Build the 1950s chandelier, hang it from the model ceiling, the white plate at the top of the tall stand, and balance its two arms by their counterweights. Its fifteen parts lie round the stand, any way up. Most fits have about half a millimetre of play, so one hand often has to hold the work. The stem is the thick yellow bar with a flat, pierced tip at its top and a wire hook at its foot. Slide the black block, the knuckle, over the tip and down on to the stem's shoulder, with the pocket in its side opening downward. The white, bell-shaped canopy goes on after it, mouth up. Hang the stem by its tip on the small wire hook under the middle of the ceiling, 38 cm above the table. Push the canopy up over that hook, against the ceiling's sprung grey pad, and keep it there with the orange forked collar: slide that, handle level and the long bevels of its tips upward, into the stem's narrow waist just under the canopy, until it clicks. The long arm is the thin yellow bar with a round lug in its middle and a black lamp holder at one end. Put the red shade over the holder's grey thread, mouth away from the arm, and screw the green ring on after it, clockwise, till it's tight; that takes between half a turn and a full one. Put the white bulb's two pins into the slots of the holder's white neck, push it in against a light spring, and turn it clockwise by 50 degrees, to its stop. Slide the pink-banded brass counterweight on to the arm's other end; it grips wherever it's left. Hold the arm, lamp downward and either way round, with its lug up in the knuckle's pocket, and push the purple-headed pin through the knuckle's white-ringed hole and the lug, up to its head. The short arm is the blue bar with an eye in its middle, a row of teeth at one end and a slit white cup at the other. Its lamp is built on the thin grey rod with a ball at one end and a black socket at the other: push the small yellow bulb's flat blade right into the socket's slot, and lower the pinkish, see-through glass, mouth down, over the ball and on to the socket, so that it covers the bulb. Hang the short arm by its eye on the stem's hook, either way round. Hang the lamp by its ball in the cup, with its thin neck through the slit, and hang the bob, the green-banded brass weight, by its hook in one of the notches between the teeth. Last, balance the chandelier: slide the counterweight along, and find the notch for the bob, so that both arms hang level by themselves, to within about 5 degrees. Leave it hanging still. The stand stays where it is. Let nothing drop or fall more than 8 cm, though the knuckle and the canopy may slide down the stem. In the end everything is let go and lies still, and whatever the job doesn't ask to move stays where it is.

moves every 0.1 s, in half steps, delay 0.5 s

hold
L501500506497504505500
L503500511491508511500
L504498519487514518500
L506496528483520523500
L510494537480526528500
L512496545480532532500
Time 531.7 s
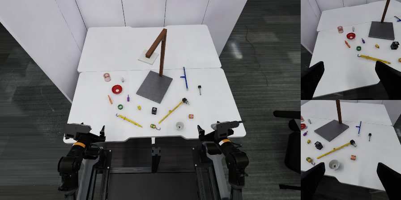C559 R572691325482553583598501521100 L427688322502552585598514489100

L513498555478536536500
L516504562477542537500
L519510568475546541500
L523518573472550541500
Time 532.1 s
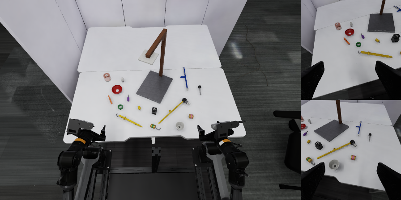C559 R572691325482553583598501521100 L428689325504561579595523478100

L528526576472556541500
L534538578470560540500
L534548578471562539500
L537560577469564538500
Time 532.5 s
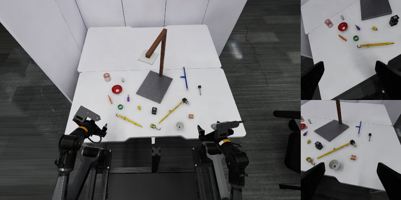C559 R572691325482553583598501521100 L430691333506574567581536454100

L537570573471566536500
L539578569470566533500
L539584562470566529500
L537592554471564527500
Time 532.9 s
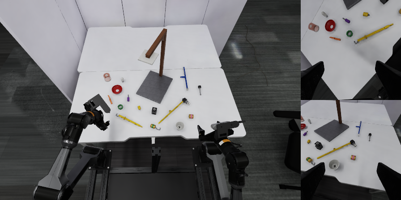C559 R572691325482553583598501521100 L436698346506588547547539421100

L538592545474562524500
L534592536474560519500
L531590529475556517500
L527584521477550514500
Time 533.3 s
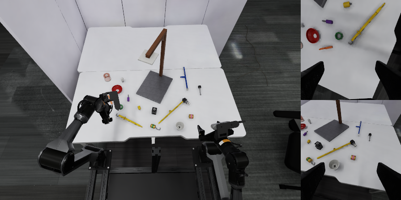C559 R572691325482553583598501521100 L440711355503596528513528405100

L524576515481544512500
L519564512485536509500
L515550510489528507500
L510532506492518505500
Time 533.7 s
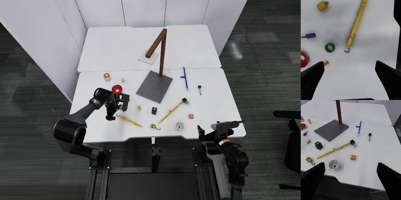C559 R572691325482553583598501521100 L446728360498600509475509404100

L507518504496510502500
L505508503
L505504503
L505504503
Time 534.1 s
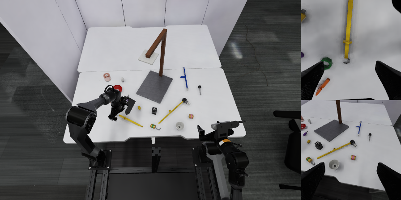C559 R572691325482553583598501521100 L448737361495600501459499409100

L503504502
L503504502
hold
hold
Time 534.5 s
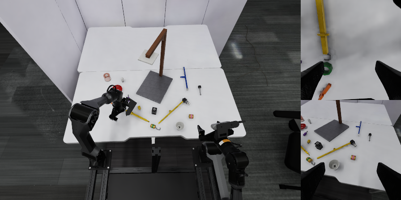C559 R572691325482553583598501521100 L449738362494600500456497410100

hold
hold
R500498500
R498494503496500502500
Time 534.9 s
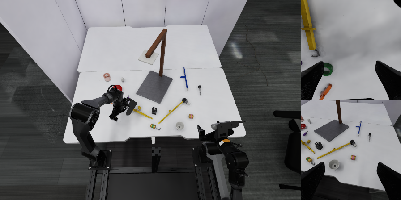C559 R572691325482553583598501521100 L449739362494600500455497411100

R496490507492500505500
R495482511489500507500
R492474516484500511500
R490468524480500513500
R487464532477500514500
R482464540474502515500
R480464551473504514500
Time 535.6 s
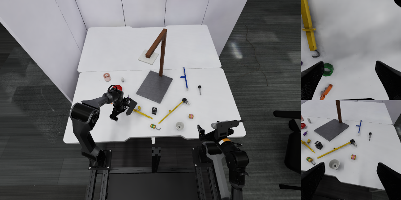C559 R572690326481556581598504521100 L449739362494600500455497411100

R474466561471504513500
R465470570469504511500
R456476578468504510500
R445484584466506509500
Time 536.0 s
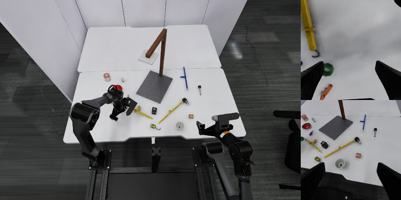C559 R569685331475565571597515520100 L449739362494600500455497411100

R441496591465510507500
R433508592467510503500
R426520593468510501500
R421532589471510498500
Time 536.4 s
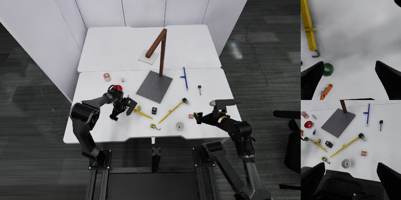C559 R563681341471577557596525515100 L449739362494600500455497411100

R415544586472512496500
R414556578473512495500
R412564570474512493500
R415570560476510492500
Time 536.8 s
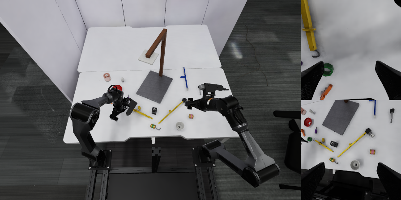C559 R551684354472587540596529504100 L449739362494600500455497411100

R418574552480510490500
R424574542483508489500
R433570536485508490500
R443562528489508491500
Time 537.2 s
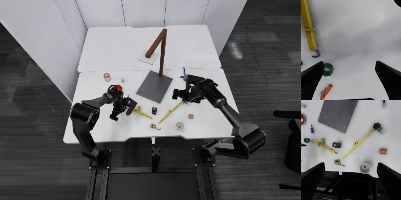C559 R538693365477594526597526494100 L449739362494600500455497411100

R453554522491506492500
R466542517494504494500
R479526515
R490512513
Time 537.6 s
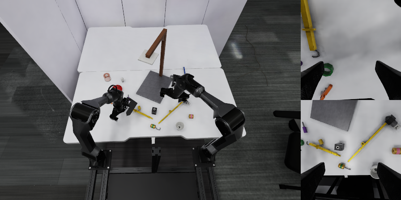C559 R524707371484598513597518486100 L449739362494600500455497411100

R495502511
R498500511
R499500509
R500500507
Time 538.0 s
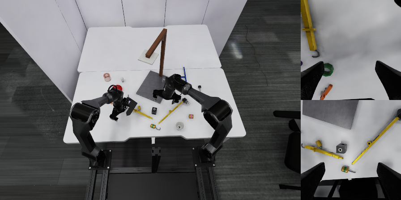C559 R519714372488599508598514483100 L449739362494600500455497411100

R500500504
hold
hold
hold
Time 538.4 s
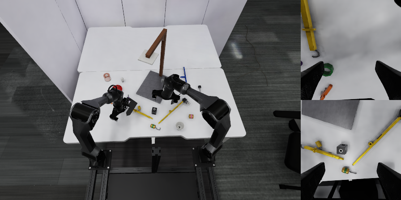C559 R519714373487599509598514483100 L449739362494600500455497411100

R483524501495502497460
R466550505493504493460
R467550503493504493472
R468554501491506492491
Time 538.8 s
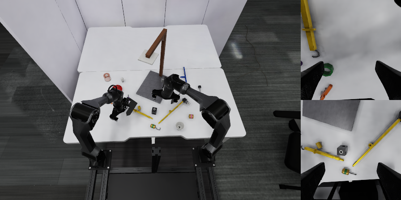C559 R519714374488599510598514484100 L449739362494600500455497411100

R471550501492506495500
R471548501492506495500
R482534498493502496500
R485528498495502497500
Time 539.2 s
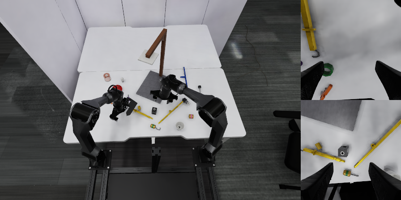C559 R514721374491599506598510482060 L449739362494600500455497411100

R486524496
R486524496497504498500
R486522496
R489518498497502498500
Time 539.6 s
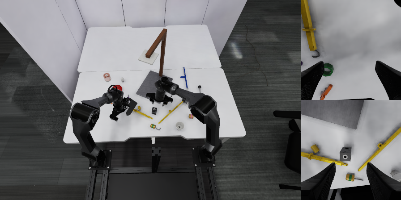C559 R510729375495600502598506479060 L449739362494600500455497411100

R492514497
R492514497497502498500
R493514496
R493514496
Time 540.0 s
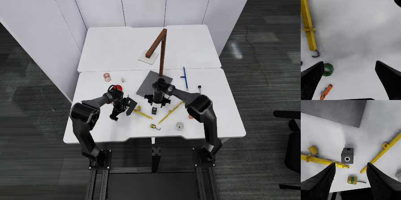C559 R508733374496600501597504478060 L449739362494600500455497411100

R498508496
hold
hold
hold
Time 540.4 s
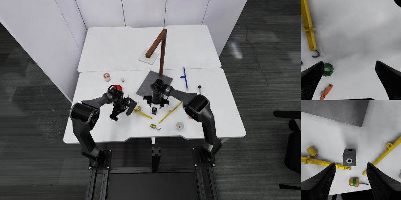C559 R507735374497600500597503477060 L449739362494600500455497411100

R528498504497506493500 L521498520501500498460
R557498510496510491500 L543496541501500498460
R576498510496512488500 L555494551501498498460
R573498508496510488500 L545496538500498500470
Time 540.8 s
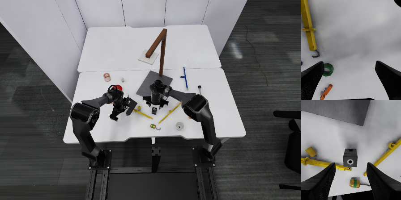C559 R506736374497600500597503477060 L449739362494600500455497411100

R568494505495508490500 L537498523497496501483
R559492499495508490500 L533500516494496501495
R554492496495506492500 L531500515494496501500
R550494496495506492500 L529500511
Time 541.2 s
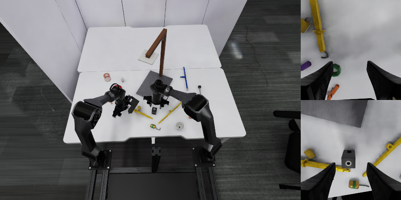C559 R511736375499600500597500474060 L455739369495600503453501412053

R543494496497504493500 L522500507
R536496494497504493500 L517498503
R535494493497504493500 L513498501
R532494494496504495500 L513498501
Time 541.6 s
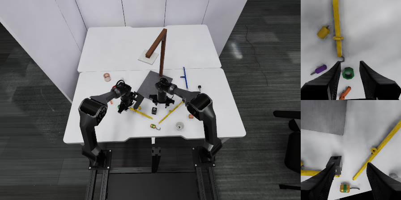C559 R520736377504600498595496470060 L462739375495600504453501412036

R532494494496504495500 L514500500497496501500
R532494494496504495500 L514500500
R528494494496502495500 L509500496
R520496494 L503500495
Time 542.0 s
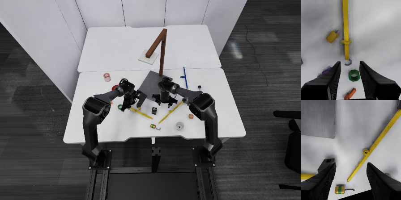C559 R524736377506600498595494468060 L465739377495600504453501412036

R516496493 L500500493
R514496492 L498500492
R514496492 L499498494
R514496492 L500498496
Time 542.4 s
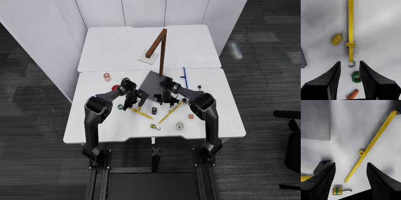C559 R526736377507600497594492467060 L467739378495600504454501411036

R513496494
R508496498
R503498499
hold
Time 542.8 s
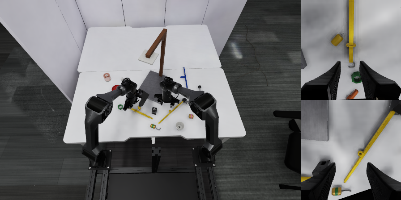C559 R526736377507600496594492467060 L467739378494600503454500411036

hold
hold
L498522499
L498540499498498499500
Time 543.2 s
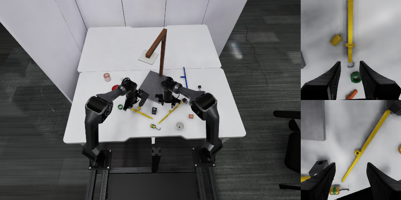C559 R528735376508600495594491466060 L467739378494600502455499411036

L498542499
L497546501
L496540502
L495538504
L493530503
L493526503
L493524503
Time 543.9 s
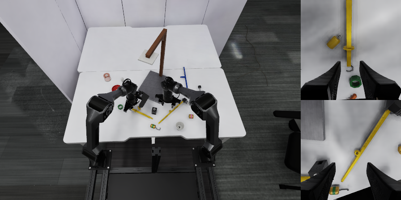C559 R528735376508600495594491466060 L467744377494600500455498411036

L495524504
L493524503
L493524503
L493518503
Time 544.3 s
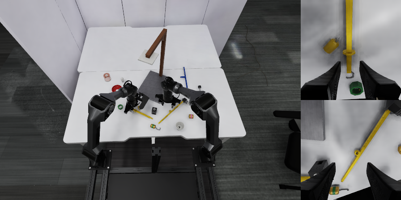C559 R528735376508600495594491466060 L467748376494600500455498411036

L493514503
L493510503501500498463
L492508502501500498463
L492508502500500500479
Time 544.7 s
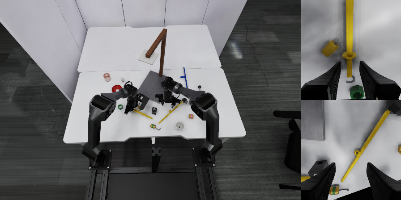C559 R528735376508600495594491466060 L467751376494600500455498411036

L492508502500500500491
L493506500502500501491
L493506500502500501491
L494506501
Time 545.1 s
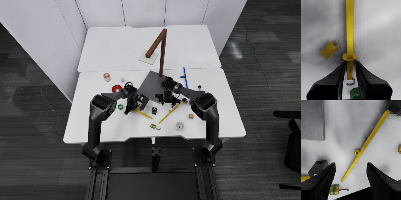C559 R528735376508600495594491466060 L468752377495600501455498411010

L494506501
L494506501
L493506500
L494506501
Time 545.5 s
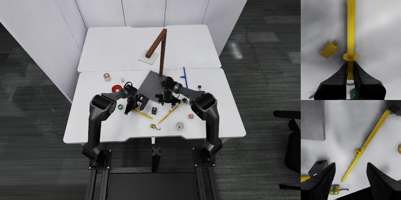C559 R528735376508600495594491466060 L468752377495600501455499410010

L494506501
L494506501
L494506501
L494486501
L494466501
L494444499502498501491
L494422501503494499491
L496412502510480499491
L496414502514466500491
L495426508520456498491
L491436511523454498491
L492448514524454496491
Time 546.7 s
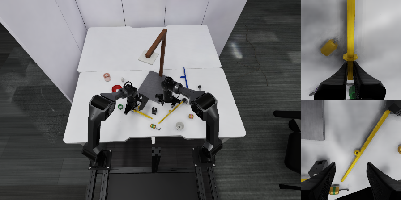C559 R528735376508600495594491466060 L467748376495600501456498410010

L493452519526456493491
R496500500 L497452524528456489491
R491502499499500502500 L499448528529458487491
R485502498498498503500 L498448529528458485491
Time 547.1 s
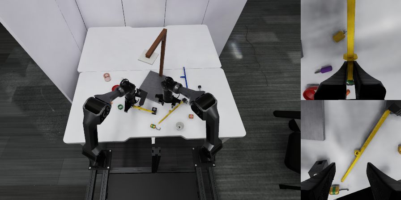C559 R528735376508600495594491466060 L465736377495599509480508402010

R480504497495498504500 L498446529529458483491
R475506494494498506500 L498446529531458481491
R475510491491498506500 L497446531530458479491
R476510490491498506500 L497446531531460477491
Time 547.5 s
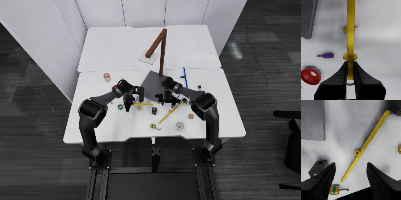C559 R528735377508600496594491466060 L463731380495598519506519402010

R476510490491498506500 L499446532530460474491
R476510490491498506500 L499444532530462474491
R473510490491498506500 L499444532530462471491
R475510491491498506500 L500442531530462471491
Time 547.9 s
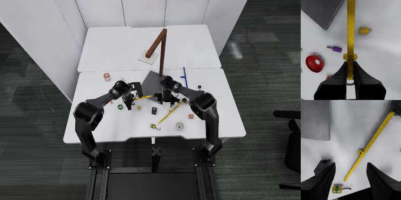C559 R525734377506600495594493468060 L463727383496596529527529408010

R475510491491498506500 L503440530529464469491
R476508490491498506500 L504438528528464466491
R474508489491498506500 L503436525529466464491
R474508489491498506500 L504434524528466463491
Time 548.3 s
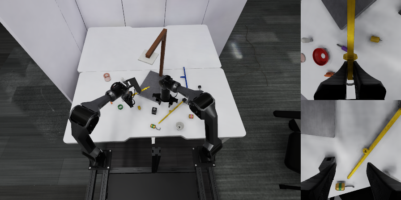C559 R522735377502600493595496469060 L462721386500591541550536421010

R473508490491498506500 L505434522526468462491
R475508491491498506500 L506432520527470460491
R473508490493498507500 L506432518525472459491
R469508490492496509500 L505442515522480469491
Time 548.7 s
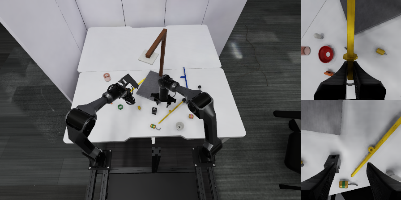C559 R518735377499600490595498470060 L462716389504585552571534439010

R467508489492496509500 L507452511515488479491
R467508489490496508500 L506462509513494487491
R471508489490496508500 L505466508511498490491
R474508489491498506500 L505468508510498492491
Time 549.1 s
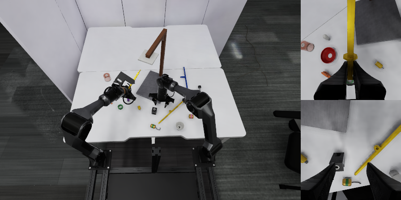C559 R514735376496599488596501472060 L462709391509577563588524458010

R476508490493498507500 L506468509511498493491
R476508490493498507500 L507468507510498492491
R476506490493498507500 L507466507510498492491
R482506491492498505500 L507468507511500493491
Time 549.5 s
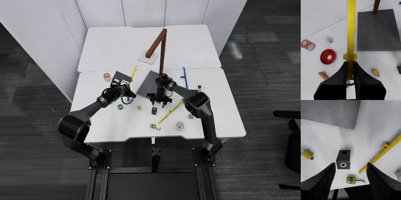C559 R510736376492599485596504474059 L462707392510575565591519463010

R489506491494498501500 L507468507510502495491
R494506491 L507470507510502495491
R495506492 L507470507509502496491
R495506492 L506474506507502497491
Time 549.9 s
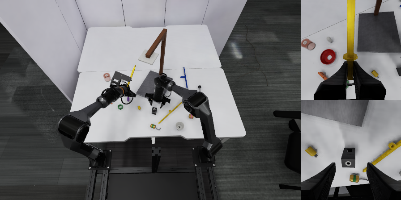C559 R507736376489598483597507475059 L461706392510574566592518466010

R497506493 L504482505
R496506495 L502488504
R496504495 L502492504
L502496501
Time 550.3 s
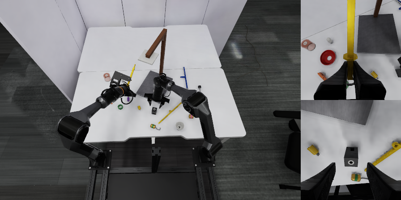C559 R506736375488598483597507476059 L462705392511573568592517466010

hold
hold
hold
hold
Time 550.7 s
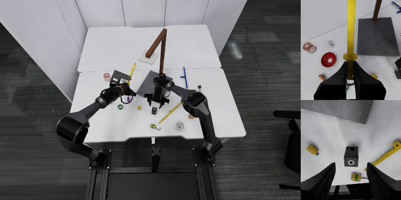C559 R506737375489598481597507476059 L462703393512572569592518466010

R501522498497500498500
R500538496493498496500
R500538496493498496500
R498536496493498496500
R496530495495498497500
R496526495
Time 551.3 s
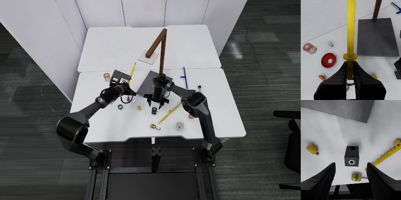C559 R506738374489597480597506476059 L462702393512571569592518466010

R496522495497498498500
R497518498
R497518498
R497516498
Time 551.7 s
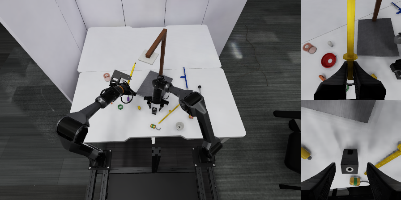C559 R506744373492597476597502476059 L462702393512571569592518466010

R497518498500500500500
R498520496
R499516497
R498512499
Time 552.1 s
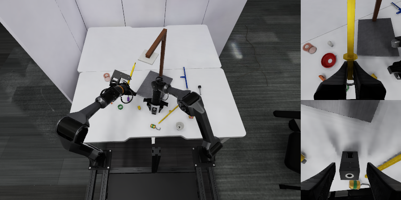C559 R506747372493596474597501477059 L462702393512571569592518466010

R500508500500500500460
R500506500500500500460
R500504500500500500460
R500504500500502500470
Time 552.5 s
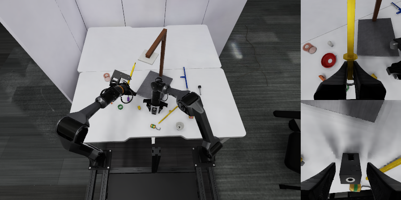C559 R506749372494596473597500478059 L462702393512571569592518466010

R500504500500502500469
R500504500500500500469
hold
hold
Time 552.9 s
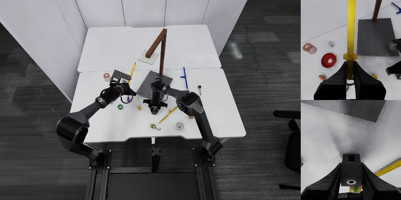C559 R506749372494596473598500478032 L462702393512571569592518466010

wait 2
R501482498502502501490
R501462498
R507440504508502503490
R510418511513504506490
R524412529522504502490
R538418545530502497490
R545434549529502495490
R552436556530504493490
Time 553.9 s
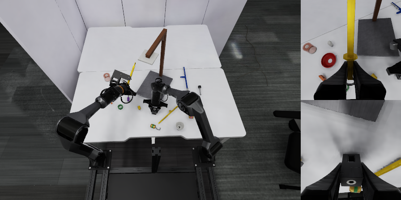C559 R506746372492597475597502477032 L462703393512571569592518466010

R554432557533504492490
R556426561538504493490
R545438549529504495490
R546436547529504495490 L513502506
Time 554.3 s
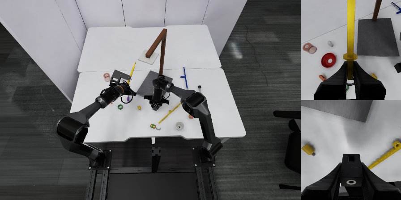C559 R509736375492599485597504478032 L462703393512571569592518466010

R549432547529506495490 L526502511
R554422553535506493490 L535504515
R545432545529506495490 L530512512
R548430544531504496490 L540516515498502503491
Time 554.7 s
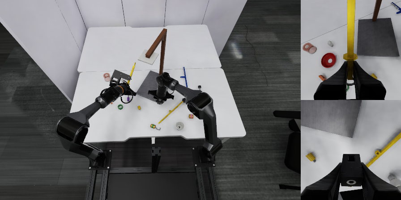C559 R516728383496600501597504477032 L462703393512571569592518466010

R552426542531504496490 L551518520
R557418545535506493490 L565518524500502504491
R548428537529506495490 L552518518
R549426535529506495490 L553518517501500506491
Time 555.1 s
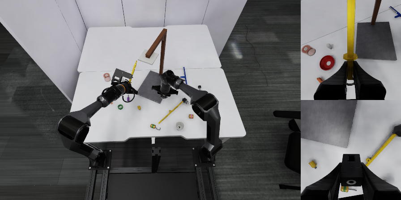C559 R523719389499599515597504476032 L467701395513570570593516466010

R554420534531506496490 L558518517
R560412535535506493490 L567518521502500504491
R549424531529506495490 L554518515
R550422529529506495490 L555518513503500502491
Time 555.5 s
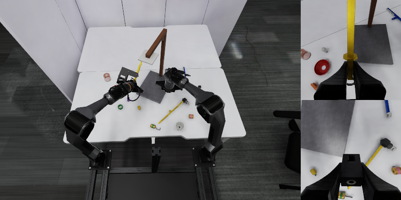C559 R529710394502596529597505476032 L476702399513570570592517466010

R554418527532506494490 L561518512505498503491
R561408526535506493490 L570518513505498503491
R550420522531506496490 L556518509
R552418518529506495490 L557518507505500503491
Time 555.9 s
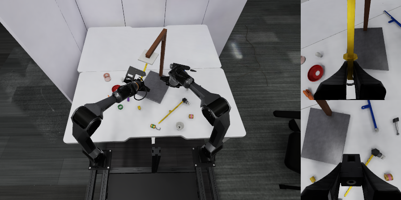C559 R536701399506591541597505475032 L485703402513569572592518466010

R554416515532506494490 L561518505508498503491
R561406515535506493490 L572518505509498501491
R550420515529506495490 L554516503506500501491
R550418510529506495490 L557516500507500500491
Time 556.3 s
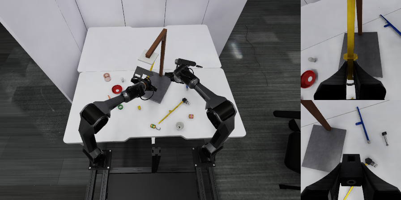C559 R542692401509585552596506474032 L495704403512567573592519467010

R554414508530506493490 L561516500510498499491
R552418507529506495490 L559514499510498499491
R554412503529508495490 L563516494510500499491
R557410500530508493490 L566516492510500499491
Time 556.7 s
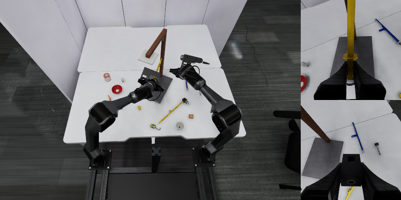C559 R550681403513576563596507473032 L506705404513563576593519468010

R550420499528506494490 L576514488514500497491
R543430499525506494490 L581516484515500495491
R532446499518504497490 L568514486514500497491
R523460498513504499490 L568514481513500494491
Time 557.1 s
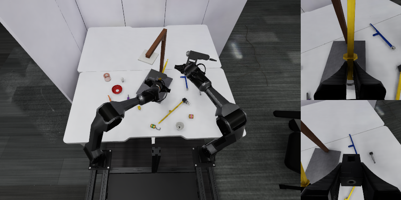C559 R556672404517568572595507471032 L517706404515559579593518469010

R517468499510502499490 L570512478514500492491
R514472500510502499490 L578512473517500492491
R514474500508502498490 L561510477513500494491
R514472500508502498490 L556510474513500494491
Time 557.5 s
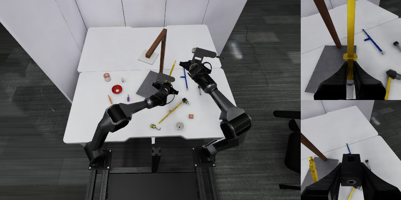C559 R561665404519561577595508470032 L528708402518553583594517469010

R514472500510502499490 L551510475513500494491
R512476500507502500490 L547508478513500494491
R507484500 L543508477510500495491
R502492501 L533508481509500496491
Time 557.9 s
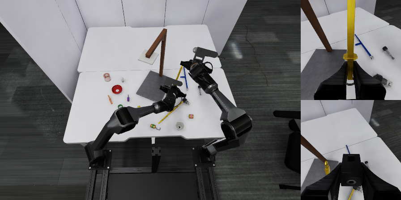C559 R561665404520561577595508470032 L541709397522546586594513469010

R500494500 L526508485508498498491
R500496500 L515506491507498500491
R498504499 L509506494506498501491
R497510498 L505506496
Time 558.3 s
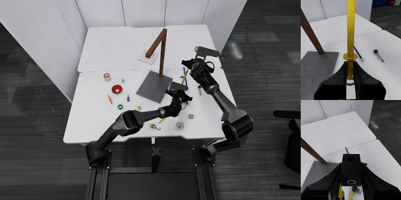C559 R563662404520558579595508469032 L550709394525540588594509468010

R494516494 L505506496506498501491
R493522493 L506508494
R490524494 L506508494
R489520495 L506508494504500500491
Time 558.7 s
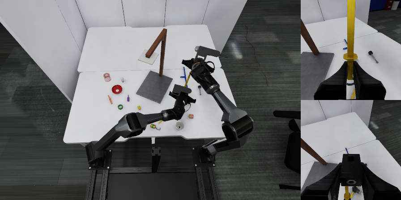C559 R563661404520558579595508469032 L552710392526538589595508469010

R489514495 L502506497
R490510496 L501506498
R492508497 L499508497
R492508497 L499510497504500505491
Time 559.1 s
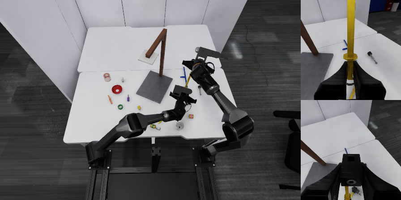C559 R563664403522557579594509468032 L554710391526537589595507469010

R492508497 L499510497
R495506497 L499510497
R497504498 L498508499
L497504501
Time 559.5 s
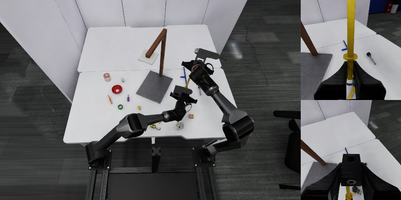C559 R563664403521557579594509468032 L554709391527536589595507469010

hold
hold
hold
hold
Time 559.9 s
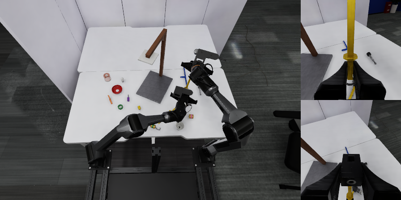C559 R562665403521558579595508469032 L554710391526535590595509469010

R498506499
R497510498500498500490
R495516497
R494516499
R496510500
R497504501
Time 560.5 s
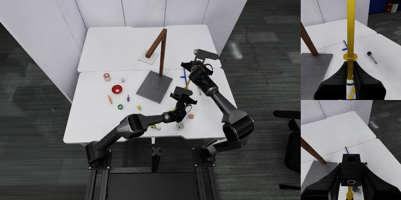C559 R562665402521558579595508469032 L554710391526535590595509469010

hold
hold
R499504497
R498508496
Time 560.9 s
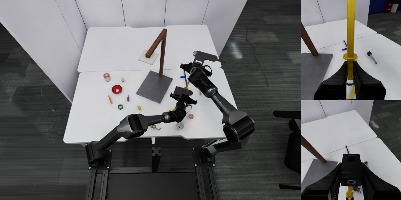C559 R561668402520558579595508470032 L554710391526535590595509469010

R498512496
R498514496
R499512494
R499512494
R496514495
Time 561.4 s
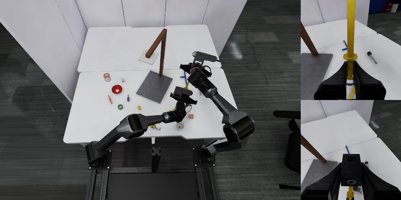C559 R561668402520558579595508470032 L554710391526535590595509469010

R498512496
R498512496
R499514494
R499512494
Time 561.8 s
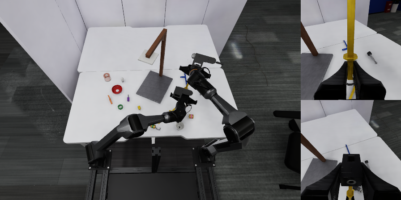C559 R560671401520558579595508470032 L554710391526535590595509469010

R498512496
R498514496
R498512496
R499514494
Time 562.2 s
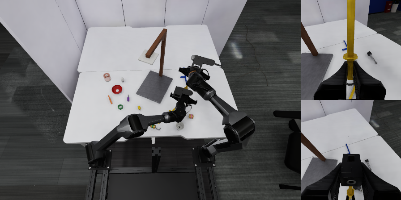C559 R560673400520558579595508470032 L554710391526535590595509469010

R499514494
R498512496
R499506497
hold
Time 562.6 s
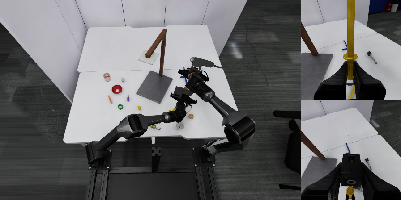C559 R560675400520558579595508470032 L554710391526535590595509469010

hold
hold
R501500498500500500515
R501500498500500500515
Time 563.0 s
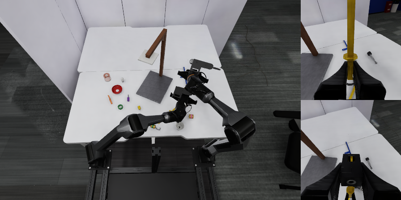C559 R559677399520558579595508470032 L554710391526535590595509469010

R500500500500500500513
hold
hold
hold
hold
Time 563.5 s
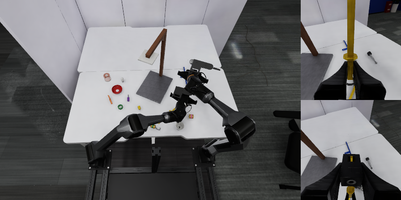C559 R559677399520557579595509470044 L554710391526535590595509469010

hold
hold
hold
hold
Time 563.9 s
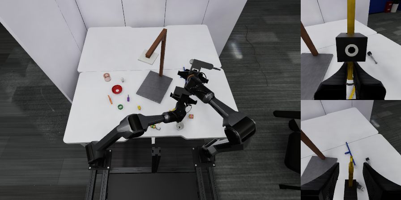C559 R559677399520557580595509470045 L554710391526535590595509469010

R496492483
R491480469
R490468451
R492458441
R500470455 L501528494489510510491
R503482476 L501556487481518519491
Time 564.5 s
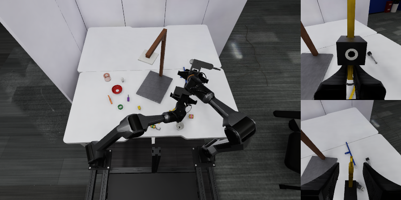C559 R558676398519557580595509471045 L554710391526535590595509469010

R504492490499502502539 L507576474474530524491
R503496495499500502539 L507580469471534524491
R503496495499502502525 L508572460471538520491
R503496495499502502507 L510564454472540515491
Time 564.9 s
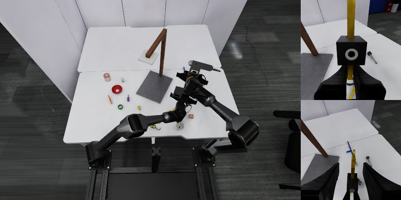C559 R556671391520557580595508471045 L554713390527538589594511467010

R502496497 L511558448472542511491
R503496499 L513552445474542507491
L515544439476546501491
L513536435478548498491
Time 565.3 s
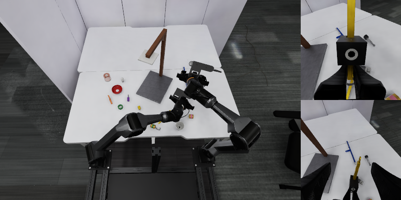C559 R556671390520557580595508471083 L553726386533554578585518451010

L514520433481548488491
L513508435486548482491
L512488444494544472491
L509472451500542467491
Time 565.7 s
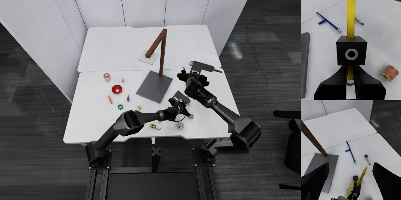C559 R557671390520557580595508470084 L553738377544568558569516429010

L499452471513534461491
L492436490523524455491
R503504499 L479422518533510455491
R506506499497502501500 L472414534539502456491
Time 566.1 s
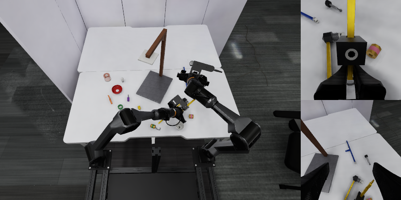C559 R557671390520557580595509470084 L552742368558571541552507415010

R517534496485506502500 L464416543542494463491
R527564491473510502500 L458420549542488470491
R527566491473512502500 L467434541534486476491
R526576488467512503500 L458436545535482482491
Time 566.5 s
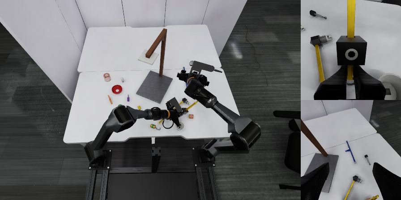C559 R557671390520557580595509470084 L549738364575558533537506407010

R526586485465512504500 L448436550537478483491
R522572488470510503500 L455442542531482484491
R520570484470510503500 L448442545533478488491
R522572480469510504500 L438440546537476490491
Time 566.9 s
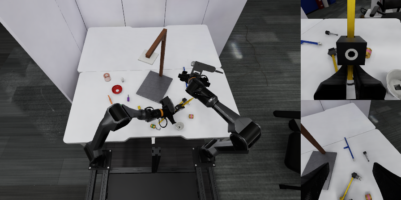C559 R559675389521564574594508466084 L543730369580540544540520410010

R518560483474508505500 L448448538531478491491
R518570476470510507500 L454452535527480491491
R519580469463512510500 L460456529522482490491
R520592461457516513500 L472462522517488492491
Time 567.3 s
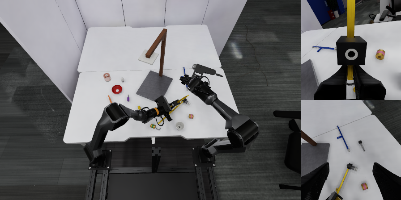C559 R563686386523576560591505459084 L535725375577529557548534419010

R518598452453516515500 L482468517513490491491
R511572464467512512500 L490472513508494491491
R507568459465510514500 L492474509506494490491
R505572454463512517500 L492474509506494490491
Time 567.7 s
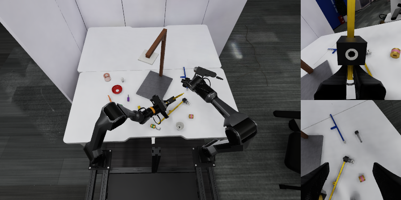C559 R565694383522584549589504454084 L529721379572522565553543427010

R503580446457516520500 L494474510505496492491
R500582439455516524500 L495478508504496493491
R494576435455518526500 L497486505503498495491
R489572434457518527500 L499494502
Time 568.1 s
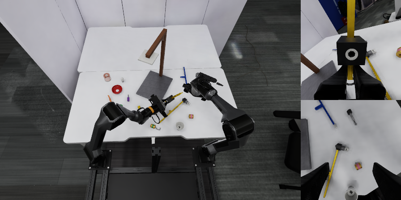C559 R567705377516595528585501447084 L527720380571520567554545429010

R484564436458518530500
R481560436459520531500
R476552436461520532500
R474548436461522532500
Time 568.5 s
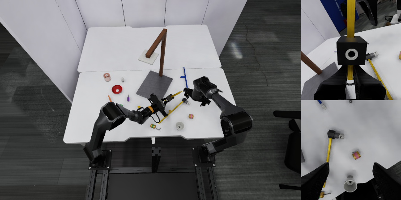C559 R566716368504600506580500440084 L527717381571516569557545431010

R470542439463522533500
R468536442463524536500
R466530446466524535500
R467524451467524534500
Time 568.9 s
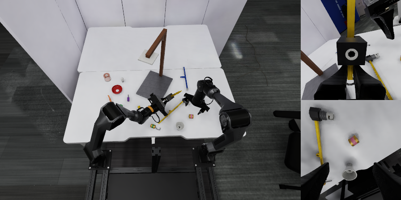C559 R564724359487598487573500432084 L527717381571515569557545431010

R474516462475518525500
R475512468479518522500
R478510472480518521500
R478508472480516521500
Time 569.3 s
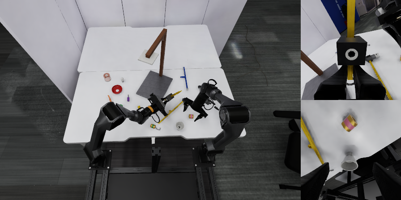C559 R559729351467590473564501423084 L527717381571515569557545431010

R482508477482514517500
R482506479482514517500
R482504479483516520500
R479502480483518520500
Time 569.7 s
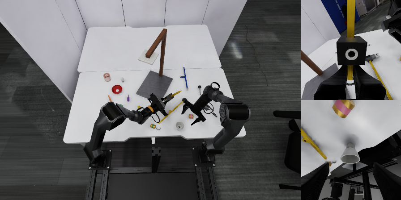C559 R555730348455584470557501418084 L527717381571515569557545431010

R479502480483518520500
R485504483487512513500
R491504485489506507500
R494504487491504504500
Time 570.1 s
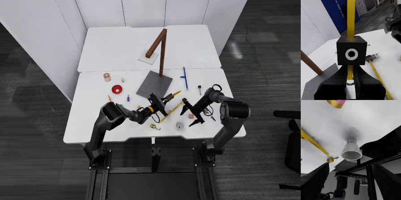C559 R553730347446578469551501414084 L527717381571515569557545431010

R496504488491502504500
R496504488491502504500
R496504488491502504500
R497502489493502503500
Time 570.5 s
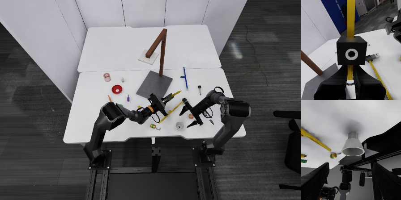C559 R551730346438573470546502411084 L527717381571515569557545431010

R500500493
hold
hold
hold
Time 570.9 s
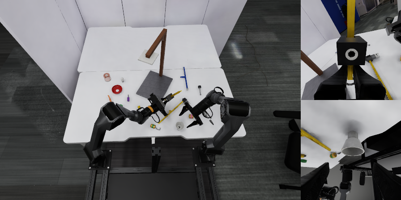C559 R550730345438572468545500411084 L527717381571515569557545431010

hold
R493522496502502501500
R487540494503504499500
R488540497503504499500
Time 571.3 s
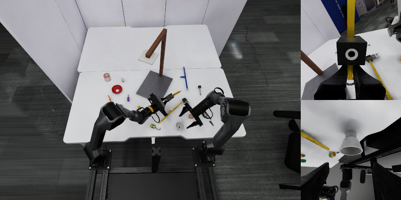C559 R550730344437571468545499411084 L527717381571515569557545431010

R488538500504504498500
R488534500504502498500
R488532497
R491524499505502496500
R491520499
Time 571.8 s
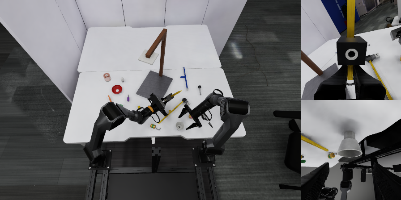C559 R549734343435569468543498410084 L527717381571515569557545431010

R488516500
R487516499
R488516497
R488518497
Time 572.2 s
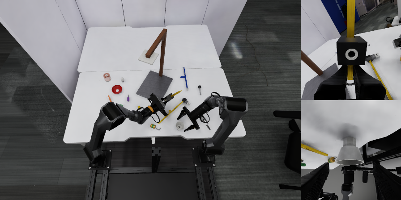C559 R547739342435570470541499409084 L527717381571515569557545431010

R493514500
R496508502
R499506502
R499504502503498499460
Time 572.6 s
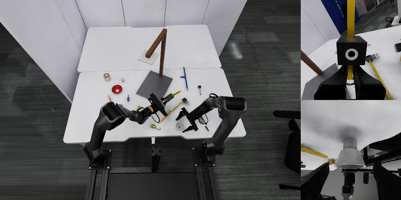C559 R545741341435570470541499409084 L527717381571515569557545431010

R499504502503498499460
R501504503503498499460
R502504501501498498460
R502504501501498498460
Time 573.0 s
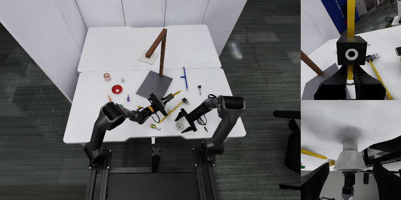C559 R544742341435570470540499409077 L527717381571515569557545431010

R501504503501500498460
R501504503
hold
hold
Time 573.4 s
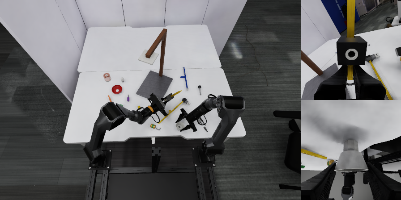C559 R544742341435570470541499409057 L527717381571515569557545431010

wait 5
R501484503
R501466503
R501444506501502498490
R501426506502504501490
R503422518503518502490
R503426533503532502490
R506428544505542503490
R505428548507548504490
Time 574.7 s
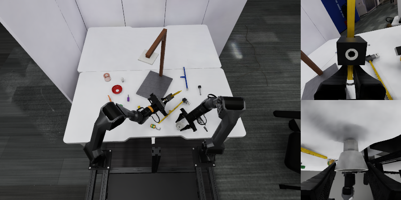C559 R544739342436572472540500408057 L527717381571515569557545431010

R506422546507548507490
R507420545506548509490
R508418543507548511490
R510416541508550514490
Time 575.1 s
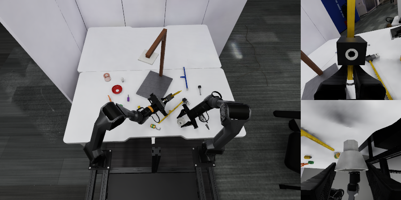C559 R545728347434573485525503403057 L527717381571515569557545431010

R510412537508548517490
R512410533508548517490
R514410527507546519490
R514408523509546520490
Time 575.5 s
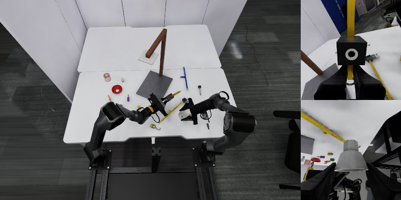C559 R546719353431572504502507400057 L527717381571515569557545431010

R514404518510546522490
R515400517510544525490
R511398516509542527490
R508396514509540531490
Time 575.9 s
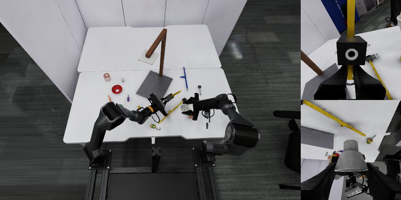C559 R548707359430567525475510404057 L527717381571515569557545431010

R503392511508536533490
R502390508508536536490
R501416506506524528490
R496418507504518528490
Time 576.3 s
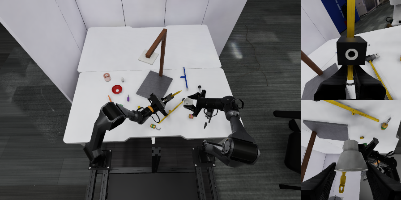C559 R550692363432556547448510415057 L527717381571515569557545431010

R491422506502514527490
R490426505503512525490
R487432506501508524490
R484442507500504523490
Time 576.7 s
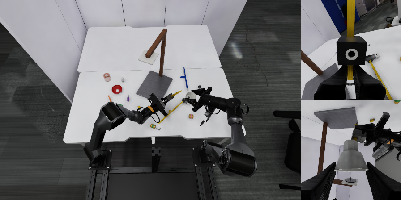C559 R551680364433545559434502425057 L527717381571515569557545431010

R483446508499502521490
R486454508498502518490
R490464505500502512490
R492480505499500509490
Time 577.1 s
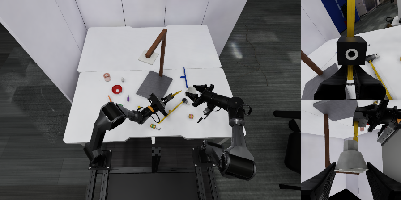C559 R549671366432537563430493429057 L527717381571515569557545431010

R492492505501500506490
R491498504
R491502504
R489506503500500504490
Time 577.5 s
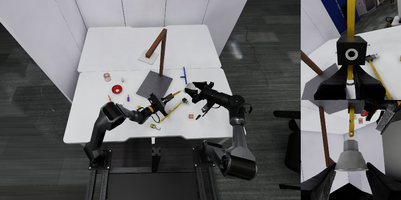C559 R547665367430532564430486430057 L527717381571515569557545431010

R492502502
R496496500
R498492499
R497492498
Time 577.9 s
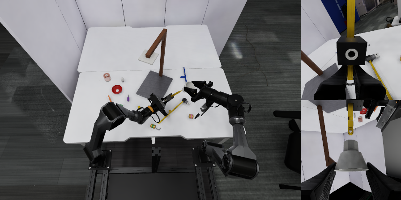C559 R546666368430532564430486430057 L527717381571515569557545431010

R497492498
R498492496
R499492497
R498496499
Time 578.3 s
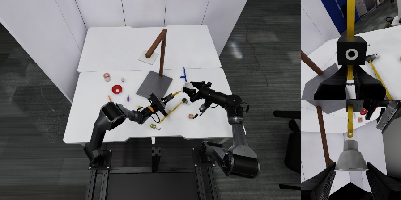C559 R545667369430531564430484430057 L527717381571515569557545431010

hold
hold
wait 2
R502504501502500501490
R502510504
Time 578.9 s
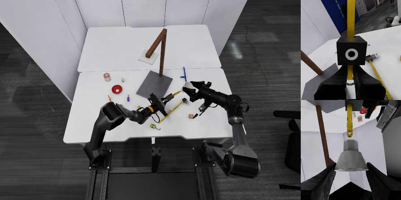C559 R545667369429531564430484430057 L527717381571515569557545431010

R502516504503498502490
R502512504
R502508501
hold
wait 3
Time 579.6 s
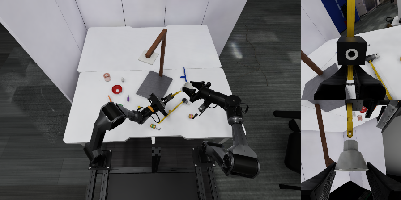C559 R545668369429529564431485430057 L527717381571515569557545431010

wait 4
R497504498500498500490
R495508497498496499490
R493512500
R492516502
R492516502
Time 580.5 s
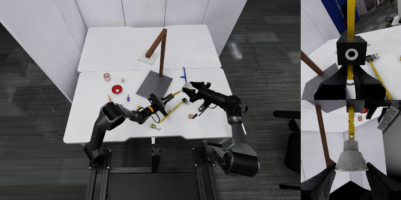C559 R545669369429529564431484430057 L527717381571515569557545431010

R492516505
R493516507
R493516507
R493518507
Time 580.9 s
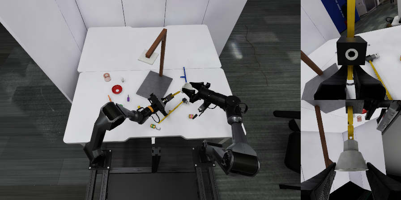C559 R545671369428530563432483429057 L527717381571515569557545431010

R491518506
R491516506
R491516506
R491516506
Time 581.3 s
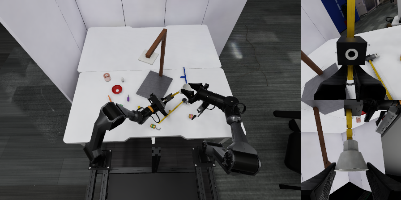C559 R544673370428529563432484429057 L527717381571516569557545431010

R492516505
R492516505
R492520505
R492520505
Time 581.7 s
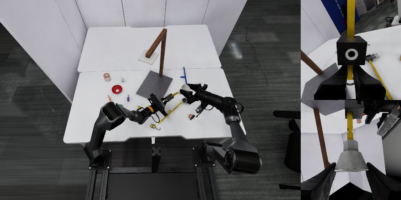C559 R543675370428530563431483429057 L527717381571516569557545431010

R495516504
R496512502
R497508501
R497508501
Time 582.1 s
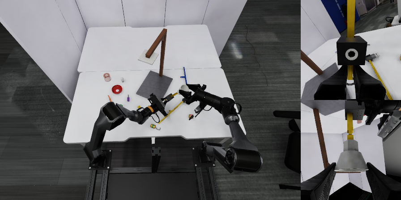C559 R542676371428529563431484429057 L527717381571516569557545431010

R497508501
R497508501
R498506499
R500504500
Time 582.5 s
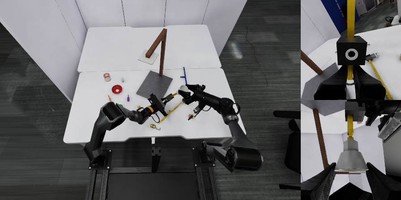C559 R541677371428529563432484429057 L527717381571516569557545431010

hold
hold
hold
R500502500500500500516
R500502500500500500516
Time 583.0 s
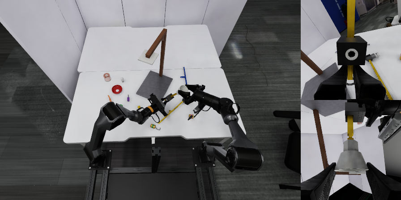C559 R541678371428529563431484429057 L527717381571516569557545431010

R500502500500500500514
hold
hold
hold
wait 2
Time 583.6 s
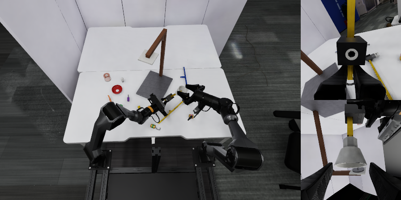C559 R541679371428530563431483429072 L527717381571516569557544431010

hold
hold
hold
R515492488
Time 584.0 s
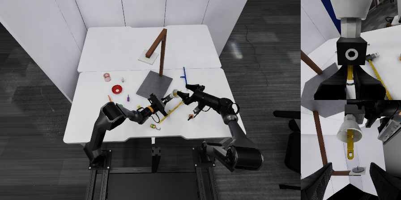C559 R541679371428530563431483429072 L527717381571516569557544431010

R530486479
R542480463
R548478450
R523484463508490486500 L490494515499496497491
R496492481514482473500 L479488529497492493491
R480496497522480464500 L471484543495488490491
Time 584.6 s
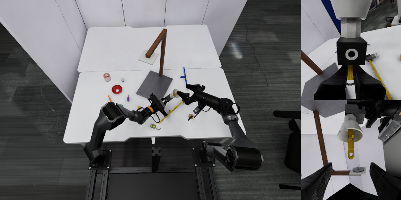C559 R543678371428529563431483430072 L527717381571516569557544431010

R477496507526480462500 L468482548494486487491
R478498512529480461500 L467480545493486484491
R479498515529480461500 L468480544492488486491
R478496517531480462500 L466480543495488485491
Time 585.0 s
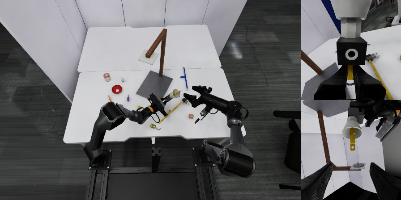C559 R548675366428531562433488427072 L526717383570516570558544432010

R478494517532482464500 L465478544495488485491
R476492516531482465500 L465478542495488485491
R476490516534482465500 L466476540495488485491
R475488517536480466500 L467476534497490486491
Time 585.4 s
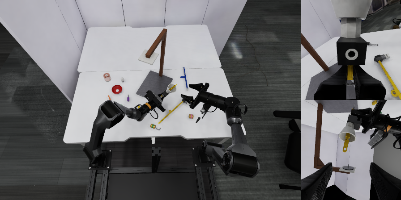C559 R543674366427536558442513419072 L520716390565514574566538435010

R472486518536480466500 L468472532497490486491
R471486520535480467500 L469468528497492486491
R470484521536482468500 L471466524498492485491
R467484522538482469500 L468468525498492485491
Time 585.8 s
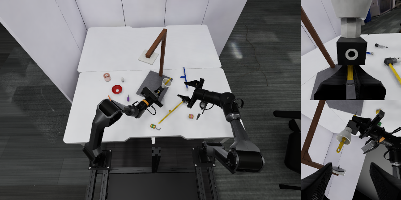C559 R538673368427540555459538417072 L513714397560512579574531440010

R466484524539482468500 L467470527497490486491
R462482526539480468500 L465470530499490487491
R461482528539480468500 L465470530500490486491
R458484530541482469500 L462472531498490485491
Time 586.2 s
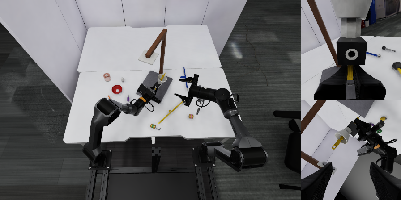C559 R532671371427542553476558422072 L508711402556510582579524444010

R455484531541482469500 L461470528498490485491
R449484532542482470500 L464466524498492485491
R447484533542482470500 L465464523500492486491
R442486532541482472500 L467464515500492486491
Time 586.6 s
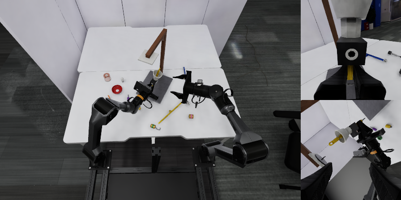C559 R526670374427543553494572431072 L503708406552508585583519447010

R439486533543482473500 L470466510499494487491
R439488530542482474500 L476466501499496487491
R445488527538484477500 L478470498497496489491
R453490522533486481500 L482480496497498493491
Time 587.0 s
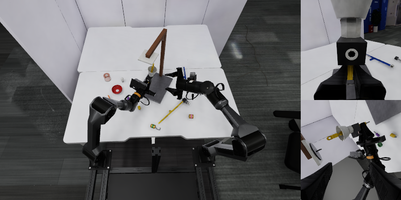C559 R517668378427544553513584447072 L497705410547506588587512452010

R462488519528490485500 L485486493496498495491
R469488516525492487500 L487490494496498495491
R475486513521494489500 L490494494
R481486512519496493500 L490496496
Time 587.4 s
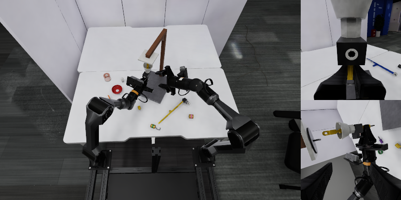C559 R506668382427544553529590466072 L493699412545502589589506455010

R485488509518496494500 L490496496497498498491
R485488509518496494500 L490496496
R485486509516496493500 L490498496497498498491
R485484509515496495500 L492498497
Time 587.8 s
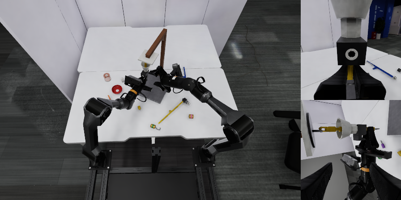C559 R500669383427543552537590477072 L492696411544500590590503456010

R490486508512498496500 L492498497
R497486508511500497500 L494500499
R500486507508500498500 L494500499
R503486507507502500500 L494502499
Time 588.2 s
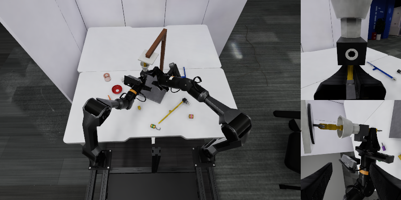C559 R496669384426543552541590484072 L491695411544500590590502456010

R503486507507502500500 L494502499
R503488507507502500500 L496504500
R501488506507500500500
R501490503
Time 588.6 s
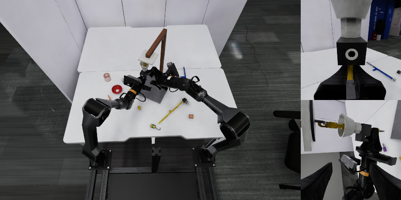C559 R495669384426542552542590486072 L491695411544500590590502456010

R500494500
hold
hold
hold
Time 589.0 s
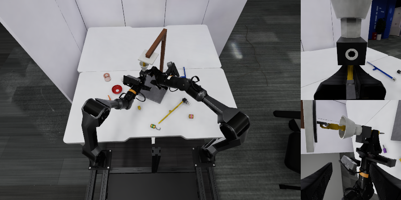C559 R495668385427542554542590488072 L490695411543501590590501457010

hold
L506498494
L511498490
L514498490498500499491
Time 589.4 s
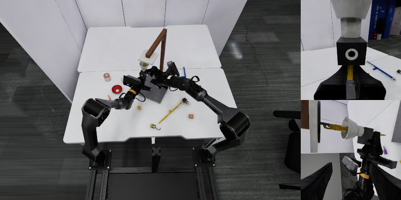C559 R495668385427541554543590490072 L490695411543501590590501457010

L519498488
L523500486
L523500486502500501491
L519500488
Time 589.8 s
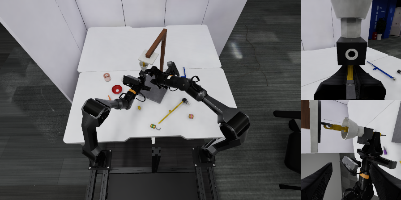C559 R495668385427541554543590490072 L489695411542501591591501458010

L514498492
L510498495
L508498495
L508498495
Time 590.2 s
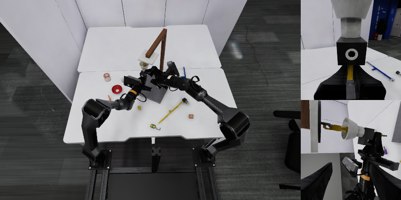C559 R495668385427541554542590490072 L491695409542502591591499458010

L508498495
L507498497
L504498498
hold
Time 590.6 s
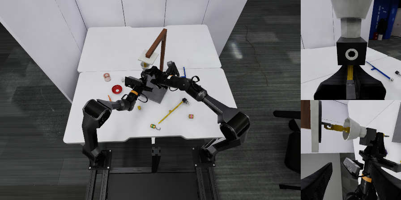C559 R495667385427541554542590490072 L492695409541502591591499459010

hold
hold
hold
hold
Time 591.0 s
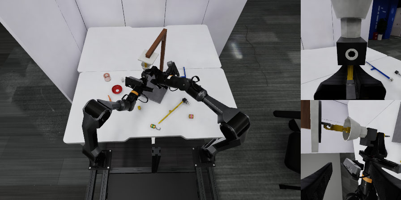C559 R495668385427541554542590490072 L493695408542501591591500458010

L506504499499500502491
L508504498
L508504498
L504504500
L501504503
L501504503
L501504503
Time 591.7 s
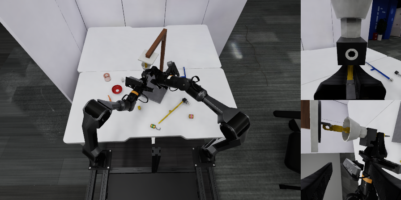C559 R495668385427541554542590490072 L494695408542501591591500458010

L501504503
hold
hold
hold
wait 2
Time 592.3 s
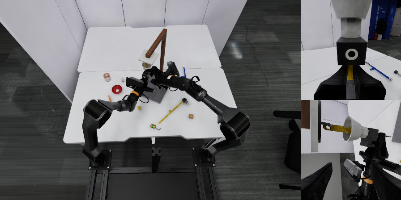C559 R495668385427541554542590490072 L494695407542501591591501458010

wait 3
L503500499499498502491
L507500497
L509500496
L510500495
L510500495
L510502495
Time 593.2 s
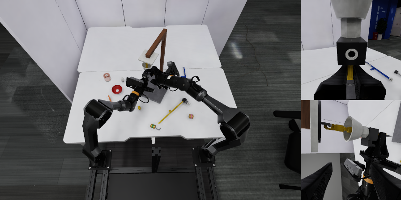C559 R495668385427541554542590490072 L494695408542501591591501458010

L511504493
L511504493
L507502497
hold
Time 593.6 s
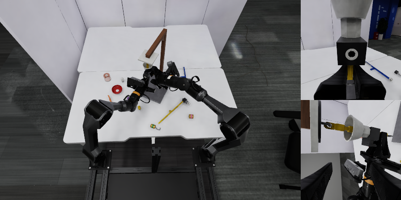C559 R495668385427541554542590490072 L495695407541502591591501459010

hold
hold
L498500499
L496500502
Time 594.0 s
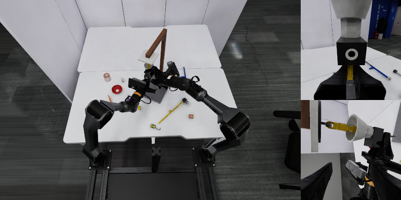C559 R495668385427541554542590490072 L497696406541502591591501459010

L496502502
L497502501
L496500502503498499515
L494500501503498499515
L497500501501500498511
L497508501
L497510501
L498510499
L501510498
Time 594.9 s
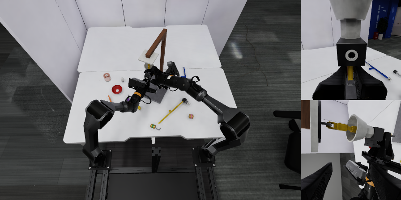C559 R495668385427541554542590490072 L497694406541500591591501459023

L501510498
L501508498
L501506498
L498504499
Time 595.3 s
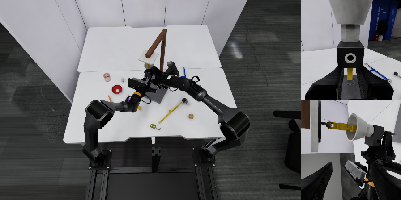C559 R495668385427541554542590490072 L497694406541499591591501459023

L498504499
L498504499
hold
hold
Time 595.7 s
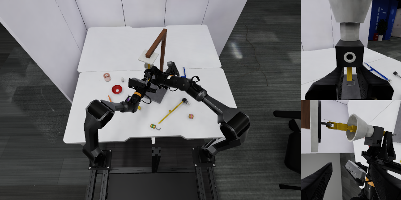C559 R495668385427541554542590490072 L497695406541500591591501459023

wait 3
L496500481
L491500461
L481498443
L476484433
L463494472493496496500
L452510513479492496500
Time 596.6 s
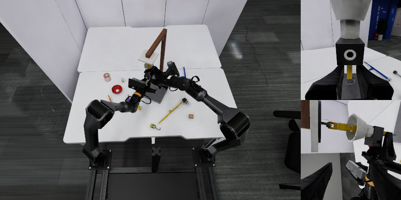C559 R495668385427541554542590490072 L496697405541503591591501459023

L461514528479492496500
L455528533471492498500
L454530535469492497500
L468516529476494497500
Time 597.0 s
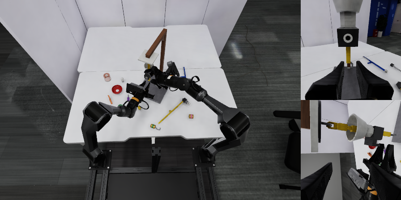C559 R495668385427541554542590490072 L493699397542505591591502458023

L459520528473492497510
L451524529469490497510
L466514521476494497505
L460520522473492497500
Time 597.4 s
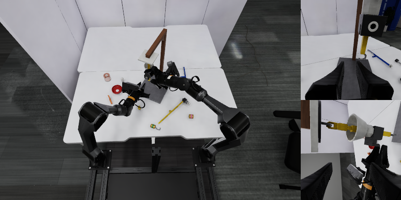C559 R495668385427541554542590490072 L485706402536521591593494464023

L454526525469490497500
L467514519478492498500
L460520520472490499500
L454528521469488500500
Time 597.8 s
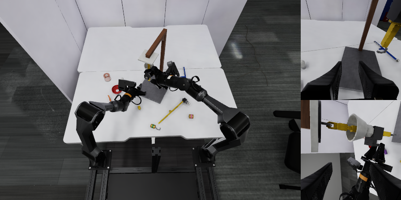C559 R495668385427541554542590490072 L476714406531539587595487472033

L448536522461486499500
L441544522458484500500
L442548521455484500500
L444548517455484500500
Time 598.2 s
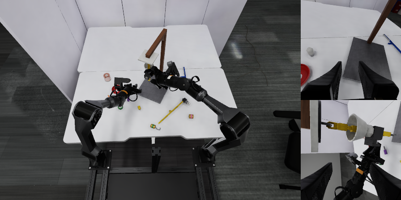C559 R495668385427541554542590490072 L469719408526553580596483480033

L445546513455482500500
L444542507455482500500
L440538502455482500500
L438534497455482500500
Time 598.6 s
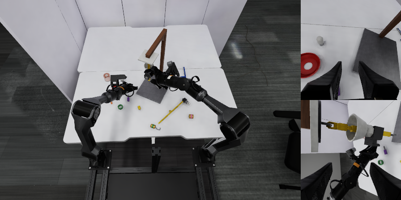C559 R495668385427541554542590490072 L460725411520569570598480492033

L435528490455480500500
L436524486455478500500
L434520480455478500500
L433516475457478501500
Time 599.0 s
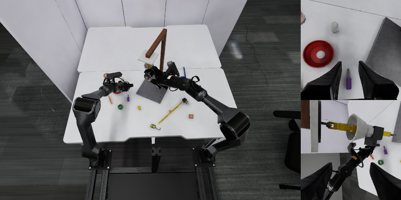C559 R495668385427541554542590490072 L450732412513585551598480508033

L437510472460480501500
L444506472464482501500
L455502474469486500500
L475500484481492500500
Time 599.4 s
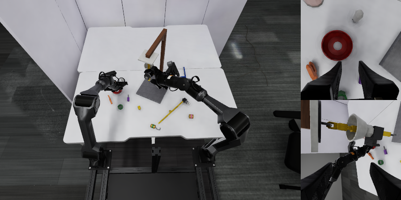C559 R495668385427541554542590490072 L438737410508596527595485526033

L480498487486494500500
L483496489487494501500
L483496489487494501500
L484496488487494501500
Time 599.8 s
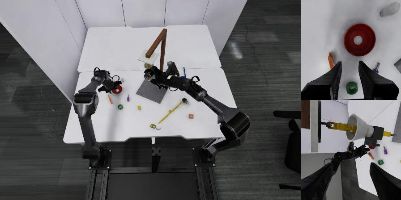C559 R495668385427541554542590490072 L429738405505600508592492538033

L483496489488494500500
L484496492488494500500
L485496493490494501500
L488498493491496499500
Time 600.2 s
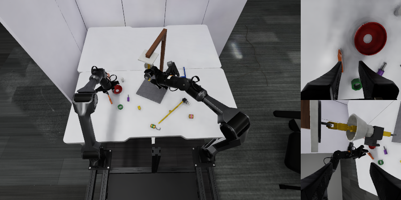C559 R495668385427541554542590490072 L426738403504600502591495542033

L493498496
hold
hold
L503496502
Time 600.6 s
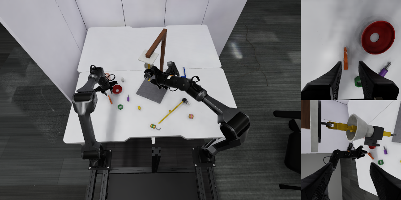C559 R495668385427541554542590490072 L423738402504600496589498545033

L503496502
L503498502
hold
hold
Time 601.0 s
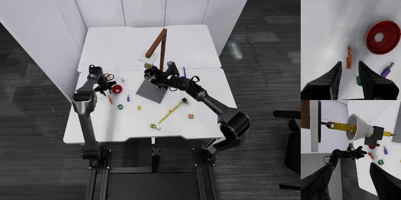C559 R495668385427541554542590490072 L422738401504600494589499546033

hold
hold
L500522500
L500540500
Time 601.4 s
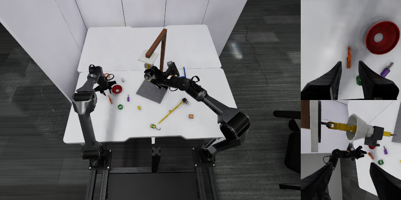C559 R495668385427541554542590490072 L422738402504600494589499546033

L498540499
L500542500
L500538500503502502500
L502536501
L500530500
L499526502
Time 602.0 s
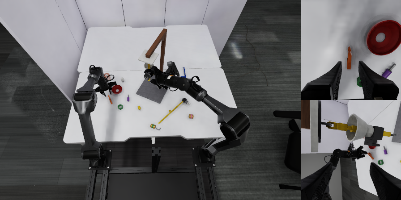C559 R495668385427541554542590490072 L422741401504600493589500546033

L499522502
L499522502
L500524500
L500524500
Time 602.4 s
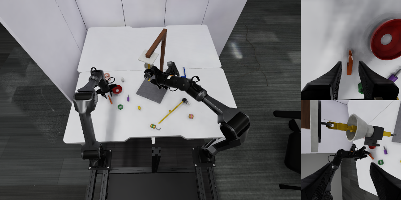C559 R495668385427541554542590490072 L422746400504600493589500546033

L500518500
L500512500
L500506500503500499467
L500506500503500499467
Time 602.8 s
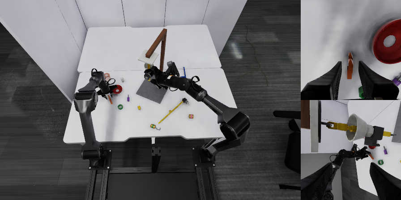C559 R495668385427541554542590490072 L422749401504600493589500546033

L500506500502500501482
L500504500502502501493
L500504500502500501493
L502504501502500501493
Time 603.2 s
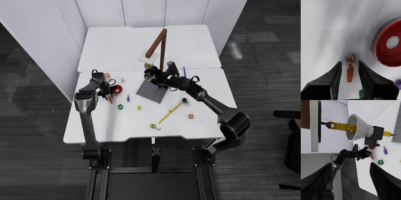C559 R495668385427541554542590490072 L422751400504600493589500546013

hold
hold
hold
hold
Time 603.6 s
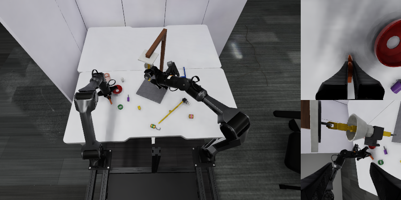C559 R495668385427541554542590490072 L422751400504600494589499546007

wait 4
L502484501
L502466501
R499504502 L504444498499500497493
R498508503501502498500 L506424494
R489536510504506493500 L523422482501498487493
R480562516506508490500 L539432468502494478493
R478576520508510486500 L546448460500492474493
R472586515511506486460 L553454453499490471493
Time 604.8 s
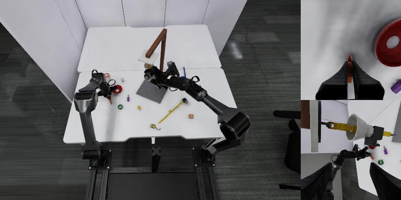C559 R495668385427541554542590490072 L422749400504600494589499546007

R468586510514504485460 L554452451501490468493
R466580505517502487470 L555450454504490467493
R463578496519498488489 L555446457507488467493
R457574485521494489500 L557444458507486467493
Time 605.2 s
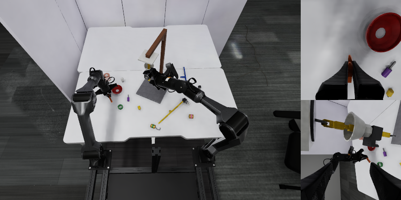C559 R493675386430542559546588492065 L428740396513599495587491548007

R455570481521490492500 L553446460506486468493
R455564470519486496500 L552448462506486468493
R453560461520484498500 L549448462507486469493
R450558452519482500500 L549448462507484469493
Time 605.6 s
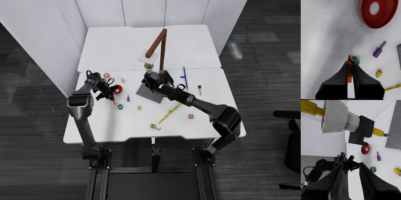C559 R487688386434541563552585499030 L436734387530595496581477554007

R465540466514486500500 L534458476507490478493
R466538460512484500500 L531460481507490481493
R465540450511480502500 L530460479508488479493
R461544442510478504500 L533458473507486478493
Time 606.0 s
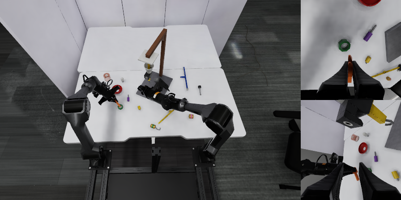C559 R480699381430536562554583512030 L444728379544590501572464560007

R467538451508482503500 L529462480506490480493
R474532455506484501500 L523466486506492483493
R479526461505486503500 L518470490507492485493
R483524463503486502500 L515472491506492487493
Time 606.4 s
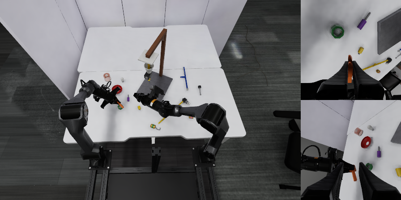C559 R476704375426532559552583521030 L448724375552585506565457563007

R485522467502488501500 L514474492505494489493
R487520471502488501500 L512474496504496490493
R490520475502490501500 L511476497505496492493
R490518478500492500500 L511476497505498492493
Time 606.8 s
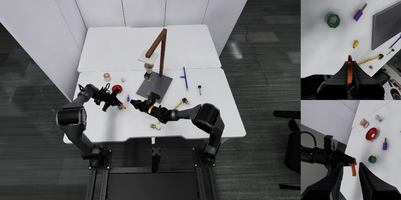C559 R471709366419528552548582530030 L452721371558580511556450566007

R491518480500492500500 L509478496505498492493
R491518480500492500500 L509478496505498492493
R493518481500492500500 L509478496504498493493
R494516487 L509480501504498493493
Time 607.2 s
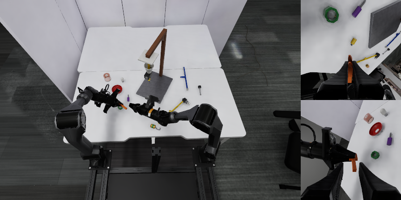C559 R469710363417526549546582533030 L453720370560579513553448567007

R496512491 L508480503503498495493
R497512493 L505482503503500495493
R498510496 L505482503
R498510496 L505482503
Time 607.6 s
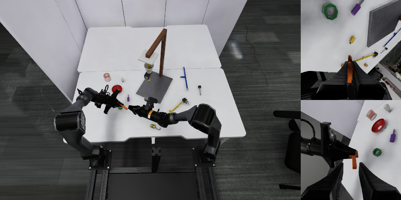C559 R468711360415526546544583535030 L454719369562577515551447568008

R499512497 L506482501
R499510497 L506484501
R499506497 L504488500
L503492499
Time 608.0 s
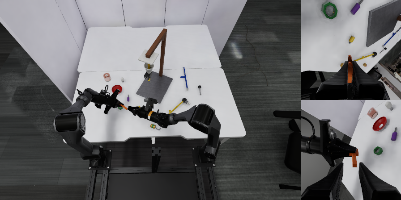C559 R468712359415525545543583536030 L454719369562577516550446568008

L502494501
hold
hold
hold
hold
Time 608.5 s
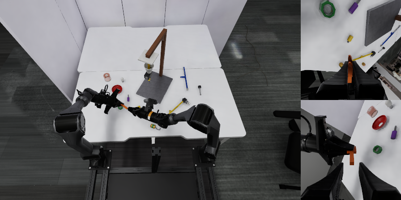C559 R467713359414526545544583536030 L455717369563576516549445567008

hold
R491502506
R482504510
R475504513
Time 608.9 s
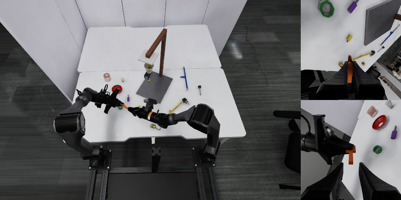C559 R467713359414526545544583536030 L455717369563576516549444567008

R472500515501502503500
R479500511
R481500512
R483500513
R482498517
R483500515
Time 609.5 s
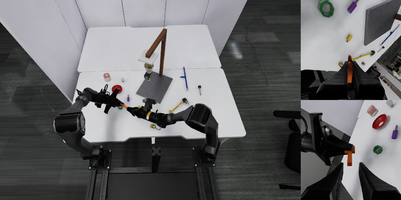C559 R464715360414526544543583536030 L455717369563576516549444567008

R483500515
R483500515
R487500513
R492500509
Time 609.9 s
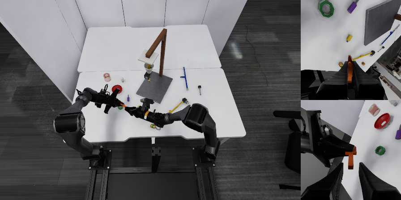C559 R461715361414525544543583536030 L455717369563576516549444567008

R497498508
R497496508498502499471
R499496509498502499471
R497496508500502500485
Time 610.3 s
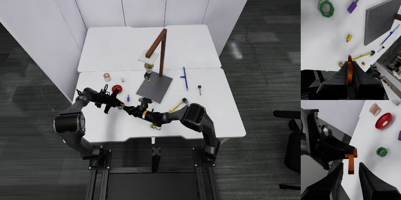C559 R459716362414525544543583536030 L455717369563576516549444567008

R500498504500502500492
R500498504500502500492
R501498503500502500492
hold
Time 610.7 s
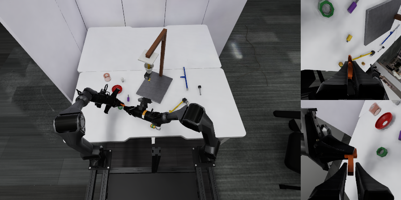C559 R459716362414526544543583536009 L455717369563576517549444567008

hold
hold
hold
L500502500500498500514
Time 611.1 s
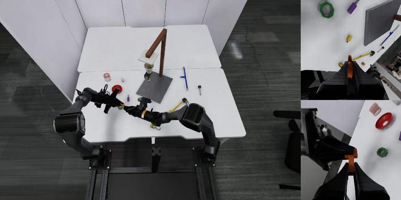C559 R458716362414526544543583536009 L455717369563576517549444567008

L500502500500498500513
L500502500498500499509
hold
hold
hold
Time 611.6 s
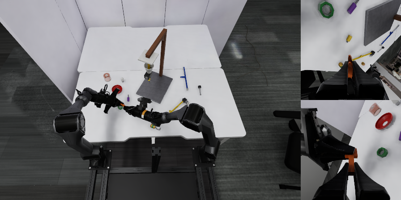C559 R459716363414526545544583536009 L455717369563576517549444567014

hold
hold
hold
hold
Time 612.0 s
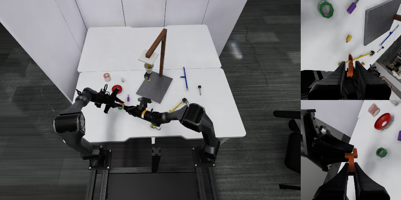C559 R459716363415526545544583535010 L455716369564575516549444567019

L488486497
L476472492
R504498505501500498492 L463462491502500504500
R507496511502502497492 L455458489504500509500
R527492533507508488492 L454486497506500520500
R545486552512512481492 L456516506508500529500
R553484559514514478492 L460532511508500533500
R563488561511516474492 L457536520513498536540
R570492558511516471492 L454536525515498540540
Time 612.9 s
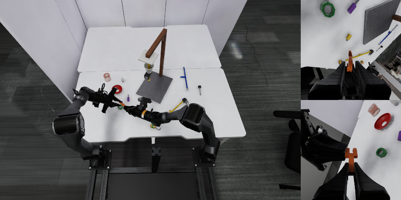C559 R459716363415526545544583535010 L451712368564575517548444568019

R562496548509514475492 L459532524514500535534
R567496544507512474492 L458528526517500537514
R573496541505510470492 L456526529519502538500
R563498532503508473492 L462522526518502532500
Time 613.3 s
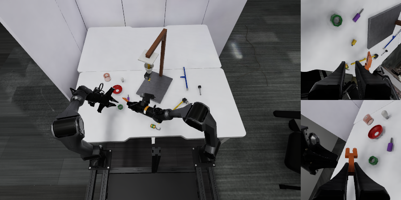C559 R466713372420531552554575538010 L445715369553583518556450566033

R567498528503508473492 L461514532521504534500
R575496528501506472492 L460512538524506536500
R561498519500504477492 L468508532521504530500
R563498516499502476492 L469502538524506529500
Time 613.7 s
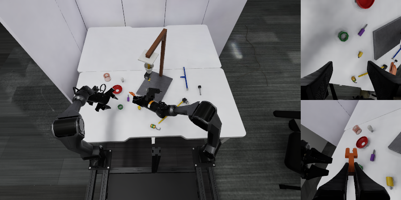C559 R477710381430539560568563538010 L438720373535590526566457562067

R571496511497502475492 L471498546529508532500
R580494508496498472492 L475490555534512536500
R581492503495496474492 L479482560538516538500
R575492497494492475492 L489476559540518534500
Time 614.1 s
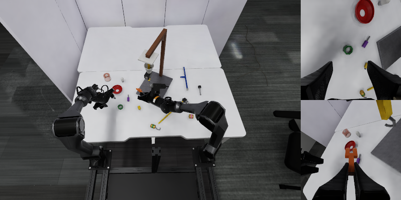C559 R488708386437546563576553537010 L433721378521592534574462556067

R569492491494490475492 L498472560541520533500
R561492486496486476492 L511466559541522528500
R556492483497484479492 L522460556543526525500
R545492481495482485492 L535456553543528522500
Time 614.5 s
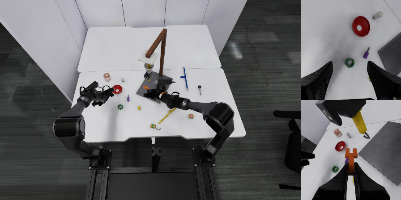C559 R499705388443554562582544537010 L429720386508587548583467545067

R539492479496480488492 L545454549542530519500
R530490479496480491492 L556450542542532517500
R524488480497478493492 L564448538541534514500
R519484481498478496492 L574448529540536511500
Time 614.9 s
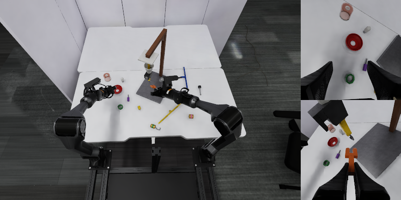C559 R509702387446561558584534542009 L430715394503576565592472529067

R512480484501476498492 L582448523541540509500
R506472487503476502492 L586448516540542508500
R501468491505474503492 L591448510537542504500
R498476492503482502492 L568462505527530503500
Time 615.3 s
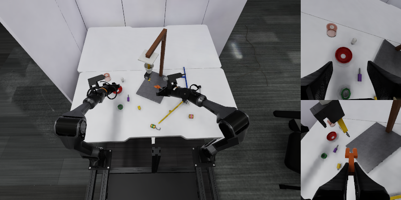C559 R515700385444564552581529551009 L438708401508562578597476509067

R496476495507482504492 L568462500526530500500
R495472497507480507492 L575460497527534498500
R494476499506484506492 L563468497522530499500
R492470502509482508492 L573462493524532499500
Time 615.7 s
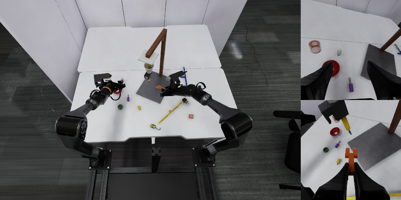C559 R517697384438564546574528561009 L449700404522547586597481485067

R491470504511480509492 L578454492527536498500
R492476502507482507492 L565460494524530496500
R490472505511482509492 L570452490526534495500
R489470510513480510492 L578448485528538494500
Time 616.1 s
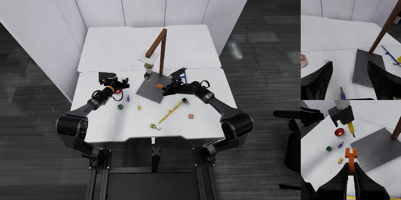C559 R517693385433560544568526568009 L458695405534537586594484470067

R489460514518478513492 L589442478530544493500
R490456515521478515492 L592444470529546492500
R490466508516482512492 L568458474520536494500
R493460512520482513492 L558456479523536493500
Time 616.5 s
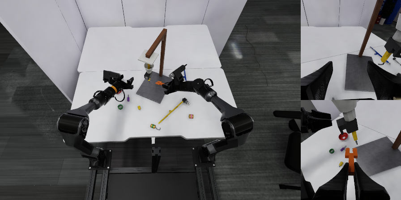C559 R517689386429556543563523575009 L465691404545529584589487457067

R497450517525480516492 L553450486526538493500
R499450516525482516492 L548454487523536493500
R498458511520486513492 L535462486519528493500
R496470507514490511492 L525474487512522496500
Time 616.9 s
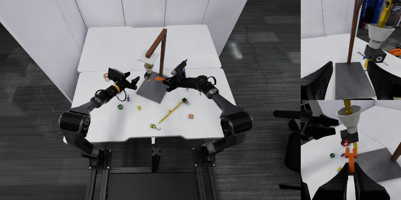C559 R517683390422547542554516582009 L477684402562517576578491438067

R495476504511492509492 L518480490509518496500
R495478504509492508492 L515482491509516496500
R496480502508492510492 L516482489509514496500
R496480502508492510492 L516482489509514496500
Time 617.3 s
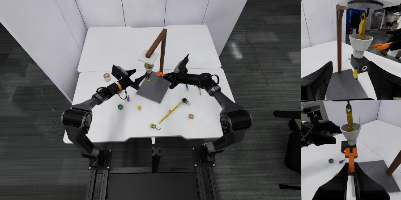C559 R518676393417536542548507588009 L484679401574508567567497426067

R494482501506492509492 L514484490509514496500
R494488499503494507492 L511486490507512497500
R492492497501494506492 L508490491504508498500
R493494496499496506492 L506492490504506498500
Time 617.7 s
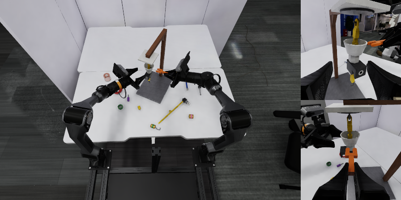C559 R518672395415531543545501589009 L486677401579504562562499421067

R493494496499496506492 L505492492502506497500
R493496496499496506492 L505492492502506497500
R495496497 L505494492
L503496495
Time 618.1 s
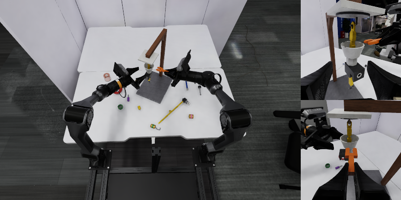C559 R519671395414529542544499590009 L487676400580503559560501420067

hold
hold
hold
hold
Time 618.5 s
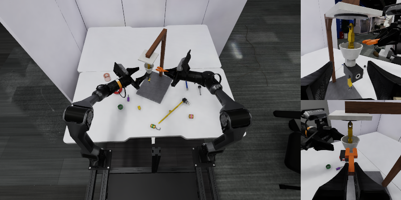C559 R518671395413528541543501590009 L488675399581501558558500419067

L515500510
L531500519
L540502527
L545504530
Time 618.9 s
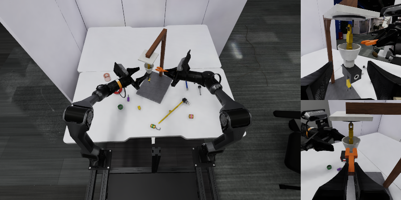C559 R518670395413527541543501590009 L488675399582501557557500418067

L544506532
L542506531499498502500
L531504522
L516504512499498502483
L506502506499496502483
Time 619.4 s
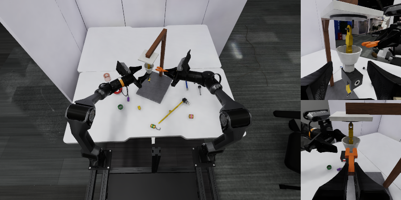C559 R518670395413527541543501590009 L494675403583500556556500417067

L501502506499496502491
L502502504
L502500504
hold
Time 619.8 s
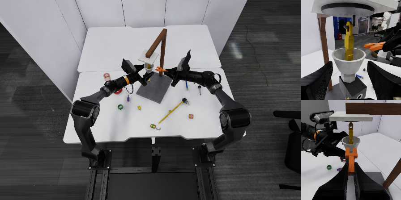C559 R518670395413527541543501590009 L498675406583501556556501417059

L502472501
L499444497
L499448497
L500462493
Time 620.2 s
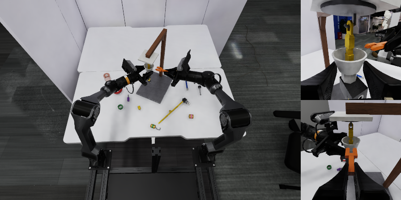C559 R518670395413527541543501590009 L498676406582502557557500418050

L501474491
L501482491
L500484493
L500484493
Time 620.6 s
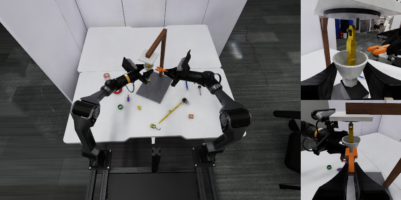C559 R518670395413527541543501590009 L498672407581503558558500419050

L500486493
L500490496
L499496497
L501496498
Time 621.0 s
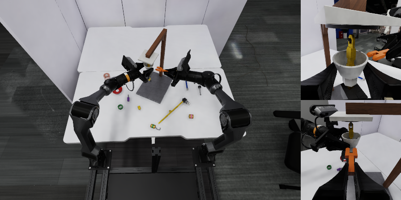C559 R518670395413527541543501590009 L498671407582503558558500418050

L501496498
hold
L501492498
L503486499
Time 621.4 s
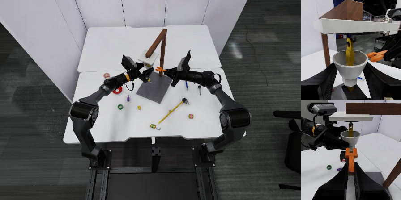C559 R518670395413527541543501590009 L498670407582502558558500418050

L503484499
L503482499
L503484499
L502490501
L502490501
L502490501
L500490500
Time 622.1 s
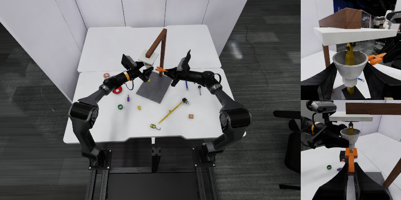C559 R518670395413527541543501590009 L499667407582501557557501418050

L500486500
L500486500
L500488500
L500486500
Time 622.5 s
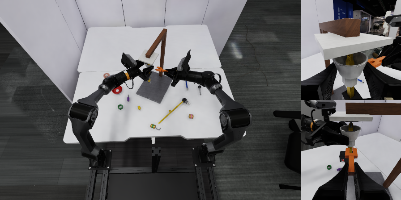C559 R518670395413527541543501590009 L499665407582502557557501418050

L500486500
L500488500
L500492500
hold
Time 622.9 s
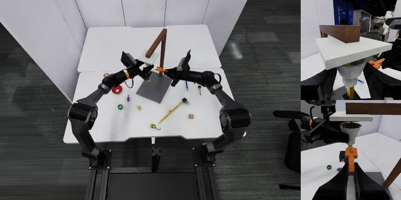C559 R518670395413527541543501590009 L499663407582502557557501418050

hold
hold
L502494501
L502488501
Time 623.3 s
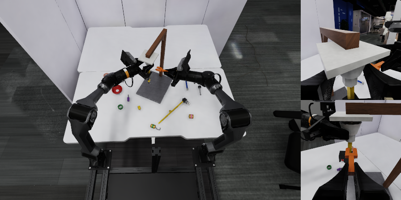C559 R518670395413527541543501590009 L499661407582502557557501418050

L501484498501500498500
L501482498
L501478498
L502472497502502497500
L502474497
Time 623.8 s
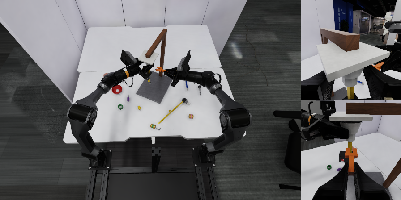C559 R518670395413527541543501590009 L499660407582502557557501418050

L502474497503500495500
L502474497503500495500
L502474497503500495500
L502474497504502493500
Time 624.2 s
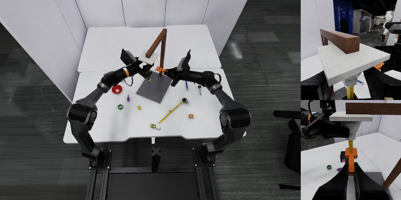C559 R518670395413527541543501590009 L499660407582503557557501418050

L502474497504502493500
L502476497505502496500
L502476497505502496500
L500476496503502495500
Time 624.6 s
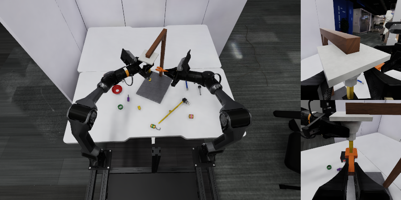C559 R518670395413527541543501590009 L499660407582504558558501418050

L500478496
L500478496
L500478496
L500480496
L500480496
L500480496
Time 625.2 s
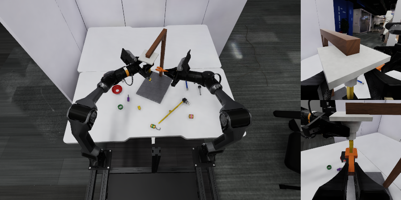C559 R518670395413527541543501590009 L499659407582503558558501418050

L500480496
L500482496
L500482496
L500484496
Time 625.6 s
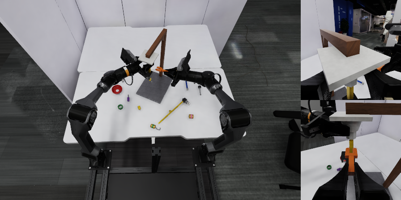C559 R518670395413527541543501590009 L499659407582503557557501418050

L499484497
R493500503 L499484497
R485498505499502497492 L499486497
R480496506 L499488497
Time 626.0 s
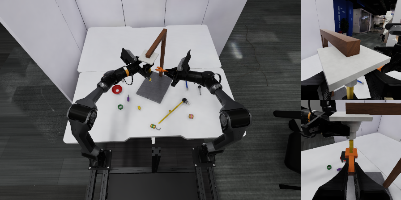C559 R518670395413527541543501590009 L499659407582503557557500418051

R479496508500502496492 L499488497
R482500506 L499488497
R484502507500502493492 L499488497
R482502506500502493492 L499490497
R482502506 L499490497
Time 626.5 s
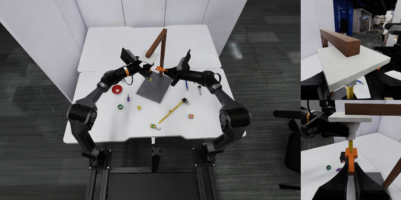C559 R516669396413527542543500590009 L499659407582504557557500418051

R488502504 L499490497
R493504503 L499492497
R497504501 L499492497
R497504501 L499492497
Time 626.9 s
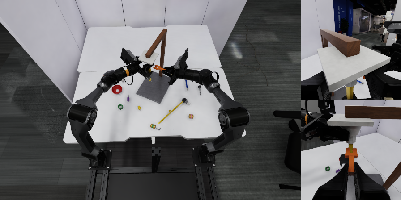C559 R514669397414529542544499590009 L499659407582504557557500418051

R497504501 L499492497
R496504500 L501494498
R497504501 L501494498
L501494498
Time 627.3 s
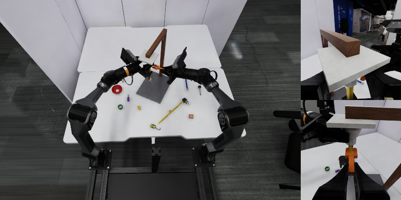C559 R513669398414529542544499590009 L499659407582504557557500418051

L501494498
L501494498
L501496498
R494500501 L501496498
R492498502 L501496498
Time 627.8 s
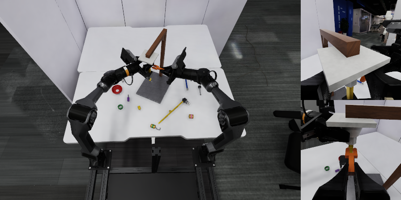C559 R512669398415530542544498590009 L499659407582503557557500418051

R488500504
R487500506
R489500507
R489500507
R487500506
R488500504
R489500507
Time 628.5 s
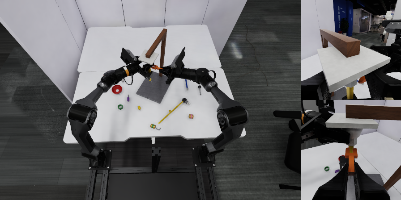C559 R511669398415530542544498590009 L499659407582503557557500418051

R487500509
R489500507
R490500505
R487500506
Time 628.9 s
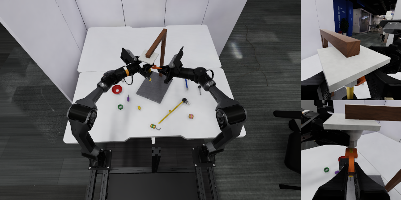C559 R509669399415530542544498590009 L499659407582503557557500418051

R490500505
R491500504
R494500501
hold
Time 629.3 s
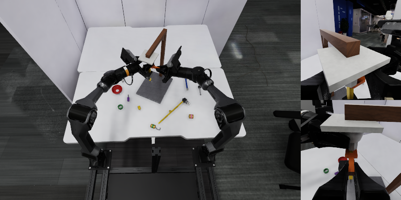C559 R507669400415530542544498590009 L499659407582503557557501418051

hold
R496500502
R491498504
R490500505
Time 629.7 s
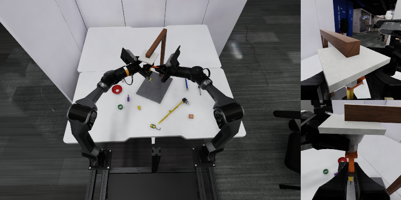C559 R505670401415531542544498590009 L499659407582503557557501418051

R487500506502502501492
R487500506
R487498506
R491498504
R490498501
R490498501
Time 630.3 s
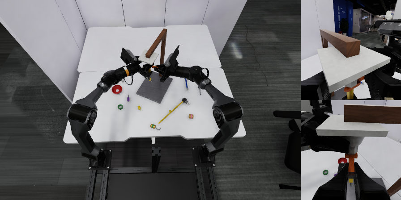C559 R504670402415531543544498590010 L499659407582503557557501418051

R490498501
R490498501
R490498501
R490498501
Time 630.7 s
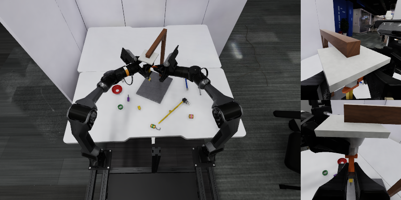C559 R503670402415530543544498590010 L499659407582503557557501418051

R490498501
R489498503
R486498503
R486498503
R487498501
R487498501
R489498503
R489498503
R487498501
R489498503
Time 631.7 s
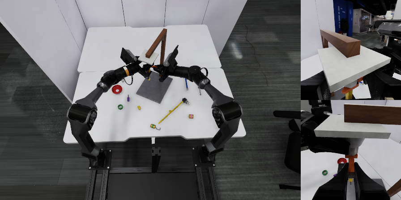C559 R503670402415531543544498590010 L499659407582503557557501418051

R489498503
R489498503
R489498503
R496500500 L500508500
R503502499 L500514500
R503502499500500500492 L500514500
L500518500
L500524500
L500526500
L500532500
L500538500
L500536500
L500536500
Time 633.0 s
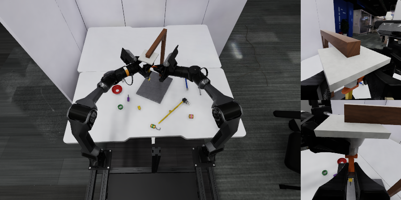C559 R503670402415531543544497590010 L499659407582502558558500418051

L501536498497500505500
R502502501500500500518 L501536498496500507514
R500502500500500500518 L500536500496502507514
R500500500500500500513 L499546502496500510507
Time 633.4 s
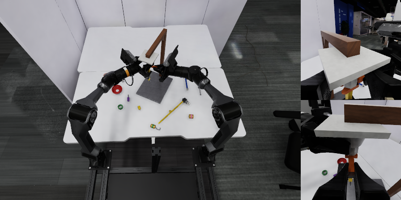C559 R503670402415531543544497590010 L499659407581500558558500419051

L500500500500500500500
L500500500
L500508500
L500510500
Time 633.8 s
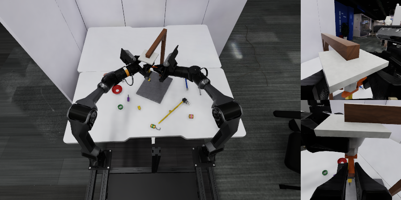C559 R503670402415531543544498590024 L499657407581497558558501419064

L500512500
L499514502
L499516502
L500518500
L498520499
L498522499
L498524499
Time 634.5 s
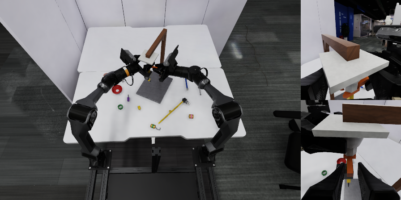C559 R503670402415530543545498589025 L499657407581497558558501419064

L498526499
L500528500
L500530500
L500528500
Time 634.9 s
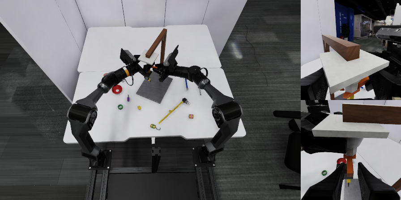C559 R503670402415530543545498589025 L499657407581496559559501419065

L500528500
L500528500
L499536502495502504500
L499544502494502506500
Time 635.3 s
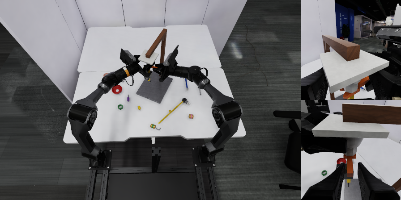C559 R503670402415530543545498589025 L499657407581495559559502419065

L499548502494500506500
L500554504493500507500
L500560504492500509500
L499566506491500511500
L499566506491500511500
L495566504493500512500
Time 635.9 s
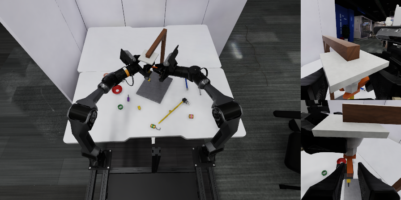C559 R503670402415530543545498589025 L499656407581494559559501419065

L491570499492500514500
L490570501492500514500
L488572500492498514500
L484574499490498515500
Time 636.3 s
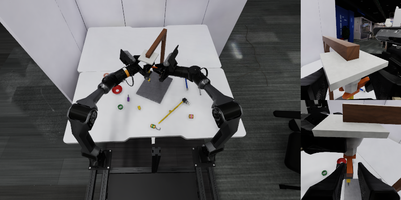C559 R503670402415530543545498589025 L499656407581493559559500419065

L486576500490498515500
L488574504490498515500
L490574508491498518500
L490576508491496518500
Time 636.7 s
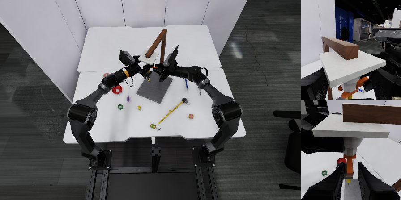C559 R503670402415530543545498589025 L498656406581492558558499419065

L489576510489496517500
L492576509491496518500
L494570510490496515500
L495566511490496515500
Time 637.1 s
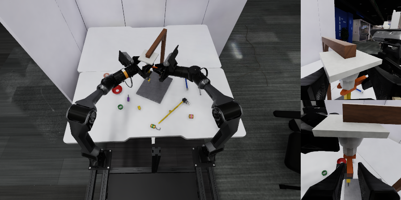C559 R503670402415530543545498589025 L497656405581491557558499418065

L497562512489496514500
L499558513488496511500
L500554514487498509500
L500548514489496507500
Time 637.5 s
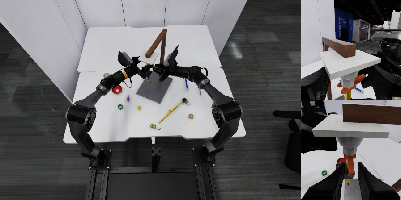C559 R503670402415530543545498589025 L496656404581491557558501418065

L499538513490496505500
L499530513491496504500
L498518511494498501500
L499508506
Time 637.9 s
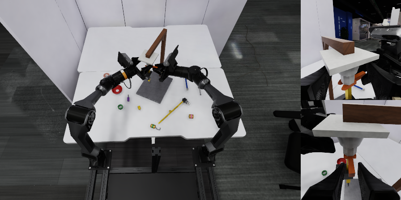C559 R503670402415530543545498589025 L496658403582493557557503418065

hold
hold
L500496500
L500496500
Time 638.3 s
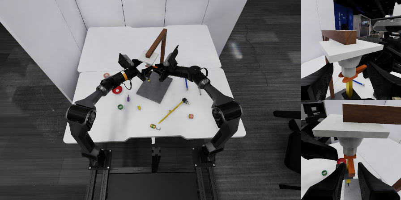C559 R503670402415530543545498589025 L496663405581497558558502419065

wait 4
R517494492 L487498490
R534488483 L474498481
R552480473 L461500468
R567472469 L452494460
R553474476 L472498459502488504500
R535480486501502503500 L494504461503474507500
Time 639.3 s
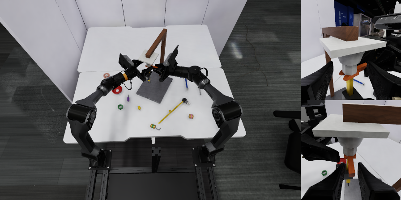C559 R503670402415531543544498590025 L496663405581497558558501419065

R518486494 L509530459495466516500
R511490497 L512552458486464519500
R510490499 L505546470485474517500
R507490500501502503500 L511552471483486515469
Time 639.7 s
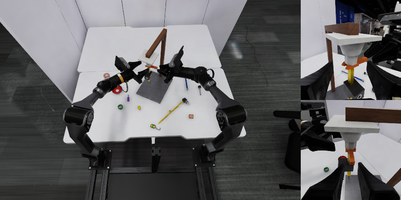C559 R512667398415531543544497590025 L489665401580498560560499420065

R507490500 L520556468480494513469
R509488501 L530566460476498516482
R507490500 L523548467483500513500
R507488500500502504500 L527548468483502513500
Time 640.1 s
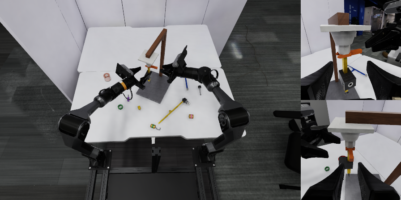C559 R513666397415530542544498590025 L492672394568510572573502431058

R507488500 L535550467479504511500
R509488501 L543562461475506513500
R506488501 L535554470479506511500
R506486501 L537558471478506512500
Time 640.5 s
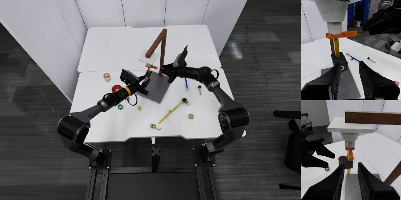C559 R514666397415530542544498590025 L495682389566523571574499432034

R506486501 L543560473478506512500
R506484501 L551566468477508514500
R506484501 L540552473483506513500
R506484501501502506500 L539552472483506513500
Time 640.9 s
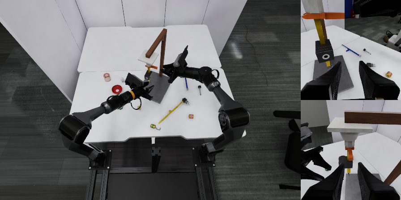C559 R514666397415530542544499590025 L501691384566536566572495431034

R508484503 L541556469483506515500
R508484503 L546564465480504516500
R505484503 L537554471486504515500
R503488502 L535554470486502515500
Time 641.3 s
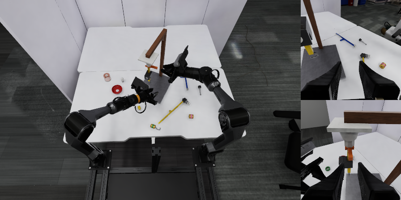C559 R514666397414530542544500590025 L508700379566546559570491429034

R502490501 L536558468487502518500
R502490501 L540564462487502520500
R502492501501500503500 L531552470489500517500
R503492502 L531552470492498516500
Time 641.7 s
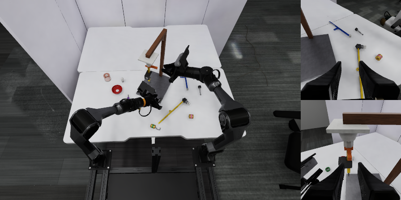C559 R515665398414529543545500589025 L515710374563558552569489429034

R503492502 L535556467494496517500
R503492502500500504500 L540564462496496521500
R503492502 L531550470499496516500
R505492503 L538544484507494516500
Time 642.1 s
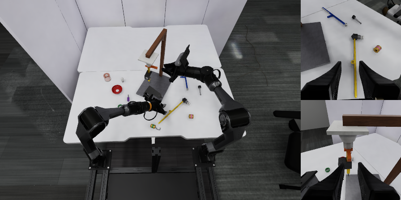C559 R515664398414528543545500589025 L520719369558567547569490428034

R505492503500500504500 L550542499511490516500
R505490503 L562544503514488518500
R505490503 L548528532513486517500
R507490504500500504500 L533510561511486516500
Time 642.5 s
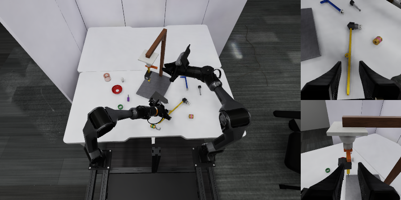C559 R516663398414527543545501589025 L526729363550574545572494430034

R507490504 L521496568509488513500
R507490504499500506500 L514496575503490514500
R507490504499500506500 L515500578499492513500
R507490504499500506500 L520506574493496515500
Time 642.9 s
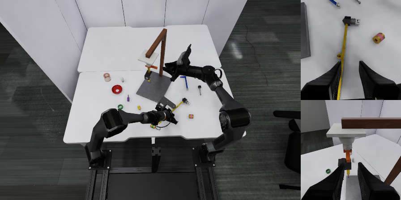C559 R517662398413526542544502590025 L536736363543575551575503433034

R507490504 L519510564490500513500
R505494503 L511508540491502511500
R505494503500500504500 L514508527489508507500
R505494503 L517506522488510504500
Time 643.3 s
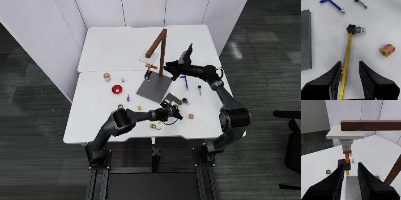C559 R518661398413524542544503590025 L541736377535576555578509439034

R504494505 L522504518488514504500
R502496504 L511504512491510504500
R502496504498500503500 L509502508493510503500
R502498504 L511500505493510500500
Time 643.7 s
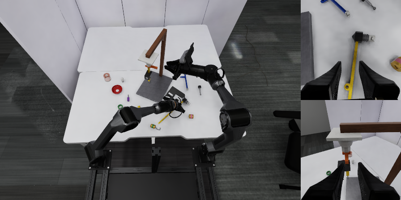C559 R519660398412523542544504590025 L544738384532581550578509437034

R502496504 L514498504494512499500
R502496504 L514496504494512499500
R502498504 L515496507494512499500
R502498504498500503500 L515496507494512499500
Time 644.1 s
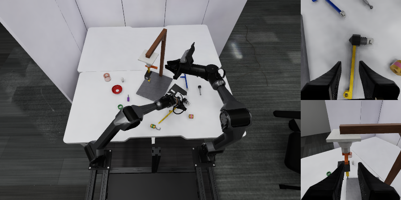C559 R519659398412523542544504590025 L547739386533583544574506433034

R502500504 L508498503496508500500
hold
hold
R500502504 L498496499
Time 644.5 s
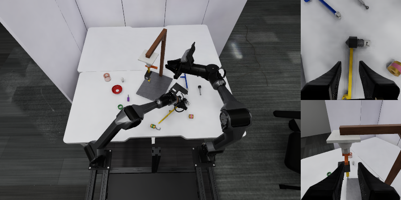C559 R520658398412522542544504590025 L550739387537584539570502429034

L500494500
L500496500
L499496502
hold
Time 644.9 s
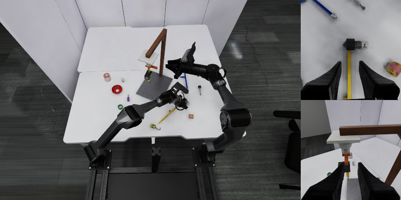C559 R520658398412521542544505590025 L551739387539585536568500427034

hold
hold
hold
hold
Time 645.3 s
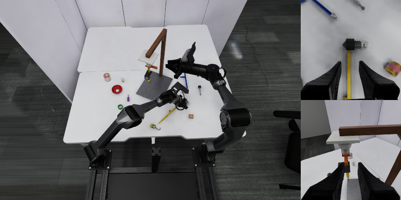C559 R520658399412521542544506590025 L551739387539585536568500427034

L502520504
L506538506
L506538506
L508538510
L511530512
L515524514
L514518511
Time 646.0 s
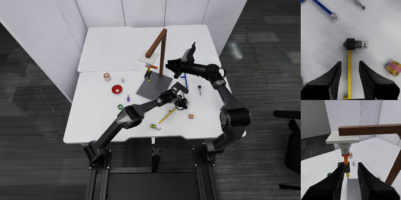C559 R520658399412521542544506590025 L551741387538585536568500427034

L513514510
L512512507
L513512510
L511514509
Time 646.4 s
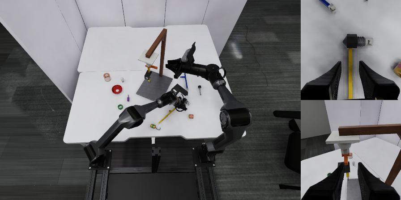C559 R520658399412521542544506590025 L552748389537586535568500427034

L509516508
L505514503
L502508501
L500506500500500500466
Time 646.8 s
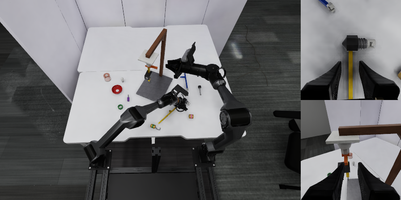C559 R520658399412521542544506590025 L554750390539585536568500427034

L500502500500500500466
L500502500500500500481
L500502500500500500493
L500502500500500500493
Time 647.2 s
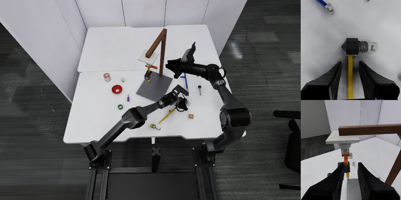C559 R520658399412521542544506590025 L554751391539585536568500427027

L500502500500500500493
hold
hold
hold
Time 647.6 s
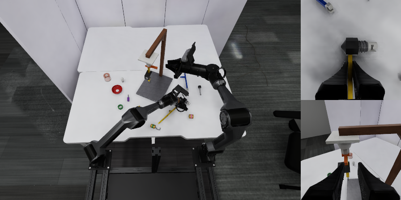C559 R520658399412521542544506590025 L554751391538585536568500427008

hold
L500482500
L500462500
R506496501500502500500 L501442498
R513494506499506502500 L503424499
R537486516496514502500 L504432500
R561478526494522506500 L506444501
R574470529494526506500 L506460501
R560474521496522502500 L504470500
R552476516497518501500 L504472500
R545480511497516501500 L504472500
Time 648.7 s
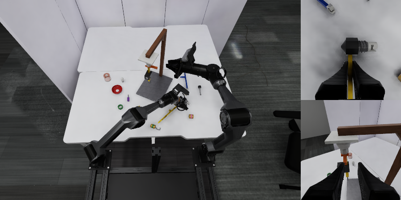C559 R523658401413521545547509588025 L554746390537586535568500427008

R545482511500516500500 L504474500
R539484510500514500500 L504480500
R532486508501512498500 L502490501
R527488505501510498500
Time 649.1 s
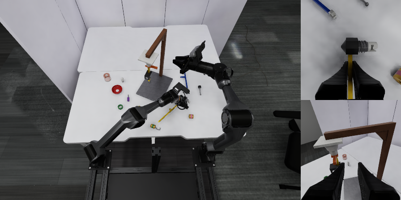C559 R532655404417520553555514582025 L554745390537586535568500427008

R524488503501510498500
R522488502501510498500
R521488504501510498500
R523488505502508497500
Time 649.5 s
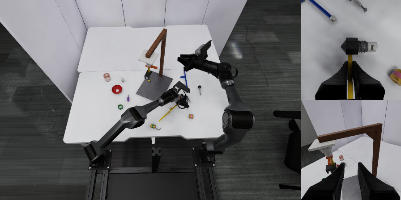C559 R538653406420519557560517578025 L554741391539585536568500427008

R518490504502508497500
R512492500502506497500
R507496500
R506496499
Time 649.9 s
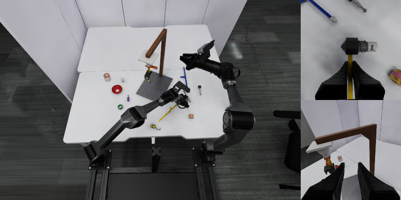C559 R541652407422519560563519575025 L554741391539585536568500427008

R506496499505502496500
R506496499505502496500
R506496499
hold
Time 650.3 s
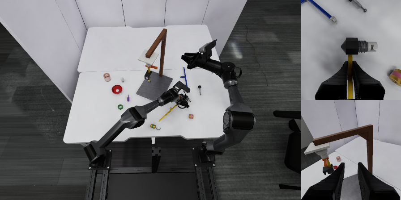C559 R542651407423519561564520574025 L554741391539585536568500427008

hold
hold
hold
hold
L516478489499502487493
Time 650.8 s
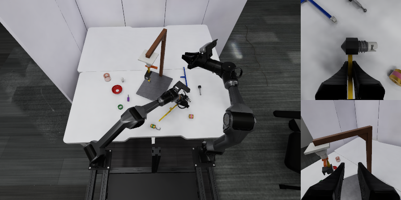C559 R542650407424519562565518574025 L554741391539585536568500427008

L531454477496504476493
L540440473496504469493
L543422477497502463493
L540412478499500460493
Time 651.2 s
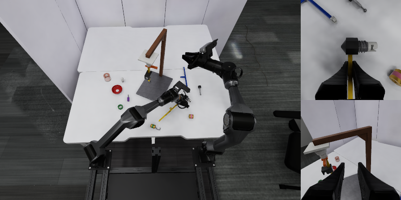C559 R543650407424519562565517574025 L554741391539585536568500427008

L534420479499500464493
L531416481500498462493
L526412481500494462493
R498502499 L522416483499494464493
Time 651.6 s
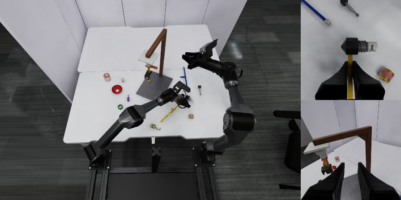C559 R543650407424519562565517574025 L558735387549581532567489426008

L516410486502492463493
L511404486502490463493
L507412488502488466493
L500408488502486466493
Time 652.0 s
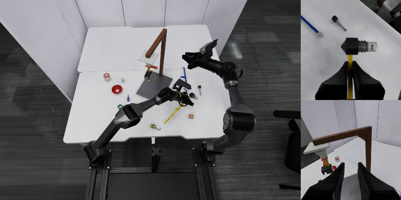C559 R543650407424519562565517574025 L563721383564570532564473428008

L492406490503484464493
L490414494501484468493
L480412497501480468493
L472412496501478468493
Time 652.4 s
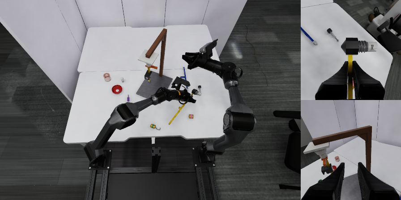C559 R543651407424520562565517574026 L564708381574558535563462432008

L471422498502478471493
L461422499502476471493
L452426501503472473493
L452436501500474477493
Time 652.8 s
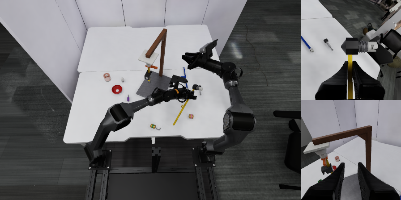C559 R543651407424520562565517574026 L561695380578545542562451438008

R490500494498506499500 L443440504499472478493
R482504487494514499500 L433446505500470481493
R479504485494516499500 L433454505499470483493
R479504477494520499500 L426462506498468485493
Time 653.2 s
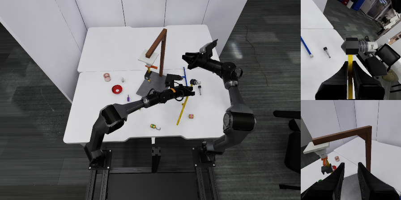C559 R543651407424520562565517574026 L555683380578534553561443446008

R482504472497522498500 L421470502499468487493
R485504472498524499500 L421476502497468489493
R490498468502526501500 L416482502496468491493
R496494465503528502500 L413488500495468492493
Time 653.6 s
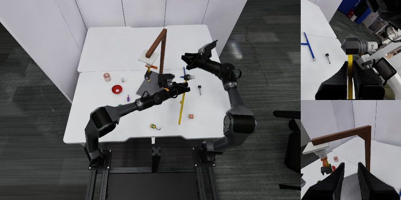C559 R541651405428521566569517570026 L546676381573527563562436455008

R501492465505526503500 L418494499497472493493
R508482453512528507500 L449496499498482496493
R517474440518532513500 L477498500501490498493
R514478455515524510500 L496500500
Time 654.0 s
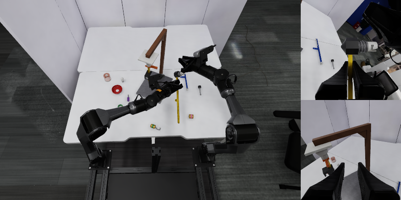C559 R537651400436522574577517561026 L533671381563524574564431468008

R521474452517524515500
R523476444521524520500
R519482455515518517500
R510500454515514526500
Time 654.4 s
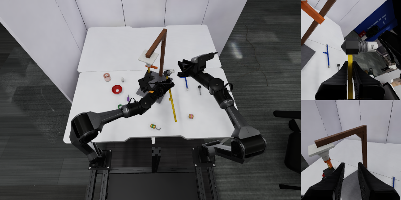C559 R537648390449514585586517549026 L523670381554524581566428477008

R502520447513510529500
R486544447506504532500
R478554456501498529500
R471560463499494525500
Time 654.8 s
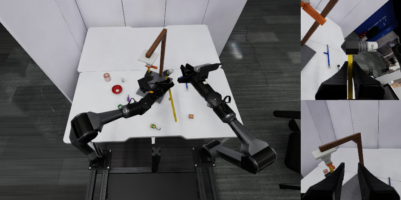C559 R540645382459502591589521540026 L523670381553523581566428477008

R477540476498496518500
R474542477498494515500
R470552476495490511500
R466566472493488512500
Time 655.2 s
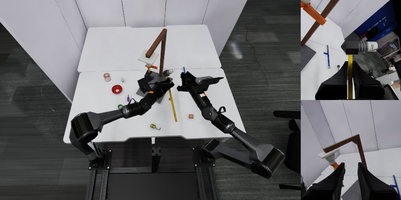C559 R538654373461495592586535538026 L523669381553523581566428477008

R469554478493490507500
R473544479494490506500
R478536479497490505500
R479536477497490505500
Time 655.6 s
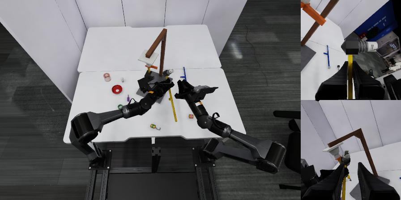C559 R535662368458493591580544540026 L523669381553523581566428477008

R480530478498492503500
R483524482500492504500
R486520489501494503500
R487518490
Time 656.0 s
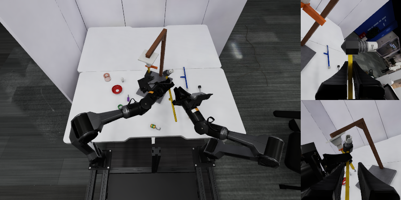C559 R532669365454495589576549542026 L523669381553523581566428477008

R487516490500494500500
R486514489
R487516490499494502500
R488512493
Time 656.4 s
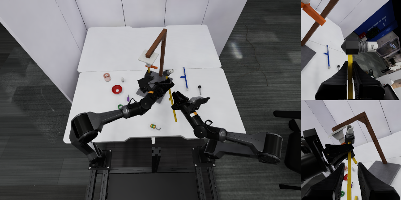C559 R530673362451495587573552544026 L523669381553523581566428477008

R490508496
R492504497
R492502497
R491502499
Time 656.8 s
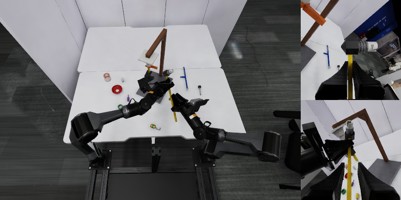C559 R529675360449495586572553545026 L523669381553523581566428477008

R493502500
R496502500
hold
hold
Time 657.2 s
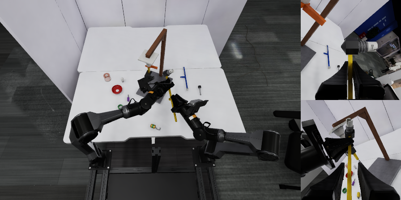C559 R529676360449495586571554545026 L523669381553523581566428477008

hold
R495500508
R488498519
R484496525497500501500
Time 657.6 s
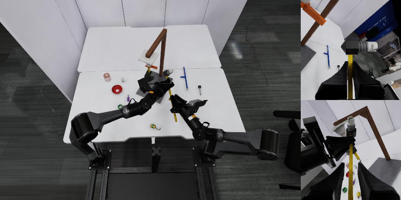C559 R528676360448495585571553546026 L523669381553523581566428477008

R482492529
R487494520
R488496519
R489494517
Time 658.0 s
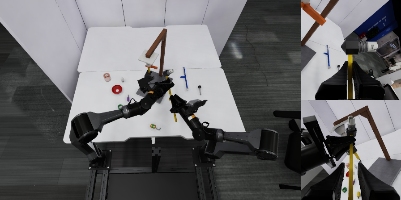C559 R528677361448496585571552546026 L523670381553523581566428477008

R488494519
R488494519
R490496520
R490496520
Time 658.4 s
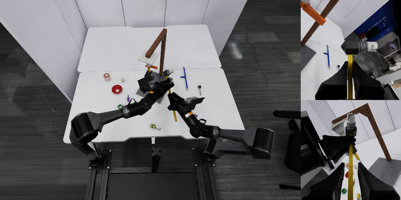C559 R525677364448497585572553546026 L523670381553523581566428477008

R492496516
R495494511
R499496506
R500496504499502502475
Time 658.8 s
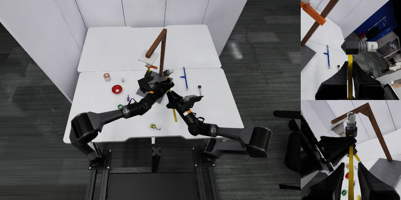C559 R523677367448497585572553546026 L523670381553523581566428477008

R500496504499502502475
R500496504499502502488
R501496503499502502493
R501496503499502502493
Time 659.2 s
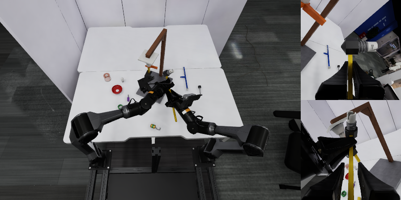C559 R523677368448497585572553546026 L523670381553523581566428477008

R501496503499502502493
R501496503
hold
hold
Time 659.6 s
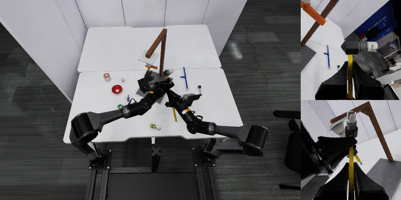C559 R522677368448497585572552546008 L522670381553523582566428477008

hold
hold
hold
hold
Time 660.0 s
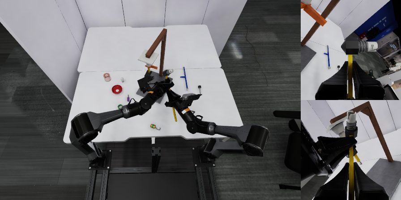C559 R522677368448498585572552545008 L522670381553523582566428477008

L501500498500502500514
L501500498500502500513
L501500498500502500509
hold
R499502497
R499502497
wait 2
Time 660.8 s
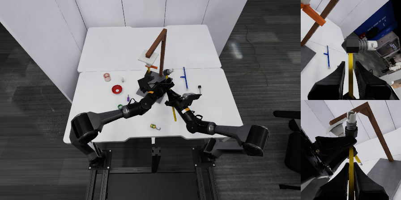C559 R522676369449497586571555544008 L523669381554523581566429476019

hold
hold
hold
hold
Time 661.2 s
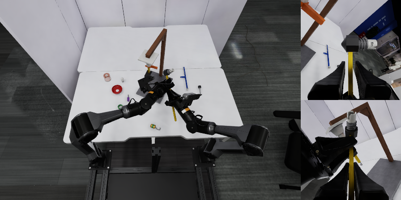C559 R522676369449497586571554544008 L523670381554523581566428476019

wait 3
L492496483
L482492468
L470490458
L461488452499496502500
L447506483500490507500
L437524515500486512500
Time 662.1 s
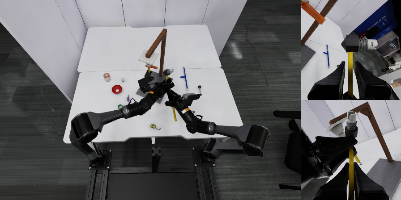C559 R522677369449497586572553545008 L522670380554523581566428476019

L443532528499488513500
L437536536500486514540
R498502499 L434538534499486516540
L431542535498486518540
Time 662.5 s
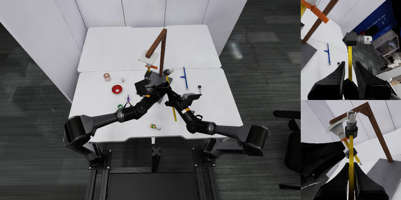C559 R522677369449497586572553545008 L516669373554524581567429477019

R490508501503496495493 L433546536497486520540
R482516503504492490493 L433548539497486520533
R474522500503490488493 L433550539497486520516
R483516501501494491493 L455534526498492515500
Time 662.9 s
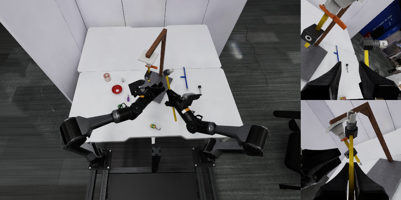C559 R522677369449497586572553545008 L506675379545529584574434483060

R483518504501494491493 L456538525495492516500
R481522504501494491493 L450546528494490517500
R474526505500492488493 L440556531492488521500
R482518503500494493493 L454546525493490515500
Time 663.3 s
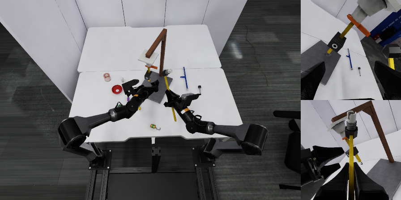C559 R520678368445498584572549549008 L496682384536534587580441490098

R481516504501494491493 L453548522492490516500
R478518505501492491493 L446554525489488517500
R474524505502490489493 L439562530487488520500
R481516504501492494493 L453550522490490515500
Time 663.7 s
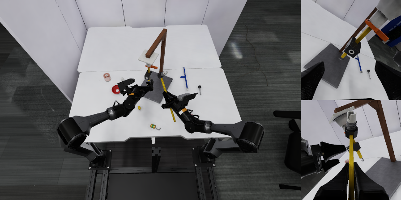C559 R516683368441501581573543553008 L486687389528538588585448496099

R480514506501492494493 L453552522489490514500
R478512510501492494493 L448556527488488516500
R472516511503490492493 L438564532486486519500
R469520511501490491493 L431568535483484520500
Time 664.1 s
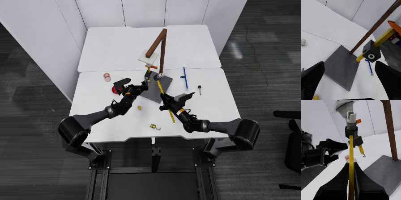C559 R513686368438505578573538556008 L479692392520542588589454502099

R469524511502488489493 L433568536483484520500
R469524511502488489493 L436566538484484518500
R479516511500492496493 L459544528490490513500
R479514511500492496493 L459544528488490511500
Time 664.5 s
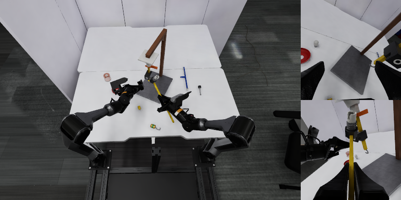C559 R509691368433508574572532562008 L469701397510549587592463511099

R477518514501492494493 L454548532487488513500
R472522518501490491493 L445560539483488515500
R482514514500494496493 L460546527488490511500
R480514516500494496493 L460548527488490511500
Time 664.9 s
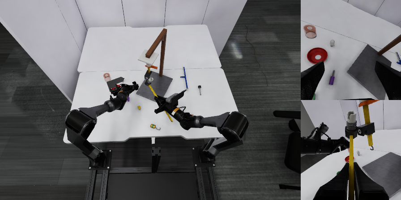C559 R504695369429513569569527567008 L459710401499556583594473520099

R478520520499492494493 L458554530486490510500
R475526525500490493493 L449564536484488514500
R474528526501488491493 L442572537482488514500
R478528528501488491493 L446572534480488513500
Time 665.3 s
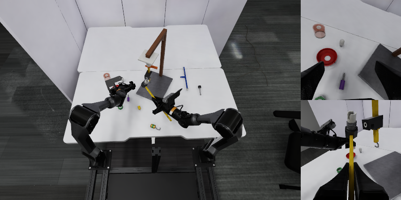C559 R501699370426515565567523571008 L452717406491561579595481526099

R480524528500490493493 L450566530483490513500
R485520524499494494493 L463552522487492509500
R489522526499494494493 L473538514491494506500
R489524529500494493493 L479524511493494503500
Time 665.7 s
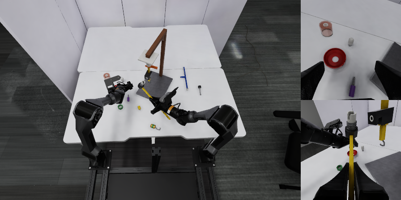C559 R497704372422519560563519575008 L445725410483566573595489531099

R491526530500494493493 L485518509495494504500
R493522526499494494493 L487516506496496502500
R495518523 L488516504496496502500
R496514521499498497493 L488514504496496502500
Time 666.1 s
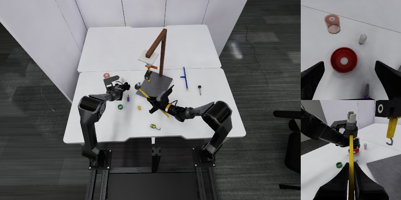C559 R494708375419522555558515580008 L439734414477570567594497534099

R496512521499498497493 L490514505
R496510521 L490514505
R496510521499498497493 L490514505497494501500
R500506519 L491512504
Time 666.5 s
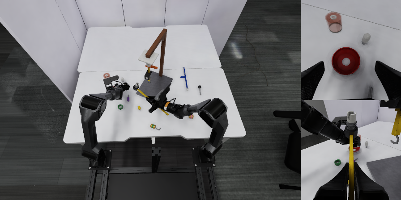C559 R492712378418525551555513583008 L438736415476571566594499535099

R502502515 L492508505
R504500512 L493508503
R504500512 L493508503
R504498512 L492508502
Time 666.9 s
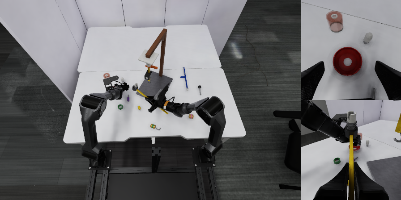C559 R491715379417526549553511584008 L437737415476572565594499535099

R504498512 L493506500
R504498509 L494502501
R501500506
hold
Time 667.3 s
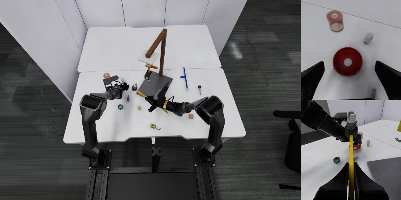C559 R491715380416526548552510585008 L437737415476572565593499536099

hold
hold
L497522505501502503500
L494538510
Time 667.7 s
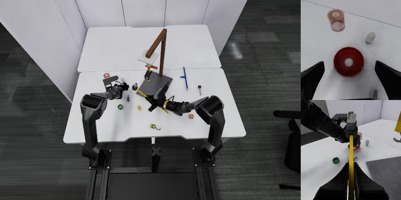C559 R491715381417527549553511584008 L436738415474572564593500537099

L493538512
L493532515503504499500
L497524517
L501522517
L506518513
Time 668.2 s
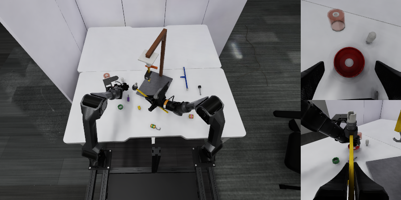C559 R491715381417527549553511584008 L435742416473572564593501537099

L507516511
L507514511
L506512513
L503512514
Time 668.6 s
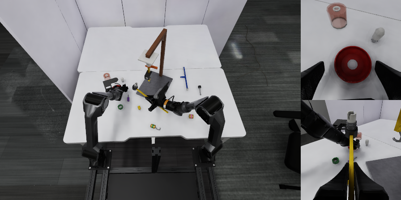C559 R491715381417527549553511584008 L433746418473571565593502537099

L503512514
L506510509
L508506505
L511502502499504497460
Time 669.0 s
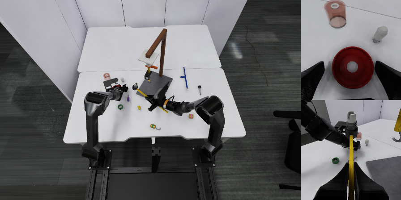C559 R491715381417527549553511584008 L433749419473571565593502537099

L509500501501504498460
L509500501501504498460
L509500501499502497460
L507502500499502497460
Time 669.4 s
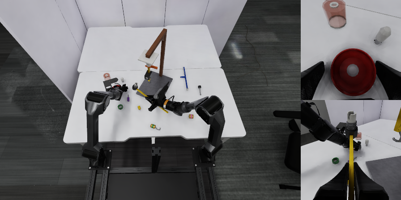C559 R491715381417527549553511584008 L432750421473571565593502537099

L506502499498502499460
hold
hold
hold
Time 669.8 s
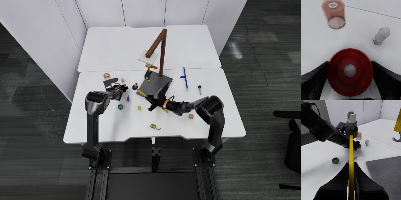C559 R491715381417527549553511584008 L433750421474571565593501536079

hold
L500482500
L501462498
R497502498498498499493 L501440498
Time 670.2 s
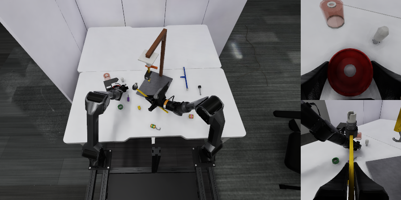C559 R491715381417527549553511584008 L433750421475571565594501535079

R494504494 L499420502504502498490
R474514474489490491493 L501410506509510494490
R455526455481484486493 L505406508514518490490
R453528451481482486493 L504422505514520490490
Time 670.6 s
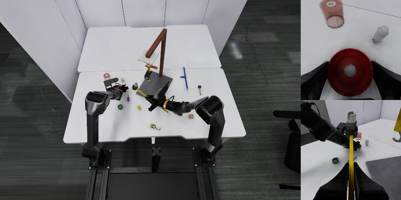C559 R491715381417527549553511584008 L433750421475572564594501535079

R453530447481482481493 L503424495511524490490
R454532445482482479493 L507420488513528491490
R459532448483484478493 L507420485513526491490
R464532449484488476493 L509416478511528493490
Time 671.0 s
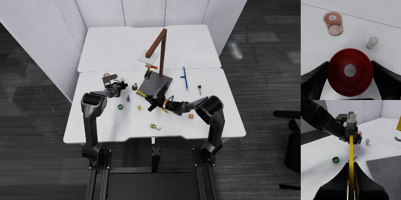C559 R488717379417532546552513585008 L434737422480571568595497531079

R469532452486490473493 L510416469511530493490
R471530456489492472493 L511420464510530495490
R476524464494496472493 L510422454510530495490
R479520470498500473493 L511426445508530498490
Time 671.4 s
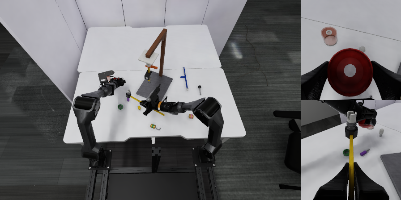C559 R481721371417544534545517588008 L435725421494567574598489518079

R481518474501502472493 L512430439507532497490
R481508481504506474493 L512436432506532499490
R481500488508508476493 L512444425504530500490
R484496492512510477493 L512448420503530502490
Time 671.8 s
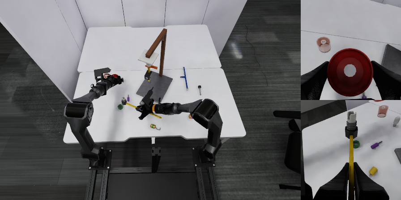C559 R475725364422557527543516589008 L437712417509562578598483502079

R492498497508508484493 L509466444502522504490
R492490502512510489493 L509474440501522506490
R488480504515512491493 L508476430499522506490
R489476507517516492493 L506478426499522506490
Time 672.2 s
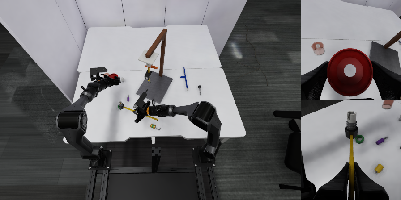C559 R471726360432567530547507588008 L439700405526558577597480483079

R486466508519516496493 L509480421499522506490
R485462509521516497493 L508486423499520506490
R488466511518514497493 L507492436497516505490
R491466511516514501493 L506496445497514505490
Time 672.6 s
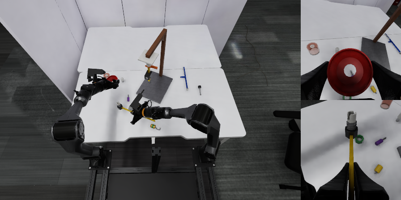C559 R469725360438570536550500586008 L440695397533558574594482472079

R494470510516512501493 L504498453497512505490
R495472511513512501493 L503500457497510505490
R497474512513510501493 L502500463499508506490
R501482510509508501493 L504508474500506504490
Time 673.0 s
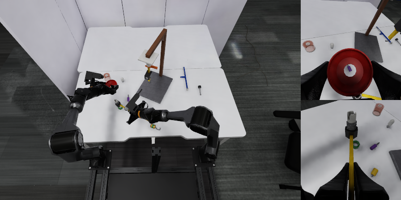C559 R465719359441566546556492583008 L441691386540559570591484461079

R504488509507506500493 L503514483
R504492509506504499493 L504518490
R502492508506504499493 L503518495
R503492507506502499493 L505514496
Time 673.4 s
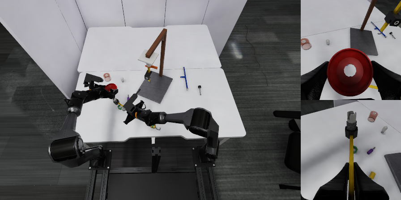C559 R463715360443563553560488579008 L442691379544561566588485456079

R503492507506504499493 L501512498
R505494508 L499508502
R505494508
R505494508
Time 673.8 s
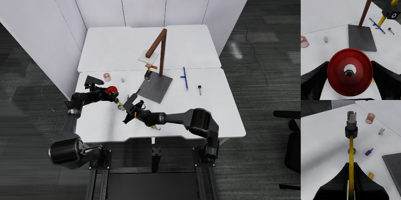C559 R463715360443562554561487579008 L443693377545562564587485454079

R505494508
R503494507
R502496504
hold
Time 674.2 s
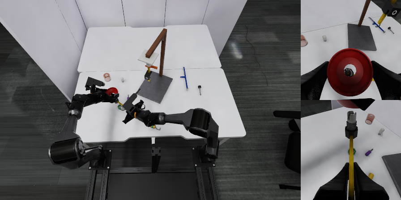C559 R463714360443562554561487578008 L443695376545562564587485454079

hold
hold
hold
L500504500
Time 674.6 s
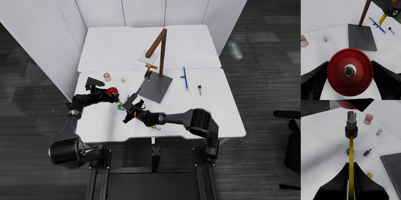C559 R463714361444561556562485577008 L443695377544562565588485455079

L500510500
L499514502
L498514503
L498510503
L499508502
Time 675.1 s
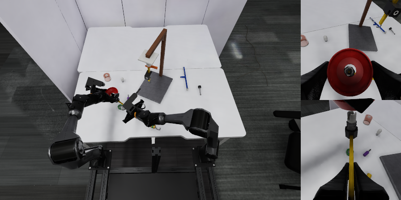C559 R463714361444561556562485577008 L443695377544562565588486455079

L497508501
L497508501
L499508502
L499508502
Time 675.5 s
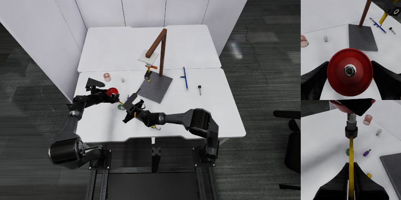C559 R463714361444561556562485577008 L443696377544561566588487454079

L497506501
hold
hold
hold
hold
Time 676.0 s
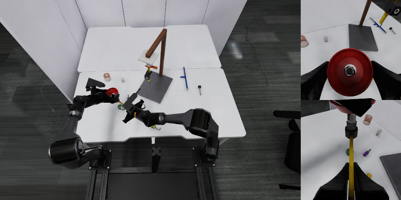C559 R463714361444561556562485577008 L443697377544561566588486454079

L502504501
L502510501
L503514502
L503516502
L502514501
L504514500
L506514501
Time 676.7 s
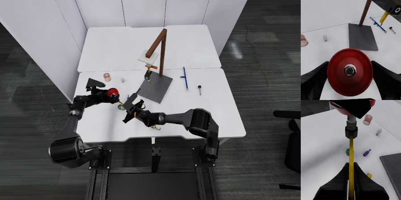C559 R463714361444561556562485577008 L443698377544562565588485454079

L506512501
L504508500
L503502502
hold
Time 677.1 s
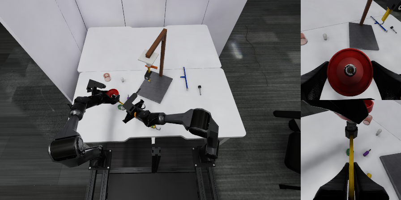C559 R463714361444561556562485577008 L443700377544562566588485455079

hold
hold
hold
hold
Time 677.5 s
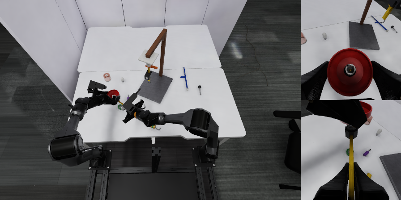C559 R463714361444561556562485577008 L444702377544562566588485455079

hold
hold
L500502500
L502506501503502499490
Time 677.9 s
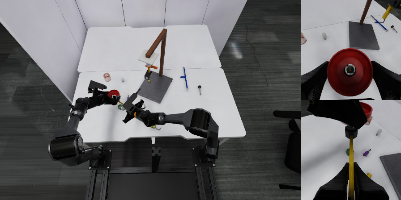C559 R463714361444561556562485577008 L444702377544562565588486455079

L502510501
L503516499
L501518498
L501518498
L501518498
L502520497
R496496500 L502522497
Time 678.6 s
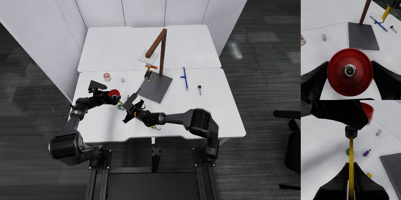C559 R463714361445561556562485577008 L444703378544560566588486454079

R496496500 L502524497
R494494499 L500520496
R494492499 L500518496
R494490499 L499516494
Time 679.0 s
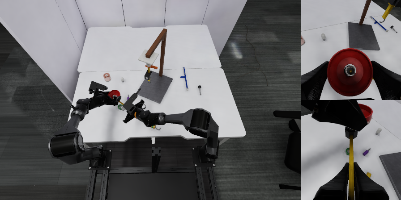C559 R464715361445562557562484577008 L445704378545559567587486454079

R494492499 L499516494
R496492500 L497516493
R496492500 L497516493
R496492500 L499516494
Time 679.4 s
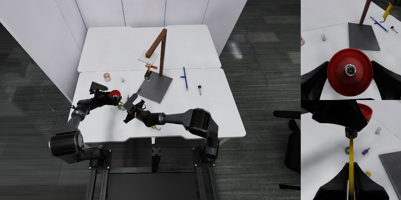C559 R464715361446562557562484577008 L445705378545559567588486454079

R496492500 L499514494
R496492500 L500500500500500500490
R496490500 L500500500
R497490501
R497492501
R498494499
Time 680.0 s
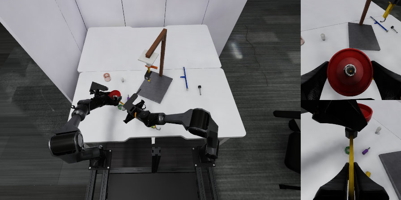C559 R464716361446563557562483577008 L445706378545559567588486454079

R498494499
R500494500 L499500497502514501490
R498494499 L501500494506528501490
R500496500 L506502494509540501490
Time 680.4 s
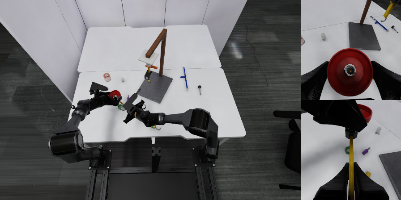C559 R464716361446562557562484577008 L445705378544559567588486454079

R500496500 L506502494510546504490
R500496500 L502504497503518502490
R500496500 L499504497498492503490
L497506498492470502490
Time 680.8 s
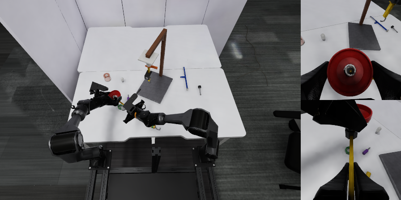C559 R464716361446562557562484577008 L445705378548558566585486450079

R499496502 L496508500490460501490
R499496502 L496508500488456500490
R497494501 L497508498488456500490
R498496499 L498508496488456497490
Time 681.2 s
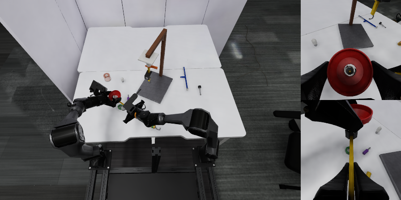C559 R464716361446562557563484576008 L446705378555556562579488440079

R497496498 L496510495488458497490
R497496498 L499510494496486500490
R495496497 L501510494502514501490
R496496495 L504508493507534504490
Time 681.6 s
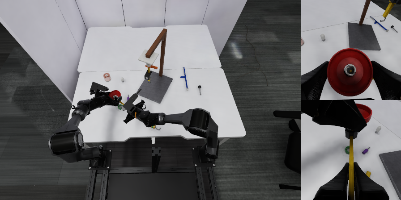C559 R464716361447562557563484576008 L445706379541560569590486459079

R498498496 L507508493508542503490
L508506495504532500490
L508506495502520501490
L505508496500508500490
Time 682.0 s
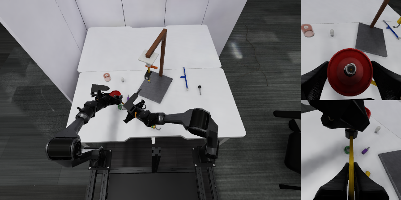C559 R464716362447562557563484576008 L445706379532561572595485471079

L504508498
L504508498
L502508497
L502508497
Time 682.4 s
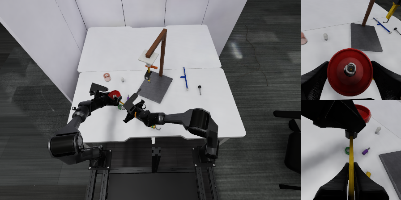C559 R464715362446562557563485576008 L445706378543558569589487456079

L502508497
L505512496494504499490
L507516497492506497490
L507518500490506496490
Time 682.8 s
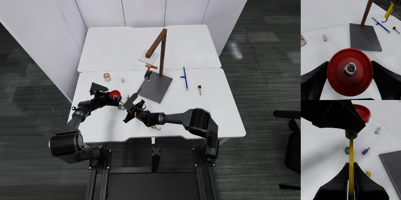C559 R464715362446562557563485576008 L445706379543558569588488455079

L507518500489506498490
R496496500 L506514499491504499490
R494494499 L503512499493504500490
R494494499 L502512497
R494494499 L502512497
R495494497 L502512497
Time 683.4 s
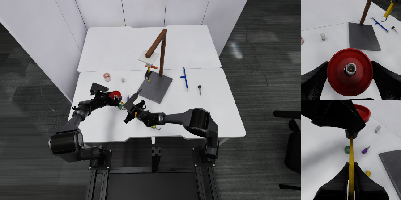C559 R465716362447563557564485576008 L446707379545559567588485454079

R495496497 L502512497
R495496497 L502512497
R495496497 L502512497
R495496497 L506512499499516502490
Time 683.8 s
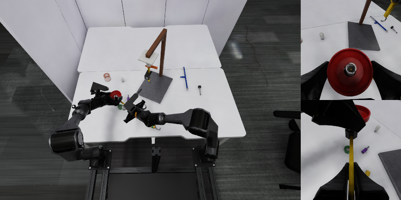C559 R465716362447563557564484576008 L446707379546559566587484454079

R497496498 L508510498503530502490
R495496497 L509512496506542501490
R493496496 L508512495510546504490
R496498495 L505512496502518504490
R504512498 L504506498498492503490
R504510498 L503508499491474504490
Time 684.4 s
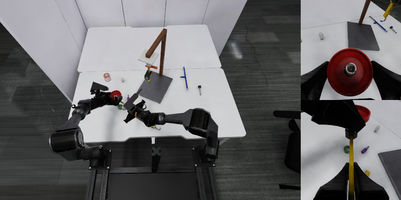C559 R465716362448563558563484576008 L446707379549558565585484450079

R504510498 L503508499489464503490
R501508498 L502508497488460500490
R501506498 L501508498488458500490
R501506498 L502508497488458500490
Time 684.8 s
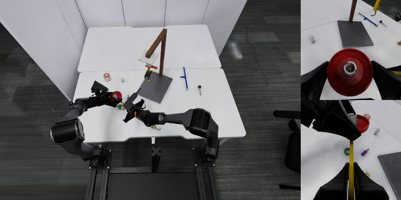C559 R464714362446562558563483576008 L447709379556558559579485441079

R501504498 L500508496487456499490
L502506497494484499490
L503506495503514499490
L508506495510538504490
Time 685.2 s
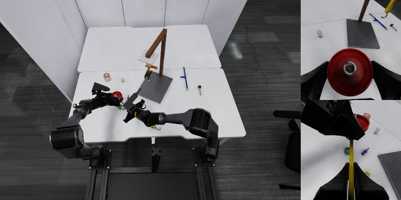C559 R464715362447562558563484576008 L447710379541562567590483461079

L509506496511546502490
L510504499507532500490
L510502499504520500490
L507502500502510501490
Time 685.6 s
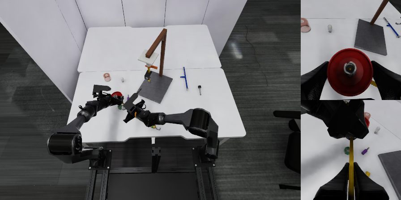C559 R464715362446562557563485576008 L446710379535563569593482469079

L504502500501506503490
L504502500
L504502500
L504502500
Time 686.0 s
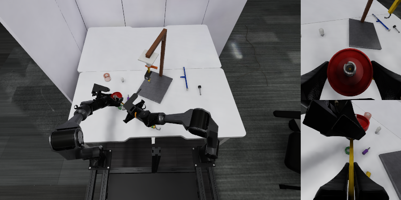C559 R464716361446562557563484576008 L447711379545561565588482456079

L504502500
L502500501500502500490
L499496502500500500490
hold
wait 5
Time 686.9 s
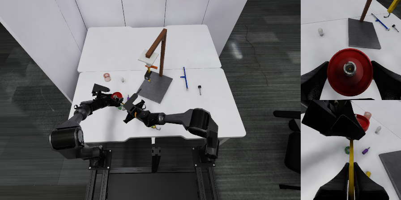C559 R464716361446562557563484576008 L447711379545561565588482456079

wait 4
L500496500
L499494502500500500490
L499494502
L501494503
L501494503
L501494503
L501494503
L502494501
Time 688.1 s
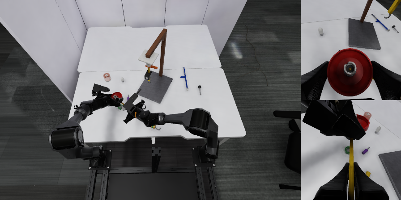C559 R464716361447562557563484576008 L447711379545561565588480457079

L502494501
L502494501
L501494503
L501494503
L501494503502500501490
L501494503
L499494502
L500494500
L502496501
L501496503
L499496502
L502496501
L502496501
L500496500
L500496500
L502496501
L500496500500500500515
L500496500500500500515
L500496500500500500513
R519536512498504492493 L502488504
R523540517496506491493 L502492504
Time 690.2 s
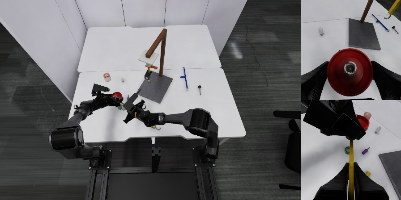C559 R464715361446562557563484576008 L447711379545561565588480458079

R521538515498506492493 L502492504
R518534513498506492493 L502490504
R516532512497506493493 L502490504
R515528510497506493493 L502490504
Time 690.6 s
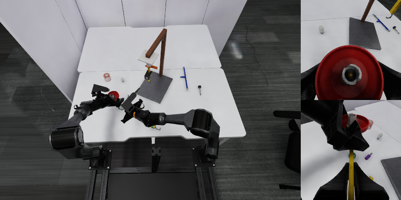C559 R461710359441559556560486578008 L446711378545562565589479459093

R512524507496504495493 L501490506
R510514504 L501492503
R505508503 L501494503
L502496501
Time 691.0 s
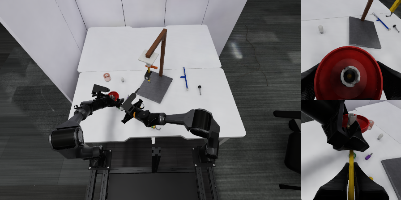C559 R461711360442559556560485579008 L446712378545562564588480458093

hold
hold
hold
hold
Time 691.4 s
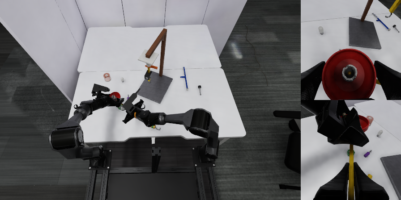C559 R463714360443561556561485578008 L446711379545562565588481457093

R498498499 L491486487
L481474474
R501498498 L472464459
R503498499 L466462448
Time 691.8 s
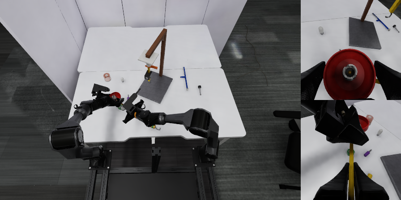C559 R463714360444561556561486578008 L446711379545562565588481457093

R532498501503500492493 L482482461493502500500
R563498504501500487493 L498502477488506500500
R578494507502500482493 L507514493487506501500
R586490506501500484493 L516526501476510501467
R588492503501498484493 L524544503461512502467
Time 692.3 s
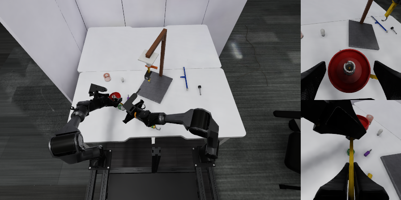C559 R463714360444562555561485578008 L443704374545560566588481457093

R590496500501498484493 L527558503452514505481
R590500495501498484493 L523566500448512508500
R589502490501496484493 L516570501449510513500
R588502487499496483493 L511572502449506518500
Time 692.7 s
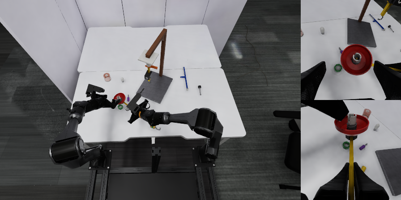C559 R474714361449566555559480578008 L443704372547563561587479456080

R559500492499496490493 L503552499465504514500
R559502489499496490493 L498552503468500518500
R568506486497496489493 L494558506466502524500
R550504484498496492493 L495548504473500521500
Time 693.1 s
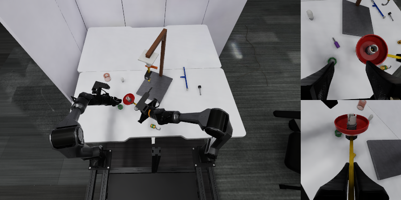C559 R489715360455571555556474579008 L448712374549578539584469456061

R554508482498496492493 L490552505472498525500
R559510480498496492493 L487556509473496528500
R550506484497496493493 L489546510478496524500
R547508482497496493493 L485546512481496526500
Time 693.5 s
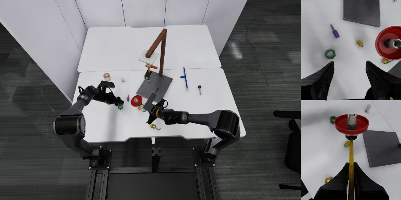C559 R501716359460575554552470580008 L449720375542588522586469460061

R542506482496496495493 L484544514483496527500
R541508483499496494493 L483542515485496528500
R530506486 L485534509486496522500
R517502492 L485530509490496520500
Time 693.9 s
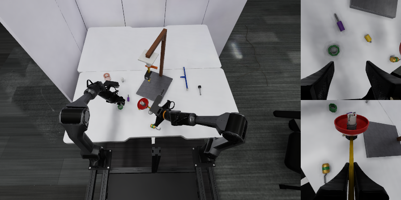C559 R510718356464578552549469581008 L448727377530595510591475466061

R507498497 L486526510493496519500
L488526511496496518500
L488524511497496517500
L487522509495498516500
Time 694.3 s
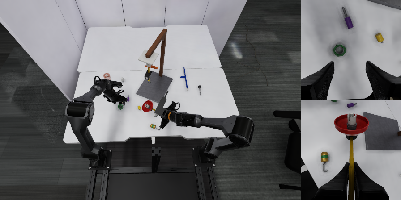C559 R517719354466580550546468583008 L447733379517598503594485469061

L487522509495498516500
L487522509495498516500
L490518505497498512500
L491514504497500508500
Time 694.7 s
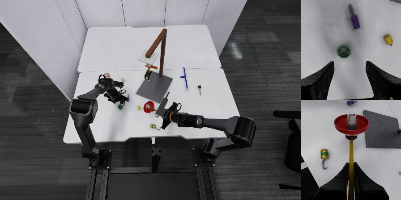C559 R518719354466580550546468583008 L446736381508600500596492471061

L493510500
L493508500
L494508499
L494508499
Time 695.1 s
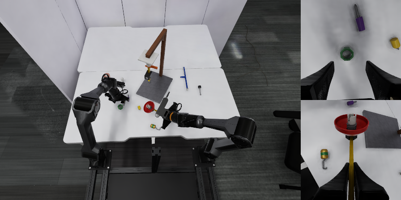C559 R518719353466579550546468583008 L445738383502600499596498473061

L494506499
L496504500
hold
hold
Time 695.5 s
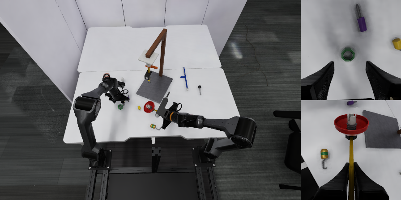C559 R518719353466579550546468583008 L445738383502600498596498473061

hold
hold
L500500500500482500500
L500500500501466498500
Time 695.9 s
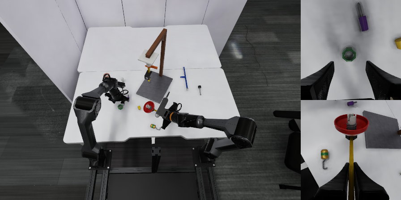C559 R518719353465579550546468583008 L445739383501600498596499472061

L502500501501454498500
L502500501501450498500
L501500498500450500500
L501500498500450500500
L502500497501450498500
L502500497501450498500
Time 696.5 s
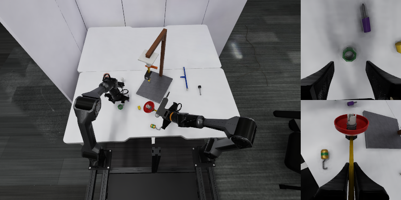C559 R518719353465579550546468583008 L444739383500600498599499489061

L502500497501450498500
L503496502501450498500
L503496502502450497500
L503496502502448497500
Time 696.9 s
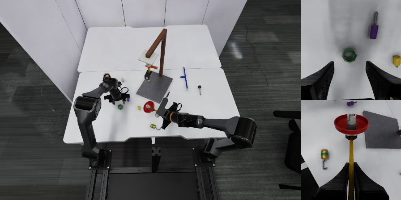C559 R518719353465579550546468583008 L444739383500600498599500514061

L503496502504448498500
L504496500504448498500
L504496500502448497500
L504494500502450497500
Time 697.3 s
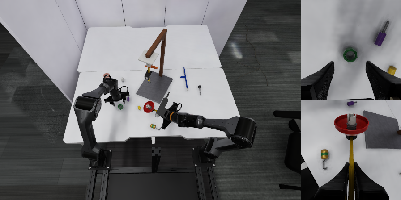C559 R518719353465579550546468583008 L444740383500600497591501541061

L504492500504450498500
L504492500504448498500
L506494499502448497500
L504494500505448496500
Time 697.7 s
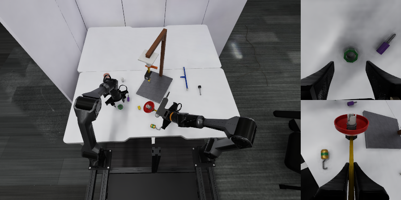C559 R518719353465579550546468583008 L444740382500600497574502568061

L504492500505448496500
L507492500505448496500
L506492501503466495500
L506492501502482497500
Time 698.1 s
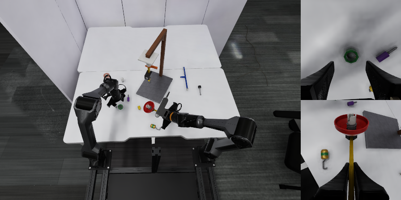C559 R518719353465579550546468583008 L443740382500600497552503586061

L506492501504494498500
L506492501
L507492504
L505494503
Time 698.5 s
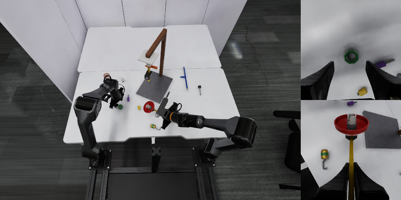C559 R518719353465579550546468583008 L443740382500600497530503595061

L503494502
L503496499
hold
hold
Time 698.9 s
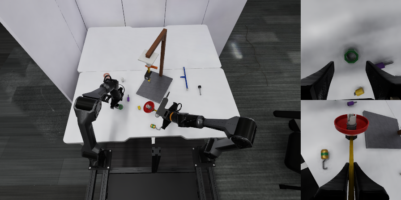C559 R518719353465579550546468583008 L444740382500600497528502596061

hold
hold
hold
L501522503
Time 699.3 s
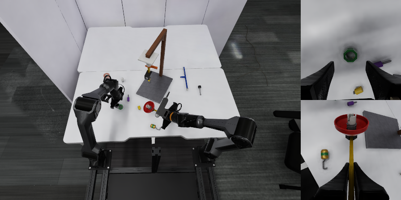C559 R518719353465579550546468583008 L444739382501600499528501596061

L501540503
L501542503
L500546500
L499544497497498501500
L499542497
L499536497
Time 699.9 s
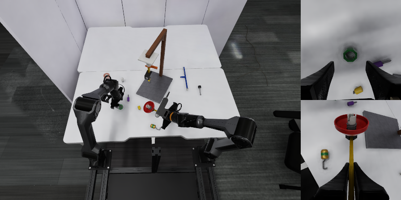C559 R518719353465579550546468583008 L444741383501600500528499596061

L499532497
L499530497
L500530496
L499530494
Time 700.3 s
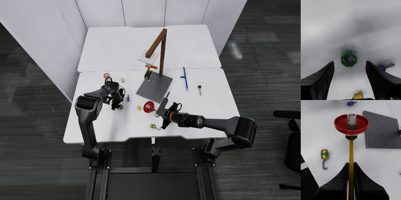C559 R518719353465579550546468583008 L444746383501600501527499596061

L500528496
L499522494
L499518494
L499514494497500501460
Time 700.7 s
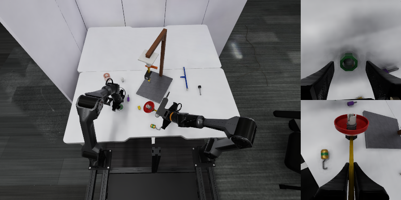C559 R518719353465579550546468583008 L444749383501600501527499596061

L498512496497500501460
L498512496497500501460
L499512494497500501466
L499512497497500501466
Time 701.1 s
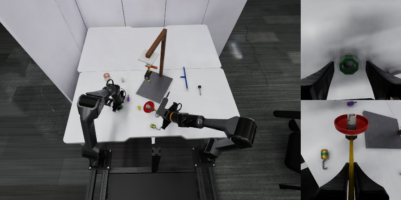C559 R518719353465579550546468583008 L444751383501600501527499596054

L499510497497500501466
L499510497
L499510497
L499510497
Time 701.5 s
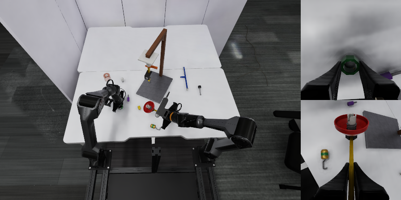C559 R518719353465579550546468583008 L444751383501600501527499596034

L499510497
L499510497
L499510497
L499510497
L499510497
L499490497
R498500499 L499472497
L503450495
L508430495499502497490
L533422492503506488490
L557428488504510479490
L560444488504512479490
L564446484504514479490
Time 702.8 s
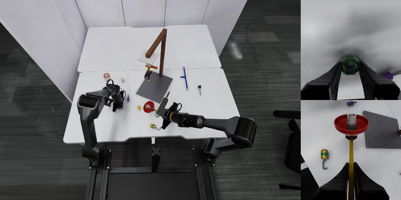C559 R518719353465579550546468583008 L444749382501600499527501596034

L567442480505516477490
L571438476504516474490
L552452481503514480490
L553452476503514480490
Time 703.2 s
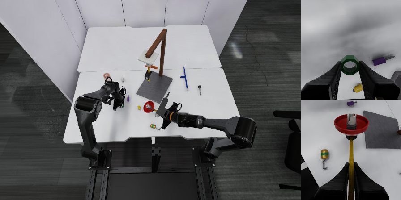C559 R518719353465579550546468583008 L451741381509600500529497596034

L555448473504516479490
L567438469507518474490
L551450475506514480490
L549448474506514480490
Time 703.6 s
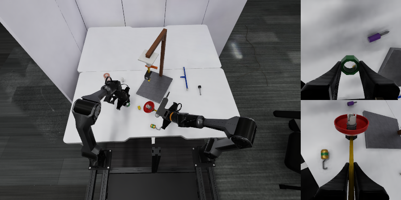C559 R518719353465579550546468583008 L461733379522598502534490594034

L552444469507516478490
L552442469507516478490
L556438467508518476490
L552440469507516478490
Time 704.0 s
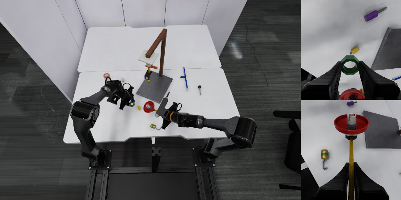C559 R518719353465579550546468583008 L471726375534594503539483591034

L541450472507514481490
L535454475506514483490
L529458476505512484490
L525462478506512487490
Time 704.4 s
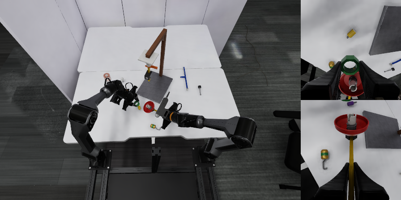C559 R518719353465579550546468583008 L479719371545589503542476587034

L523464479505510489490
L515474483504508493490
L512484489503506495490
L513494491502506497490
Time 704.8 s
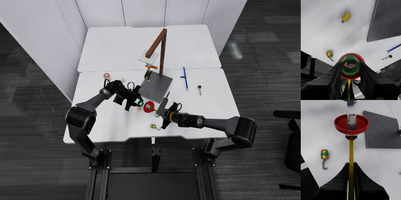C559 R518719353465579550546468583008 L484714369552585503543470585034

L514498492502506497490
L515502495502506497490
L515506495
L510506499
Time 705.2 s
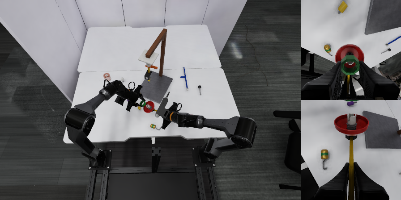C559 R518719353465579550546468583008 L487711367556583503544468584034

L507502500
L504498500
L503496502
L503496502
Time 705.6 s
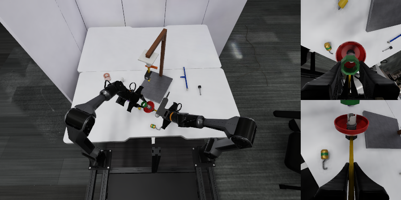C559 R518719353465579550546468583008 L489712366557582501546467583034

L503496502
L502496501
L502496501
hold
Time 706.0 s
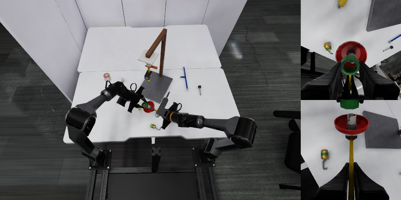C559 R518719353465579550546468583008 L490713365557582501546467583034

hold
L505500503502500501490
L511504505503498502490
L515508507
L512508507
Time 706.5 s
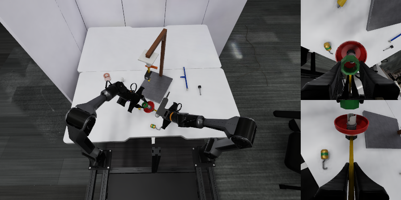C559 R518719353465579550546468583008 L490713365557582501546467582034

L503504507
L500500504
L500500504
L498500503
L498500503
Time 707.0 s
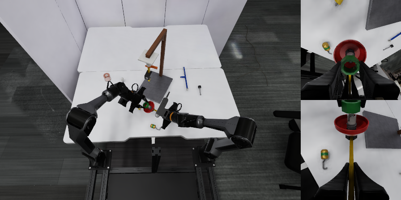C559 R518719353465579550546468583008 L492714365557582502547466581034

L498500503
hold
hold
hold
hold
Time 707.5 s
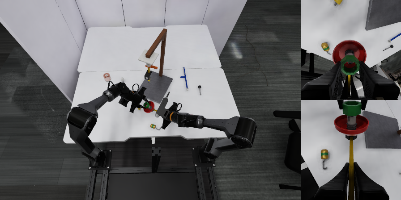C559 R518719353465579550546468583008 L492714366557582503546466582034

L499506502
L501512503
L503516502
L507516500
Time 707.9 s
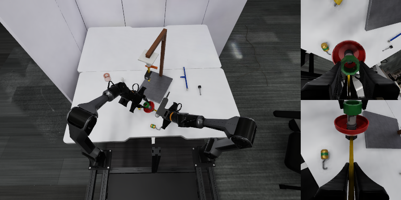C559 R518719353465579550546468583008 L492714366556583503546466582034

L507512497
L509514494
L511516493
L509516494
R494500499 L510518492
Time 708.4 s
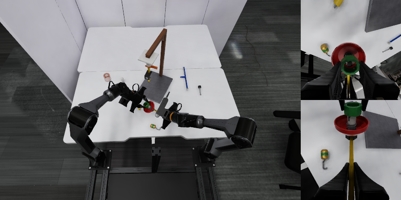C559 R518719353466579550546468583008 L492715367556583504546465582034

R491498499 L511522490
R491496499 L508520491
R491494499 L500500500500500500490
R491492499 L500500500
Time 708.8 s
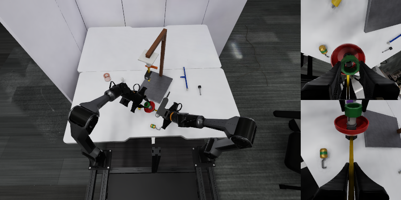C559 R519719354467580550546467582008 L493716368556583505546465582034

R491492499
R491492499
R491494499 L501500494507512500490
R491494499 L504500490516524501490
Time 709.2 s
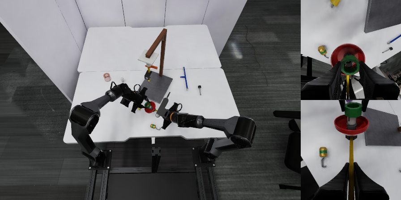C559 R519720354468580550547468582008 L494717368556583505546465582034

R493494500 L504500490523534500490
R493494500 L504502490523538500490
R493494500 L504504490507514500490
R494494501 L502506489491490499490
R494494501 L502508489478472498490
R496496500 L502508489473464497490
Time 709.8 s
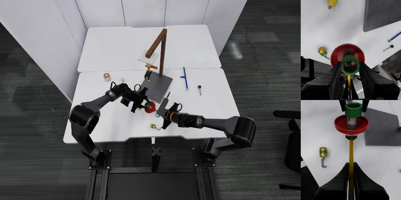C559 R519720353468580550547468582008 L494717368556583505553459574034

R494496499 L502508489473464497490
R494496499 L505508489472464499490
R496496500 L505508489474464500490
R496496500 L506510490474464500490
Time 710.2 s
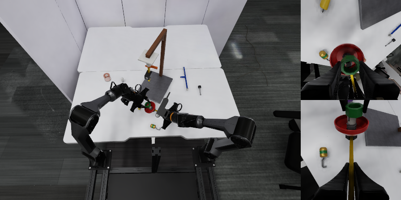C559 R519720354468580550547468582008 L494717368556583505552460575034

R494496499 L508508491491488499490
R496496500 L509506494507512500490
R494496499 L509506494519530500490
R494496499 L510508492523536500490
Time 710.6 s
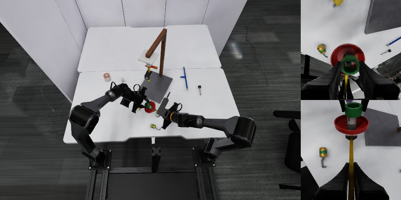C559 R519720354468580550547468582008 L494717368555583505537470588034

R496496500 L508508491516526501490
R496496500 L508508491507514500490
R496496500 L506510490
R496496500 L506510490
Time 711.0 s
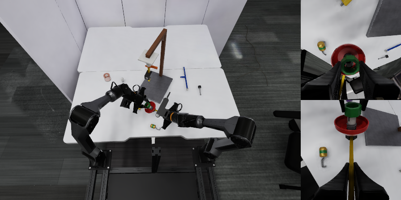C559 R519720354468580550547468582008 L494717368555583505536470588034

R496498500 L506510490
R496498500 L506510490
R496496500 L506510490
R496496500 L506510490
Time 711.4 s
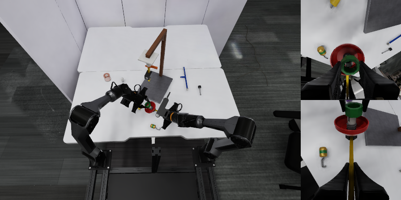C559 R519720354468580550547468582008 L494717368555583506546464581034

R496498500 L507510485506512499490
R496498500 L507510481513524499490
R496498500 L507510481519534500490
R496496500 L507512481519538500490
R497496501 L506512483504514500490
R497498501 L505514484488490500490
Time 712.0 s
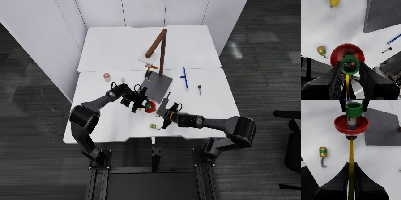C559 R519720354468580550547468582008 L494717368556583506548462579034

R497498501 L505516484475472499490
R497498501 L505516484471466498490
R496496500 L506516483471466498490
R496496500 L508516484471466498490
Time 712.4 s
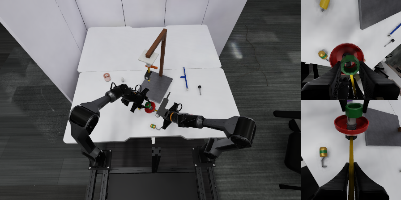C559 R519720353468580550547468582008 L495717368557582507559454566034

R497498501 L508516484471464501490
R496496500 L508516484471464501490
R496496500 L510516485487488501490
L506514490504512500490
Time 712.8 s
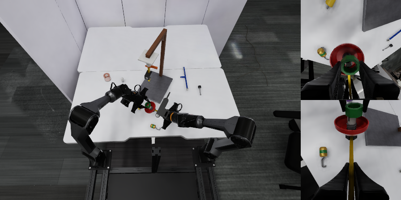C559 R519720354468581550547468582008 L494717368556582507543464582034

R514514500497502493493 L500500500500500500490
R519518500496504491493 L500500500500500500490
R519518500496504491493 L501500498496496500490
R516516501497504493493
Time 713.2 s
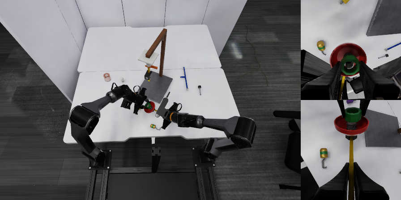C559 R516717354464578550547468583008 L495719366555584506531474591034

R516516501496504495493
R516514501496504495493 L504502500
R516514501496504495493 L506504501
R514514500497504493493 L504504500527540503490
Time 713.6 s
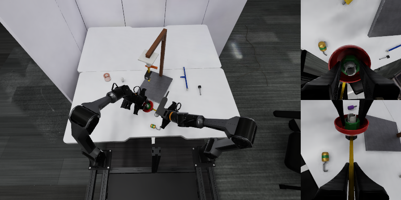C559 R516717354463578550545468583008 L494719366554584505532474591034

R513512501499504494493 L504502500552578507490
R512510500 L503502502572608510490
R509508501 L502500501577618508490
R509508501 L502502501579622509490
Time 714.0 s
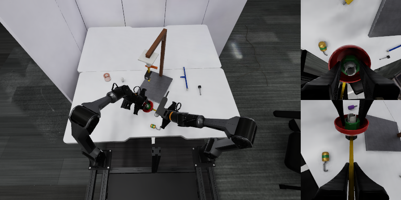C559 R516717354463579550545469583008 L495719366554584505534473590034

R508506503 L502502501579622509490
R506504501 L500500500579622509490
R506504501 L500500500581622510490
R504502500 L500500500581624510490
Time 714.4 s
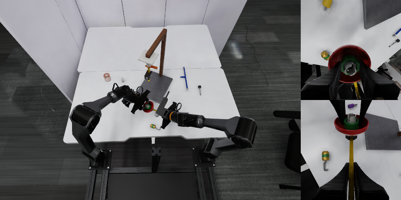C559 R517718353464579549546469583008 L495720366554584504575450544034

L500500500580622512490
L500502500572612510490
L500500500500500500490
L500500500500500500490
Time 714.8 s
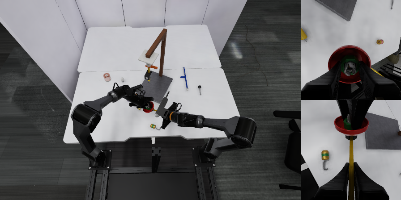C559 R517718354465579550546468583008 L496720366553584504580451465034

L501498503488478497490
L499498502497492498490
L499498502504504500490
L498498503509514501490
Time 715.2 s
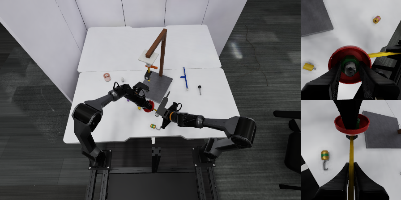C559 R517719354465579550546468583008 L497720367554584504557468424034

L499498502514520500490
L499498502518524502490
L499498502518526502490
L498498503518524502490
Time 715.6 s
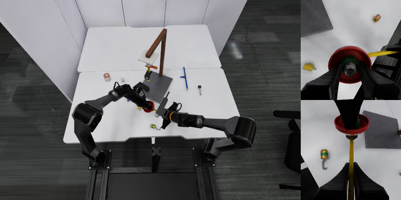C559 R518719354466580550546468583008 L497720367553584504560466428034

L498498503513518501490
L498498503507510500490
L498496503
L498498503
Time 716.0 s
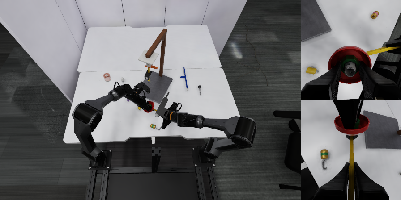C559 R517719354466580550546468583008 L497721367554584504550472418034

hold
hold
hold
L500498500516524501490
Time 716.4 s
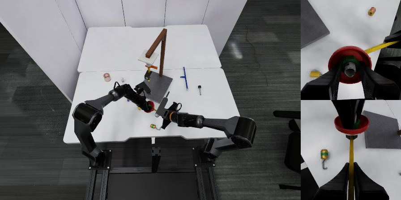C559 R517719354466580550546468583008 L497721367554584504545476414034

L502500501533548504490
L503502502545566507490
L506504501550574507490
L503504502552576507490
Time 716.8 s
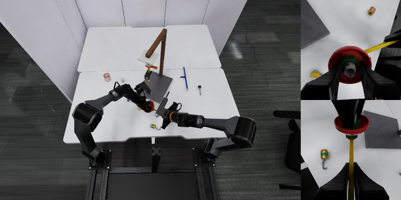C559 R517719354466580550546468583008 L497721367554584504543477413034

L501504503552576507490
L501504503552576507490
L502506504552576507490
L502504504537552504490
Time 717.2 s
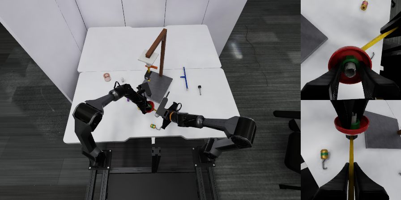C559 R518719354466580550546468583008 L497721366554584504510498401034

L501504506520526503490
L501504506506506501490
L501504506
L500500500500500500490
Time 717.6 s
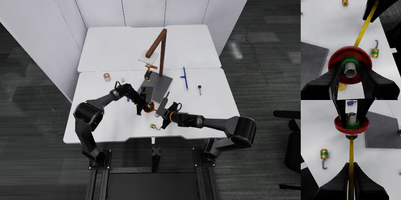C559 R518719354466580550546468583008 L498721366554584504468525409034

hold
hold
hold
hold
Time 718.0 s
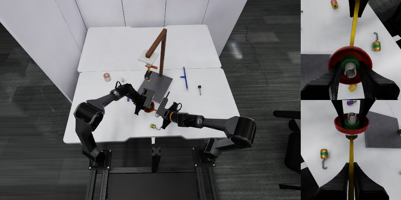C559 R518719354466580550546468583008 L498721366554584504461529413034

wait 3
L501500498498500499518
L501500498496500500517
L501500498497500498514
hold
L500500496471464494500
L499500497446426492500
L499502497425396491500
L500504496418386491500
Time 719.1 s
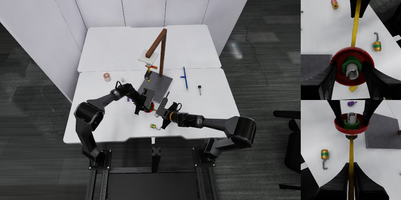C559 R517719353465579550546468583008 L498721367554584504460530413049

L499504494416382490500
L499504494416382490500
L497504493416384490500
L496500495418384491500
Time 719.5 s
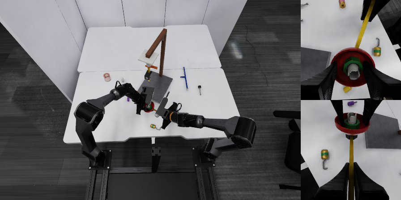C559 R517719353465580550546468583008 L498721367555583504497506400049

L498498496418384491500
L498496496421382491500
L498494496421382491500
L497494498423382492500
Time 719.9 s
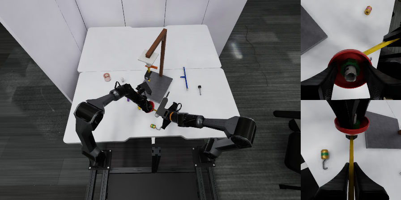C559 R518719354466580550546468583008 L499722367556583502551468420049

L499492497423384492500
L500492496423386492500
L501494494423386492500
L501494494424386493500
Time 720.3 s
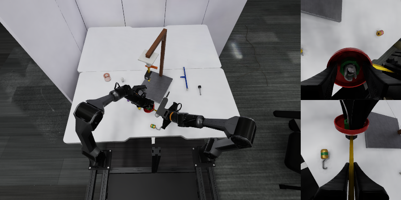C559 R518719354466580550546468583008 L498723367556583502583445488049

L500492496449422494500
L500492496476460497500
L498492499496488500460
L499492497503498499460
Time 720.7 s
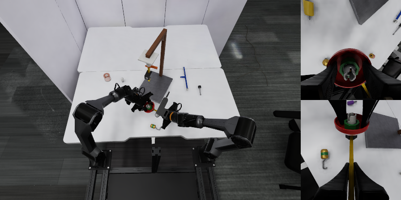C559 R518719354466580550546468583008 L498723367556583503559458570049

L499492497503500499464
L501492498503500499466
L500494500503500499466
L500494500503500499466
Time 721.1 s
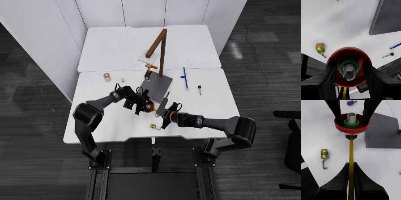C559 R518719354466580550546468583008 L498723367556583503538472588035

L501494498
L501496498
L503496499
L503496499
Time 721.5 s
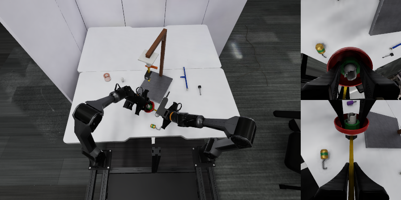C559 R518719354466580550546468583008 L497722367556583504537471588034

hold
hold
L503498499518528502490
L504500500536554503490
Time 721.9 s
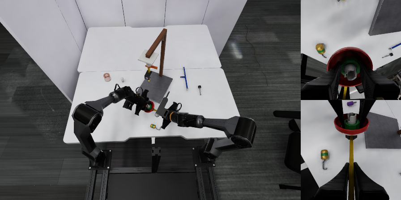C559 R517718354465579550546468583008 L497722367555583504538470587034

L506504501551574506490
L507506500555582506490
L507508500556584504490
L509510501556586504490
L510512499553584505490
L510516499553584505490
L512516500552582504490
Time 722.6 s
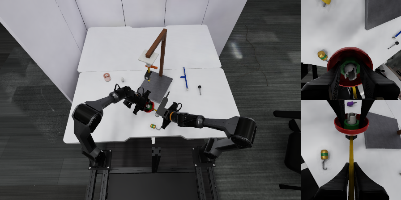C559 R518718354465579550546468583008 L497722367555583505567452556034

L509514501553586505490
R496498500 L500500500500500500490
R496498500 L500500500500500500490
R496498500
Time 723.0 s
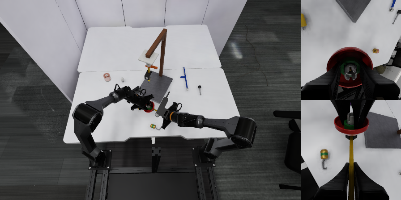C559 R518719354466580550546468583008 L498723367556583505583444506034

R496498500
R496498500 L500502500504508500490
R496498500 L500502500511516502490
R496498500 L500502500515524502490
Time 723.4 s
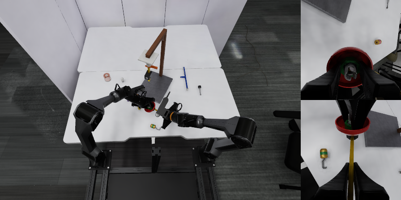C559 R518719354467580550547468582008 L499723367557582505582444491034

R496498500 L500500500500500500490
hold
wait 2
L500502500500502500514
L500502500500502500513
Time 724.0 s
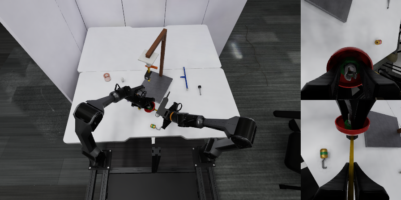C559 R518719354466580550547468582008 L499723367557582505582444490034

L500502500500502500511
hold
hold
hold
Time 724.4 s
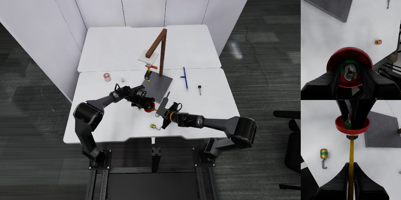C559 R518719354466580550546468583008 L499723367557582505582444490035

hold
hold
hold
hold
L491484499
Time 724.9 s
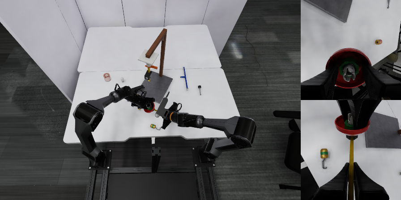C559 R518719354466580550545468583008 L499723367557582505582444490046

L480468497
L466450498
L455438496
R501508498498496499493 L460454511494484499500
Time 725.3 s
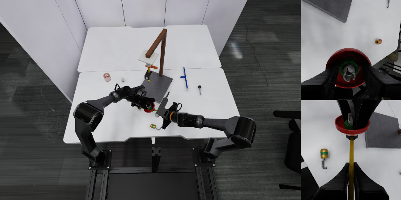C559 R518719354466580550546468583008 L499723367557582505582444489046

R499514494498492499493 L468472529488470497500
R490514494497486501493 L471494543480460494500
R488514493498484503493 L468504548475456494500
R487512494499484502493 L467512550473454495500
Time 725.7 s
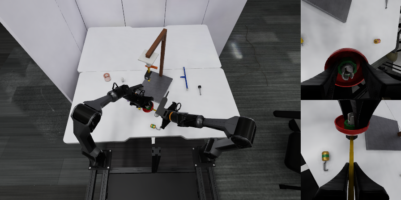C559 R515717353463578550546469583008 L495717367557582504582444490046

R488510497501486503493 L468516548473454495500
R487508499501488503493 L468516548471454494500
R487508499501488506493 L468516548472454492500
R487506501501488506493 L465516549473454490500
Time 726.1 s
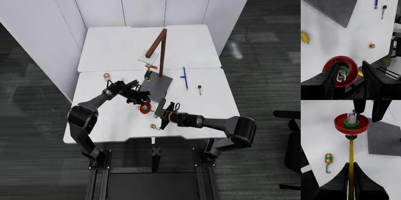C559 R512718352456577546537469588008 L491712374559580510579440510046

R487504501503486507493 L464518550473454490500
R486502503505486508493 L463518552473454490500
R483500504506486509493 L462518554473454490500
R484498507508488510493 L459520554473456490500
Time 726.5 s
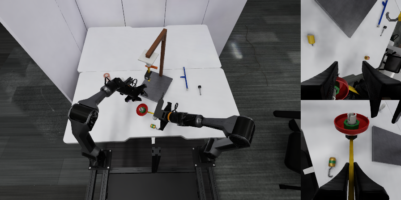C559 R508717351450575543531469590008 L488713381560579514572440533046

R484496507508488510493 L457520553471456489500
R486494510511488509493 L455522552472454487500
R486492510513488510493 L455522552472454487500
R487490513514490511493 L454524554472454487500
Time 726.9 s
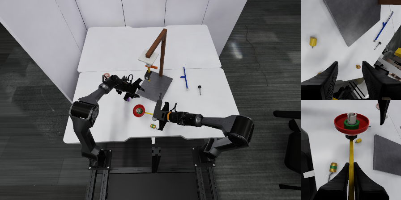C559 R504716350442571540523467592008 L483714389561578518558442557046

R488488516516492512493 L453524556473456486500
R488484519518492513493 L449526555473456486500
R488484519519492512493 L447526554473456486500
R487482520521492511493 L446528556475454484500
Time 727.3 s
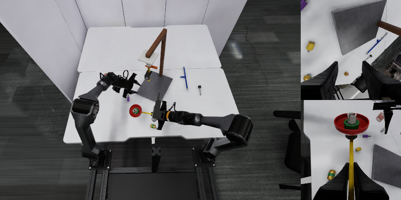C559 R500714351433563539516462591008 L477715400561576524535448578046

R487480520523494512493 L446530556475456484500
R489478521528494513493 L443534557475456484500
R491478522530494512493 L441536560476456482500
R493476526533496511493 L438538558474454481500
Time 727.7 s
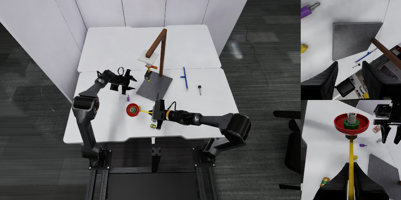C559 R496710353426554540512453587008 L470718410560574529511456589046

R496474528534500510493 L436538557475454480500
R499474528537502509493 L434540556475456480500
R501476529537502509493 L433542555477456481500
R499482521535502505493 L434540549477458481500
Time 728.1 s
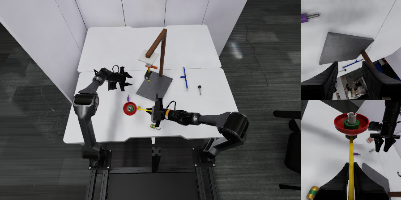C559 R492706355420542542510440579008 L462721420559572535486466593046

R498488515531502503493 L441538538480464483500
R500492512525502501493 L449534529482470487500
R503498507516502501493 L466526517486480492500
R504500505512504500493 L471524513488482493500
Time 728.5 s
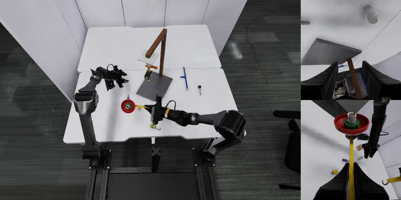C559 R490702358417530547511426567008 L454726429558571540464478591046

R506502506510504499493 L472522511489484491500
R506502506510504499493 L470522510491484492500
R506504506509504501493 L471522508490486494500
R506502506507504500493 L472522506492486495500
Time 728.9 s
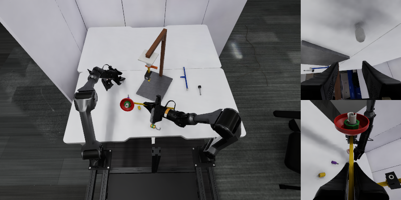C559 R489699360416520551512416553008 L446730435557569544448489584046

R506502506507504500493 L474520507492488495500
R506502506507504500493 L475522506492488495500
R506504506507504500493 L475520506492488495500
R506506506 L480518502490490496500
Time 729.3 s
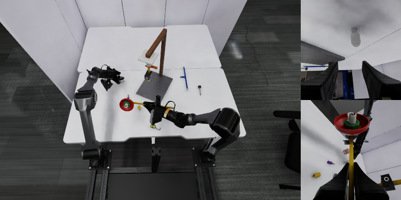C559 R489698360416518552511413548008 L444731437556569546443493582046

R508506505 L484516499492492497500
R508506505 L488514497494496499500
R507506504 L489516495
R507506504 L489514495
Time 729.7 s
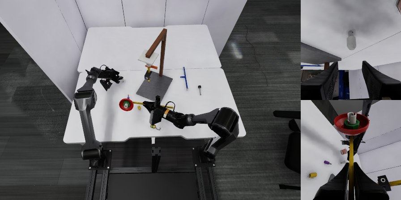C559 R489698360417515553511410543008 L442733438556568547439496579046

R507506504 L490514494
R505504503 L493514493
L494510494
L498508496
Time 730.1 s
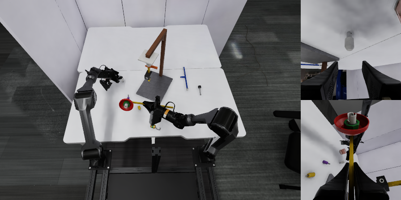C559 R489698360417514553511410542008 L441733439556568548437497578046

L500506496
L499504497
hold
hold
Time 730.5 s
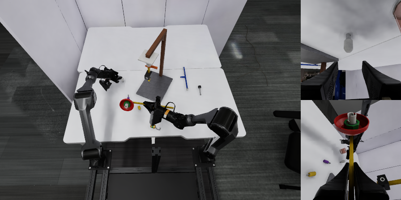C559 R489698360417515554511410542008 L440734439555568547436498577046

L508522503499494502500
L512540503499488502500
L510542506499486502500
L515540514502488501500
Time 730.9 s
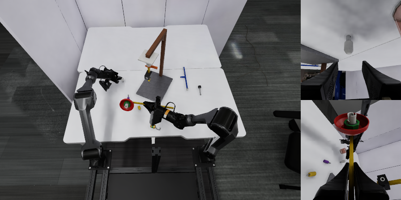C559 R489698360417515554512410542008 L440734439555569547437499577046

L517530515502492501500
L514526516503494502500
L513518513503494502500
L512512515
L514510516
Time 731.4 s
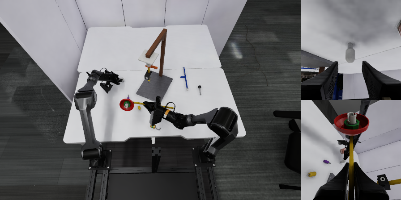C559 R489698360417515554512410542008 L441741438553571547433501574046

L514510516
L514508518
L515504521
L512498519
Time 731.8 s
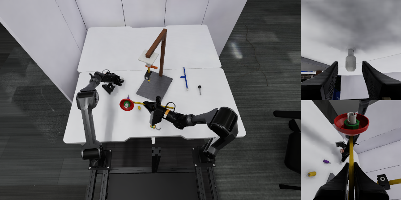C559 R489698361417515554512410542008 L442745439551571549431500572046

L509494515
L506490513
L504490512506498499460
L504490512506498499460
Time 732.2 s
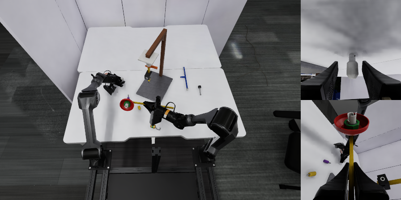C559 R489698361417515554512410542008 L444748440551572548431500573046

L504490512506498499468
L503492511504498500479
L503492507502500501479
L502496504502500501479
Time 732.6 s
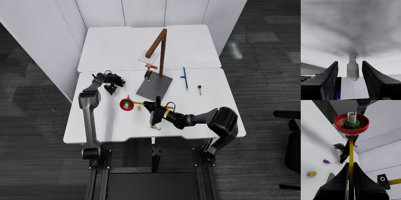C559 R489698361417515554512410542008 L444749440551571548431500572027

hold
hold
hold
hold
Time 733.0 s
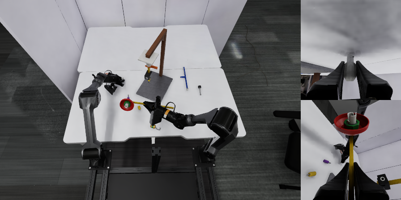C559 R489698361417515554512410542008 L445748441550570550430499572022

L499482497
L499462497
L500440496
L500418496503502499490
R499500497 L507404485509510501490
R501498498 L510398473514516504490
L508420472511516505490
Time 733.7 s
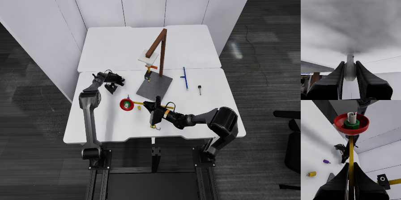C559 R489698361417515554512410542008 L444747442550571550430499571021

L508426465513518506490
R499496497 L509428459513520506490
R500496496499502502493 L511420453516522505490
R500498496 L513412449518522504490
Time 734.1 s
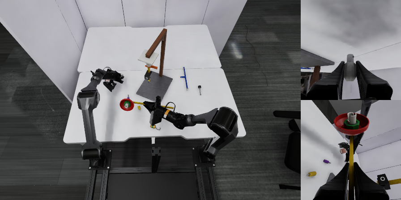C559 R489698361417515554512410542008 L445734441550569552431496572021

R502496497 L514412447518522504490
R500494496 L513414445518520504490
R500494496 L507438459512514503490
R500492496 L508442458512516503490
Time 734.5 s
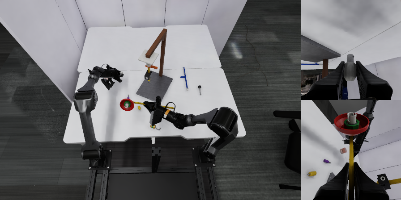C559 R490699361418515555512410543008 L447723436553568551439488578021

R500492496 L508438449515518502490
R500494496 L512430439518520504490
R500498496503502499493 L510444454515514502490
L511444453517514503490
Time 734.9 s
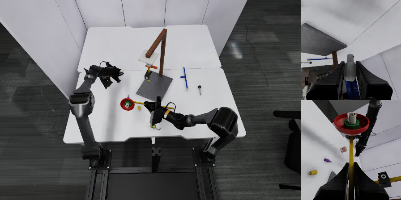C559 R490699361418516555513411544008 L449710428556564552448478583021

R501498498 L512444444517516503490
R503496499 L515436431520520506490
R503496499 L510448450515516502490
L512450446517516503490
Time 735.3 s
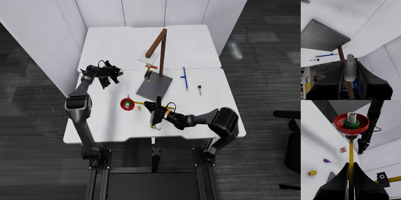C559 R490698360418515556513410543008 L451701421559561553457469585021

L512452439518518504490
R503500499499502502493 L516446425520520506490
L513456445517516503490
L513458442517516503490
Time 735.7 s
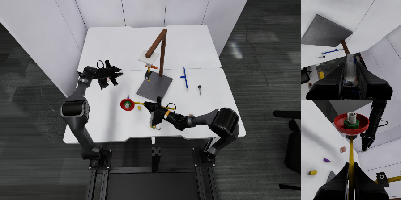C559 R490698360418515556513410542008 L453693413562558553464461585021

R501500498 L515458434520516503490
R502500497 L517454421523520505490
L514462440517516503490
R501500498500502500493 L515466439518516504490
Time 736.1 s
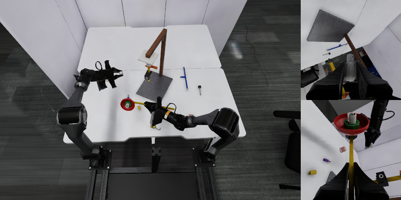C559 R491698360419514557514410542008 L455686404565555553473452583021

R501500498 L516468432521516504490
L519464417525518506490
R503500499 L520466411527520505490
R504500498500502500493 L521470409527520505490
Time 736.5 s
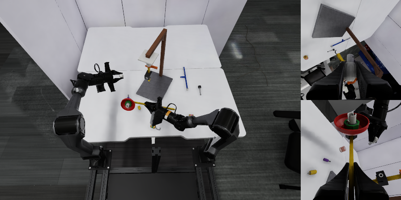C559 R491698360419514557514410542008 L458680394568551553482443580021

R504500498 L521476409526518507490
L514484436518514504490
R503498499 L514492433517512503490
R501498498500502500493 L516500425520512503490
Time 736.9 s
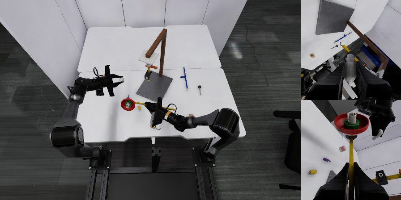C559 R491698359419514557514410542008 L460675383570548553490433573021

R502500497 L517502412521512504490
L514498436517510503490
R503502499 L513506437515510502490
R503500499500502500493 L513516430517508503490
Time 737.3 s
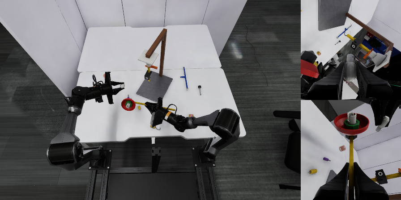C559 R492698359420514558515410542008 L462673372573544553498425566021

R503498499 L514522424517508503490
R504498498 L514528424517508503490
R504500498 L513530430515508502490
L512526444513506501490
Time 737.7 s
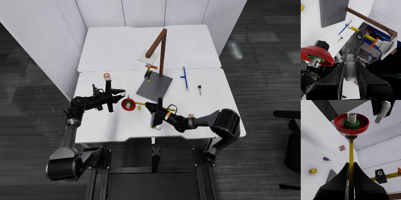C559 R492698359420514559515410542008 L465674359574541553504418557021

R503500499500502500493 L510524454512506500490
L510520461511504502490
L508518468509504501490
L505514473507502500490
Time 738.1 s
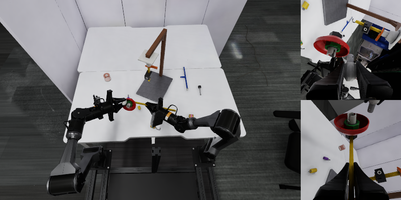C559 R493698359421514559515410542008 L467679347575538554508414550021

L506508480507504500490
R501500498 L504506493
L505506503
L505506510
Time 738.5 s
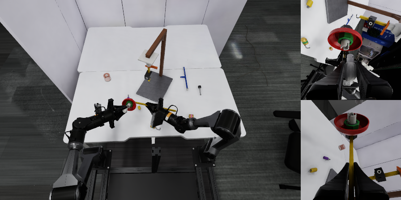C559 R493697359421514560516410542008 L468683341575536555510411545021

L506510513
L504512517
L501510513
L500508507
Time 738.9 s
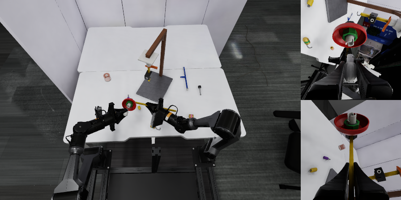C559 R493698358421514560516410542008 L468684340576535555511410543021

L501504503
L502504501
L502504501
L501504503
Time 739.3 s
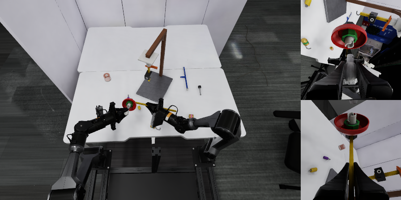C559 R493698358421514560516410542008 L469685342576534555511410542021

hold
hold
hold
hold
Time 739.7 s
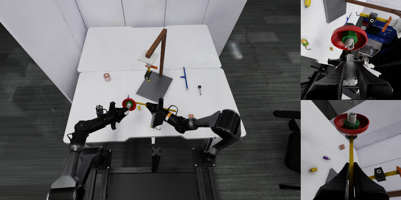C559 R493698358421514560516410542008 L469685342576534555511410542021

hold
L499502506
L498506511498500499490
L496506514
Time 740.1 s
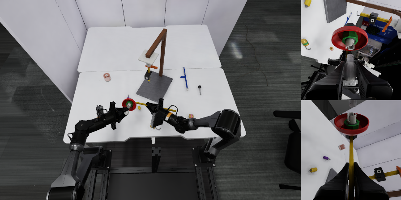C559 R493698358421514560516410542008 L469685342577534554510410542021

L497506512498498499490
L499502506
hold
hold
hold
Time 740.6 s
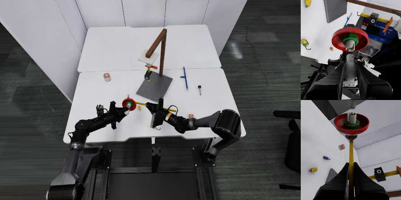C559 R493698358421514560516410542008 L469686344576535554510410543021

hold
L504500500498502499490
L507502500
L507502500
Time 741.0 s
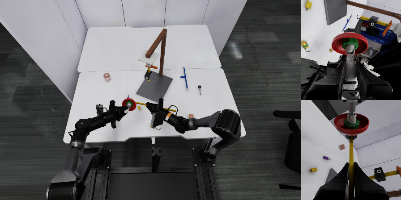C559 R493698358421514560516410542008 L468687345576535555509410543021

hold
hold
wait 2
L500502504
L500504507
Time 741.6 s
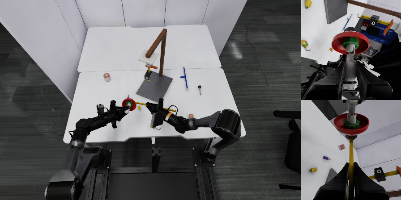C559 R493698358421514560516410542008 L469687345576535555509410544021

L500506512
L501504513503500499490
L501504513
L501506513
L501506513
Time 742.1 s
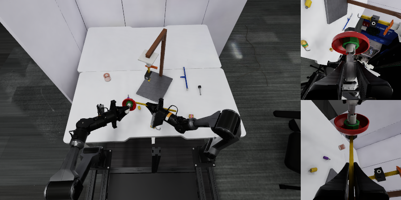C559 R493698358421514560516410542008 L469687345576535554509411544021

L500506512
L500506512
L501506513502500501490
L502504508
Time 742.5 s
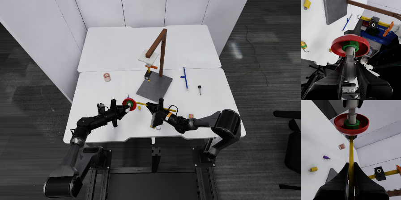C559 R493698359422514560516411542008 L469688347577534555508411544021

L500502504
hold
hold
hold
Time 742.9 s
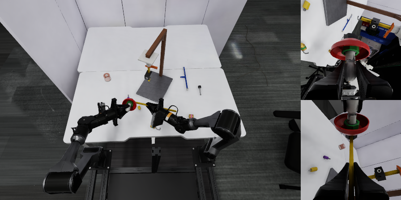C559 R493698359422514561516411542008 L470689349577534555508410544021

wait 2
L500502504
L500504507
L499504506
L500502504
hold
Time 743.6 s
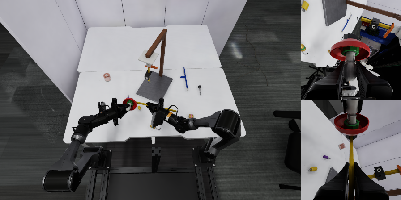C559 R494698359422514561516411542008 L470689349577533555508410543021

hold
hold
hold
L499502502501506513490
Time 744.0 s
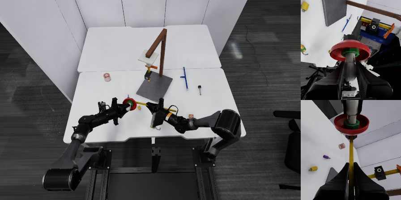C559 R494698359422515561516411542008 L470689350577534555509410543021

L499502502504512528490
L498502499505518541490
L498504499506522546490
L497504498506524546490
L498506496506524546490
L496506495506522546490
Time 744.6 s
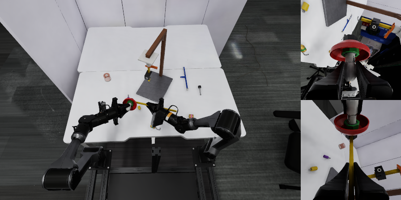C559 R494698359422515561516411542008 L470689350576539552517411542021

L495506497504522547490
L495508497504522547490
L493508496504522547490
L493508496505522548490
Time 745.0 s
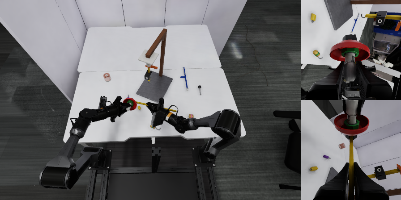C559 R494698359422515561516411542008 L470690350571553545541416535021

L492508497505520548490
L490508496505520548490
L489508498504520547490
L488508497503520549490
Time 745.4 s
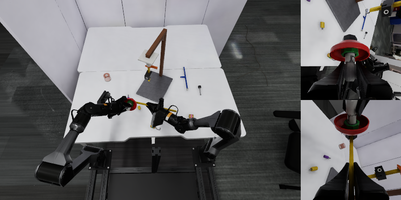C559 R494698359422515561516411542008 L470690350561568539565428525021

L488508497504520550490
L500500500500500500490
L500500500500500500490
R498502499503500495493 L499506497
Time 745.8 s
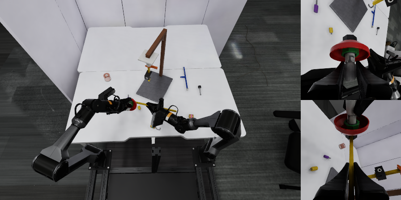C559 R494698359422515561516411542008 L470690350546581536584447512021

L500504500501502506490
hold
L498502499502504504514
L498500499502504504513
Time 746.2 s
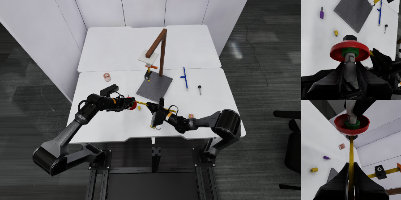C559 R494698359422515561517411543008 L470689351542584535587452512021

L497500501502504504510
R509508508496504500493 L496498502
R511512512493506500493 L497496501
R513510510493506500493 L497496501
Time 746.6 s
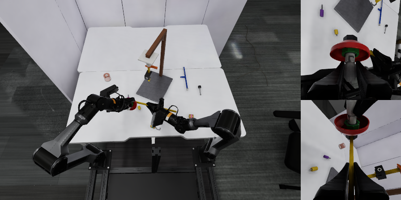C559 R493697358421514560516410541008 L470690350541584535587453512028

R509510508493504500493
R509510508496504500493
R507508507
R507506504
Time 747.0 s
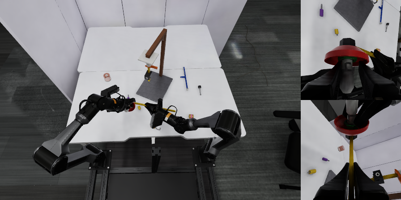C559 R492696357420513559515409540008 L470690350540585534588454511033

R505506503
R503506502
hold
hold
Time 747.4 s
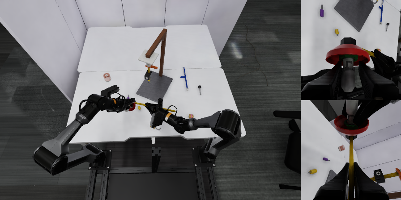C559 R492697358421514560516410541008 L470690350540585534588454510033

hold
hold
L491482492
L483466485
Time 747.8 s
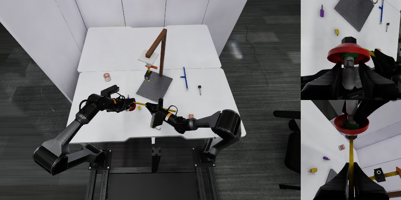C559 R493697358421514560516410541008 L470690351540585534588454510033

L474450477
R498500499501498498493 L470442472
R491502492509484494493 L479462477
R485502486519472488493 L489482484
R483506475522462483493 L502502489497506501493
R481510467526458481493 L510508492499510502493
R486514465523460482493 L528520494505524503500
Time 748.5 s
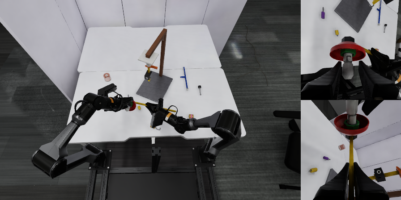C559 R493697358421514560516410541008 L467683348540584536588454511033

R490516468520464484493 L540530492507538504500
R495516471517468485493 L552540492511548505500
R499518471516468486493 L556548493511550505500
R504520472515468483493 L556550490513550506500
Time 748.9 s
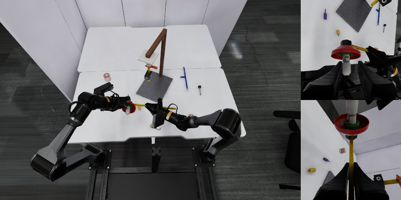C559 R491699356413516546500405532008 L465680347540585535589455508027

R506524471515468483493 L554550489514550504500
R510528469514468481493 L552550488516550505500
R515532469514468481493 L552552485516550505500
R521536471513468480493 L548554483516550505500
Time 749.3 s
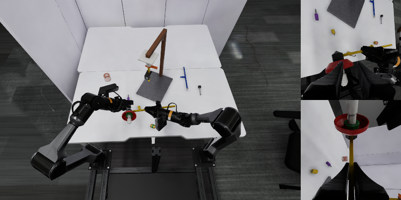C559 R491702351408521532486404523008 L472685346546584531589458483027

R525540471514466478493 L547556482518548504500
R527538472511470479493 L543556480518548504500
R529536473510472480493 L540556480518546504500
R518524483506482487493 L536554480518544504500
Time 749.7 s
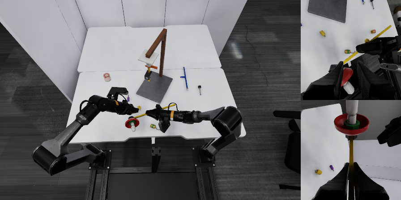C559 R494707346406529518473404512008 L480692344551582525582463455027

R507512493503490495493 L531550481517538503500
R500504500 L525544483514532504500
L515532488508520503500
L512530489505516503500
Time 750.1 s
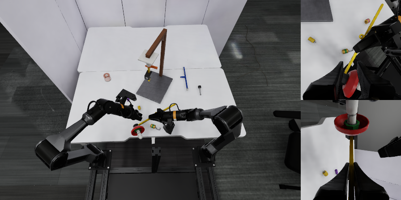C559 R498713342408538504462408501008 L486699341555581520567472431027

L509528489505514503500
L510530487505514503500
L510530487503512502500
L509530489503512502500
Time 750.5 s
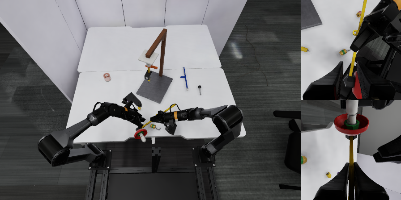C559 R499714341408540502460408500008 L489704339557581518555479419027

L509530489502512504500
L506526490502510504500
L505520492501506503500
L503518492
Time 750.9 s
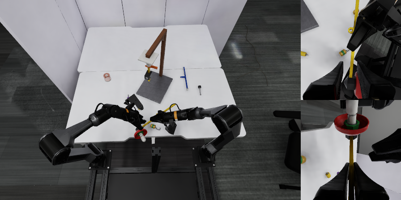C559 R499714341408539502461408499008 L490706338557580517549483415027

L501516494
L501516494
L501514494
L501514494
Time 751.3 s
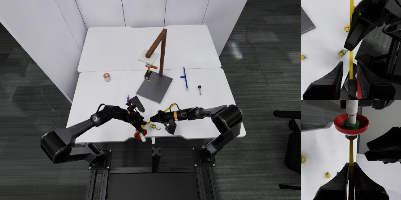C559 R499714341408539502461408499008 L491708337557580516544487411027

L501512494
L500508496
hold
hold
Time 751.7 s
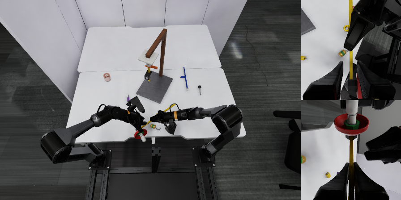C559 R499714341408539502461408499008 L491709337557580516544487411027

hold
hold
L511510505
L519520507499502502500
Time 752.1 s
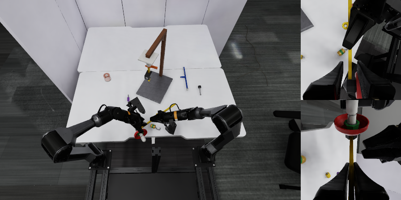C559 R499714341408539502461408499008 L491710336557581515544486411027

L524524508
L516514508
L515508507
L513508506
L515508507
L513510506
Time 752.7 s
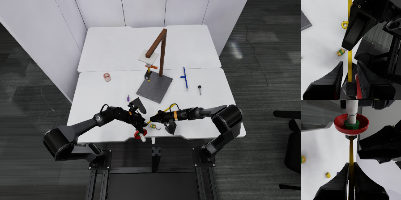C559 R499714341408539502461408499008 L493714336556582514544485411027

L511512505
L511512505
L508508503
L504504500
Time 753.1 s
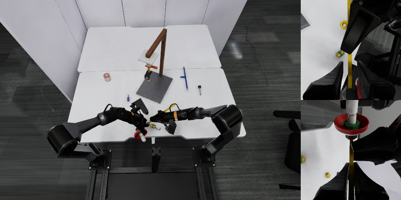C559 R499714341408539502461408499008 L495716337556582514544485411027

hold
L500500500500502500473
L500500500500502500473
L500500500500500500488
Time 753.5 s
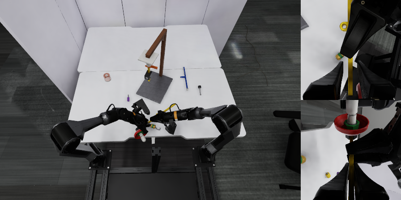C559 R499714341408539502461408499008 L497718338556581514544485411027

L500500500500502500493
L500500500500502500493
L500500500500502500493
hold
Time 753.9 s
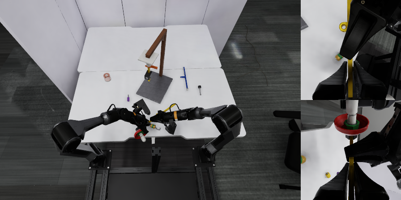C559 R499714341408539502461408499008 L497718338556581514543485411008

hold
hold
hold
R499500497498500499514
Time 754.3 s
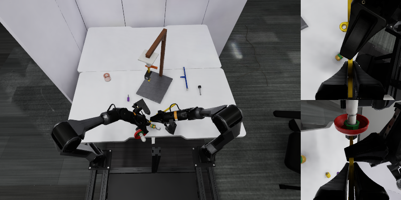C559 R499714341408539502461408499008 L497718338557581514543485411008

R499500497498500499513
R500500500500500500510
hold
hold
hold
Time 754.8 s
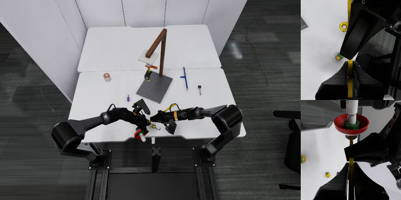C559 R499714341408539502461408499014 L497718338557581514543486411008

hold
hold
hold
hold
hold
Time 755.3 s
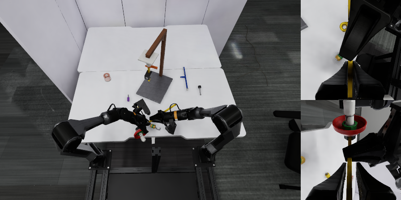C559 R499713341408539502461408500019 L497718338556581514542486411008

hold
hold
R519496500
R536488499
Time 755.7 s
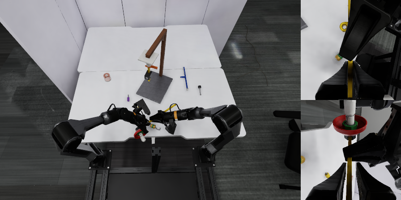C559 R499713341408539502461408499019 L497718338556581514543485411008

R554484496501498498500
R561484489501496498500 L498498503
R554504477509486496500 L495500508505502503493
R547524470519478496500 L490500513507502507493
R553542479517484496535 L483500520509504508493
R563550490509492496535 L480500525511506509493
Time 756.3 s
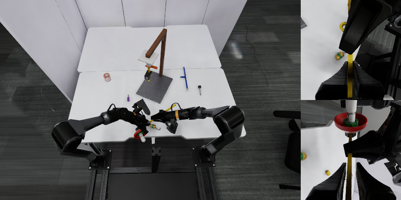C559 R504712343408540503460408496019 L497718337556582513543485411008

R568552497502500497521 L480500525511508509493
R565548513499510497505 L479500527513508510493
R561544526499520497500 L477500526513508510493
R556540535498524496500 L477502526511506512493
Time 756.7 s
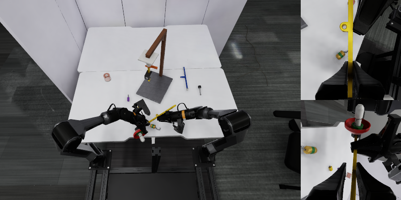C559 R512714341409542500459410485033 L496719338554583514540489409008

R552538545501528491500 L478502524510506511493
R550538555501532487500 L479500522509506508493
R544536551501530487500 L484502518506504506493
R546534555500532486500 L487502518506504506493
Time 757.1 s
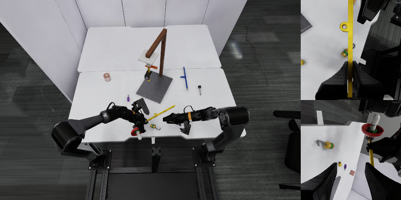C559 R523722344411545506455412485054 L493719341551585516537495407008

R550534560501534484500 L487500518506502506493
R544530554500532486500 L488502516506502506493
R548528559501532484500 L488502516506502506493
R555526563502534482500 L488502516506502506493
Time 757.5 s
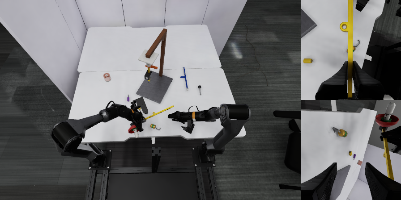C559 R532728353417551522447416490054 L490719344547587517533501406008

R550522555501530484500 L488502516504502505493
R555522556499532483500 L488502516504502505493
R561522557497536482500 L488502516504502505493
R553518547497532486500 L489502514504502505493
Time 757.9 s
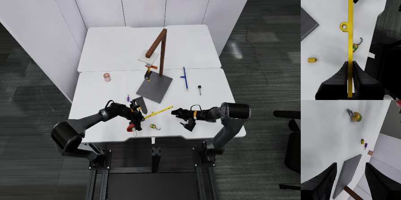C559 R539732362426558536438422499054 L488719345545587519531505405008

R559518546497534486500 L489502514504502505493
R566516549496538483500 L486502515506502506493
R556514539497530486500 L489502514504502505493
R562514536492534486500 L488502516504502505493
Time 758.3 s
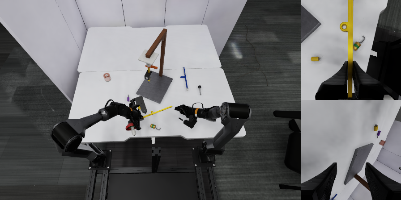C559 R547736371440564547431428509054 L486719346543588520529507405008

R570514535492538486500 L488502516504502505493
R557512526493530489500 L489502514504500505493
R562510522490534489500 L487504513504502505493
R569510522489538488500 L486504515506502506493
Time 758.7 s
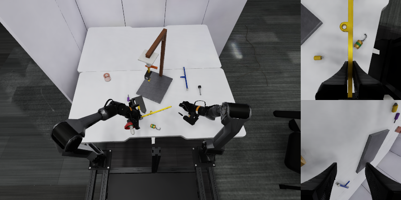C559 R556738378455570556428435523054 L485719347541589520528509404008

R578512518486546489500 L484502518505502508493
R581510513483550489500 L481502519506502509493
R578510504482548491500 L481502519506502509493
R573510496479548492500 L481502519505502508493
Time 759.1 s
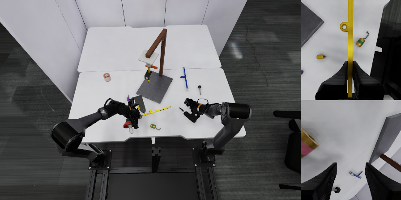C559 R565740382470575558428442538054 L483719349539589521526511404008

R563510485476546497500 L481502519505502508493
R556508478474546500500 L480502521505504508493
R544508471474546505500 L478502520506504509493
R536506466472546506500 L478502520506504509493
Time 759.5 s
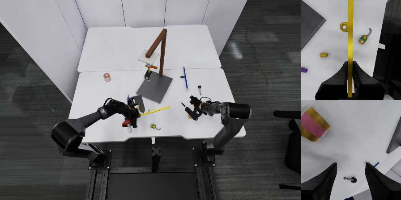C559 R576742384488581557435450557054 L481719350537590523523515404008

R520504461471544513500 L478502520506504509493
R508504458469540516500 L478500520506502509493
R493502455468536520500 L478500520505502510493
R484500454469536523500 L478500520505502510493
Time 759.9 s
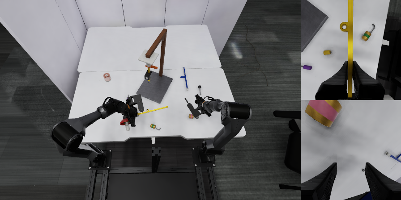C559 R586744381504590544453462580054 L478719352533591524520518404008

R471494456470534526500 L478500520505502510493
R464490456470532529500 L478502520505502508493
R456486461472528530500 L477502518505502508493
R453484466475522529500 L480502516505502508493
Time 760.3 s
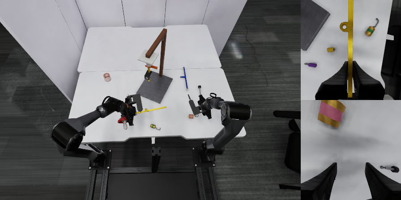C559 R587745374504596527475475593054 L475719354529592526517522404008

R458484474480518525500 L483502515503502507493
R463484479485512521500 L487500513503500507493
R469484485488510519500 L488502511
R474484489492508516500 L489502510
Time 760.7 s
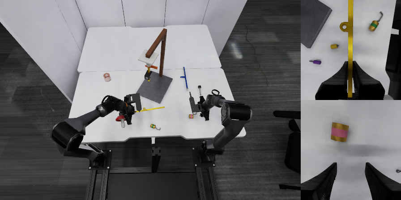C559 R581744368493599512494487599054 L472719356526593528515525404008

R478486491493506515500 L491502511501500503493
R481488493494506513500 L492502509
R483488494494504510500 L492502509
R483488494494506510500 L492502509503500502493
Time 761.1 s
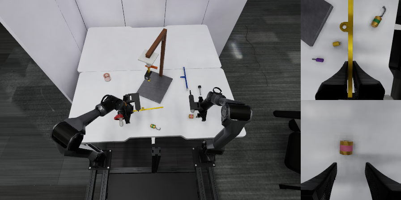C559 R575742365483598505502496600054 L470719358524593529512526404008

R485490493494504510500 L492502509
R489492495496504507500 L495502508
R493494496 L496502507
R497496498 L496500507
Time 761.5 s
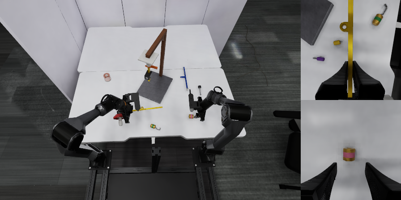C559 R572740365477597502505499600054 L470719358523593528512526404008

R497498498 L496502507
R497498498 L496502507
R497498498 L499500506
R498498496
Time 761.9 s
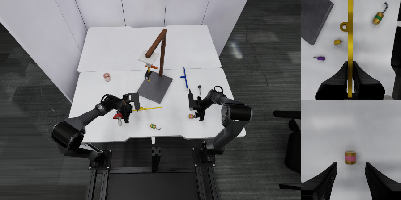C559 R571739364475597501506501600054 L469719358523593529511527404008

R499498497
hold
hold
hold
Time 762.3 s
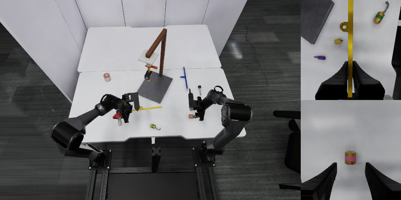C559 R570739364475597500506501600054 L469719359522593529512527405008

hold
R500522500
R497540501
R497542501
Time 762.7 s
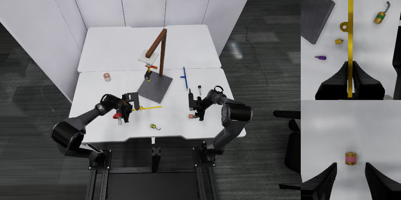C559 R570739364474597500506501600054 L469719359522593530512527405008

R497544501
R497542501501500498500
R495540497
R496532495
R495528497
R493526496
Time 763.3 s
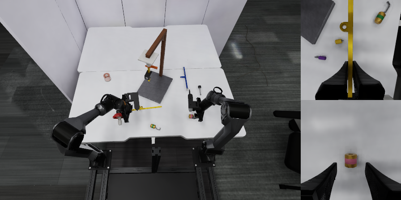C559 R570743364474597501507501600054 L469719359522593530512527405008

R493526496
R493526496
R493526496
R493522496
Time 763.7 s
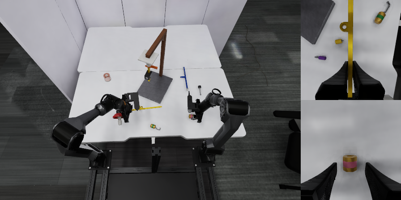C559 R570748364474597502509501600054 L469719359522593530512527405008

R496516495
R497512493498498499460
R497510493498498499460
R497510493498498499460
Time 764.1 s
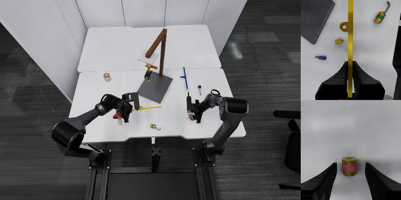C559 R569750365474596502509501600054 L469719359522593530512527405008

R499510494498496499473
R499510494498498499473
R499508494498498499473
R499508494
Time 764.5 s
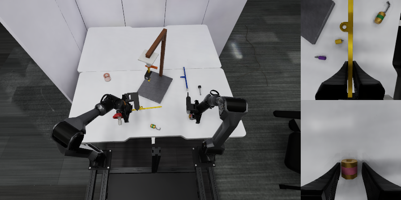C559 R569751365474596502509501600028 L469719359522593530512527405008

R497508493
R498508492
R498508492
R498508492
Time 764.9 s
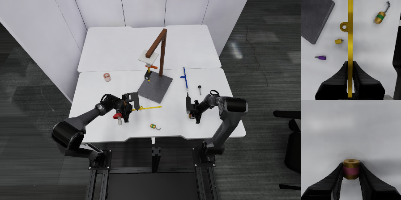C559 R569751365474596502508500600028 L469719359522593530512527405008

R498508492
R498508492
R498508492
R498488492
R497470493
R495450497
R493430503503498499490
R471428520511492497490 L502502501
R451436533517488496490 L503504502
R451452533517488496490 L505504503
R445452532515490498490 L505502503503500499493
R440448531518490497490 L506500506
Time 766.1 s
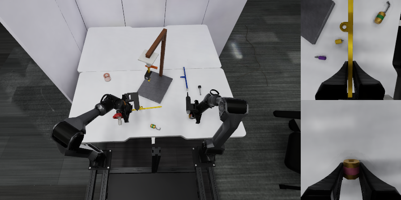C559 R568747363474596500508502600028 L469719359522593530512527405008

R432442533522488499490 L506502506506500499493
R451454526517492499490 L505502503
R448452522518492502490 L506504501
R441448520520490503490 L504506498
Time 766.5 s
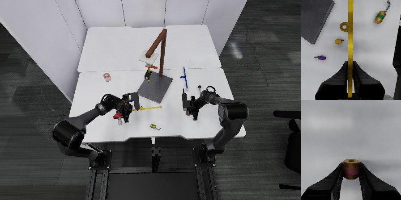C559 R560740367475597505501495600028 L469720359522593529512527405008

R435442521520490503490 L505508496
R430438518521490504490 L507506497501500498493
R434438515520492506490 L507506497
R448446512518494504490 L505506496
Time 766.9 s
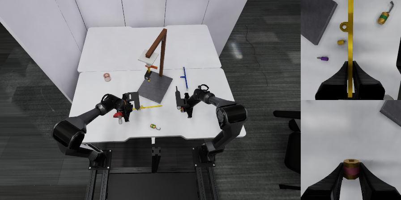C559 R550735369475596510495489599028 L469719361523592532512530405008

R455450512517496506490 L503506495
R461454513516496505490 L503508495
R464454513515496507490 L503508495
R470458514515498507490 L502506497
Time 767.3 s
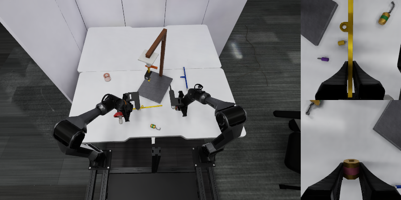C559 R539728370473595515488481598028 L470720362523592533512531406008

R474464515513498506490 L501504498
R476470516511500505490
R476472516511502505490
R476472516510502504490
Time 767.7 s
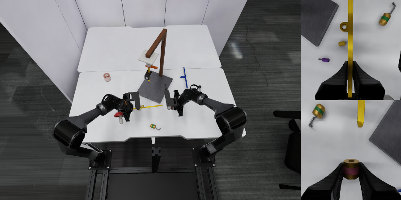C559 R532724369471594518485477596028 L470720362523592533512531406008

R479474515510502504490
R479476515510502504490
R484480514508502503490
R489480517508502503490
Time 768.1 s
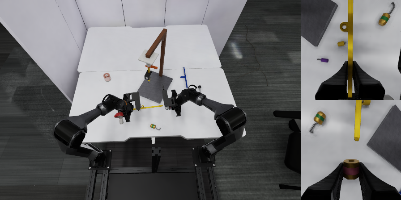C559 R529723368470593519484476596028 L470721361523592533512531406008

R494482517508502503490
R494482517508500503490
R494482517508500503490
R494482517508500503490
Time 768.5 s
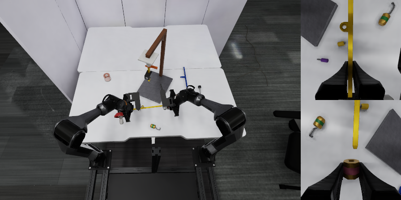C559 R526722368469593519484475596028 L470721361523592533512531406008

R496484514506500501490
R499490509
R500494504
R499496502
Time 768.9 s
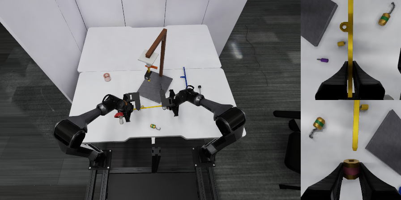C559 R526722369469593520485474595028 L470721361523592533512531406008

hold
hold
hold
hold
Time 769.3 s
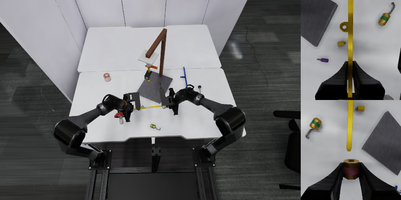C559 R525720370469592522485472595028 L470721361523592533512531406008

R494492494502504497490
R490486486501506494490
R486480482503508492490
R487480480502508489490
R493486484501506491490
R501494491500504496490
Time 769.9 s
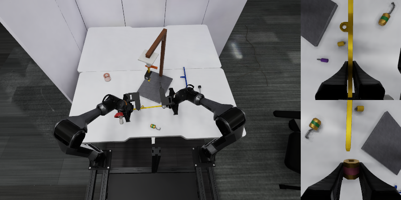C559 R525720370470592523485472595028 L470721361523592533512531406008

R503498495
R505500496
R505500496
R505500496
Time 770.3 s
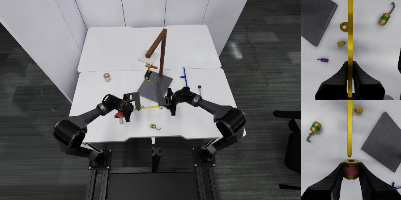C559 R522717368475593526487470595028 L470721361523592533512531406008

R505502496
R505504496
R502504497
R502504497
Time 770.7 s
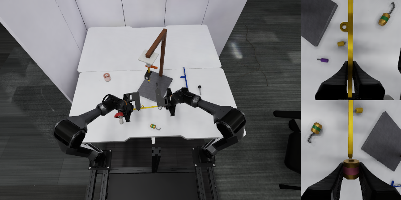C559 R522717368475593526488470595028 L470721361523592533512531406008

hold
hold
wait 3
R497502501498498499490
R496504500
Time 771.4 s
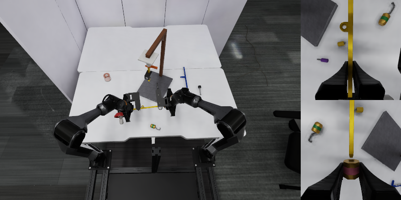C559 R522717367475593526488470595028 L470721361523592533512531406008

R496504500
R494504501
R496504502
R496502502
R496502502
R495502504
R495502504
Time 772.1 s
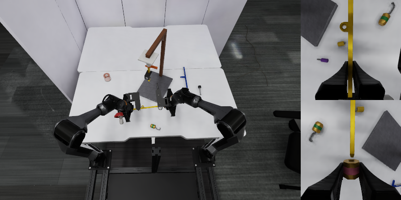C559 R522717367476594525487471595028 L470721361523592533512531406008

R496500502
hold
hold
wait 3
R496502500
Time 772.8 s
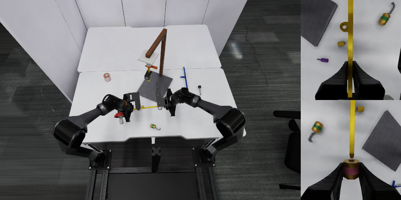C559 R522717367476594525487471595028 L470721361523592533512531406008

R491502499
R487502499
R485500498
R484500499
R482498498
R482498498
R482496498
R482496498
R484498499502500501490
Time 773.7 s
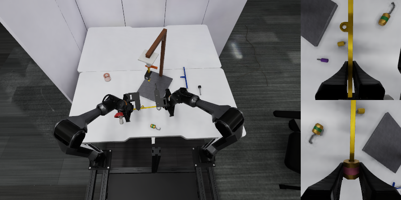C559 R520718367476594525486472595028 L470721361523592533512531406008

R488498500
R493496500
R493496500
R493496500
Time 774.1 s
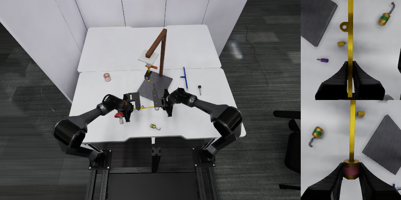C559 R517718367476594525486472595028 L470721361523592533512531406008

R493496500
R493496500
R493496500
R494496501
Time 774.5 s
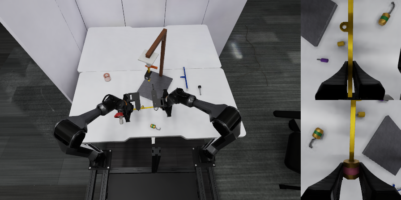C559 R517718367477594525486472595028 L470721361523592533512531406008

R494496501
R494496501
R494496501
R494496501
R496498502
R497498501
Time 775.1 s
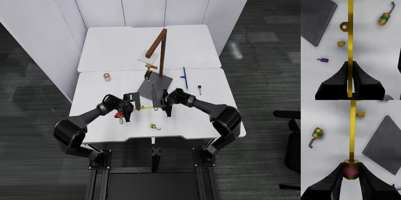C559 R517718367477594525486471595028 L470721361523592533512531406008

R497498501
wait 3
R493498500501500503508
R487498499
R487498499
R482498498
R478498498
R478496498 L504498500
R482500498
R493504500
R494504499
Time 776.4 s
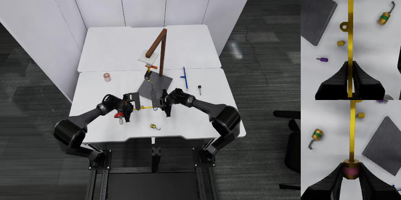C559 R515718367476594525486471595028 L470721361523592532512530405008

R494504499
R491504499
R496504500
R493504500
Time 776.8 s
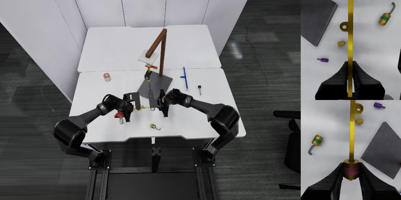C559 R511718366474593526487470594028 L470721361523592533512531406008

R497506501
R499506502
R503506502
R508506503
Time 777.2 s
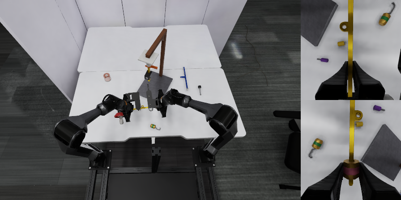C559 R508718365474593526486470594028 L471721361523592533512531406008

R510506504
R510506504
R510504504
R510504504
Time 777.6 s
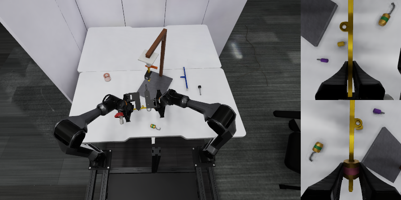C559 R506718365473593526487470594028 L471721361523592533512531406008

R511504502
R509504501
R507504500
R507504500
R507504500
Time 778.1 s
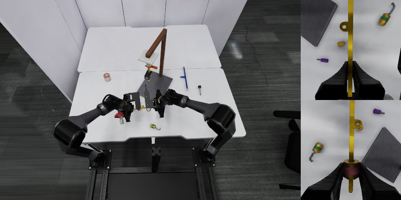C559 R506718365474593526487470594028 L471721361523592533512531406008

R506504499
R506504499
R504504500
R504504500
R504504500
R504502500
R504502500
R504502500
R504502500
R503502499
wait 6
R502502501498500499515
R500502500500500500515
R497500498500498500509
R490498496 L502498504
R489498495 L502496504
R490498496 L502498504
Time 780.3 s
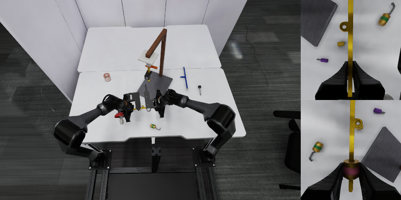C559 R508718366476594525487471595037 L470721361523592532511530405008

R492498497 L502498504
R494498499 L502496504
R494498499 L501498503
R496498500 L501498503
R496498500 L501498503
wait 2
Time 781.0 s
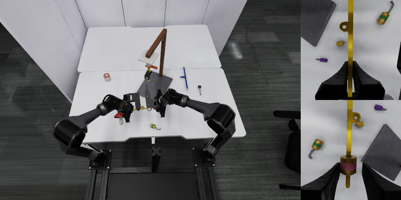C559 R508718366476594525486471595042 L470721361523592532511530405008

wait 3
R505480496
R511462490
R518442483 L501498503503500499493
R524430477
R519448481 L483492527512496500493
R513472487 L465486552521494501493
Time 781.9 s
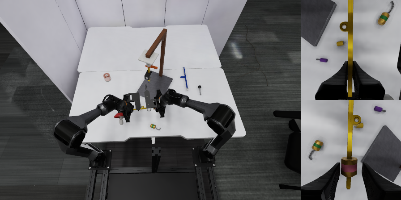C559 R507718366475593526486470594042 L470721361523592532511530405008

R510490492 L452480569529492502493
R508496495 L461484556525494501493
R499500506498514499500 L459480554526496504493
R488506519497528501500 L455476557527496505493
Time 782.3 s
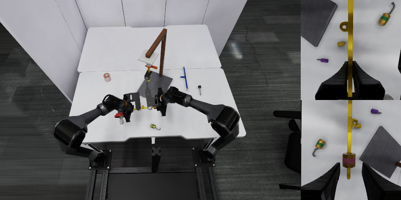C559 R509709364475593526486470594042 L471721362523591534512532406008

R488506519497528501500 L465480544523498505493
R486516527498534499500 L461476544523498505493
R482520533498540499500 L458474545524498503493
R473522540499548502500 L452470550527498505493
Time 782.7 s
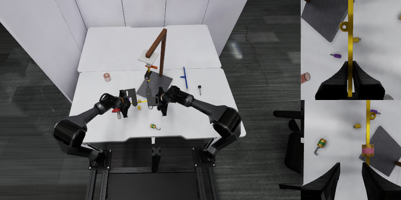C559 R508708364475593526489471595042 L463718373520585548516546413008

R470522545501550503500 L446464553532496506493
R465522544502550504500 L444460552532498508493
R464522546504552505500 L443456549532498508493
R460524546505552508500 L441452548532496508493
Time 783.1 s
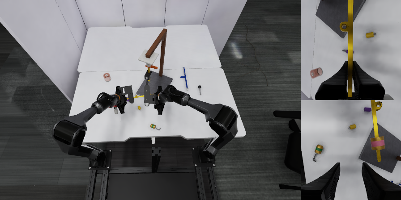C559 R504710368479593530509472595042 L456715381518579558517556419008

R457524546506550509500 L441450546534498510493
R451526545509550513500 L439446542536498511493
R448528545510550514500 L438444539536498511493
R444530545512548515500 L436440535538498512493
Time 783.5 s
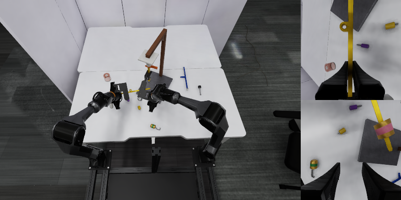C559 R497713375485592536536472589042 L447711390513570570516569429008

R442530544512548515500 L435438532538498514493
R440532540513546517500 L436436526538498514493
R442534537513546520500 L436434524536498513493
R444536533515544521500 L440434517535498515493
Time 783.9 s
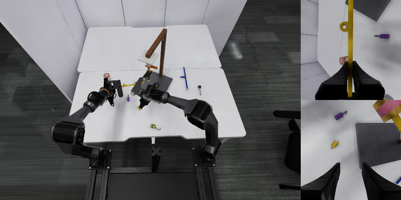C559 R489717381488590542558472577042 L438705396509559580513579440008

R446536530515544521500 L442434513534500517493
R450536528516544524500 L446434507534502517493
R454536525516542524500 L448436503533502516493
R472524518511530516500 L469450500524504510493
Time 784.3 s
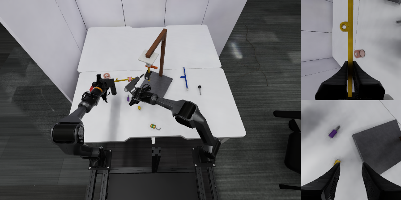C559 R477723387491586550578475558042 L427698401504545589506589455008

R479522515512526515500 L485462498517502506493
R480518513512524515500 L495472497512502503493
R480518513511524516500 L497476498511502502493
R488514511508518510500 L499478497509502501493
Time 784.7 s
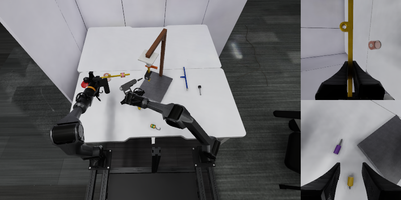C559 R467730391492581559592483536042 L416690403500530595498595470008

R490512508509516508500 L499480497507502500493
R493508507509514508500 L502484497507502500493
R495508508509514508500 L502482497506500499493
R496508507507512507500 L504482498506500499493
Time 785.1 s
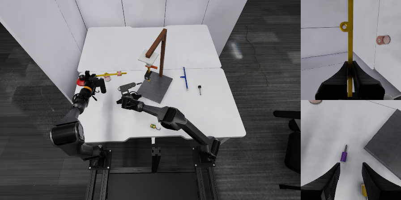C559 R461735392491576564597493522042 L413687404499525597494597475008

R496508507507512507500 L503482499506500499493
R496508507507512507500 L501488498
R497506508507510504500 L500492500
R500502507506508501500 L500494500
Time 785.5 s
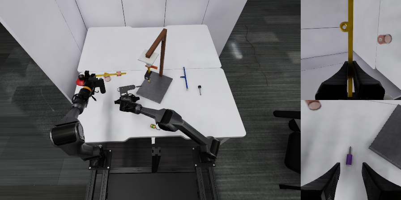C559 R459737393491574566599497516042 L413687403500524597493597476008

R505498508506506499500
R507496507505504496500
R510496506505502496500
R508496505
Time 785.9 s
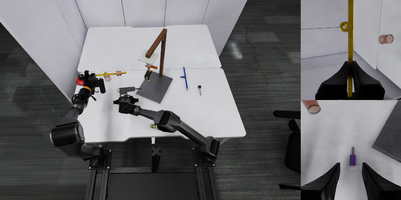C559 R457739393491573568599503510042 L413685403500523597493597477008

R508498505
R507494504
R505496503
R504498500
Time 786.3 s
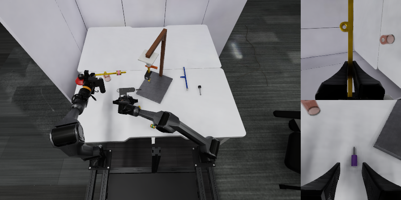C559 R456740393491572569600503509042 L413685403500522598494597478008

hold
hold
hold
R500496500
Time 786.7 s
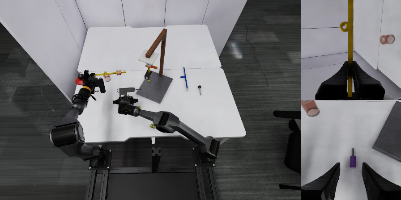C559 R457739394493571570600502509042 L413685403500522598494597478008

hold
hold
hold
hold
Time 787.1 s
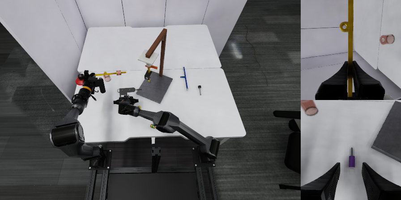C559 R457740394493571570600501509042 L413685403500522598494597478008

R497522508
R499538513
R500540514
R499544516
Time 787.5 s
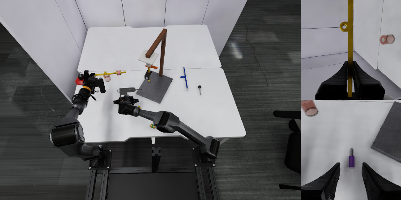C559 R458740394493571570600501508042 L413685403500522598494597478008

R499540521
R500534523
R501526522
R501522522
R499518521
R499520521
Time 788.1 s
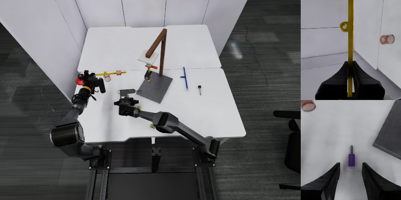C559 R457745394494571570600500509042 L413685403500522598494597478008

R499522521
R502522520
R505520515
R506516509
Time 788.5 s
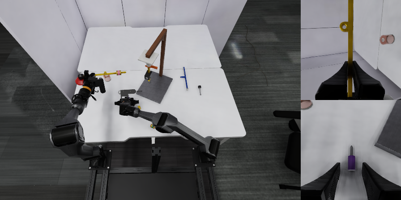C559 R457748397494571571600501508042 L413685403500522598494597478008

R506514506
R504512505498502499460
R504512505498502499460
R505512503497502498473
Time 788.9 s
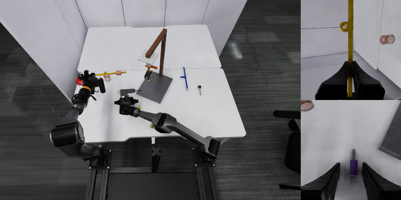C559 R456750399492570571600502509042 L413685403500522598494597478008

R506514501497502498491
R509518501
R507516500
R507516500
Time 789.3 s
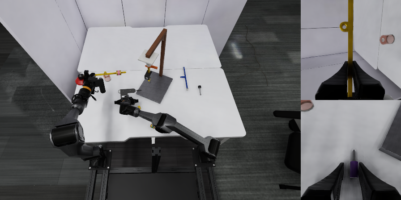C559 R456749400492569572600502509005 L413685403500522598494597478008

R507514500
R507514500
R507512500
R507512500
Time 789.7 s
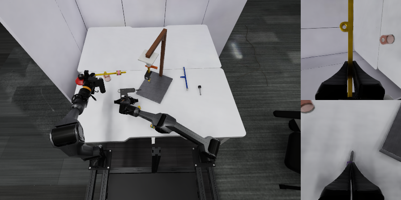C559 R456749400492569571600502509000 L413685403500522598494597478008

R506512499
R506510499
R504510500
R506512499
R506510499499500497540
R506510499499500497540
R503510499498500499532
R495510492498498499513
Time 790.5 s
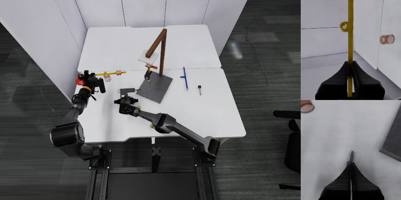C559 R456749400492570571600502509000 L413685403500522598494597478008

R491510487
R489510488
R489508488
R490510486
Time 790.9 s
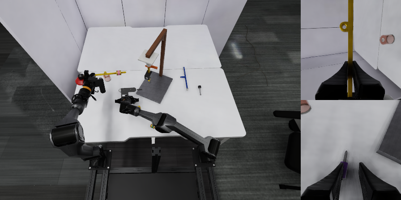C559 R458749402494570572600502507041 L413685403500522598494597478008

R491510487
R490510486
R491508487
R493510489
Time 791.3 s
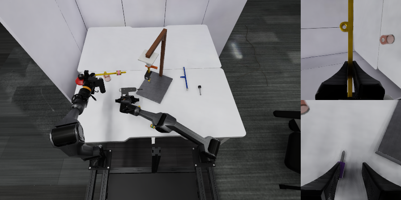C559 R458749402494570572600502506042 L413685403500522598494597478008

R491510487
R491508487
R491508487
R491510487
R492498476
R491488466
R494474461
R492460457
R488440459
R486420465504496505500
R485424479506496506500
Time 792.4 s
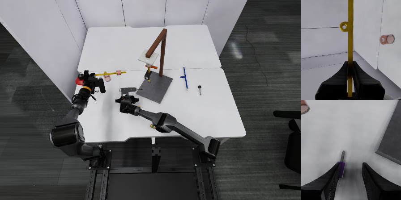C559 R459749400495571571600501506042 L413685403500522598494597478008

R479428492508496510500
R478436498507496511500
R481444500508498510500
R481446500508498510500
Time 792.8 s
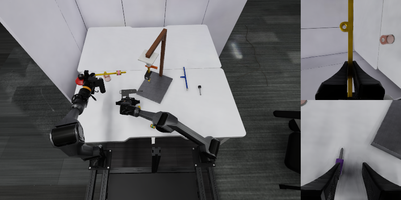C559 R460749395498573568600497507042 L413685403500522598494597478008

R480444502508498510500
R483452501506498509500
R486464503506498506500
R490480501504498505500
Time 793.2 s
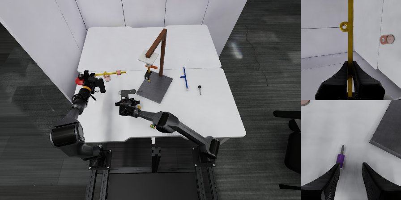C559 R460746393497573568600497507042 L413685403500522598494597478008

R496492500
hold
R502504501
R502506501
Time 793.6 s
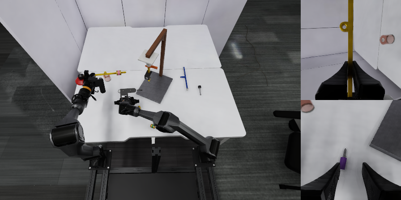C559 R458740394494571570600501508042 L413685403500522598494597478008

R500506500
R500506500
R500504500
hold
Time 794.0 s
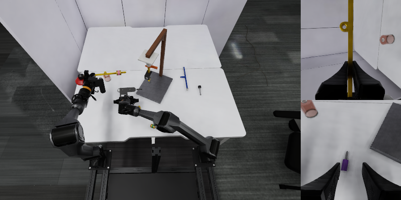C559 R458739394494570571600501507042 L413685403500522598494597478008

hold
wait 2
R490522501503490499500
R482540503504484500500
R480540502506484501500
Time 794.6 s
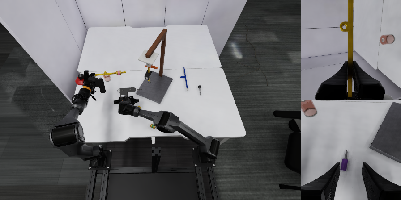C559 R458740394494571571600501508042 L413685403500522598494597478008

R482536506503486502500
R486534508502490501500
R489534507502492501500
R495528508
R498520515
R501516517
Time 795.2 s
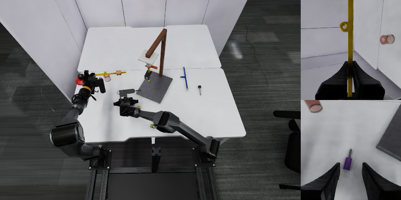C559 R455744394487569571599502516042 L413685403500522598494597478008

R501514522
R502512523
R502512523
R504510517
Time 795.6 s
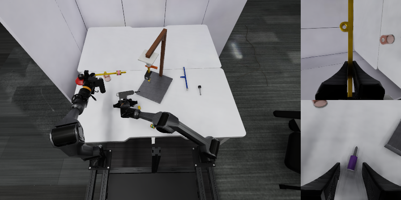C559 R453749394484569571598502520042 L413685403500522598494597478008

R504508512
R505506508
R506504506498502499460
R508504505498502499460
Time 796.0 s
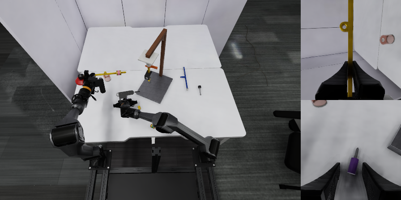C559 R452751396484568572598502521042 L413685403500522598494597478008

R508506505498502499473
R508506505498502499485
R507504504498502499485
R505504503498502499485
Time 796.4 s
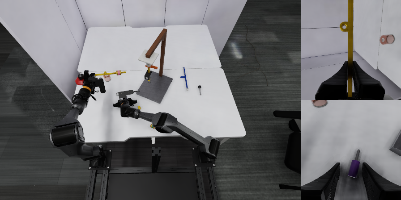C559 R452751397483568572598502521022 L413685403500522598494597478008

R503504502
R502504501
hold
hold
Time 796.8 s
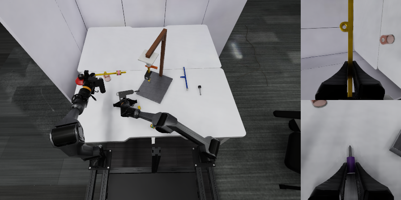C559 R452751397483568572598502521016 L413685403500522598494597478008

hold
R501482498
R501460498
R495444492497498501490
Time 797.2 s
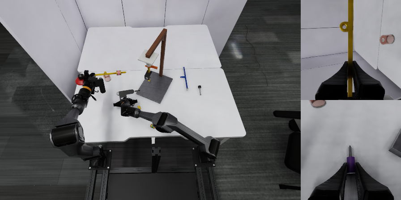C559 R452751398483568571598503520016 L413685403500522598494597478008

R489428488497496505490
R466438467489488517490
R447454448481482526490
R453472451483482523490
R444478442480480528490
R440474434480480532490
R448472444485484528490
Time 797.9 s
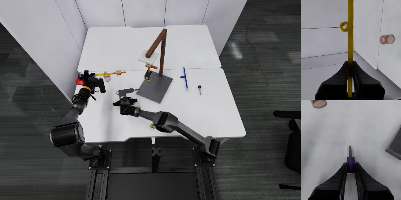C559 R452746396483571569598503521016 L413685403500522598494597478008

R446460440484484533490
R444452432481482538490
R452456444485486531490
R450446440485488535490
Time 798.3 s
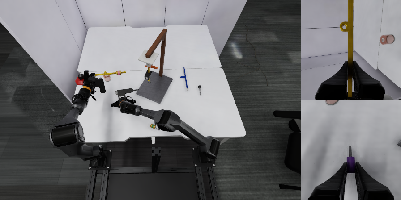C559 R445745387467576556594521527016 L413685403500522598494597478008

R449436435483488539490
R449424430480490547490
R450412429482492552490
R458404439482496555490
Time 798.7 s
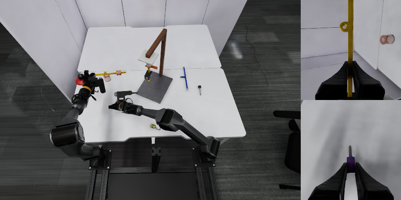C559 R440743380454575547589536529016 L413685403500522598494597478008

R466398446484500556490
R478394456487506555490
R487390464487510555490
R499388476489514555490
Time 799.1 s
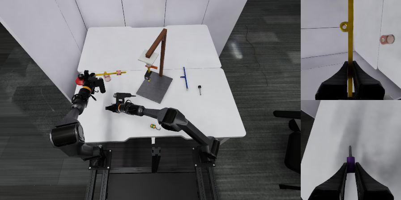C559 R434736371439569537579556526016 L413685403500522598494597478008

R510388485489518555490
R524390499493524552490
R535392505495528549490
R546398513499530547490
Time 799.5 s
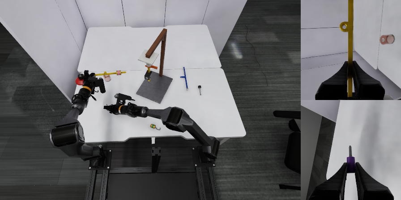C559 R431725364423555534562576518016 L413685403500522598494597478008

R557404519501532543490
R544424513501524532490
R549432516504526528490 L508502503502504501493
R559434518505528526490 L516504505502506501493
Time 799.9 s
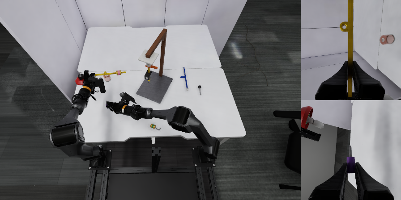C559 R435712364417537541542591504016 L413685403500522598494597478008

R557440514504526524490 L517504506502506501493
R565442517505528522490 L529510511503510502493
R571444518506530520490 L541516514503516502493
R571448518506530520490 L543518515503516502493
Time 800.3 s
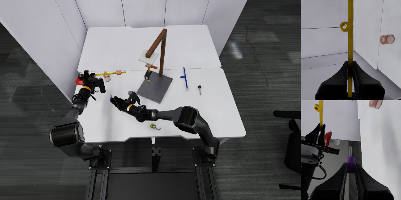C559 R442702368419523554526597497016 L413685403500522598494597478008

R578452518507530519490 L544520513503516502493
R584456517508532517490 L545520511502516504493
R583458514508530514490 L545520511502516504493
R586460514509532513490 L543520510502516504493
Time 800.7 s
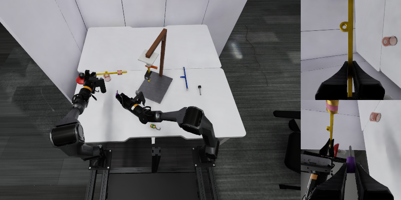C559 R454696373429515568514599494015 L417684405505518598492598482008

R589462513509532513490 L544520509505516503493
R571466507508524510490 L536518506502514504493
R568470505507524507490 L535518505502514504493
R569472503507524507490 L533516504502512501493
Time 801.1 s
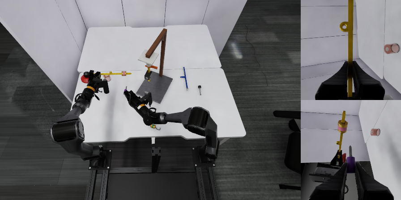C559 R467692376441509580507600493015 L423686406512515598489598486008

R558474501508520505490 L558522506506520501493
R542476498507514504490 L580526508508526503493
R524478496505508503490 L581526506509526501493
R513480494505504503490 L585528504508526498493
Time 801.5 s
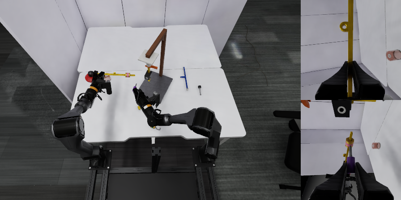C559 R477690378451506587502600495015 L428687407518513598488599489008

R509482494506502501490 L586528502509526496493
R507482493506500501490 L592528501509526496493
R505482492506500501490 L571524500507520497493
R504482493 L571522500506518494493
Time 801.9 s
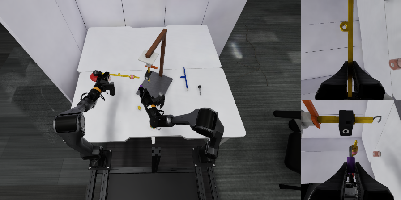C559 R484688380459504591501600496015 L438689408529508595486599496008

R504480493505500503490 L577522498507518493493
R503484495 L586524497507520493493
R500490496 L590526500505518492493
R499496497 L586524502504514490493
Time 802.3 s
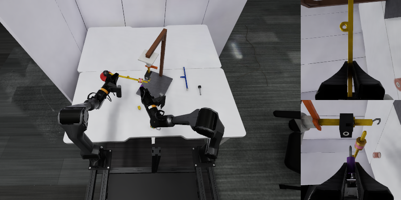C559 R485688380460504592501600496015 L452692408543502590488599503008

L570520506502510489493
L556518504501506491493
L547512504501506491493
L542504500503506492493
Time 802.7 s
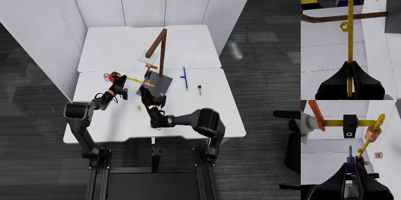C559 R486686379460502592499600498015 L466697407552498586493600507008

L539498498505506492493
L529494499507504493493
R501500506 L519484500507502493493
R504500512 L514476500509502494493
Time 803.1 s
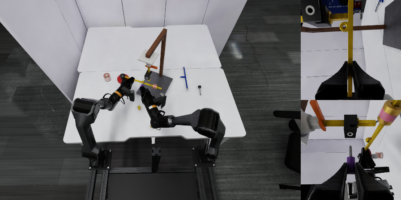C559 R486686379460502592499600498015 L474702408554499584496600504008

R505500515 L512472500509502494493
R509500520 L513468499509504494493
R510504522 L513466499509504494493
R507504519 L511466497509504494493
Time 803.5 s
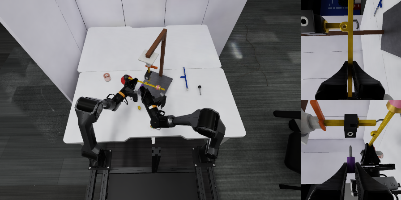C559 R486686379460501592499600498015 L477702408555499584497600503008

R504506512 L511468497509504494493
R502506508 L511474497506504494493
R501506506 L509478496506504494493
R501506506 L509478496506504494493
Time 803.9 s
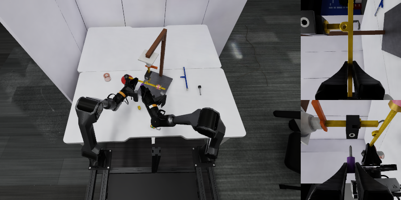C559 R486685381460500592499600499015 L478701408555498584497600504008

R501506506 L509478496505504496493
R501506506 L509478496505504496493
R501504506 L509482496505502496493
R501504503 L508488498
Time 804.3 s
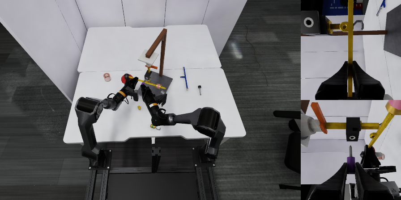C559 R487685382460501591499600499015 L478700408555497584498600505008

L507494497
L500494500
L498494499
L497494501
L500494500
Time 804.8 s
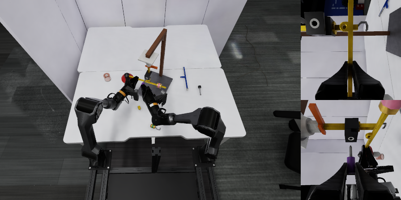C559 R487686382460502592499600498015 L479698408556496583499600506008

L500494500
L498494499
L500494500
L500494500
L500494500
L500494500
L500494500
L501494498
L501494498
L501494498
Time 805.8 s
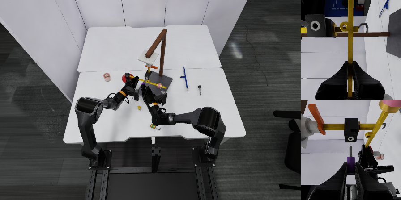C559 R487686382460502591499600498015 L479698408556496583499600506008

L501494498
L500494500
L500488500498502499493
L502482501493504500493
L501480503487504501493
L499490506480504506493
L495520508476502511493
L493542512474498515493
L491548511475496513493
L489548510477494514493
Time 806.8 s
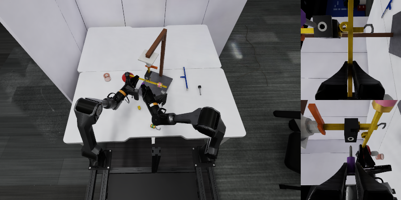C559 R487686382460502591499600498015 L481691407558490581504599510008

L489548510477494514493
L489548510477494514493
L489548510478494512493
L492546509481496512493
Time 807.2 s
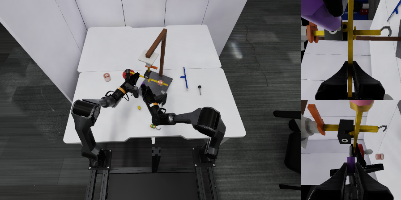C559 R487686382460502591499600498015 L481689407559490580504600509008

L493542507484496511493
L494534506486496510493
L495526504490496508493
L495518504492498505493
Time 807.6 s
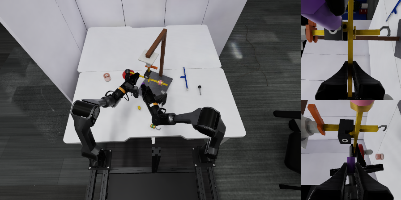C559 R487686382460502591499600498015 L481689407559493580503600506008

L498510503
L499504502
hold
hold
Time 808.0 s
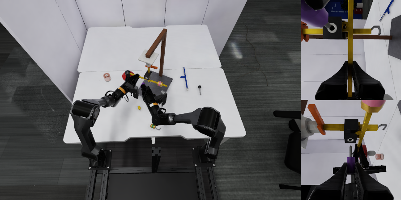C559 R487686382460502591499600498015 L480694408558501581499600500008

hold
L500494500
L500488500
L500488500
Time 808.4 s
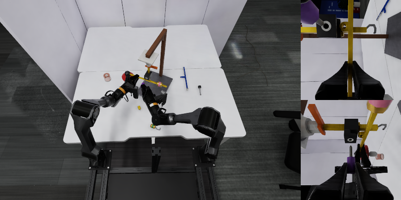C559 R487686382460502591499600498015 L480694408558502581498600498008

L500484500
L498482499
L498484499
L498482499500502500493
L500482500
L500488500
L500486500
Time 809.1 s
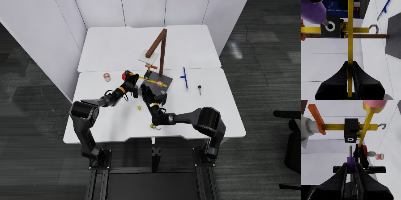C559 R487686382460502591499600498015 L480692408558503581498600498008

L498484499497500501493
L498486499
L498490499
L500494500
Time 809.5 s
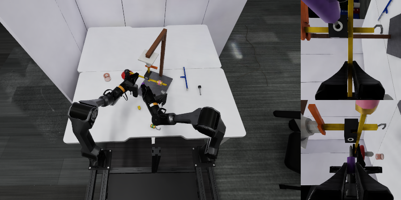C559 R487686382460502591499600498015 L480690408559503581498600498008

L500496500
L500496500
L500496500
L500496500
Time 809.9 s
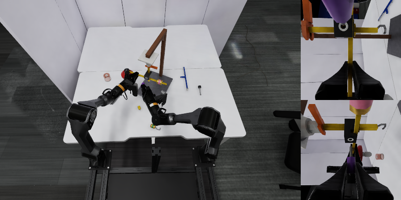C559 R487686382460502591499600498015 L480688408558504581497600497008

L500496500
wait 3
R501498506498504499490 L502498501504502498493
R503496511497506498490 L502496501505504496493
R504496517495510497490 L503496502508506495493
R504500517494510499490 L504498500508506495493
R505504510496506500490 L503504502505504496493
R504506505 L504506500
R502506504 L504508500
R503504502 L504508500
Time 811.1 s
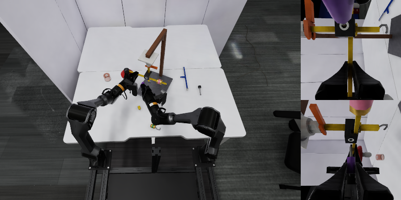C559 R487685383461502592500600498015 L479687408559502580498600499008

R502504501 L502506501
R502504501 L502506501
L502506501
L500504500
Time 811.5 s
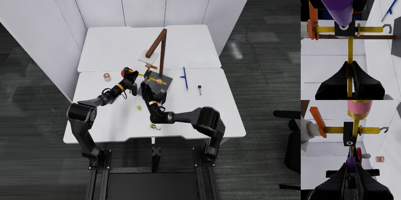C559 R487685384463503593500600497015 L479686408560499580500600501008

hold
hold
hold
R502496504500502500490
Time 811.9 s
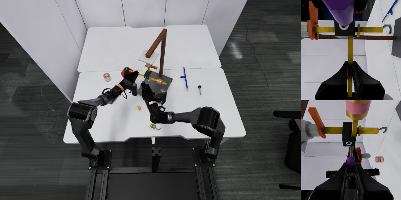C559 R487685385464504593500600496015 L480687409561499579500600501008

R503492507500504500490
R501492506
R501494503
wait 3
R501498506500500500507
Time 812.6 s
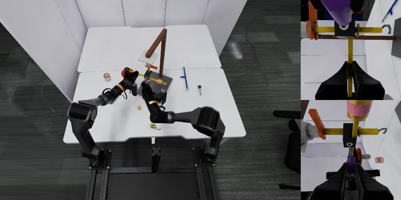C559 R488685385465504594500600495015 L480687409561499579500600501008

R504500509
R506500513
R505500515
R507498516
R507500516
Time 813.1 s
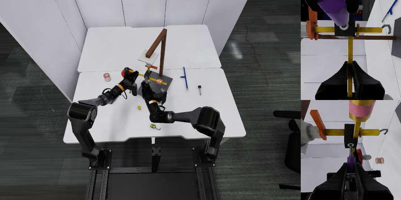C559 R488685386466504594500600495015 L480687409561499579500600501008

R507500516
R507500516
R507500516
R507500516
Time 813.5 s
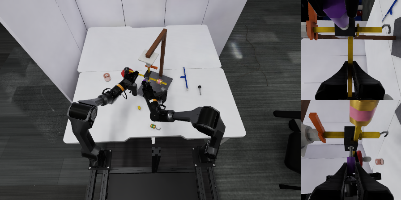C559 R489685388466505594500600495015 L480687409561499579500600502008

R507500516502500501500
R508498517
R506498513
R506498509
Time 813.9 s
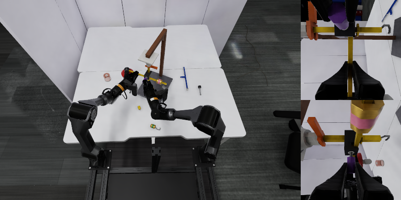C559 R490685390466505594500600495015 L480687409561499579500600501008

R503498507
R504498505
R504498505
R504498505
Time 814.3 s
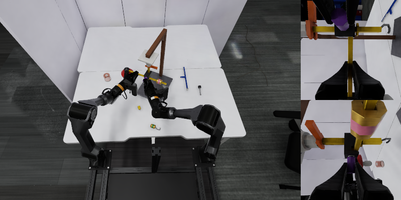C559 R490685392465505594500600495015 L479687409560499580500600501008

R504498505
R504498505
R505498503
R505498503
R505500503
R503500502
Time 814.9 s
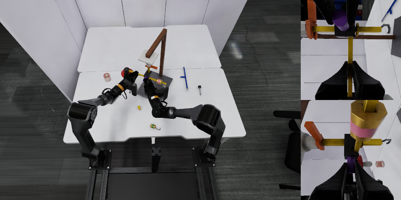C559 R490685392465504594500600495015 L479687409560499580500600501008

R503500502
R503500502
R503500502
hold
R500500500
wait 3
R501500503494500487500 L501500498
R502500504486500473500 L500500496
R501500503489498476500
R502500501491498487500 L500500496
R502500501501500510500 L500500496
R502500501509500527500 L500500496
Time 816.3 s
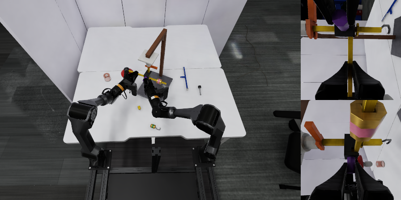C559 R490685392465505594502600495015 L479687409560499580500600501008

R502498501508500524500 L502500497
R502498501507500516500 L502500497
L502500497
L502500497
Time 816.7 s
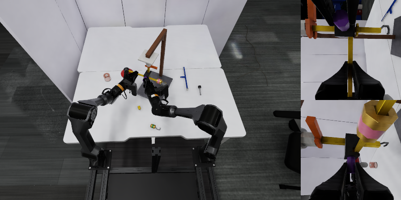C559 R490685393465510593509599492015 L479687409560499580500600501008

L502500497
R503500502 L502500497
R503500502 L502498497
R503500502 L502498497
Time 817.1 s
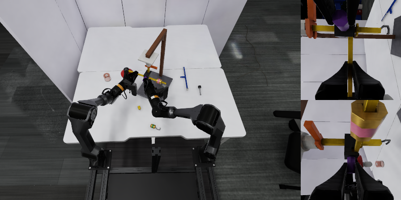C559 R490685393464505593500600495015 L479687409560499580500600501008

R504500500500500500515 L503504499
R503498499500500500515 L504508500
R499500497500500500510 L503508502500500500523
R487502487 L500508504499500502523
R487502487 L500508504499500502516
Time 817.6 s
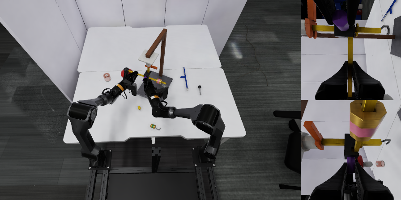C559 R490685393465504593500600495018 L479687409560499580500600501008

R483502485 L496518507495498504500
R485502486 L495524508493496507500
R489502488 L494528510492496509500
R490502489 L494526510493496507500
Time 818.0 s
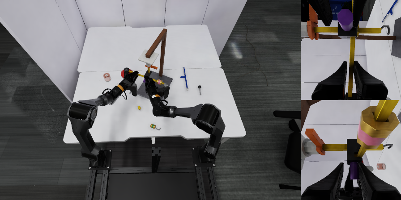C559 R492684395467503594499600496030 L480685408561495579503600504029

R493502493 L495522508494496506500
R498502496 L496516507497498505500
L497512505
L498508503
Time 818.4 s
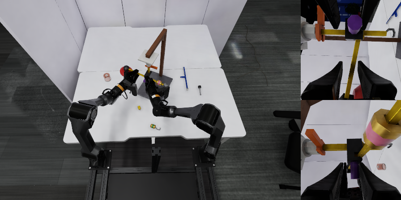C559 R492684394467503594499600496030 L480685408561495579504600504029

L499506502
hold
hold
R492498486 L487500487
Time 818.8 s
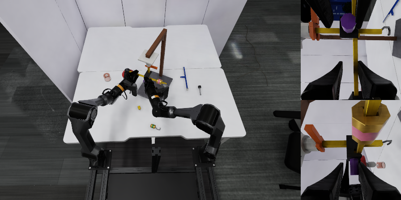C559 R491685393466504594500600496030 L480687408561498579501600502029

R485498474 L480500476
R485498472 L478500472
R490496475 L480492468
R494494480 L483484471
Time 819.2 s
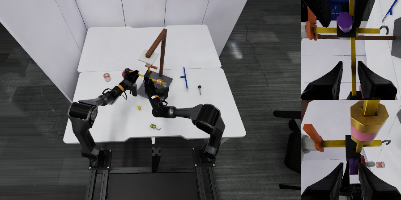C559 R491685393465504594500600495030 L480688408561498579500600502029

R496494483 L487484471
R497494486 L488486474
R497494486 L490486475
R497494486 L490488475
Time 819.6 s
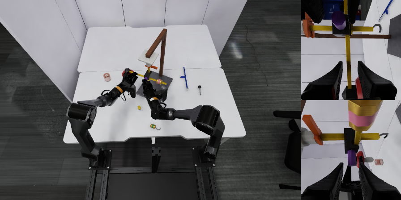C559 R488686389464505593501600494030 L477690406560501580499600500029

R497494486 L490488475
R499494490 L492488479
R500494496 L496486483
R503494499 L499486487
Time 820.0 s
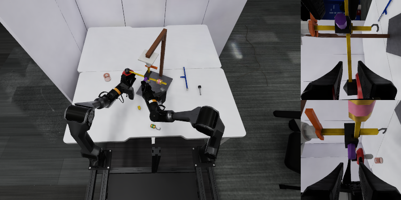C559 R487686386464505593501600495030 L474690403560501580499600500029

R503494502 L499486490
R503494502 L499486490
R502494501 L502488489
R502494501 L501490491
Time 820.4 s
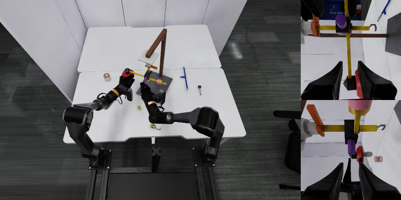C559 R486686384464505593501600495030 L473690401560500580499600500029

L500494496
L501496498
hold
hold
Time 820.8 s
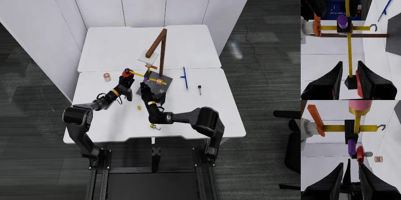C559 R486685384465505594500600495030 L473688400561499580500600501029

hold
hold
R525500513504496498523 L503504502
R552502526509492496523 L506506506
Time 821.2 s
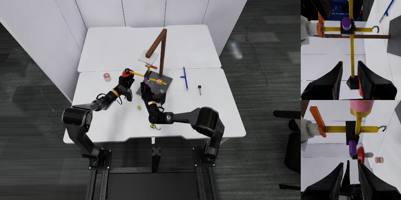C559 R487685384465504594500600496030 L473688400561498579501600502029

R562504529509490496512 L506506506501502498500
R570508527508486495500 L507508511
R573512520506482494500 L509508515502502497500
R574520506503476495500 L511510516
R572524498500474493500 L511508516502500497500
R544520494499480494500 L509506513
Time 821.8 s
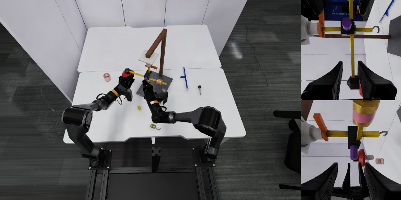C559 R493685387463501593501600500052 L473688400561498579501600502029

R538516488496480495500 L508506514504500498500
R537514486495480497500 L508506514
R533514488495484497500 L508506514
R517514499495488497500 L513504520503500499500
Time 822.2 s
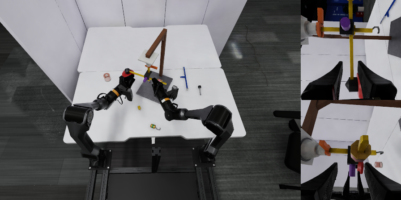C559 R506686390455499589503600503052 L474689401562497578503600502029

R504514509495490497500 L517504525
R500514512495492497500 L517504525
R496512514497496498500 L516504524
R492512516 L515504521
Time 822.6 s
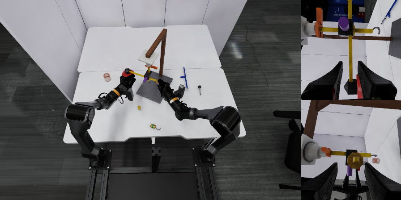C559 R512686388446499584504600503052 L475689402562495578504600503029

R491514518 L513506520
R491514518 L512510522
R491514518 L512512522
R492516516 L511512521
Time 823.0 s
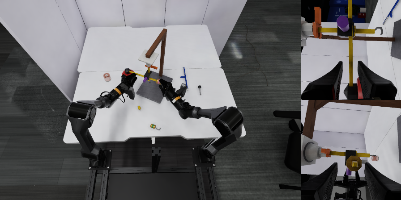C559 R512686389443500582504600503052 L477688405563493578505600505029

R497516512 L507512516
R500514507 L504512512
R501514506494500499495 L504514509497498501495
R501514506494498499495 L504514509497498501495
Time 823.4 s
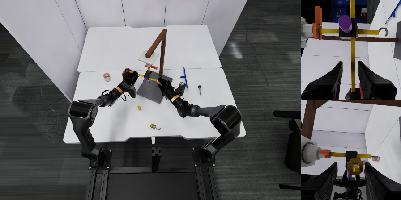C559 R510686392443499582504600504052 L479688407563492577505600506029

R501514506495498497495 L502510508497498501495
R501512503497500498495 L500506504499498502495
R500508500498500499495 L499502502500500500495
R500504500500500500495 L500500500500500500495
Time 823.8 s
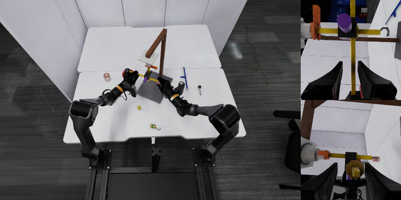C559 R510686392443500582504600503050 L479688408563493578505600506027

R500502500500500500495 L500500500500500500495
R500500500500500500495 L500498500500500500495
R500498500500500500495 L500498500500500500495
R500498500500500500495 L500498500500500500495
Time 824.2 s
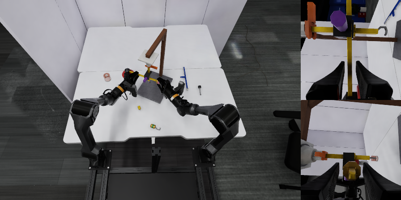C559 R510688393442502582505600502043 L480689409562494578504600504020

R500500500500500500495 L500500500500500500495
R500500500500500500495 L501500498500500500495
R500500500500500500495 L501500498500500500495
R500500500500500500495 L501502498500500500495
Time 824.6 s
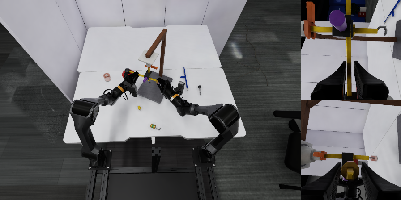C559 R510688393442502582505600501036 L480689409562494578504600504012

R500500500500500500495 L501504498500500500495
R500500500500500500495 L501502498500500500509
R500500500500500500495 L501502498
R500500500500500500495
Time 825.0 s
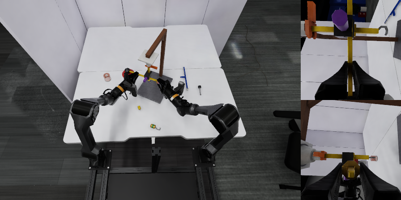C559 R510688393442502582505600501030 L480689409562493578505600505008

R500500500500500500508
hold
hold
hold
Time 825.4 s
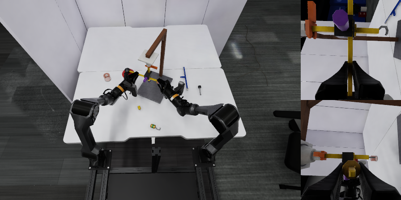C559 R510688393442502582505600501028 L480689409562493578505600505008

R501502498501500506500 L501498498501502506500
R504506498505500510500 L501496498504502509500
R504506498504500509500 L499496497504500509500
R504504498503500507500 L501498498504500509500
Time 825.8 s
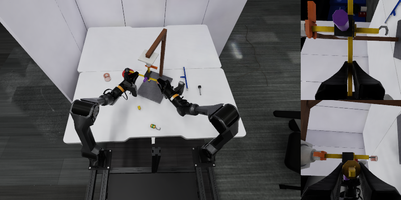C559 R510688393442502582505600501028 L480689409562493579505600505008

R504504498 L500498500501500506500
R504502498
R504502498
R504502498
hold
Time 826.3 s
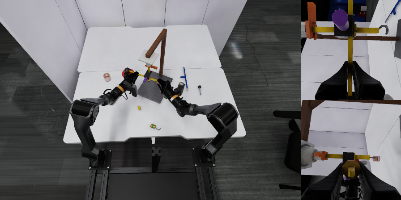C559 R510688393442498582501600503028 L480688409562493578503600507008

hold
hold
hold
hold
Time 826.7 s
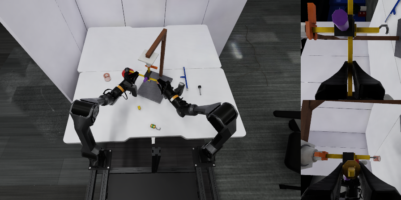C559 R510689393442498582501600503028 L480688409562493578502600507008

R502502501498500499524 L497502501501500503522
R502500501498500499524 L497502501499500502522
R499500502500500500514 L498498499501500498511
L500492500
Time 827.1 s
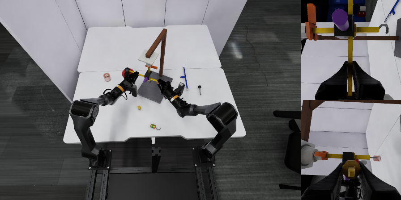C559 R510689393442497582500600504028 L480688409562494578502600506008

L500490500
L498490499
L497492501
L499494502
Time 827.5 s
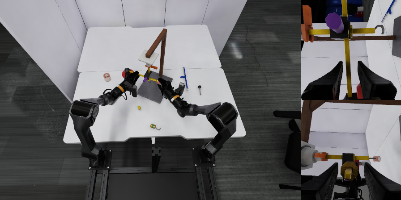C559 R511689393443498582500600503051 L480690409562497578498600506029

L499498502
hold
hold
hold
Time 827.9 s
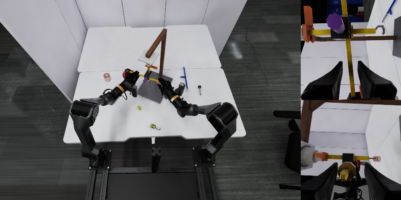C559 R511689393443498582500600503051 L480689408563495578500600507029

R505500489 L492502490
R512500477 L486504482
R521502466 L479504473
R523496463 L478498472
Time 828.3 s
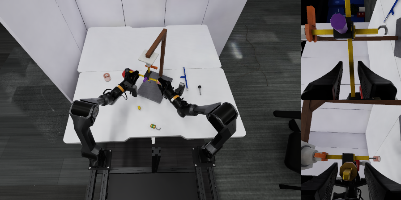C559 R511689393443498582500600503051 L480688408563494578501600507029

R522492469 L481494474
R519490474 L487494475
R518490478 L490494478
R519490481 L492496479
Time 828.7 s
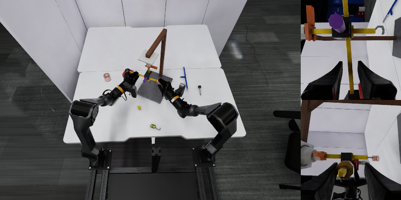C559 R512691390442499582502600502051 L478690406562495579501600505029

R518490483 L491496480
R518492483 L491496480
R518492483 L491496480
R516492486 L494494482
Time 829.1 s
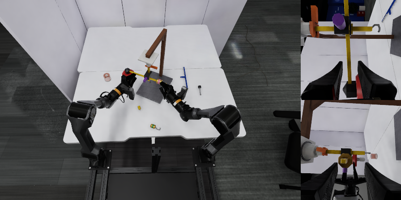C559 R514691386442499581502600502051 L475690404561495579502600506029

R513492491 L499494487
R509490496 L501494491
R508490498 L503496492
R508490498 L503496492
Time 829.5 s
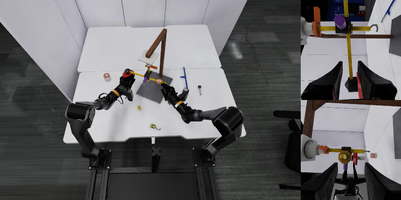C559 R516691383442499581502600502051 L473690401561494579502600506029

R508492498 L503496495
R507494497
R504496498
hold
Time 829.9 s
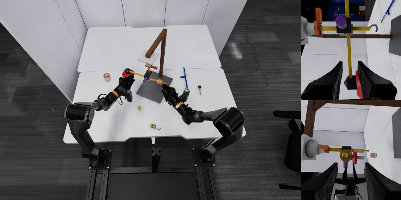C559 R516690383442499581502600502051 L473690401562494579502600506029

hold
hold
hold
hold
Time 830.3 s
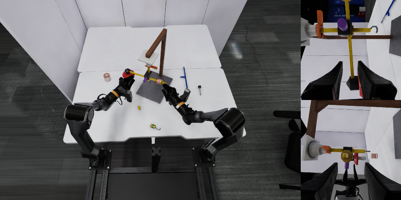C559 R517689383443498582501600503051 L473689400562494578501600507029

R489492517496500495500 L510502514495502497500
R479486529494500491500 L518504523493502493500
R478486531494500491500 L519504526493502493500
R478492531495500492500 L521512527492500495500
R481498531 L520514529492498497500
R483502532 L519512531492498497500
R487508528 L515512526494498499500
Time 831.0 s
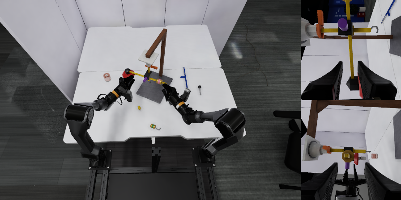C559 R516688384442499582502600502051 L474688401563493578503600507029

R490510524 L512510522494498499500
R491510522 L511510521494498499500
R489510521 L512510522494498499500
R491510522 L512510522495498497500
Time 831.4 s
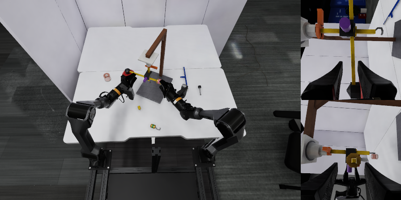C559 R512686388442501581504600502051 L477688404563493577504600506029

R491510522 L512512522495498497500
R494508517 L508512517494498499500
R494508513 L506512513494498499500
R496508510497500498495 L504512509494498499495
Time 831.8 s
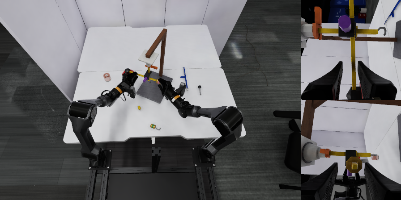C559 R511686390442501582504600502051 L478688406563493577504600506029

R497510508497500498495 L504512509494498499495
R499510509497500498495 L504512509494498499495
R499510509498500499495 L504510509494498499495
R499508506498500499495 L503510507497500498495
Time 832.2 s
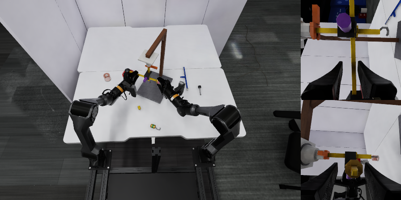C559 R510686392442501582504600501051 L479688408563493577504600506029

R498504503498500499495 L501506503498500499495
R499500502500500500495 L499502502498500499495
R500500500500500500495 L500498500500500500495
R500500500500500500495 L500498500500500500495
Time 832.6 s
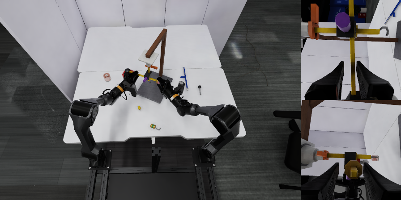C559 R510687393443502582505600501045 L480689408563494578505600504022

R500500500500500500495 L500498500500500500495
R500500500500500500495 L500498500500500500495
R500500500500500500495 L500498500500500500495
R500500500500500500495 L500500500500500500495
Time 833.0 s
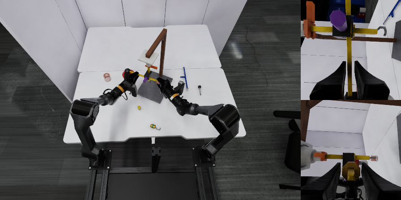C559 R510688393443503582505600500037 L480690409562495578505600503014

R500498500500500500495 L499502497502500501495
R500500500500500500495 L499502497502500501495
R500498500500500500495 L501502498502500501509
R500498500500500500495
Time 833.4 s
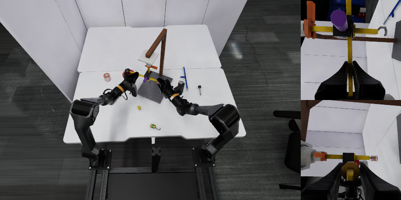C559 R510688393443503582505600500031 L480689409562494578506600503008

R500498500500500500495
R500498500502500501508
hold
hold
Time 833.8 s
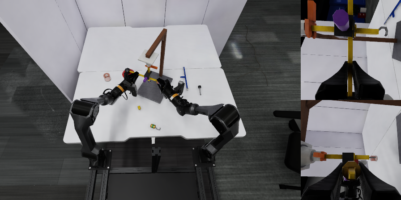C559 R510688393443503582505600500028 L480689409562494578506600503008

hold
R501502498503500507500 L500498500501500506500
R504506498506500513500 L500494500504500512500
R505504496505500510500 L501494498504500512500
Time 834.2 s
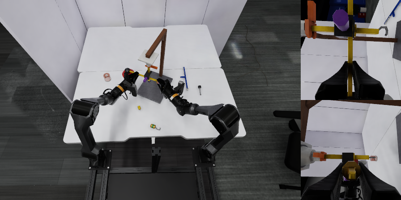C559 R510688393443503582505600500028 L480689409562494578505600504008

R505504496503500507500 L500496500502500508500
R504502498 L500498500500502507500
R504502498
R504502498
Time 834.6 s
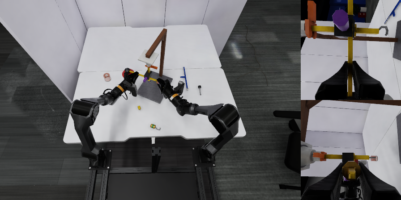C559 R510688393443500582502600502028 L480689409562494578504600505008

R504502498
hold
hold
hold
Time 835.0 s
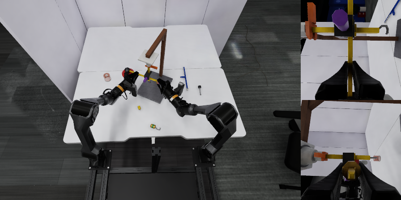C559 R510688393443498582500600502028 L480688409562494578503600506008

hold
hold
hold
R502498501500500500524 L500500500500498500522
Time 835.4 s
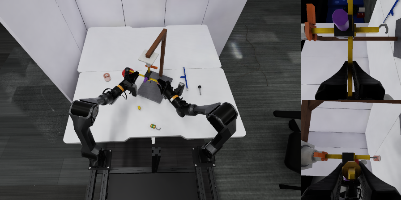C559 R510689393443498582500600502028 L480688409563495578501600505008

R502498501500500500524 L500500500500498500522
R500500500500500500514 L500498500499498497511
L497496501
L497496501
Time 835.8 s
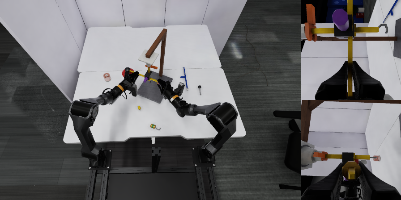C559 R510689393443498582500600503033 L480689409563496577500600505013

L497494501
L500496500
L500496500
L501496498
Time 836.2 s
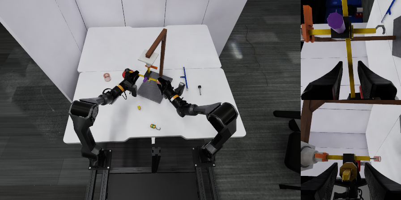C559 R510688393443497582500600503051 L480689409563497577498600505029

L501496498
L501498498
L503498499
hold
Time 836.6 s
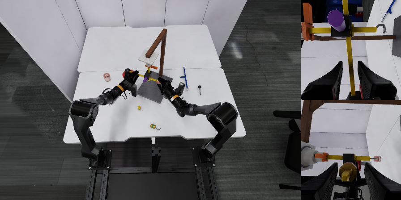C559 R510688393443497582500600503051 L480689409562497578499600505029

R505502489 L494500491
R512502477 L486500482
R520502468 L478502475
R521496466 L476500474
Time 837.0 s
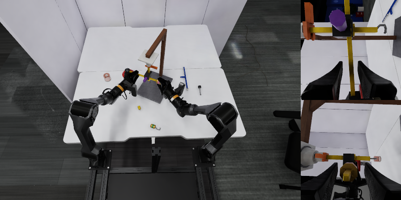C559 R510688393443497582500600503051 L480689409562496578500600505029

R519492474 L479502477
R517492480 L484502480
R515492483 L486502484
R515494483 L488500485
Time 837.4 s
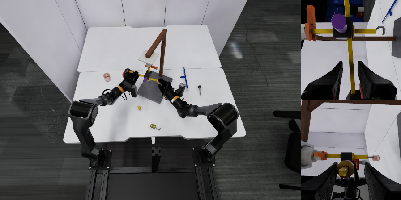C559 R512690390443499582501600501051 L479689407562496578501600504029

R514494485 L488500485
R514494485 L488502485
R514494485 L488502485
R512494489 L490502489
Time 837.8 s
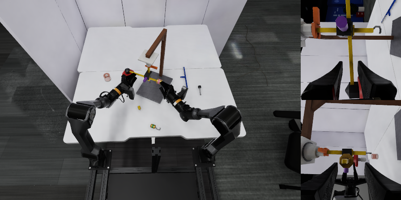C559 R514690386442499582501600502051 L476689403562496578501600505029

R508494495 L494502494
R506492499 L498502496
R504492500
R504492500
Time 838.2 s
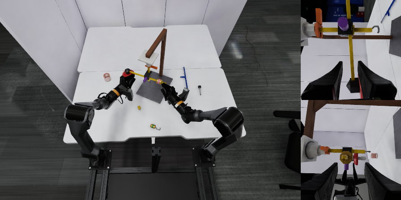C559 R516690384442499582501600502051 L474689401562495578501600505029

R504494500
R504496500
hold
hold
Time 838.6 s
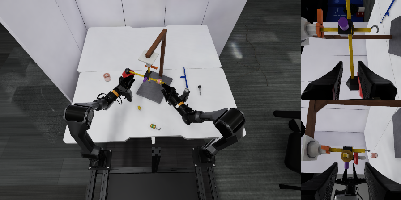C559 R517690383442498582500600502051 L473689400562495578501600505029

hold
hold
R489500514 L509498513
R480498528 L518496523
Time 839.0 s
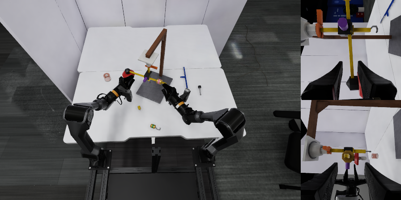C559 R517689383443498582500600503051 L473689400563496578501600505029

R474498538 L523496531
R474504538 L525504535
R475510532 L522512533
R483512523495500497500 L513514525494500501500
R487510520495500497500 L511512521
R487510520 L511512521
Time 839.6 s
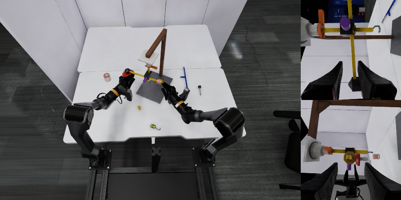C559 R514687386443496582499600504051 L475687402563493577501600508029

R486510522 L513514520
R488510523 L516514520494500501500
R488510523 L516514520494500501500
R490510520 L514512518
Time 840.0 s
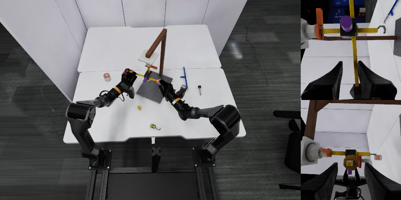C559 R512687389443496582499600504051 L477687405563494577501600507029

R493510515 L511512516
R495510511 L509512513
R498510511497502498495 L506512509494498501495
R499510509497502498495 L506512509494498501495
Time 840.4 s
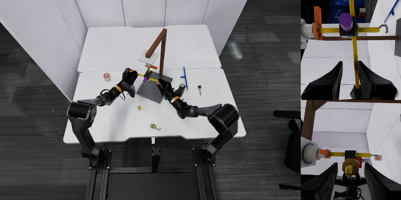C559 R510687391443496582499600503051 L478687407564494577501600507029

R497510508497500498495 L506512509496498500495
R497510508497500498495 L505508508497498501495
R499508506497500498495 L502506504497500501495
R500504504498500499495 L501504503499500502495
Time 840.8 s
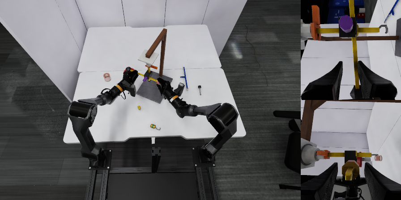C559 R510687392443497582499600503049 L479687408564495577500600507026

R499502502498500499495 L500502500500500500495
R500500500500500500495 L500500500500500500495
R500500500500500500495 L500500500500500500495
R500500500500500500495 L500498500500500500495
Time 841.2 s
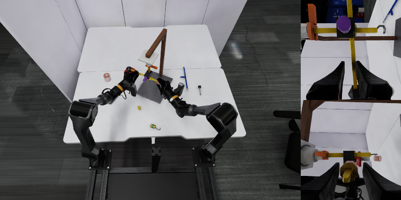C559 R509689393443498582500600502042 L479688409563496577500600505019

R500500500500500500495 L500498500500500500495
R500500500500500500495 L500498500501500498495
R500500500500500500495 L500496500501500498495
R500500500500500500495 L501496498503500499495
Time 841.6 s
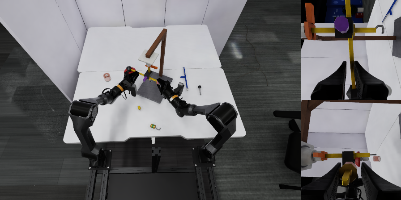C559 R509689393444499583500600502036 L479689409563497578500600504012

R500502500500500500495
R501502498500500500495
R501502498500500500495
R501502498500500500495 L501502498500500500508
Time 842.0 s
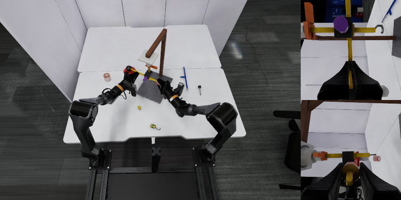C559 R509688393444498583500600502029 L479688409563496578500600505000

R500502500500500500508
R500502500
hold
hold
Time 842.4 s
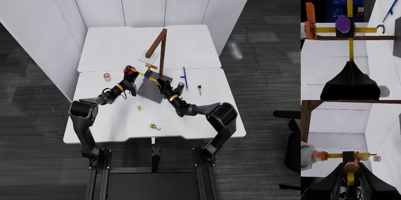C559 R509688393444498583500600502029 L479688409563496578500600505000

R501500498 L498502499
R504500498 L497502501
R505500496
R506500494 L496502502
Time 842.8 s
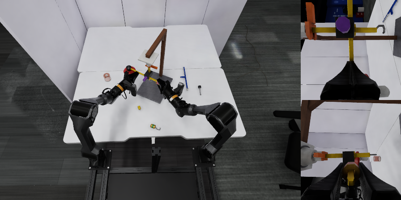C559 R509689393444498583500600502029 L480688409563496578500600505000

R505500496 L496502502
R505500496 L496502502
R505500496 L496502502
R504500498
R504500498
R504500498
hold
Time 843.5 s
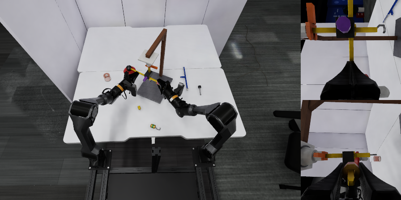C559 R510689393444498583500600502029 L480688409563496577500600505000

hold
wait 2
L499502502500500500530
L500502500500500500530
L500498500500500500517
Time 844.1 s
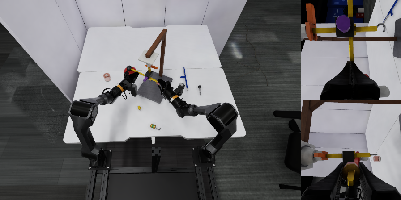C559 R510688393444498583500600502029 L480688409563496577500600505000

L501496498
hold
hold
hold
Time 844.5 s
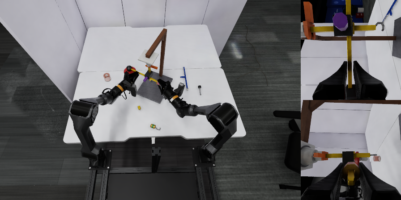C559 R510689393443499582500600502028 L479689409563496577500600504028

hold
hold
L503494499504500500500
L507490500506500501500
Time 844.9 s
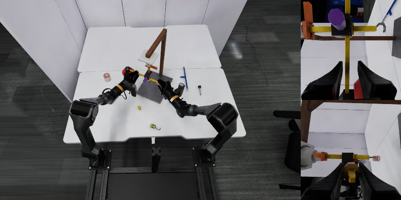C559 R510689393443499582500600501028 L479689409563496577500600505029

L504490500
L502490501
L504490500503500499495
L503490502503500499495
L502490501503500499494
L502492501503500499494
L503494499503500499494
L503494499503500499494
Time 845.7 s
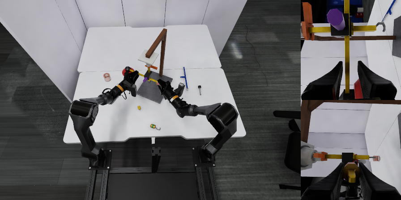C559 R510689393443499582500600501028 L479689409563496577499600505027

L500496500503500499494
L500496500500500500494
L500496500500500500495
L500498500500500500495
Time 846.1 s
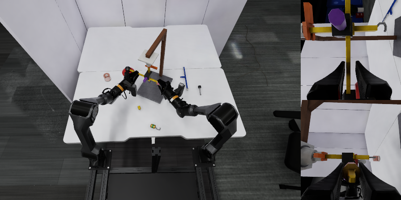C559 R510689393443499582500600501028 L480689409563496577499600506017

L498500499500500500495
L498502499500500500495
L500502500500500500495
L500502500500500500495
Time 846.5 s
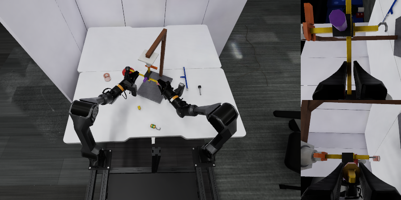C559 R510689393443499582500600502028 L480688409563495577499600507010

L498502499500500500507
hold
hold
hold
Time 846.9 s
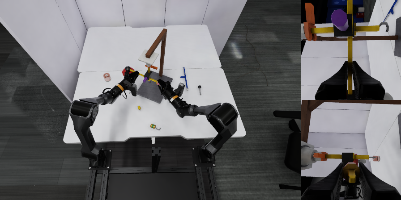C559 R510689393443499582500600502028 L480688409563495577500600507008

hold
R503500499 L497502501
L496502502
R504500498 L496500502
R504500498
R504500498
R504500498
R504500498
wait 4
R500498500500500500524 L499502502500500500524
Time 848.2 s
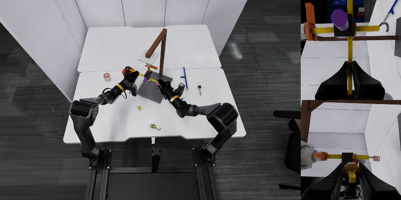C559 R510689392444499583500600502028 L480688409563495577500600507008

R500498500500500500524 L500502500500500500524
R497500501500500500514 L500502500500500500513
hold
hold
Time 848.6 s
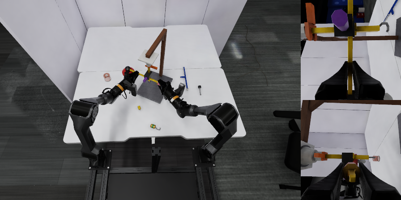C559 R511689392444499583500600502033 L480688409563495577500600507013

hold
hold
hold
hold
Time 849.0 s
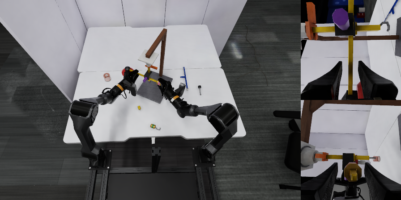C559 R511689392444498583500600502051 L479688410563495577500600507031

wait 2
R510502485 L490500486
R520502468 L476502474
R535504448 L464504456
R542500437 L457498447
R554494463502502485500 L468490457
R563492490504506472500 L483488471
R558502524503508457500 L493488484
R546518543500508451500 L496490491
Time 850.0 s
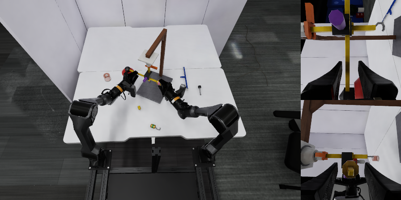C559 R514690387444499583500600501051 L476690406563496578500600505031

R536526556498506447483 L497492493
R532522562498506447483 L499492494
R528528569496504446490 L499492494
R523540576492502445500 L499494497
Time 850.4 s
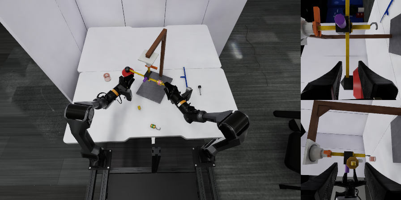C559 R523688386447503584511599503051 L473690402563495577500600506031

R517534553492500460500
R515538552490500463500
R515542559491498461500
R514538556491498466500
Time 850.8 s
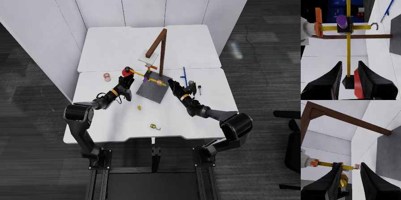C559 R529692397454520586540591500035 L472689401563495577500600507031

R521542558490498463500
R526546561489498460500
R524540553491498466500
R529544551487496464500
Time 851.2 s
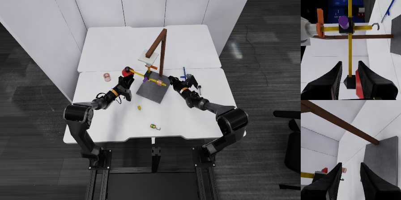C559 R530696406458531585556583497035 L472688401563494577500600507031

R536548556485496464500
R535544550487496468500
R540548549486496465500
R545550549486494463500
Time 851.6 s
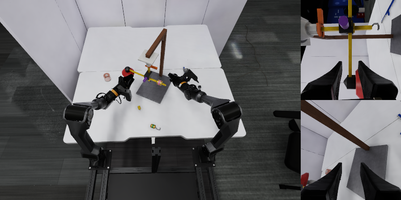C559 R533703416464543583571570495035 L472688401563494577500600507031

R542544543485494467500
R547548541483494466500
R552552542482492465500
R549548535483494471500
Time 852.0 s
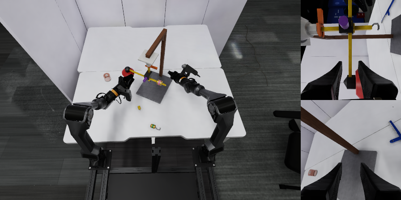C559 R538711425471555578583555492035 L472688401563494577500600507031

R555550532480492471500
R561552531479492470500
R556548528480492471500
R559550523479492473500
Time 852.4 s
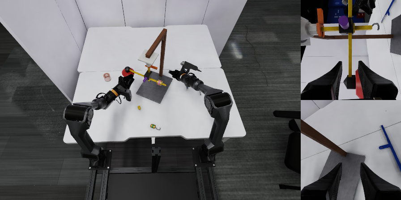C559 R544717432478564573591540492035 L472688401563494577500600507031

R561550519478492472500
R562548518479490473500
R547534508484494480500
R543526503486494484500
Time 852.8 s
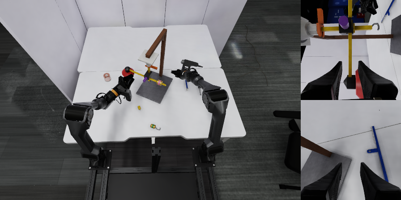C559 R552725438485574566597525493035 L472688401563494577500600507031

R538522503488494485500
R538522503488494485500
R535520501489496488500
R531518500490498489500
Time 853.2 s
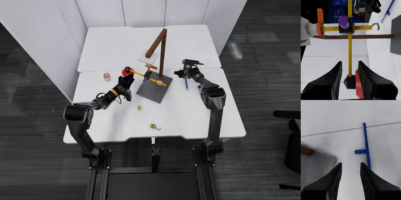C559 R560733441492582557599512497035 L472688401563494577500600507031

R527514498491498492500
R526512500493498493500
R526510500493498493500
R526512500493498493500
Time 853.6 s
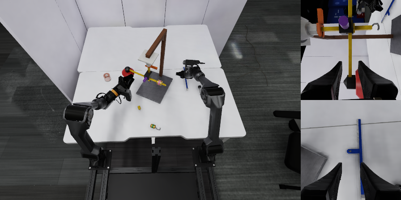C559 R564737442495585552600506500035 L472688401563494577500600507031

R521508497493500493500
R517506496494500494500
R512502496
R511500497
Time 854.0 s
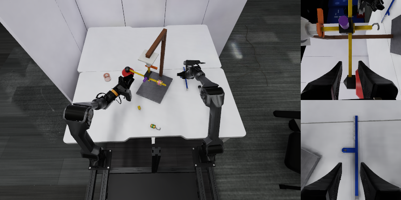C559 R567739443497587549600503502035 L472688401563494577500600507031

R511500497
R511500497
R509500496
R507500497
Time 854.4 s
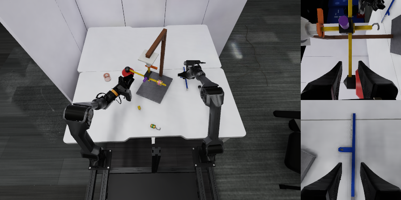C559 R568740443498588548600501502035 L472688401563494577500600507031

R506500499
hold
hold
hold
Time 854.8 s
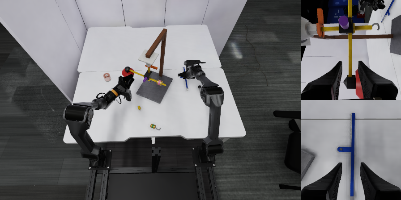C559 R568740442499588547600500502035 L472688401563494577500600507031

hold
hold
R498520503
R500538504502502501500
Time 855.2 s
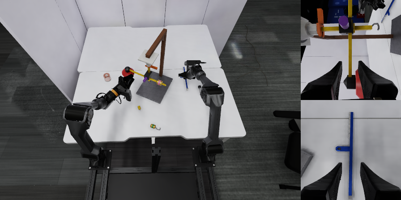C559 R569740442499588547600500502035 L472688401563494577500600507031

R500540507
R499540509
R499536509
R500532512
R500524512
R499516513
R499512516
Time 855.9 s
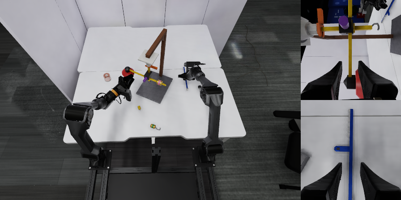C559 R569746443499588547600500501035 L472688401563494577500600507031

R498510518
R499512516
R499512516
R500508512
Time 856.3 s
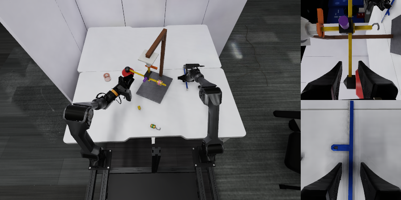C559 R569750443499589546600500501035 L472688401563494577500600507031

R499504509
R499500506503500502466
R499498506503500502466
R499498506503500502480
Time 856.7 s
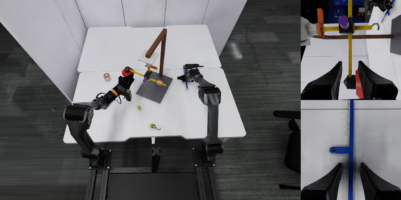C559 R569752445499589546600500501035 L472688401563494577500600507031

R499500506503500502494
R497500505502500501494
R498500503502500501494
hold
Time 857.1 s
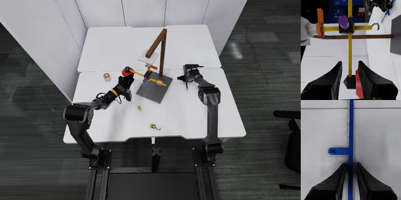C559 R569753445499589546600500501008 L472688401563494577500600507031

hold
hold
hold
hold
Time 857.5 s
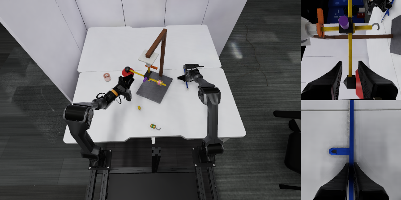C559 R570752446499588547600500501008 L472688401563494577500600507031

R498482499
R498462499
R499440497 L502498497
R499418497 L505498496499502502500
R496398491506494501493 L517498485499508502500
R493392481508488503493 L529500473498514503500
R494414480506488501493 L528502475500514504500
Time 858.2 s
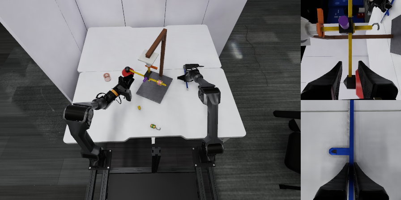C559 R569752446499588547600500501008 L472688401563494577500600507031

R496422472505488503493 L533504469499514506494
R496424465503488502493 L538504465497516505495
R496418457505486503493 L540504462497518505500
R493410455508486503493 L540506459496520507500
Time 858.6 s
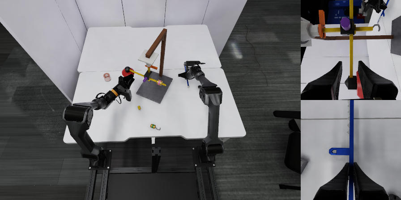C559 R568738445496587549600502505008 L474687399566495575500600507031

R492408453508486503493 L540506459497520508500
R492410453509484501493 L539508456497520508500
R495438466506488501493 L529508469497514505500
R494440461506488501493 L529508469497512505500
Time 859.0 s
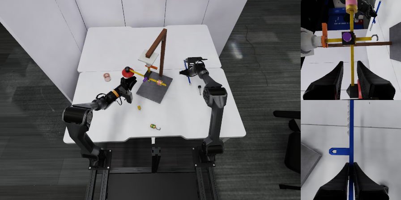C559 R568728441492586551599503511008 L478687395571496570498600507026

R495438452506488501493 L533506466497514505500
R493426444509486501493 L536506461497518508500
R493440458506488501493 L528506470499514506500
R493442455509488501493 L530506471499514506500
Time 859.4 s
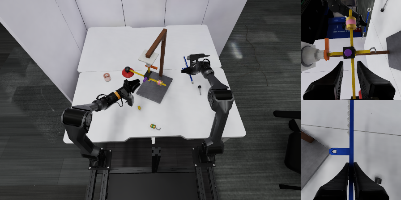C559 R566714435486582555598504519008 L484687389578499562496600507026

R491442447509486501493 L533504469499516506500
R491434435511484502493 L537504464500518507500
R493444455509488501493 L529502473501514506500
R492446453511488502493 L528500475501514506500
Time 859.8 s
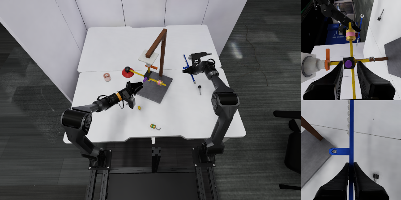C559 R565704429481579558596504526008 L488687384583502556494600507026

R489448441512486500493 L530498471501516506500
R488442429512484500493 L536496466502518508500
R490452449510488499493 L528498475503514507500
R487462442508484498493 L525500471503514507500
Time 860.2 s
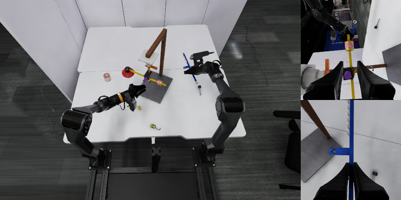C559 R564696422477576561595503532008 L493688379587504549491599507026

R481472429507480497493 L526502467502514508500
R476474414507474497493 L530502460502518508500
R481480436506480499493 L522500472500512507500
R476490436502478497493 L521500473501512506500
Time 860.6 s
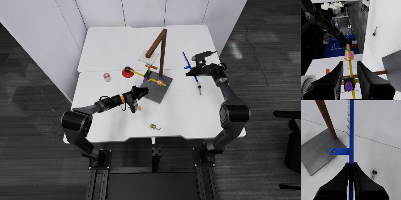C559 R563688414472572564592501539008 L497688374591507542489599508026

R472500428501474494493 L521500473503512507500
R468506419500470493493 L522500472503514507500
R462512413500464493493 L524500473505514508500
R459516411500462493493 L526498474505514508500
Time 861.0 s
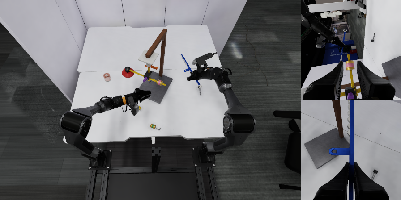C559 R560684403466569564587497549008 L500689369593510534486599510026

R463518420499466494493 L524498477505512508500
R463522420499464494493 L521498478503512507500
R459524418499462494493 L520498479503512507500
R462522425498464496493 L518498483504510505500
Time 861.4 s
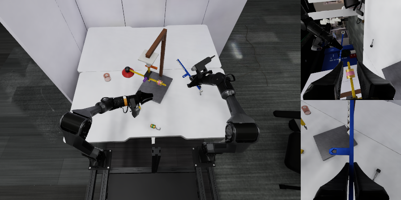C559 R556685391459570559578493562008 L503689364595513527483598512026

R462522422498464496493 L520498484504510505500
R459524418499462497493 L521498482504510505500
R462522425498464499493 L517498485504510505500
R463522423498462499493 L517500485503510507500
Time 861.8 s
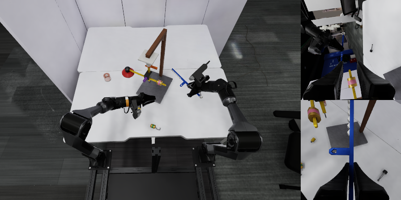C559 R552688381453571552567490574008 L506689361596516521481597514026

R465520424500464500493 L517500485503508507500
R467518425500466500493 L517500485504508505500
R474512444499474502493 L511498490504506505500
R479508451498478503493 L510498492503504502500
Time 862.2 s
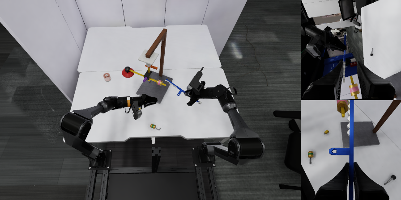C559 R547692369445573542550489586008 L508689357597518515480596517026

R479508454498480503493 L509498494503504502500
R479508454498480503493 L510498495
R482506458498482503493 L510498495503504502500
R482504461498484503493 L509498496
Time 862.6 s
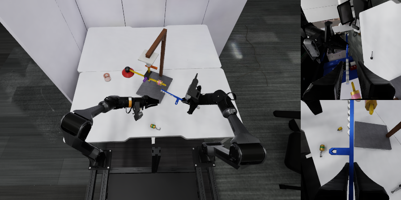C559 R544695361441573534537487592008 L510689355597520512478596519026

R485504464498486503493 L508498495503504502500
R485504464498486503493 L508498495
R485504464498486503493 L508498495
R485504467498486503493 L508498498501502503500
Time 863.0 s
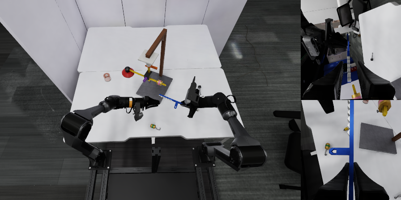C559 R542696357438572531531486594008 L511689354597521510478595520026

R486502473498490503493 L507498500
R489500476496492502493 L504498500
R491498480496494502493 L504498500
R490498482496494502493 L504498500
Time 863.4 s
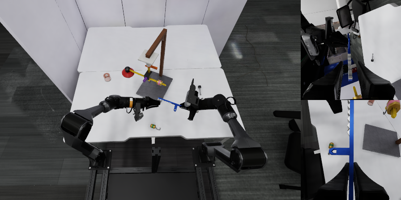C559 R541697354436572528525485596008 L511689353597521508477595521026

R492498483496494502493 L504498500
R492498483496496502493
R494500487
R496500491
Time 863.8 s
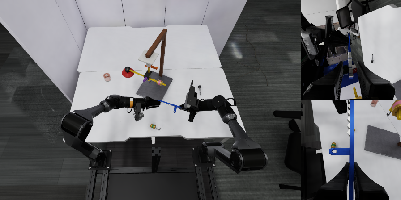C559 R540698353436572527524485596008 L511689353597522508477595521026

R498500496
R498500499
hold
hold
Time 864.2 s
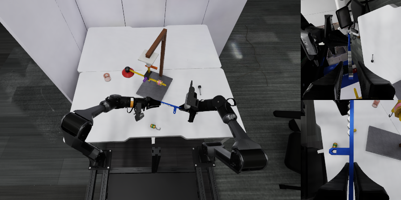C559 R540697351435572525522486597008 L512689353597522508476595521026

hold
L511502502501500498500
L518504504
L526506507502500497500
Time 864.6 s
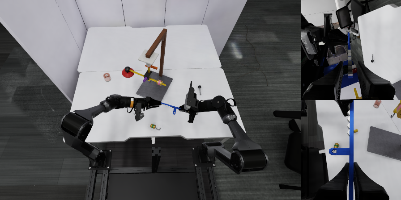C559 R539697351435571525522486597008 L512689353597522508476595521026

L529510511500498496500
L521512511
L520512510
L518512509
L519514507
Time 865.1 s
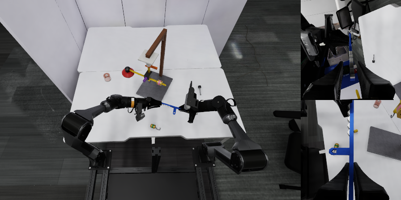C559 R539697351434571525522487597008 L514688353597521507478595523026

L519514507
L519514507
L519512507
L515512507
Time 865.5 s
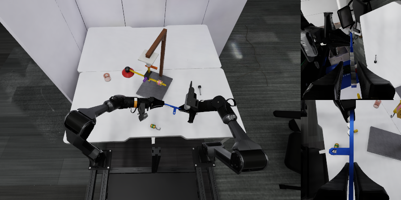C559 R539697351434571525522487597008 L518689353598520508479595523026

L510510506
L504510505
L501510506498498499473
L501510506498498499473
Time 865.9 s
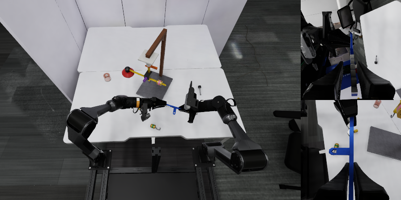C559 R539697351434571525522487597008 L521689354598520508479595523026

L502508504498500499488
L502502501498500499492
L503502499498500499492
L502502501498500499493
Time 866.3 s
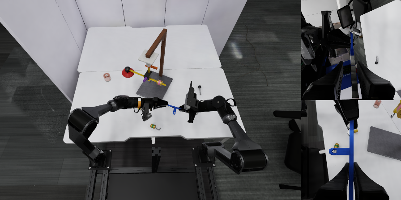C559 R539697351434571525522486597008 L521690354597521509478595523010

hold
hold
hold
hold
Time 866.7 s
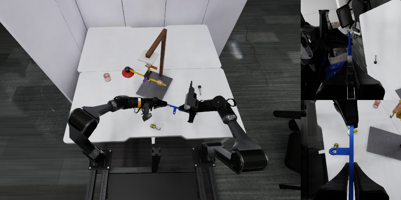C559 R539697351435571525522486597008 L522691354598520509478595523008

R499500497500498500514
R499500497500498500513
R498500499500498500510
L499496497
L499496497
L499496497
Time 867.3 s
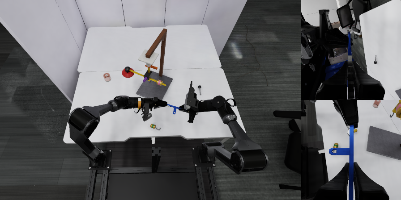C559 R540697351435572525522486597010 L522691355598520509478595523008

L498496499
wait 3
R514486497
R529472492
R537460486 L499498502498498499493
R542454482504500498500 L499498502497498498493
R529468483 L498500511483490494493
R516484489 L497502520471482489493
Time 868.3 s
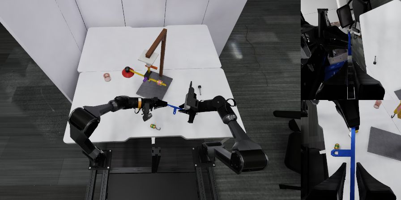C559 R539697350434571524521487597019 L522691355598520509478595521008

R509494494 L496506526462476486493
R507496497 L494512529457472485493
R506496499 L493516531456472487493
R506496499 L493522531456472487493
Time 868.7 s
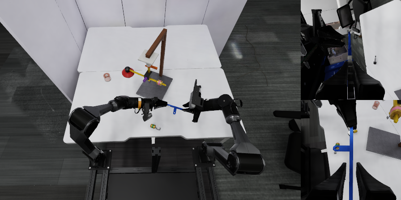C559 R545691348434571525522487597019 L522691355598519510480596517008

R506502506498506499500 L492524532456472487493
R504508512497508498500 L490528534456472487493
R506520528492518497500 L488530535456472487493
R510532541488526497500 L486530534456472487493
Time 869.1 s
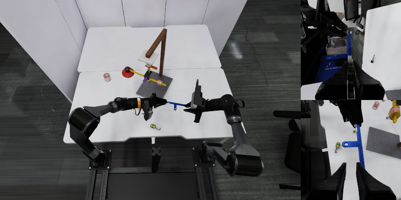C559 R545691348434571525522486597019 L521690360597513522488599495008

R511540550486530496500 L484532533456472487493
R513546551484532495500 L483534532456472487493
R514550549484532495500 L480536532456472487493
R513550548486532496500 L478540531459472486493
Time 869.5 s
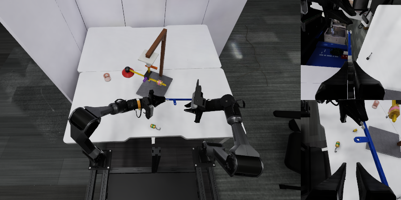C559 R546691349436572526524487596019 L519691364594511532498597475008

R512550545489530495500 L476540530459472486493
R510550544489530495500 L476540527459470486493
R511550542489530495500 L474542526457470485493
R511548542490530496500 L472542525457470485493
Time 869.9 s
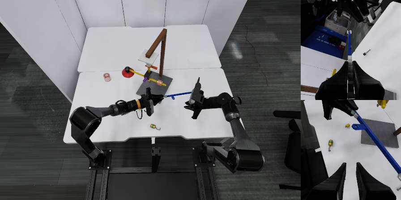C559 R548697358443576531541494591019 L516694370588511546514587453008

R510548541493530496500 L471542524460472485493
R508548540493528496500 L472544522460472485493
R509548539495528497500 L470546521461470483493
R508546536496528495500 L468548518461470483493
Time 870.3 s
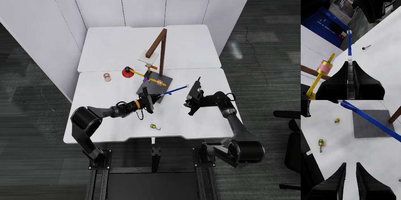C559 R550704365450579535554497584019 L512697375580514558531574440008

R508544536498526496500 L466550517461470483493
R507544535498526496500 L465550514462470486493
R505544534499524497500 L465552511463470484493
R503542533499524497500 L463554510463470484493
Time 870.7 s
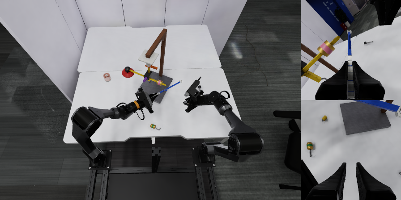C559 R551710370456581539565498576019 L507701378572518566546559434008

R502542534501524498500 L460554508463468484493
R502542534504526498500 L460554508463468484493
R499544535506526499500 L457556508466468483493
R497544538507526500500 L454554509467468482493
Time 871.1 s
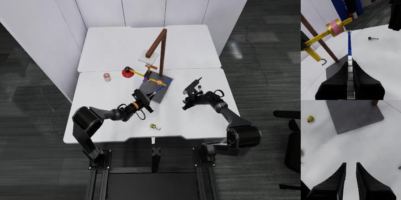C559 R552716376464582544576498565019 L501706381561525575565538434008

R490548543510528504500 L449554513469468481493
R482550548515532507500 L445552520471466479493
R465546552520532513500 L447542533479472480493
R452540555525532520500 L448530545487478483493
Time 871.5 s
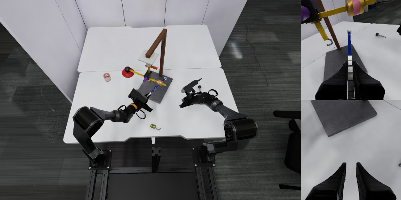C559 R552722381470582549583497556019 L495711383551533580579520442008

R460524538522524518500 L464520534495488490493
R447512533524516522500 L482500540508502495493
R434504530526514526500 L492484551519512500493
R444502522521510523500 L499482544519514500493
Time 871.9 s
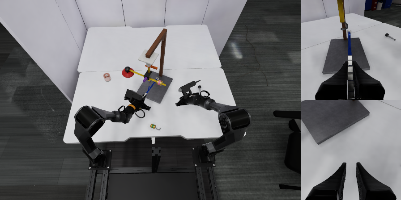C559 R550729389477578558591496542019 L487717386540539583590502456008

R436496516522508525500 L498480541520518503493
R426490513524504529500 L499482539521524504493
R436490512521504527500 L503486530518522504493
R431482509521502530500 L504492519512516503493
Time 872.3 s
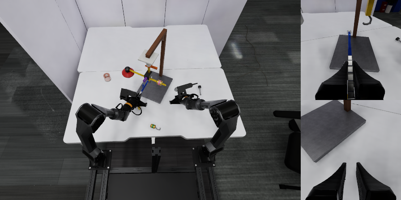C559 R540733396476567571595503530019 L481719393539536585591497459008

R424476504522500533500 L506498509506510501493
R432476503520500529500 L506500506504506500493
R436476497518498528500 L505502503
R444478496516496527500 L502502504
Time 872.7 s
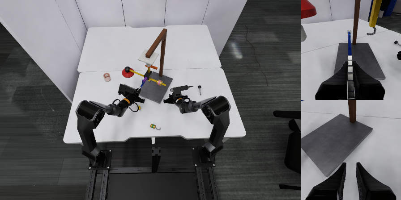C559 R530733397471556578596513527019 L480716399546529584587502451008

R448480493515498526500 L502502504
R455482493512496522500 L502502504
R461484494511496516500
R474488496509498513500 L508500498
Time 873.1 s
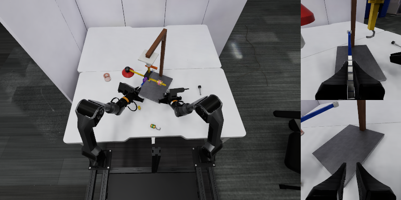C559 R521731398465545582593523528019 L481715400549528583586502449008

R483492497506498509500 L513498494
R488492497506498506500 L515498491
R488494497504498505500 L518498490
R488494497504498505500 L516498489
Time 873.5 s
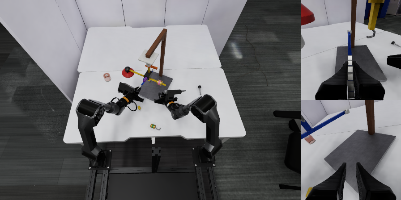C559 R514729397459536584590532530019 L481716400549528583586502448008

R488494497505498503500 L515498491
R489494498505498503500 L510498492
R489494498 L506500494
R492494497 L502500497
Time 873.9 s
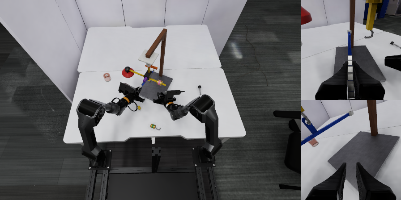C559 R513728397459534584589534530019 L482716399550527582585502448008

R492494497 L500500496
R494496499 L500500496
L500500496
L500500496
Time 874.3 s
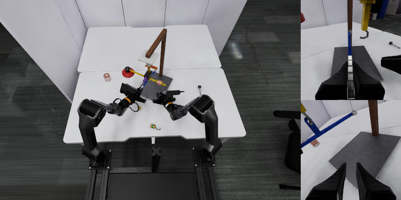C559 R512728397458533584589534531019 L484716398550527583585502448008

hold
hold
hold
hold
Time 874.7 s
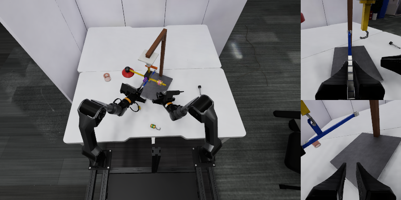C559 R512727397457532585588535532019 L484715398549527583585502448008

hold
hold
hold
hold
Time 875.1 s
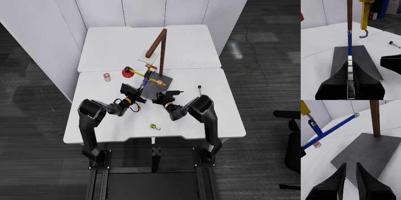C559 R512727397457532585588535532019 L484716398549528583586503448008

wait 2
L507500497500498500493
L510500495499494497493
L511500493499494497493
L511500493499492497493
L511498493501492498493
L511498493501490498493
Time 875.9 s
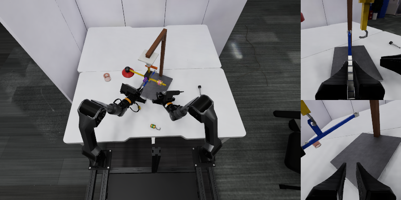C559 R512727397457532585588535532019 L484716398549527583586503448008

L508498495501494498493
hold
hold
hold
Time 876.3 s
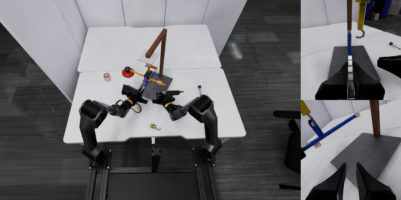C559 R512727397457532585588535532019 L487716396546527585588501452008

hold
hold
L503502499498498499493
hold
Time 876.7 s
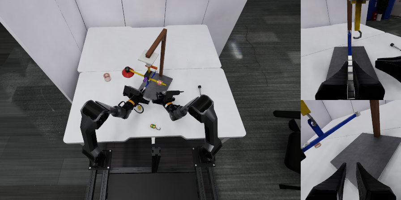C559 R512727397457532585588535532019 L488715396544527586589502454008

hold
hold
hold
hold
L504502498
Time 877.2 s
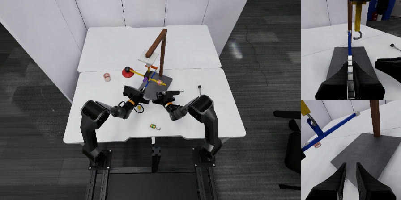C559 R512727397457532585588535532019 L488715396544526586589501454008

L509502496499502502493
L510504495499504502493
L510504495
L512506496
L513506494
L512508496
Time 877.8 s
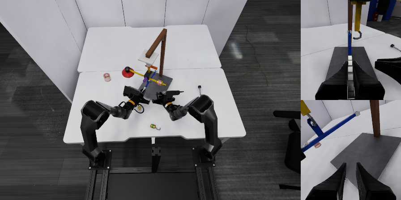C559 R512727397457532585588535532019 L489715395544527586589501454008

L512508496
L511508497
L507506500
L503506502
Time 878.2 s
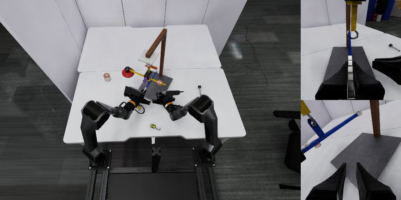C559 R512727397457532585588535532019 L490715394545527585589501454008

L502504504
L502504504
L501504503
hold
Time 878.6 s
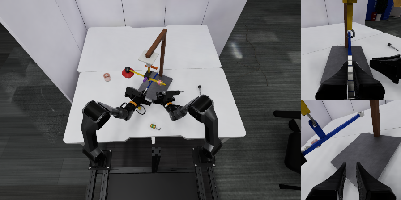C559 R512727397457532585588535532019 L491716393545527585588501453008

hold
hold
hold
L497500501503500502493
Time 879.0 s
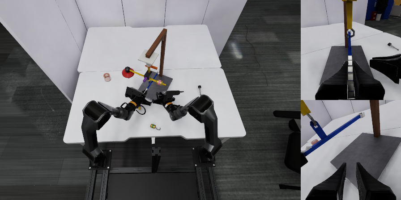C559 R512727397457532585588535532019 L491716394545527585588501453008

L495500504505498503493
L495500504
L496500502
L497500501500498500525
L497500501500498500525
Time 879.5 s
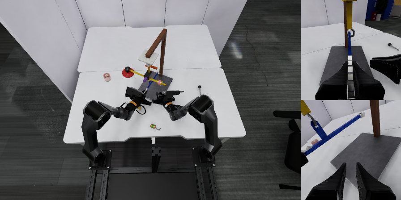C559 R512727397457532585588535532019 L491716394545527585588501453008

L498500499500500500517
hold
hold
hold
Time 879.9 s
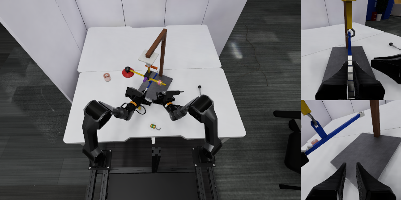C559 R512727397457532585588535532019 L491716394544526586589503454022

hold
hold
hold
hold
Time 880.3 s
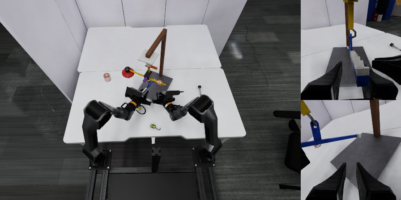C559 R512727397457532585588535532019 L491716395543525586589503454031

hold
hold
hold
hold
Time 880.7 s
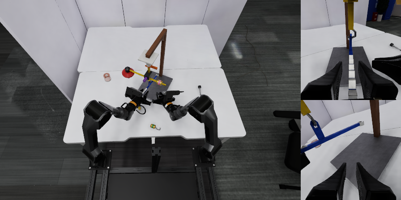C559 R512727397457532585588535532019 L491716395543525586589503454031

hold
hold
hold
hold
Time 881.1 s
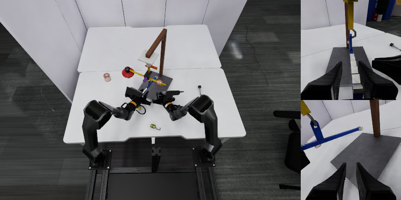C559 R512727397457532585588535532019 L491716395544525586589503454031

hold
hold
hold
hold
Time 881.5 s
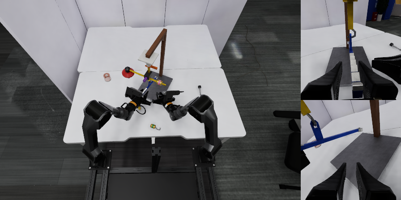C559 R512727397457532585588535532019 L491716394544526586589503454031

hold
hold
hold
hold
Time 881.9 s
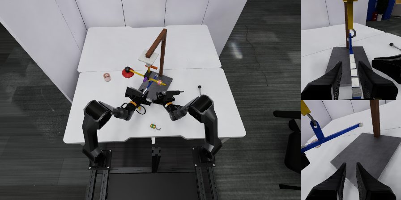C559 R512727397457532585588535532019 L491716394544526586589503454031

hold
hold
hold
hold
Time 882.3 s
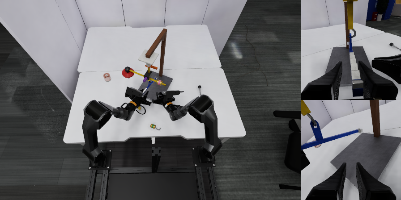C559 R512727397457532585588535532019 L491716394544526586589503454031

L492496486
L485490472
L478484456
L476478447
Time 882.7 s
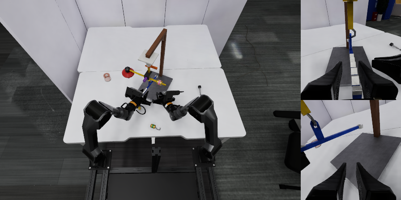C559 R512727397457532585588535532019 L491716394544526586589503454031

R491502499502502497500 L476468440
R484504499503502492500 L473458441
R460510492504504482500 L478440456500496496500
R442516487505506473500 L486430470499494494500
R452518486503506476500 L493450484496494495500
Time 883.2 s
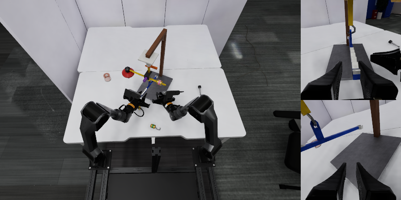C559 R511727397457532585588535532019 L487716386544528585588504453031

R453524478499504476525 L492458502493494496500
R451528469496504476525 L491452518493494493500
R454528469495504478514 L491446525494494491500
R448532455493502477500 L483440534495494492500
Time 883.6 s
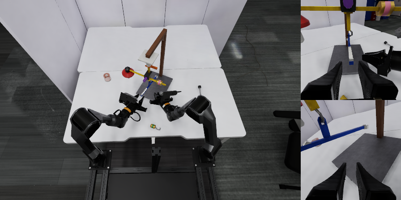C559 R505728396459532586590527533019 L484707380544526586589503454031

R450534452490500478500 L478440538495494492500
R454534453491500480500 L476442539494494494500
R470526465492500486500 L485456528498496496500
R477522469493500489500 L484460525499496497500
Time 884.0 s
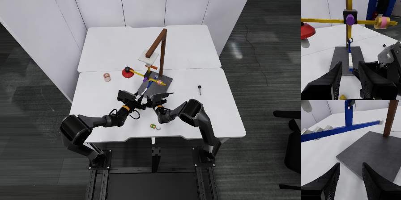C559 R495731391464536586593515532044 L483701380543528586590499456031

R480520471492500490500 L482464524499496497500
R482520472491500492500 L480464525499496497500
R483518475493498493500 L483466523501496498500
R486516477494498494500 L487468518
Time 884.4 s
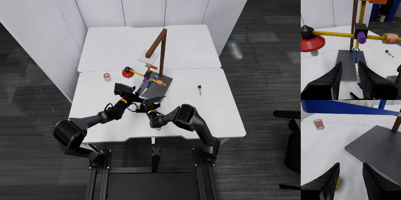C559 R486735383467542585594506534044 L479693386540530587591496459031

R490514482494500494500 L490472515501496498500
R491512485495500497500 L490474515
R491512485495500497500 L492474514
R492512486495500497500 L489474514
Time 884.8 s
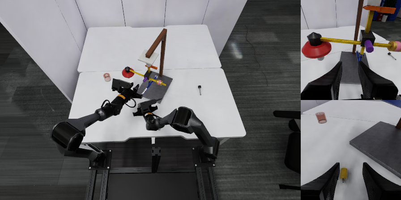C559 R483738379468546583594503534044 L476690389538531587592495461031

R492510486495500497500 L490474513500496496500
R495508490 L494476510
R499508494 L499480506
R501506498 L500484504
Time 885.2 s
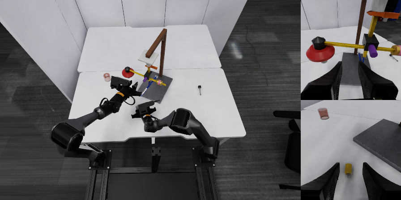C559 R481739377469547582594501535044 L474688391537532587593496462031

R501506498 L500484504
R501504498 L500484504
R501504498 L500484504
R501504498 L500486504
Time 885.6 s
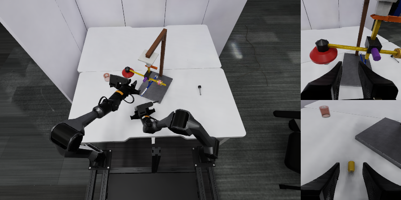C559 R480739375469548582594500535044 L474686392537532587593495463031

L499492502
hold
hold
hold
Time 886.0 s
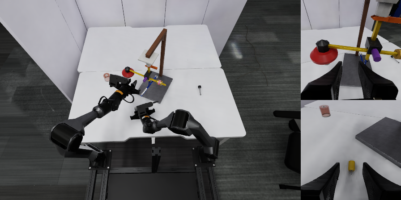C559 R480740375469549582594500535044 L474685393537531588593494463031

hold
R498520511498504499500
R496536521497506498500
R497538520497506498500
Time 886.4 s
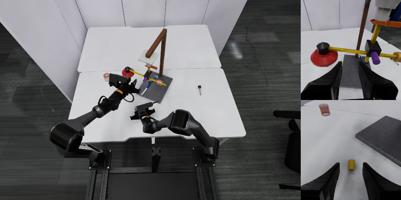C559 R480740375469549581594501535044 L473684393536531588593494464031

R501536524498506499500
R500530526
R500524526499506502500
R501516522
R499510521
R497508520
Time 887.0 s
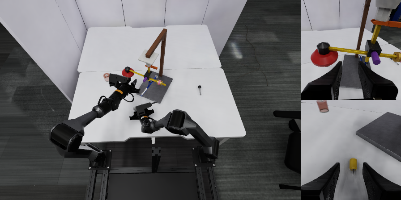C559 R479746377471551581594500533044 L473684393536531588593494464031

R497510520
R497510520
R496508521
R498504518
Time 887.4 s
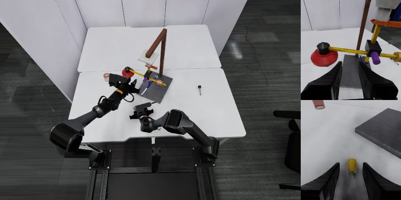C559 R478749380473551582595500531044 L473684393536531588593494464031

R500502512
R502500508
R501500506501498498460
R501500506501500498460
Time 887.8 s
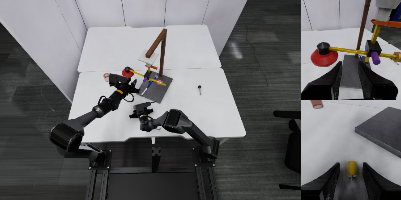C559 R478751382474552581595501530044 L473684393536531588593494464031

R501500506500500500470
R501498506500500500484
R502500504500500500484
R501500503500500500484
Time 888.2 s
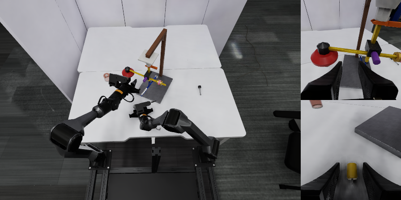C559 R478751383473552581595501531024 L473684393536531588593494464031

hold
hold
hold
hold
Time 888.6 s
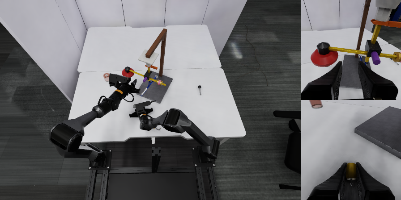C559 R478751384474552581595501530017 L473684393536531588593494464031

R500482500
R500466500
R491456492502498501490
R485450486502496501490
R469464474500492500490
R460478466500490500490
R458488465499490502490
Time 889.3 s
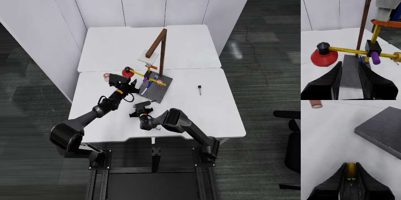C559 R477750384473552581595500532017 L473684393536531588593494464031

R466502472499492502490
R478514479
R485520486
R492524490
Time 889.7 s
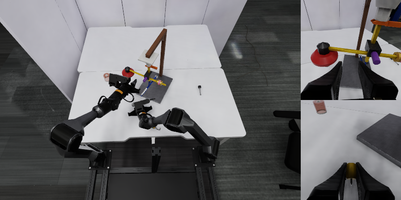C559 R473745381470551581594500535017 L473684393536531588593494464031

R495520492
R497518493
R496516495
R496514495
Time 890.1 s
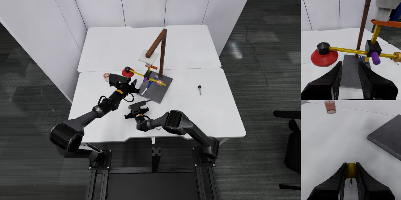C559 R469746379467551579592500538017 L473684393536531588593494464031

R495510497
R495504497
R495498497
R498498496503498502518
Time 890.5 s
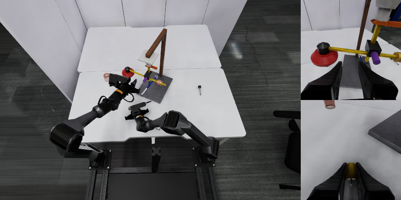C559 R470750378468552579593500538017 L473684393536531588593494464031

R498498496503498502518
R499498494502500501514
R503500495
R505500496
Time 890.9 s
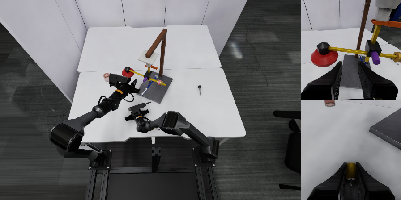C559 R469751378468552579593500538017 L473684393536531588593494464031

R504502498
R504502498
hold
hold
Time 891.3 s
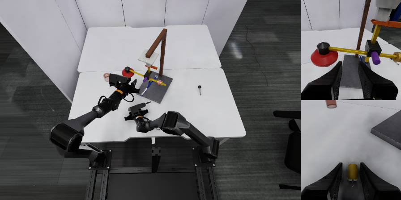C559 R468751378466551579592501539033 L473684393536531588593494464031

hold
hold
hold
R507490485
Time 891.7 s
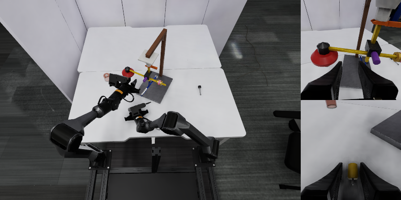C559 R469751378467551579592501538033 L473684393536531588593494464031

R512480470
R515460457
R514438455
R510440469500498504500 L499530502487500499500
R508454484499496506500 L501560503471498498500
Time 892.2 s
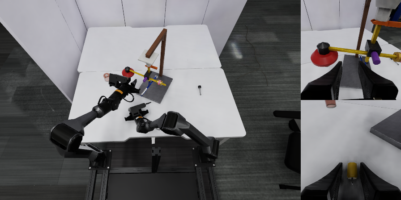C559 R470751377467552579592500538033 L473684393536531588593494464031

R503468495497494505500 L499586502458496495500
R501478498494494506500 L498600499453494496500
R496484500495494504500 L498578499463494496500
R496484500494492506500 L496576495462492497512
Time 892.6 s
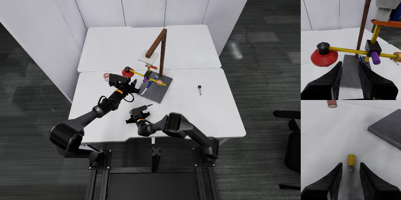C559 R472745370467552579592500539033 L473685393536531588593493464031

R497482501492492505500 L492580495459490498512
R497484501495494504500 L493564496469492500507
R497482501495494504500 L489572491466494498500
R497486501496494502500 L495550492477492502500
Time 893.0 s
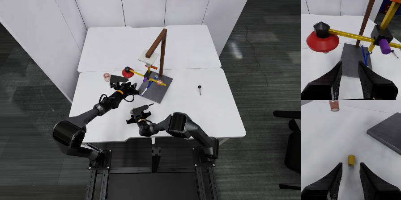C559 R473741369464553577591502541033 L472698392535550579594483470034

R497486501495492504500 L490562489467488503500
R497482501495492504500 L485574483460482503500
R498480499492490505500 L474592477452478505500
R499480497492490505500 L464598471448476508500
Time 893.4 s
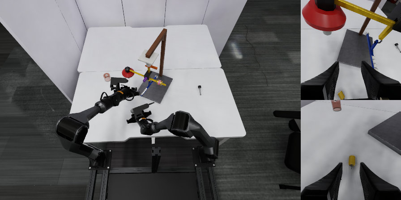C559 R473740368462554575590504543033 L470708391533563571594477477043

R500480496492490505500 L464592468451478507500
R503480495492490505500 L465584466453476508500
R503480495492490505500 L466578464454476506500
R504480493492490505500 L467574463454474509500
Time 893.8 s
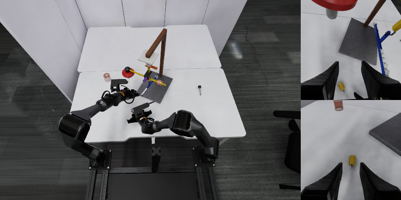C559 R474738368459556572588505547033 L467718388526576559596474491043

R504480493493490503500 L465570462453474511500
R508478491491488504500 L471562460455472512500
R512476489489488503500 L473556460455474515500
R519474481487484501500 L491544466454476516500
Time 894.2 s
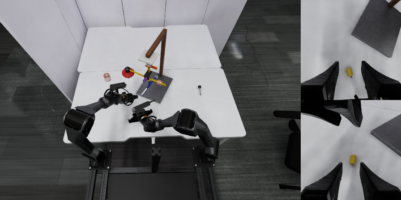C559 R475736367455558568586508550033 L462729383517589543597477508043

R524470477486480500500 L506536471453478518500
R524476477487482501500 L528520482464486513500
R520480479490486501500 L539508487476496508500
R517486485492490502500 L541502490485502505500
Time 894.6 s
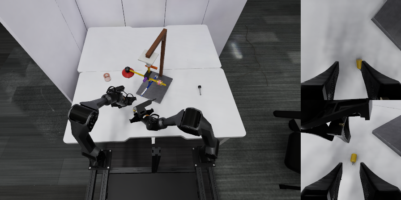C559 R477733365451561562583511555033 L457738377506598520595488529043

R512488489493492500500 L538500493489504503500
R510490492494494501500 L531502491490502501500
R507490493496494500500 L525506490490502501500
R507490493496494500500 L521506492492502502500
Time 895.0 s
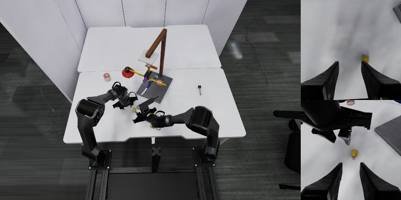C559 R480730362446564555579514560033 L460740376500600505593499537043

R506490494496494500500 L521506492492502502500
R508492495 L521506492492500502500
R508492495 L520506491492500502500
R505492496 L515508491492500502500
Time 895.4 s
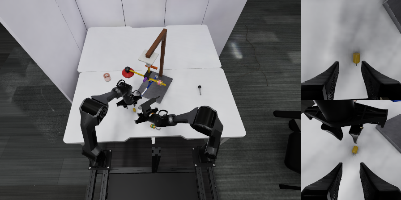C559 R482729360445566551576516563033 L466738377500600503594499535043

R503492499 L509510489494500501500
R500494500 L506512490
R500494500 L505512489
R500494500 L505512489
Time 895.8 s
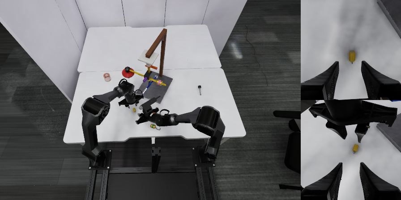C559 R483729359444567550576516563033 L468738377500600501594500534043

R500494500 L505512489494500501500
R500496500 L504510490
L500508493
L499504494
hold
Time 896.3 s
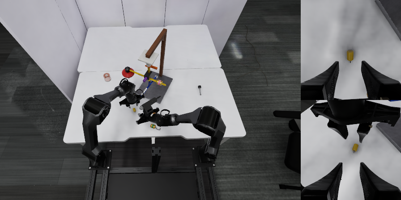C559 R484728359444567549576516563033 L469738377500600501594500534043

hold
hold
hold
hold
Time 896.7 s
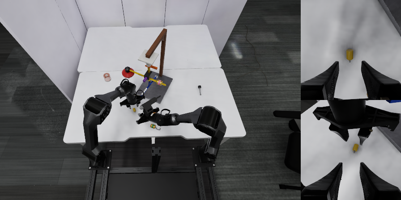C559 R484728359444567549575516564033 L470739376500600499594500534043

L499524502
L500540504499502502500
L499540506
L501538510
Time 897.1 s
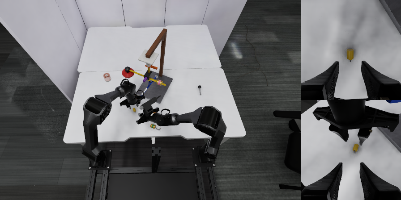C559 R484728359444567549575517564033 L470739376500600499594501534043

L503532511
L501528513506504499500
L501522510
L501518510
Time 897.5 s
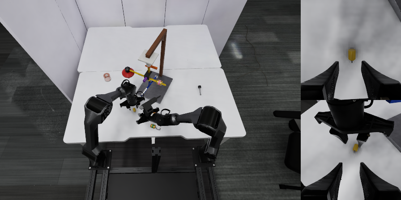C559 R484728359444567549575517564033 L469744375498600496594503534043

L501518510
L501518510
L501518510
L501518510
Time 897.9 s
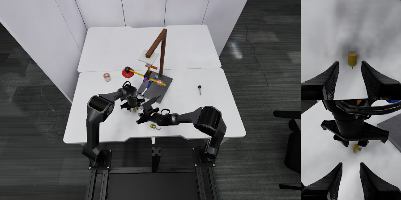C559 R484728359444567549575517564033 L469748375498600496594503534043

L501512510
L501506510
L501502510504502498460
L501500510504502498460
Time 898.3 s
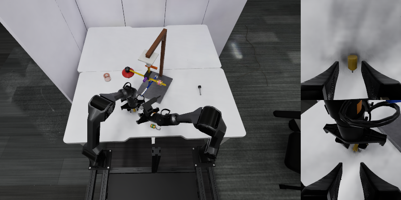C559 R484728359444567549575517564033 L469751375498600496594503534043

L499500509503502499471
L499500506503500499483
L498500503503500499483
L498500503500500500483
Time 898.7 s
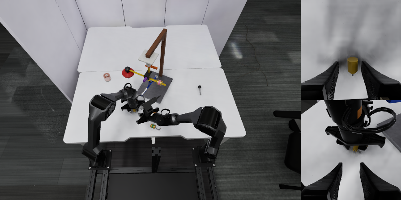C559 R484728359444567549575517564033 L469753375498600496594503534029

hold
hold
hold
hold
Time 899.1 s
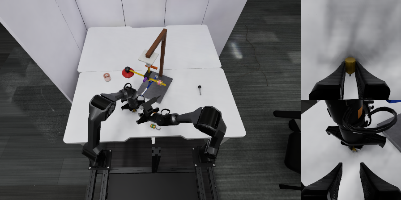C559 R484728359444567549575517564033 L470753376499600497594502533017

L501480503
L501462503
R502500504 L500442500
R505500508 L498426499
R527502529501506498500 L498440499
R546504547504510498500 L499460497
R559504560505514496500 L499478497
R541502544504510498500 L499484497
R543500544506510499500 L499484497
R550500548507512497500 L499482497
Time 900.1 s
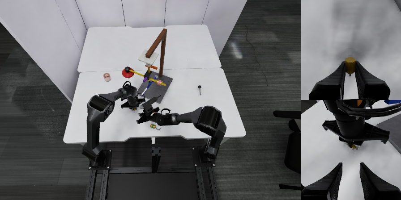C559 R486728361445567550576516563033 L470745376499600498594502533017

R564500556507514497500 L500486500
R546498543506510499500 L502490501
R547498541506510499500 L500494500
R553498543507512497500
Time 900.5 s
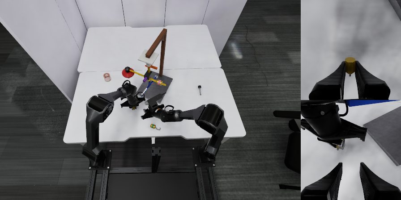C559 R493729368449567553580514559033 L470745376499600497594502533017

R567500551507514497500
R548498540506512499500
R548498540506512499500
R556500542507512497500
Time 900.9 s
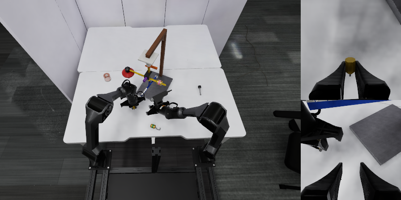C559 R503730376454567558584511553033 L470743376499600497594502533017

R570502551507514497500
R550500536506512499500
R549498538506512499500
R557502540506512499500
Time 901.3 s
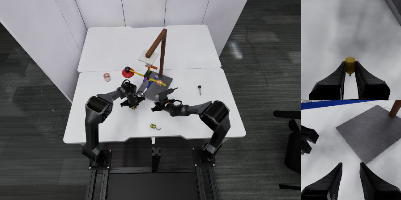C559 R511731382459567562587509548033 L470743376499600497594502533017

R571504549506514499500
R552504535504510498500
R550506533504510498500
R558510539502512497500
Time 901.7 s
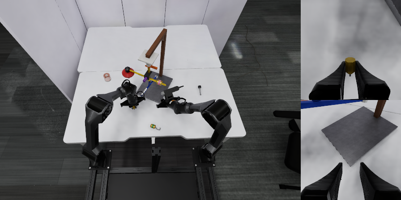C559 R521731388465567566591507542033 L470743376499600497594502533017

R572512547504514498500
R552510535503512499500
R549506535503510499500
R557506540504512498500
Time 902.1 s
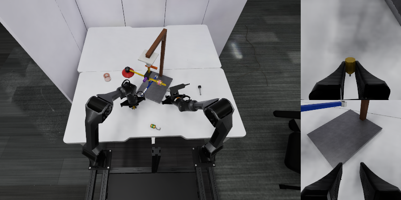C559 R530731394470565569593505536033 L470743376499600497594502533017

R571508549506514499500
R549506538504510500500
R550504536504510500500
R559504537506510499500
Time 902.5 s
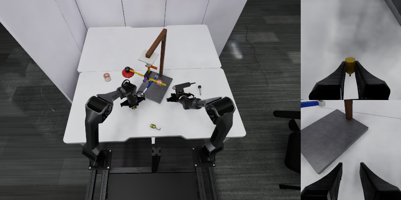C559 R541732399475565572596504529033 L470743376499600497594502533017

R573506541506514499500
R554506531504510500500
R555506529503510499500
R562506529503510499500
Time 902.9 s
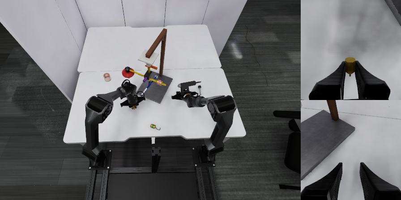C559 R552734405481565574597502523033 L470743376499600497594502533017

R577508532503512499500
R556508523503510499500
R557508522503510499500
R566508522504510500500
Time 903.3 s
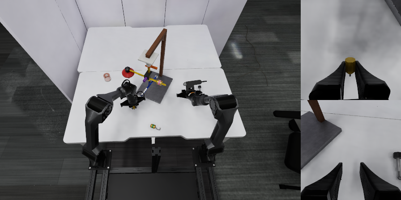C559 R561735409486565575599501517033 L470743376499600497594502533017

R573508522504512500500
R558506520504510500500
R547506515503508499500
R542506512503506499500
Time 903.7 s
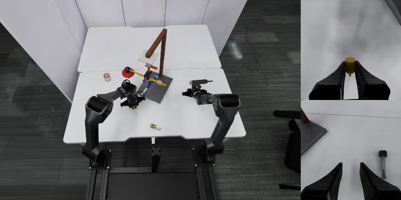C559 R573737412492565576600501510033 L470743376499600497594502533017

R540506511
R536504511503504502500
R529502511503504502500
R521502511
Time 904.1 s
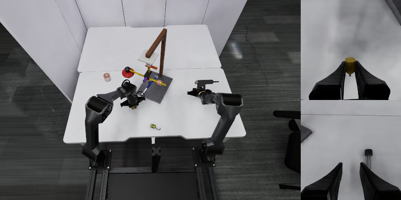C559 R582738413496565576600501505033 L470743376499600497594502533017

R519502512503504499500
R517502511
R518502509
R520502510503504499500
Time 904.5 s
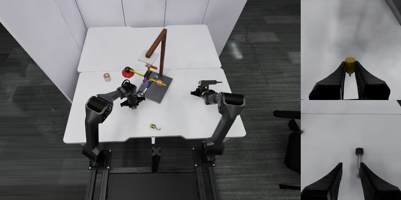C559 R589740413498565576600501502033 L470743376499600497594502533017

R514500511
R507500511
R504500509
R502500508
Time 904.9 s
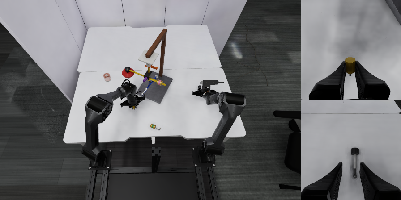C559 R591740414499565576600500500033 L470743376499600497594502533017

R502498508
R502498508
R502498508
R501500506
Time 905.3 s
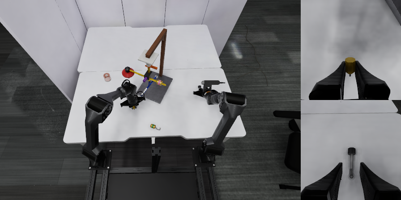C559 R593740414500565576600500499033 L470743376499600497594502533017

hold
hold
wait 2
R500520507
R500536514
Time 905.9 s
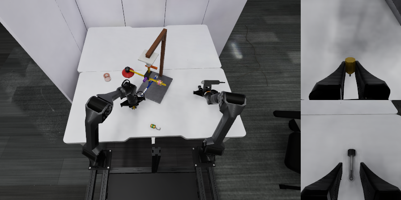C559 R593740415500564577600500499033 L470743376499600497594502533017

R501536513
R500532514
R499524516
R500522519503500499500
R499516513
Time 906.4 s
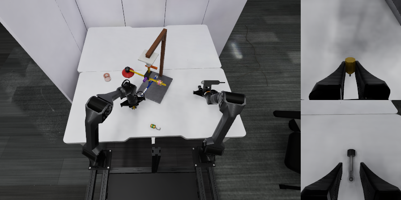C559 R593744416500564577600500499033 L470743376499600497594502533017

R497512512
R497510512
R498510515
R496510514
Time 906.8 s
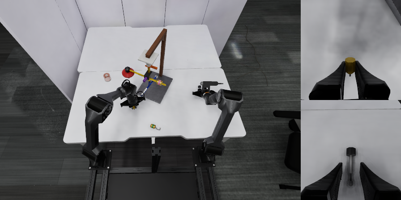C559 R594748419501564577600500499033 L470743376499600497594502533017

R494510513
R495506508
R492504505
R493502500499498502467
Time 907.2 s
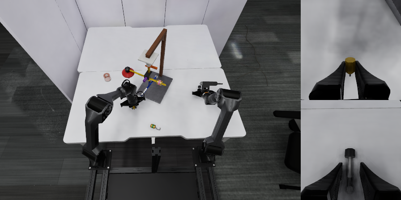C559 R594750421501563577600500498033 L470743376499600497594502533017

R493502500499498502467
R493500500499498502481
R494502499500498500494
R494502499500498500494
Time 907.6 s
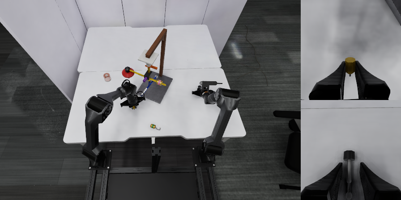C559 R594751422501563578600500498033 L470743376499600497594502533017

R494500499500498500494
R496500500
hold
hold
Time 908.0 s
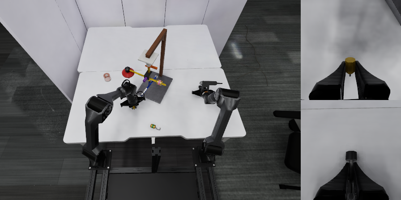C559 R594751422501563578600500498008 L470743376499600497594502533017

hold
hold
R501484498
R501466498 L500498500
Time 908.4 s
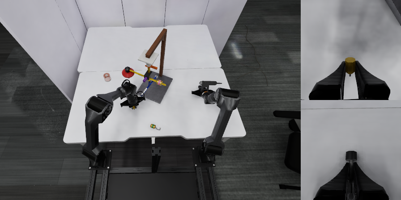C559 R594751422501563578600500499008 L470743376499600497594502533017

R499446497
R499432497
R499450497 L503506476501498498490
R500474496 L506512457
R500492496 L509514456
R500496496 L514522471
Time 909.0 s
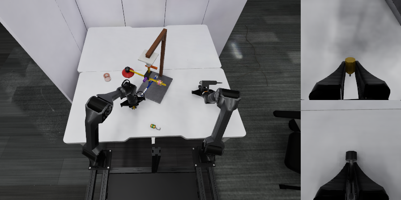C559 R594748423501563578600501499008 L470743376499600497594502533017

R502494497 L513526482504498498490
R501494498 L512528489
R501496498 L511520493
L511520497
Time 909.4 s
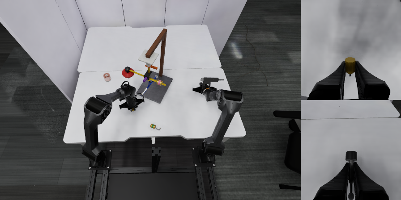C559 R594742423500563578600501499008 L468744370498600496594503533017

L509522501
L509526501
L507528500
L506530499
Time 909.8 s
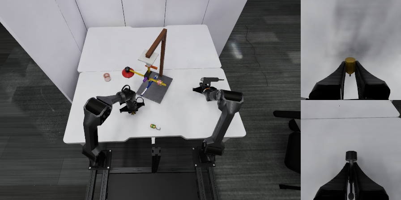C559 R594742422501563578600501499008 L469747367498600497594503534017

L506528499
L506522499
L506516499
L506512499500498500517
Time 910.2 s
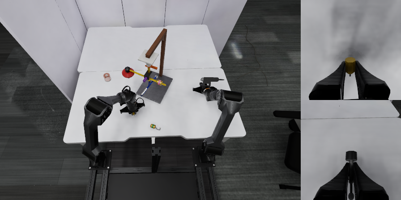C559 R594742422501563578600500499008 L469749368499600498594502534017

L506512499500498500517
L506512499500498500514
L506510499
L504506498
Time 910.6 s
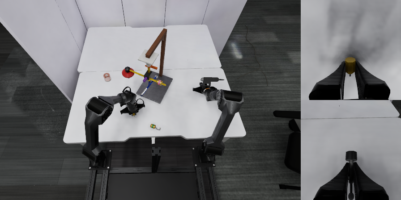C559 R594742422501563578600500499008 L469751368499600498594502534017

hold
hold
hold
hold
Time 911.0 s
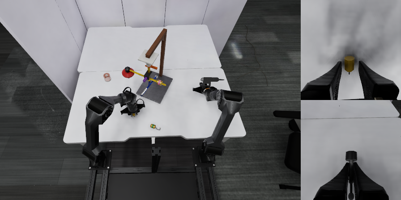C559 R594742422501563578600500499008 L470752367499600498594502535033

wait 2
L500480500
L500462500
L500438500
L501418503
R490506478489498495494 L500428507498500499500
R481512455476498490494 L499448506494500499500
R466518434466494490494 L497470505492500497500
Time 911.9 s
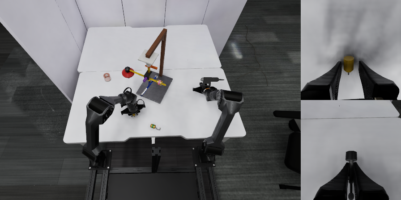C559 R594742422501563578600500499008 L470752367499600498594502535033

R457518426462492493494 L495480504492500497500
R461516433467492496494 L495486504492500497500
R456514435471488498494 L497488505492500497510
R451512434471486501494 L497492505492500497510
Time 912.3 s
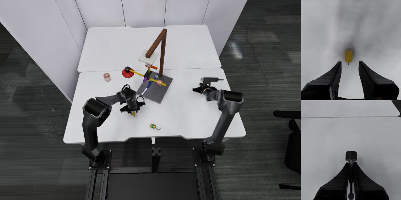C559 R592742418502568573600498500008 L470742367499600496594503535033

R446510431472486504494 L495494504492500497505
R442508431472484506494 L495494504492502497500
R437506430473482509494 L496494502492502497500
R435506431474480512494 L496494502492502497500
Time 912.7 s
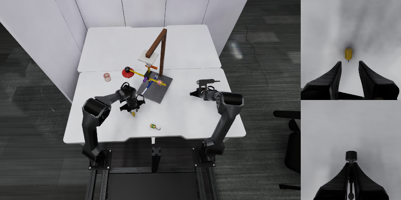C559 R585744407500580560600496506008 L470741368500600493594503535040

R453504451482484510494 L496494502494500499500
R451500453485484512494 L496492502495500497500
R446498447484482514494 L498492503495500497500
R434496440482478517494 L498492503493500496500
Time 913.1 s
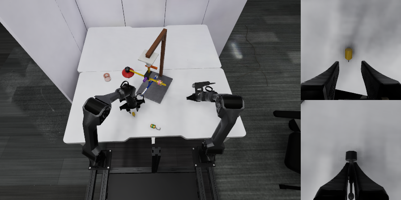C559 R575744396492588547599500516008 L470741368501599489594503534043

R450498455485484512494 L498494503494500499500
R449494454487484513494 L499496502494500499500
R442490450488482516494
R431488440487478518494 L499498502495502497500
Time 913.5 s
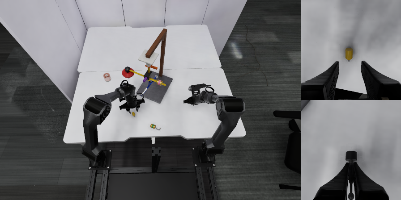C559 R567744388482591538597509524008 L470740369502599487594503534043

R427484436486474522494 L499498502495502497500
R427482436488474523494 L499498502495502497500
R429478439490474524494 L499498502495500497500
R428474441491474525494 L499500502495500497500
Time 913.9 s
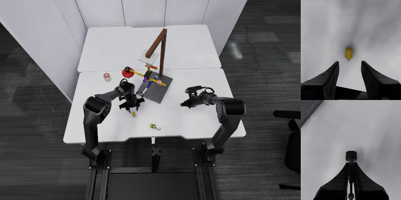C559 R559742381472591530593517533008 L470740369503599484594503534043

R428470438491474525494 L499500502495500497500
R432470443493476526494
R433468441495476527494 L499498502494502499500
R433464441496476528494 L499498502495502497500
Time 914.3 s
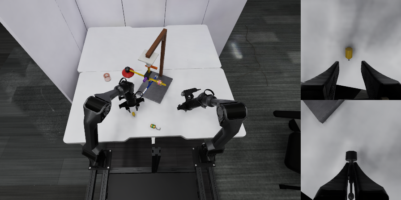C559 R548739372459589521585529543008 L469740369504598482594502534043

R437464446497476527494
R437458446498476529494 L499498502495500497500
R440458448500478531494
R445458452501480529494
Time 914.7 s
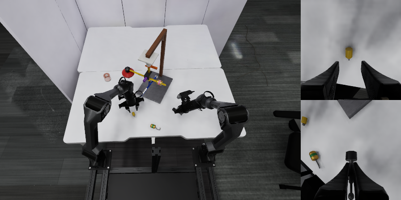C559 R538734363445583513574541553008 L469740369505598479594502533043

R460470466499486521494
R468472473501488517494 L500500500497500498500
R473474476501488517494
R473474476501488517494
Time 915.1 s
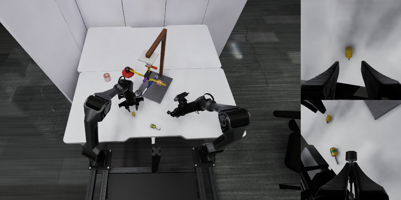C559 R530728356434575507563549560008 L469739370507597477594501533043

R474478477500490514494
R478480479500492512494 L501498503
R481482481500492512494 L501500503498502499500
R483482482500492512494
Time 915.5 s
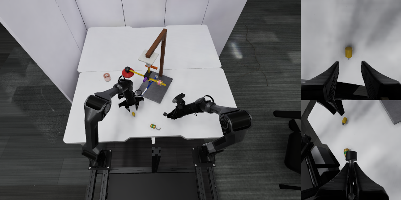C559 R524724352427568503553554565008 L469739370507597476594501533043

R482482484500492512494
R482484484500494512494 L500500500
R487486487499496509494
R490490489497496508494
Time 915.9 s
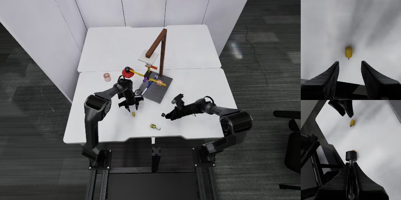C559 R522721349424565501549556567008 L469739370508597475594501533043

R493492493499496506494
R493494493499496506494
R494494494
R493496496
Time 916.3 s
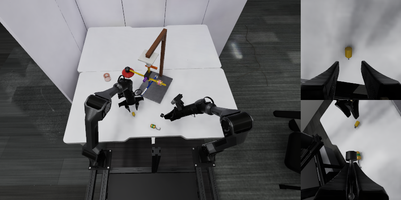C559 R520720348422562500545557569008 L469739370508596475595501532043

R494498494
R497500498
hold
hold
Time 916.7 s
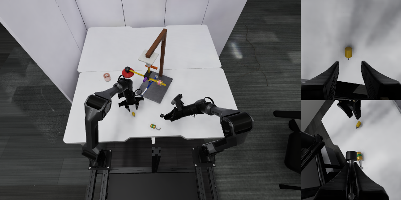C559 R520719347421561500544557569008 L469739370508596475595501532043

hold
hold
hold
hold
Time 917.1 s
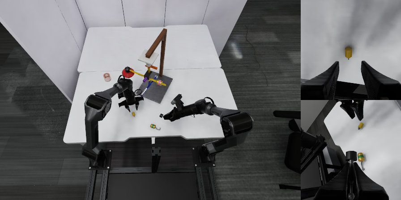C559 R519718347420560498542558570008 L469739370508596475595501532043

L497522498498498499500
L497540498
L497540498
L498542496
L499538497
L500536496
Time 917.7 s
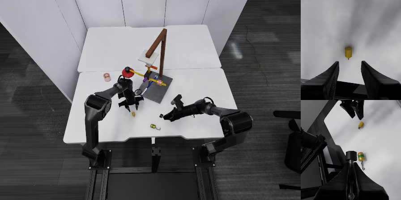C559 R519719347420560498542559569008 L469740370508596474595501532043

L500528496
L500524496
L502522497
L502522497
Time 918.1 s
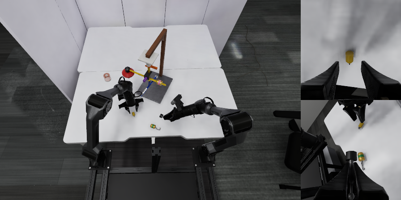C559 R519719347420560498542559569008 L469746369508596473594501533043

L503524495
L503524495
L502518497
L502512497
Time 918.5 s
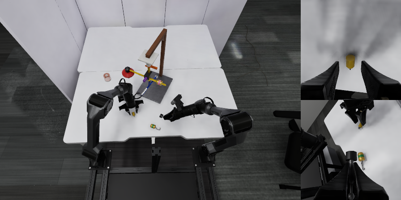C559 R519719347420560498542559569008 L469750369508596473594501533043

L502506497502500501460
L502506497502500501460
L502506497502500501472
L502506497503500499483
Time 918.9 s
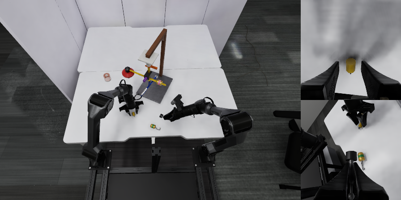C559 R519719347420560498542559569008 L469752368509596473594501534043

L502504497500500500483
L500504496500500500483
L500504496
L500504496
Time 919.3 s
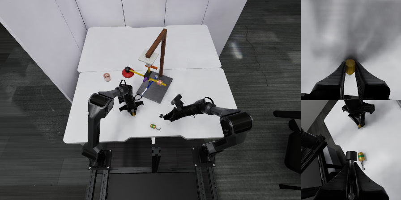C559 R519719347420560498542559569008 L469752368509596474594501534017

L500504496
L500504496
L500504496
L500504496
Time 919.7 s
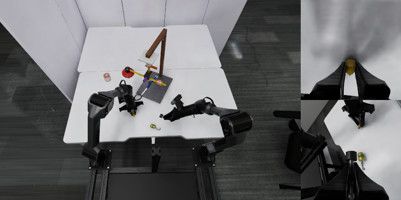C559 R519719347420560498542559569008 L469752368509596474594500534017

L500504496
L500504496
L500484496
L500464496
R499500497 L501446494502500501490
L502428497504496500490
R498498492 L504438490517486499490
R497498489 L503456483526478500490
R498496485498502499494 L506472480535470496490
R499496483 L512478489542468493490
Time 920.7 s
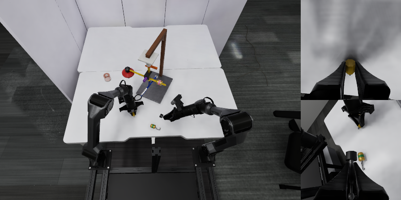C559 R519719347420560498542559569008 L469750368509596474594500534017

R498498485 L518476497544468490490
R500500486 L526472504545470485490
R501500487 L537468509543472480490
R500498488 L543464510544474475490
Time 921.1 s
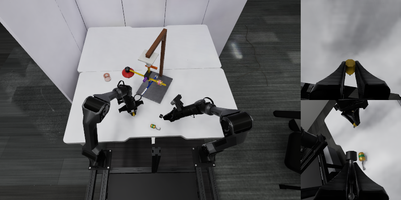C559 R518718345420560497542559569008 L470743362512598487590495544017

R500498488 L552458511541476472490
R500500488498502499494 L557454510540478466490
R502500489 L562448506536480461490
R502500489 L564442503534482457490
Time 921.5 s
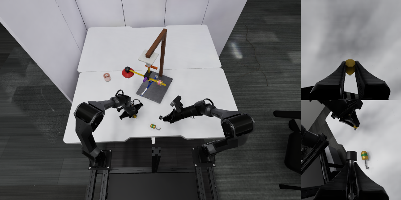C559 R518718343420560497542559569008 L474741360518598511581479555017

R502498489 L566436496529486454490
R502500489 L566432489525488452490
R502500489 L563428483522492450490
R501500491499504497494 L558430479519492451490
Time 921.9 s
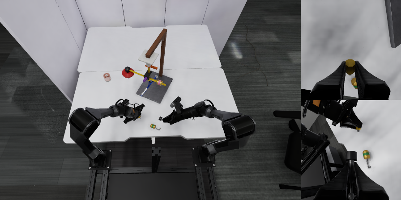C559 R518718342420560497542559569008 L481738359529591530570459558017

R501500494 L541442488513494461490
R500500496 L533446488511498467490
R503502495 L529450487507498469490
R503502495 L528452485508500472490
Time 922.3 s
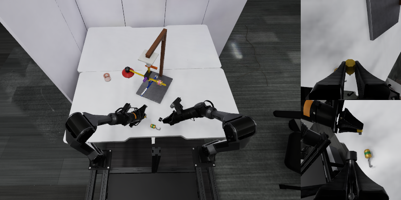C559 R518718340420560496541560569008 L491731356546577544554437555017

R503500495 L525456490508500476490
L523462493508500484490
L522470495506500487490
L521474497505498492490
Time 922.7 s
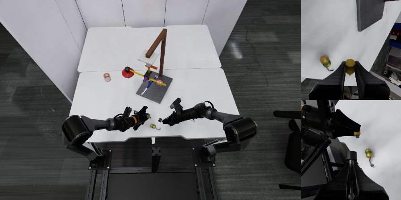C559 R517717339420560496542560568008 L496725352557566548539426555017

L520476498504498493490
L520478498506500494490
L521476501504500493490
L518476504506500494490
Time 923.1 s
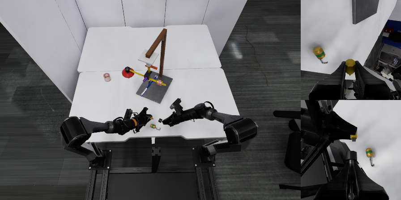C559 R517717339420560497542560568008 L500722349563560549533422553017

L515478510506500494490
L514478511506500494490
L513476513506500494490
L511478512506500494490
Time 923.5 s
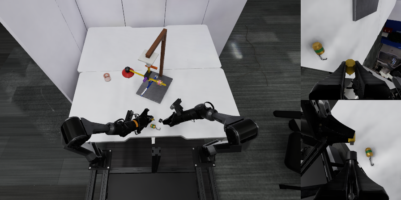C559 R518717338420561498543559568008 L501722347563560549532422554017

L513478510506500494490
L511482509505500496490
L506488506
L502494504
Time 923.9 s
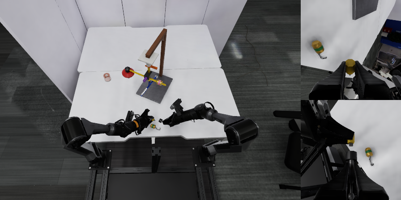C559 R518717338421561498543559568008 L502721347563559549532422553017

hold
hold
R491502504503492495494 L477508518489490507490
R483502508506486490494 L452518536479480515490
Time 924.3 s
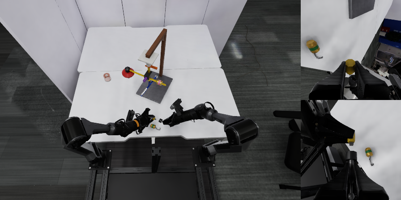C559 R518717338421561498543559568008 L503719348565557550531420552017

R485502509506488490494 L456518529480484513490
R482504514508486486494 L450522520473484516490
R478506517512482484494 L446522515466484517490
R470504521516478482494 L443516509458484514490
R466504524519478481494 L443512500451484510490
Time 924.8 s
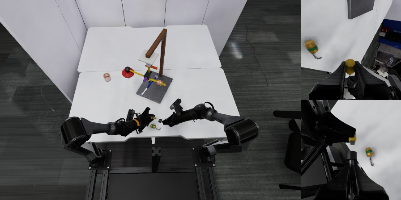C559 R516717338421562496542558570008 L501720351561560551530422555017

R464502524520482484494 L455500486453490504490
R466500524518484486494 L469492478456496499490
R472500522516488486494 L478488475463500496490
R482502517511492490494 L488492478474502496490
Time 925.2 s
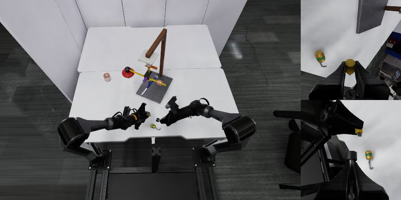C559 R512717341427568493538549578008 L492722355550574545529437572017

R490504513506496494494 L500496481485502498490
R494504510505496496494 L509496482491502499490
R496504510 L512496484491500499490
R496504510 L513496482491500499490
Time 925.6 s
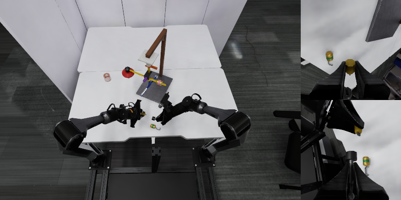C559 R506716343433574493534540585008 L487721354549582530525454585017

R496504510 L514498481493502500490
R496502510 L513500482494504501490
R496502510 L508504484493504503490
R497502508 L501506487493502503490
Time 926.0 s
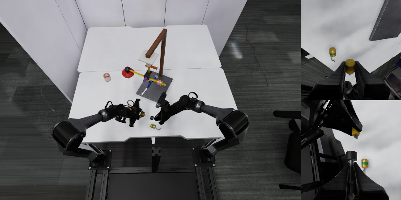C559 R505716344434574493533538586008 L487720353550582528524456587017

R499502506 L499508487493502503490
R500502504 L499508487493502503490
R500502504 L499508487493502503490
L499508490
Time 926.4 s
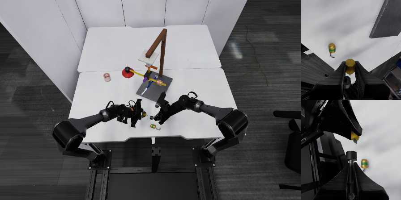C559 R505716344434575493533538586008 L490719352551582527523457587017

L499506494
L499504497
hold
hold
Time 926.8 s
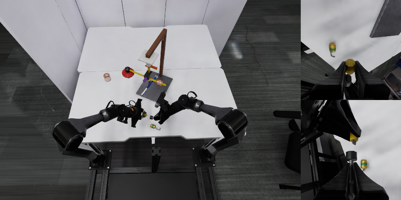C559 R505717344434575493533537587008 L490719351550583525524459588017

hold
hold
hold
L507498497
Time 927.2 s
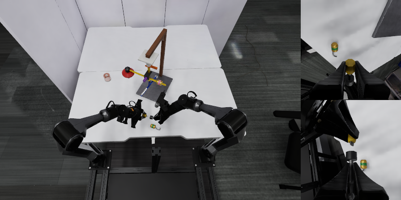C559 R505717345435575493533537587008 L490719350550583524525460588017

L510498495499498497490
L514496492498496496490
L512496496498494496490
L507496500500496496490
L504496505
L503498507
L501498506
L501498506
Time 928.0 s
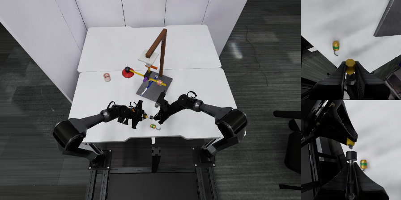C559 R505717345435575493533537587008 L491719349550583523524461589017

L500500504
hold
hold
hold
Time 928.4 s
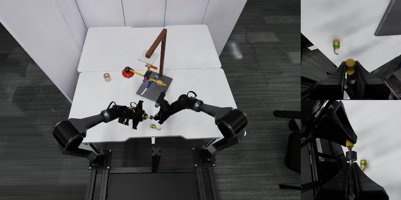C559 R505717345435575493533537587008 L492719349551583523523461589017

hold
hold
hold
hold
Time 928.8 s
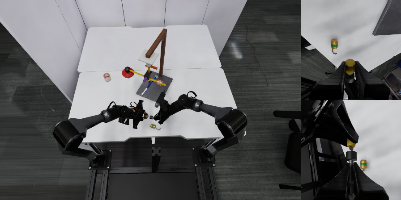C559 R505717345435575493533537587008 L492719349551582524523460589017

L503500499499498502490
L504500498
L506500499
L504500500
L504498500
L504496500
L504496500
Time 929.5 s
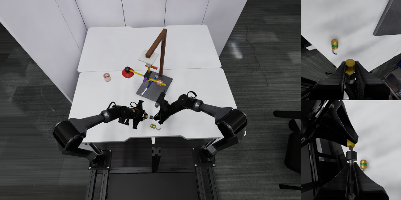C559 R505717345435575493533537587008 L492719349551583524522461589017

L503496502
L503496502
L503498502
hold
hold
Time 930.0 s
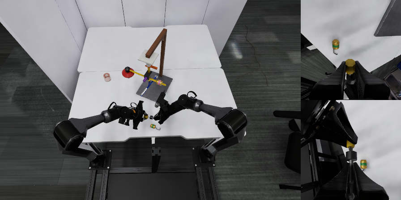C559 R505717345435575493533537587008 L492720349550583524522461589017

hold
hold
L502498501499498497490
L504496500
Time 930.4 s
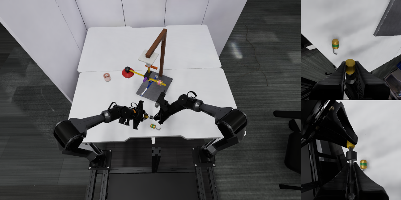C559 R505717345435575493533537587008 L492719349551583524522461589017

L503496502
L503496499
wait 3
L506498499
L509498496
L512498496
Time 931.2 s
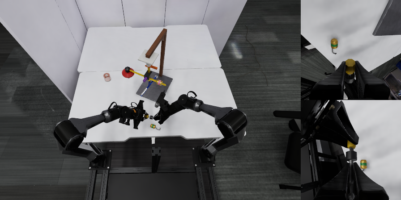C559 R505717345435575493533537587008 L493719349551582525522460589017

L512500496
L512498496500502500490
L512498496
L514496497
L515496495
L512496496
L509496496
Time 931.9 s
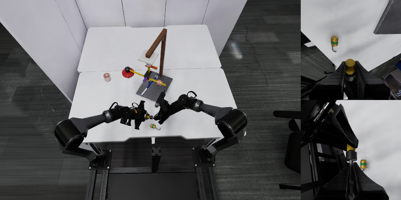C559 R505717345435575492533537587008 L495719348551583524521461590017

L509496496
L500500500500500500490
hold
hold
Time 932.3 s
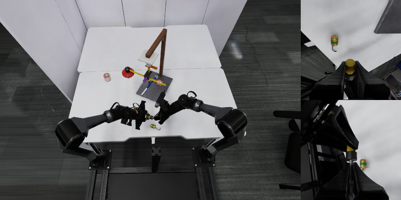C559 R505717345435576492533537587008 L496719348550583524521461590017

hold
L500500500500500500515
L500500500500500500515
L501500498500500500512
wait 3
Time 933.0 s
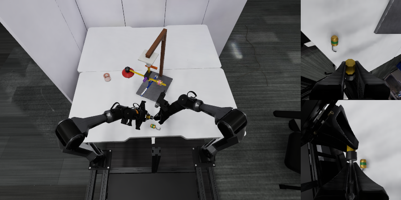C559 R505717345435576492533537587008 L496719348550583524521461590019

hold
hold
hold
hold
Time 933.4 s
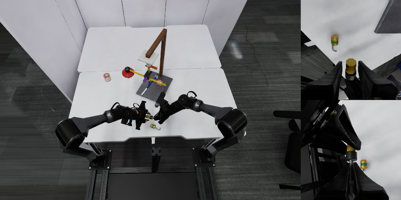C559 R505717345434575492533538587008 L496719348551583524521461590031

L488484497
L478466493
L466448486
R503502499 L460438482
R509510496505490492494 L454468509509502508500
R515520495510482485494 L452502539519506514500
R515520495510482485494 L458518549521508515500
R519524496511480483494 L456528555523510519540
R522526495510480480494 L451536559526512523540
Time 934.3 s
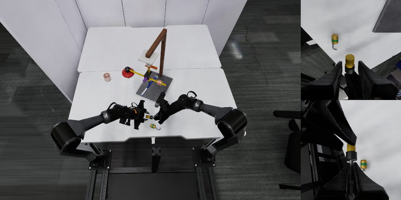C559 R505717345434575492533537587008 L493712347551582524521460589031

R522524495510480480494 L453538556524512522532
R525526497509478478494 L452534562526512523513
R529526499509476478494 L453530567526512523500
R526524500508478479494 L457526565524512522500
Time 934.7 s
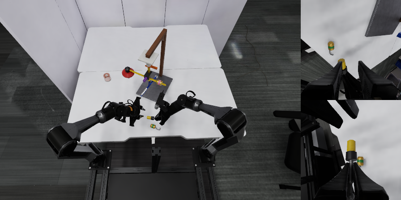C559 R508720345442581492526528592008 L486713355546583533527452583055

R528524501509478478494 L454524566525514525500
R531524503510476476494 L452524569526514526500
R528522504509480478494 L456520562523514524500
R532522506510478476494 L455516564523514524500
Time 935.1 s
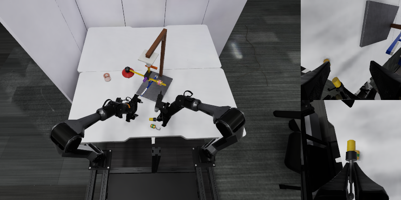C559 R512724345453588492517518597008 L479717365539582542538444574077

R533522507510478473494 L452514569525514525500
R531520507508480476494 L458512563524512522500
R532520508509480475494 L456510567523512524500
R533520511509478475494 L452510569525514525500
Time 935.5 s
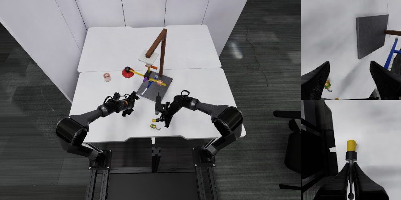C559 R516727347465593493505509599008 L472721375532581549550441564077

R530518509509480478494 L456508562521512523500
R532518513510480476494 L453508565520512524500
R533518516511478474494 L450508568522512525500
R529516514509482475494 L456506560520510522500
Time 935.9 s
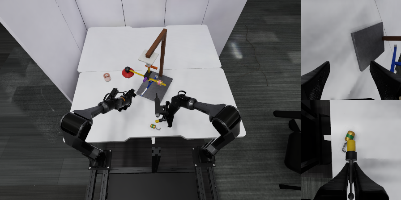C559 R521730348477597496494503600008 L465724385526578557561441553078

R530514516510480473494 L454506563518510523500
R532514520513478472494 L449506567519510526500
R527512517510480476494 L456504555517510522500
R528512520511480474494 L453506556517510525500
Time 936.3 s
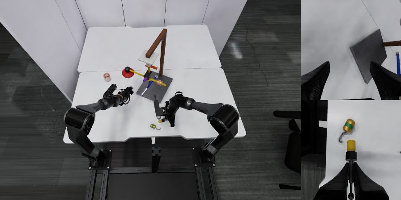C559 R525732351488599500482498598008 L459726394521575562570444544078

R528510522513478472494 L447506561517508525500
R523508519510482476494 L457504551515506521500
R524506522511480474494 L450504554515504521500
R524506526514476471494 L445504558516506524500
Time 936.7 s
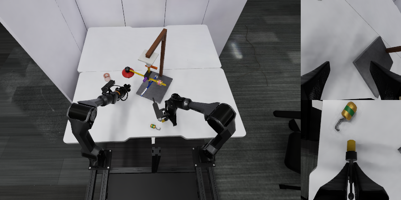C559 R529734354501600507469494595008 L452728404516571568579450534078

R519506519511482479494 L455502545512504519500
R518504523512480477494 L449502548512504522500
R516504527514478473494 L443504554513506525500
R515502533518472467494 L435506563514506530500
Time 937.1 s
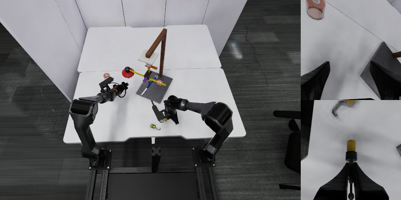C559 R532735358512598514457492590008 L446730412511568573586457527078

R512500538521470466494 L429506564516506531500
R507494542521468466494 L429506561515506533500
R502492542522468469494 L430504560514504530500
R504492528517480477494 L450500542511502521500
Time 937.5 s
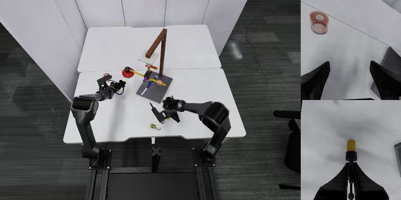C559 R534736362521595524444492582008 L439732420507564576592466521078

R500492526514482481494 L452500536507500519500
R497492524514482481494 L453500534508500517500
R496492526514482481494 L453500534507500519500
R498492518511488486494 L463498522506500513500
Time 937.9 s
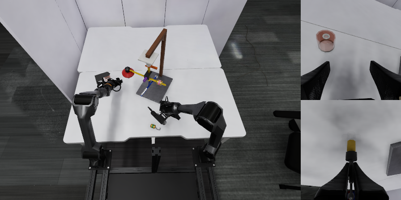C559 R534735369531586541427495568008 L427734431499558581597482514078

R499492516510490487494 L465498518505498510500
R499492513509492489494 L468498518505498510500
R499494513509492489494 L469498519505498510500
R500494512509494489494 L470496514504498509500
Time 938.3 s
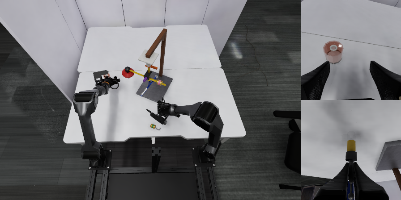C559 R533735372533581549420497559008 L422735436496556583599489512078

R501494510508494491494 L473496514503498507500
R501494510508494491494 L474496512504498505500
R499494509508494491494 L474496512504498505500
R502496508507496493494 L475498510503498507500
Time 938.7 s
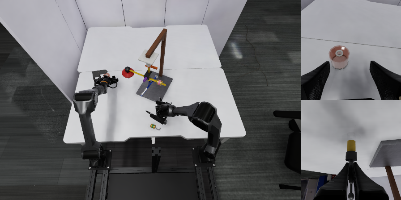C559 R531734375533577555415498553008 L418736439493554584599496511078

R503496507504498493494 L480496509503500507500
R507496504503500495494 L487494506
R506498501 L488492504
R508498503 L489492503
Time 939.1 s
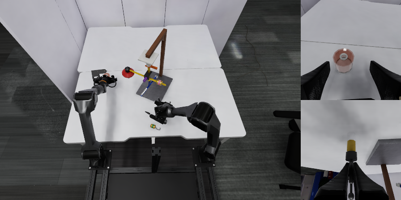C559 R530733376532574559413499549008 L415737441492553584599498511078

R509498501 L489492503
R509498501 L489492503
R507498500 L492494502
R506500499 L496494502
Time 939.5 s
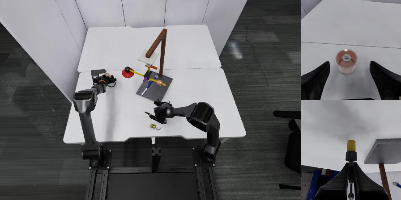C559 R529733377532573560412499548008 L415737441491553584599500511078

L499496502
hold
hold
hold
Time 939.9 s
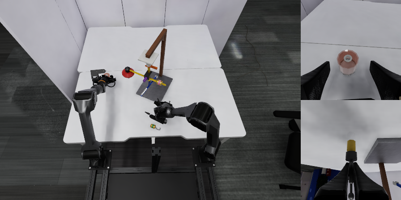C559 R530733377533572561412500548008 L413737441491552585599500511078

L497508508502506501500
L495516516503512502500
L494528517503518499500
L493538515501522498500
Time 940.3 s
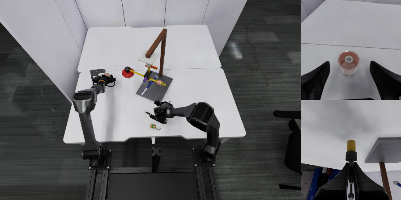C559 R530733377534572561412500548008 L413736442490552585599500511078

L499542513498520496500
L503540511497518498500
L504532509497512498500
L504522512498508496500
L505516515
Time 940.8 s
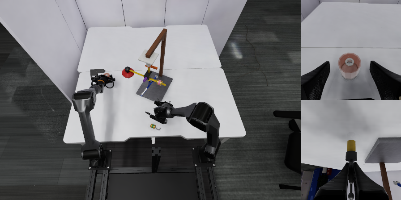C559 R530733377534572561412500548008 L412740445499550587600502500078

L505512515
L505514515
L503516514
L500516512
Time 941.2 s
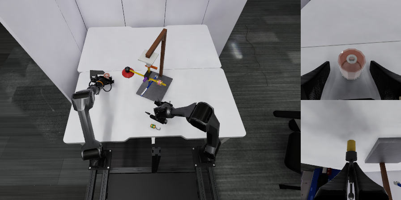C559 R530733377534572561412500548008 L412745446504551586600502494078

L502516504
L503514499
L502514497496498500460
L502514497496498500460
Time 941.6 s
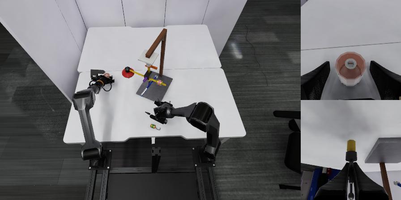C559 R530733377534572561412500548008 L412745450506549587600501493078

L502512497496498500460
L502512497496498500460
L502512497496498500460
L502512497496498500460
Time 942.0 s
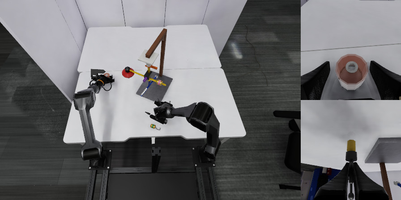C559 R530733377534572561412500548008 L412746451506549587600501493057

L502510497
L502510497
L502510497
L502510497
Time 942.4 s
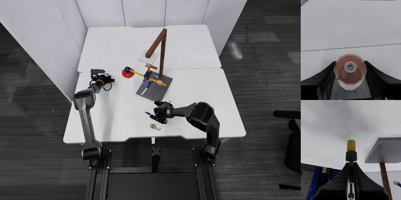C559 R530733377534572561412500548008 L412746451506550587600500493052

L502508497
L502508497
L502508497
L502508497
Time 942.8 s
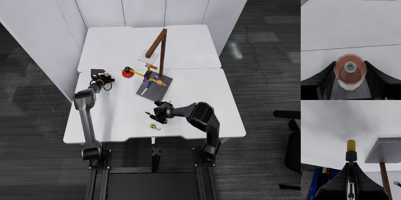C559 R530733377534572561412500548008 L412746451505550587600500494052

L502506497
L502506497
L502506497
L502506497
L502506497
R500512500 L499506497
R500522500 L501506498
R499522502 L501504498
R496522500 L499504497
R494520501 L499504497
R494520501502498501494 L501504498
R493520500 L501504498
R493520500
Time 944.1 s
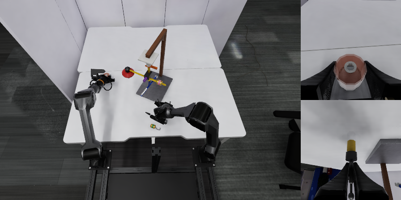C559 R531735377535571561413501549008 L412746451505550587600500494052

R494520499 L501504498
R496516500
R496510500
R496504500498498503526
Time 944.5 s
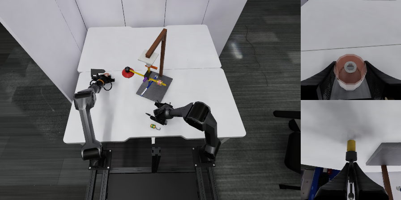C559 R531738377536570561413502549008 L412746451505550587600500494052

R496504500498498503526
R496502500499498502519
R496502500
hold
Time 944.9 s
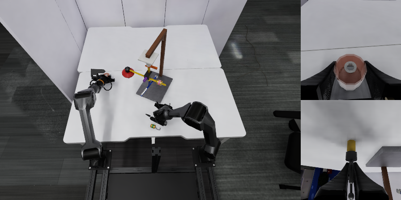C559 R531740377535570562413501549011 L412746451505550587600500494052

hold
hold
hold
hold
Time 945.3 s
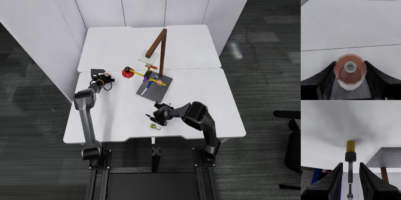C559 R531740377535571562412501548032 L412746451505550587600500494052

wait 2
R493484489 L501488498
R486470477 L501474498
R479452461 L501458498
R478440453 L500440500
R486444458499506506500 L515438495505502496490
R497454467498508511500 L531436491509506494490
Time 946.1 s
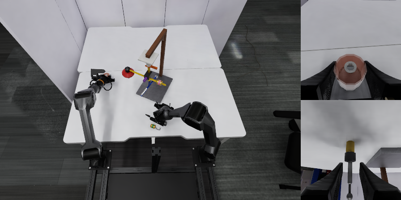C559 R530740377534571562412501548032 L412746451505550587600500494052

R509470482495508516500 L553438486512508489490
R520480491494508517500 L569442484516510486490
R524490496494508517500 L576442484517512485490
R524494499493508519500 L577444479518510486490
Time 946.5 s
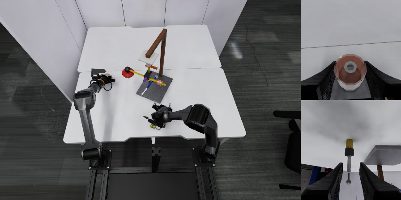C559 R526733370533571562411501546032 L414745448505556583600501493052

R523496498493508522500 L574446476518510486490
R523496498492508524500 L574446473518510486490
R517496499496508518500 L554446485519506488490
R516496501496508518500 L550446480519504488490
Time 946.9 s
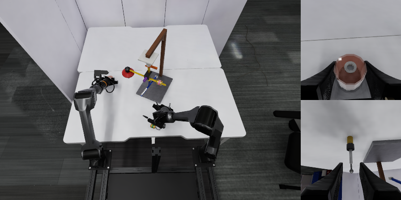C559 R528729368528575560413494549032 L425745441513558581599494489052

R516496501496510521500 L550448472519504488490
R520494503496510526500 L556448464517504487490
R515496502497510524500 L544448475518502490490
R514494504497510524500 L539448472518500490490
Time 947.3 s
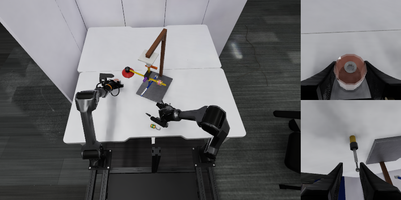C559 R531728368522579557416487552032 L437745433520556580598489483052

R516494505497512527500 L535448463518500490490
R519492507498514529500 L539450453517500492490
R513492506499512525500 L529450469519498493490
R511492509500512526500 L522450464518498494490
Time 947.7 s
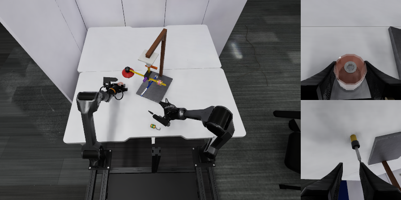C559 R534728369516582555419480555032 L445745425524556580597486480052

R509492513501512529500 L518450457519496496490
R511492516501514532500 L517450447518496497490
R509492513501510524500 L511448464520496498490
R508492517503512525500 L502448463519494500490
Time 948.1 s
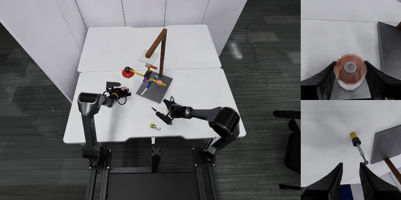C559 R537727370509584554425470559032 L452745414527555579596484479052

R508494521504512528500 L495446459521492501490
R509494527503514533500 L492446448521492504490
R504492524505510526500 L492446467522492502490
R504492528504510528500 L491438469526494507490
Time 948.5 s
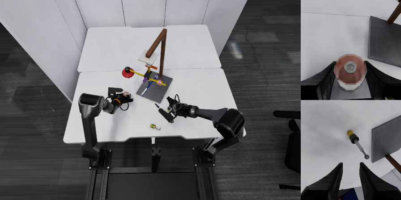C559 R539727372502584554432461563032 L456745403527556579596485478052

R504494531503512533500 L492430464529494511490
R504496531503512533500 L492428467530496512490
R502502534501514540500 L510412480535500515490
R501510536497514546500 L530400490542504517490
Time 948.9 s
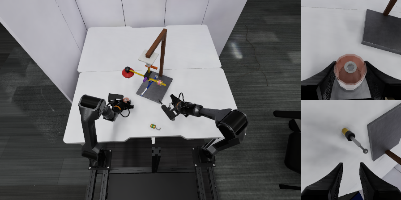C559 R541727375494583555442452566032 L456745390524557578597489479052

R501516532493514545500 L552392504541506514490
R498516522492510540500 L563394513540506508490
R497514517491508537500 L568398519536506503490
R496508510493506526500 L550414526530502497490
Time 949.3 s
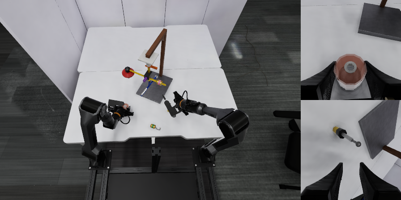C559 R542727380484581557455443569032 L456743378520558579597499476052

R499508506491506525500 L552416523526502495490
R500510504490506527500 L560414517524504492490
R501512503488506530500 L575408512524506492490
R499508502490504524500 L558416517522502490490
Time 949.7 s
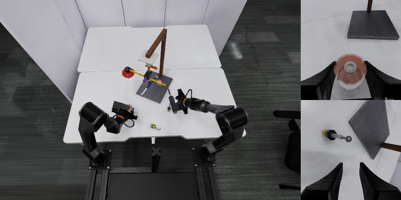C559 R542729384470577556473437573032 L466735374522551583594513468052

R499506497487506528500 L559418518521500489490
R500508496485506531500 L565418517519500488490
R500508496485506531500 L566416515517500487490
R501506491482506536500 L573418520515498488490
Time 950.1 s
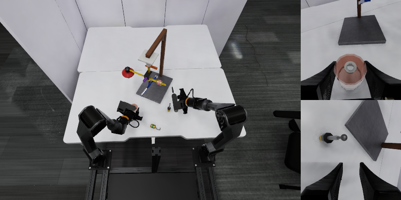C559 R543731385460575553485438577032 L477729371527548583591517461052

R501504487478508538500 L577420524513496487490
R500502488483506532500 L559428527513494487490
R501500484480506535500 L560434535510492487490
R500498481478506538500 L565442543507492488490
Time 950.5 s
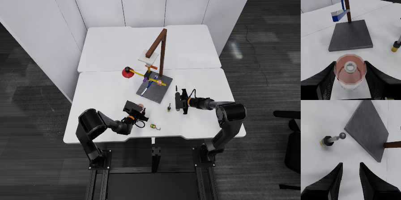C559 R543733385452573549494442581032 L486726370530547583589518457052

R503494476472508544500 L578444549503492488490
R504490472471508546500 L580444550503492488490
R503486469470506547500 L580444545501492487490
R503482469470506547500 L580444543501494487490
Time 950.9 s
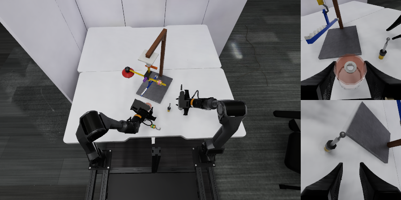C559 R543734383442568544506450586032 L497721370533547582588516455052

R504478467469506546500 L580442538501496484490
R505476470471504543500 L575442535502496485490
R503480476479504534500 L554444531504494486490
R503480480483502527500 L543444529504494486490
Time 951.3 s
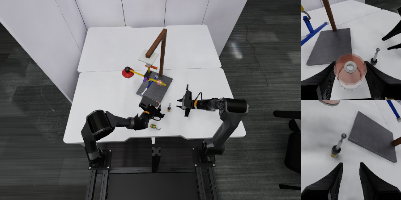C559 R544733379429560537520466592032 L511720373534550579588512454052

R503480483485504524500 L534444528506494487490
R504482486486504522500 L531444529506494487490
R504484486487502520500 L527444529506494487490
R502488489490502515500 L518446528507494488490
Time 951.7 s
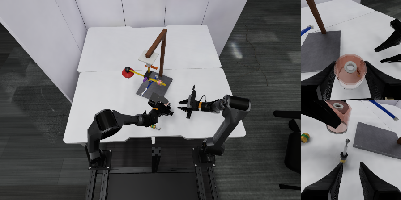C559 R545730374418548531528486595032 L525719375538553576587507452052

R501490494494502513500 L509454527506492490490
R499492497496502510500 L504460528508492491490
R501492498497502508500 L502464527508492491490
R501492498497502508500 L502466527509492489490
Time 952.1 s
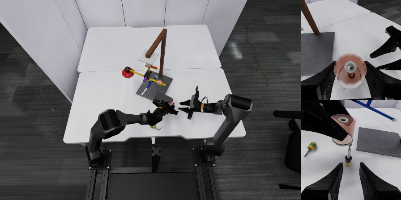C559 R546728372414541529530495595032 L531718375541554574587503450052

R501494498496502507500 L501464529509492489490
R501494498497502505500 L501458529512492489490
L498454529511490490490
L496450528511490490490
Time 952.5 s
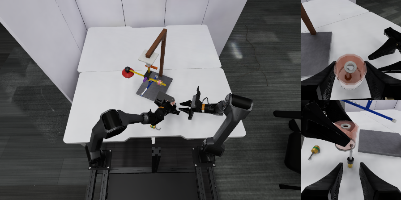C559 R546728371412539528530498595032 L532720375541555573586503449052

L495448527511490490490
L495448530511490490490
L495448530511490490490
L495452527510490492490
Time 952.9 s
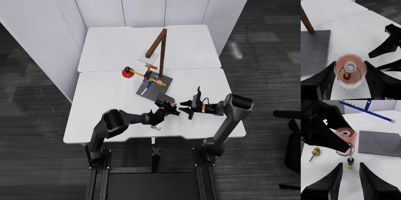C559 R546727371412537529531501595032 L533722375542554573586502449052

L493460522509492494490
L494472513505496496490
L495484508
L497494505
hold
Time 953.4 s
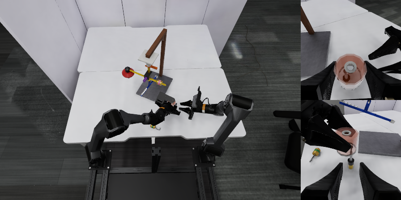C559 R546727371412537529531501595032 L534719377542552575587502451052

hold
hold
hold
L503520499
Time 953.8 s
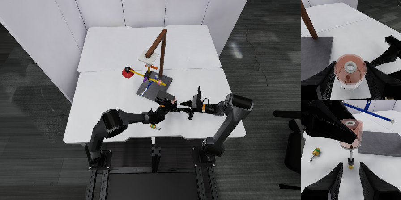C559 R546727371412537529531501595032 L533716378541549576588501452052

L503534499499500497490
L503542499
L500542500
L497544501
L496542500
L494542501
L494542501
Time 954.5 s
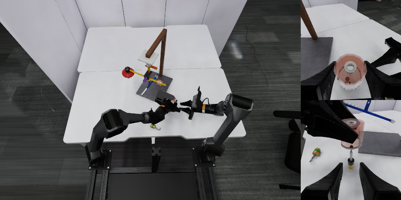C559 R546727371412537529531501595032 L534717379543548576588498452052

L494540501
L496538500
L494538499
L494532499
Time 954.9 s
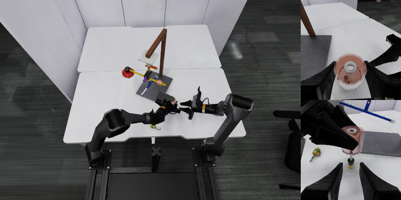C559 R546727371412537529531501595032 L534721379543548576588498452052

L494528499
L494522499
L494520499
L494520499
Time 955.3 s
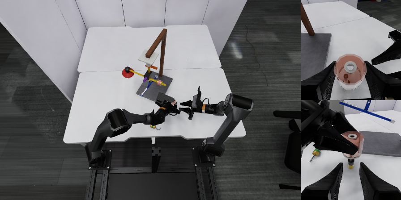C559 R546727371412537529531501595032 L535724379543548576588498452052

L494520499
L494518499
L497512498
L498506499
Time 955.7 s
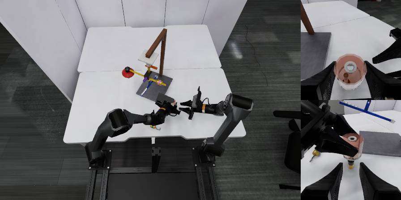C559 R546727371412537529531501595032 L535724379543549576588498452052

hold
hold
hold
L497504501
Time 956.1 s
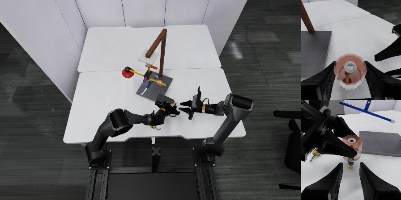C559 R546727371412537529531501595032 L534727379542549576588500452052

L496510502498498499490
L496510502
L493512503
L492514505498498499490
L495510504
L497506505
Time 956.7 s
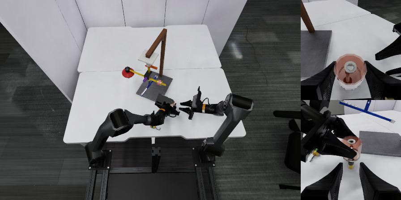C559 R546727371412537529531501595032 L534727379542549576588500452052

hold
hold
hold
hold
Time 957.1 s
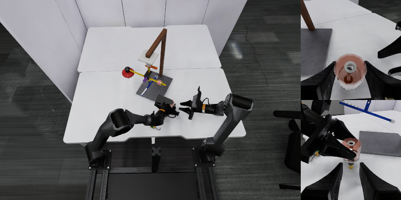C559 R546727371412537529531501595032 L533730379541550576588499453052

L499502502
L500504500
L500504500
hold
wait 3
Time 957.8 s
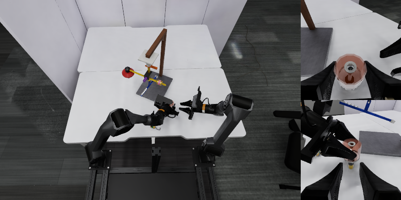C559 R546727371412537529531501595032 L533730379541550576588498453052

L500506500
L500512500
L501516498
L501516498498502499490
L501516498
L501516498
L501516498
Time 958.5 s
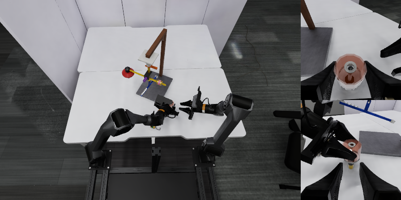C559 R546727371412537529531501595032 L533731380541550576588498453052

L500516500
L500510500
L498504499
hold
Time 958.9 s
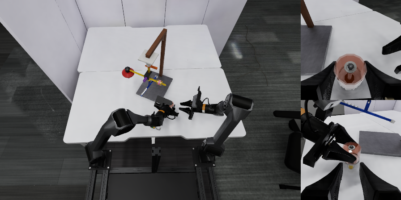C559 R546727371412537529531501595032 L533734379542550576588498453052

hold
hold
hold
L500514500
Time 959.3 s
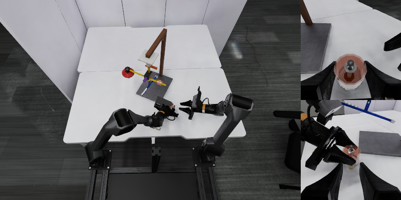C559 R546727371412537529531501595032 L533736379542550575588498453052

L503526499
L501530498
L501528498
L503524499
L503520499
L503518499
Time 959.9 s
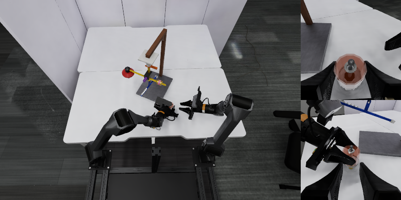C559 R546727371412537529531501595032 L532738379542550576588498453052

L503514499
L503514499
L503514499
L504510500
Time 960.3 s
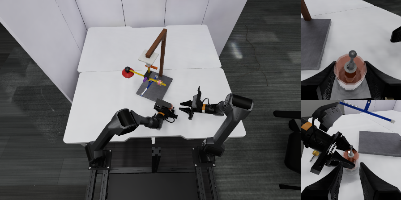C559 R546727371412537529531501595032 L532742379541551576588498453052

L504504500
L504500500500500500525
L504500500500500500525
L504500500500500500521
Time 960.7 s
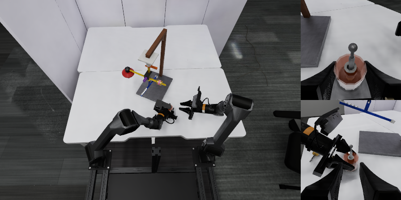C559 R546727371412537529531501595032 L532745379541551576588498453052

hold
hold
hold
hold
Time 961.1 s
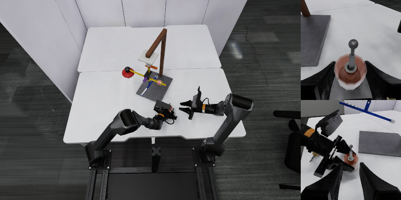C559 R546727371412537529531501595032 L532745379541551576588498453074

hold
hold
hold
hold
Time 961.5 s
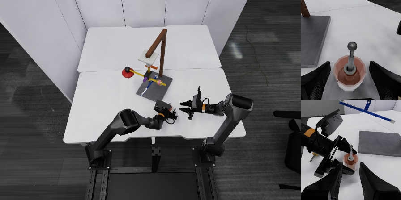C559 R546727371412537529531501595032 L532745379541550576588498453076

L492492483
L483482466
L473470448
L471456437
L483456440496510500500
L497464444492518502500
L517478450486530508500
L533490447483542513500
L534496446482548517474
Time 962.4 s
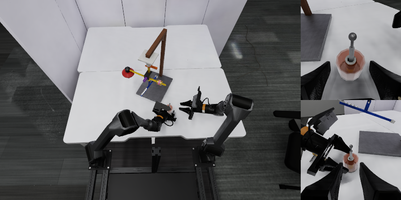C559 R546727371412537529531501595032 L528742372541552575588499452076

L528494447484550518474
L519490451486548519486
L511486453487548520500
L499486452488548523500
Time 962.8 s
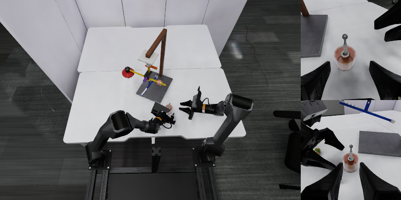C559 R546727371412537529531501595032 L531739364549558564580498440070

L489486453489548526500
L481488455492546528500
L474490455494546529500
L470494458494544532500
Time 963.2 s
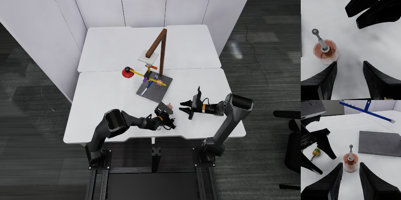C559 R546727371412537529531501595032 L534739356557569545563499422050

L466496460494544532500
L461500464495542535500
L459502467497542536500
L457502471498540537500
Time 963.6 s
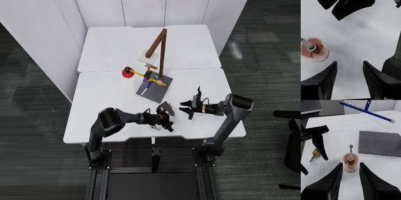C559 R546727371412537529531501595032 L531738349555580526541502409050

L456504472497538538500
L453506478499538539500
L452508479500538542500
L450514485501536543500
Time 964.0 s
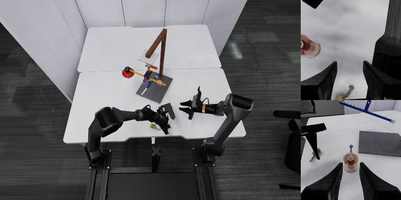C559 R546727371412537529531501595032 L527739345546588513521504402050

L448516489502534546500
L448514493504534547500
L447510498503532549500
L446504504505530548500
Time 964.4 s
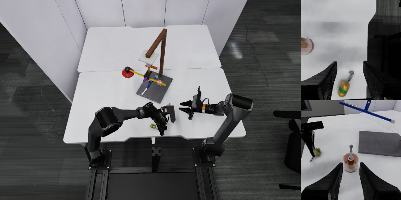C559 R546727371412537529531501595032 L521738342530595505500506400050

L449500506505524545500
L455498505504520538500
L462496504504514531500
L466494505503512525500
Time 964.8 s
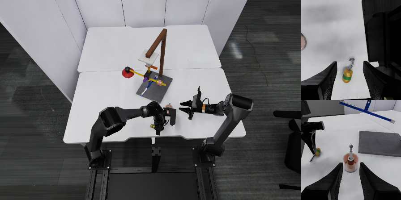C559 R546727371412537529531501595032 L514740342506600504479505402050

L469494504504510524500
L471494505504510524500
L472494504504510524500
L472494504502508523500
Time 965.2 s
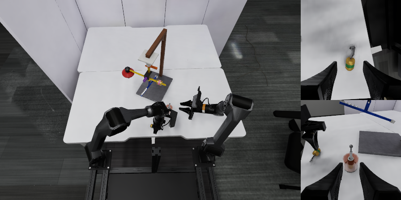C559 R546727371412537529531501595032 L509739344490599507469503405050

L478496501501506517500
L482496498500504512500
L486498496500502507500
L489498495500502507500
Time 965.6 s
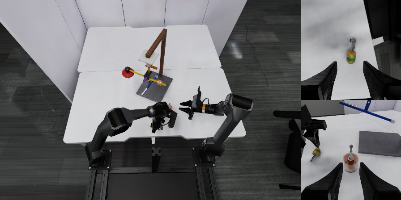C559 R546727371412537529531501595032 L506738345481598510464502407050

L489498495500502507500
L489498495500502507500
L490500496
L492500497
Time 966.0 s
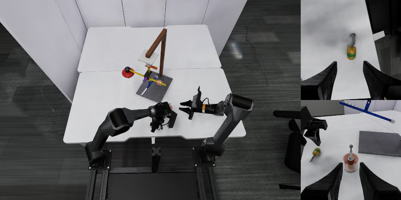C559 R546727371412537529531501595032 L505738346479597510463501407050

L496500500
hold
hold
hold
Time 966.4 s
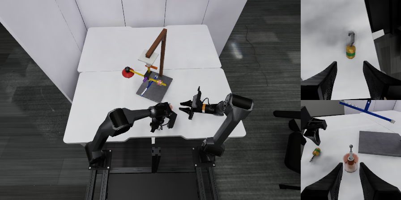C559 R546727371412537529531501595032 L505738345477597510462501407050

hold
L496524502
L493542503497500501500
L495544504
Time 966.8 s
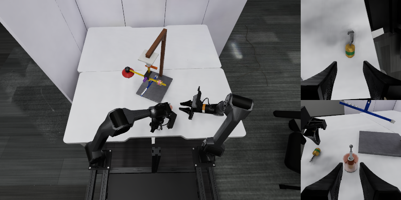C559 R546727371412537529531501595032 L504738345476596510462501407050

L497544508
L499538509
L497534508
L497528508
L499524509
L499522509
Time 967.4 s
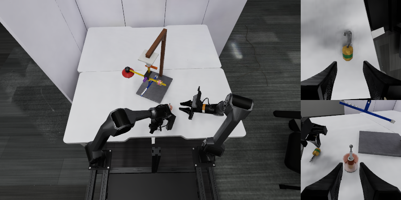C559 R546727371412537529531501595032 L503743345474596509461499408050

L496522510499498497500
L496522510
L496522510
L497518508
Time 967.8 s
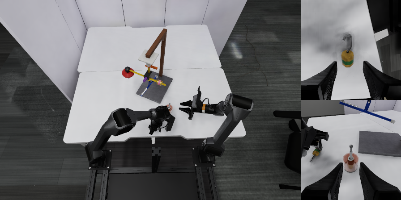C559 R546727371412537529531501595032 L502748345474596509461498408050

L500512507
L501506506
L501504506501500498460
L501504506501498498460
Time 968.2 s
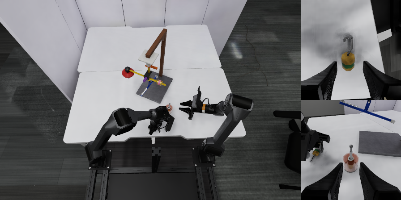C559 R546727371412537529531501595032 L501751345474596509461498408050

L501504506501498498464
L501504506501498498476
L501504506501500498477
L501504503501498498477
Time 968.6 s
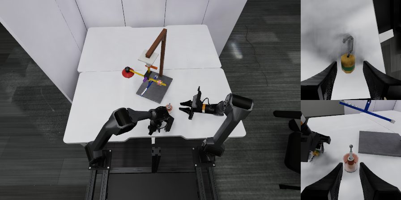C559 R546727371412537529531501595032 L501751345474596509461498408030

L499504502
L499504502
hold
hold
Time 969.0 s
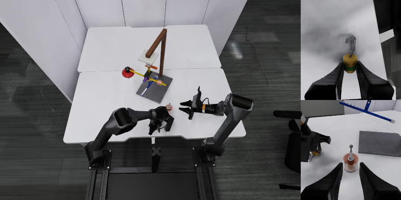C559 R546727371412537529531501595032 L501751345474596509461498408024

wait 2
L499504502
L499502502
R485512505 L499502502
R470522510
R461532513 L499504502
R457538516 L499504502
R458538518500502500500
R460538520
R473528516
R477526518
R477524518
R475524517
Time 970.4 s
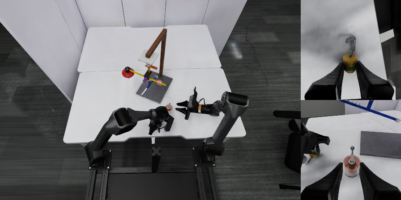C559 R539731372411536528530502595032 L501751345474596509461498408024

R482520514
R484516514
R484514514
R487514513
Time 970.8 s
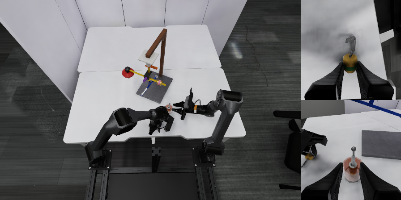C559 R535735374411535528531502595032 L501751345474596509461498408024

R485514512
R485514512
R486512510
R492512509
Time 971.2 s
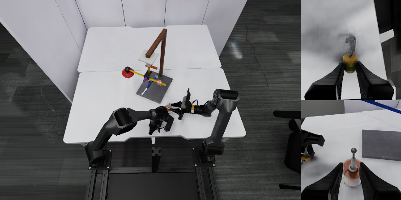C559 R532737375411535528531502595032 L501751345474596509461498408024

R496510510
R497508508501500498468
R497508508501500498468
R499508506501500498482
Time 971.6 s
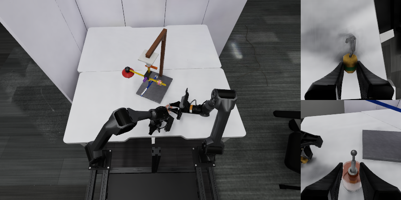C559 R529738376411536528531502595032 L501751345474596509461498408024

R500508504501500498493
R500506504501500498493
R501506503501500498494
R502506501
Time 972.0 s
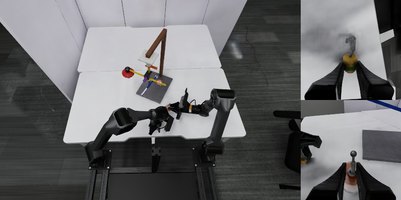C559 R529738376411535528531502595008 L501751345474596509461498408024

R502504501
R502504501
R502504501
R502504501
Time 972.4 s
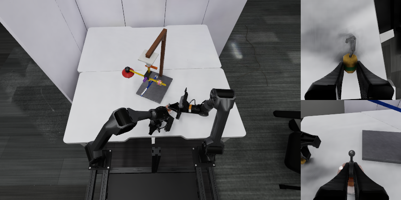C559 R529738377411535528530501595008 L501751345474596509461498408024

R503504499
R503504499
R500504500
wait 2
R503490499 L499482502
R503478499 L499462502
R502466504 L496442507502498497490
R500456507 L495422511504498493490
R496454528502500504494 L489414526512492484490
R497454550506500506494 L479418541520486475490
R497456564508502505494 L472424549527482468490
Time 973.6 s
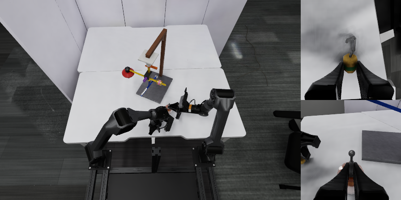C559 R529738377411536528531501595008 L501751346474596509462498408024

R498454567510502506494 L472428553531480462490
R498454567507502507494 L475428551532480461490
R496454566507500507494 L475426548531480458490
R496454566507500507494 L475432548531480458490
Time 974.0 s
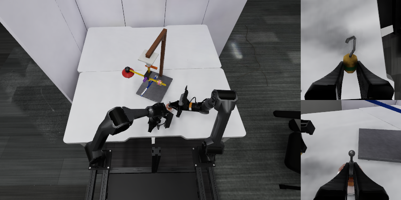C559 R530736382413540530534501594008 L499742349480597512466505406024

R496452566507502507494 L475438548531482458490
R498450567506502506494 L478450550532482456490
R497446569506502506494 L482458552530482455490
R491448567506502506494 L489472555527484453490
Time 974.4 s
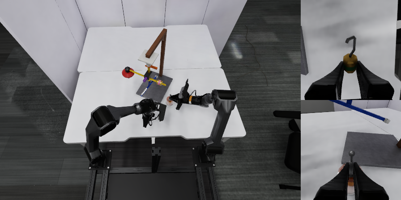C559 R532732397415539536538497593008 L492732359498596527483527405024

R486450567506502506494 L496482559524484451490
R479456564505500508494 L505498553518488448490
R474460564503500507494 L511508547513490445490
R467466557502498508494 L517514529504494444490
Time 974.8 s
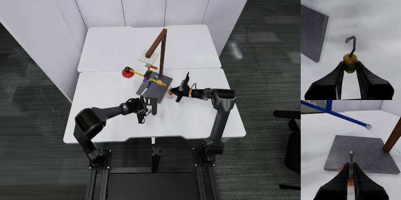C559 R533728410417538541542494590008 L486728366513590542501542409024

R464472550500496507494 L519518514497496444490
R457478542500496507494 L525510501492500445490
R454482535500496507494 L530500497489502446490
R453486530500494507494 L535482501489502446490
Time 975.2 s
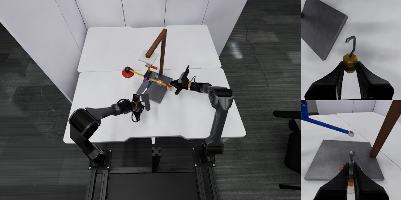C559 R532725421419537545546493589008 L483731373529582550518546413024

R453486527497494508494 L539470506492504445490
R454484525497494508494 L537460509492506445490
R453486522497496508494 L536454511492506445490
R452484520500494507494 L534444517493508446490
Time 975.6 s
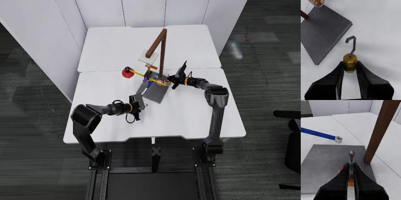C559 R527727432419537546547495588008 L485736374551572547534533412024

R452484517500494507494 L535432527496510446490
R455482515500494507494 L530426535502512452490
R461478509500494507494 L524428536505510458490
R469476504501494506494 L519436531507510467490
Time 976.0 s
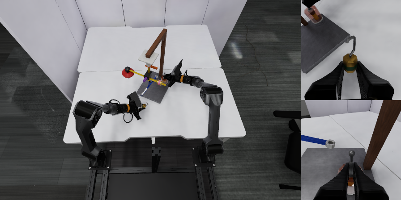C559 R521730437419537545548498588008 L489734375570559541540515410024

R475474503503494507494 L516446527505508473490
R479470499504494505494 L513456520506506480490
R479470492504494505494 L512464515507504485490
R479470485504494505494 L510468511506504490490
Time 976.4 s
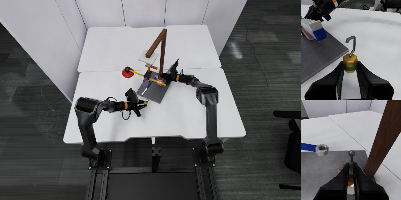C559 R516732440419537545548500587008 L492728379582543537539504408024

R478472479504494505494 L510470511505504492490
R477474476503494507494 L510470511505502492490
R477470476503494507494 L510470511505502492490
R479468480504494505494 L509472508507502493490
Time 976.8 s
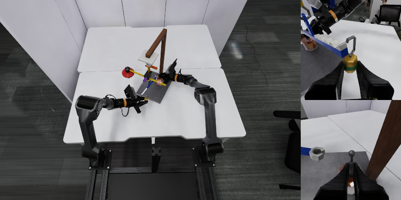C559 R514733441419537545549501587008 L493724381587534535537500407024

R483468482504494505494 L508474510507502493490
R485468486504494505494 L509474508507502493490
R489468488504494505494 L509474508506502494490
R489468488504494505494 L507478507506502494490
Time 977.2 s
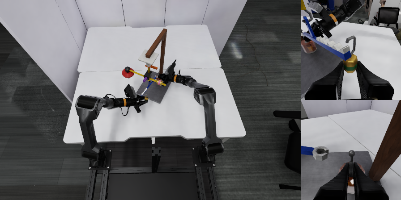C559 R513734440419537545549501587008 L493723382588533534536499407024

R489468488504494505494 L504486505
R489470491504494505494 L503490502
R490476494504496505494 L502496501
R493484496
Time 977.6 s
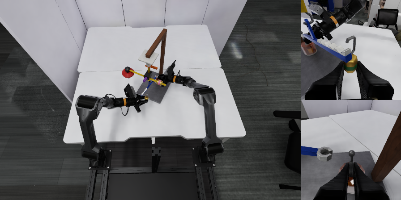C559 R512734439419537545549501587008 L493722382589531534536499407024

R498490499
R500494500
R502496501
hold
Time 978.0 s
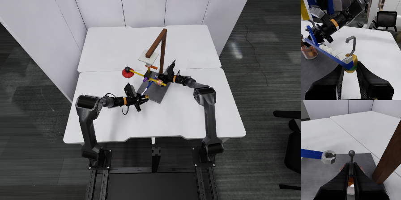C559 R511732438417535544547501588008 L494720383590529534535500406024

hold
hold
hold
R500504496
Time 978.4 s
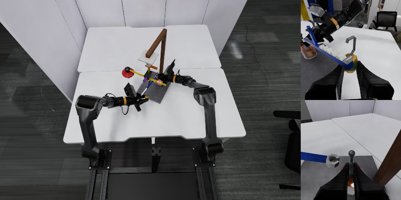C559 R510730438417534544547500588008 L494720383590529534535500406024

R499506490
R498504492
R496506491
R496506488502498501494
R495504490
R495502492
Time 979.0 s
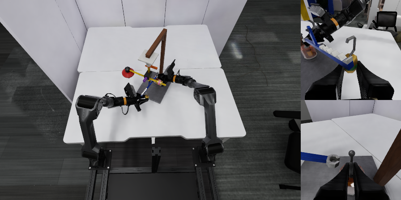C559 R510731437417534544547501588008 L494720383590529534535500406024

R495500497
R495500497
R495500497
R495500497
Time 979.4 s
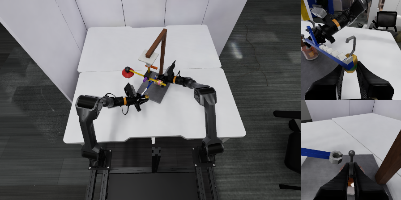C559 R510732436417534544547500588008 L494720383590529534535500406024

R497500498
hold
hold
hold
R498500496
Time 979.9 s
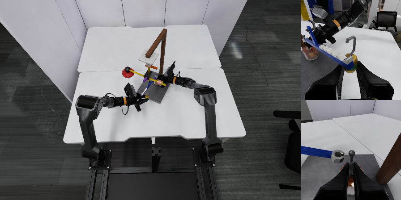C559 R510732435417534544547500588008 L494720383590529534535500406024

R495498492
R495498492
R497498498
hold
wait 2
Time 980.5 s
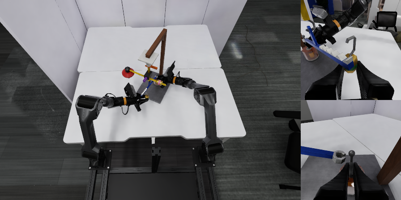C559 R510732434416534543546500589008 L494720383589529534535500406024

R499500497
R497500493
R495498490502500501494
R496498488
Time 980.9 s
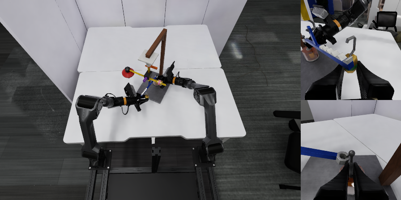C559 R509731434416533543546500589008 L494720383589529534535500406024

R496500491
R499500494
hold
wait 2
R497498493
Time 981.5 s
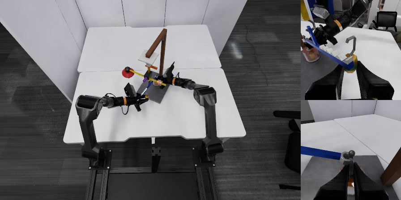C559 R508731432416533544546500589008 L494720383589529534535500406024

R495496490
R495500492
R496506495
R497510498
R499514497
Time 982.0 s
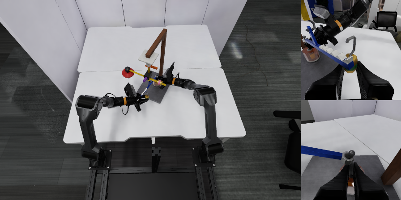C559 R508731432416533544546500589008 L494720383589529534535500406024

R499514497
R499514497
R499514497
R499514497
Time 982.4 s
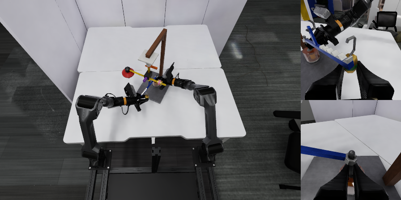C559 R508731431416532544546499589008 L494720383589529534535500406024

R499514497
R499514497
R499512497
R498508499
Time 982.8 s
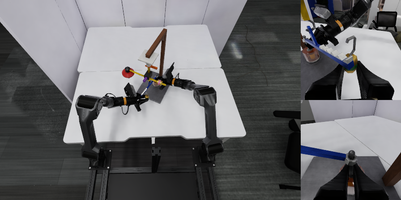C559 R508731431416532544546499589008 L494720383589529534535500406024

R500504500
hold
hold
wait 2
R500502500
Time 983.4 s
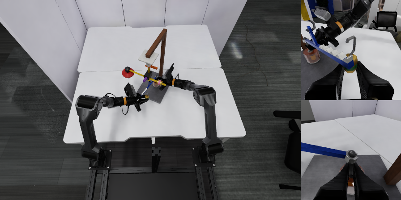C559 R508732431416533544546500589008 L494720383589529534535500406024

R500508500
R500510500
R500512500
R500508500
R500506500
R500506500499500497528
R500506500499500497528
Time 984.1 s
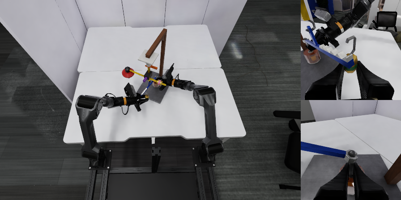C559 R508733431416533543546500589008 L494720383589529534535500406024

R500506500499500497520
R500506500
R502506501
R502506501
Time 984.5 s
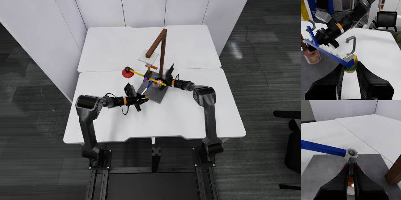C559 R508733431416532544546500589014 L494720383589529534535500406024

R502504501
R502504501
R502504501
hold
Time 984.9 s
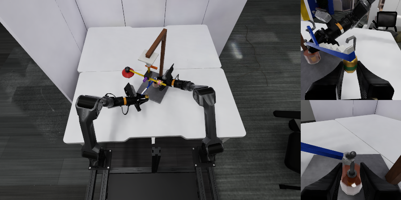C559 R507733431416532543546500589034 L494720383589529534535500406024

hold
hold
hold
R516496493
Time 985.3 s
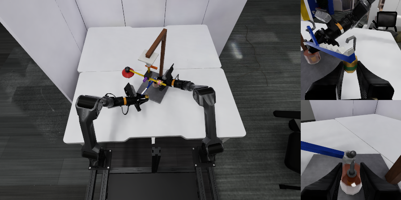C559 R507734431416533543546499589034 L494720383589529534535500406024

R532490487 L500498500
R542486479
R544478478
R540474480
R528476485
R523480486 L498496499
R520482487 L498496499502502501490
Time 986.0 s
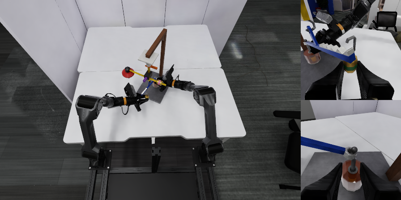C559 R511734428417535543546501589034 L494720383589529534535500406024

R520484487 L498494499
R519484488 L499494497502504501490
R519482488 L498494496
R519482488 L498496496500506500490
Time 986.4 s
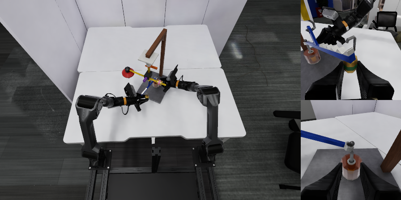C559 R515732427417534543546500589034 L494720383590529534535500406024

R516484489 L499496497
R511486490 L499496497
R507488493
R505488496
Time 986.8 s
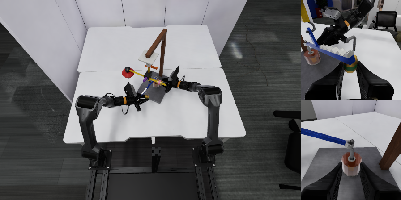C559 R518732425417534543546501589034 L494719383590529533534501406024

R505488496
R505488496
R504490498
R503494499
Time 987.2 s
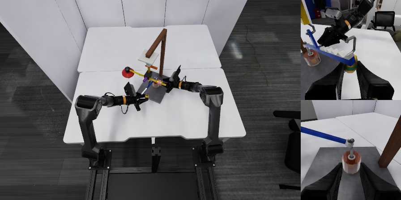C559 R519731424417534543546500589034 L494719383590529532533501405024

hold
hold
hold
hold
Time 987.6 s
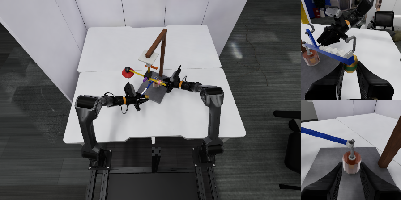C559 R519730424416533543546500589034 L494719382591529531532501405024

L496502502499498502490
L491502504499496502490
L491502504
L493504503
L497506501
L498506499
L498506499
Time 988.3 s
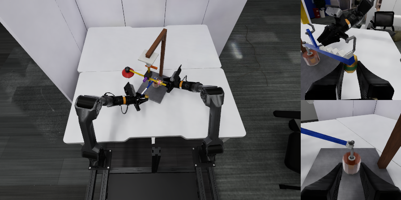C559 R520729424416533543546500589034 L493719383590529531533501405024

L498506499
L498506499
L498504499
L498504499
L498504499
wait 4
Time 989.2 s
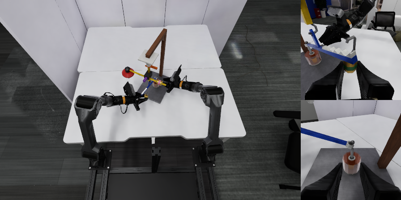C559 R520729424416533543546500589034 L493719383590529532533501406024

L496500502
L491502504501498503490
L487502506
L483502508
L485502505
L487502506
L487500506
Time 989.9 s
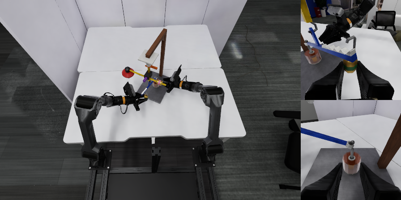C559 R520729424416533543546500589034 L492719383590530533534501406024

L490500505
L495498504
L499496502
L502496501
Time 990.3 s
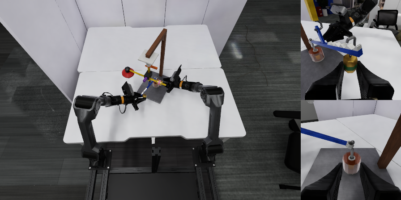C559 R520729424416533543546500589034 L489719384589531534535501406024

L502496501
L502496501
hold
hold
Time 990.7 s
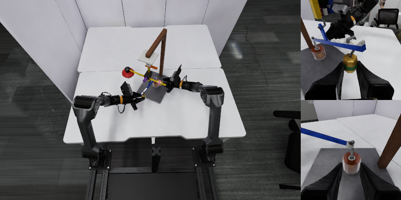C559 R520729424416533543546500589034 L488720385588532534536502407024

hold
hold
L500504500
hold
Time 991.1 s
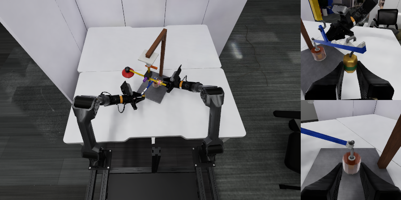C559 R520729424416533543546500589034 L488719385589531534535502406024

hold
hold
hold
L502508501501502498490
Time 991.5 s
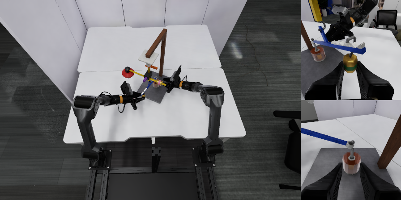C559 R520729424416533543546500589034 L488719385589530533535501406024

L502514501
L502520501
L500522500
L501522503
L500522504
L500514504
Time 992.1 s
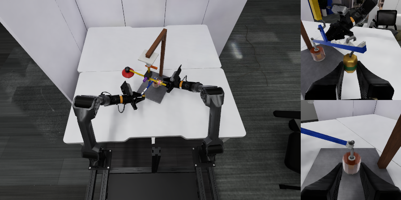C559 R520729424416533543546500589034 L488720385590530533534500406024

L500518504
L499520506
L499520506
L499522506
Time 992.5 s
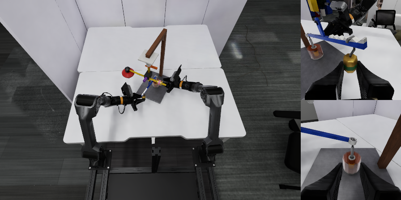C559 R520729424416533543546500589034 L489723385590529532533500406024

L500524504
L500522504
L500518504
L500512504
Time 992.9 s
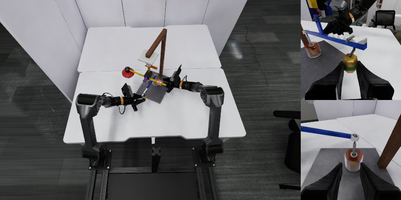C559 R520729424416533543546500589034 L489725385590529532533501406024

L499508502499498502533
L499508502499498502533
L499508502499498502526
L499508502499498502506
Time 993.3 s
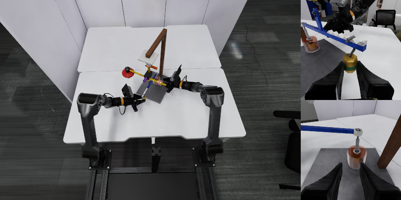C559 R520729424416533543546500589034 L489727386590529532533501406024

L499508502
L498506499
L498506499
L498506499
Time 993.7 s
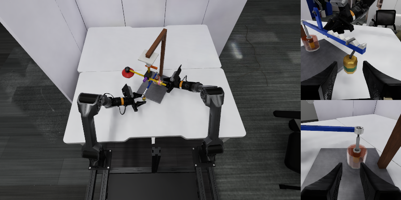C559 R520729424416533543546500589034 L489727386590528532533501406055

L498504499
L498504499
L498504499
hold
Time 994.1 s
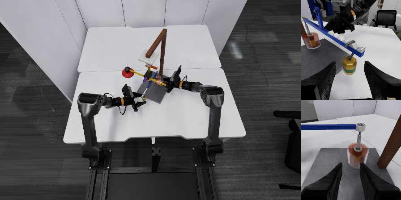C559 R520729424416533543546500589034 L489728386590528533534501406055

hold
hold
hold
hold
hold
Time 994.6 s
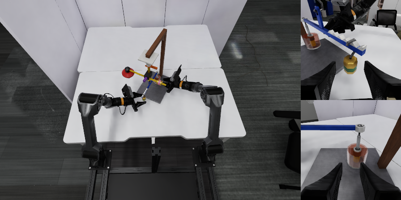C559 R520729424416533543546500589034 L489728386590529533534501406055

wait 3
R505498496 L483500494
R511496493 L464498487
R519494488 L444496479
R523492486 L434490473
R528486482 L430482468503504502500
R528482478 L427478466504502505500
R526462467500504500500 L448466477505498503500
R519444455502506501500 L471456489506492501500
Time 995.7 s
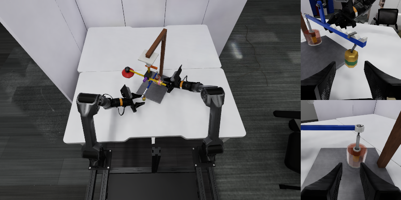C559 R522729423416533543546500589034 L482730384589531534536498407055

R510454466 L490460496506494499500
R510452466502508501500 L494460499503492499500
R514450459501510503500 L491460504503486499500
R517448454501512503500 L488456504503484499500
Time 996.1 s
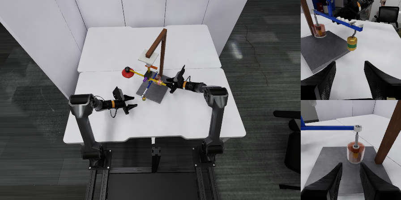C559 R526726420417533544547500588034 L471729381587533535538499407055

R517448450501512503500 L488454504503482499500
R519452443501514503500 L486454503501482498500
R520452437501514503500 L485454502501480498500
R517468458500512500500 L489466503501486498500
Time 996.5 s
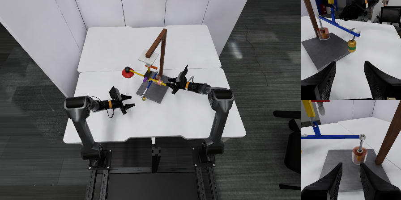C559 R527716412417532546549500587034 L470723380586533539541502409055

R518474457500512500500 L487464501501486498500
R518476448499512502500 L484462499501484498500
R521474433499514502500 L482456498502482497500
R515480453499510502500 L486466500502486497500
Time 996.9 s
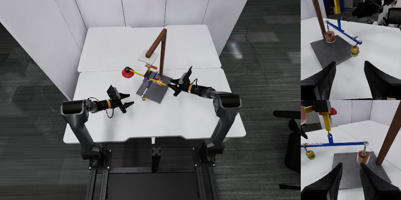C559 R530706401419530551554500584034 L468716380581532548550503414055

R515488450499512502500 L487466499502484497500
R518492441499512502500 L483462497502482497500
R519492432498514503500 L483458494502482497500
R516494448499510502500 L486466496500486496500
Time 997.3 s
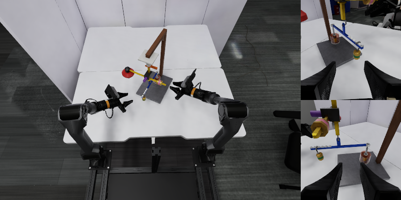C559 R532701392421529555557500582034 L466712380578532554556503417055

R515500457499510502500 L488472497501488494500
R513504464499510502500 L488476497501488494500
R512508465499510502500 L489476495502488497500
R511506471499508502500 L488476497502490497500
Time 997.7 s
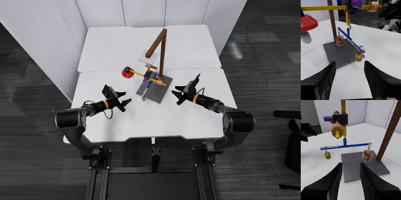C559 R534698381424527559561500579034 L464707379573531561563503423055

R510506476498508499500 L489478498502492497500
R509506482498506499500 L492482497502492497500
R510506485497506501500 L494484499502494497500
R507508485496506502500 L494484499501494498500
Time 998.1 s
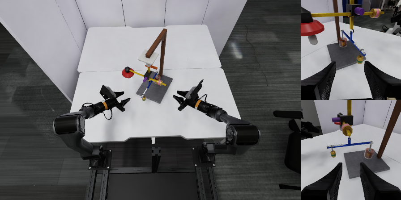C559 R536697374426526561564500577034 L462704378571529565567501426055

R507506485496506502500 L496484500
R507506488497506501500 L496484500501494498500
R507506493 L496486500
R506506499 L497488501
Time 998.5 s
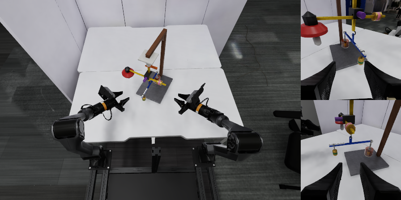C559 R537697370427526563565499576034 L461703377568529567570501429055

R503506502 L497490501
R503506502 L499490502
R503506502 L499490502
R503506502 L499490502
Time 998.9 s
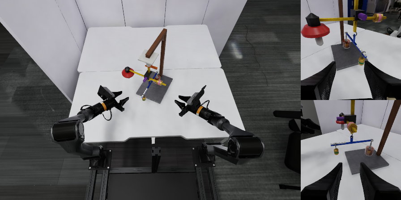C559 R537697367428526564566499575034 L460702377567529569572501430055

R502504501 L499492502
L500494500
hold
hold
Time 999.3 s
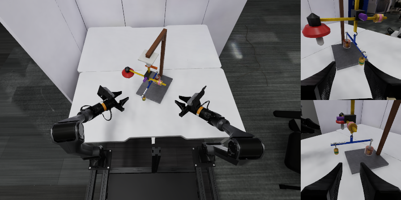C559 R537698367428526564567499575034 L460701377567529569572501430055

hold
hold
hold
hold
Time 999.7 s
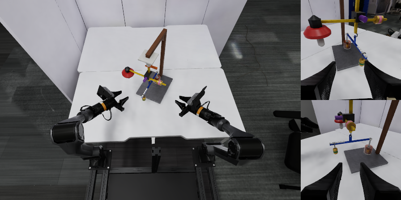C559 R538698368429526565568500574034 L460700377566528569572501431055

hold
hold
hold
hold
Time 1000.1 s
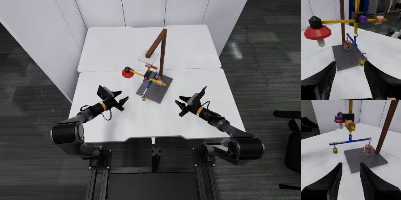C559 R538698368429526565568500574034 L460700377566528569572501431055

hold
hold
hold
hold
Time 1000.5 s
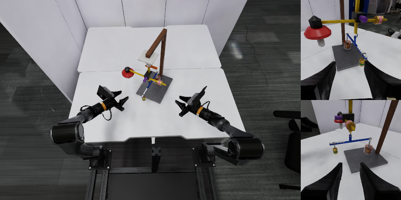C559 R538698368429526565568500574034 L460700377566528569572501431055

done
